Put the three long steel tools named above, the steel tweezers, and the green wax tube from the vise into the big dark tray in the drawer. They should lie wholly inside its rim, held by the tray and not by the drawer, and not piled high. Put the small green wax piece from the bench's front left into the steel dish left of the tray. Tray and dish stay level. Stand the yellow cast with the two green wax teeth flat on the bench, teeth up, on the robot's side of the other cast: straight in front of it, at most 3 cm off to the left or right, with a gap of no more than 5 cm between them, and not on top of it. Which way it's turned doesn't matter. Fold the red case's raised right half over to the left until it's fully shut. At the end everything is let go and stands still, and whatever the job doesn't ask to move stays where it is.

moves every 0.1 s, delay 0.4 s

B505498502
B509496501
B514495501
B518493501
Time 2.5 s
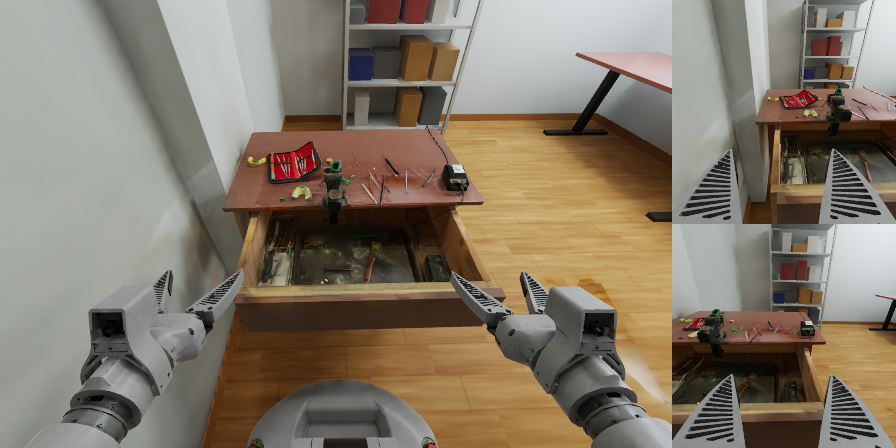C546 R573611324499537593600497502119e555560162 L441608319497536593600500504119e446555156 E500544

B519492501
B520491501
B520491501
B520491501
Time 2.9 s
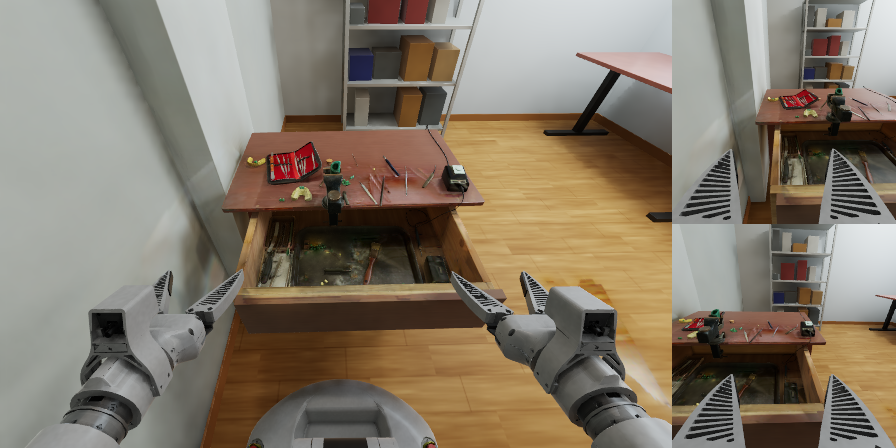C546 R573611324499537593600497502119e555560163 L441608320497536593600500504119e446555157 E500544

B520491501
B520491501
B520490502
B520490501
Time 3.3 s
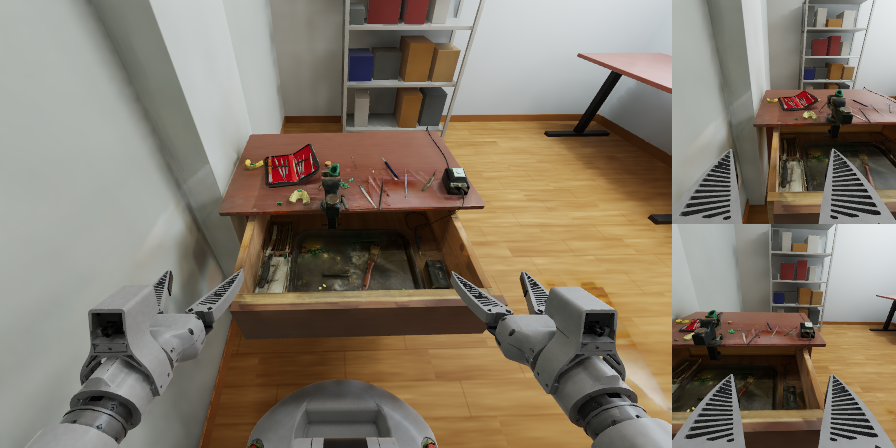C544 R572608326501537593600497500119e550557165 L440605325499536593600500501119e441552162 E500544

B520490501
B520491501
B520491501
B520491502
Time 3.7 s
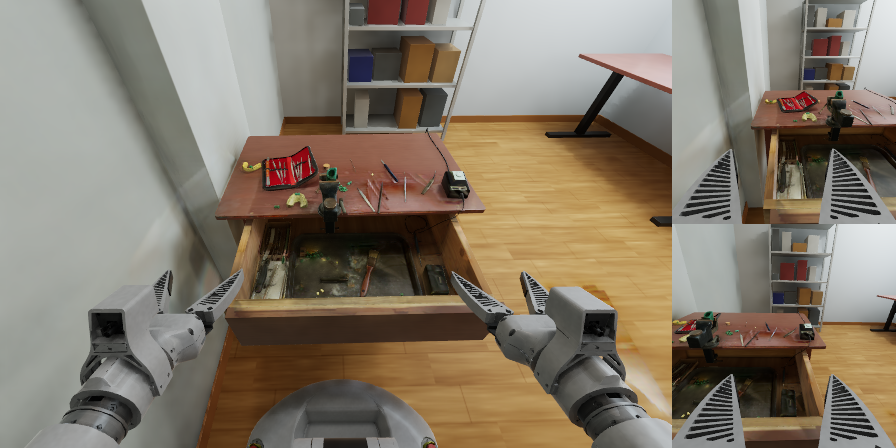C545 R574608326502537593600497499119e551557165 L442605325499536593600500501119e442553162 E500544

B520491502
B520491501
B520490501
B520490501
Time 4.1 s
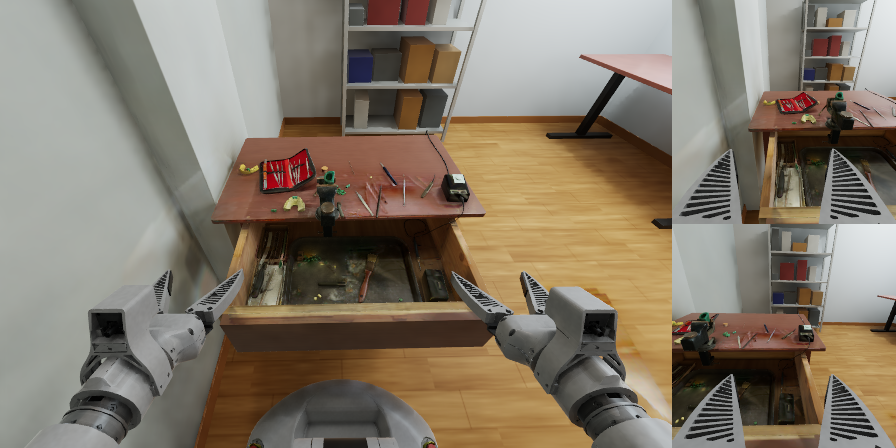C545 R573606325501537593600497500119e551555164 L440604323499536593600500501119e442551160 E500544

B520490501
B520491501
B520491501
B520491501
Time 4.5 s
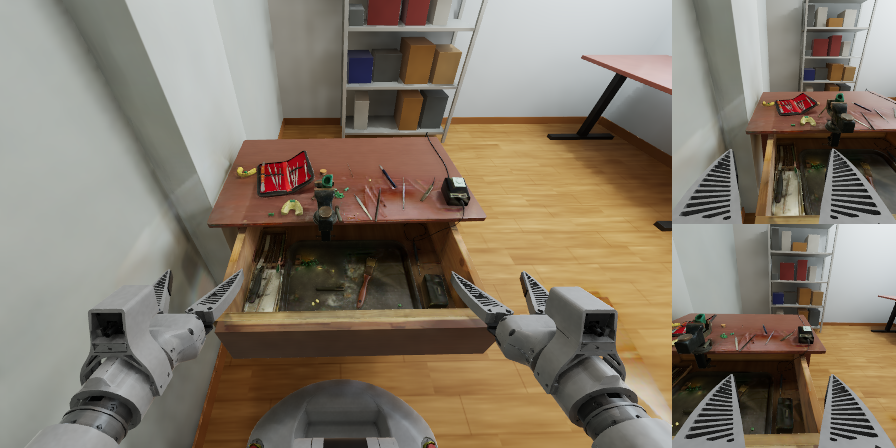C544 R573609325502537593600497499119e551557164 L441606324499536593600500501119e441553161 E500544

B520491501
B520491501
B520491501
B520491501
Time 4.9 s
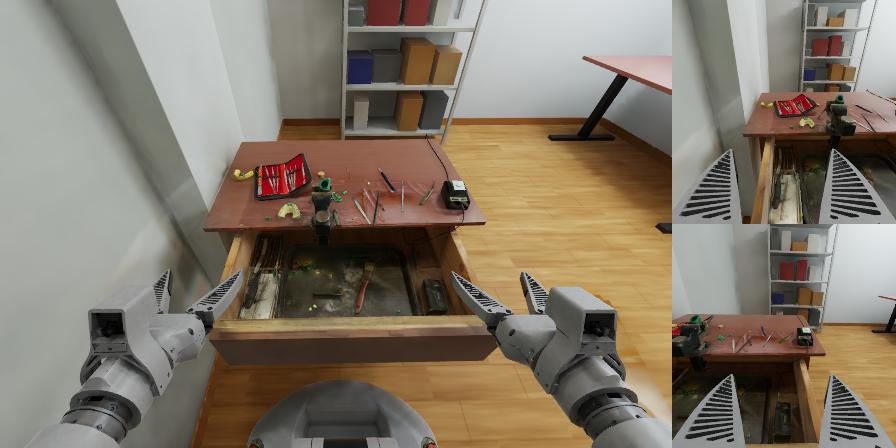C545 R573608325502537593600497499119e550557165 L441606325500536593600500500119e440553162 E500544

B520490501
B520490501
B520490502
B520491502
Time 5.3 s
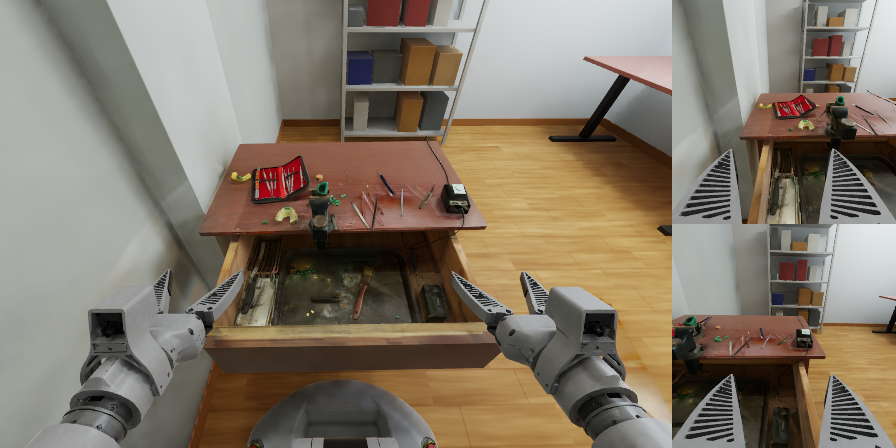C545 R575605328501537593600497500119e554554167 L443602326499536593600500502119e445549163 E500544

B520491501
B520491501
B520491501
B520491501
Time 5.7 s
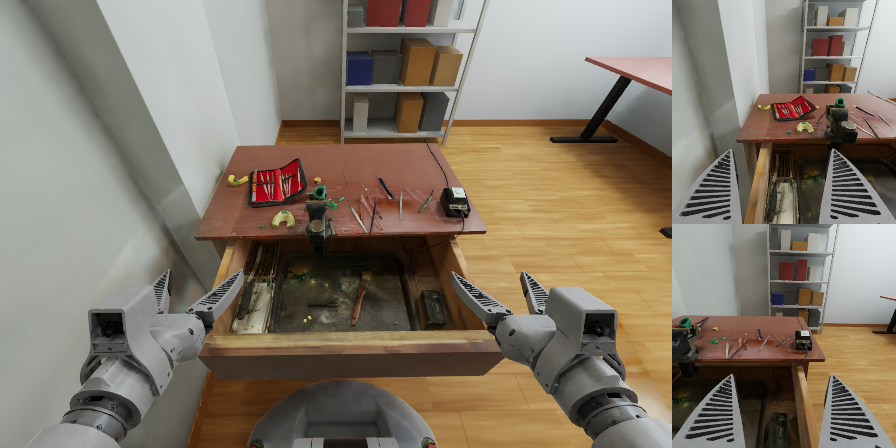C544 R571608325502537593600497499119e548557164 L439605325500536593600500501119e439552162 E500544

B520491501
B520490501
B520490501
B520490501
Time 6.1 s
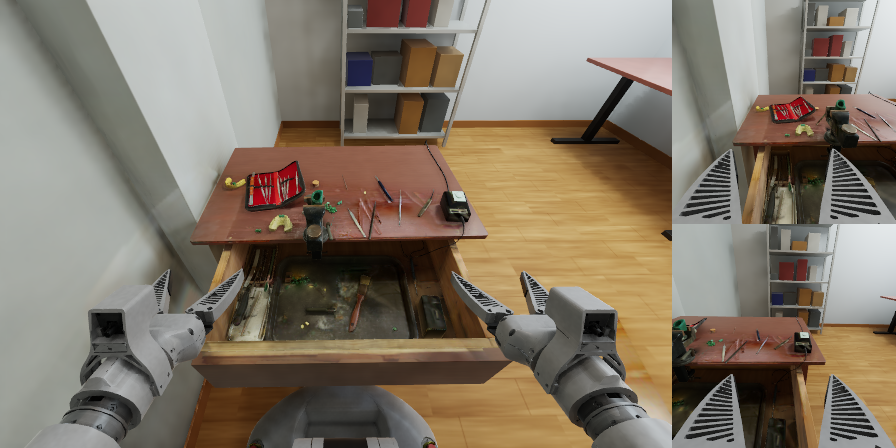C544 R573607327501537593600497500119e551556166 L441605326499536593600500501119e442552162 E500544

B520491501
B520491501
B520491502
B520491502
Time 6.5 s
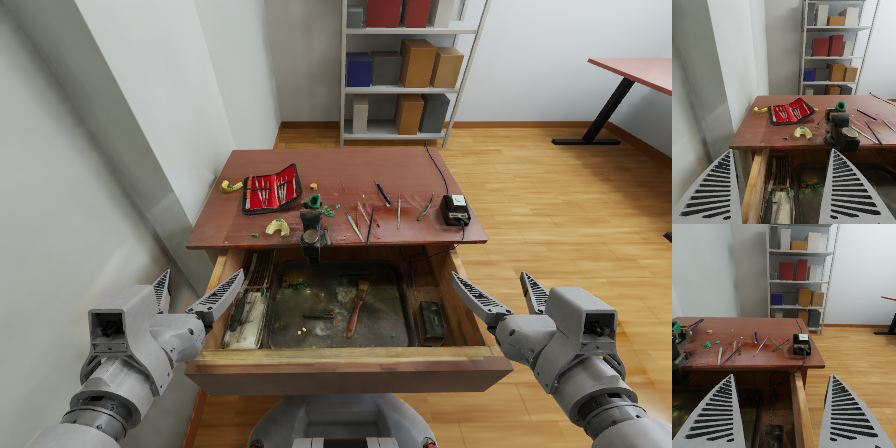C545 R571606326502537593600497499119e548555165 L438604325499536593600500501119e439551162 E500544

B520491501
B520490501
B520490501
B520490501
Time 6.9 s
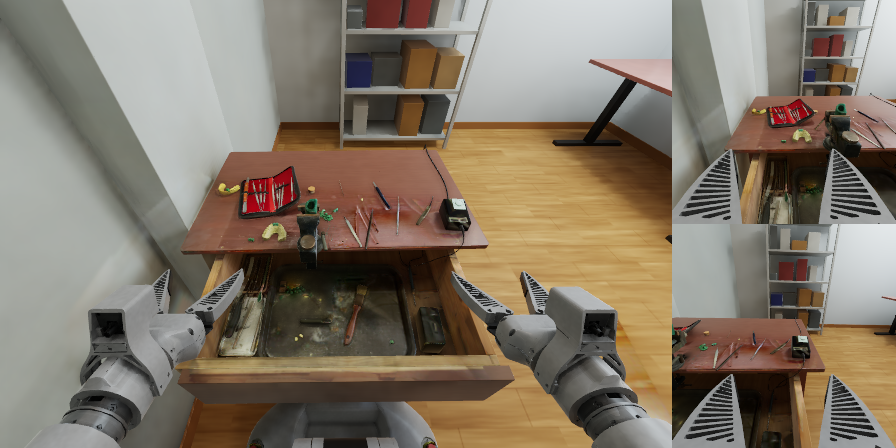C544 R568610330500537593600497501119e547559168 L436607327498536593600500502119e438554164 E500544

B520491501
B520491501
B520491501
B516493501
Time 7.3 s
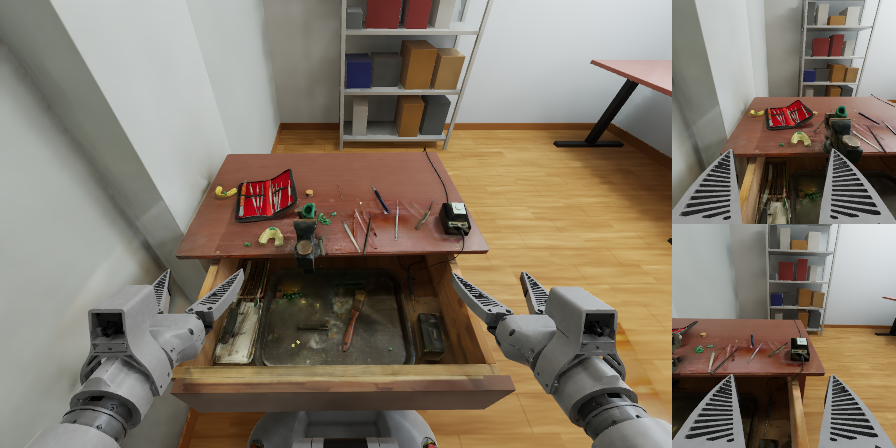C544 R573607327501537593600497500119e551556166 L441604325499536593600500501119e442551162 E500544

B511494501
B507496501
hold
hold
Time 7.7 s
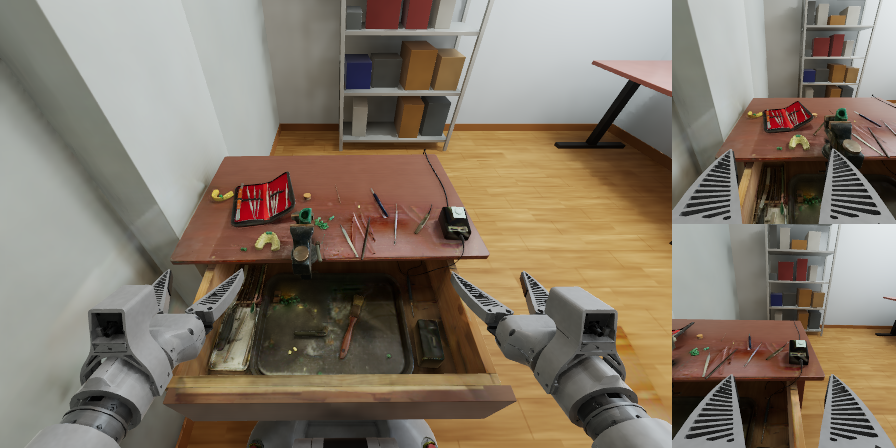C544 R572605328500537593600497501119e551554166 L440602325498536593600500502119e442549162 E500544

hold
hold
hold
R492504507499499500500
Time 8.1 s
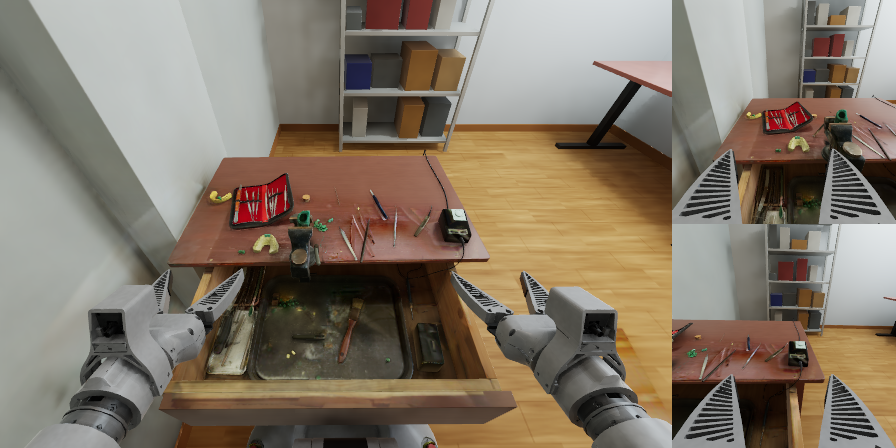C545 R571610325500537593600497501119e551559164 L439607323498536593600500502119e442554160 E500544

R484507513498498500500
R478508520495496500500
R475508523492494500500
R474507525489492500487
R473506526488490501487
R472504528488489502482
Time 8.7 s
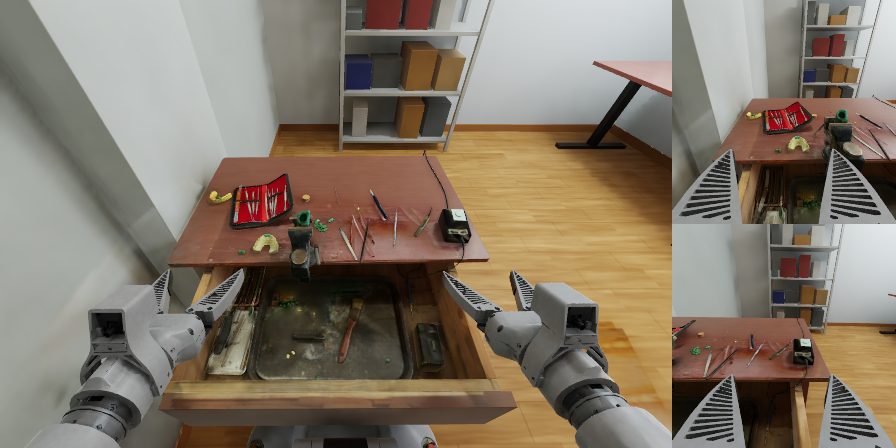C545 R567613328498540592600498503119e552565167 L439607323498536593600500502119e442554160 E500544

R472502529489489502489e526564593
R473503529495490502482
R489501520495495500488
R498499509494499499495e575507555
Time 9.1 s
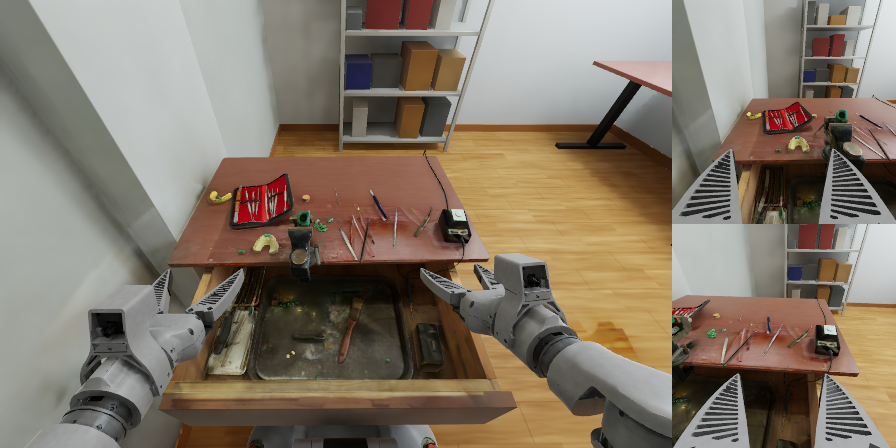C545 R557619335488555583599501514102e558586184 L439607323498536593600500502119e442554160 E500544

R493504511488497498500e582503580
R484508518484494498488e583498604
R481510524480492498488e615472616
R479511529477491497480e634441629
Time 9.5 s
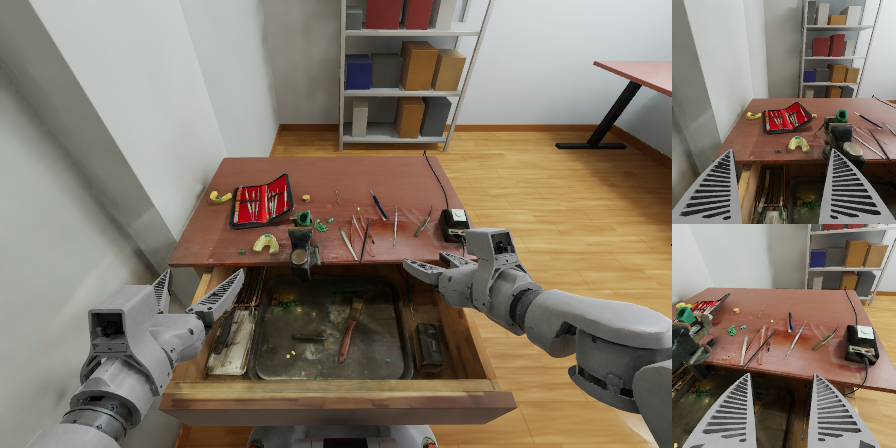C545 R547620343477560577597506525079e569601209 L439607323498536593600500502119e442554160 E500544

R485516533473493495488e630420640
R500524536470498491480e611402645
R519529542470503486487e582395642
R534525552473508482481e552390632
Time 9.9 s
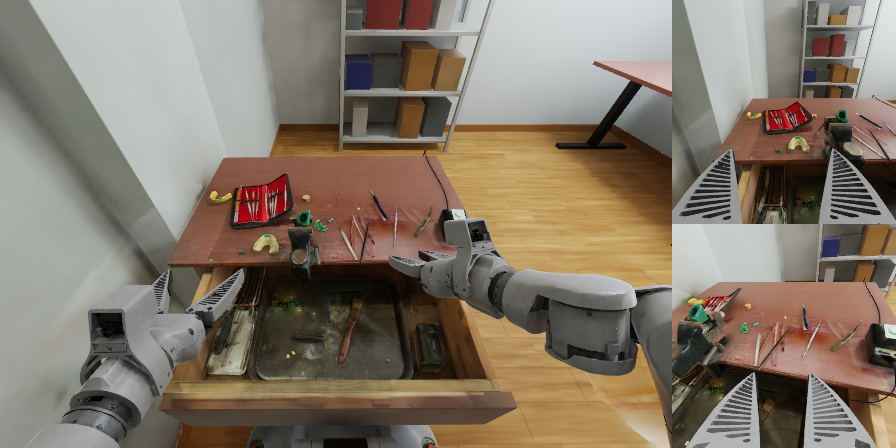C545 R535621346468564570594511532063e585601225 L439607323498536593600500502119e442554160 E500544

R533519558477510481488e524392623
R526513562479511480490e501390620
R519509565480511479500e478393617
R513506568481509477500e454395614
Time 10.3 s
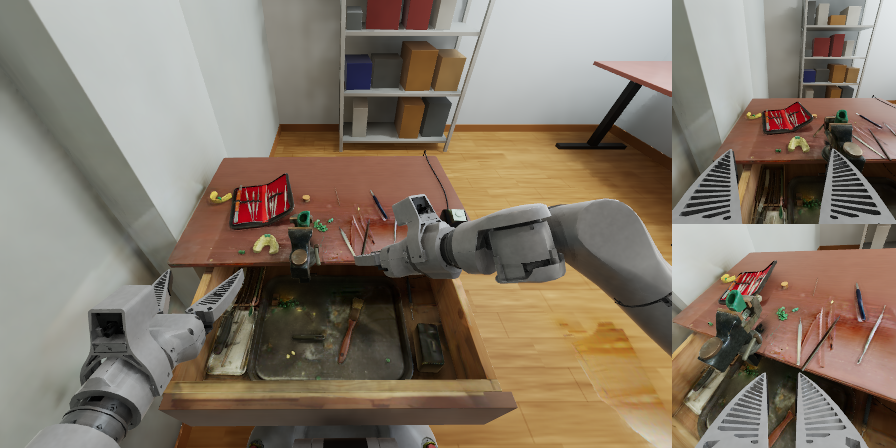C545 R515627348458577548587520544035e607587259 L439607323498536593600500502119e442554160 E500544

R508501570484507476500e434404605
R510492565490506479500e441418580
R504484561495503482500e436434561
R490479547498500489500
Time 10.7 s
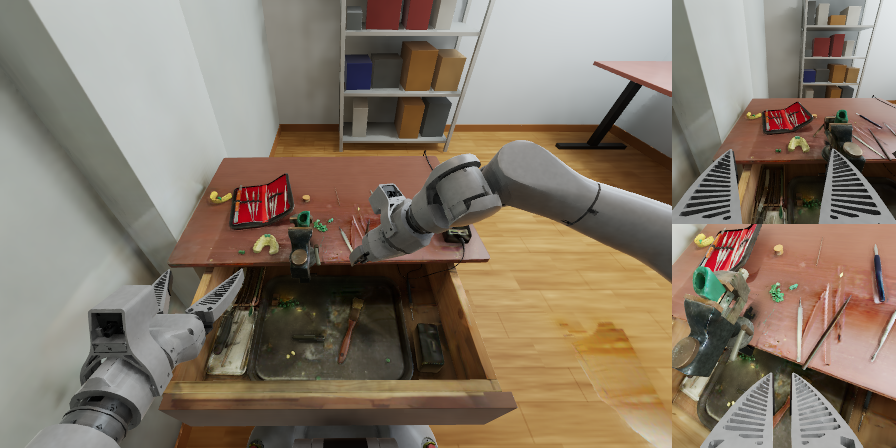C545 R511636353467590529590520540022e607567287 L439607323498536593600500502119e442554160 E500544

R482491522495497494500
R487500511495498495500
R491500505497498497500e473483509
R494502503498499498500e482482506
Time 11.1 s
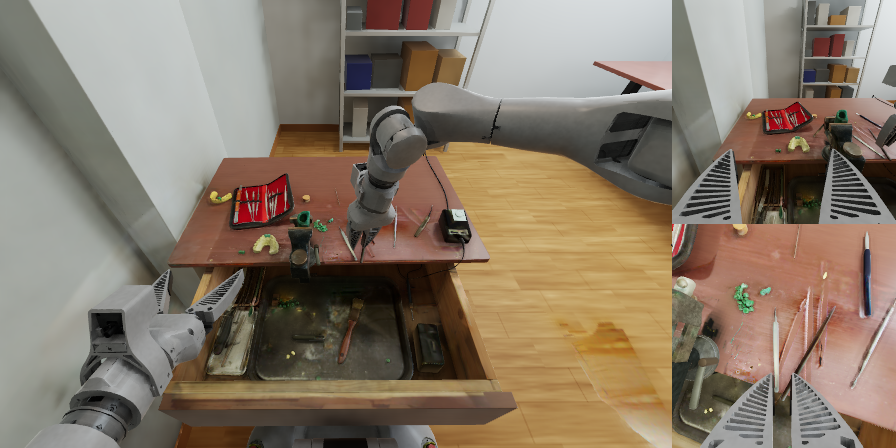C545 R513638369490598515594505532022e588546311 L439607323498536593600500502119e442554160 E500544

R495498508
R495500506499499499500
R498503503e484492503
R498505502499499498500e485491502
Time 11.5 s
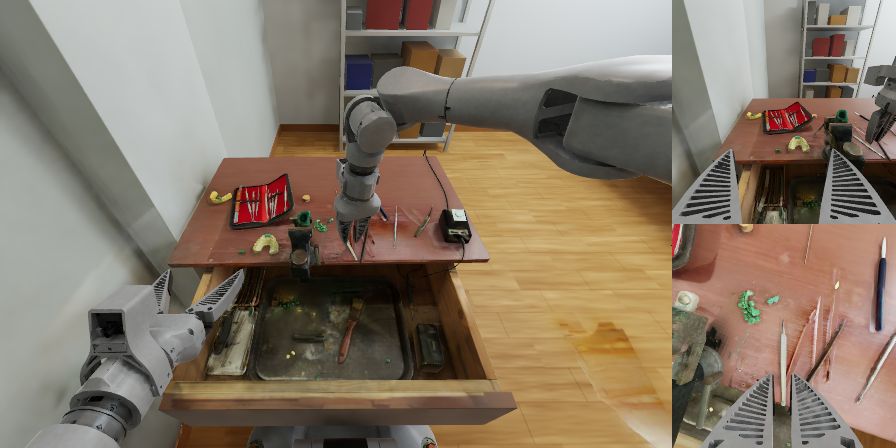C545 R509639373496600508594501534022e572541316 L439607323498536593600500502119e442554160 E500544

R495499505
R495500504499499499500
R499502502
R501502500
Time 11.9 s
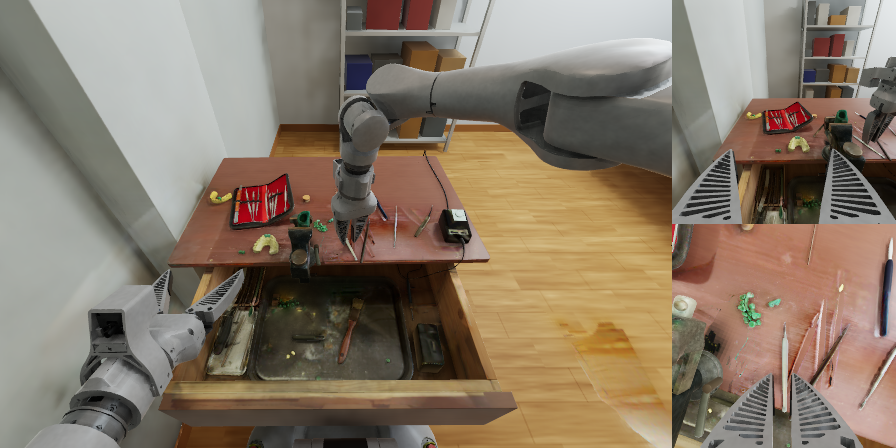C545 R508641374497600507594500535022e566539317 L439607323498536593600500502119e442554160 E500544

R502501500e500495501
R502501500e500495501
R498496502
R500497502
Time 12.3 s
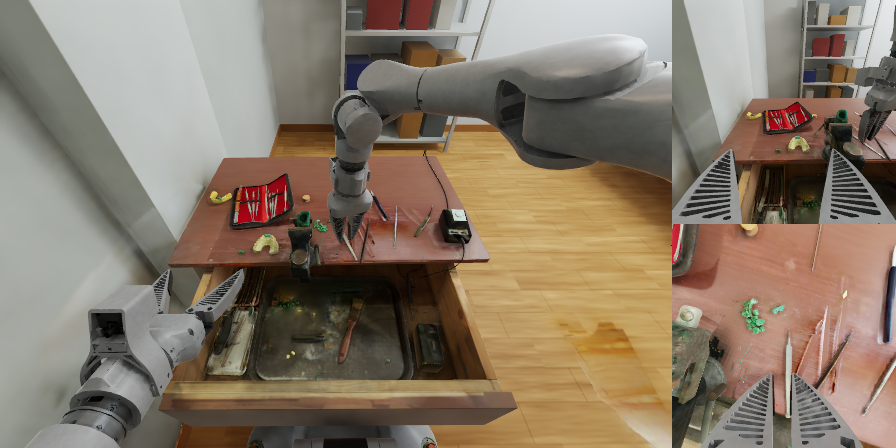C545 R505641375498600506594500535022e561538318 L439607323498536593600500502119e442554160 E500544

hold
hold
hold
hold
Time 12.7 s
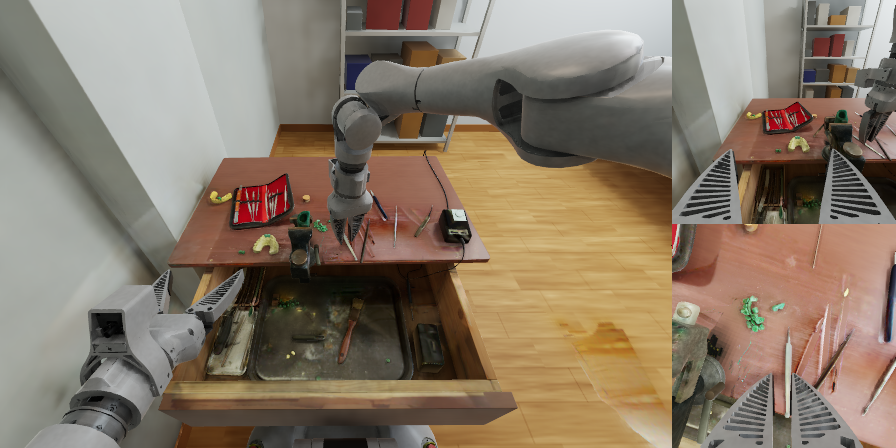C545 R506642375498600506593499536022e560537318 L439607323498536593600500502119e442554160 E500544

hold
R501506500
R502509500
R503510501
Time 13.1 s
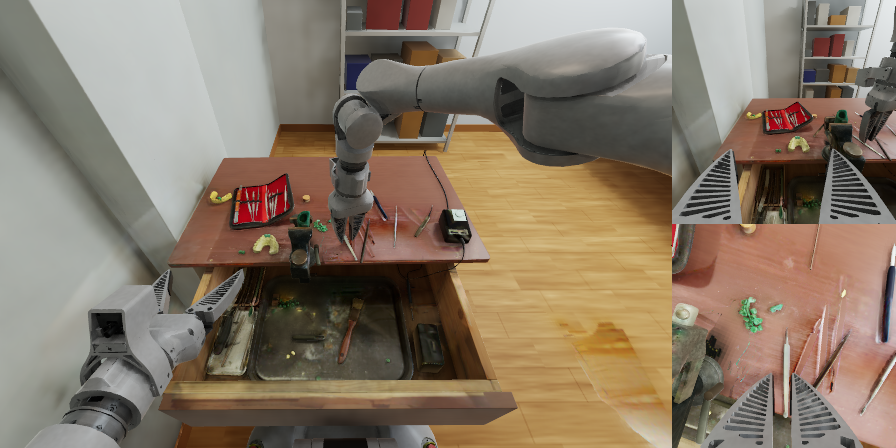C545 R506641375499600506593499536022e561537318 L439607323498536593600500502119e442554160 E500544

R504509501
R504509501
R504509501
R504508500
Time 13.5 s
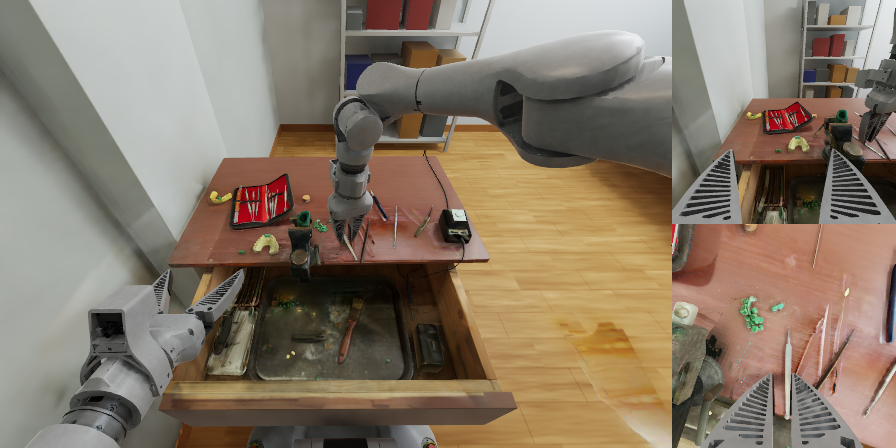C545 R506643375498600506593500536022e561538318 L439607323498536593600500502119e442554160 E500544

R503508500
R503508500
R503507500
R503505500
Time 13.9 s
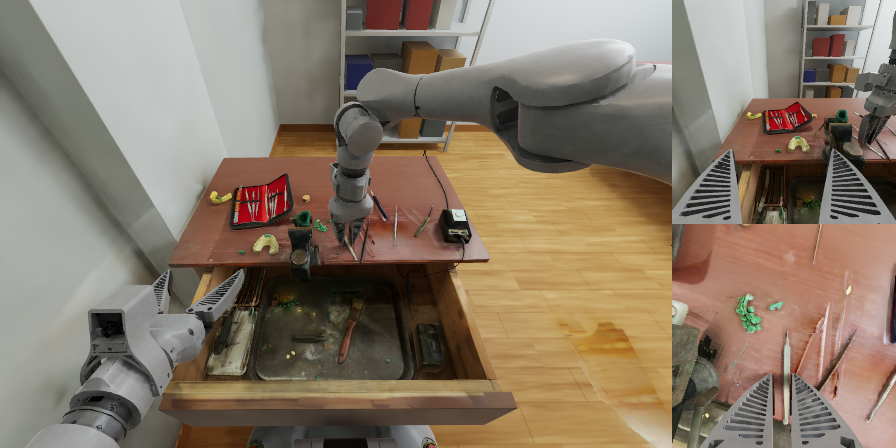C545 R506645375498600506593500536022e560539317 L439607323498536593600500502119e442554160 E500544

R503505500
R503505500
R503505501
R503505500
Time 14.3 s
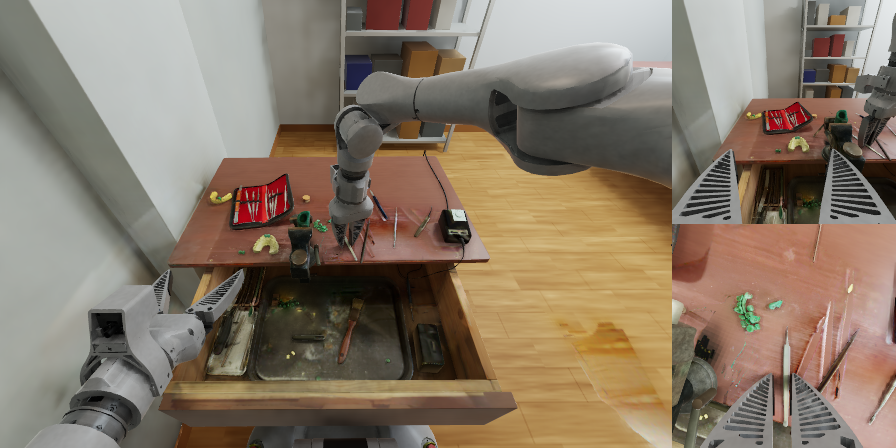C545 R507646375498600506593500536022e560540317 L439607323498536593600500502119e442554160 E500544

R503505500
R503505500
R503505500
R503505501500500500495
R503505501500500500495
R502505500500501500490
R502503499500501499492
R501502499500501500494e496504500
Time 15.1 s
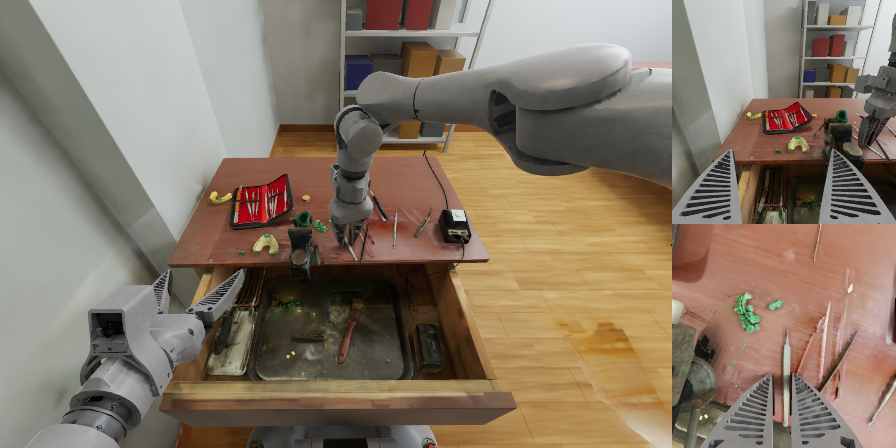C545 R507646376498600506593500536021e560540317 L439607323498536593600500502119e442554160 E500544

R501502500500500500495
R503503500499500499495e495503500
R503503500499500499495e494502500
R501502498500500500505
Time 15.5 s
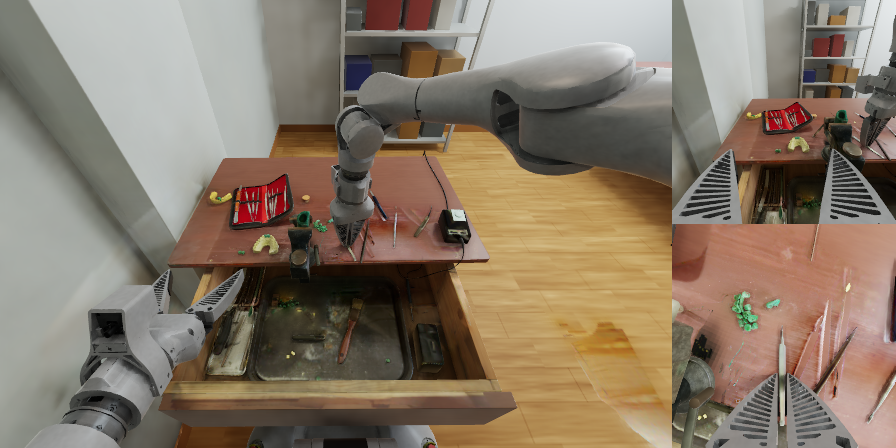C545 R507646376498600506593500536008e561540317 L439607323498536593600500502119e442554160 E500544

R501501498
R501493499e502494502
R501484499e501489503
R502478502
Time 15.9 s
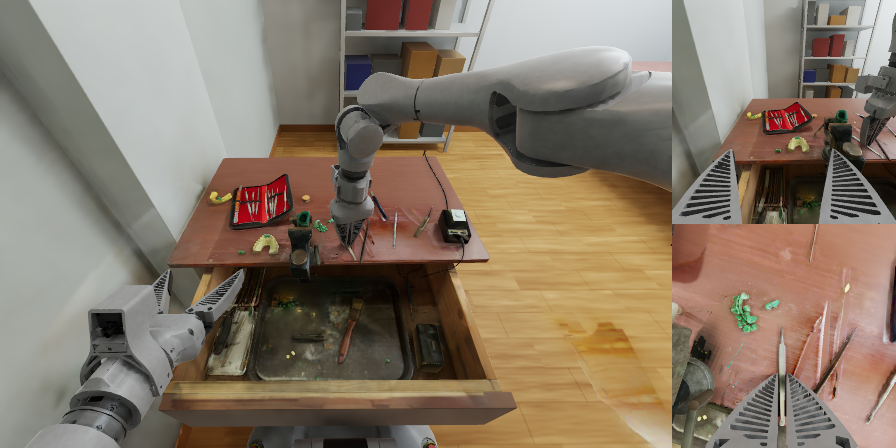C545 R507646376498600506594500535007e560540317 L439607323498536593600500502119e442554160 E500544

R503477502
R503486501
R502494501
hold
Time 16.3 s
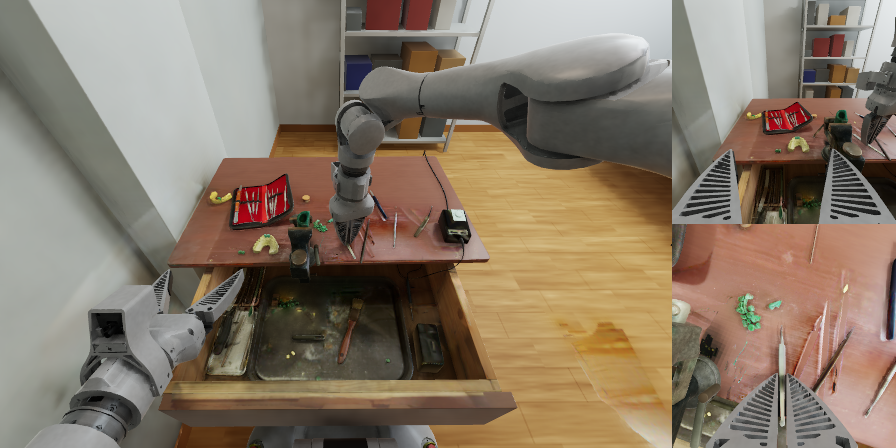C545 R507643375497600506594500535007e562537318 L439607323498536593600500502119e442554160 E500544

hold
hold
hold
hold
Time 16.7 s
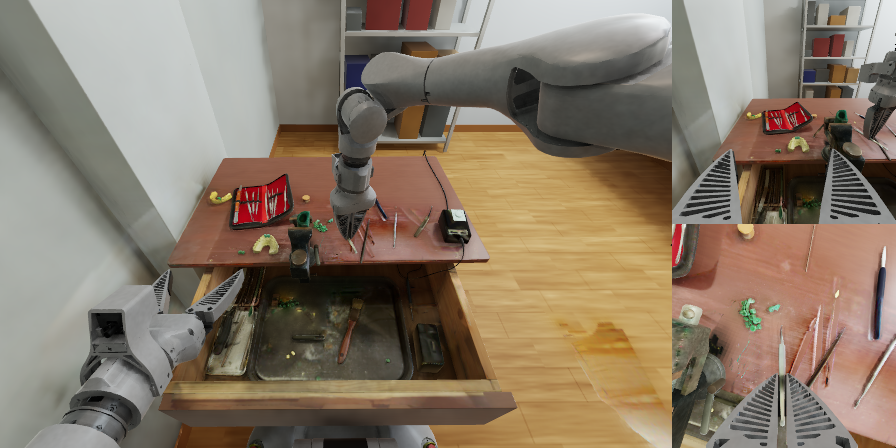C545 R507638375498600506594500535007e564534318 L439607323498536593600500502119e442554160 E500544

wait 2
R501497493499501500490
R502493484499503500494
R503497475500505500494
R506502469501507500494
R506503466501507500494e531476496
R506502465500507500494e524474496
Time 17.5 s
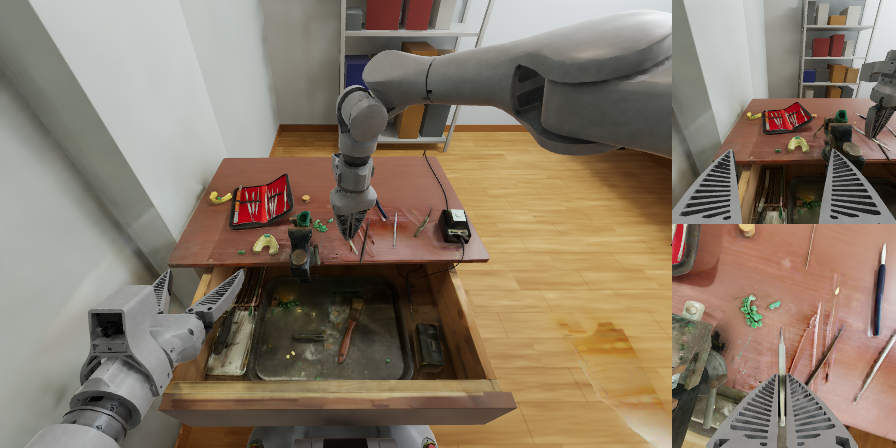C545 R507637373498600505594500534007e566533318 L439607323498536593600500502119e442554160 E500544

R502499468501506500494
R504502467501506500494
R505506465500506500494
R505508465500506500494
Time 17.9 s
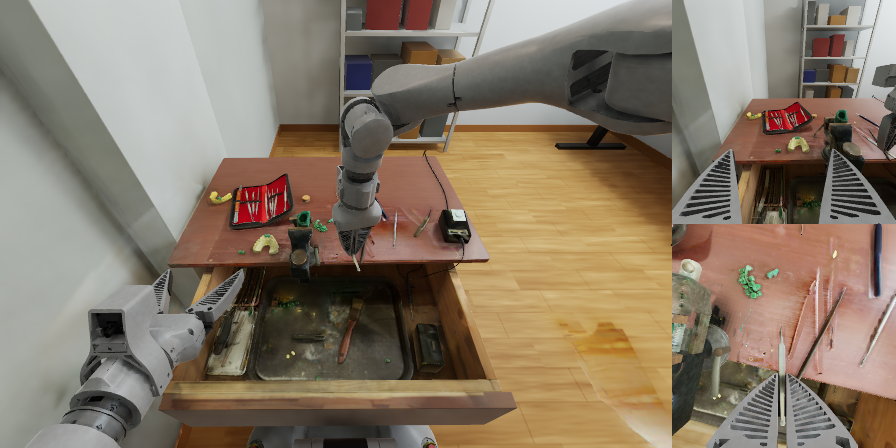C545 R509637360499600505597500526007e578527317 L439607323498536593600500502119e442554160 E500544

R505513467500507500494e510493497
R505518468500507500494e507496498
R503522475500506500494
R503528478500506500494
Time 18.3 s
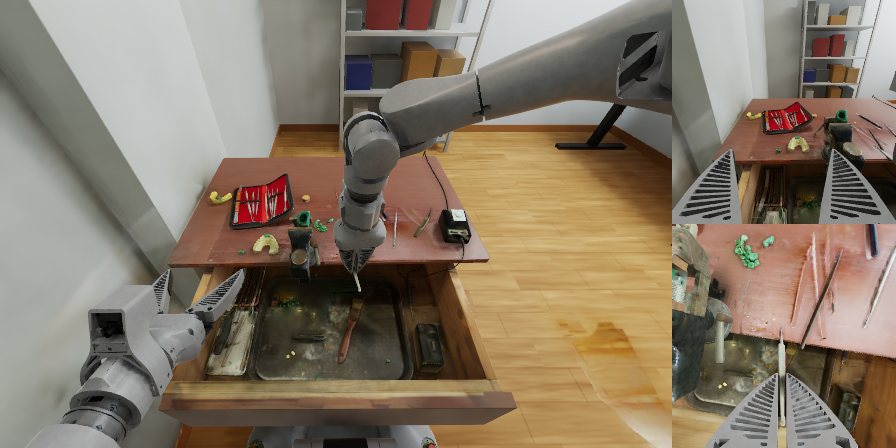C545 R511638346499600506598500518007e585522315 L439607323498536593600500502119e442554160 E500544

R504534481500505500494
R503537483499505500494
R502538485499505500494
R502538486500504501494
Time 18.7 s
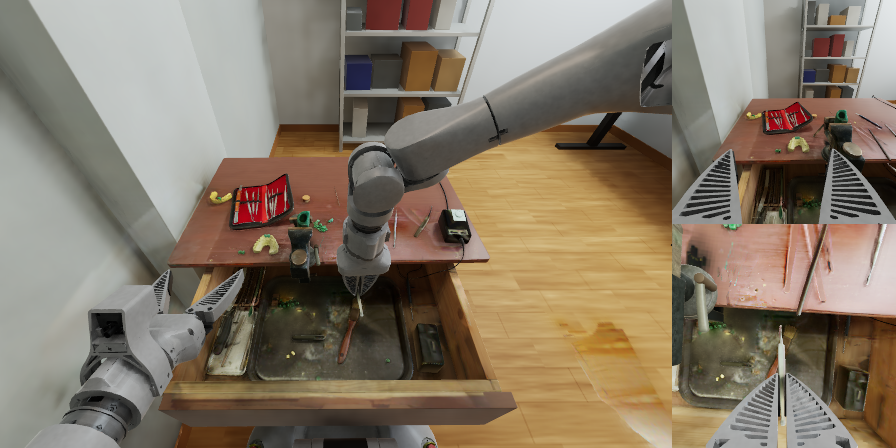C545 R513645335500600506600499508007e588522314 L439607323498536593600500502119e442554160 E500544

R503538488500504501494
R502538486500504500494
R502539488500504500494
R501537489e498531495
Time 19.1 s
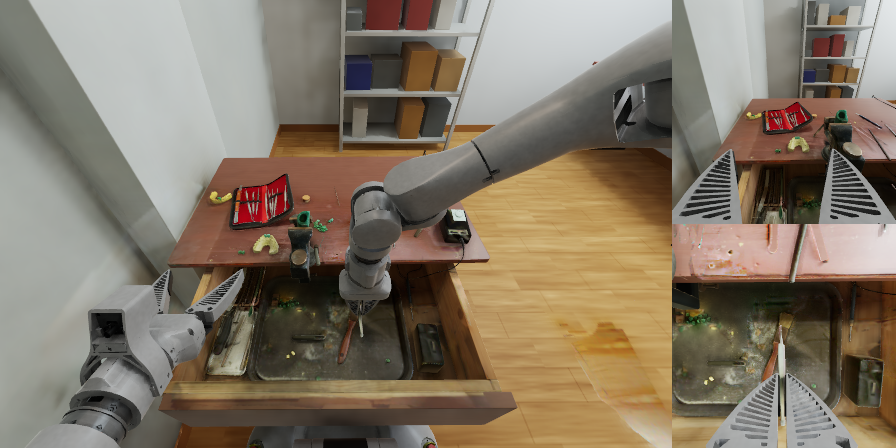C545 R514658330501600506600499501006e588530314 L439607323498536593600500502119e442554160 E500544

R501525493e500522496
R501522494499502500494
R501521498
R500522496
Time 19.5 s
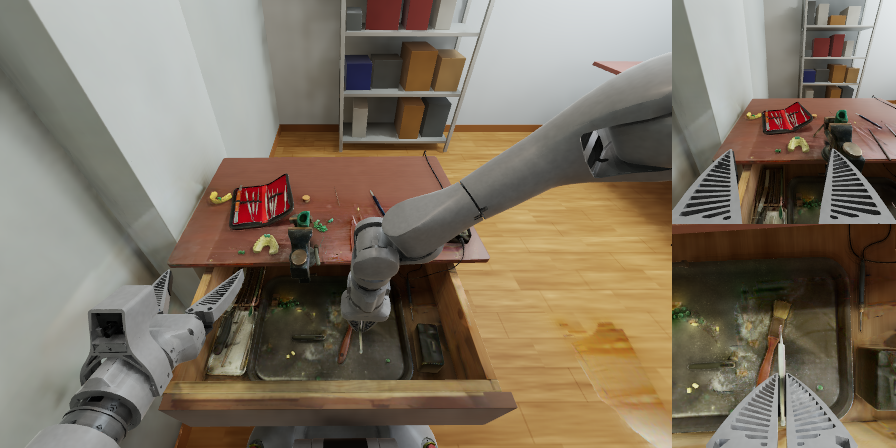C545 R515672326501600506600500496006e587539313 L439607323498536593600500502119e442554160 E500544

R500518496
R500515498
R500513499
R500511499
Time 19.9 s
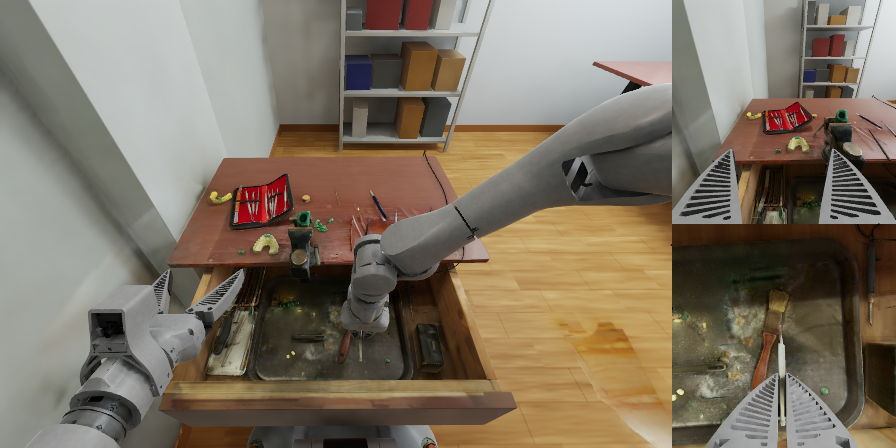C545 R516680324501600506600500494006e586546312 L439607323498536593600500502119e442554160 E500544

R500510498
R499509499
R499508499
R500508499
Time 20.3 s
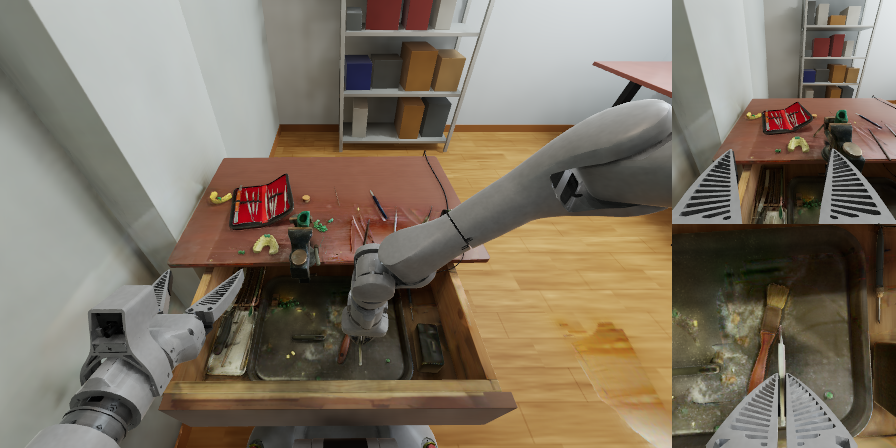C545 R516685324501600506600500493006e585549311 L439607323498536593600500502119e442554160 E500544

R500508498
R500506497500499500514
R499504497500499500511
R499503498500500500509
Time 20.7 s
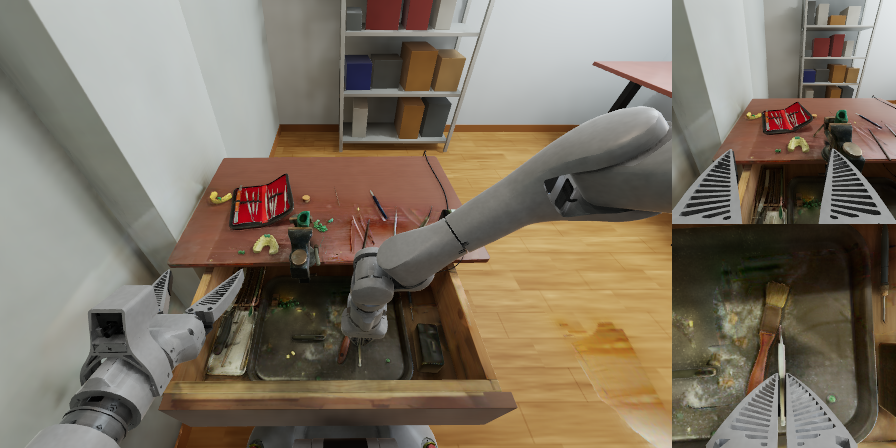C545 R516688324501600506600500493006e584550311 L439607323498536593600500502119e442554160 E500544

R500503499
R500502500
hold
hold
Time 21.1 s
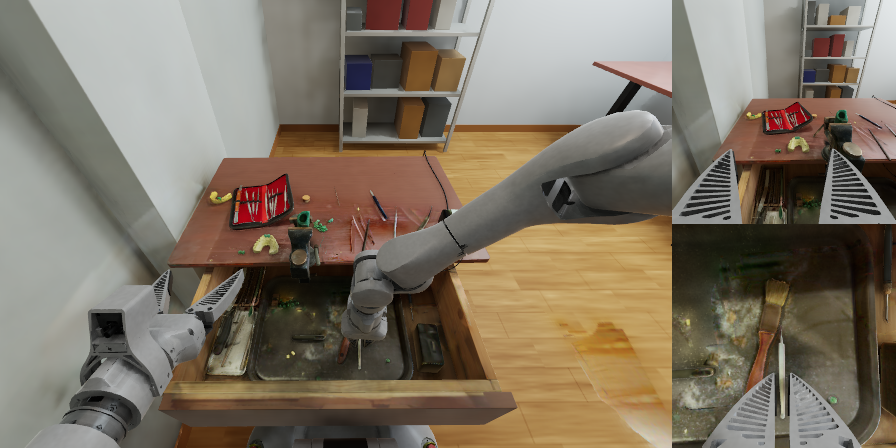C545 R516689324501600506600500493016e584551311 L439607323498536593600500502119e442554160 E500544

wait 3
R500491500
R500481500
R501467509
R501459517501501500500
R502453526502502500500
R502451531
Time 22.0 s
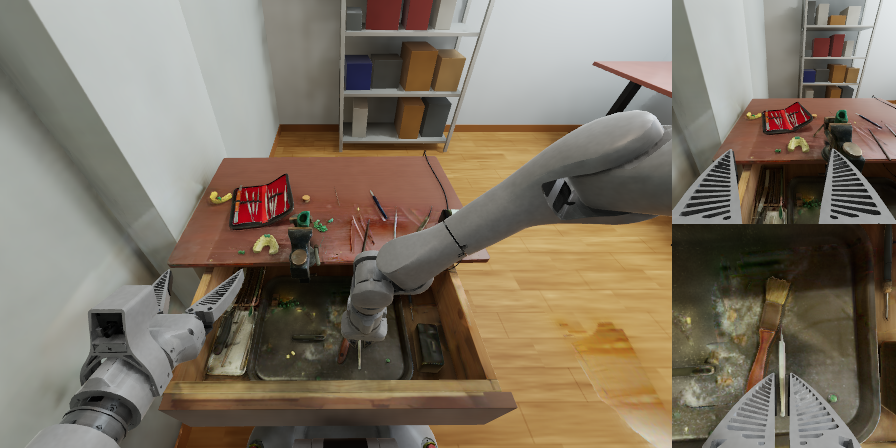C545 R516687323501600506600500494016e584550311 L439607323498536593600500502119e442554160 E500544

R503450534501502500500e511476501
R503451535502503500500e510478500
R505453535502503499500
R504453536502502499500
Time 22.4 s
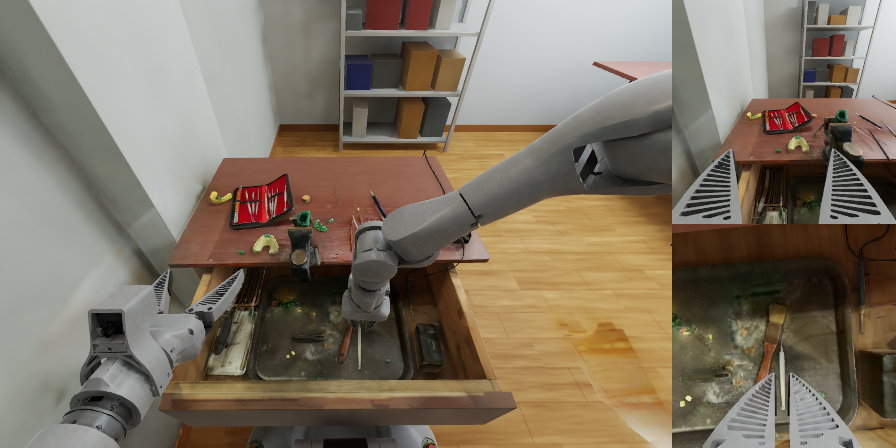C545 R516672330501600507600500492016e587541312 L439607323498536593600500502119e442554160 E500544

R503459536502502500505
R503465534501502500505
R503474532501502500500
R501480532502502500500
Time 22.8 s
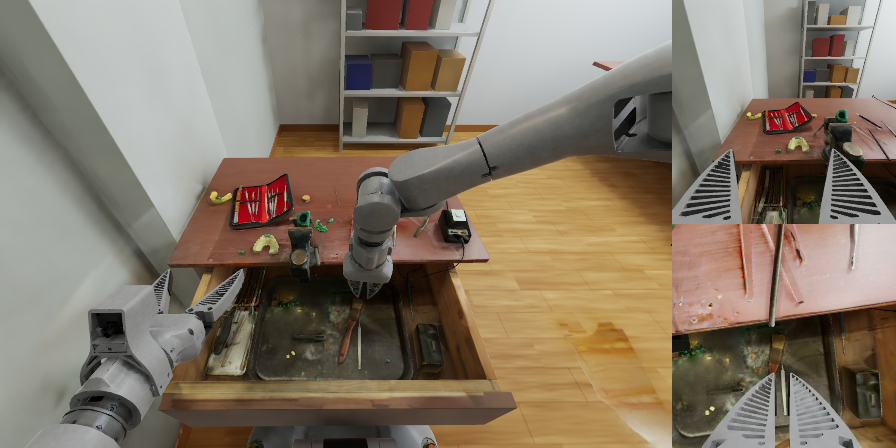C545 R517654343502600509599499489016e590532313 L439607323498536593600500502119e442554160 E500544

R501486531
R500489529501502500500
R500494519
R499497514
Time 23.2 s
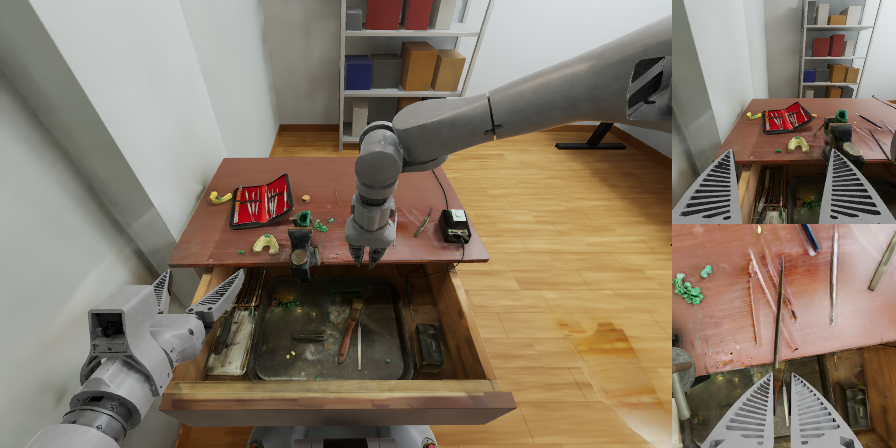C545 R518642357502599512599500486020e589527313 L439607323498536593600500502119e442554160 E500544

R499497513
R499497513500501500500
R499497510
R498498506
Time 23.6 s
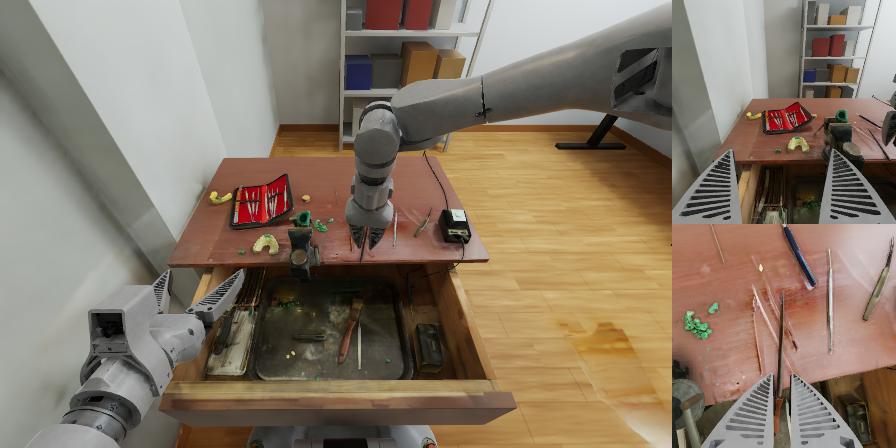C545 R519638368503599514599500483020e586526315 L439607323498536593600500502119e442554160 E500544

R498501504
R499503502
R498504502
R498504502
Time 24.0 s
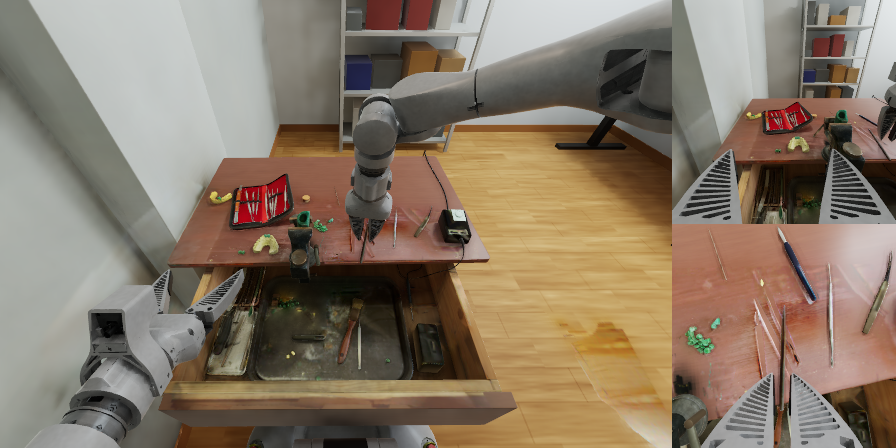C545 R519637373503599515598500482020e584527315 L439607323498536593600500502119e442554160 E500544

R498504502
R498503503500500500500
R498502503
R498501501
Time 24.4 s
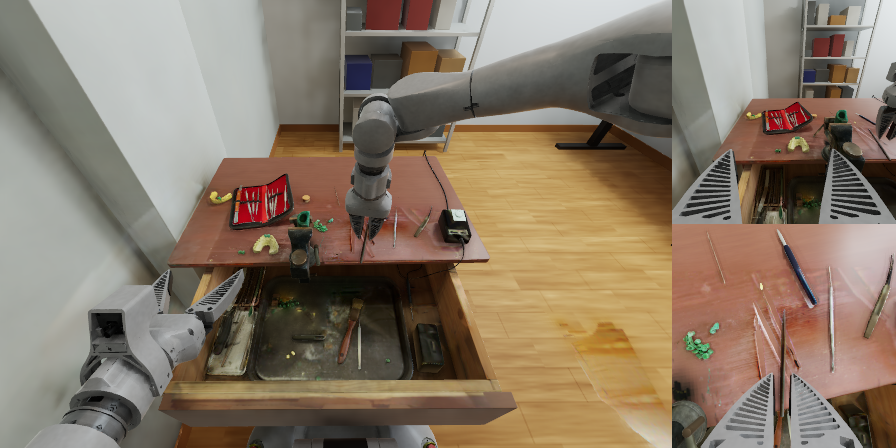C545 R519638375503599514598499482020e582528316 L439607323498536593600500502119e442554160 E500544

hold
hold
hold
hold
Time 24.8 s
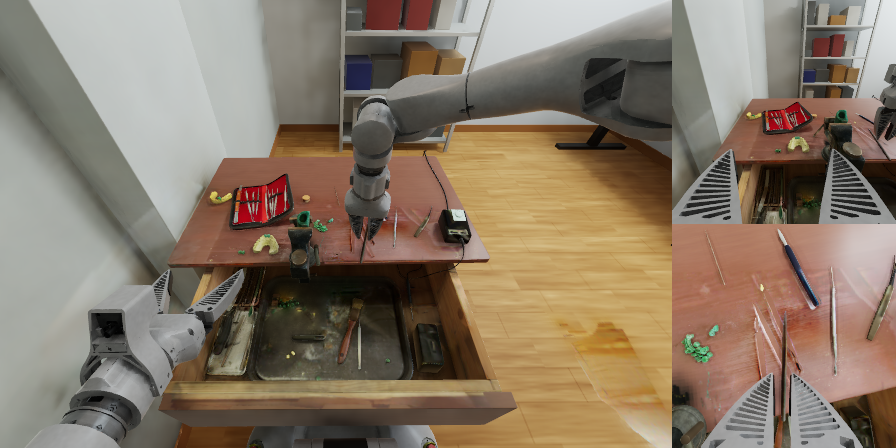C545 R519639376504599514598499482020e581529316 L439607323498536593600500502119e442554160 E500544

R499506499
R500510499
R501511499
R503510500
R503508500
R503507500
R502507500
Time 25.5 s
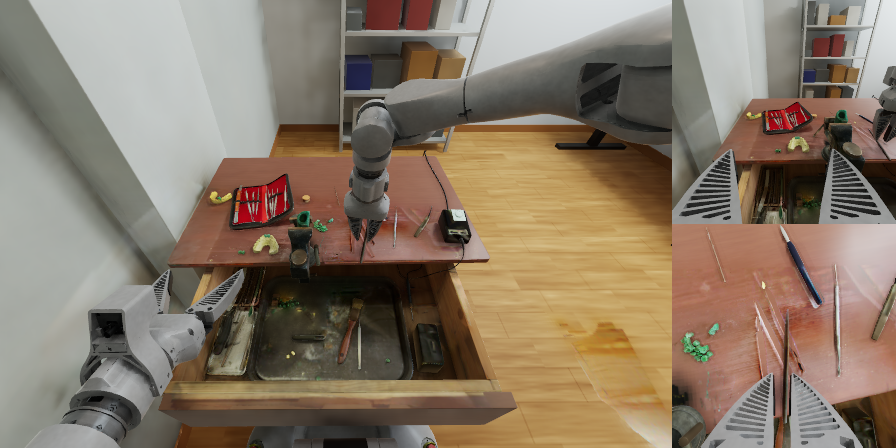C545 R518641376503599514598500482020e581530316 L439607323498536593600500502119e442554160 E500544

R502506501
R502506501
R502506501
R502505500
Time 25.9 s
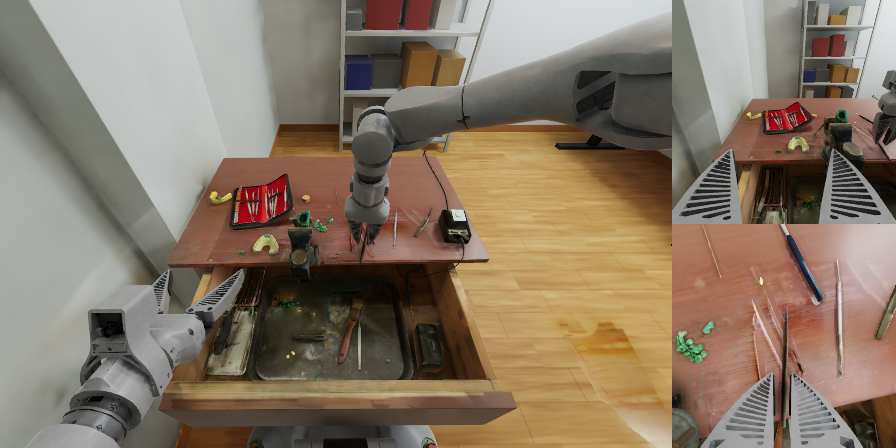C545 R519644376503599514598500482020e581531316 L439607323498536593600500502119e442554160 E500544

R502503500
R501502501
R501502501
R502502500
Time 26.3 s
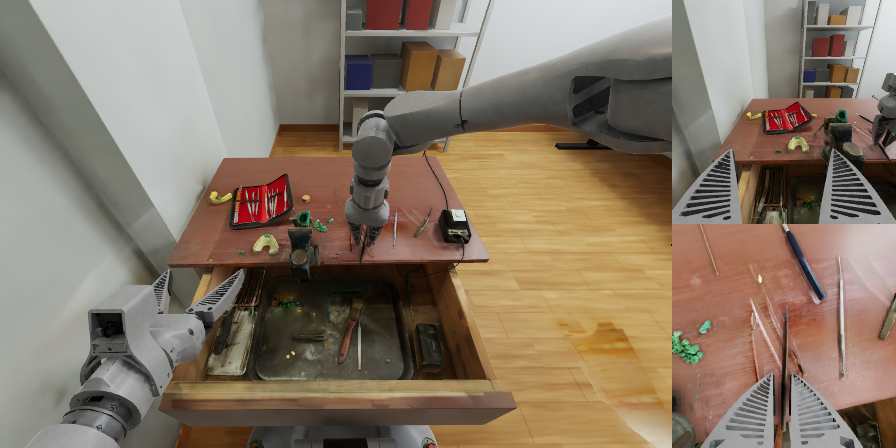C545 R519645376503599514598500482020e581532316 L439607323498536593600500502119e442554160 E500544

R502501500
hold
hold
hold
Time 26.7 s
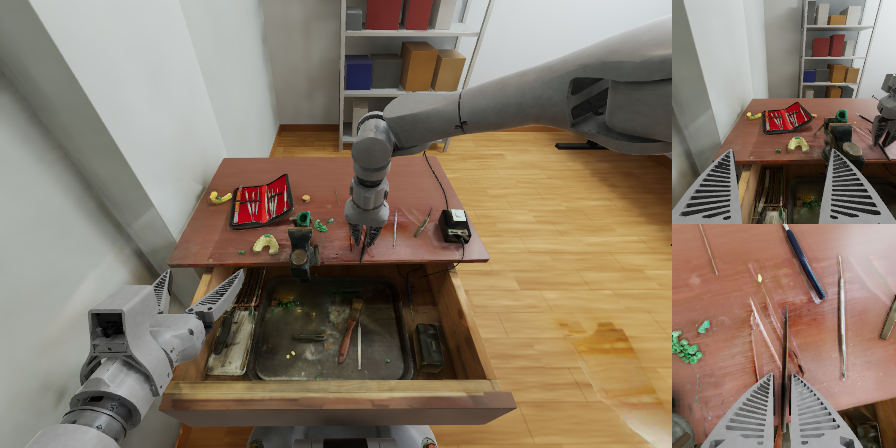C545 R519646376503599514598500482020e581532316 L439607323498536593600500502119e442554160 E500544

R501501500500501500495
R501501500500501500495
R501501500500500500491
R501501499500500500493
R501501500500500500494
R500500501500500500495
R500500501500500500495
R500500501500500500495
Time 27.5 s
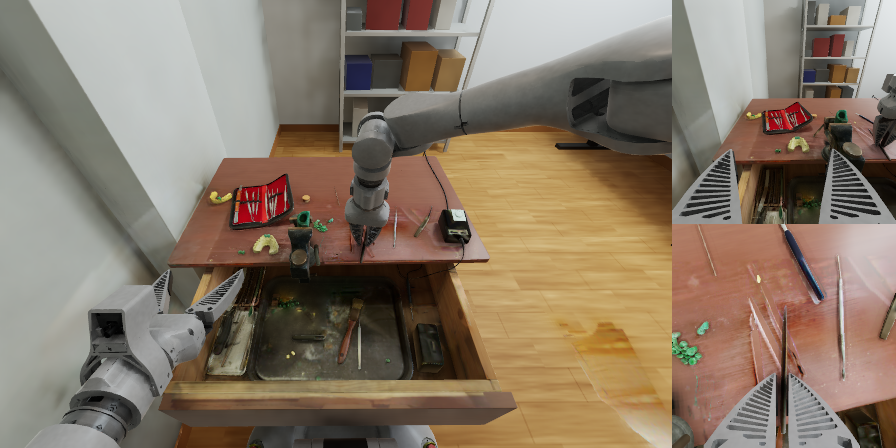C545 R519646376503599514598500482010e581532316 L439607323498536593600500502119e442554160 E500544

R500491500500500500505
R500483500
R500477500
R499476501
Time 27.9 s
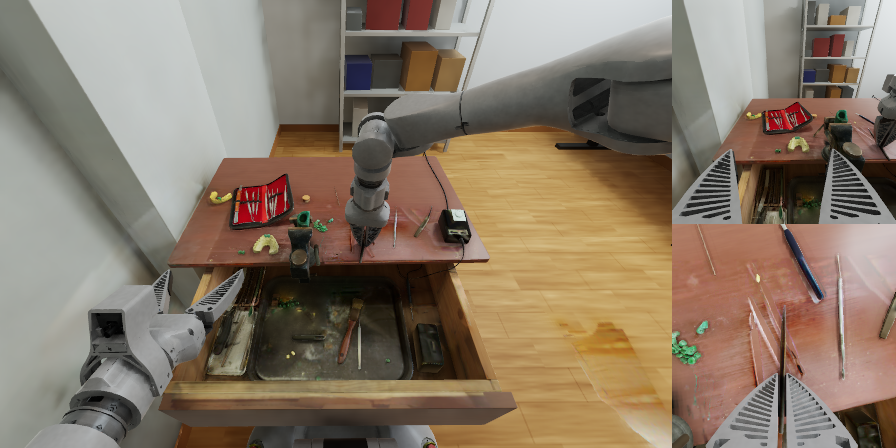C545 R519646376503599514598500482007e581532316 L439607323498536593600500502119e442554160 E500544

R499484500
R498493500
R498498499
R498498499
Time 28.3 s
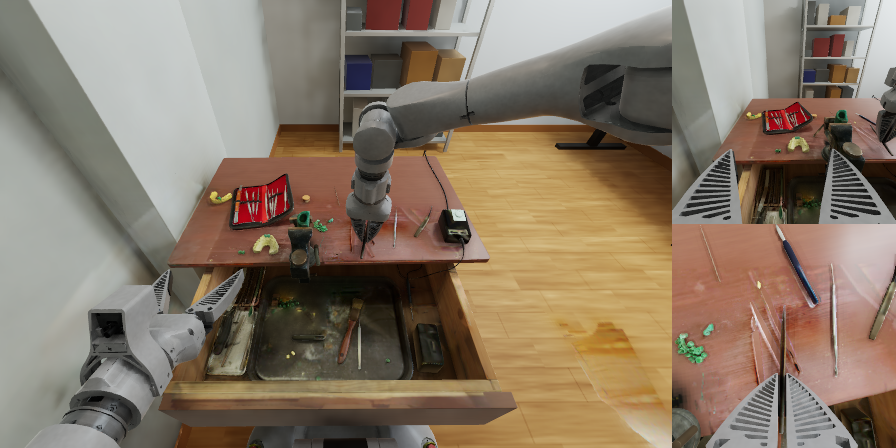C545 R520640376503599515598499482006e582529316 L439607323498536593600500502119e442554160 E500544

R498498499
R498498499
R499499500
hold
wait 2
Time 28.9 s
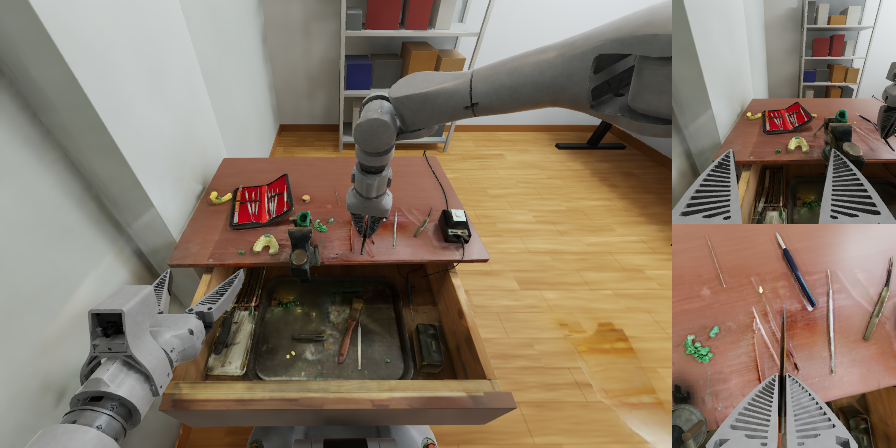C545 R519638376503599515598500481007e582528316 L439607323498536593600500502119e442554160 E500544

hold
R501497492500499500490
R501493484
R503496475500499500494
R504502469500498500494
R504504466500497500494
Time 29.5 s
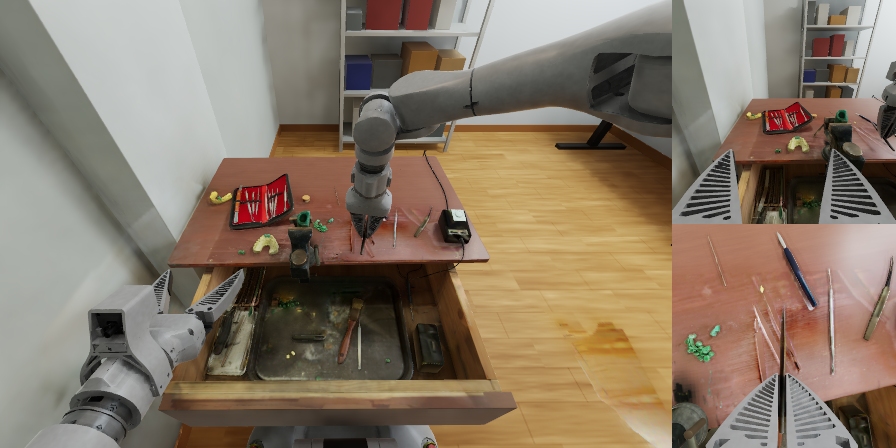C545 R519637375503599514598500482006e583527316 L439607323498536593600500502119e442554160 E500544

R504504467
R503504467501498500494
R503504467501497500494
R503503466
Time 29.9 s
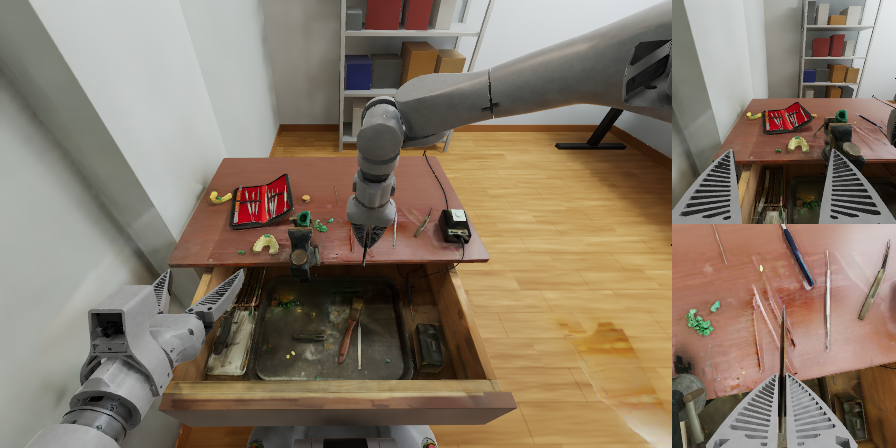C545 R519636364502599514599500485006e589524314 L439607323498536593600500502119e442554160 E500544

R503504467500498500494
R503505467500498500494e507491496
R503506467500497500494e505490497
R500509469501497500494
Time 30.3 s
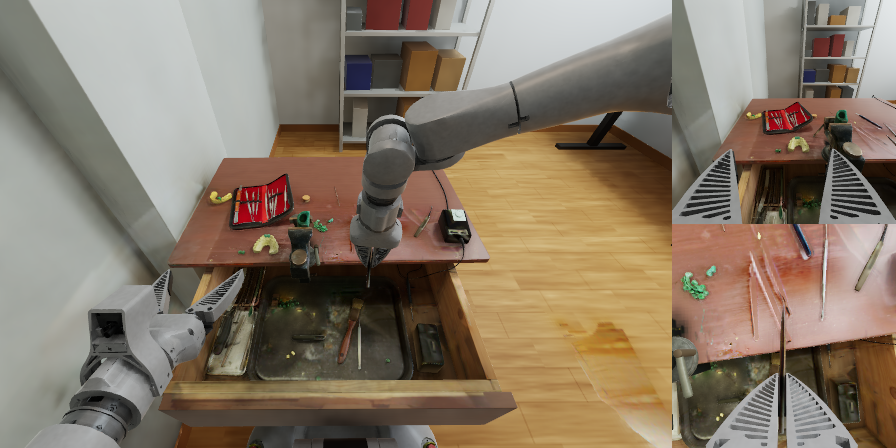C545 R520637350502599514599500489006e594522311 L439607323498536593600500502119e442554160 E500544

R501514471501497500494
R501524476500497501494
R501531480500497501494
R501535487500497500494e492512505
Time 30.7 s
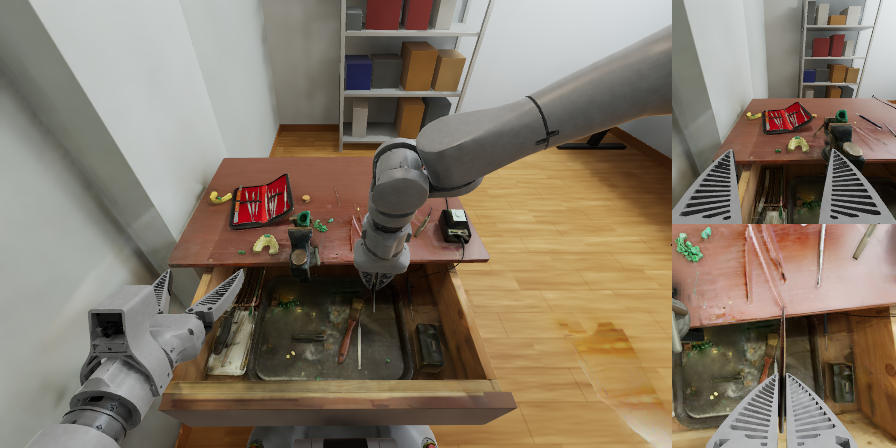C545 R522640336502599514600499492006e597520309 L439607323498536593600500502119e442554160 E500544

R500537491499497500494e489512507
R499537498500497500494
R500538498
R501539497500498500494
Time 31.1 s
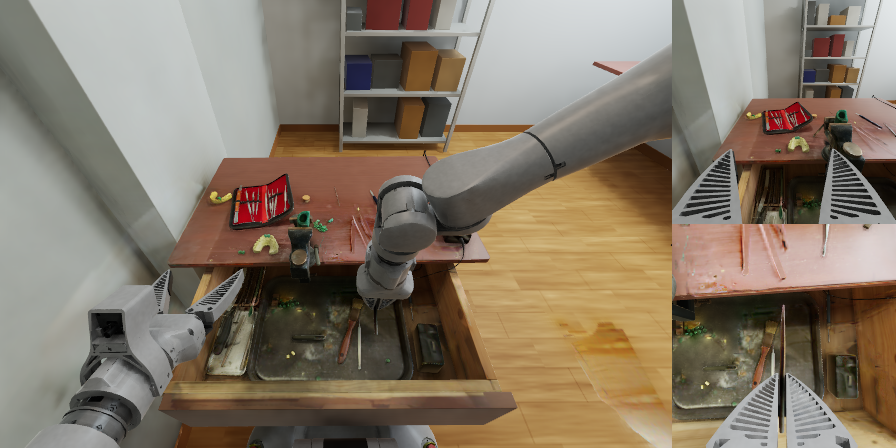C545 R523649328501599515600499496006e598524309 L439607323498536593600500502119e442554160 E500544

R501539498
R501539498500498501494
R500537498
R500525497
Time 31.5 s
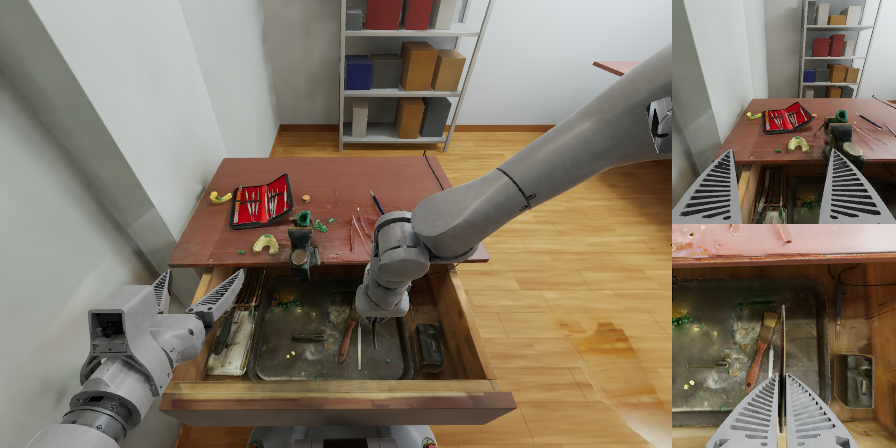C545 R523663327501599515600499500006e594530311 L439607323498536593600500502119e442554160 E500544

R500521498
R500522499e492511502
R501522499e492511502
R500517499
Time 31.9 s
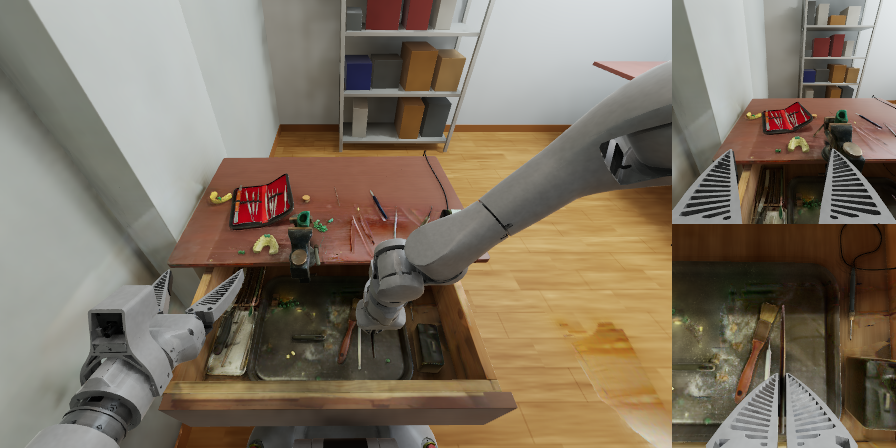C545 R523676326500599515600500502006e591538312 L439607323498536593600500502119e442554160 E500544

R501514498
R500512498
R500511499
R500510500
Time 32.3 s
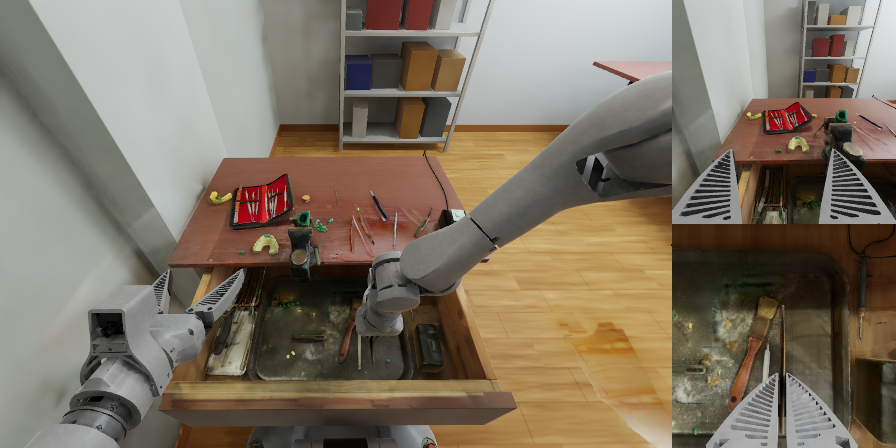C545 R523683326500599515600500502006e589542312 L439607323498536593600500502119e442554160 E500544

R500509500
R500508500
R500508500
R500507500
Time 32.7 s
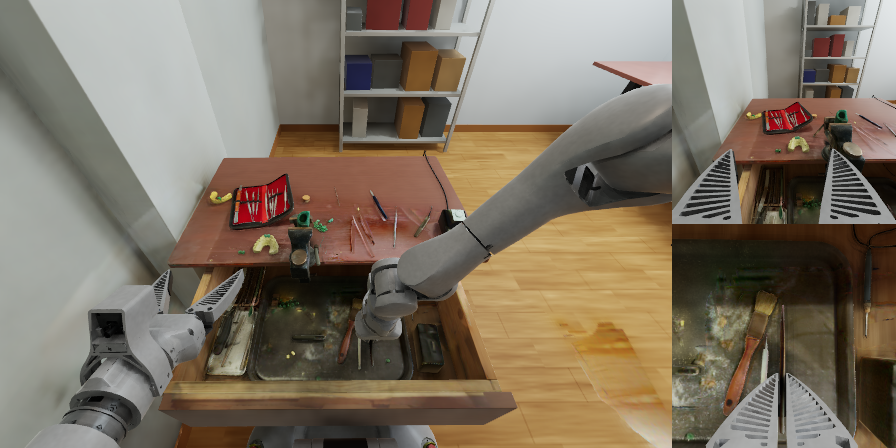C545 R523687326500599514600500502006e588544312 L439607323498536593600500502119e442554160 E500544

R500505499500499500514
R501503499500499500510
R500503499500499500509
R500503499
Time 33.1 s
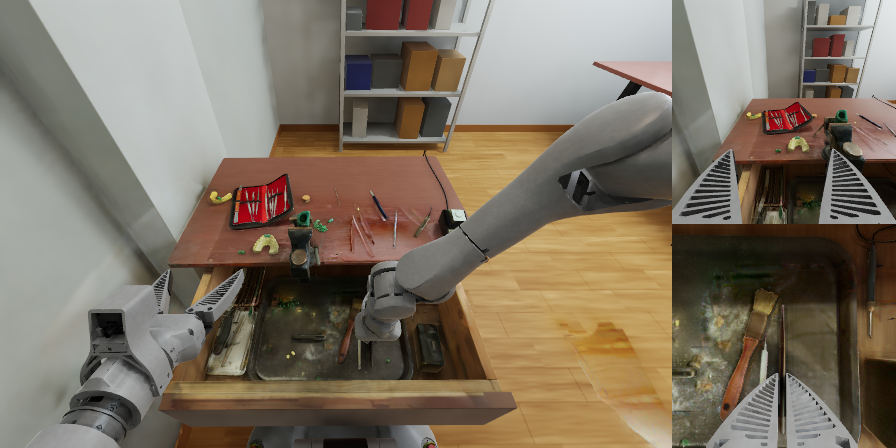C545 R523689326500599515600500501006e587546311 L439607323498536593600500502119e442554160 E500544

R500502499
R501502499
R500501499
hold
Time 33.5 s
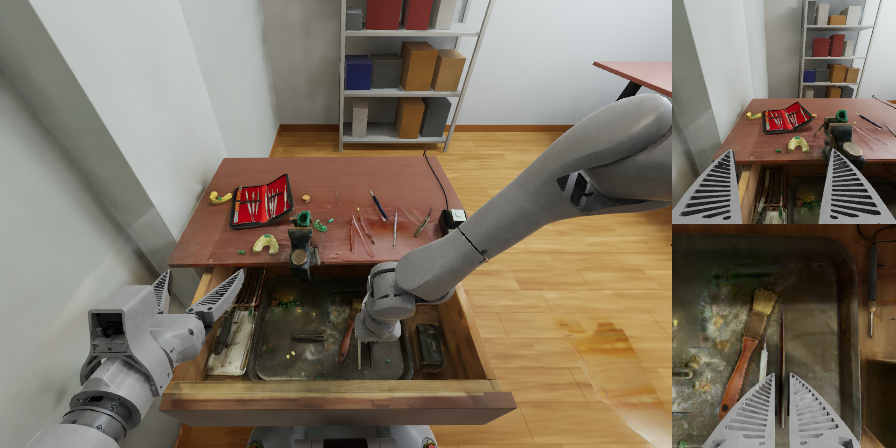C545 R523690326500599515600500502015e587546311 L439607323498536593600500502119e442554160 E500544

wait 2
R500490500
R500479500
R504464510
R506454519500502500500
R510447529501504500500
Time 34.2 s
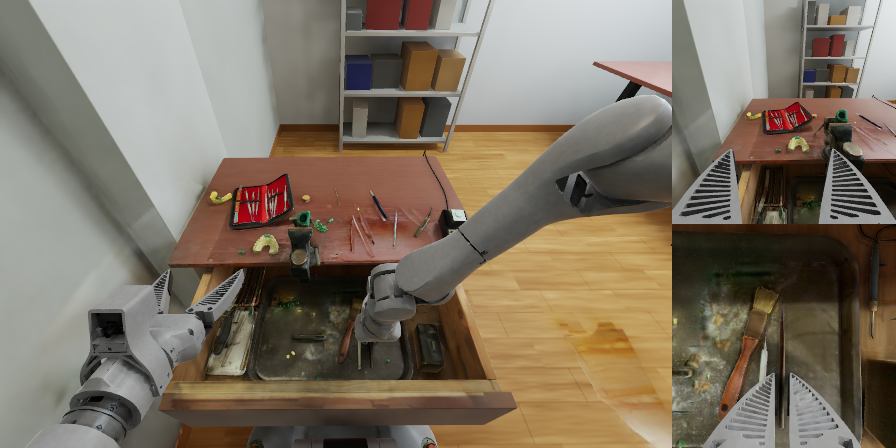C545 R523690326500599515600500502015e587545311 L439607323498536593600500502119e442554160 E500544

R513446534502504500500
R514446536502504500500e522469491
R513445536501504500500e520473490
R514451535500504500500
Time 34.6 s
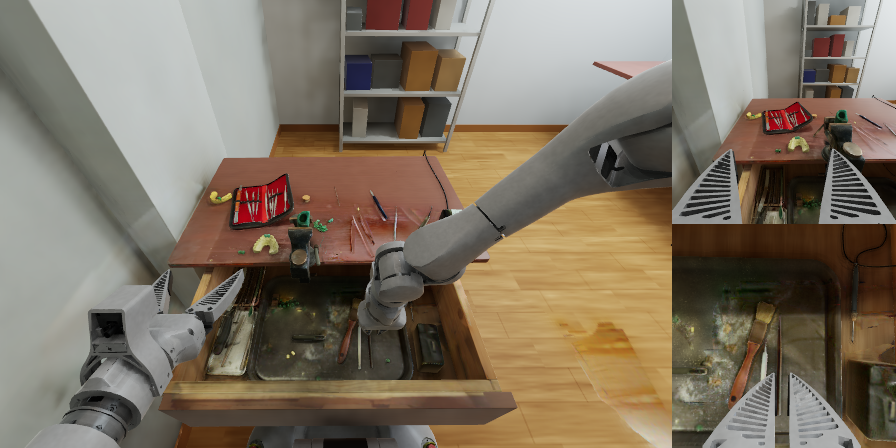C545 R525676329500599514600500501015e591536312 L439607323498536593600500502119e442554160 E500544

R514454539501504500500
R513463538502504500505
R511471536502504500505
R509479534501503500500
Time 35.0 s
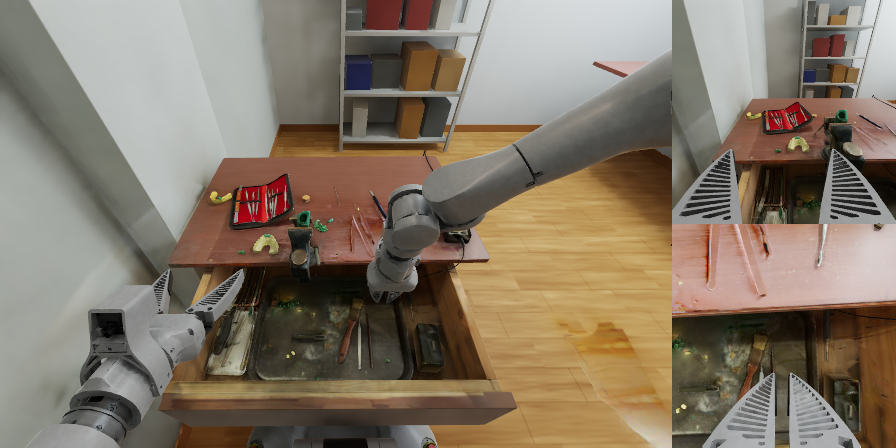C545 R530656341501599515600500497015e598525309 L439607323498536593600500502119e442554160 E500544

R509482535501503500500
R508486535
R507489536500503500500
R506493536500503500500e491511507
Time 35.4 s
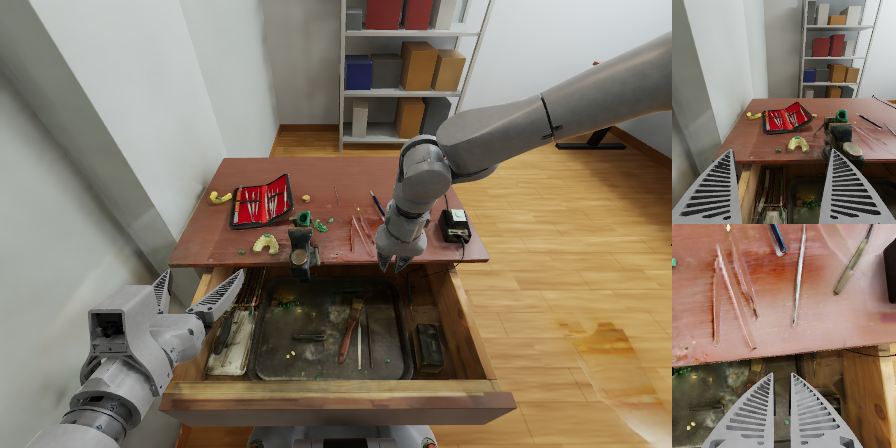C545 R535644355502599516600499492019e600518307 L439607323498536593600500502119e442554160 E500544

R506497535500503500500e491515507
R510501533500503500500
R508501532
R503500521500502500500
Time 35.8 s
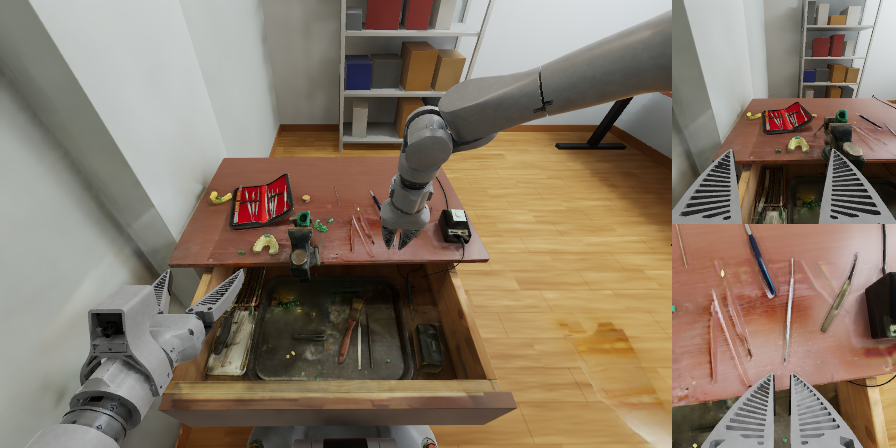C545 R538638370503599517599499489019e598518309 L439607323498536593600500502119e442554160 E500544

R501500517
R501499517500502501500
R500499516
R499499513e493512503
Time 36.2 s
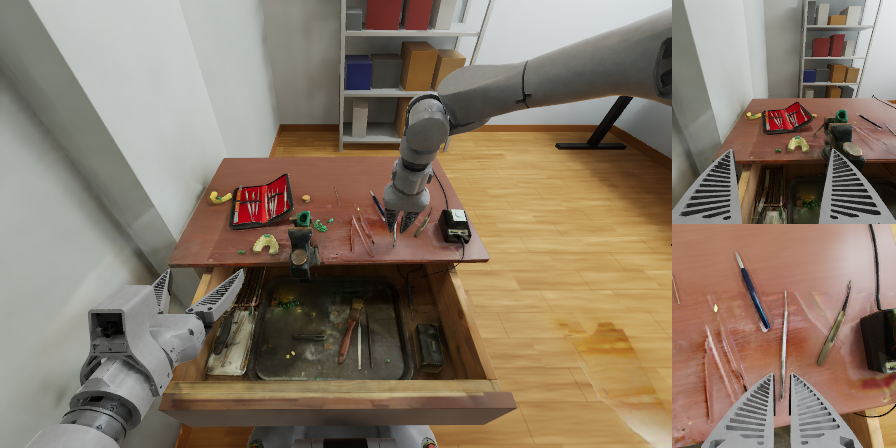C545 R541638382503598517599499485019e593523312 L439607323498536593600500502119e442554160 E500544

R498499508e495511503
R503505505500501499500
R502505506
R500503507
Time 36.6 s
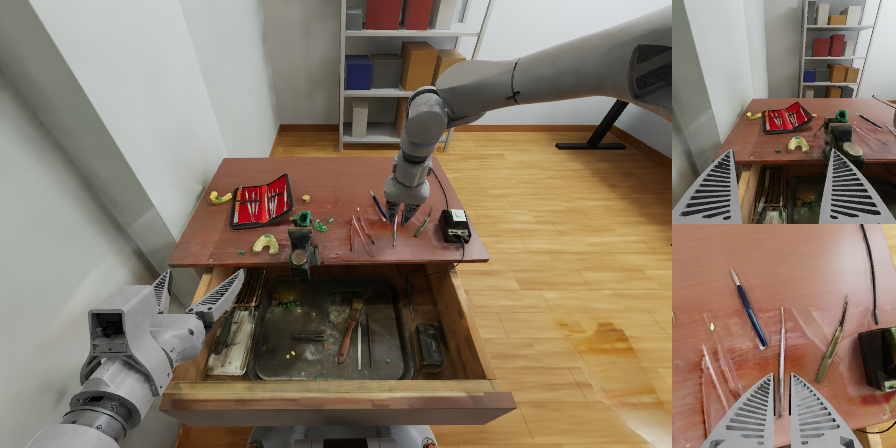C545 R542637389503598518599500484019e590525313 L439607323498536593600500502119e442554160 E500544

R500503506
R499503505500501501500
R499503505
R498502505
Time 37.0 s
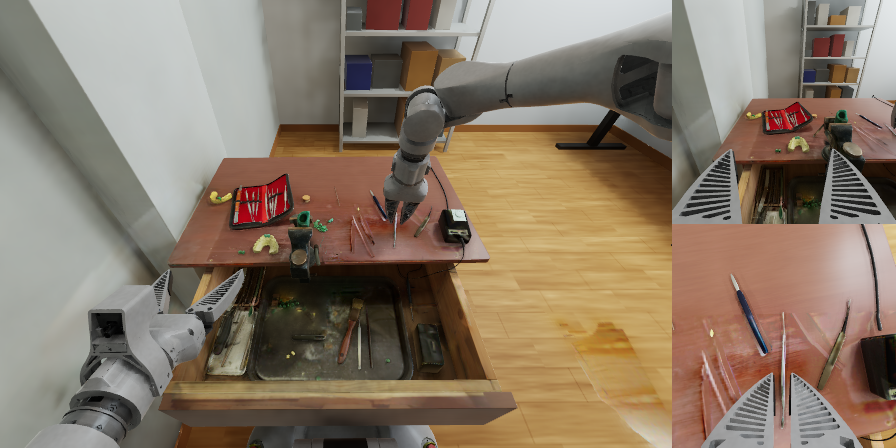C545 R543639392504598518598499483019e588528314 L439607323498536593600500502119e442554160 E500544

R497501503
R497500501e499506500
R497500500e500506500
R501502499
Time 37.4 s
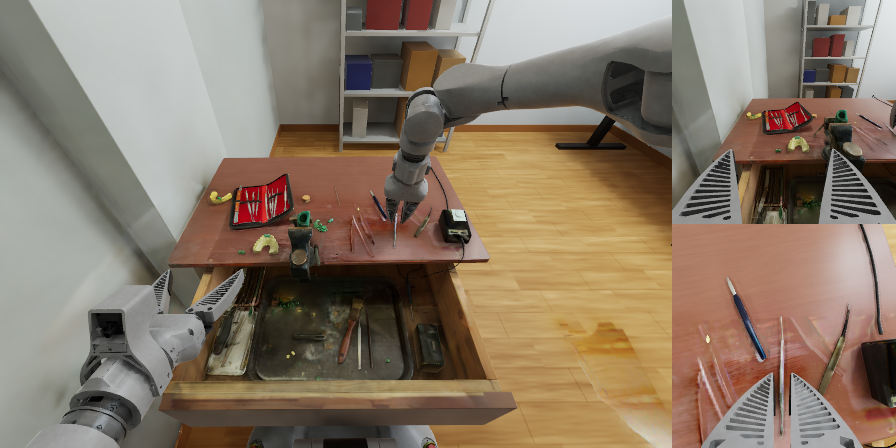C545 R544640393504598518598499482019e587530314 L439607323498536593600500502119e442554160 E500544

hold
hold
hold
hold
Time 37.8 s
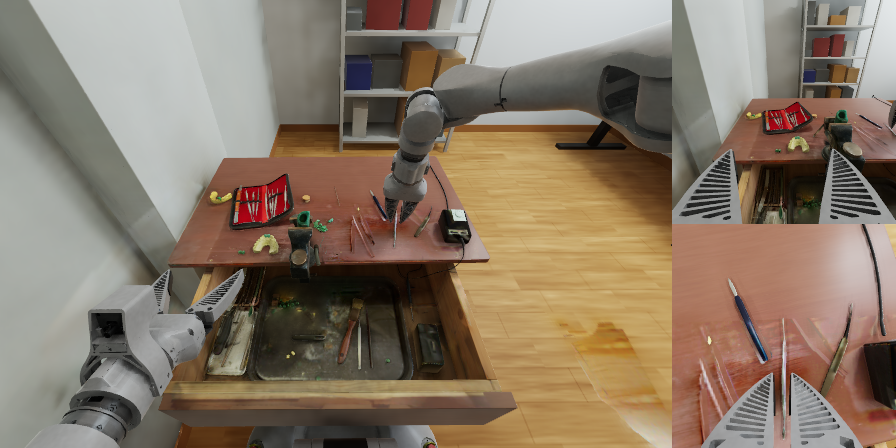C545 R543640394504598518598500482019e586531314 L439607323498536593600500502119e442554160 E500544

hold
hold
hold
hold
R501505500
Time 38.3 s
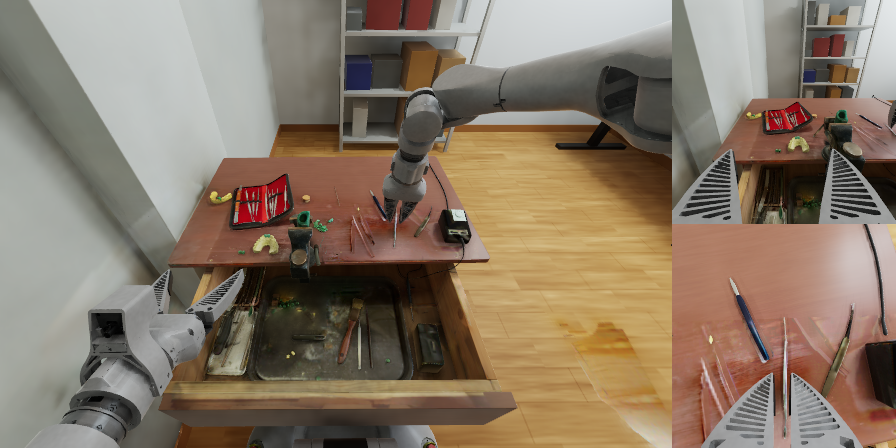C545 R543640394503598518598500482019e586531314 L439607323498536593600500502119e442554160 E500544

R501509500
R500509500
R500508500
R500507500
R501508501
R500507501
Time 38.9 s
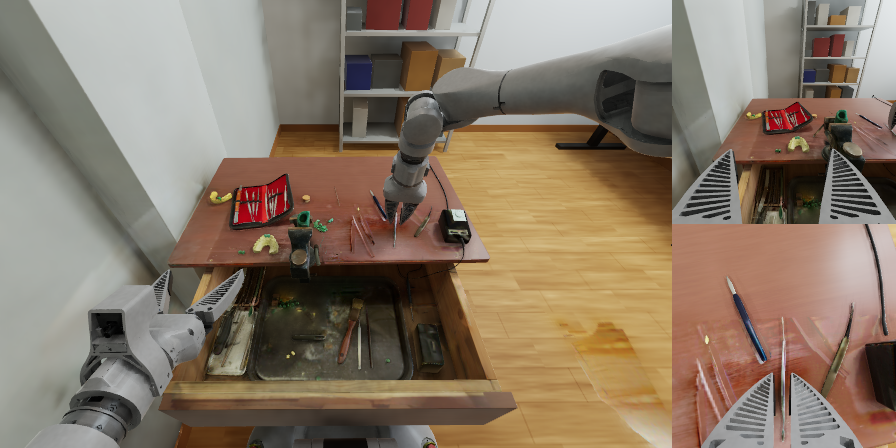C545 R543642394504598518598500482019e586532314 L439607323498536593600500502119e442554160 E500544

R500507500
R500507501
R500505501e498508500
R499503501
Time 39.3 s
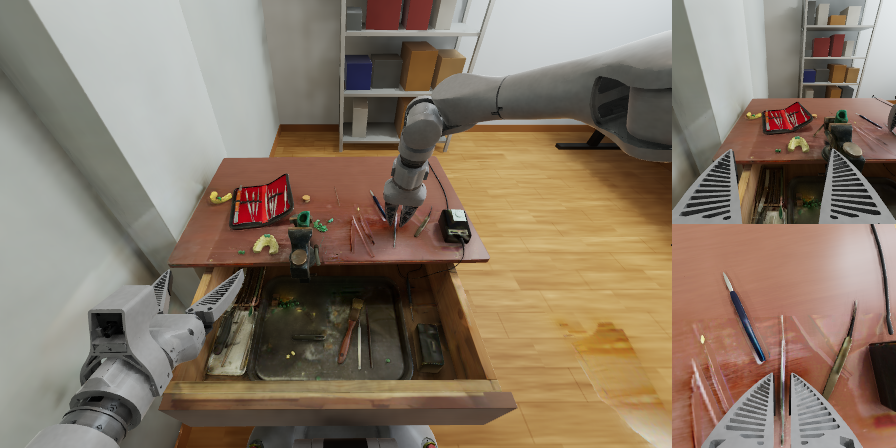C545 R544644394503598518598500482019e586534314 L439607323498536593600500502119e442554160 E500544

R500503499
R500502499
hold
hold
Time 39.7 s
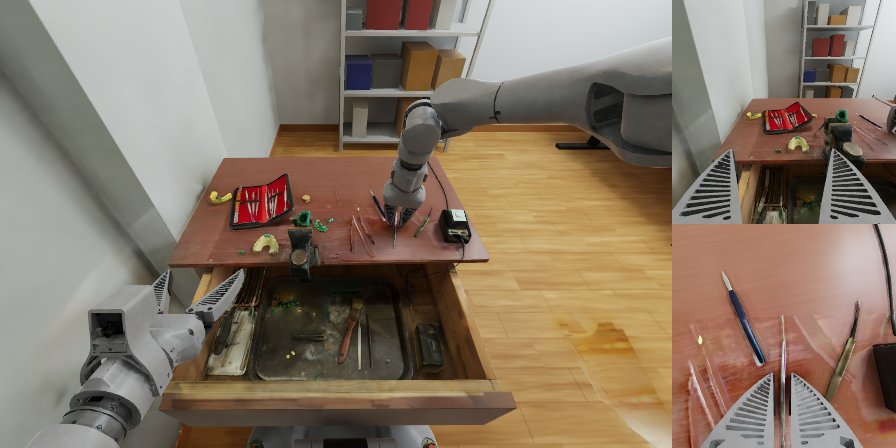C545 R544646394503598518598500482019e586535314 L439607323498536593600500502119e442554160 E500544

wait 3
R500502499500500500495
R500502499500500500495
R500501499500500500491
R498501500500500500493
R498501500500500500495
R499501500500500500495
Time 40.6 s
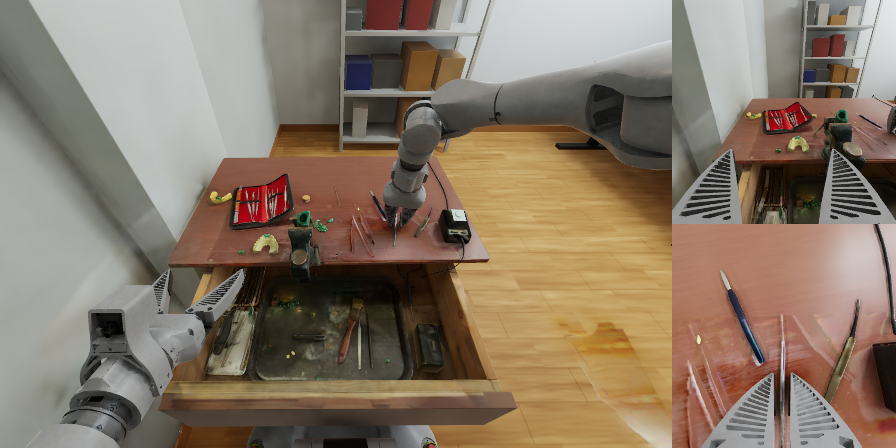C545 R544646394504598518598500482016e586536314 L439607323498536593600500502119e442554160 E500544

R500501500500500500495
hold
hold
hold
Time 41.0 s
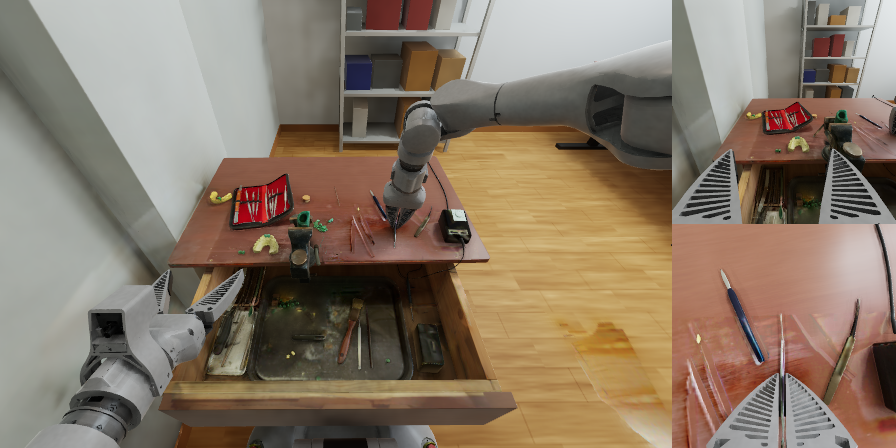C545 R544646394504598518598500482005e586536314 L439607323498536593600500502119e442554160 E500544

R499492500499500500505
R499483500
R499476501
R499475502
R499484501
R499492501
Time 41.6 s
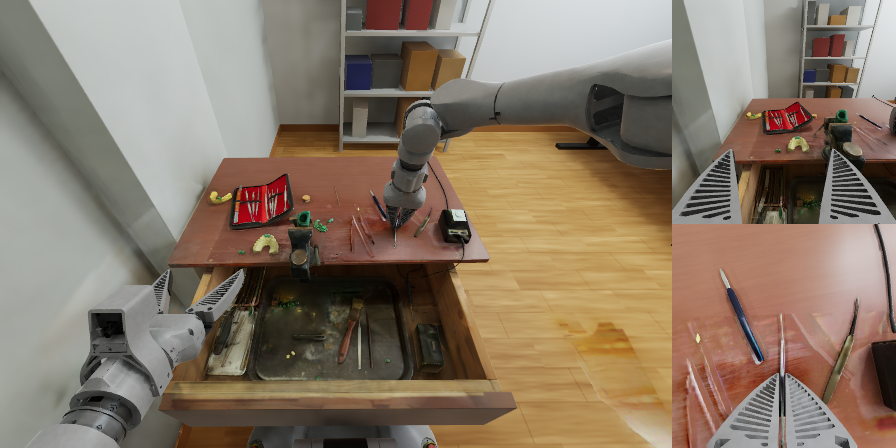C545 R544645393504598517598499482004e586535314 L439607323498536593600500502119e442554160 E500544

R498497500
R498497500
R498497500
R498498500
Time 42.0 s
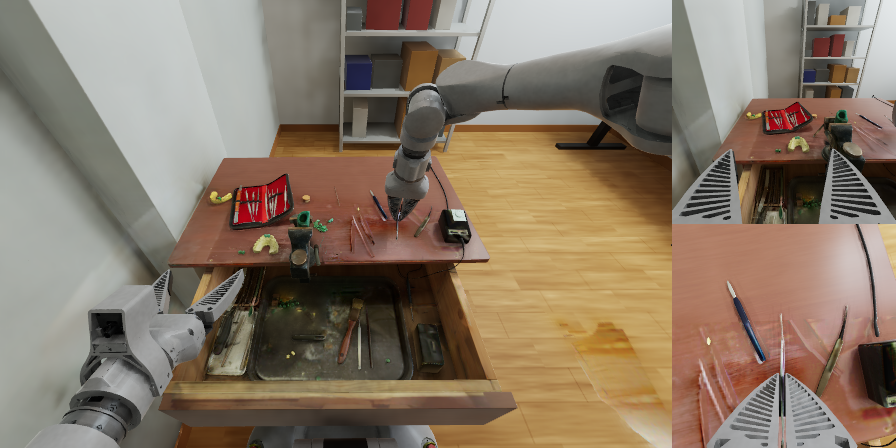C545 R544638394504598517598499482004e587532314 L439607323498536593600500502119e442554160 E500544

hold
hold
hold
hold
hold
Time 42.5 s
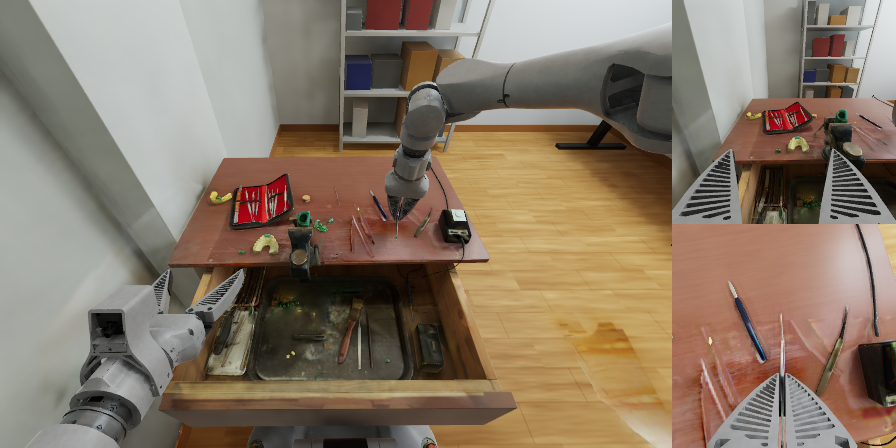C545 R544638394504598517598499482004e587531314 L439607323498536593600500502119e442554160 E500544

R499496492500500500490
R498493484
R497495475501499500496
R498500469501498500496
R498502467501498500496
R499502467500498500496
R498502467
R498502467501498499496e514487491
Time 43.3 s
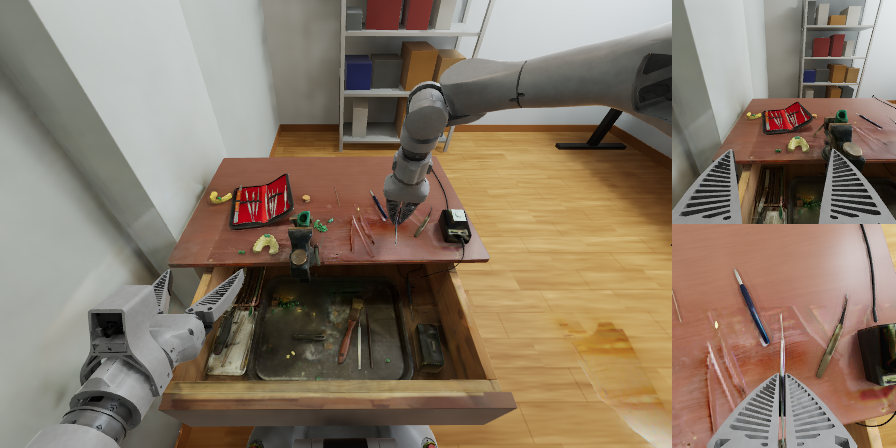C545 R542636385503598517599500484004e593528312 L439607323498536593600500502119e442554160 E500544

R497503467e513485491
R494499470501498500496
R494500469
R497502467501498500496
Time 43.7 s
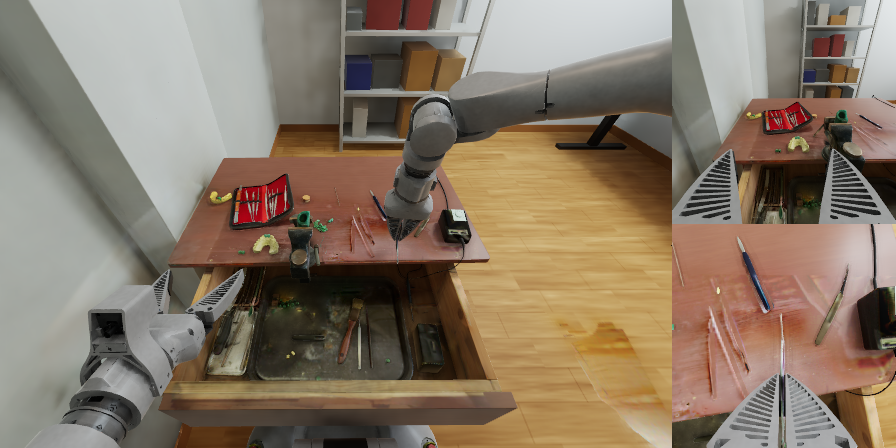C545 R541637371503599517599500486004e601526307 L439607323498536593600500502119e442554160 E500544

R497503467e509488493
R496503466501498500496e506486495
R492500469
R493503468501497500496
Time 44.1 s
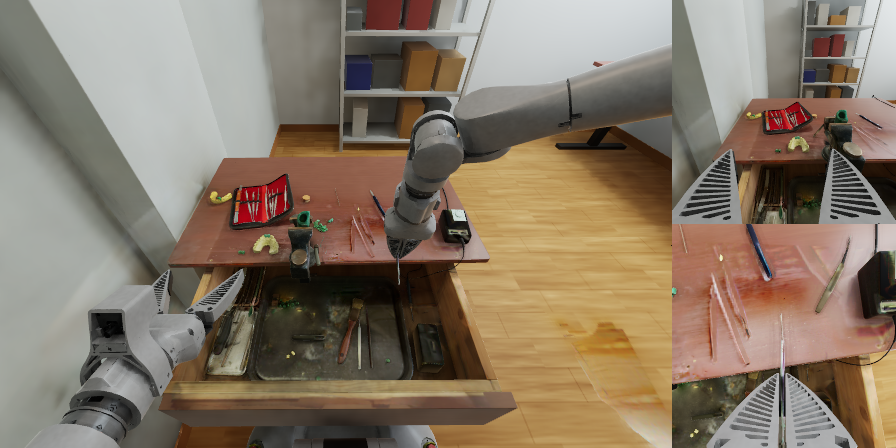C545 R538637357502599517599500489004e606522304 L439607323498536593600500502119e442554160 E500544

R495510469
R494515470500497500496e496495503
R494525475500497500496e490497508
R491527486501496500496
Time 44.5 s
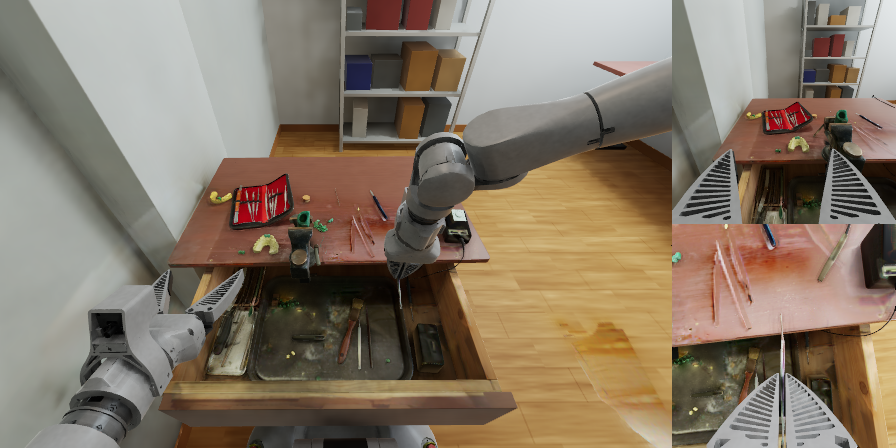C545 R537639343502598518600499492004e608518302 L439607323498536593600500502119e442554160 E500544

R492533492500497500496
R493538494499497500496
R495540498e484516513
R495540499500498500496e483516512
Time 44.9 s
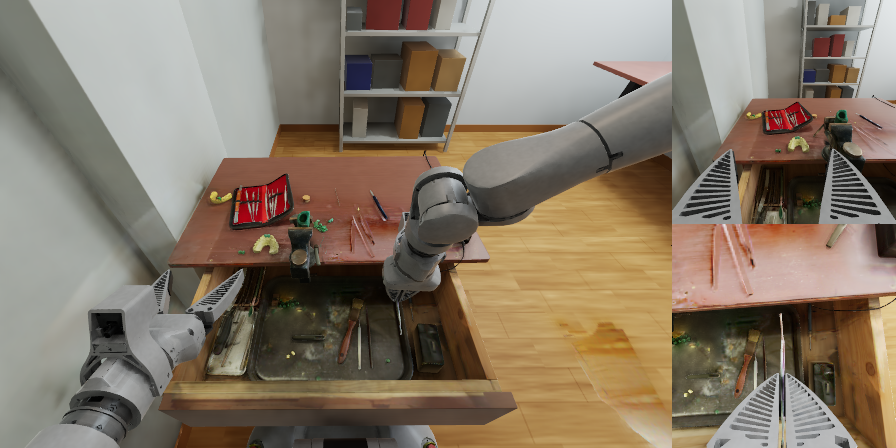C545 R535645332502598518600499495004e607518303 L439607323498536593600500502119e442554160 E500544

R495538502
R495538501500498500496
R496539500
R497538500500498500496
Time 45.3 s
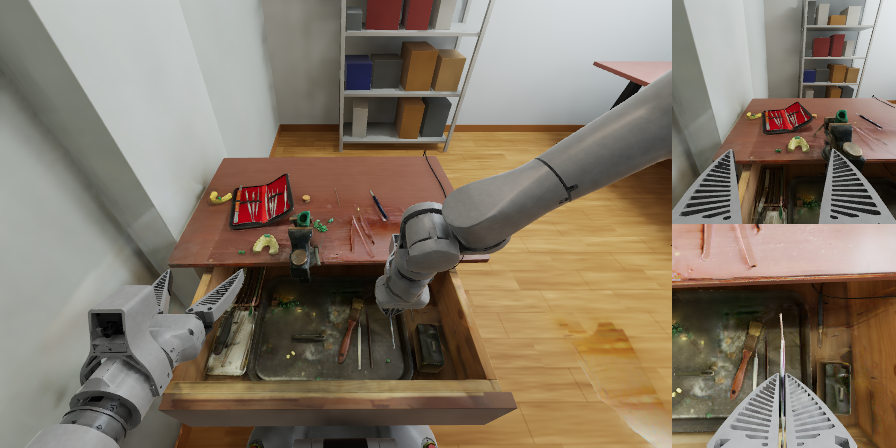C545 R532659331501598518600499499004e601525307 L439607323498536593600500502119e442554160 E500544

R498526499
R499522499
R499522501
R499522500
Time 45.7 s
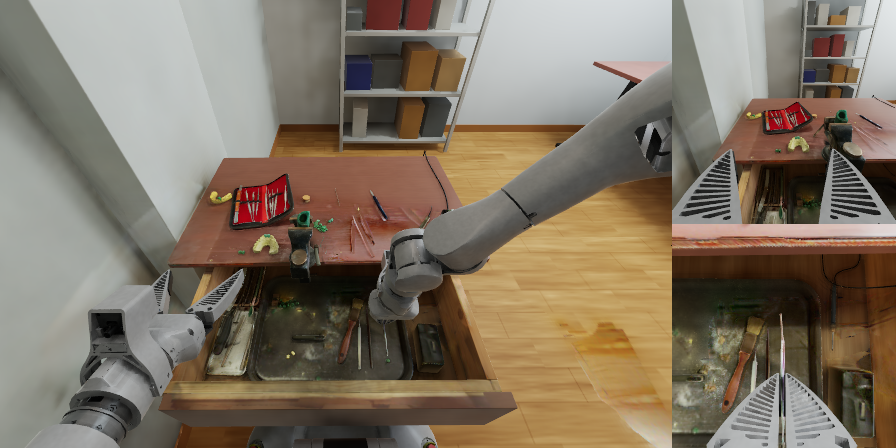C545 R530673332500598518600499501004e596533310 L439607323498536593600500502119e442554160 E500544

R499518499
R500515499
R500513500e494504502
R500511501e494503502
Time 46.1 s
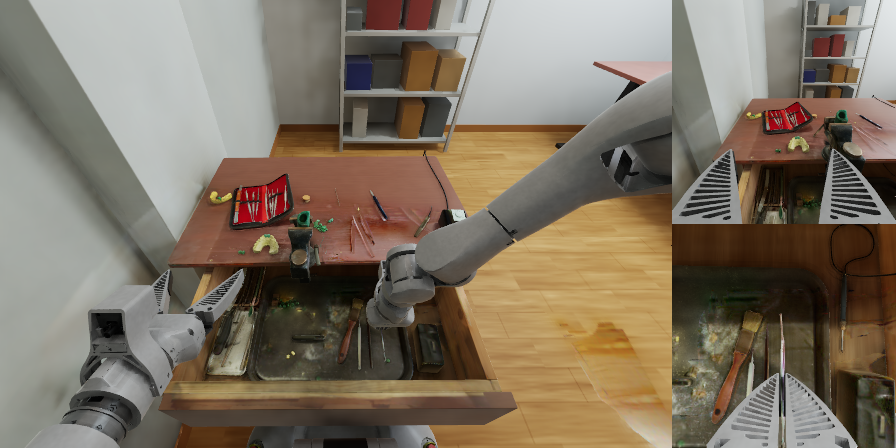C545 R530681332500598518600499502004e593539310 L439607323498536593600500502119e442554160 E500544

R499508501
R500508500
R501508499
R501508499
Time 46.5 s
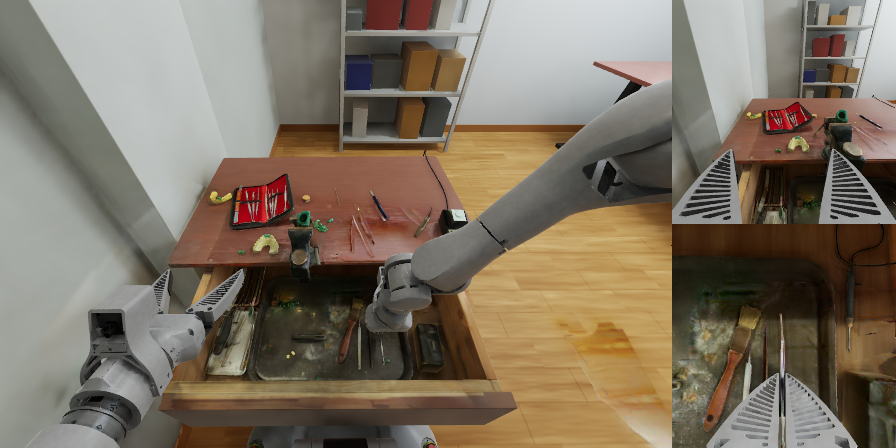C545 R530686331500598518600499502004e591542310 L439607323498536593600500502119e442554160 E500544

R501508500
R500506500500500500514
R500503500500500500510
R500502499500499501508
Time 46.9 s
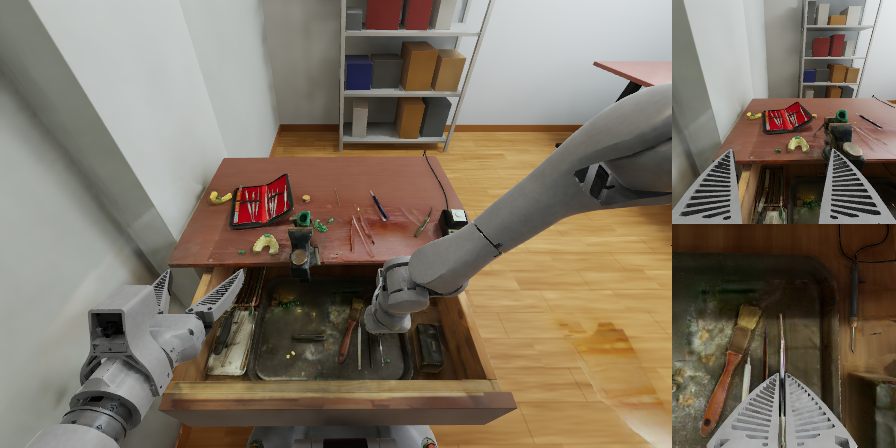C545 R529688332500598518600499502004e590543311 L439607323498536593600500502119e442554160 E500544

R500502499
R501502499
hold
hold
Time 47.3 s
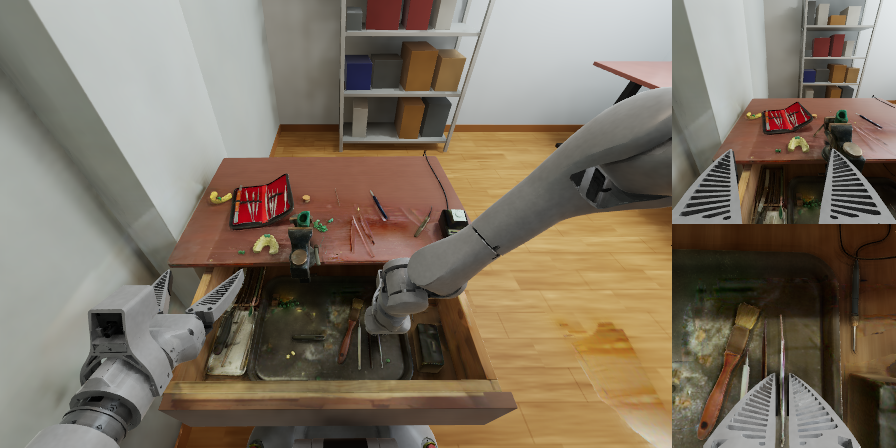C545 R529690332500598518600499502014e590544311 L439607323498536593600500502119e442554160 E500544

hold
hold
hold
R500490500
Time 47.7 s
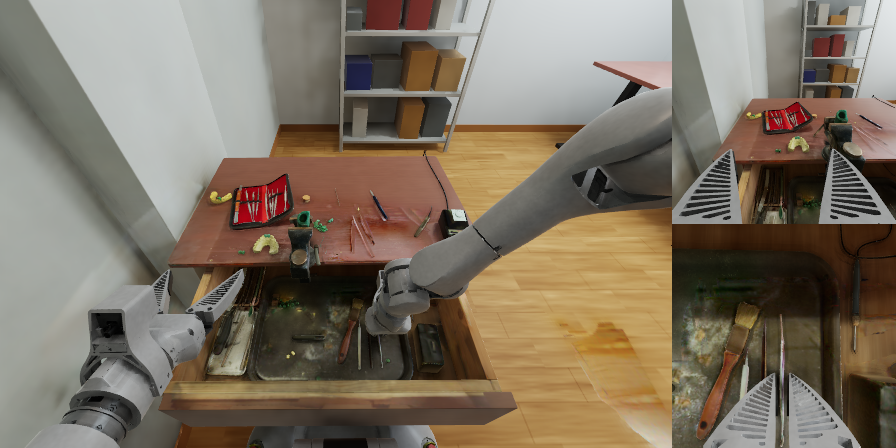C545 R530690332500598518600500502014e590544310 L439607323498536593600500502119e442554160 E500544

R500480501
R505465509501503499500
R509455514502505499500
R513449523504508499500
R517446529505511499500
R517445531505512499500
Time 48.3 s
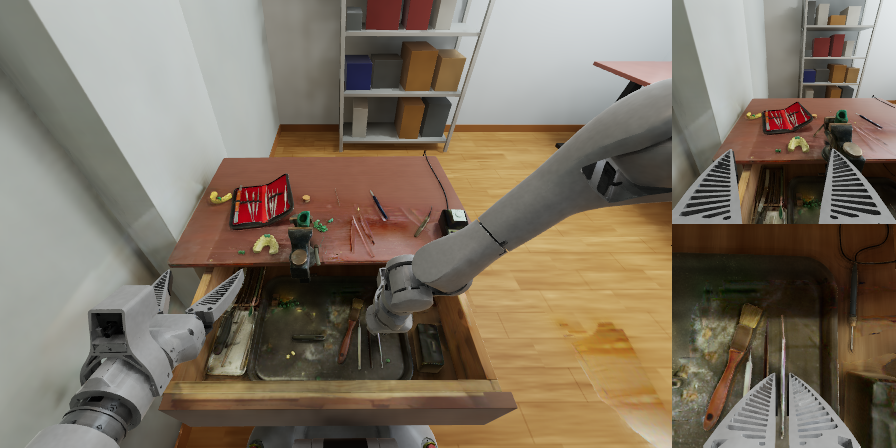C545 R530685331500598517600500503014e592540310 L439607323498536593600500502119e442554160 E500544

R517445531505512499500
R518449533505512499505
R519453534505512499505
R517463533505511499500
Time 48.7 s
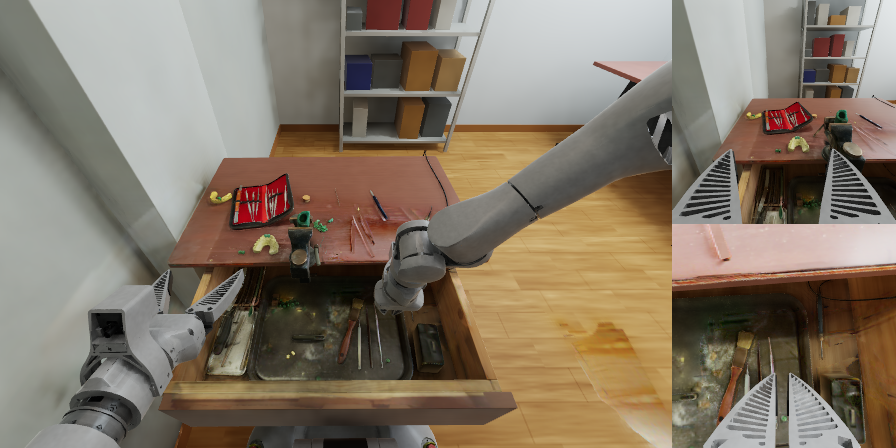C545 R535666338503598521600498492014e598528309 L439607323498536593600500502119e442554160 E500544

R515472531504509499500
R515479532504509499500
R514483534503509499500
R512488535503509499500
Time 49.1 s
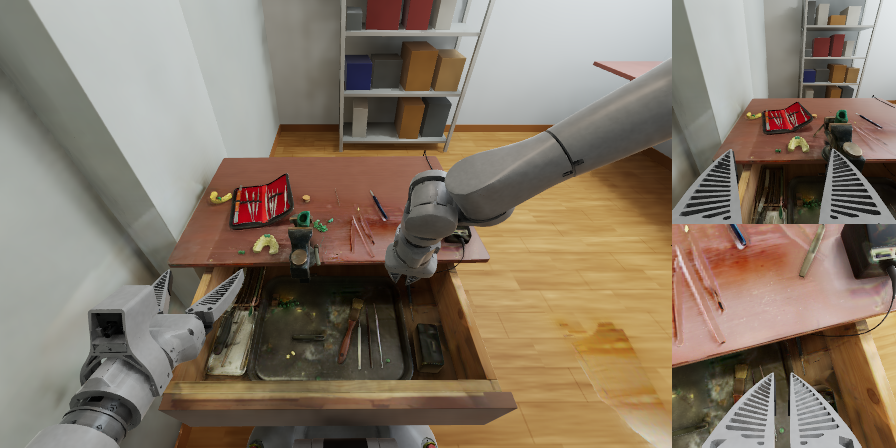C545 R542648350509596526597498477017e603519306 L439607323498536593600500502119e442554159 E500544

R511491535503509498500
R511495533503508498500
R511498533503508499500e494514506
R513499532502508499500e496516505
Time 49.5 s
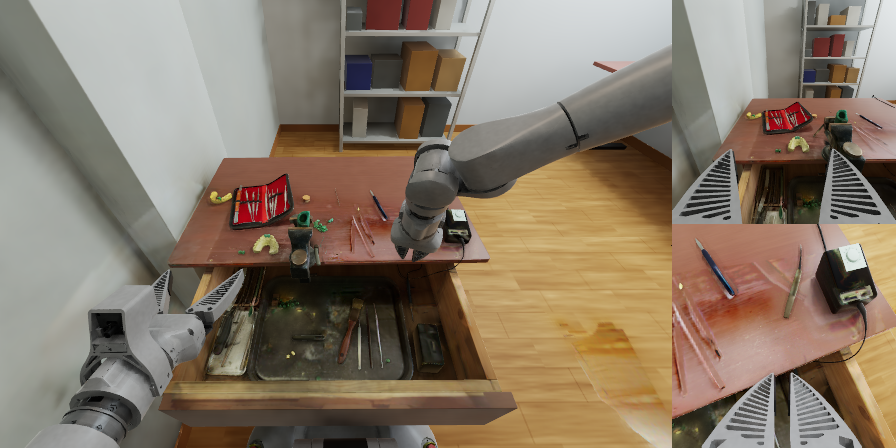C545 R547640362513595529594498465018e603516305 L439607323498536593600500502119e442554159 E500544

R517501531501508499500
R519500530502507499500
R518500526502506499500
R511500516501504500500
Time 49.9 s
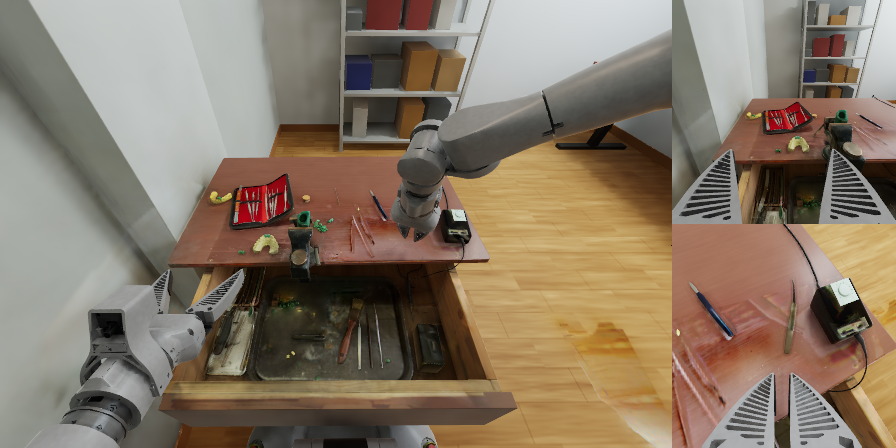C545 R551637376518593532589498455018e600518307 L439607323498536593600500502119e442554159 E500544

R508501513500504500500
R509501513500504500500
R510501513501503500500e501510500
R508501510e502510499
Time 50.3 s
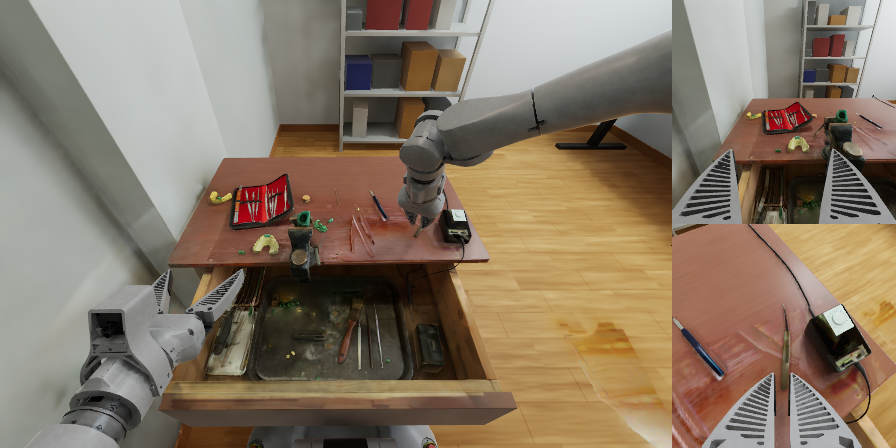C545 R558637388522592533585498448018e599522309 L439607323498536593600500502119e442554159 E500544

R509502505
R507503504500502500500
R505503505
R504504505
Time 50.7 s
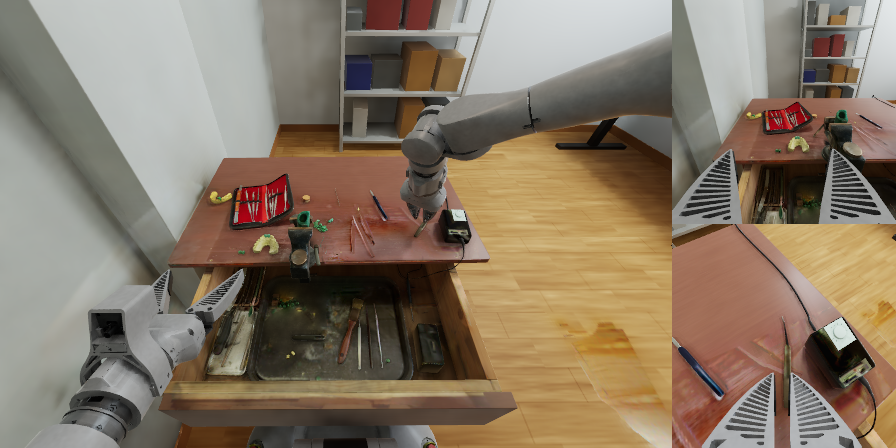C545 R561637393523591534583499445018e598524309 L439607323498536593600500502119e442554159 E500544

R502503505
R502503504
R502503505500501500500
R502504504
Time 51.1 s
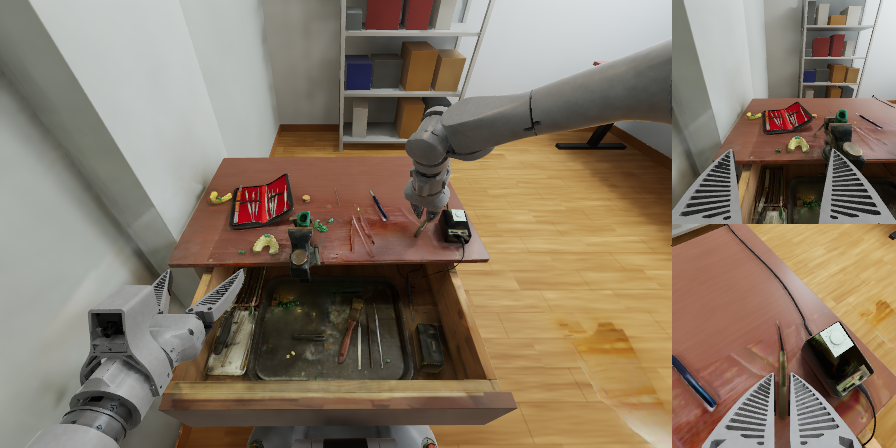C545 R564638394524591533582499443018e598526309 L439607323498536593600500502119e442554160 E500544

R500503502
hold
hold
hold
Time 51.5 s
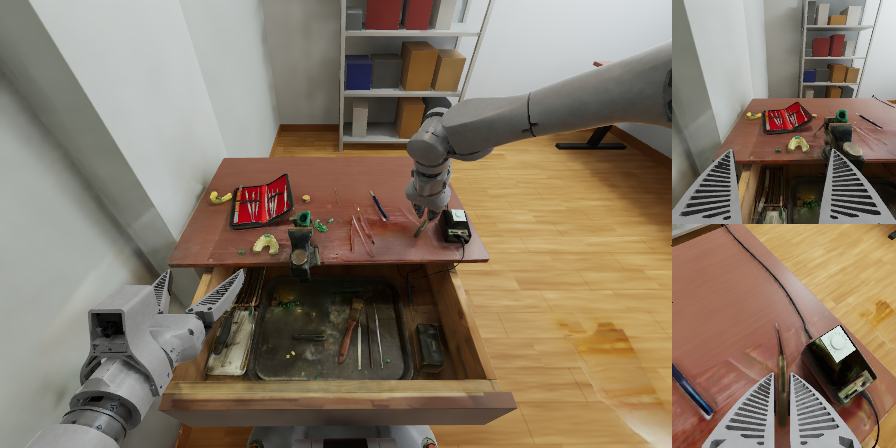C545 R566639396524591533582499442018e598527309 L439607323498536593600500502119e442554159 E500544

R499505501
R499509500
R500509500
R501507500
R501506501
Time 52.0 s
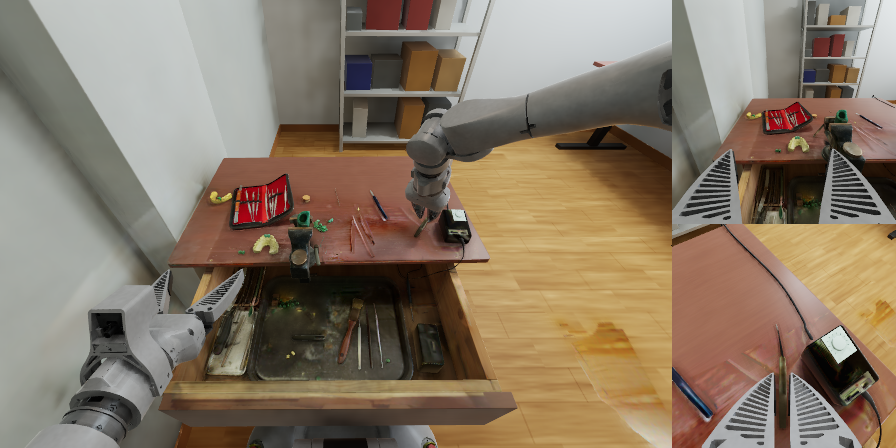C545 R566640396524591533582499442018e598527309 L439607323498536593600500502119e442554159 E500544

R501507501
R502506501
R502506501
R503506501e501509499
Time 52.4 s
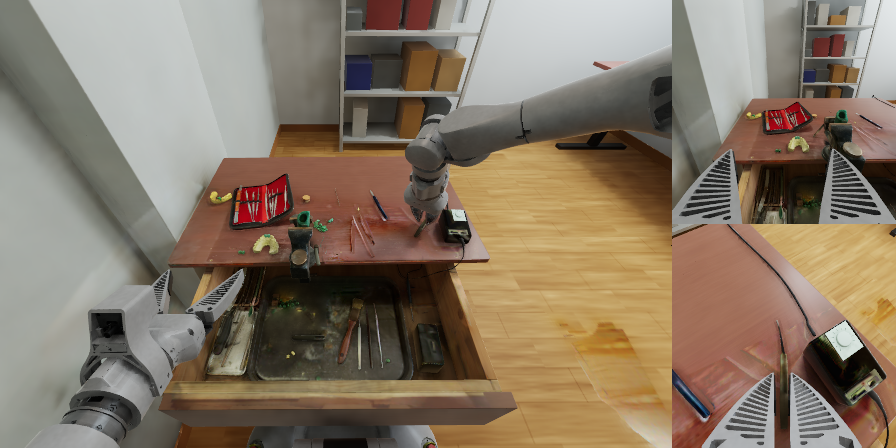C545 R565643396524591533582499442018e597529310 L439607323498536593600500502119e442554159 E500544

R503504501e501509499
R504503499
R504502499
R503502499
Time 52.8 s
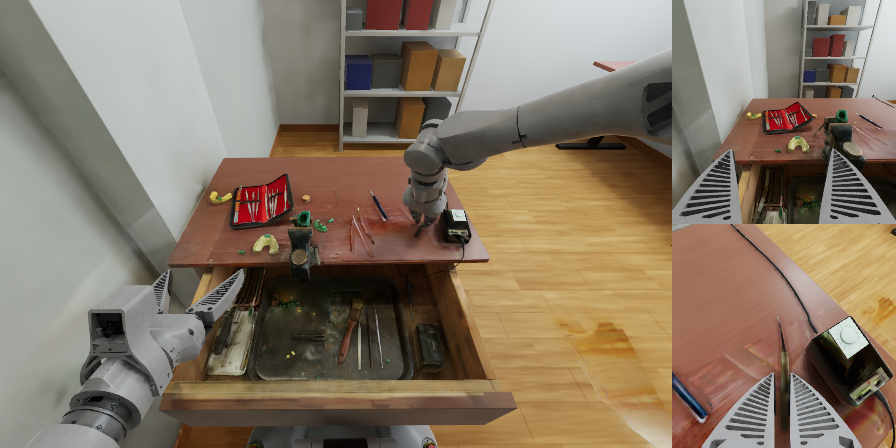C545 R564645396524591533582500443018e597530310 L439607323498536593600500502119e442554159 E500544

R503502500
R503502500
R504502499
R504502499
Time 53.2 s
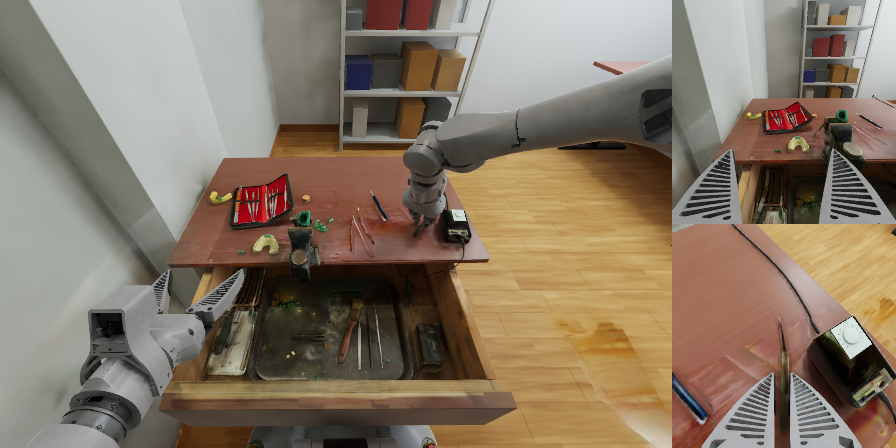C545 R564645397524591533582500443018e597532309 L439607323498536593600500502119e442554159 E500544

R503502499
R503502499500501499495
R503502500500501499495
R503502500500501500492
R503501499500500500494
R503501499500500500495
R502501499500500500495
R502501499500500499495
R501501499500500499505
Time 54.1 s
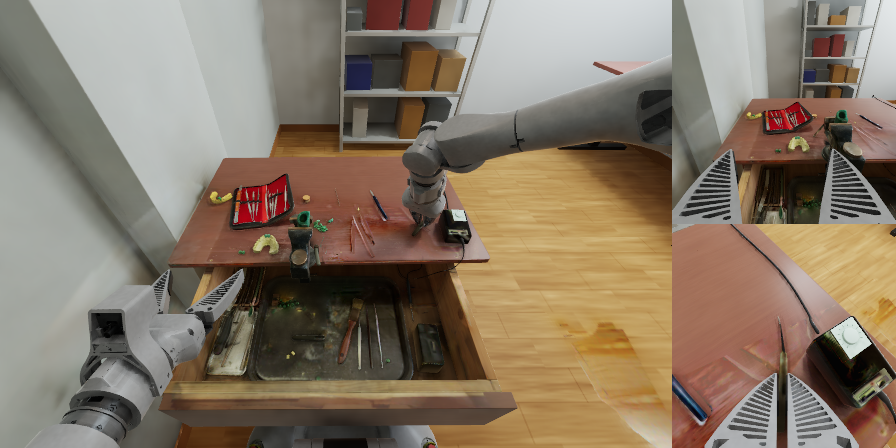C545 R565645397524591533582500442009e597532310 L439607323498536593600500502119e442554160 E500544

R501492499
R502484499
R502477501
R500476501
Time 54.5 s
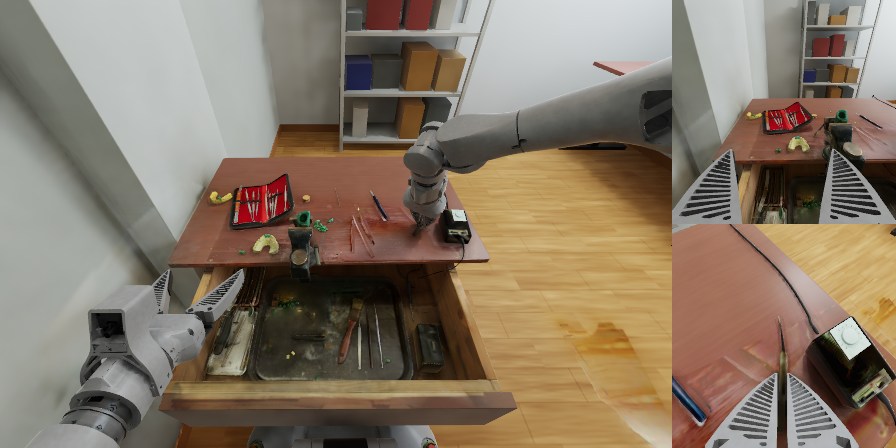C545 R565645397524591534582500442009e597532309 L439607323498536593600500502119e442554160 E500544

R499484501
R499493501
R499498499
hold
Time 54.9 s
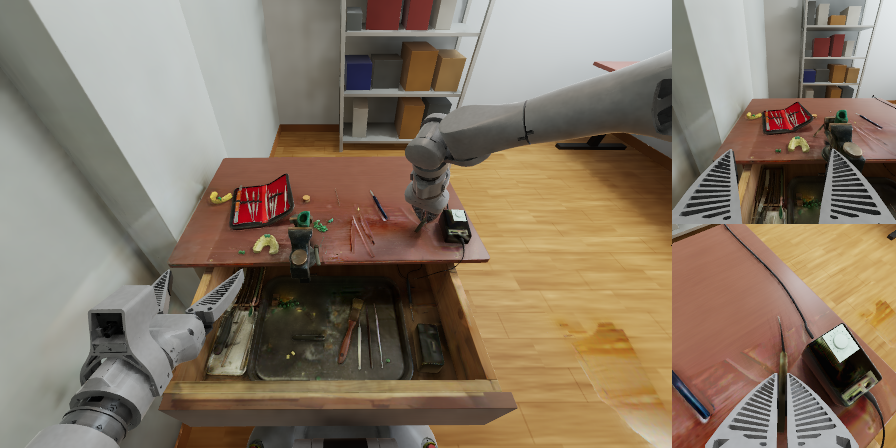C545 R566640396525591534582499442009e598529309 L439607323498536593600500502119e442554160 E500544

hold
hold
hold
hold
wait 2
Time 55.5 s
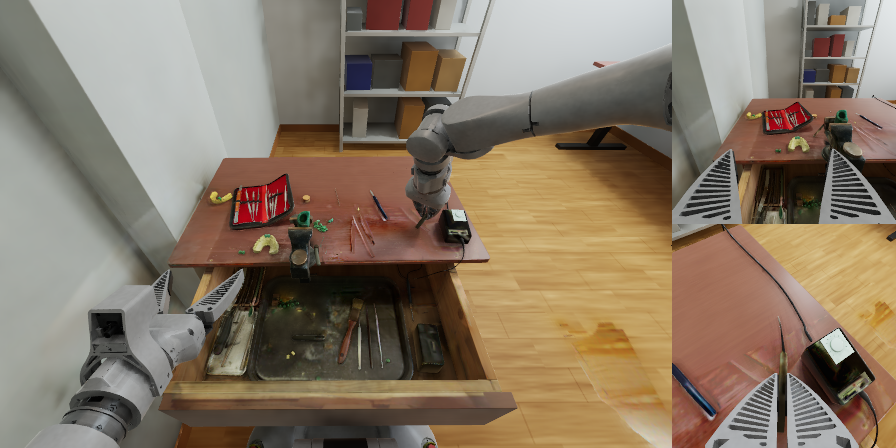C545 R565637396525591534582499442009e599528309 L439607323498536593600500502119e442554160 E500544

R493496504500498500490
R485492507500496500492
R478495499500493500492
R475500488500490500492
R481502476500490500492
R490501470500492500492
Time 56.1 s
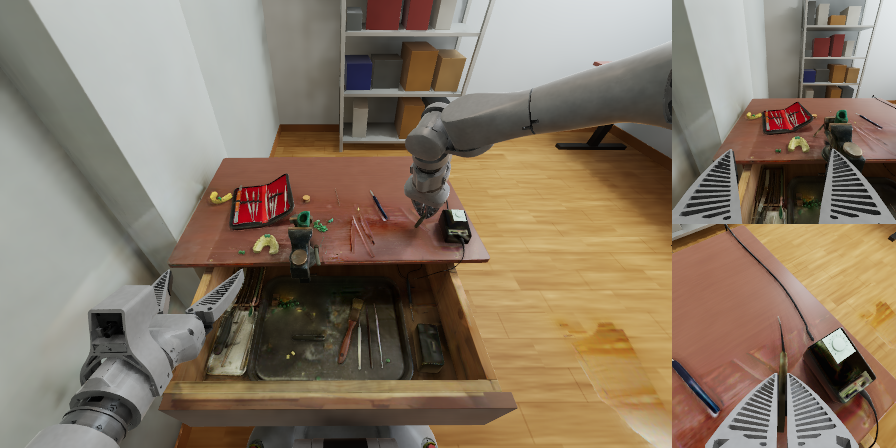C545 R563636397524591534583499444009e598527309 L439607323498536593600500502119e442554160 E500544

R494500468501494500492
R495499468501495500492
R497500467501496500492
R498500468501496500492e510483492
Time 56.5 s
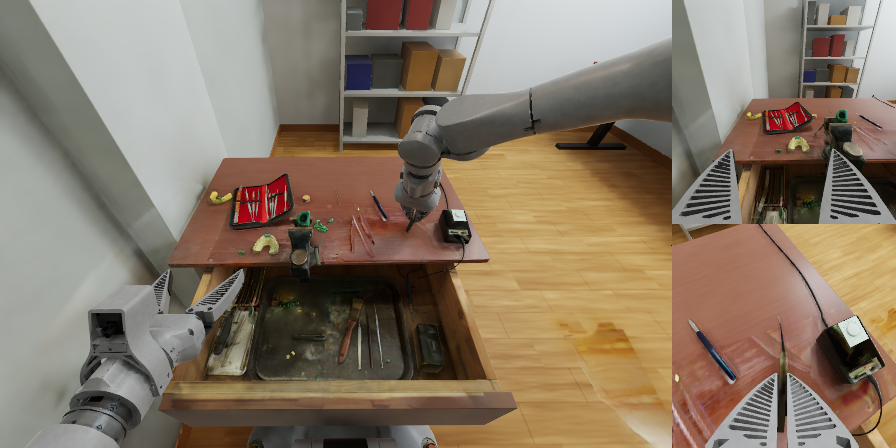C545 R555636390520591536589499454009e599525308 L439607323498536593600500502119e442554160 E500544

R497500467500496500492e507481493
R493495470501495500492
R492497469501495500492
R494499467501495500492
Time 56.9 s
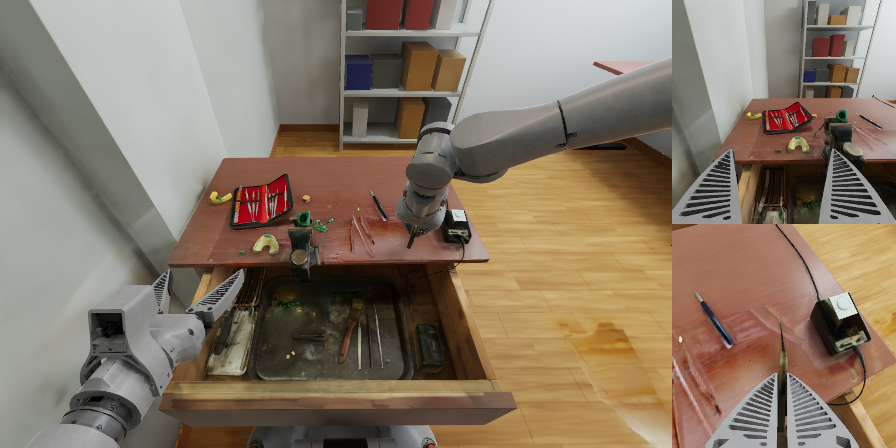C545 R553636376517591537592499460009e606522304 L439607323498536593600500502119e442554160 E500544

R494500467501495500492e501483497
R493501467500495501492e497480500
R489499470501495501492
R490502469501495500492
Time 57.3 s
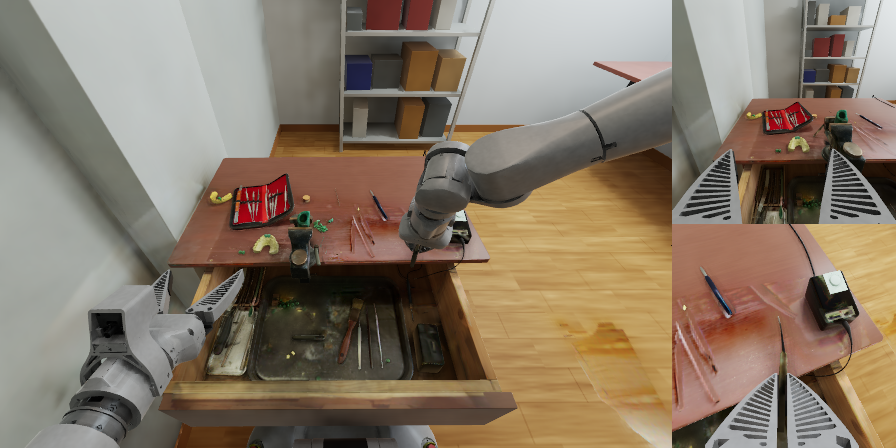C545 R551636362515591538594499467009e608517301 L439607323498536593600500502119e442554160 E500544

R490506468501494500492
R490510467500493500492e485491511
R490516468500493500492e478492516
R490517473501492500492
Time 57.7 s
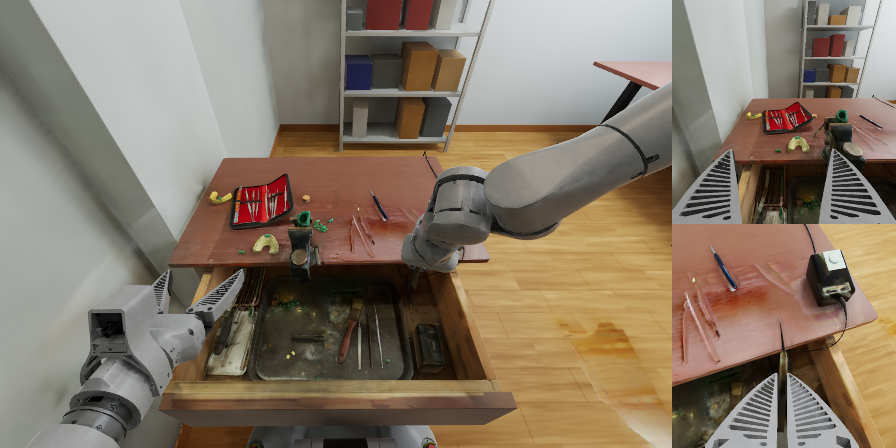C545 R549637348512591539596499473009e608512301 L439607323498536593600500502119e442554160 E500544

R489524477500492500492
R489530479499492500492
R490535486499492500492e472517519
R491537492500493500492e471519518
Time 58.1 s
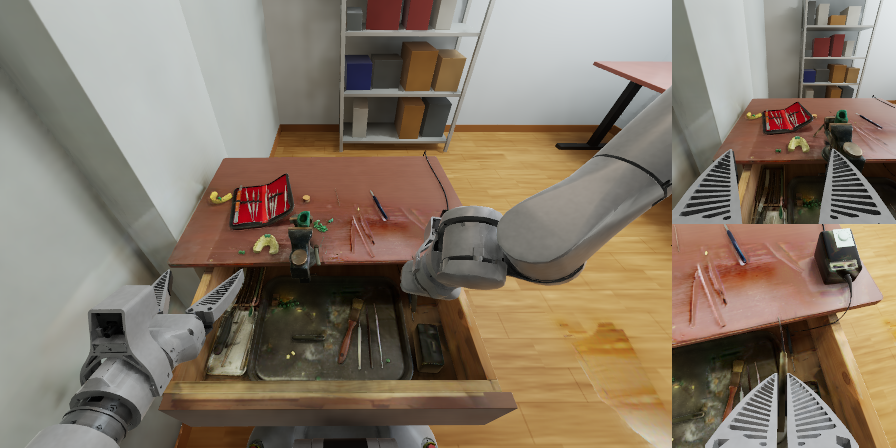C545 R545641336508591541598500481009e603510304 L439607323498536593600500502119e442554159 E500544

R492537499500493500492
R491538501500493500492
R493538503500494500492
R493538503499495500492
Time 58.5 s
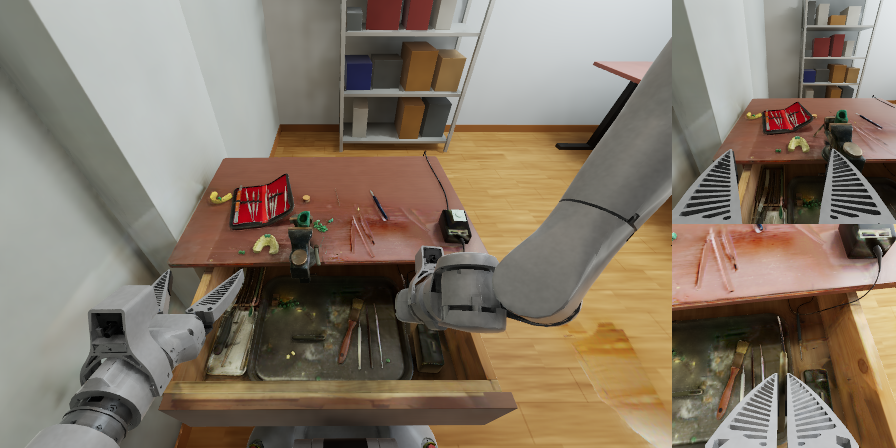C545 R542652329504591541600500492009e595516310 L439607323498536593600500502119e442554159 E500544

R494538504499496500492
R494536504500497500492
R494524501
R495521500
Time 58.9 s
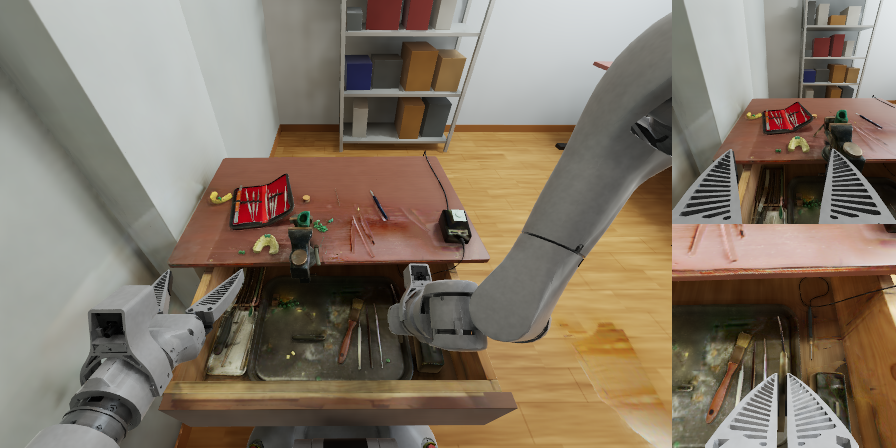C545 R539666330501591542600499499009e589525313 L439607323498536593600500502119e442554159 E500544

R495521501500498501492e503520496
R496521500e505520495
R499518499
R499514500
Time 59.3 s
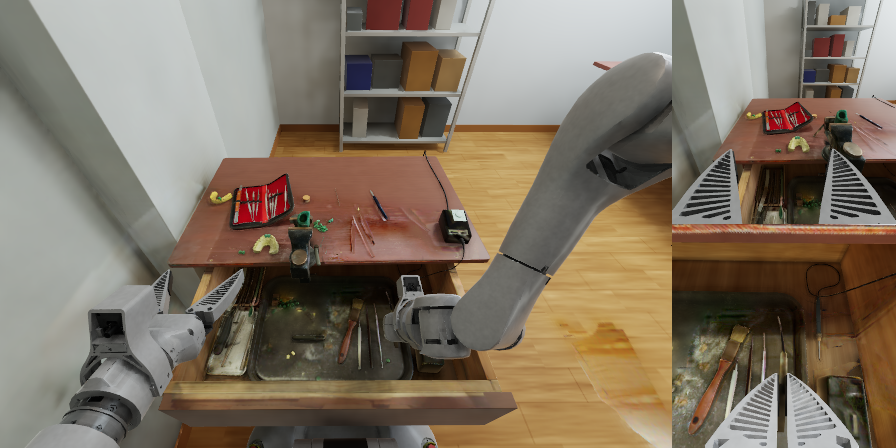C545 R538677332500591542600499502009e587534314 L439607323498536593600500502119e442554159 E500544

R498512499
R497510499
R497509499
R497508500e505509496
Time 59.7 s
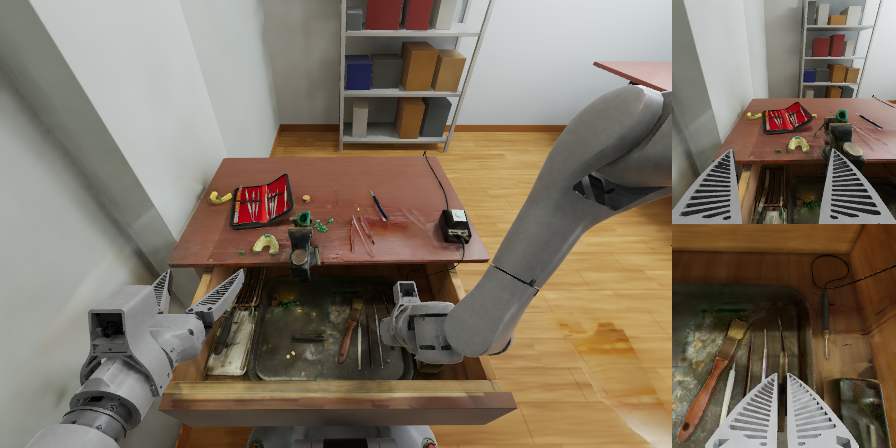C545 R537684333500591542600499503009e587541313 L439607323498536593600500502119e442554159 E500544

R497507499e506509496
R500508498
R499507499
R499505500500499500514
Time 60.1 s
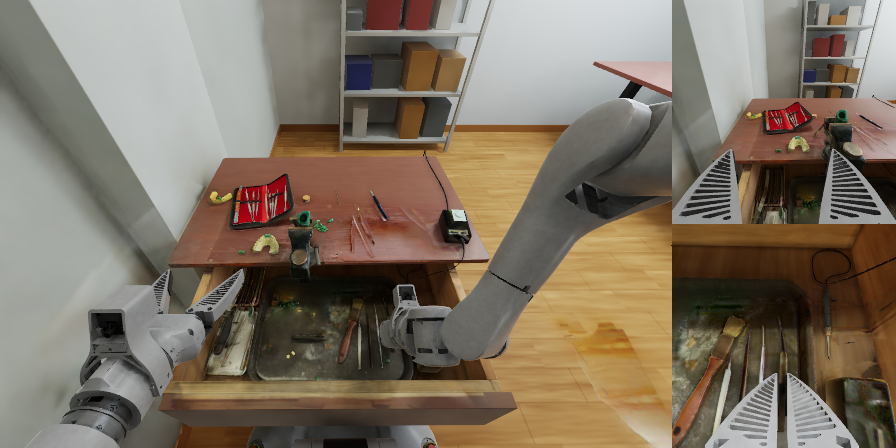C545 R537687333499591542600499503009e587543312 L439607323498536593600500502119e442554159 E500544

R498502500500499500510
R497501499500499500509
R497501499
R498502500
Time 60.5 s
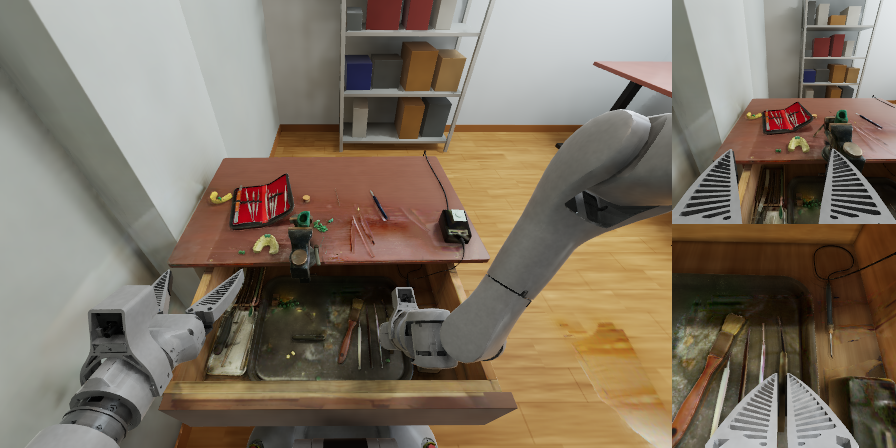C545 R537689333500591542600499503009e588546311 L439607323498536593600500502119e442554159 E500544

hold
hold
hold
hold
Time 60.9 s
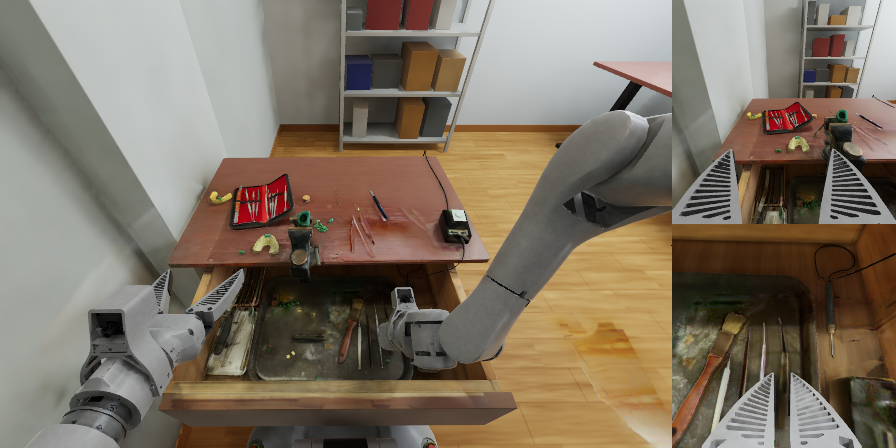C545 R537689332500591541600499503018e588546311 L439607323498536593600500502119e441555160 E500544

hold
R500491500 L499505507498504503500
R500483500 L499508514495508505500
R507472502500500500506 L501507517494511507496
R513466503500500500506 L502505517493513508496
R512473504 L503502512495510506500
R512473505501500500514e518477495 L504500511496509505489
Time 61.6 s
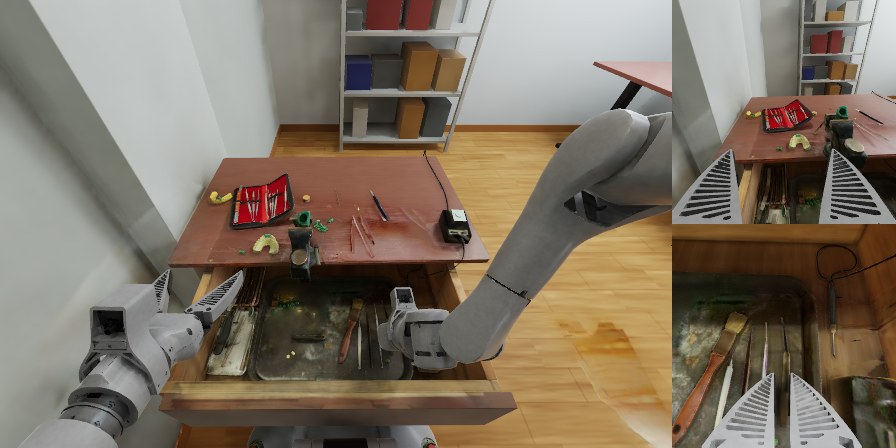C545 R536688332499591541600500504018e588544311 L438609324500538592600503499119e439557161 E500544

R516469503500500500514e522473492 L503504511495510506489
R518467503500501499508 L502504512495511507494
R516466505501501499513 L502503513495511507490e460511533
R517465504501501500513 L501505513495511507489
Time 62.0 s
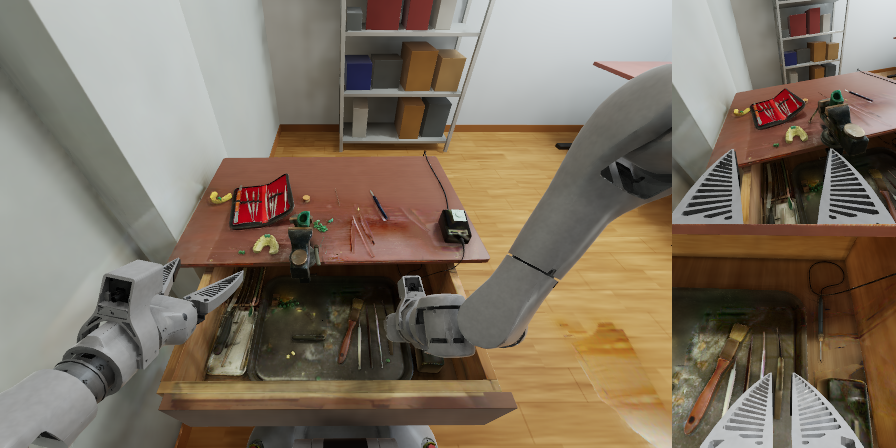C545 R539677332498591541600500505026e593534311 L438611329509547588598512484112e428568169 E500544

R517466504500501500507e524467482 L501505512495511507495
R515464505e526468478 L501506512494511507490
R517464504 L500506513494511507489
R516465505 L499505514495510507494
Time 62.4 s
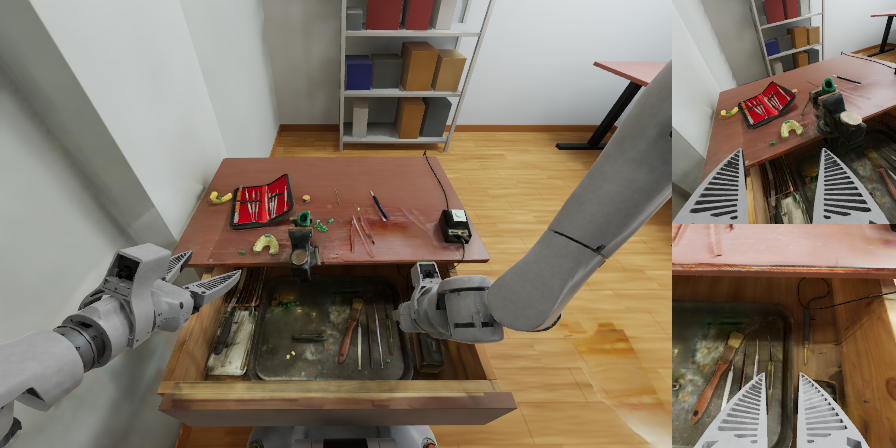C545 R545665333499591541600499504044e600523308 L438613333516555582593519469094e414573181 E500544

R514464505 L499507515494511508490
R516464504e522470466 L499508516492513509490
R511473505e521484470 L499505513495510507495e470476538
R508478505 L497505514495511508490e473470539
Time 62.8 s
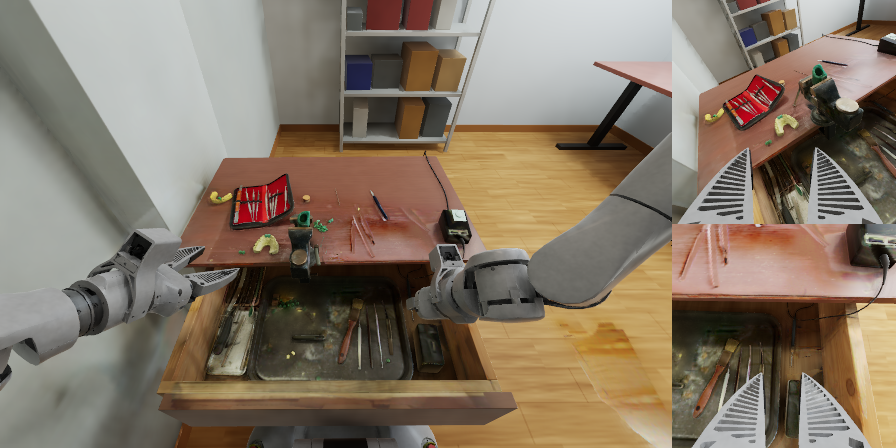C545 R552652333499591541600499504047e609510300 L438616337523563574585524454079e399573195 E500544

R509480502 L498509516493514510489
R505487501e527518465 L498509520492516511483
R501495500e514513482 L497506521492516511490
L495505522492515512484
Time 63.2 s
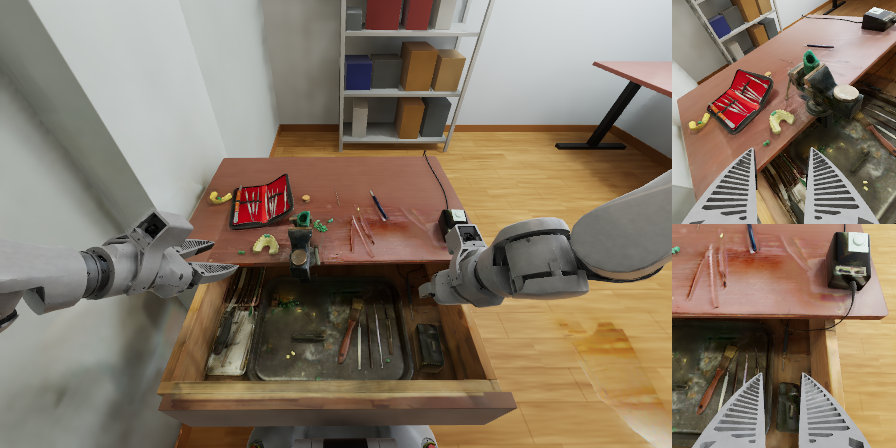C545 R556641334499591541600499504047e616501289 L437619342526572565575527439066e387565212 E500544

L494504523493515512490
L493501525494516512486
L492498527495516511492
L489491533496515512494e507497551
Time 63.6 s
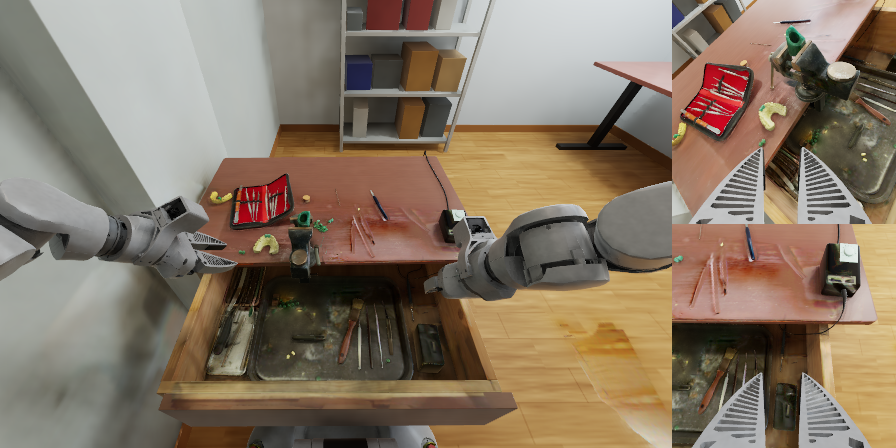C545 R558637335499591541600499504047e624506279 L437625347528583548556526422043e379550232 E500544

Re504507494 L490489538496516512500e510514554
Re505508494 L499489538495518511500e515514557
L502489538495518511500e518506557
L503488536497517510500
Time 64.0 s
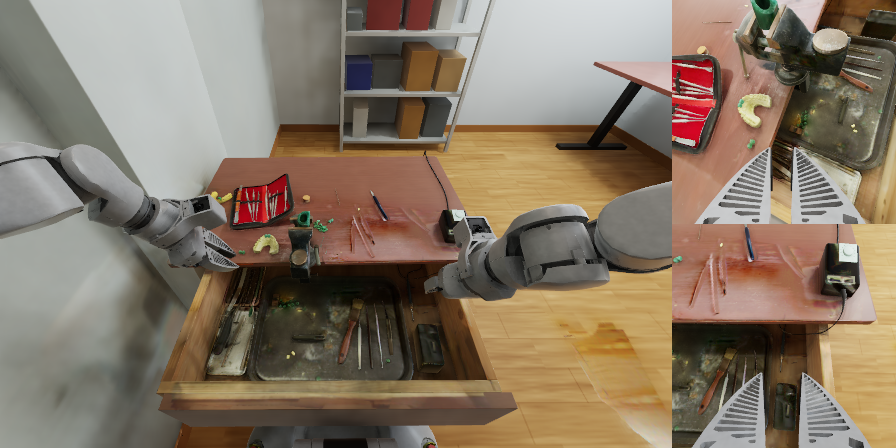C545 R558637335499591541600499504047e624506279 L436633350525592530535520409026e378536253 E500544

L503493529496516509500
L499491528496515509500
L500487529497513508500
Re504508494 L502487525499509505500
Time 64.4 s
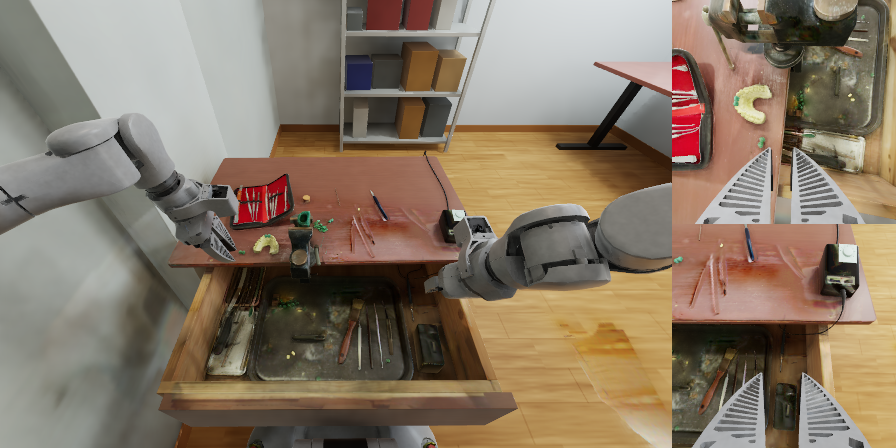C545 R558637334499591541600499504047e625508277 L434636358515598513510512401025e384539273 E500544

Re505509493 L504491518500506503500
L503500508499504502500
L503503503499503501500
L502504502e507489508
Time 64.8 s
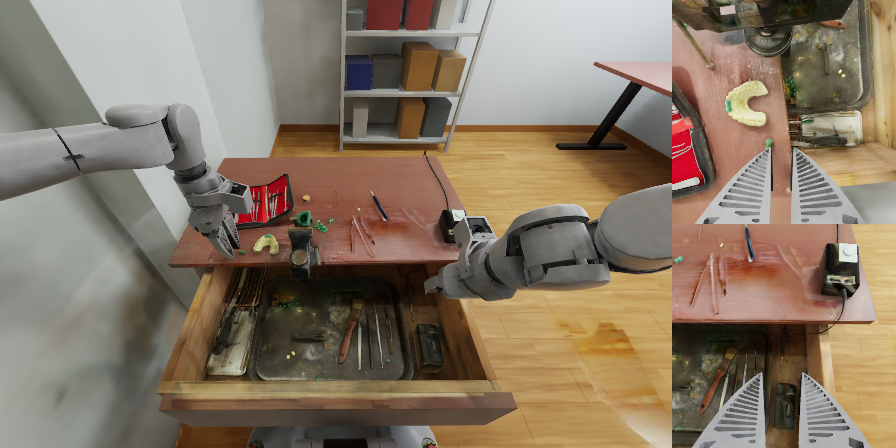C545 R558637335499591541600499504047e626508277 L433638364504600502490503401025e391529289 E500544

L501506501499502501500e508487509
L501498508500502501500
Re504508494 L503500506500502501500
Re504507494 L502502500
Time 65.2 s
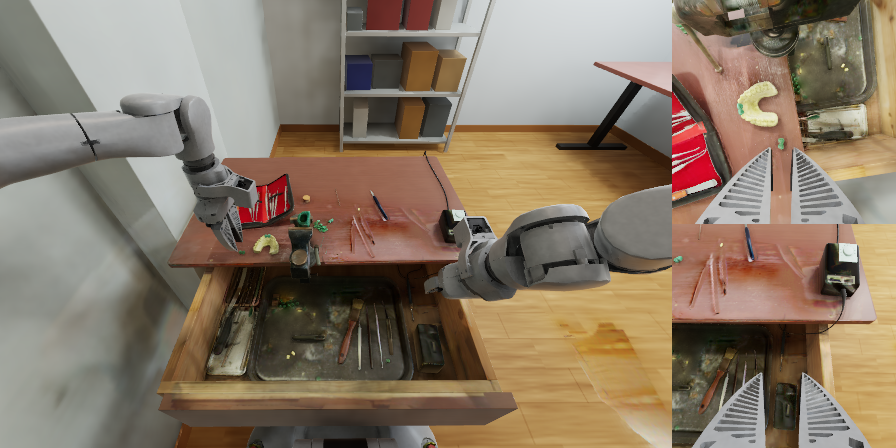C545 R558637334499591541600499504047e626510276 L433639366501600501485501401025e395525294 E500544

Le503494503
Le502494502
L502497503
L502499502
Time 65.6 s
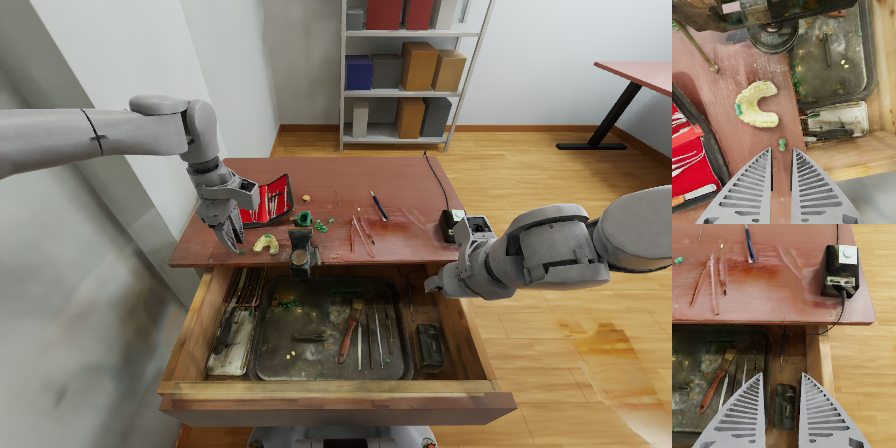C545 R558637335499591541600499504047e627511275 L433640368499600500483500401025e398523297 E500544

hold
hold
hold
hold
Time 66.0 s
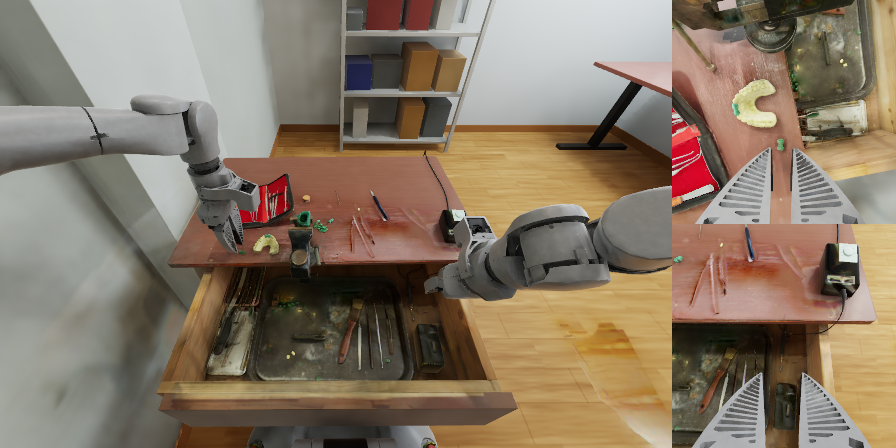C545 R558637334499591541600499504047e627512275 L433640368499600500483500401025e398521297 E500544

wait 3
L500505500
L501510500
L501510499
L501509499e506493505
L500508499e507490506
L501500506
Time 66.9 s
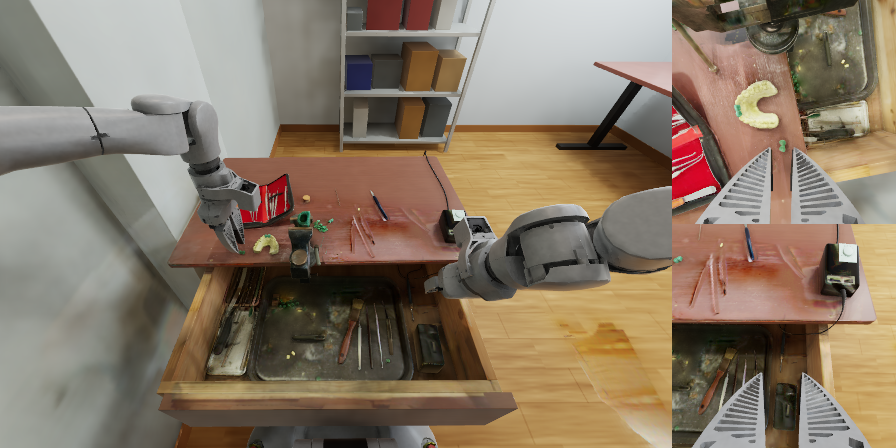C545 R558637334499591541600499504047e627512275 L433641368499600501483500401025e399521298 E500544

L501501505
L501505501
L500507499
L500506498e506493504
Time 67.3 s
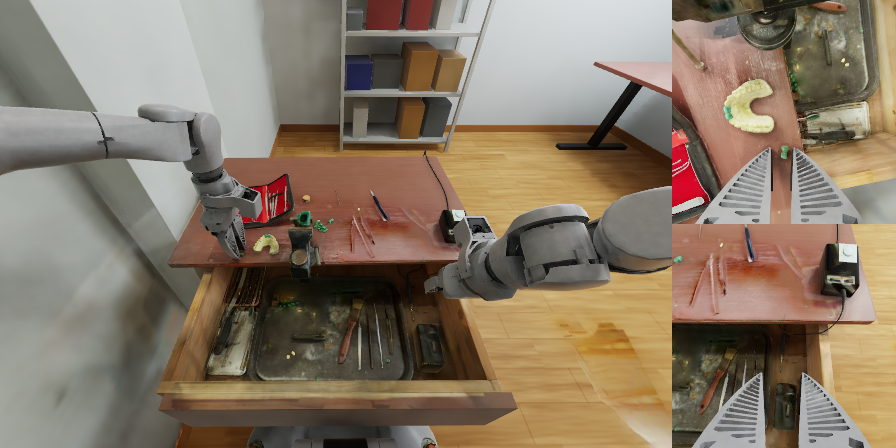C545 R558637334499591541600499504047e627512275 L434645367499600500483500401025e400520299 E500544

L500504499e505492504
L500500500 B500500500
L500500500
hold
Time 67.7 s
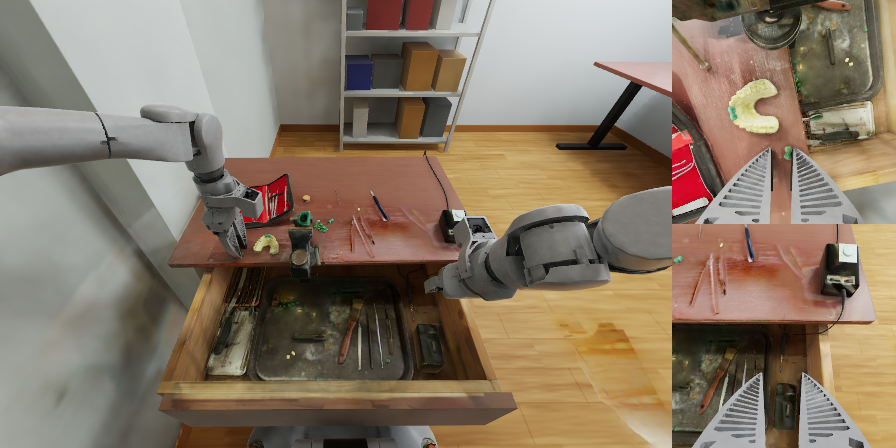C545 R558637334499591541600499504047e627512275 L434645368499600501483500401025e401520300 E500544

hold
hold
L500500498
L500499497
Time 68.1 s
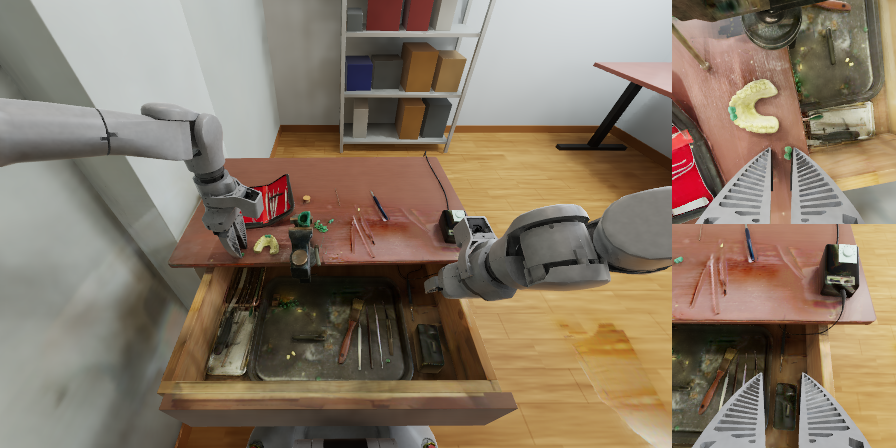C545 R558637335499591541600499504047e627512275 L434645369499600501483500402025e402518301 E500544

L499502498
L498505500
L498507500e505496504
L499505500e505495504
L499503501
L500500500
B500500500
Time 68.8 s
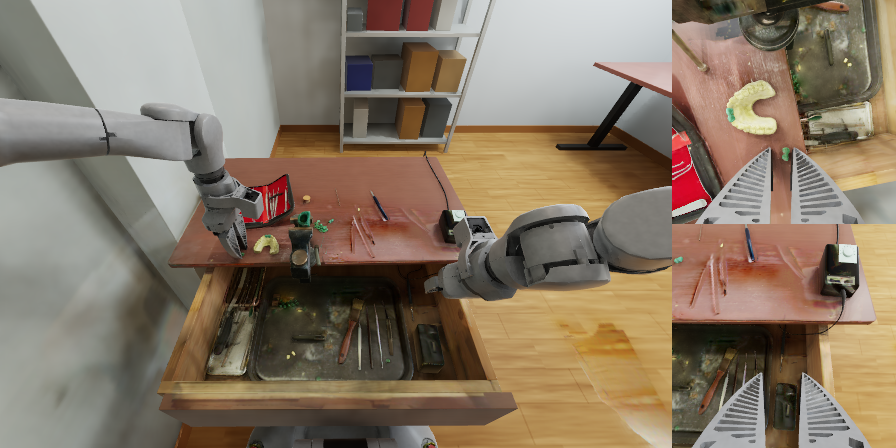C545 R558637335499591541600499504047e627512275 L434646368499600500483500402025e402518300 E500544

hold
hold
hold
L499501500500500500482
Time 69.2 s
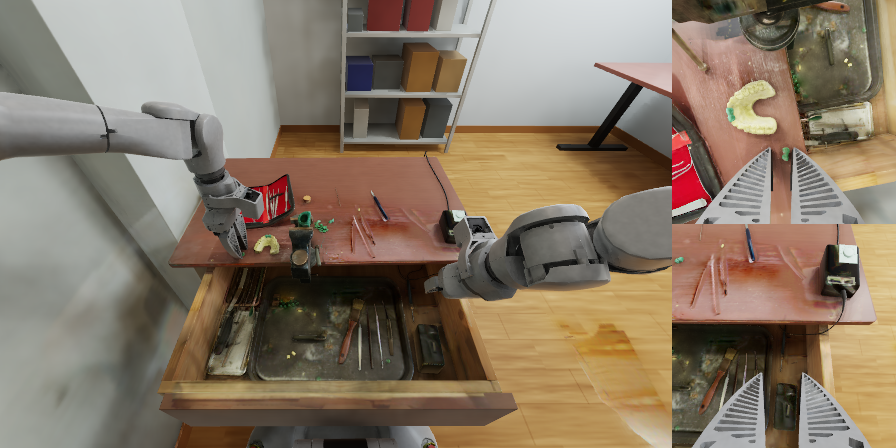C545 R558637335499591541600499504047e627512275 L434646368499600500482500402025e403516301 E500544

L499501501500500500482
L499501501500500500494
hold
hold
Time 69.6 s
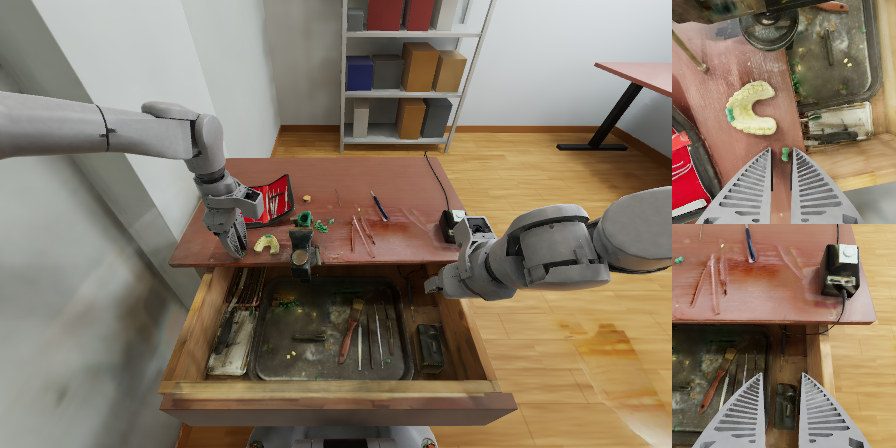C545 R558637335499591541600499504047e627512275 L434645368499600500482500402019e403516301 E500544

hold
L500492501
L500484501
L500479501
L500478502
L500486502e501488499
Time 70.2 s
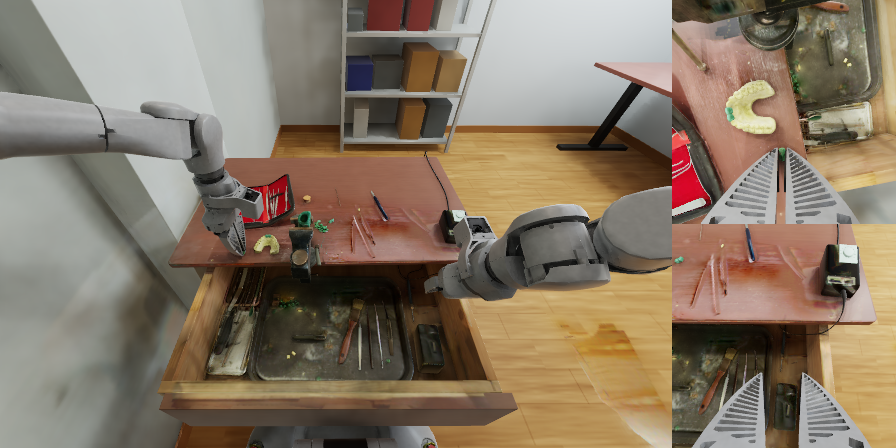C545 R558637335499591541600499504047e627512275 L434645368499600500482500402007e403516301 E500544

L501494503e502492501
L502497503
L503499503
L503500502
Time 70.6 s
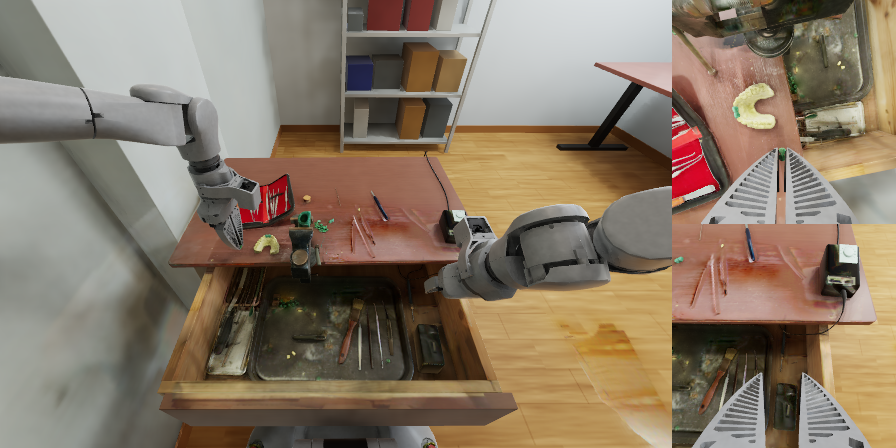C545 R558637335499591541600499504047e627512275 L434638367499600500482500402007e402512299 E500544

L503500501
L502500501
hold
hold
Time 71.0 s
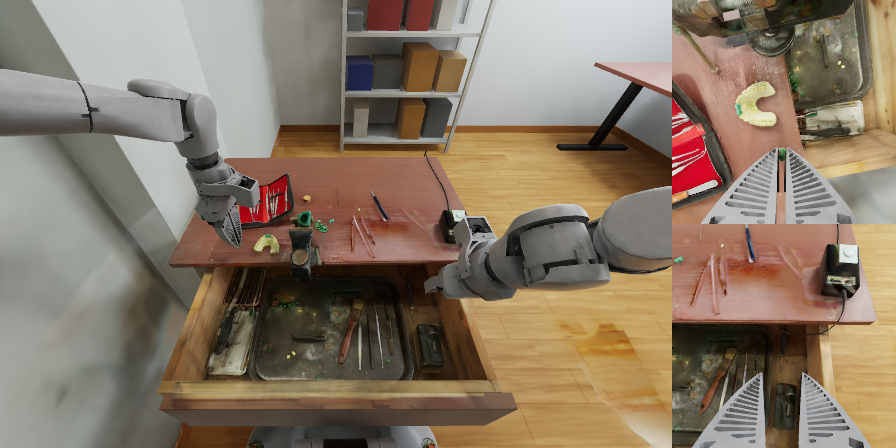C545 R558637335499591541600499504047e627512275 L433637368499600500483500402007e402511299 E500544

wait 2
L500501493500498501500
L499500485500497501500
L497508475500495502500
L496516471500494503500
L496522468499494503500e495503497
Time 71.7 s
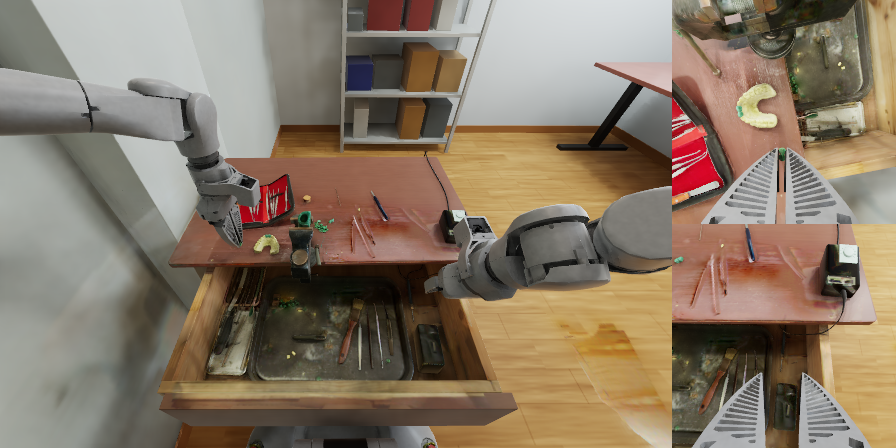C545 R558637335499591541600499504047e627512275 L434637367499600501483500402007e402510299 E500544

L496524468499494503500e496505498
L496523473500495503500
L496526473499495503500
L495531472499495502500
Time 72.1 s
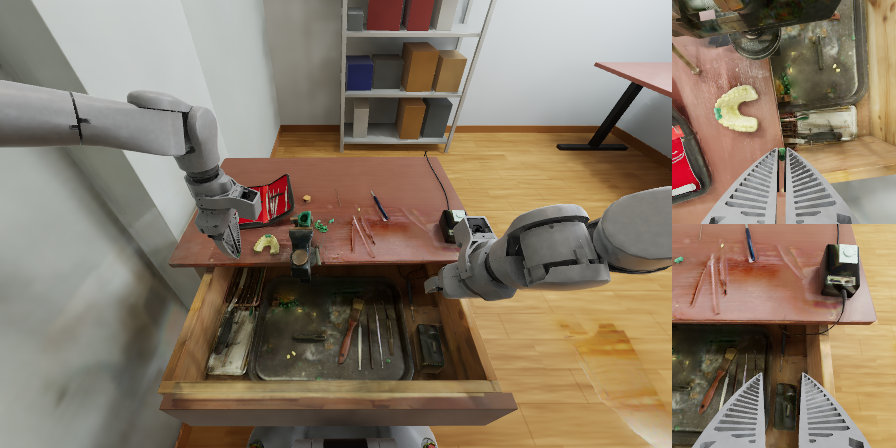C545 R558637335499591541600499504047e627512275 L434640358497600501488500401007e399511296 E500544

L495532473499496502500
L495533473498496502500
L496533474498496503500
L496532474499496503500
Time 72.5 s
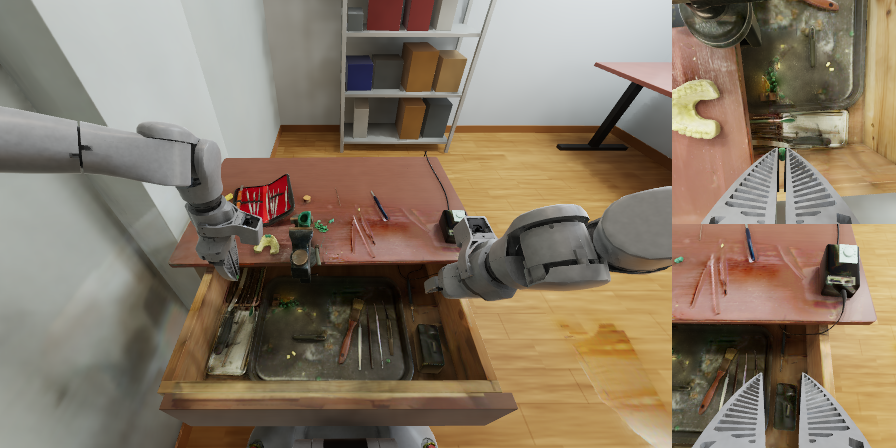C545 R558637335499591541600499504047e627512275 L434649348493600501495501400007e398514295 E500544

L497532474499496502500e498526500
L497532473499496502500e498527499
L494534472499496503500
L495533472498496503500
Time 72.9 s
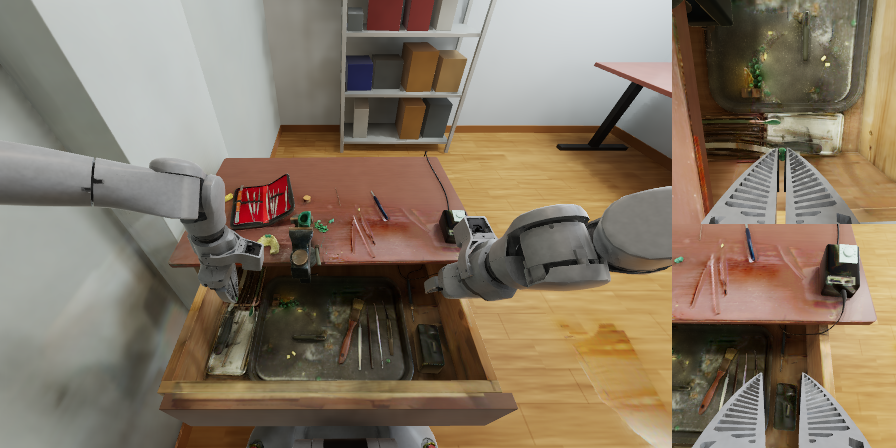C545 R558637335499591541600499504047e627512275 L433661340491600500500500400007e397521296 E500544

L497531474498496502500
L497521482499497502500
L496519485
L497519488499499501500
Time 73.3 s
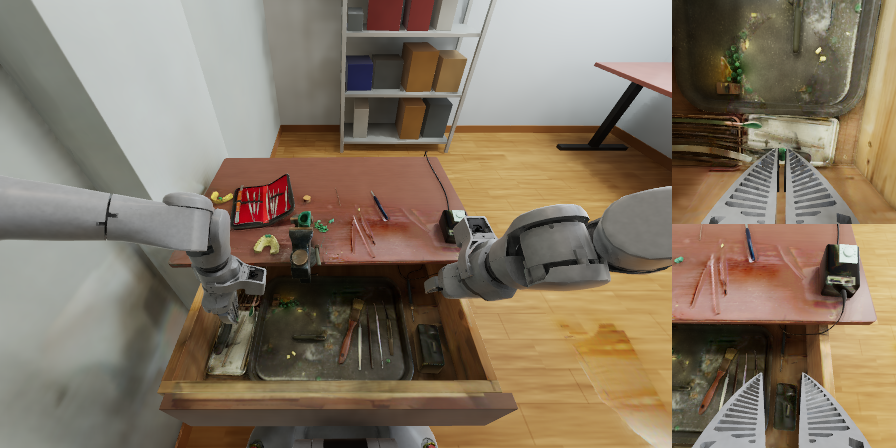C545 R558637335499591541600499504047e627512275 L432673331488599500506501400007e397530296 E500544

L498519488499498501500
L499515491
L498513492
L497512495
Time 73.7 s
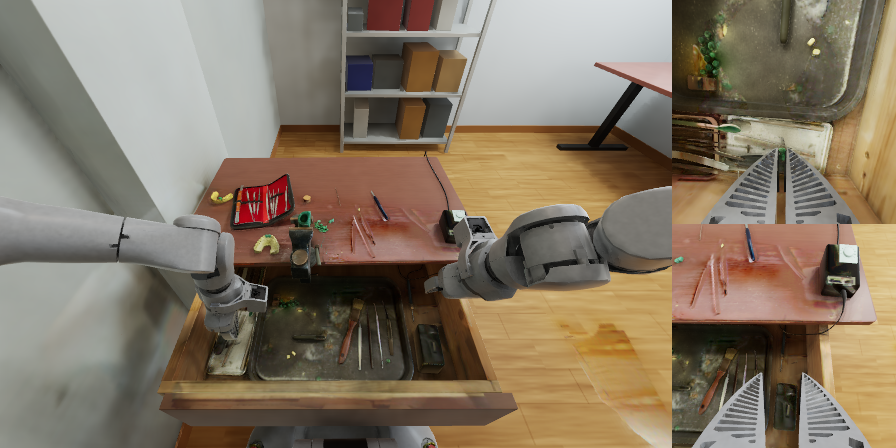C545 R558637335499591541600499504047e627512275 L432681325487599499509501400007e398536295 E500544

L498510498
L500508498
L501507499
L500507499e505502506
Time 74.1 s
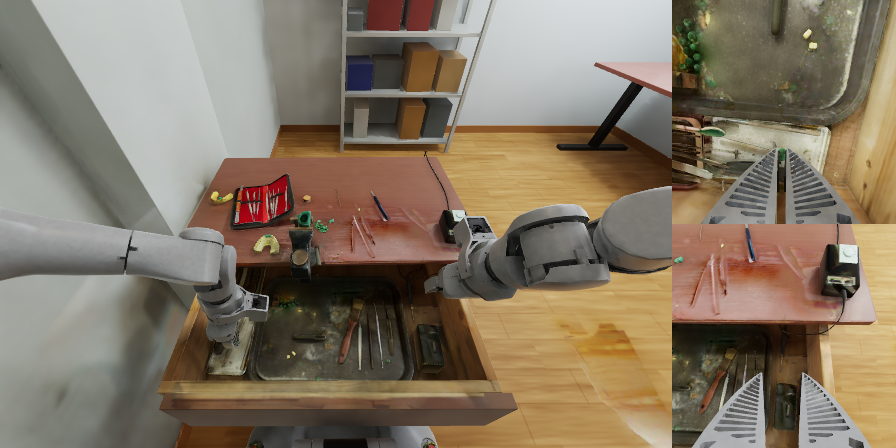C545 R558637335499591541600499504047e627512275 L431686323486599499510500401007e398540295 E500544

L500507499e505501506
L500506501
L500504500500500500511
L499503497499500501511
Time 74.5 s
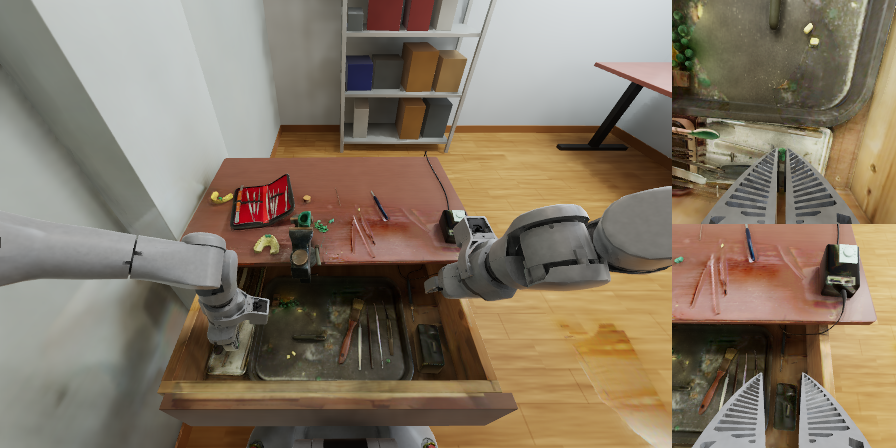C545 R558637335499591541600499504047e627512275 L431689322486599499511500401007e399542296 E500544

L499502498499500501508
L498501498
L498501497
L498501497
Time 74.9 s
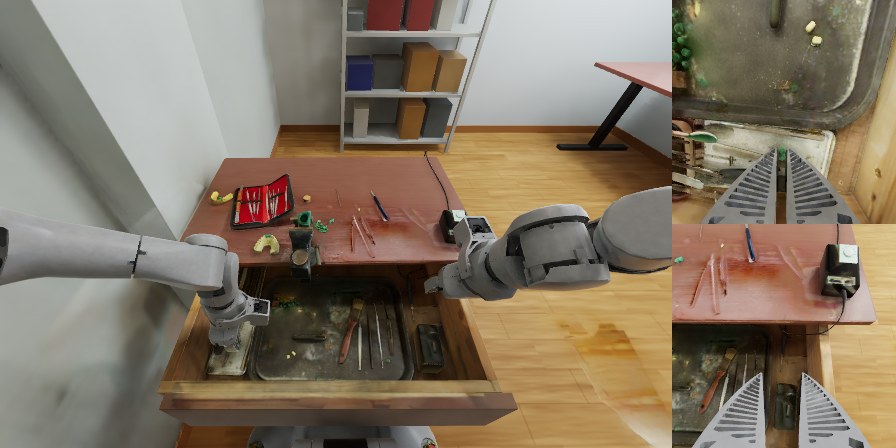C545 R558637335499591541600499504047e627512275 L432690323486599499510501401013e400542297 E500544

L499501498
hold
hold
hold
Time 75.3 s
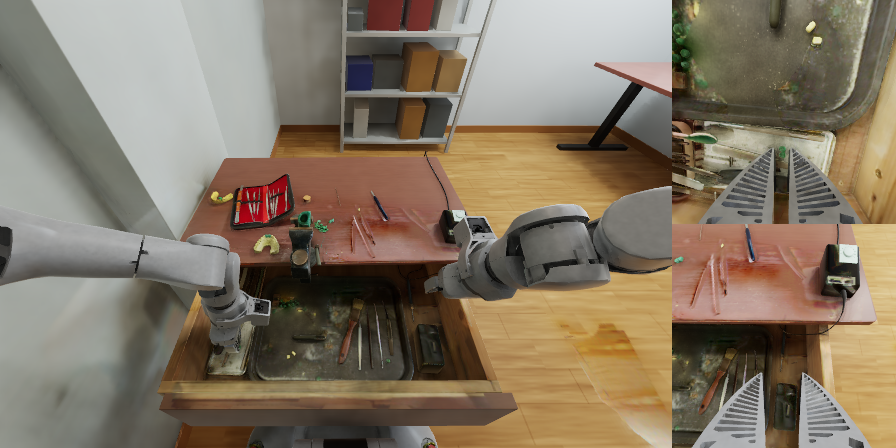C545 R558637335499591541600499504047e627512275 L432690323486599499510500401017e401542297 E500544

hold
L500490500
L500480501
L504467509503494497500
L509460515505488496500
L510459519507484495505
L510463517506483495505
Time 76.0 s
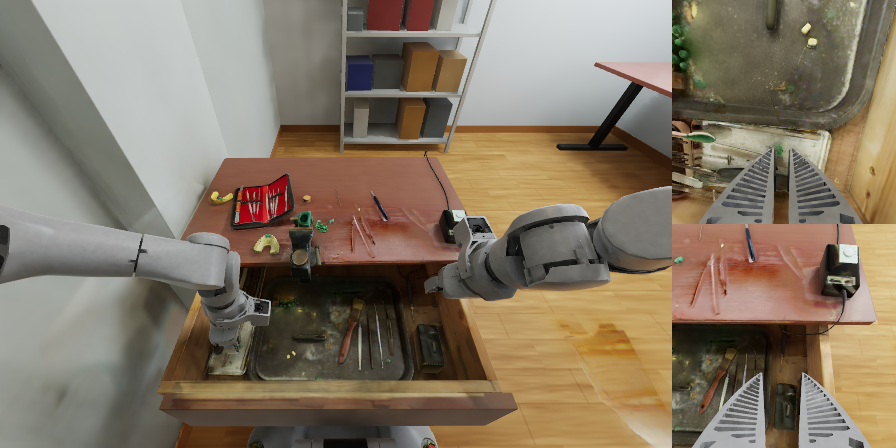C545 R558637335499591541600499504047e627512275 L432688322485599498510500401017e400541297 E500544

L509464514506482494508
L510463515506482494506
L509463513505482495508e491487491
L511461515506482495506e495483496
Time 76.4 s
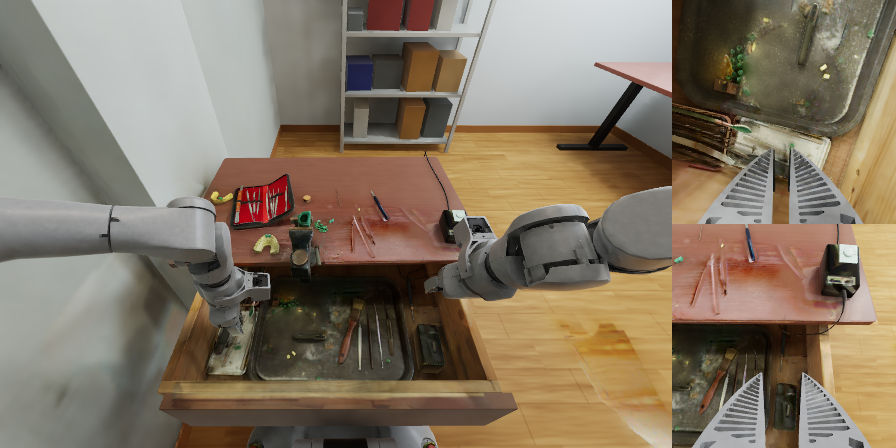C545 R558637335499591541600499504047e627512275 L437672328492600504527506404020e394535292 E500544

L513452528508481495509
L515448533509480494506
L516449531509480494508
L516450531510480494506
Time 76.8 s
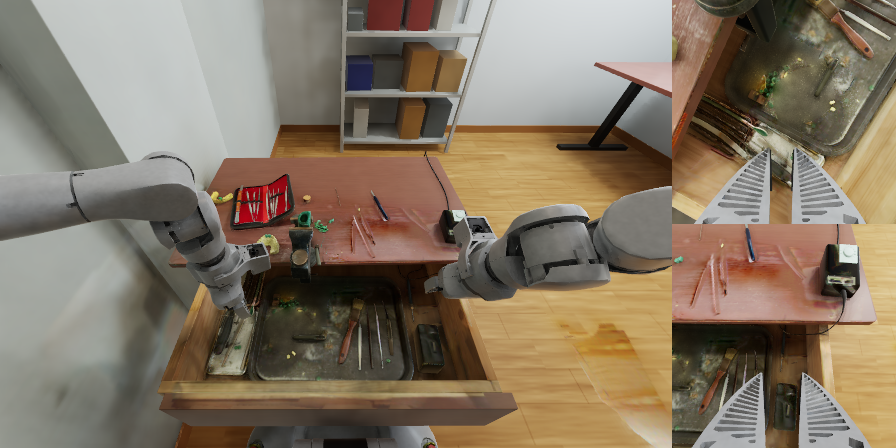C545 R558637335499591541600499504047e627512275 L443657332499600509551509414028e389532286 E500544

L516454531509481494509
L518456529508482494506e501473500
L521459529509482494506e503474503
L525456534511481493500
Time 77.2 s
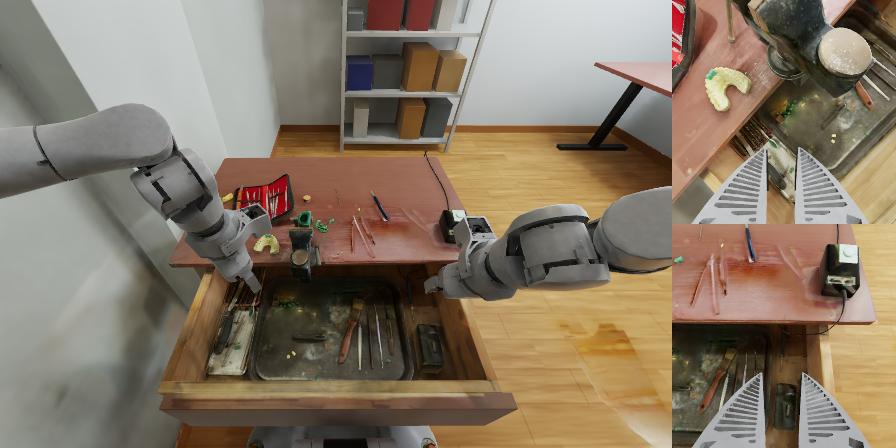C545 R558637335499591541600499504047e627512275 L450638341503598520572511431038e388525285 E500544

L525463529509482493500
L525463531509483494500
L525463533510484495500e523452512
L526465532510485495500
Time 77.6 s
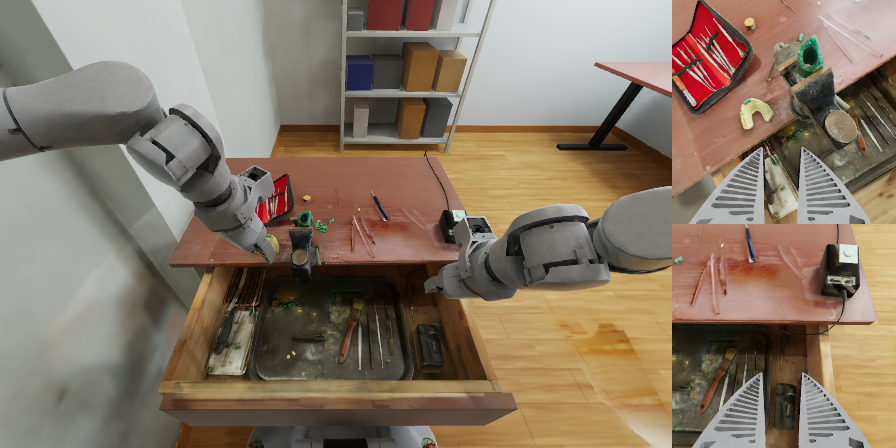C545 R558637335499591541600499504047e627512275 L457624349505595530588510453046e389515285 E500544

L527468530509484494500
L525475526508484494500e533464514
L517484520506489497500e528472511
L511489514505495499500
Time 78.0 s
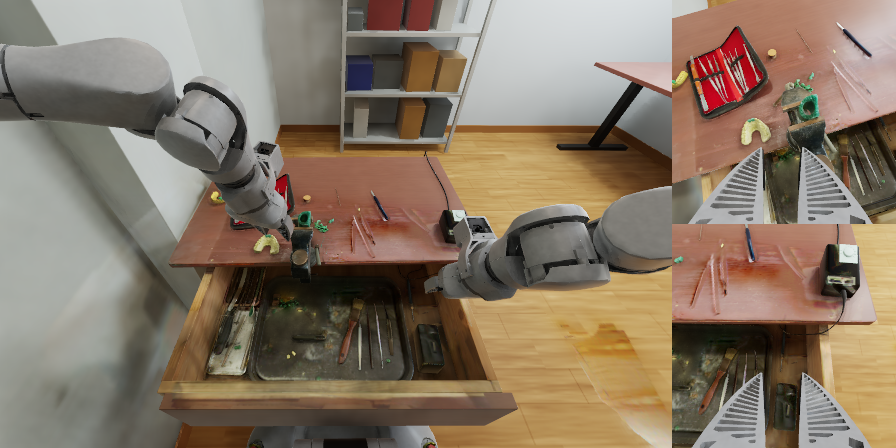C545 R558637335499591541600499504047e627512275 L467613357504592539597506476047e396501289 E500544

L505498508502497499500
L503502505501497499500e514488504
L503502505501497499500e518484504
L505496509503498500500
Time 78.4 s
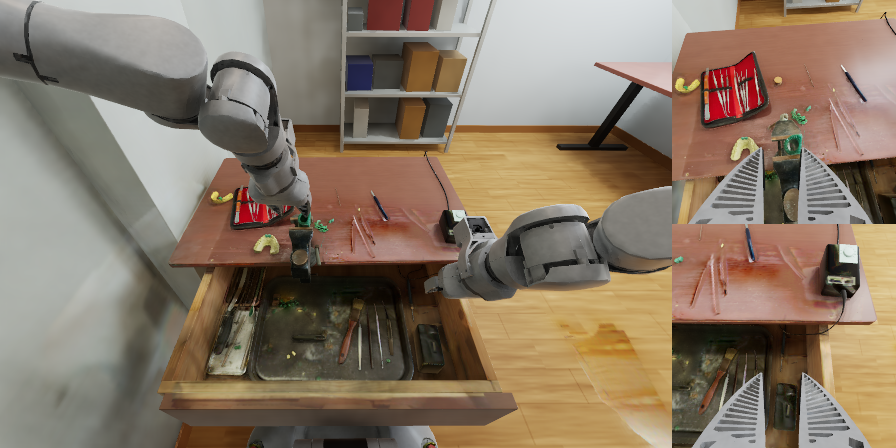C545 R558637335499591541600499504047e627512275 L475606365502588547600501494047e406489293 E500544

L503497508
L500500504
L499500503e507492500
L499500503e507492500
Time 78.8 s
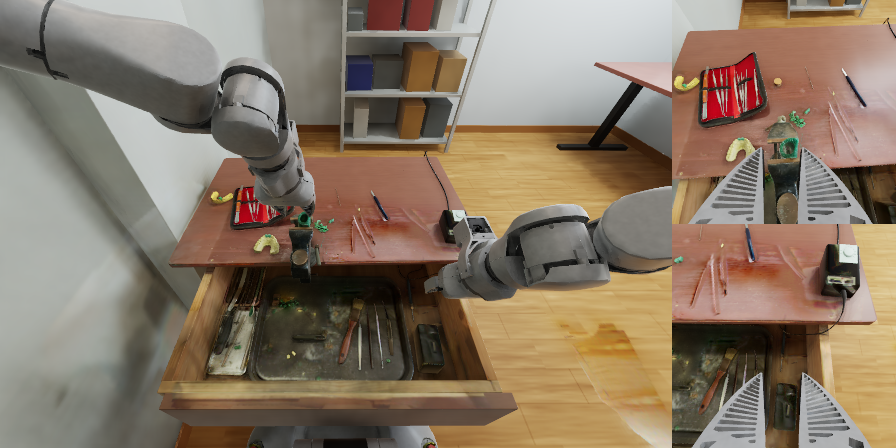C545 R558637335499591541600499504047e627512275 L477607366501588548600500497047e410486295 E500544

L500496505
L499498504
L498500502
L499500502
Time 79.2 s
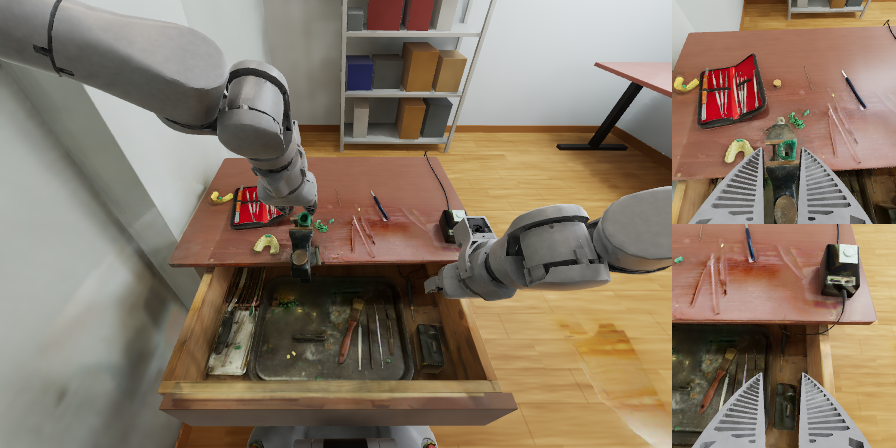C545 R558637335499591541600499504047e627512275 L477607366501587549600500497047e413484295 E500544

hold
hold
hold
hold
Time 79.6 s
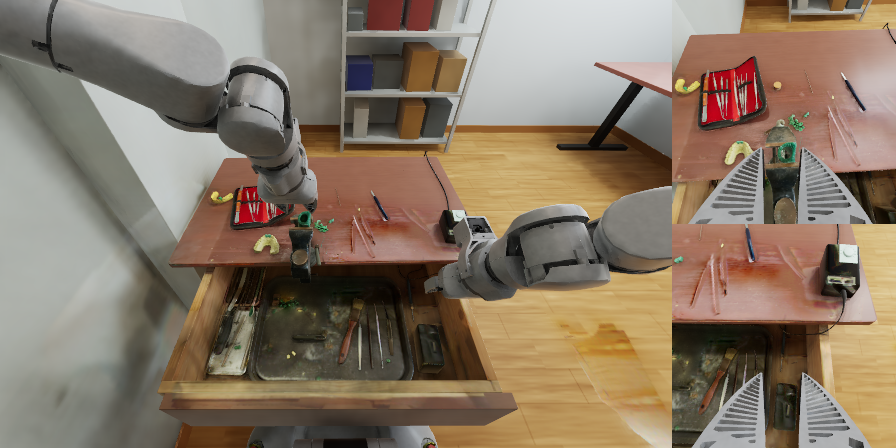C545 R558637335499591541600499504047e627512275 L477606367501587549600500498047e413483295 E500544

L502507501
L503514502
L504520503
L505523504e521499512
L504520503e523495510
L504512503
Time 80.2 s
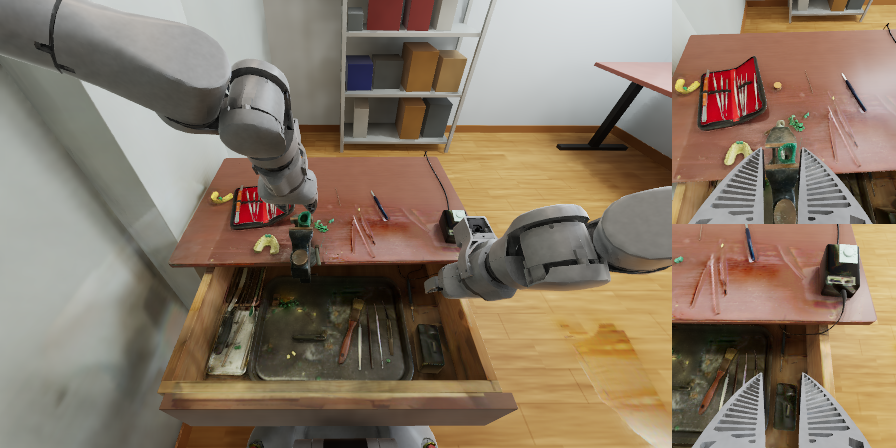C545 R558637335499591541600499504047e627512275 L478608367501587549600500498047e415483296 E500544

L503507502500500500468
L501505500499499500468
L500502500499500500484
L500502500499500499489
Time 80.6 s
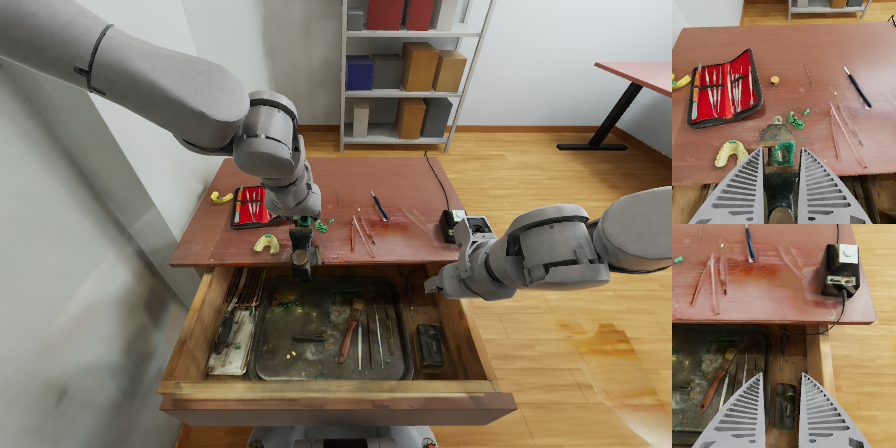C545 R558637335499591541600499504047e627512275 L479615369501587550600500498047e420484299 E500544

L500502500500500499489
L500502500500500500489e503498501
L500494500e504491497
L499486500
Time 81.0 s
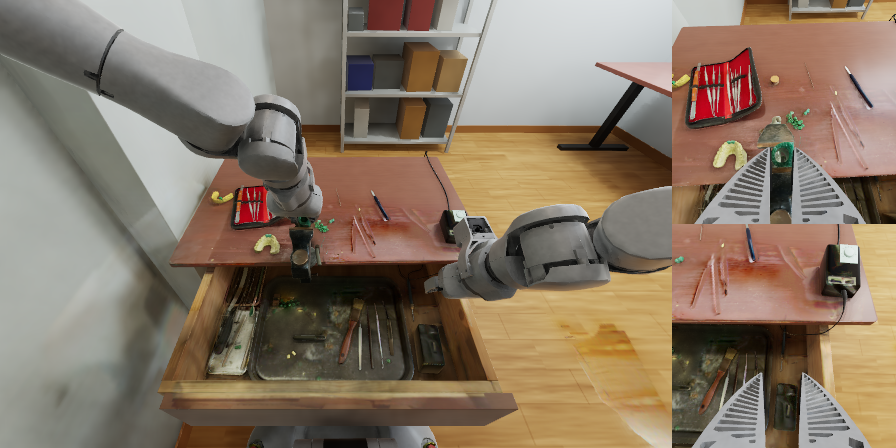C545 R558637335499591541600499504047e627512275 L479616369501587549600500498027e422484300 E500544

L499481500
L500480500
L500489499
L500496498e503494497
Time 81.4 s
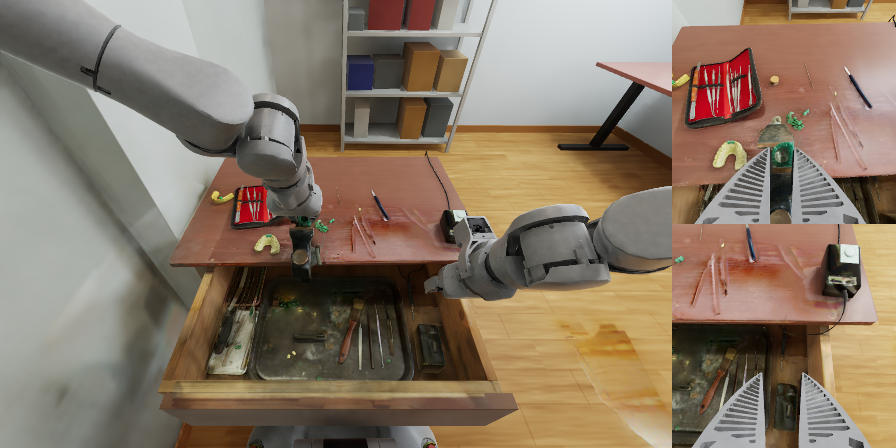C545 R558637335499591541600499504047e627512275 L480615369501587549600500498027e422483299 E500544

L500501497e504496499
hold
hold
hold
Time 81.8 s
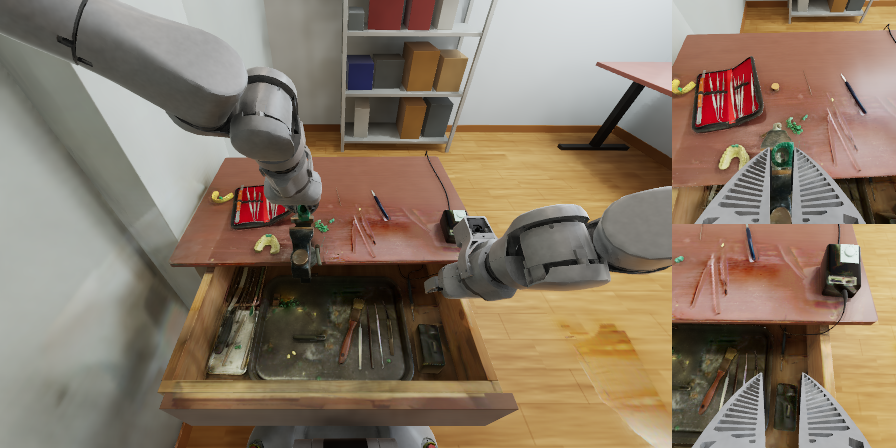C545 R558637334499591541600499504047e627512275 L479609369501587550600500498027e421479297 E500544

hold
hold
hold
hold
L495496494
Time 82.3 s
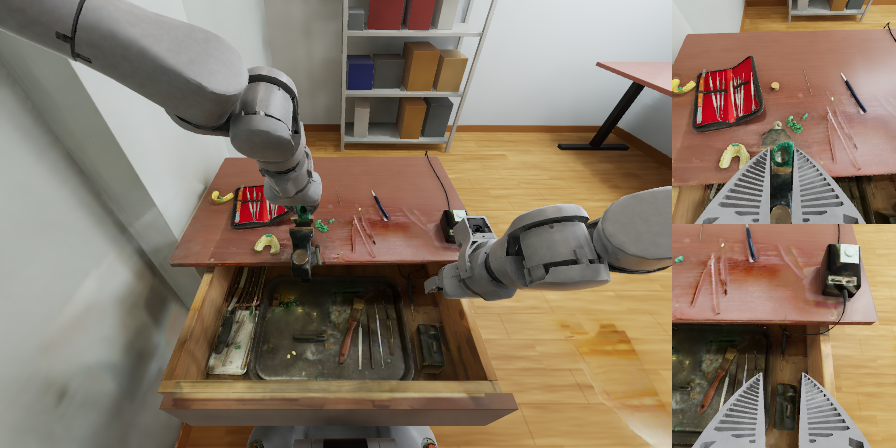C545 R558637334499591541600499504047e627512275 L479609369501587550600500498027e422478296 E500544

L490493488
L484495481
L480499477
L479500476501501500490
L479500476e485490480
L480505478501502499490e489491483
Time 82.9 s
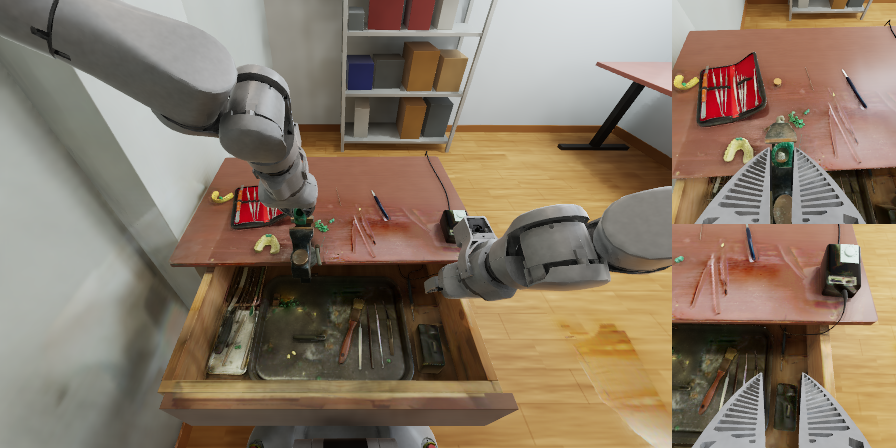C545 R558637334499591541600499504047e627512275 L477608364501587549600500498027e419477294 E500544

L483507483502502499490
L485515486
L487522488501501500490
L490529489
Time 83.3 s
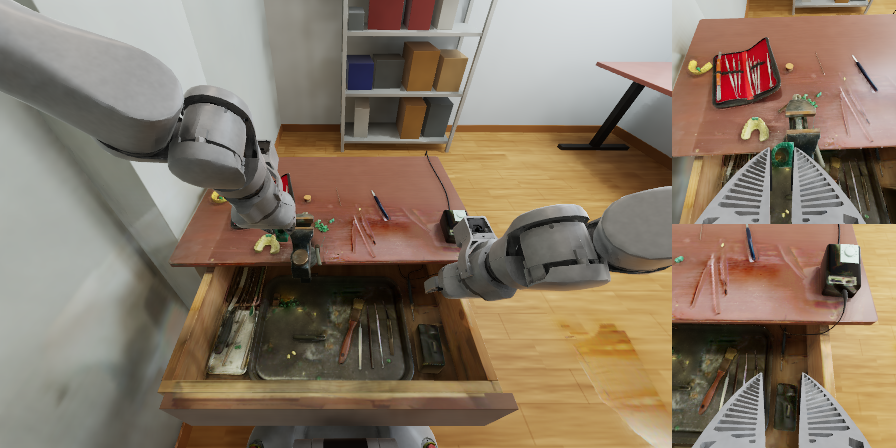C545 R558637334499591541600499504047e627512275 L467611353501588548600500498027e412476288 E500544

L493532490501502499490
L495534490
L496534491
L498536491
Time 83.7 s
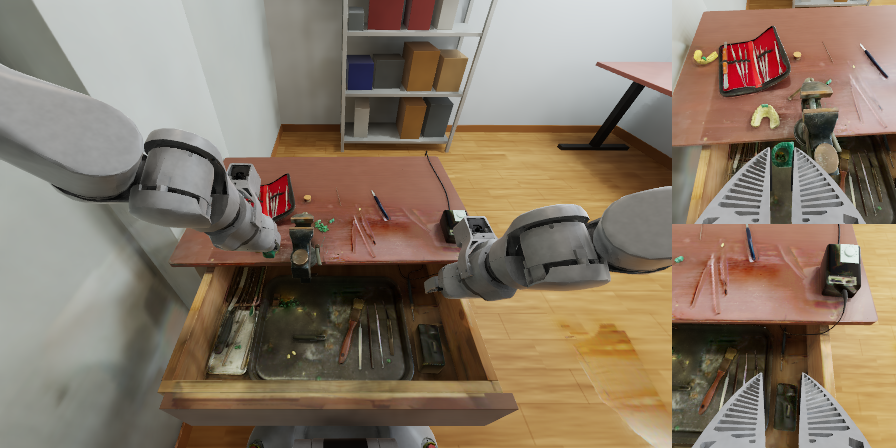C545 R558637334499591541600499504047e627512275 L461618347501587549600500497027e408478287 E500544

L498537491
L498538490e498539518
L499538491499501501490e496540515
L500538491
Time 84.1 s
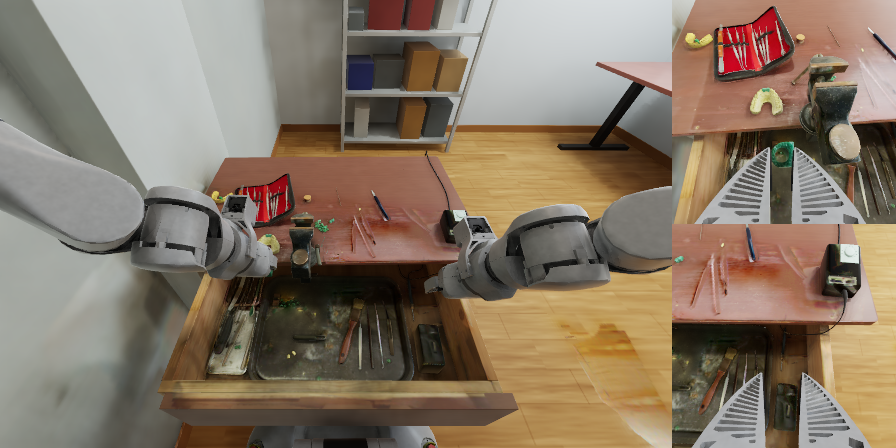C545 R558637334499591541600499504047e627512275 L458631343503587550600499495027e408488294 E500544

L500538491
L501538492
L502537492
L502537493500502500490e498540505
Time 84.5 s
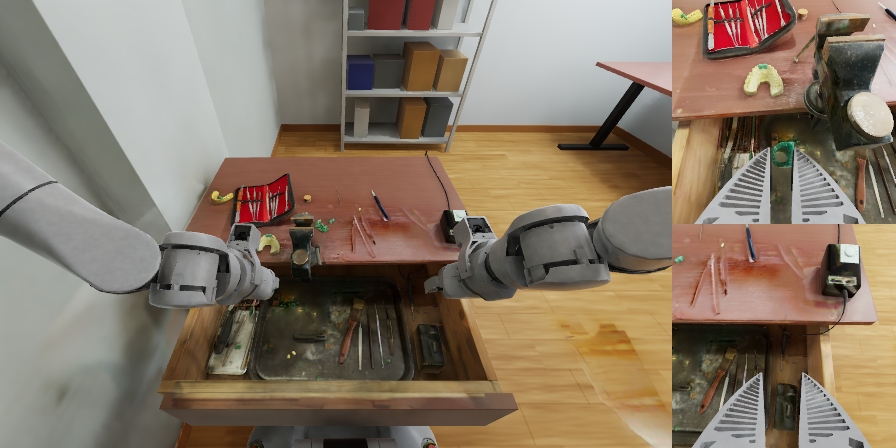C545 R558637334499591541600499504047e627512275 L458645340503587549600500495027e409502301 E500544

L502537493e496540502
L498540491
L499538492
L502523496
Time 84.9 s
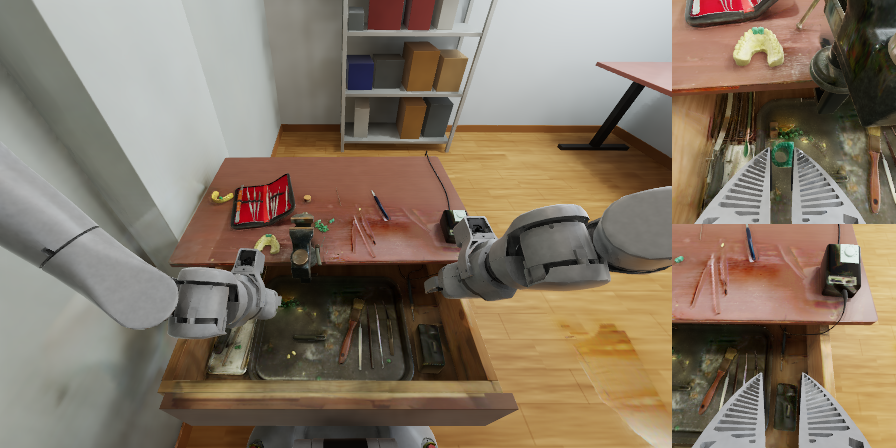C545 R558637334499591541600499504047e627512275 L458659338503587549600500494027e411516306 E500544

L503519498e498520498
L504518501e497520497
L499521497
L500517497
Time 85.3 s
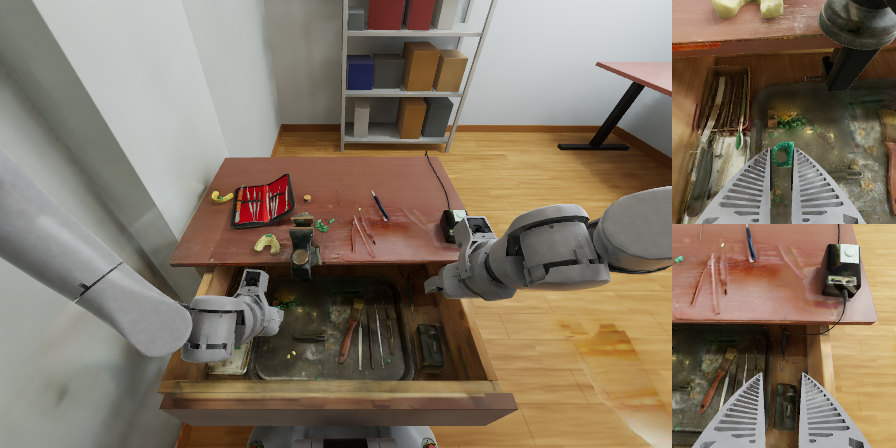C545 R558637334499591541600499504047e627512275 L457673335503587549600500494027e412530307 E500544

L503513499
L503510501
L503508502
L503506502
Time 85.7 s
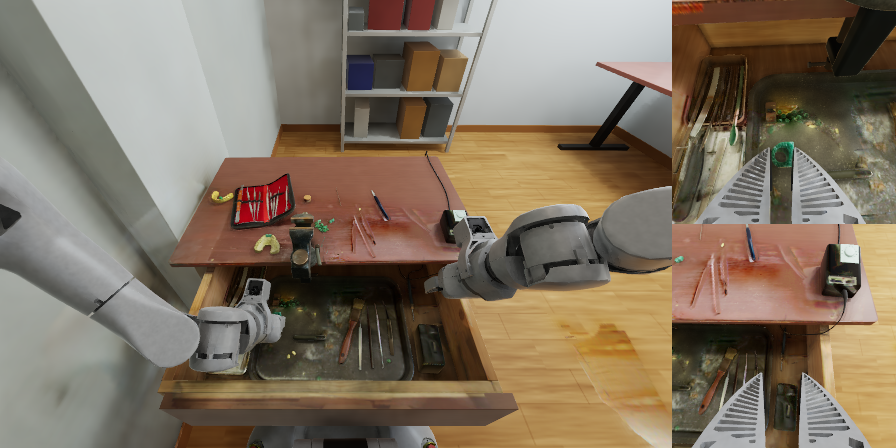C545 R558637334499591541600499504047e627512275 L457680335503587549600500494027e412536306 E500544

L503505502
L503505502e497506497
L503505502e497506497
L500506500
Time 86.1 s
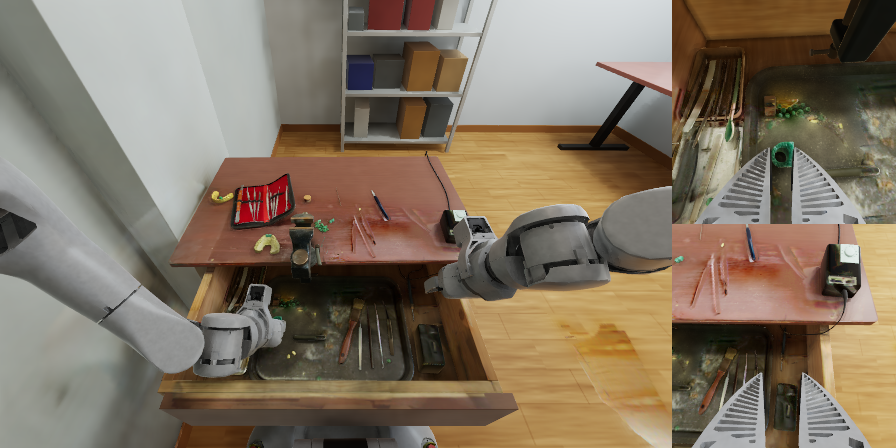C545 R558637334499591541600499504047e627512275 L457684334503587549600500494027e413540306 E500544

L500503500500501500516
L500500500500500500516
L500500500500500500513
hold
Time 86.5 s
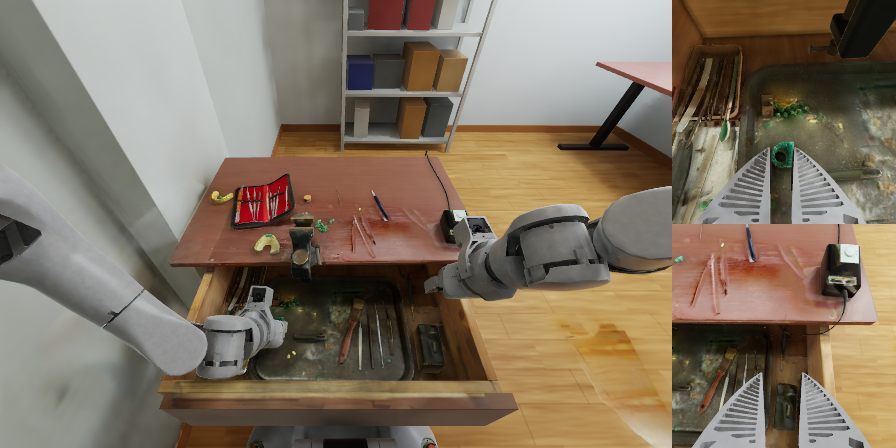C545 R558637334499591541600499504047e627512275 L458686335503587549600500494027e413542306 E500544

hold
hold
hold
L500490501
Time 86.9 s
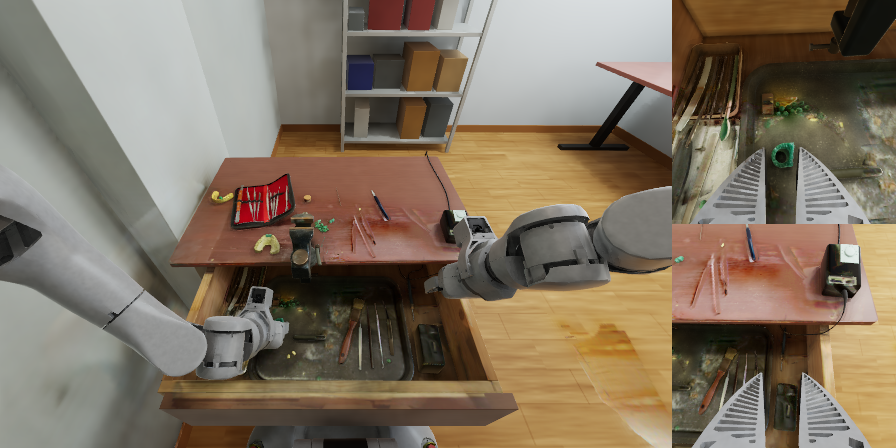C545 R558637334499591541600499504047e627512275 L458686334504587549600499494041e412542306 E500544

L500480501
L499466504
L498456507
L493449517501499502500
L488447524502497504500e479457486
L487448531502497504500e482459485
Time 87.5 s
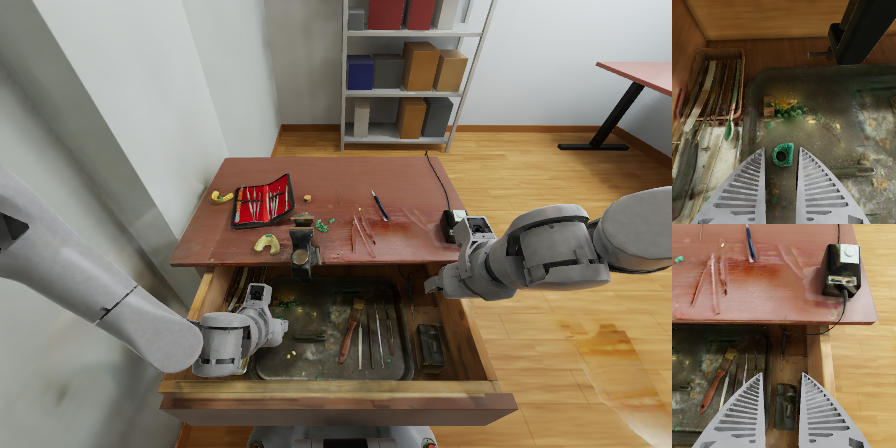C545 R558637334499591541600499504047e627512275 L458681334503587548600499494041e411537305 E500544

L487451532501497504500
L489451537502497504507
L491452540503497505507
L493457539502497505506
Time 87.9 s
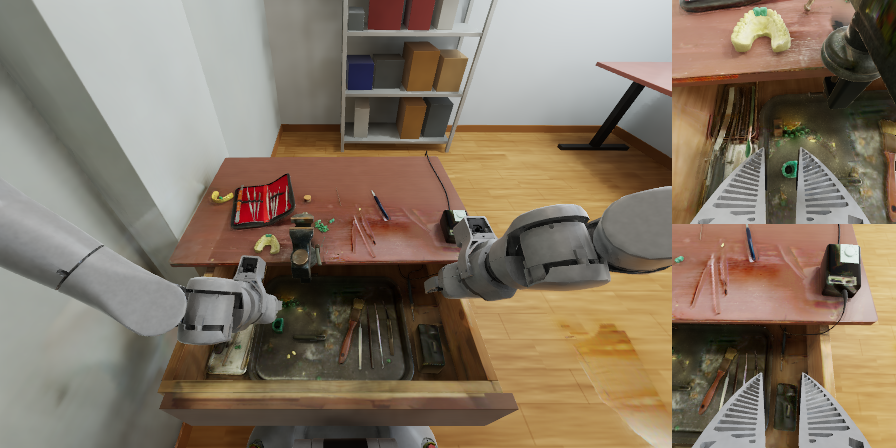C545 R558637334499591541600499504047e627512275 L455662340499587549600503496041e405522302 E500544

L495462538502498504500
L496469534502498504500e521467504
L497474532501498504500e526469507
L500475534502499504505
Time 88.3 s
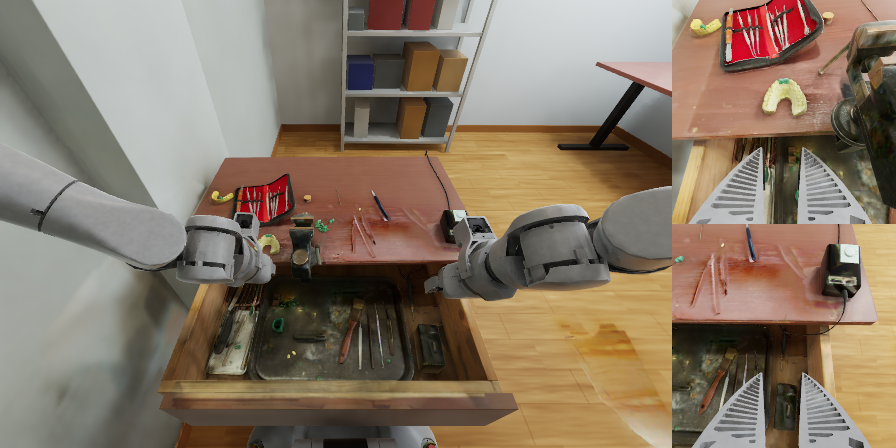C545 R558637334499591541600499504047e627512275 L450644353492586550600509502047e403507299 E500544

L502477533502499503505
L502482530501498503505e527481507
L502484531500498504500e533481508
L506484534501499504500
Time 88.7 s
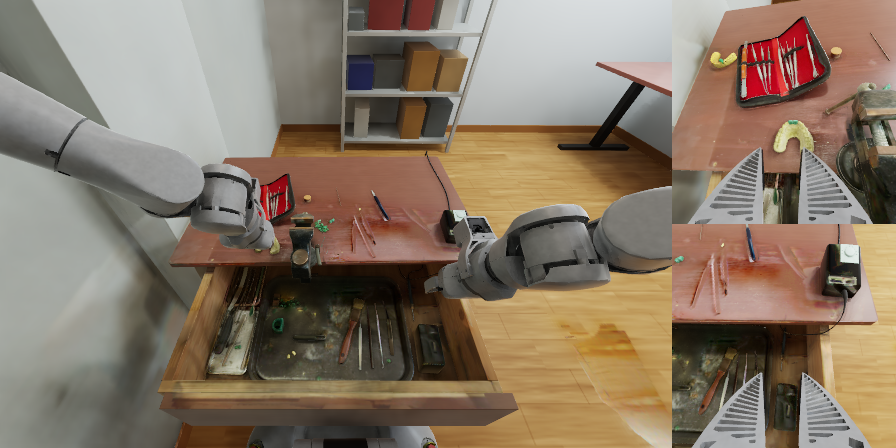C545 R558637334499591541600499504047e627512275 L449632366485585551599514506049e410495300 E500544

L508486533501499504500
L509492531501498504500e536496511
L511495531501498504500e540498512
L515496532501498504500
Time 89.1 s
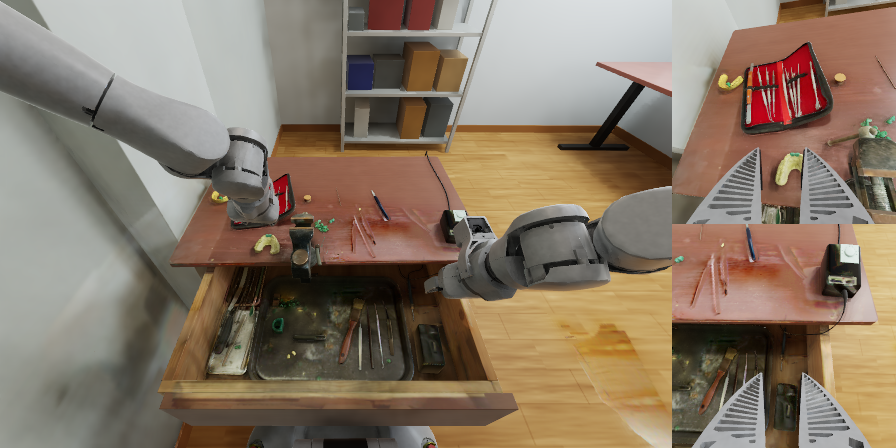C545 R558637334499591541600499504047e627512275 L449625378480583551598518509054e420489303 E500544

L517499530500498504500
L516503529500498505500
L516504527500498505500
L511505515500499503500
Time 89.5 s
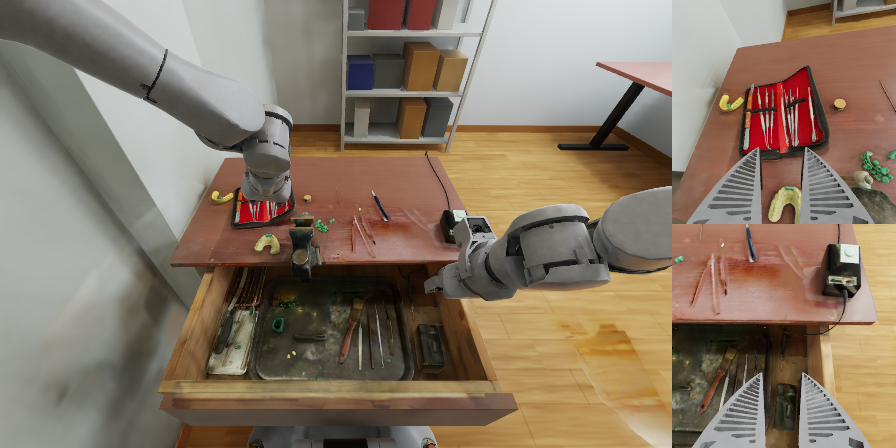C545 R558637334499591541600499504047e627512275 L452621391474581552597522513054e433489307 E500544

L509507512500499502500
L507507514500498502500e523514505
L509506515500499502500e523514504
L508505512500500502500
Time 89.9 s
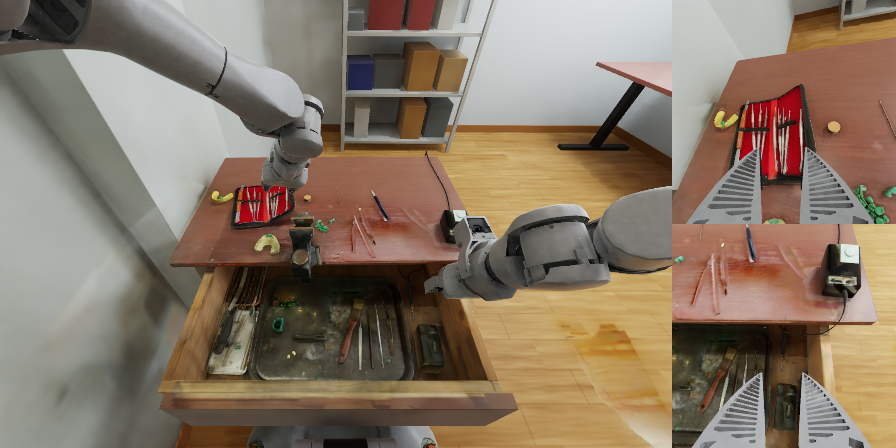C545 R558637334499591541600499504047e627512275 L458620403468579552595527517054e445494311 E500544

L505507508
L502508505
L501508503
L501507503
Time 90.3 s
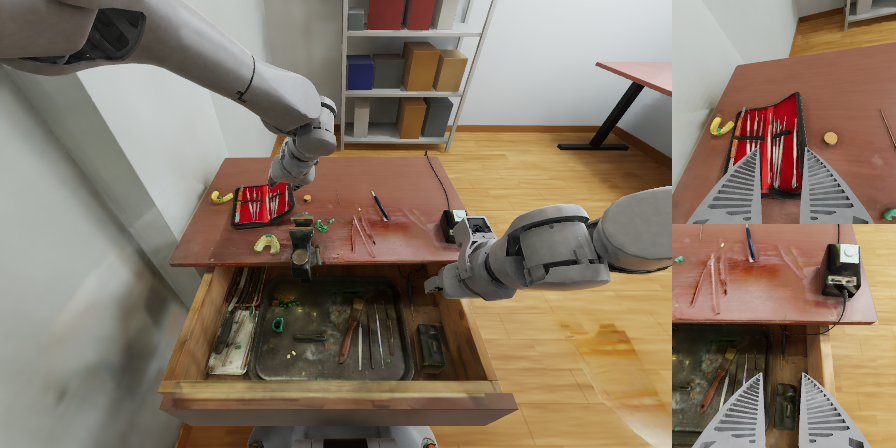C545 R558637334499591541600499504047e627512275 L460621409465578552594530519054e452499313 E500544

L500506503
L500506504499500501500
L499506504
L500505502
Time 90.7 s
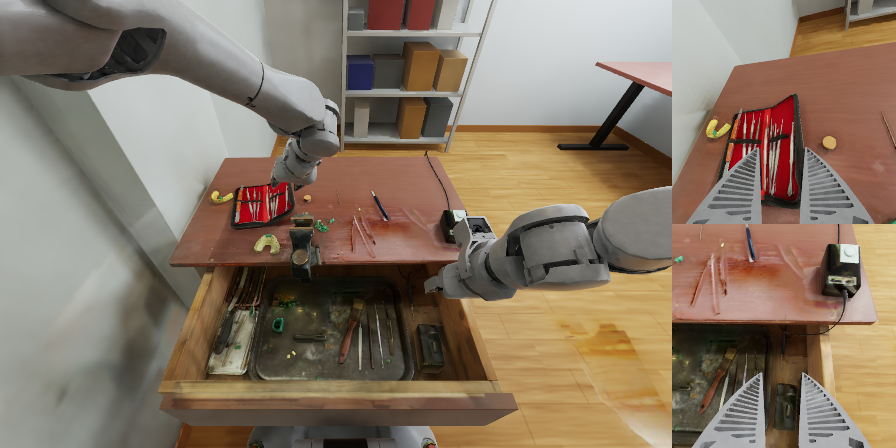C545 R558637334499591541600499504047e627512275 L460623411464578552593530520054e455502313 E500544

L500504500
L501502500
L501502500
hold
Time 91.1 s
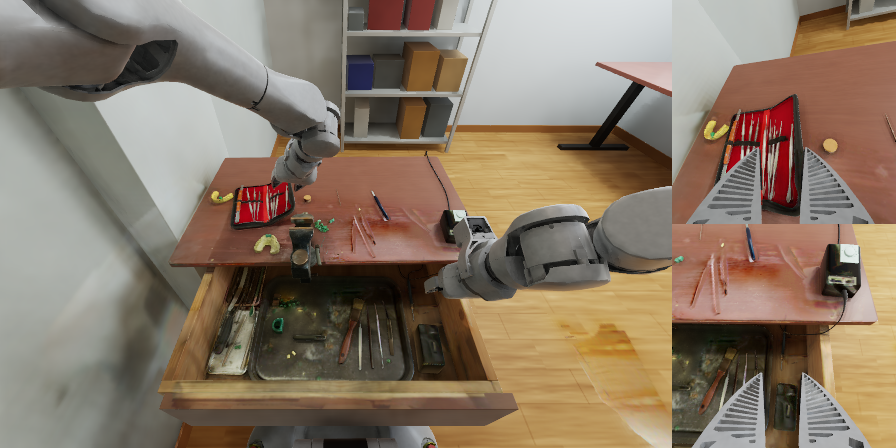C545 R558637334499591541600499504047e627512275 L460625413464578551593530520054e456504314 E500544

L501502499
hold
hold
L500508505
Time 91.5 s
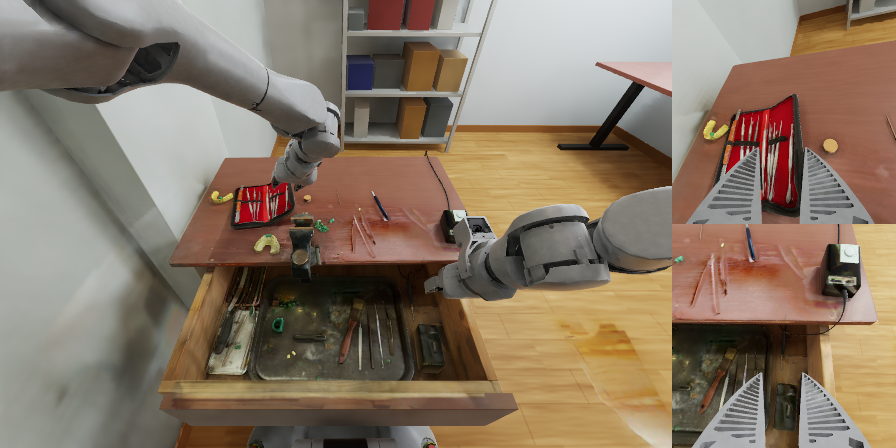C545 R558637334499591541600499504047e627512275 L460625413464578551593531520054e456504314 E500544

L499514510
L497519512
L497522511
L496524509
L495524508
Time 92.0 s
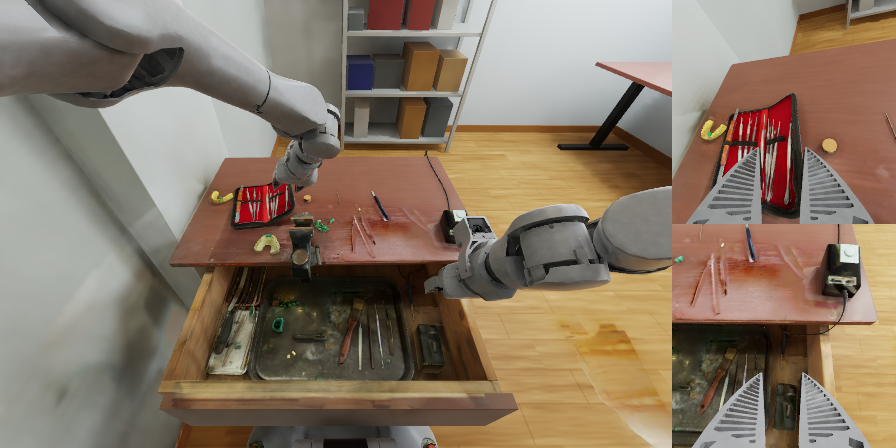C545 R558637334499591541600499504047e627512275 L460627414464578551593530520054e457506314 E500544

L495521507e501524503
L495518506e500522502
L492507501
L491495499
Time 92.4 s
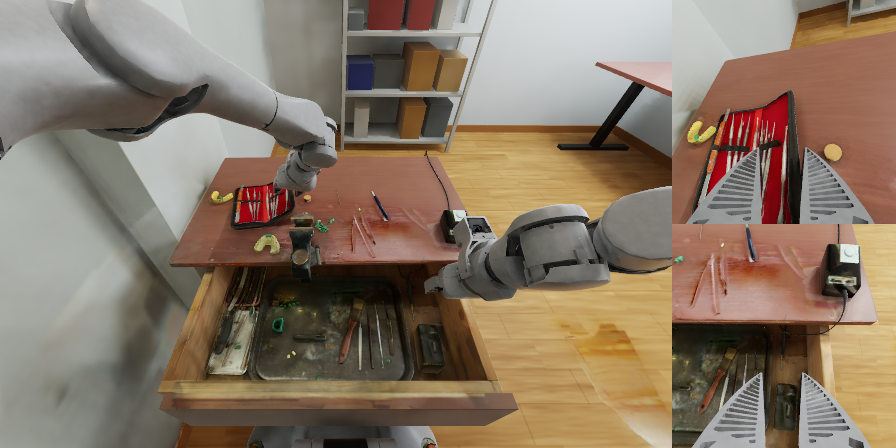C545 R558637334499591541600499504047e627512275 L459635419464578551593530520054e460515315 E500544

L491485500
L489481502
L489479503
L488478502
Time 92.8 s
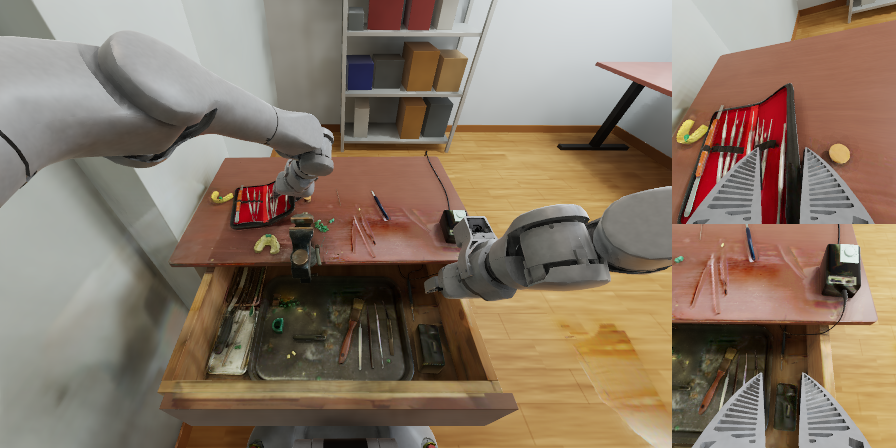C545 R558637334499591541600499504047e627512275 L457640419464578551593531519054e460520316 E500544

L486478501
L485478500
L482479500
L480479499
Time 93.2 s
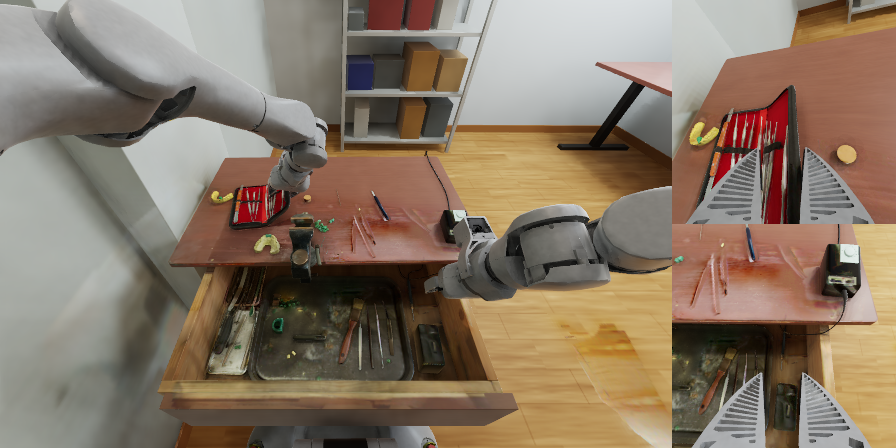C545 R558637334499591541600499504047e627512275 L454635419464578551593531518054e456514316 E500544

L476482499503499496494
L474485498504500493494
L473491498505499488491
L475497498506499483495
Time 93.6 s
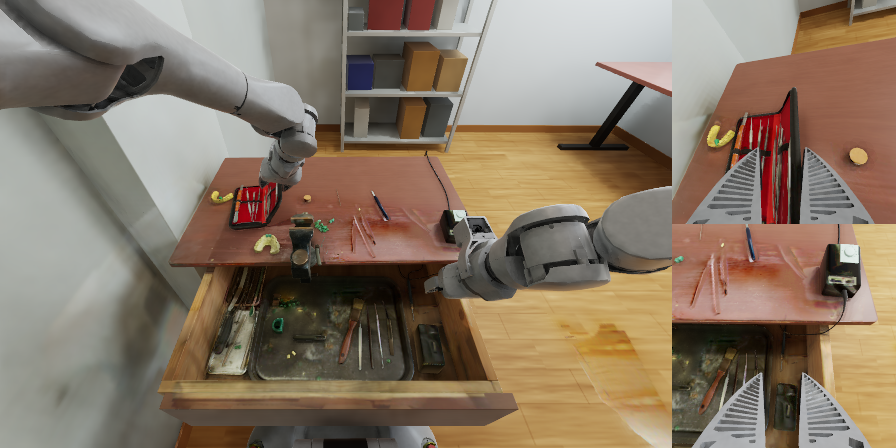C545 R558637334499591541600499504047e627512275 L449628417464578551593531518054e449507315 E500544

L475502498506499481495
L476504498505498481500
L476507498504498482500
L474510497504499483500
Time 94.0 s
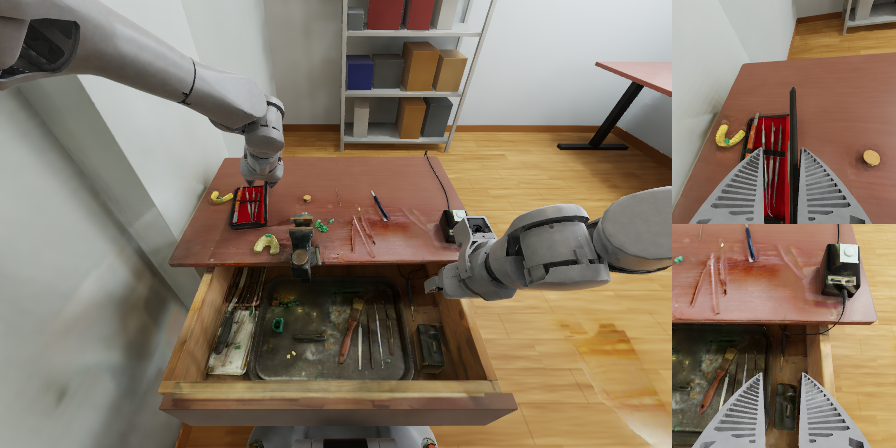C545 R558637334499591541600499504047e627512275 L441625415475580554597518519044e435500312 E500544

L472513497503499489506e465516485
L472514497501498494506e475516490
L484511497500499497500
L486510497500499499507
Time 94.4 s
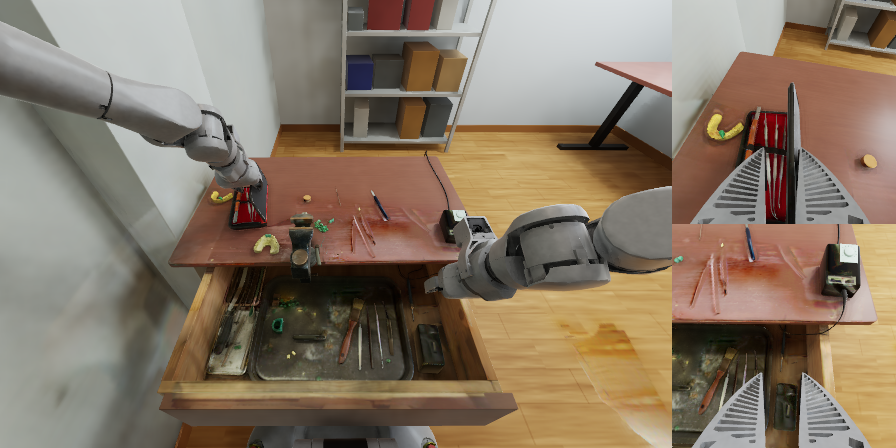C545 R558637334499591541600499504047e627512275 L433628414496581559598491519041e416500305 E500544

L487510498500500500507
L487509499
L489508499501500500505
L491507499
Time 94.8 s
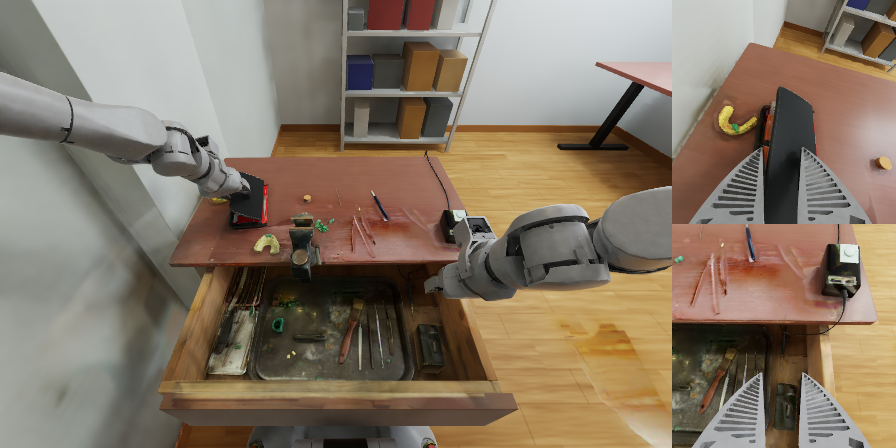C545 R558637334499591541600499504047e627512275 L425633412502580560596483520047e407505301 E500544

L491506500
L493503501
L493503501
L493503502
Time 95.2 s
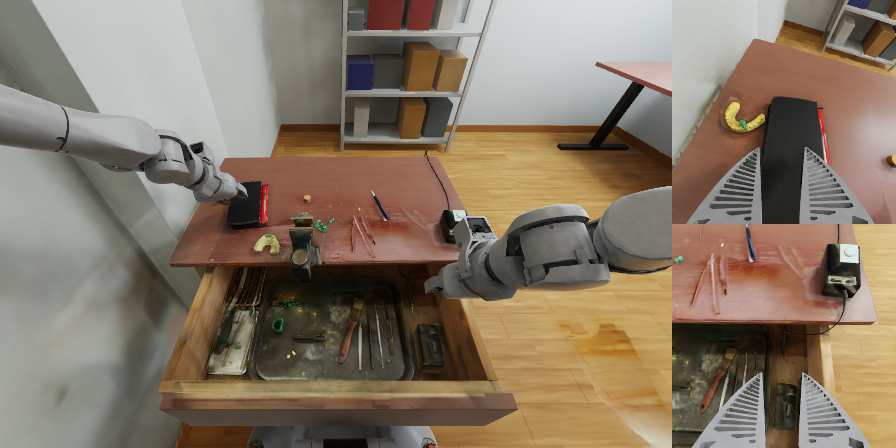C545 R558637334499591541600499504047e627512275 L421636411502580560596482520054e406507301 E500544

L494503502
L494503502
L495502502
L495501502
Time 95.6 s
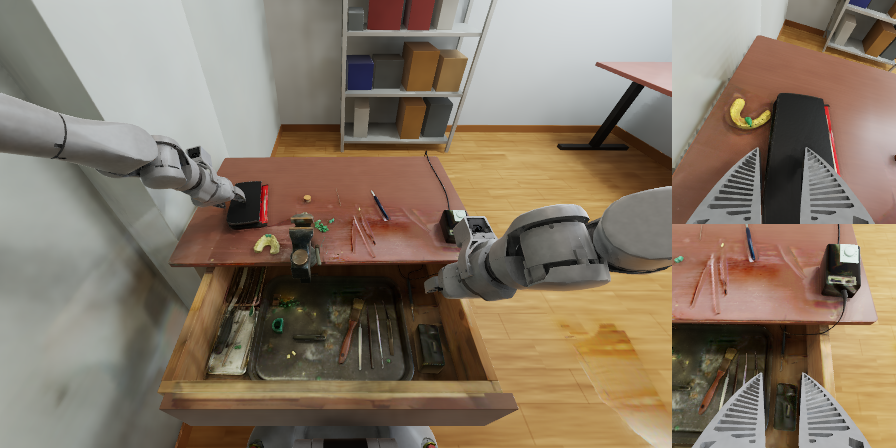C545 R558637334499591541600499504047e627512275 L419639410502580560596482520055e405508301 E500544

L496500501
L496500501
L496500501
L496500501
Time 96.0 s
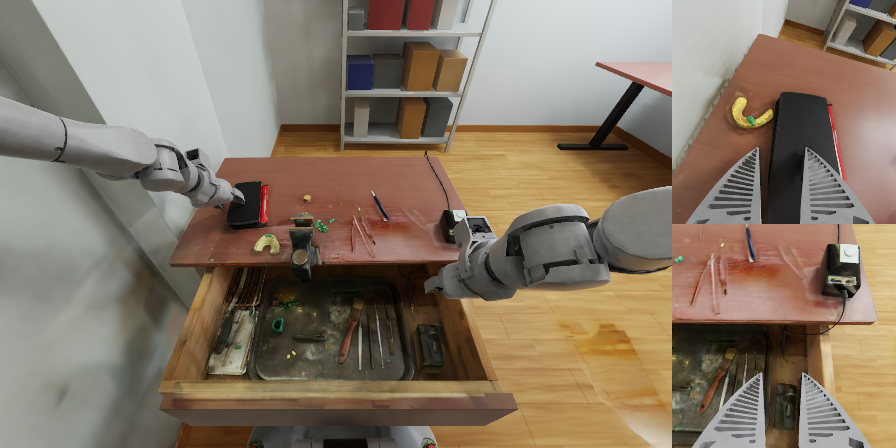C545 R558637334499591541600499504047e627512275 L419640410503580561596482520055e405509301 E500544

L496500501
L496500501
L496500501
L496490501
L496481501
L502474494498504502500
L506474485497508503500
L512480480496511504495
L516488476495512504495
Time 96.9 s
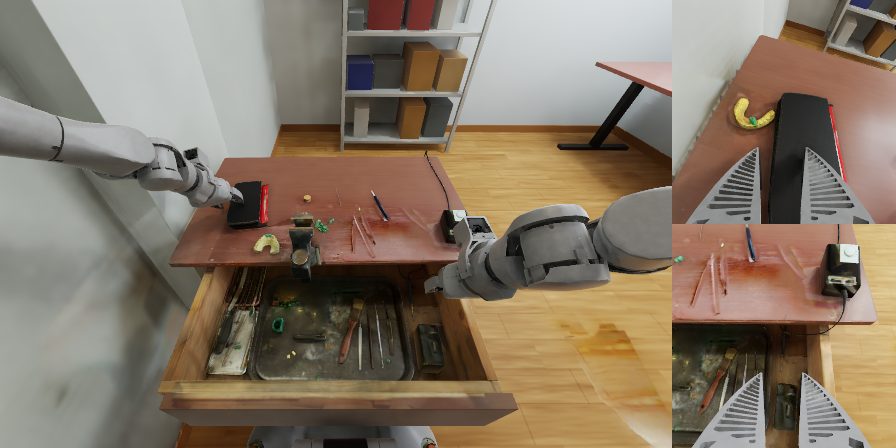C545 R558637334499591541600499504047e627512275 L418638410502579561596482520056e404508300 E500544

L519494475495513504492e493490490
L520496475496513504495e493493491
L519500473496511504492
L519501473495511504495
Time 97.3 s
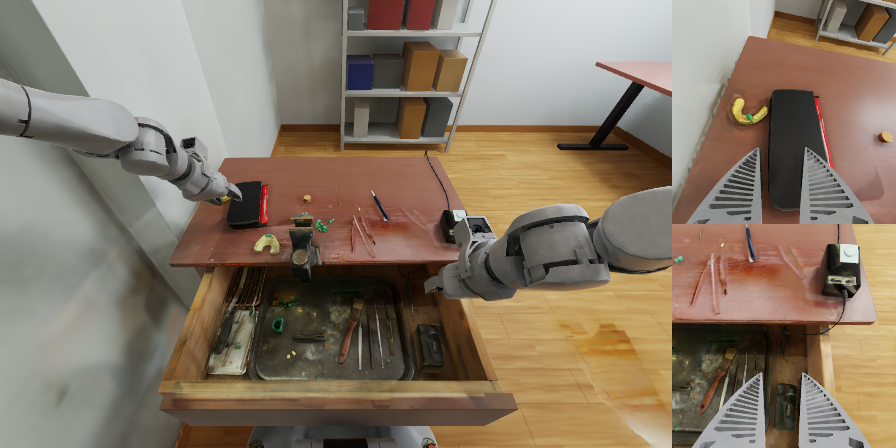C545 R558637334499591541600499504047e627512275 L421631403505583555599487510052e402501296 E500544

L520500475495512504493
L520501475496512504500
L520503474496512504500e500496498
L519503475496512504500
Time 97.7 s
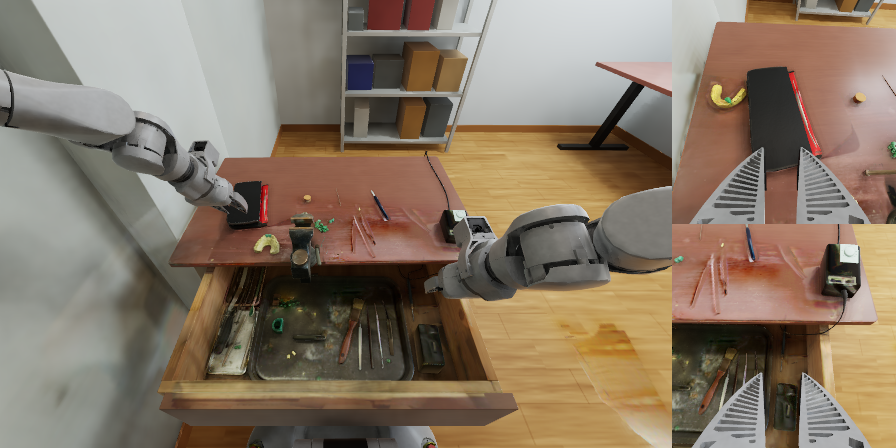C545 R558637334499591541600499504047e627512275 L429631392510587548599493493041e401497293 E500544

L512502485497507502500
L510501488497506502500
L510501488497507503500
L511500489498508503500
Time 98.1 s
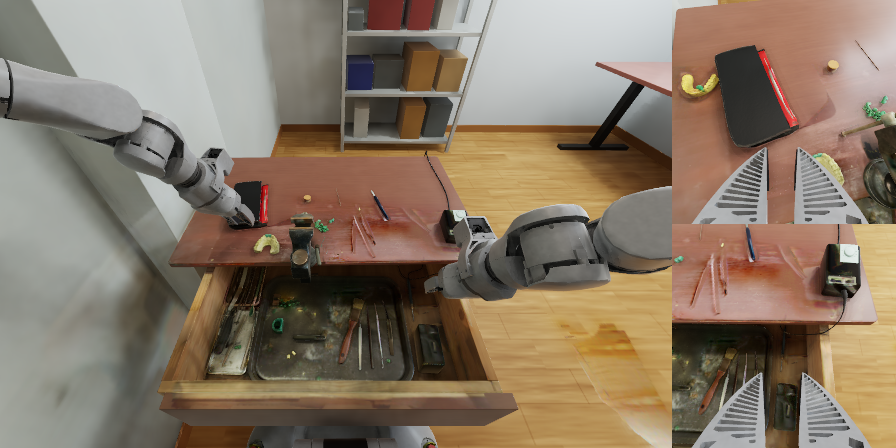C545 R558637334499591541600499504047e627512275 L437632381512591540597497477035e402494292 E500544

L509500492499506502500
L506499495499504501500
L505501497499503501500
L503503499
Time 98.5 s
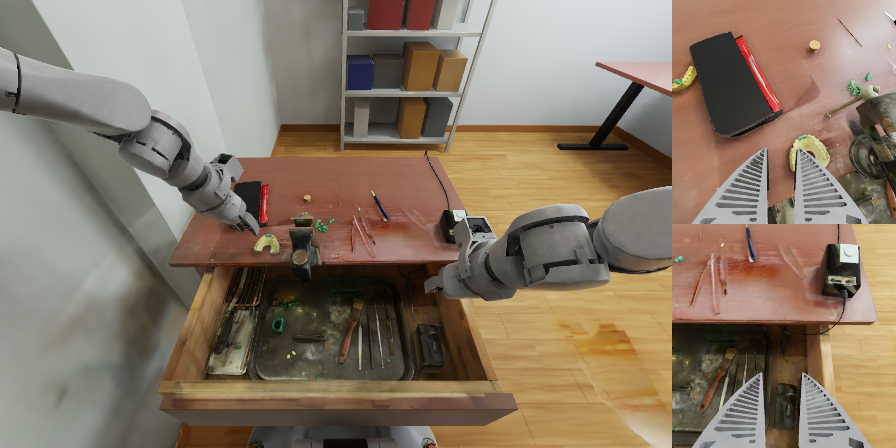C545 R558637334499591541600499504047e627512275 L441633375513593534595499468035e404493293 E500544

L503504500500502501500e498505501
L503504499
L501505498
L500505498500502500500
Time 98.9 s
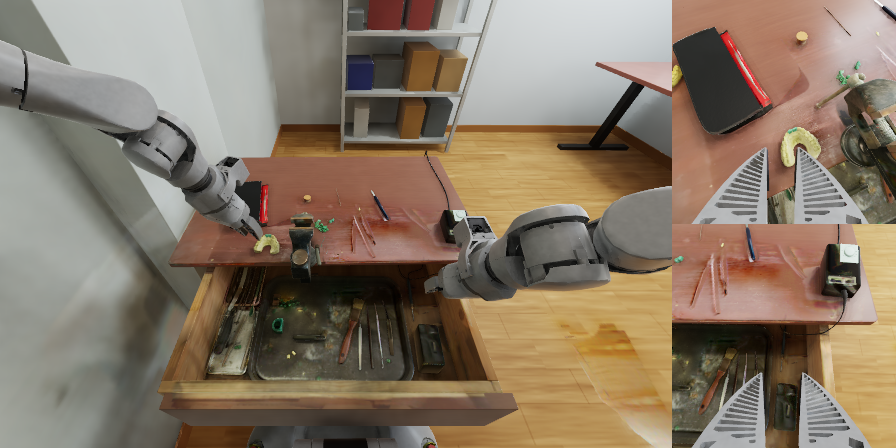C545 R558637334499591541600499504047e627512275 L444634372513594532593499464035e405492294 E500544

L501503499
hold
hold
L499500503
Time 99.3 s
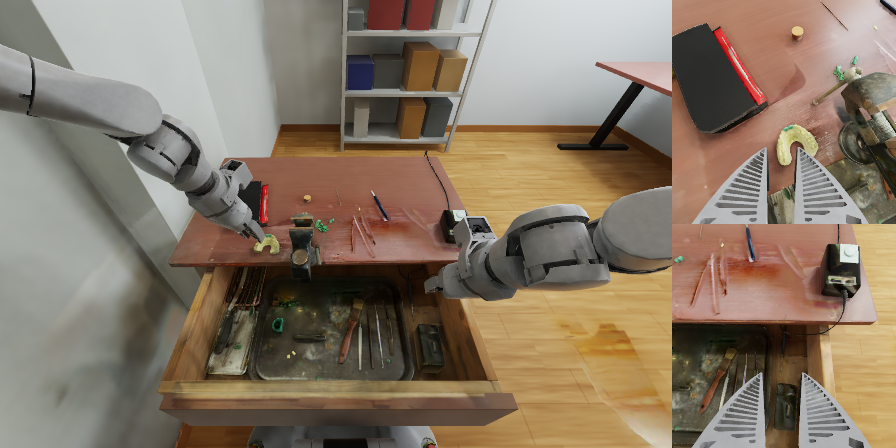C545 R558637334499591541600499504047e627512275 L445636371513594531592500462035e404494295 E500544

L499500503
L500500503
L500500502
hold
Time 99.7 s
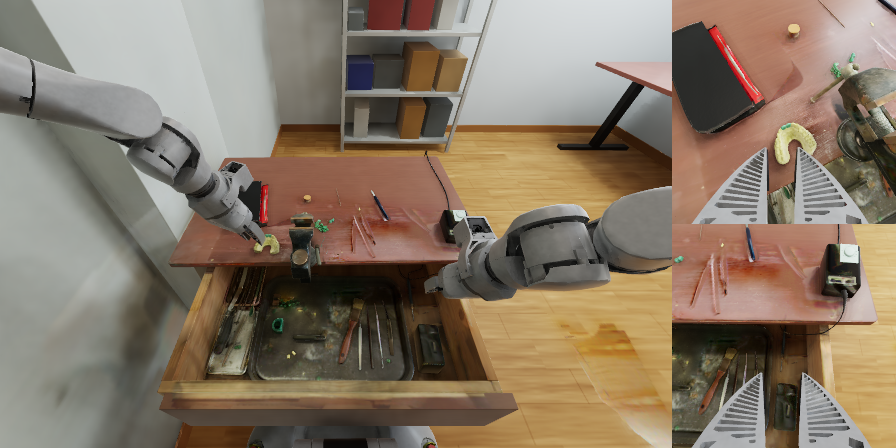C545 R558637334499591541600499504047e627512275 L445636370514594531592499461035e404494295 E500544

hold
L500509501
L501518501500501501500
L501521499
L502519499499502500500
L502511499499501500474
L502504499500500500474
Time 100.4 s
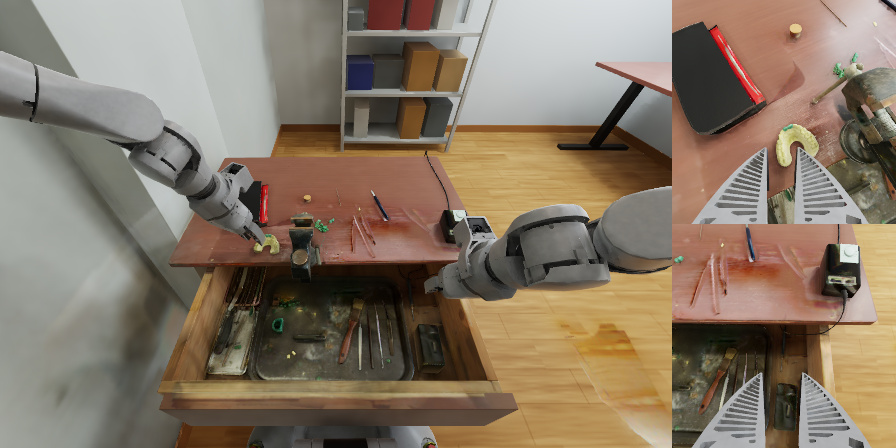C545 R558637334499591541600499504047e627512275 L445639371514594531592500461035e404495295 E500544

L502500501500500500489
L502500500500500499490
L502500499500500499490
L502500499500500499490
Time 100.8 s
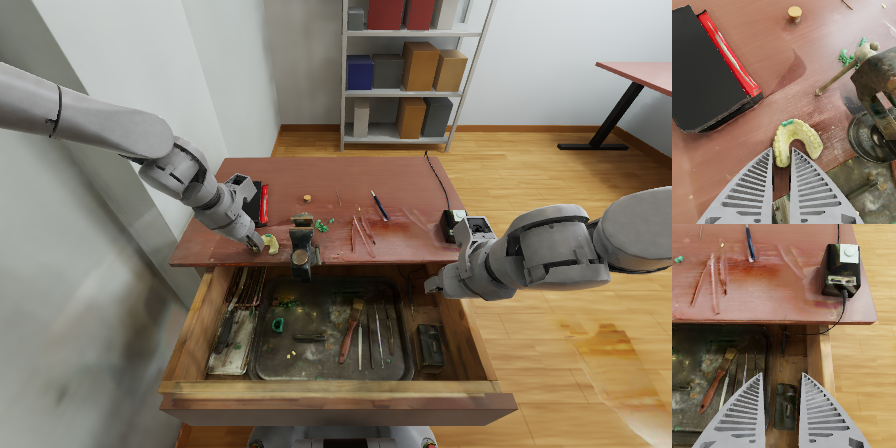C545 R558637334499591541600499504047e627512275 L445644371513594530591501459021e406498298 E500544

L501493500
L501485500
L500481499
L500481498
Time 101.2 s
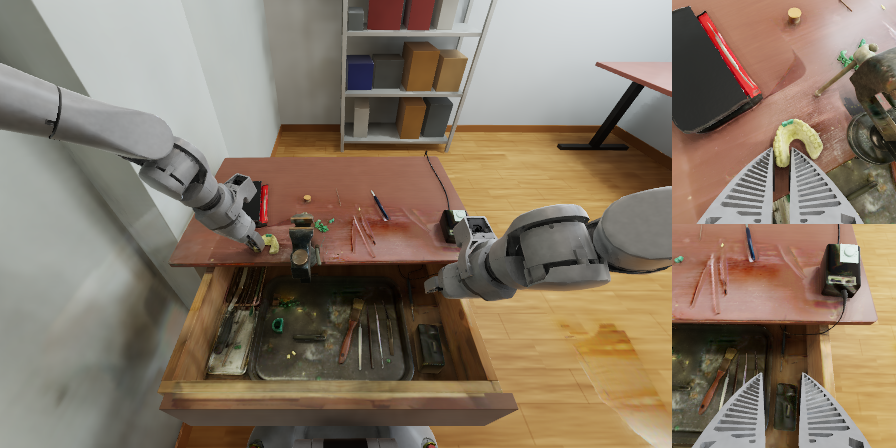C545 R558637334499591541600499504047e627512275 L445644371513594531591500459020e406498298 E500544

L499489498
L499496498
L499501497
L500501497
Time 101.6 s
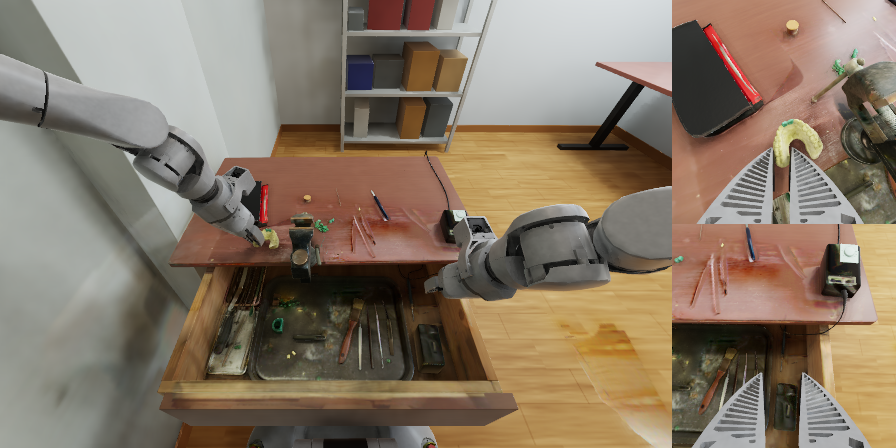C545 R558637334499591541600499504047e627512275 L446639371514594531591500459020e405496296 E500544

L500502497
L500501498e497504500
hold
hold
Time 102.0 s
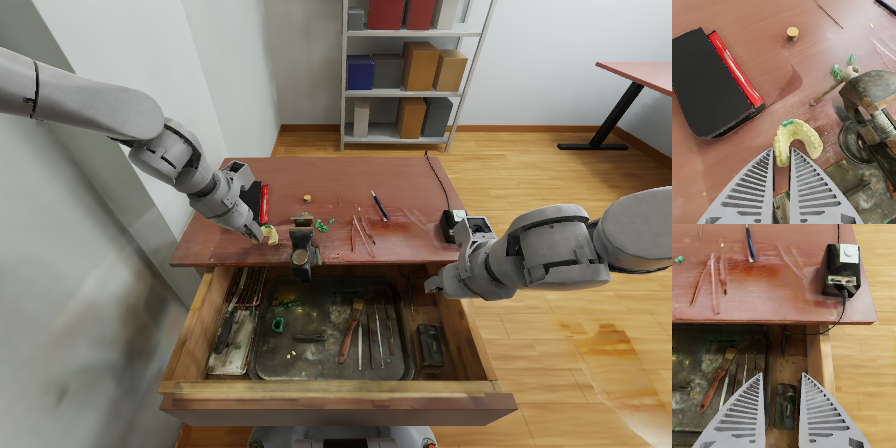C545 R558637334499591541600499504047e627512275 L445636372514594532591500459020e405494295 E500544

hold
hold
L495494503500498501490
L489487506500496501490
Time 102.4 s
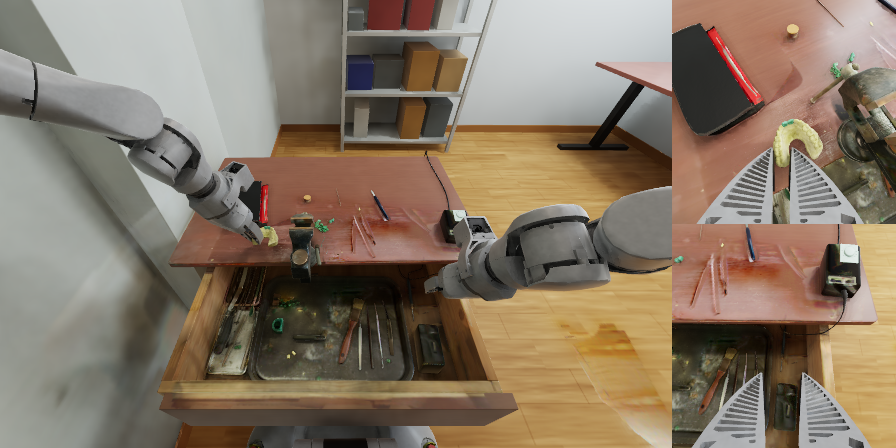C545 R558637334499591541600499504047e627512275 L445637371514594531591500459020e404495295 E500544

L481484512500490500490
L475486516500486499490
L472489517500486499490
L471490517500487500490
L471491518500487500490
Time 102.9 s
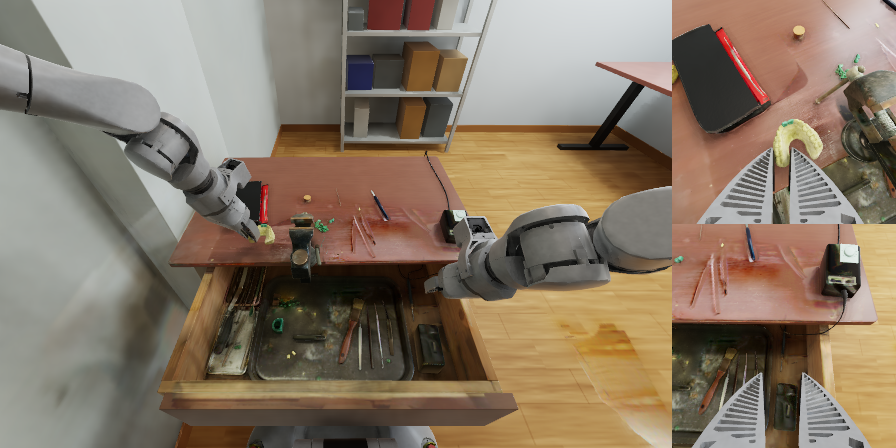C545 R558637334499591541600499504047e627512275 L442634372512594531593501463020e404494294 E500544

L472492518500487500490e495506499
L473493518500487500490e496508501
L471498515499487499490
L470498516500487500490
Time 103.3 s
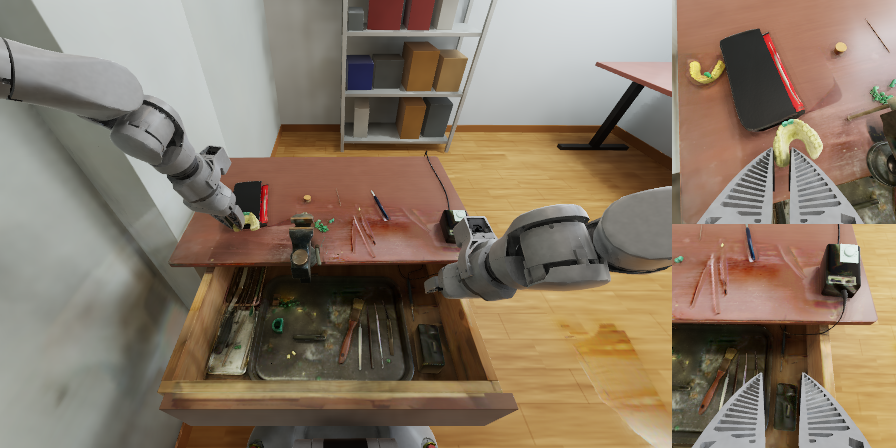C545 R558637334499591541600499504047e627512275 L431630378506594533598500481020e403493293 E500544

L471496517500487500490
L473497518500487500490
L472497518500488500490
L473501518500487500490
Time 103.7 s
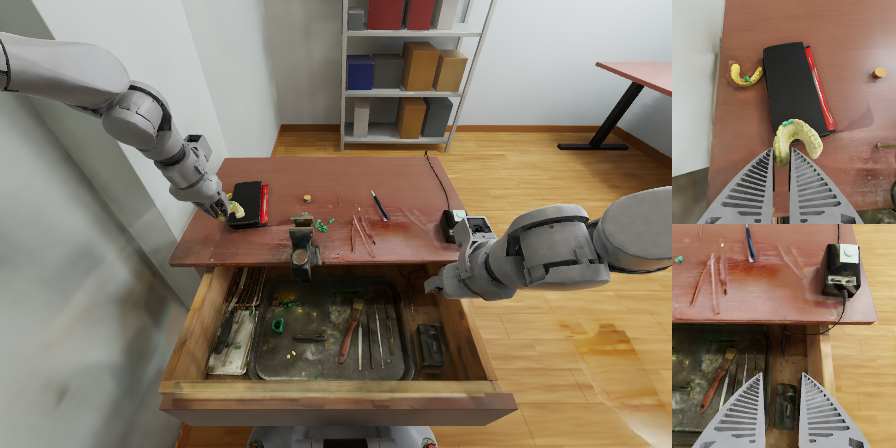C545 R558637334499591541600499504047e627512275 L420627385500594533600500499020e403495294 E500544

L474504520500486500490e509515513
L481514519500488500490e511521516
L486526512499490499490
L494520506499494499490
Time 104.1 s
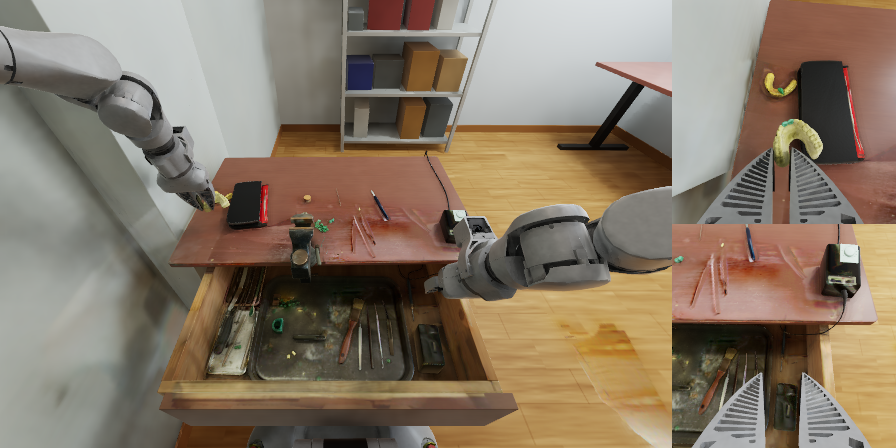C545 R558637334499591541600499504047e627512275 L408626392494594533599501517020e405498297 E500544

L499517505
L501517504
L500518503500499500490
L499515503
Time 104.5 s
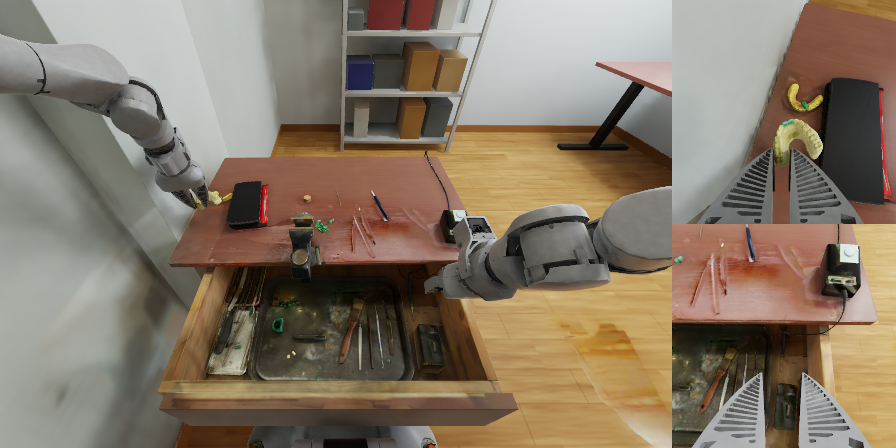C545 R558637334499591541600499504047e627512275 L400631398489594531595501532020e409504303 E500544

L500512503
L500509503
L500507503
L500506503
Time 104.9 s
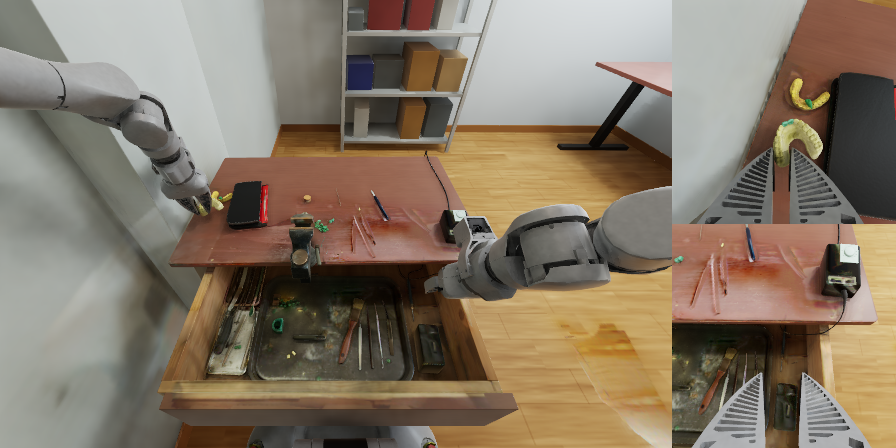C545 R558637334499591541600499504047e627512275 L400638399489594531594501533020e411508305 E500544

L499505502
L499504503e496505499
L499505503
L497507498
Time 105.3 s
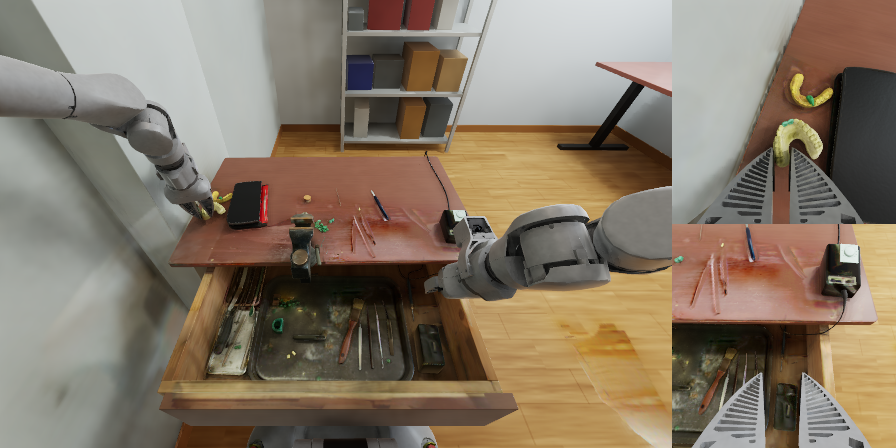C545 R558637334499591541600499504047e627512275 L400641399489595531594501533020e412511306 E500544

L497504498500499500514
L498501500500499500513
L498500501500499500511
hold
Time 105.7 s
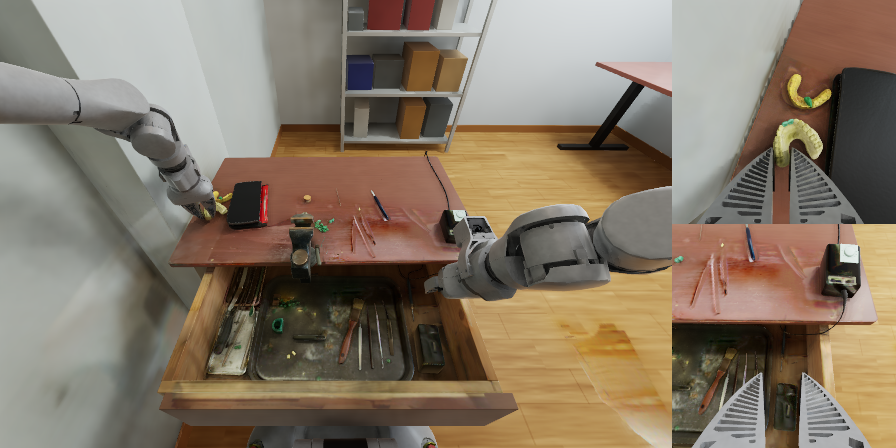C545 R558637334499591541600499504047e627512275 L401643400489594531594500533020e412512306 E500544

hold
hold
hold
hold
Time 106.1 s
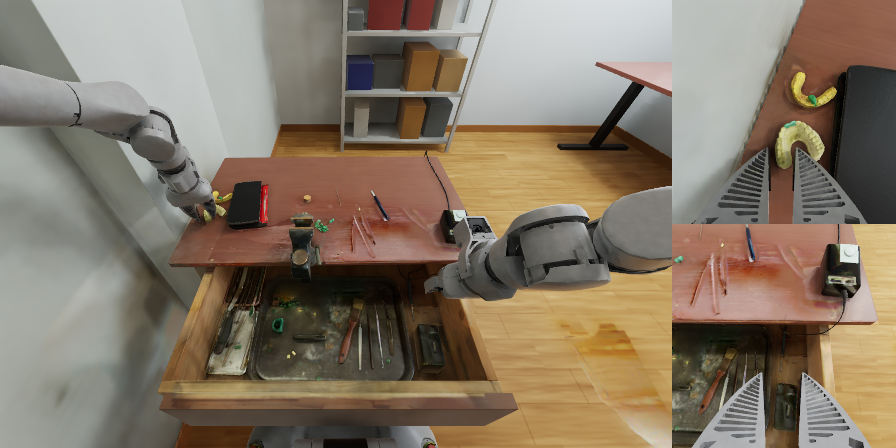C545 R558637334499591541600499504047e627512275 L400644399488594531594501534031e412513306 E500544

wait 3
L501493498
L502485495
L504476490501501500506
L505472487501500500506
L505473485501499500507
L507476482
L508479480501500500505e476489476
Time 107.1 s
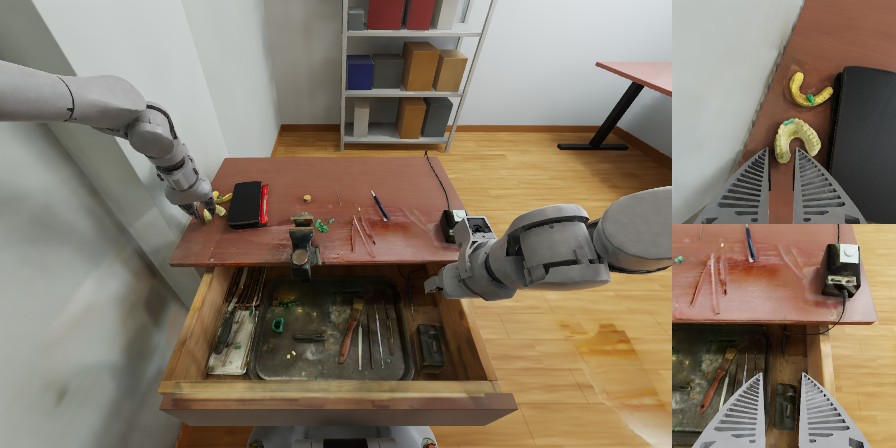C545 R558637334499591541600499504047e627512275 L401640397488595531594501534032e410510304 E500544

L508479481e477491476
L505482484501500500505
L503485487
L502491494
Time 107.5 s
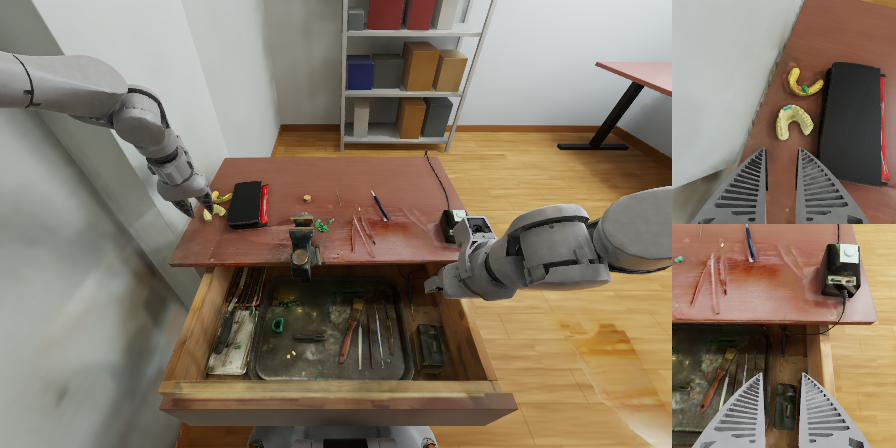C545 R558637334499591541600499504047e627512275 L404631389488595530594501534040e402503297 E500544

L500496499
L499499501
hold
hold
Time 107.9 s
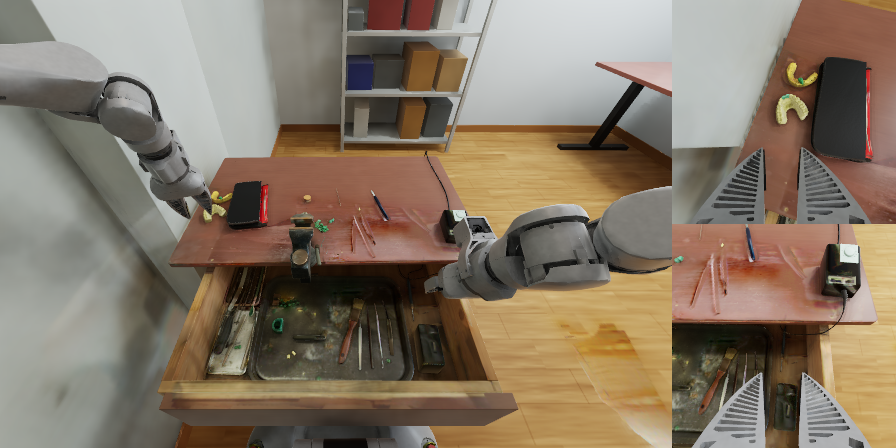C545 R558637334499591541600499504047e627512275 L407625383488594531594501533044e396500289 E500544

hold
hold
hold
hold
hold
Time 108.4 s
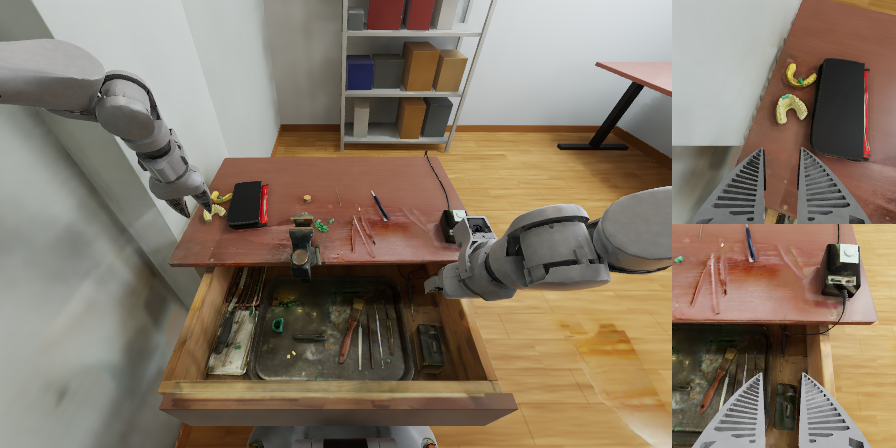C545 R558637334499591541600499504047e627512275 L407624383488594531594501533044e395500289 E500544

hold
hold
hold
hold
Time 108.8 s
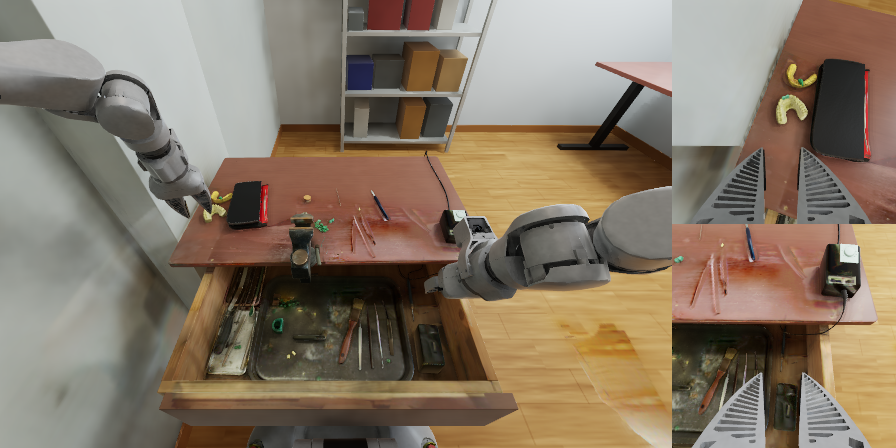C545 R558637334499591541600499504047e627512275 L407624383488594531594501533044e395500289 E500544

hold
hold
hold
hold
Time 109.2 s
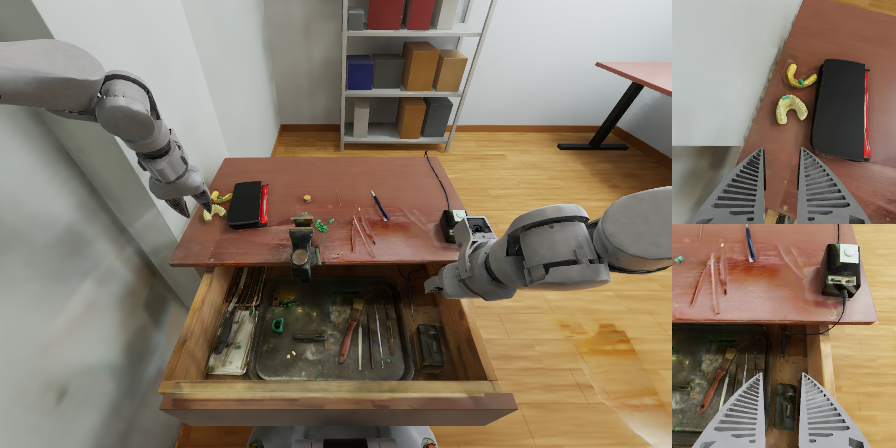C545 R558637334499591541600499504047e627512275 L407624383488594531594501533044e395500289 E500544

done
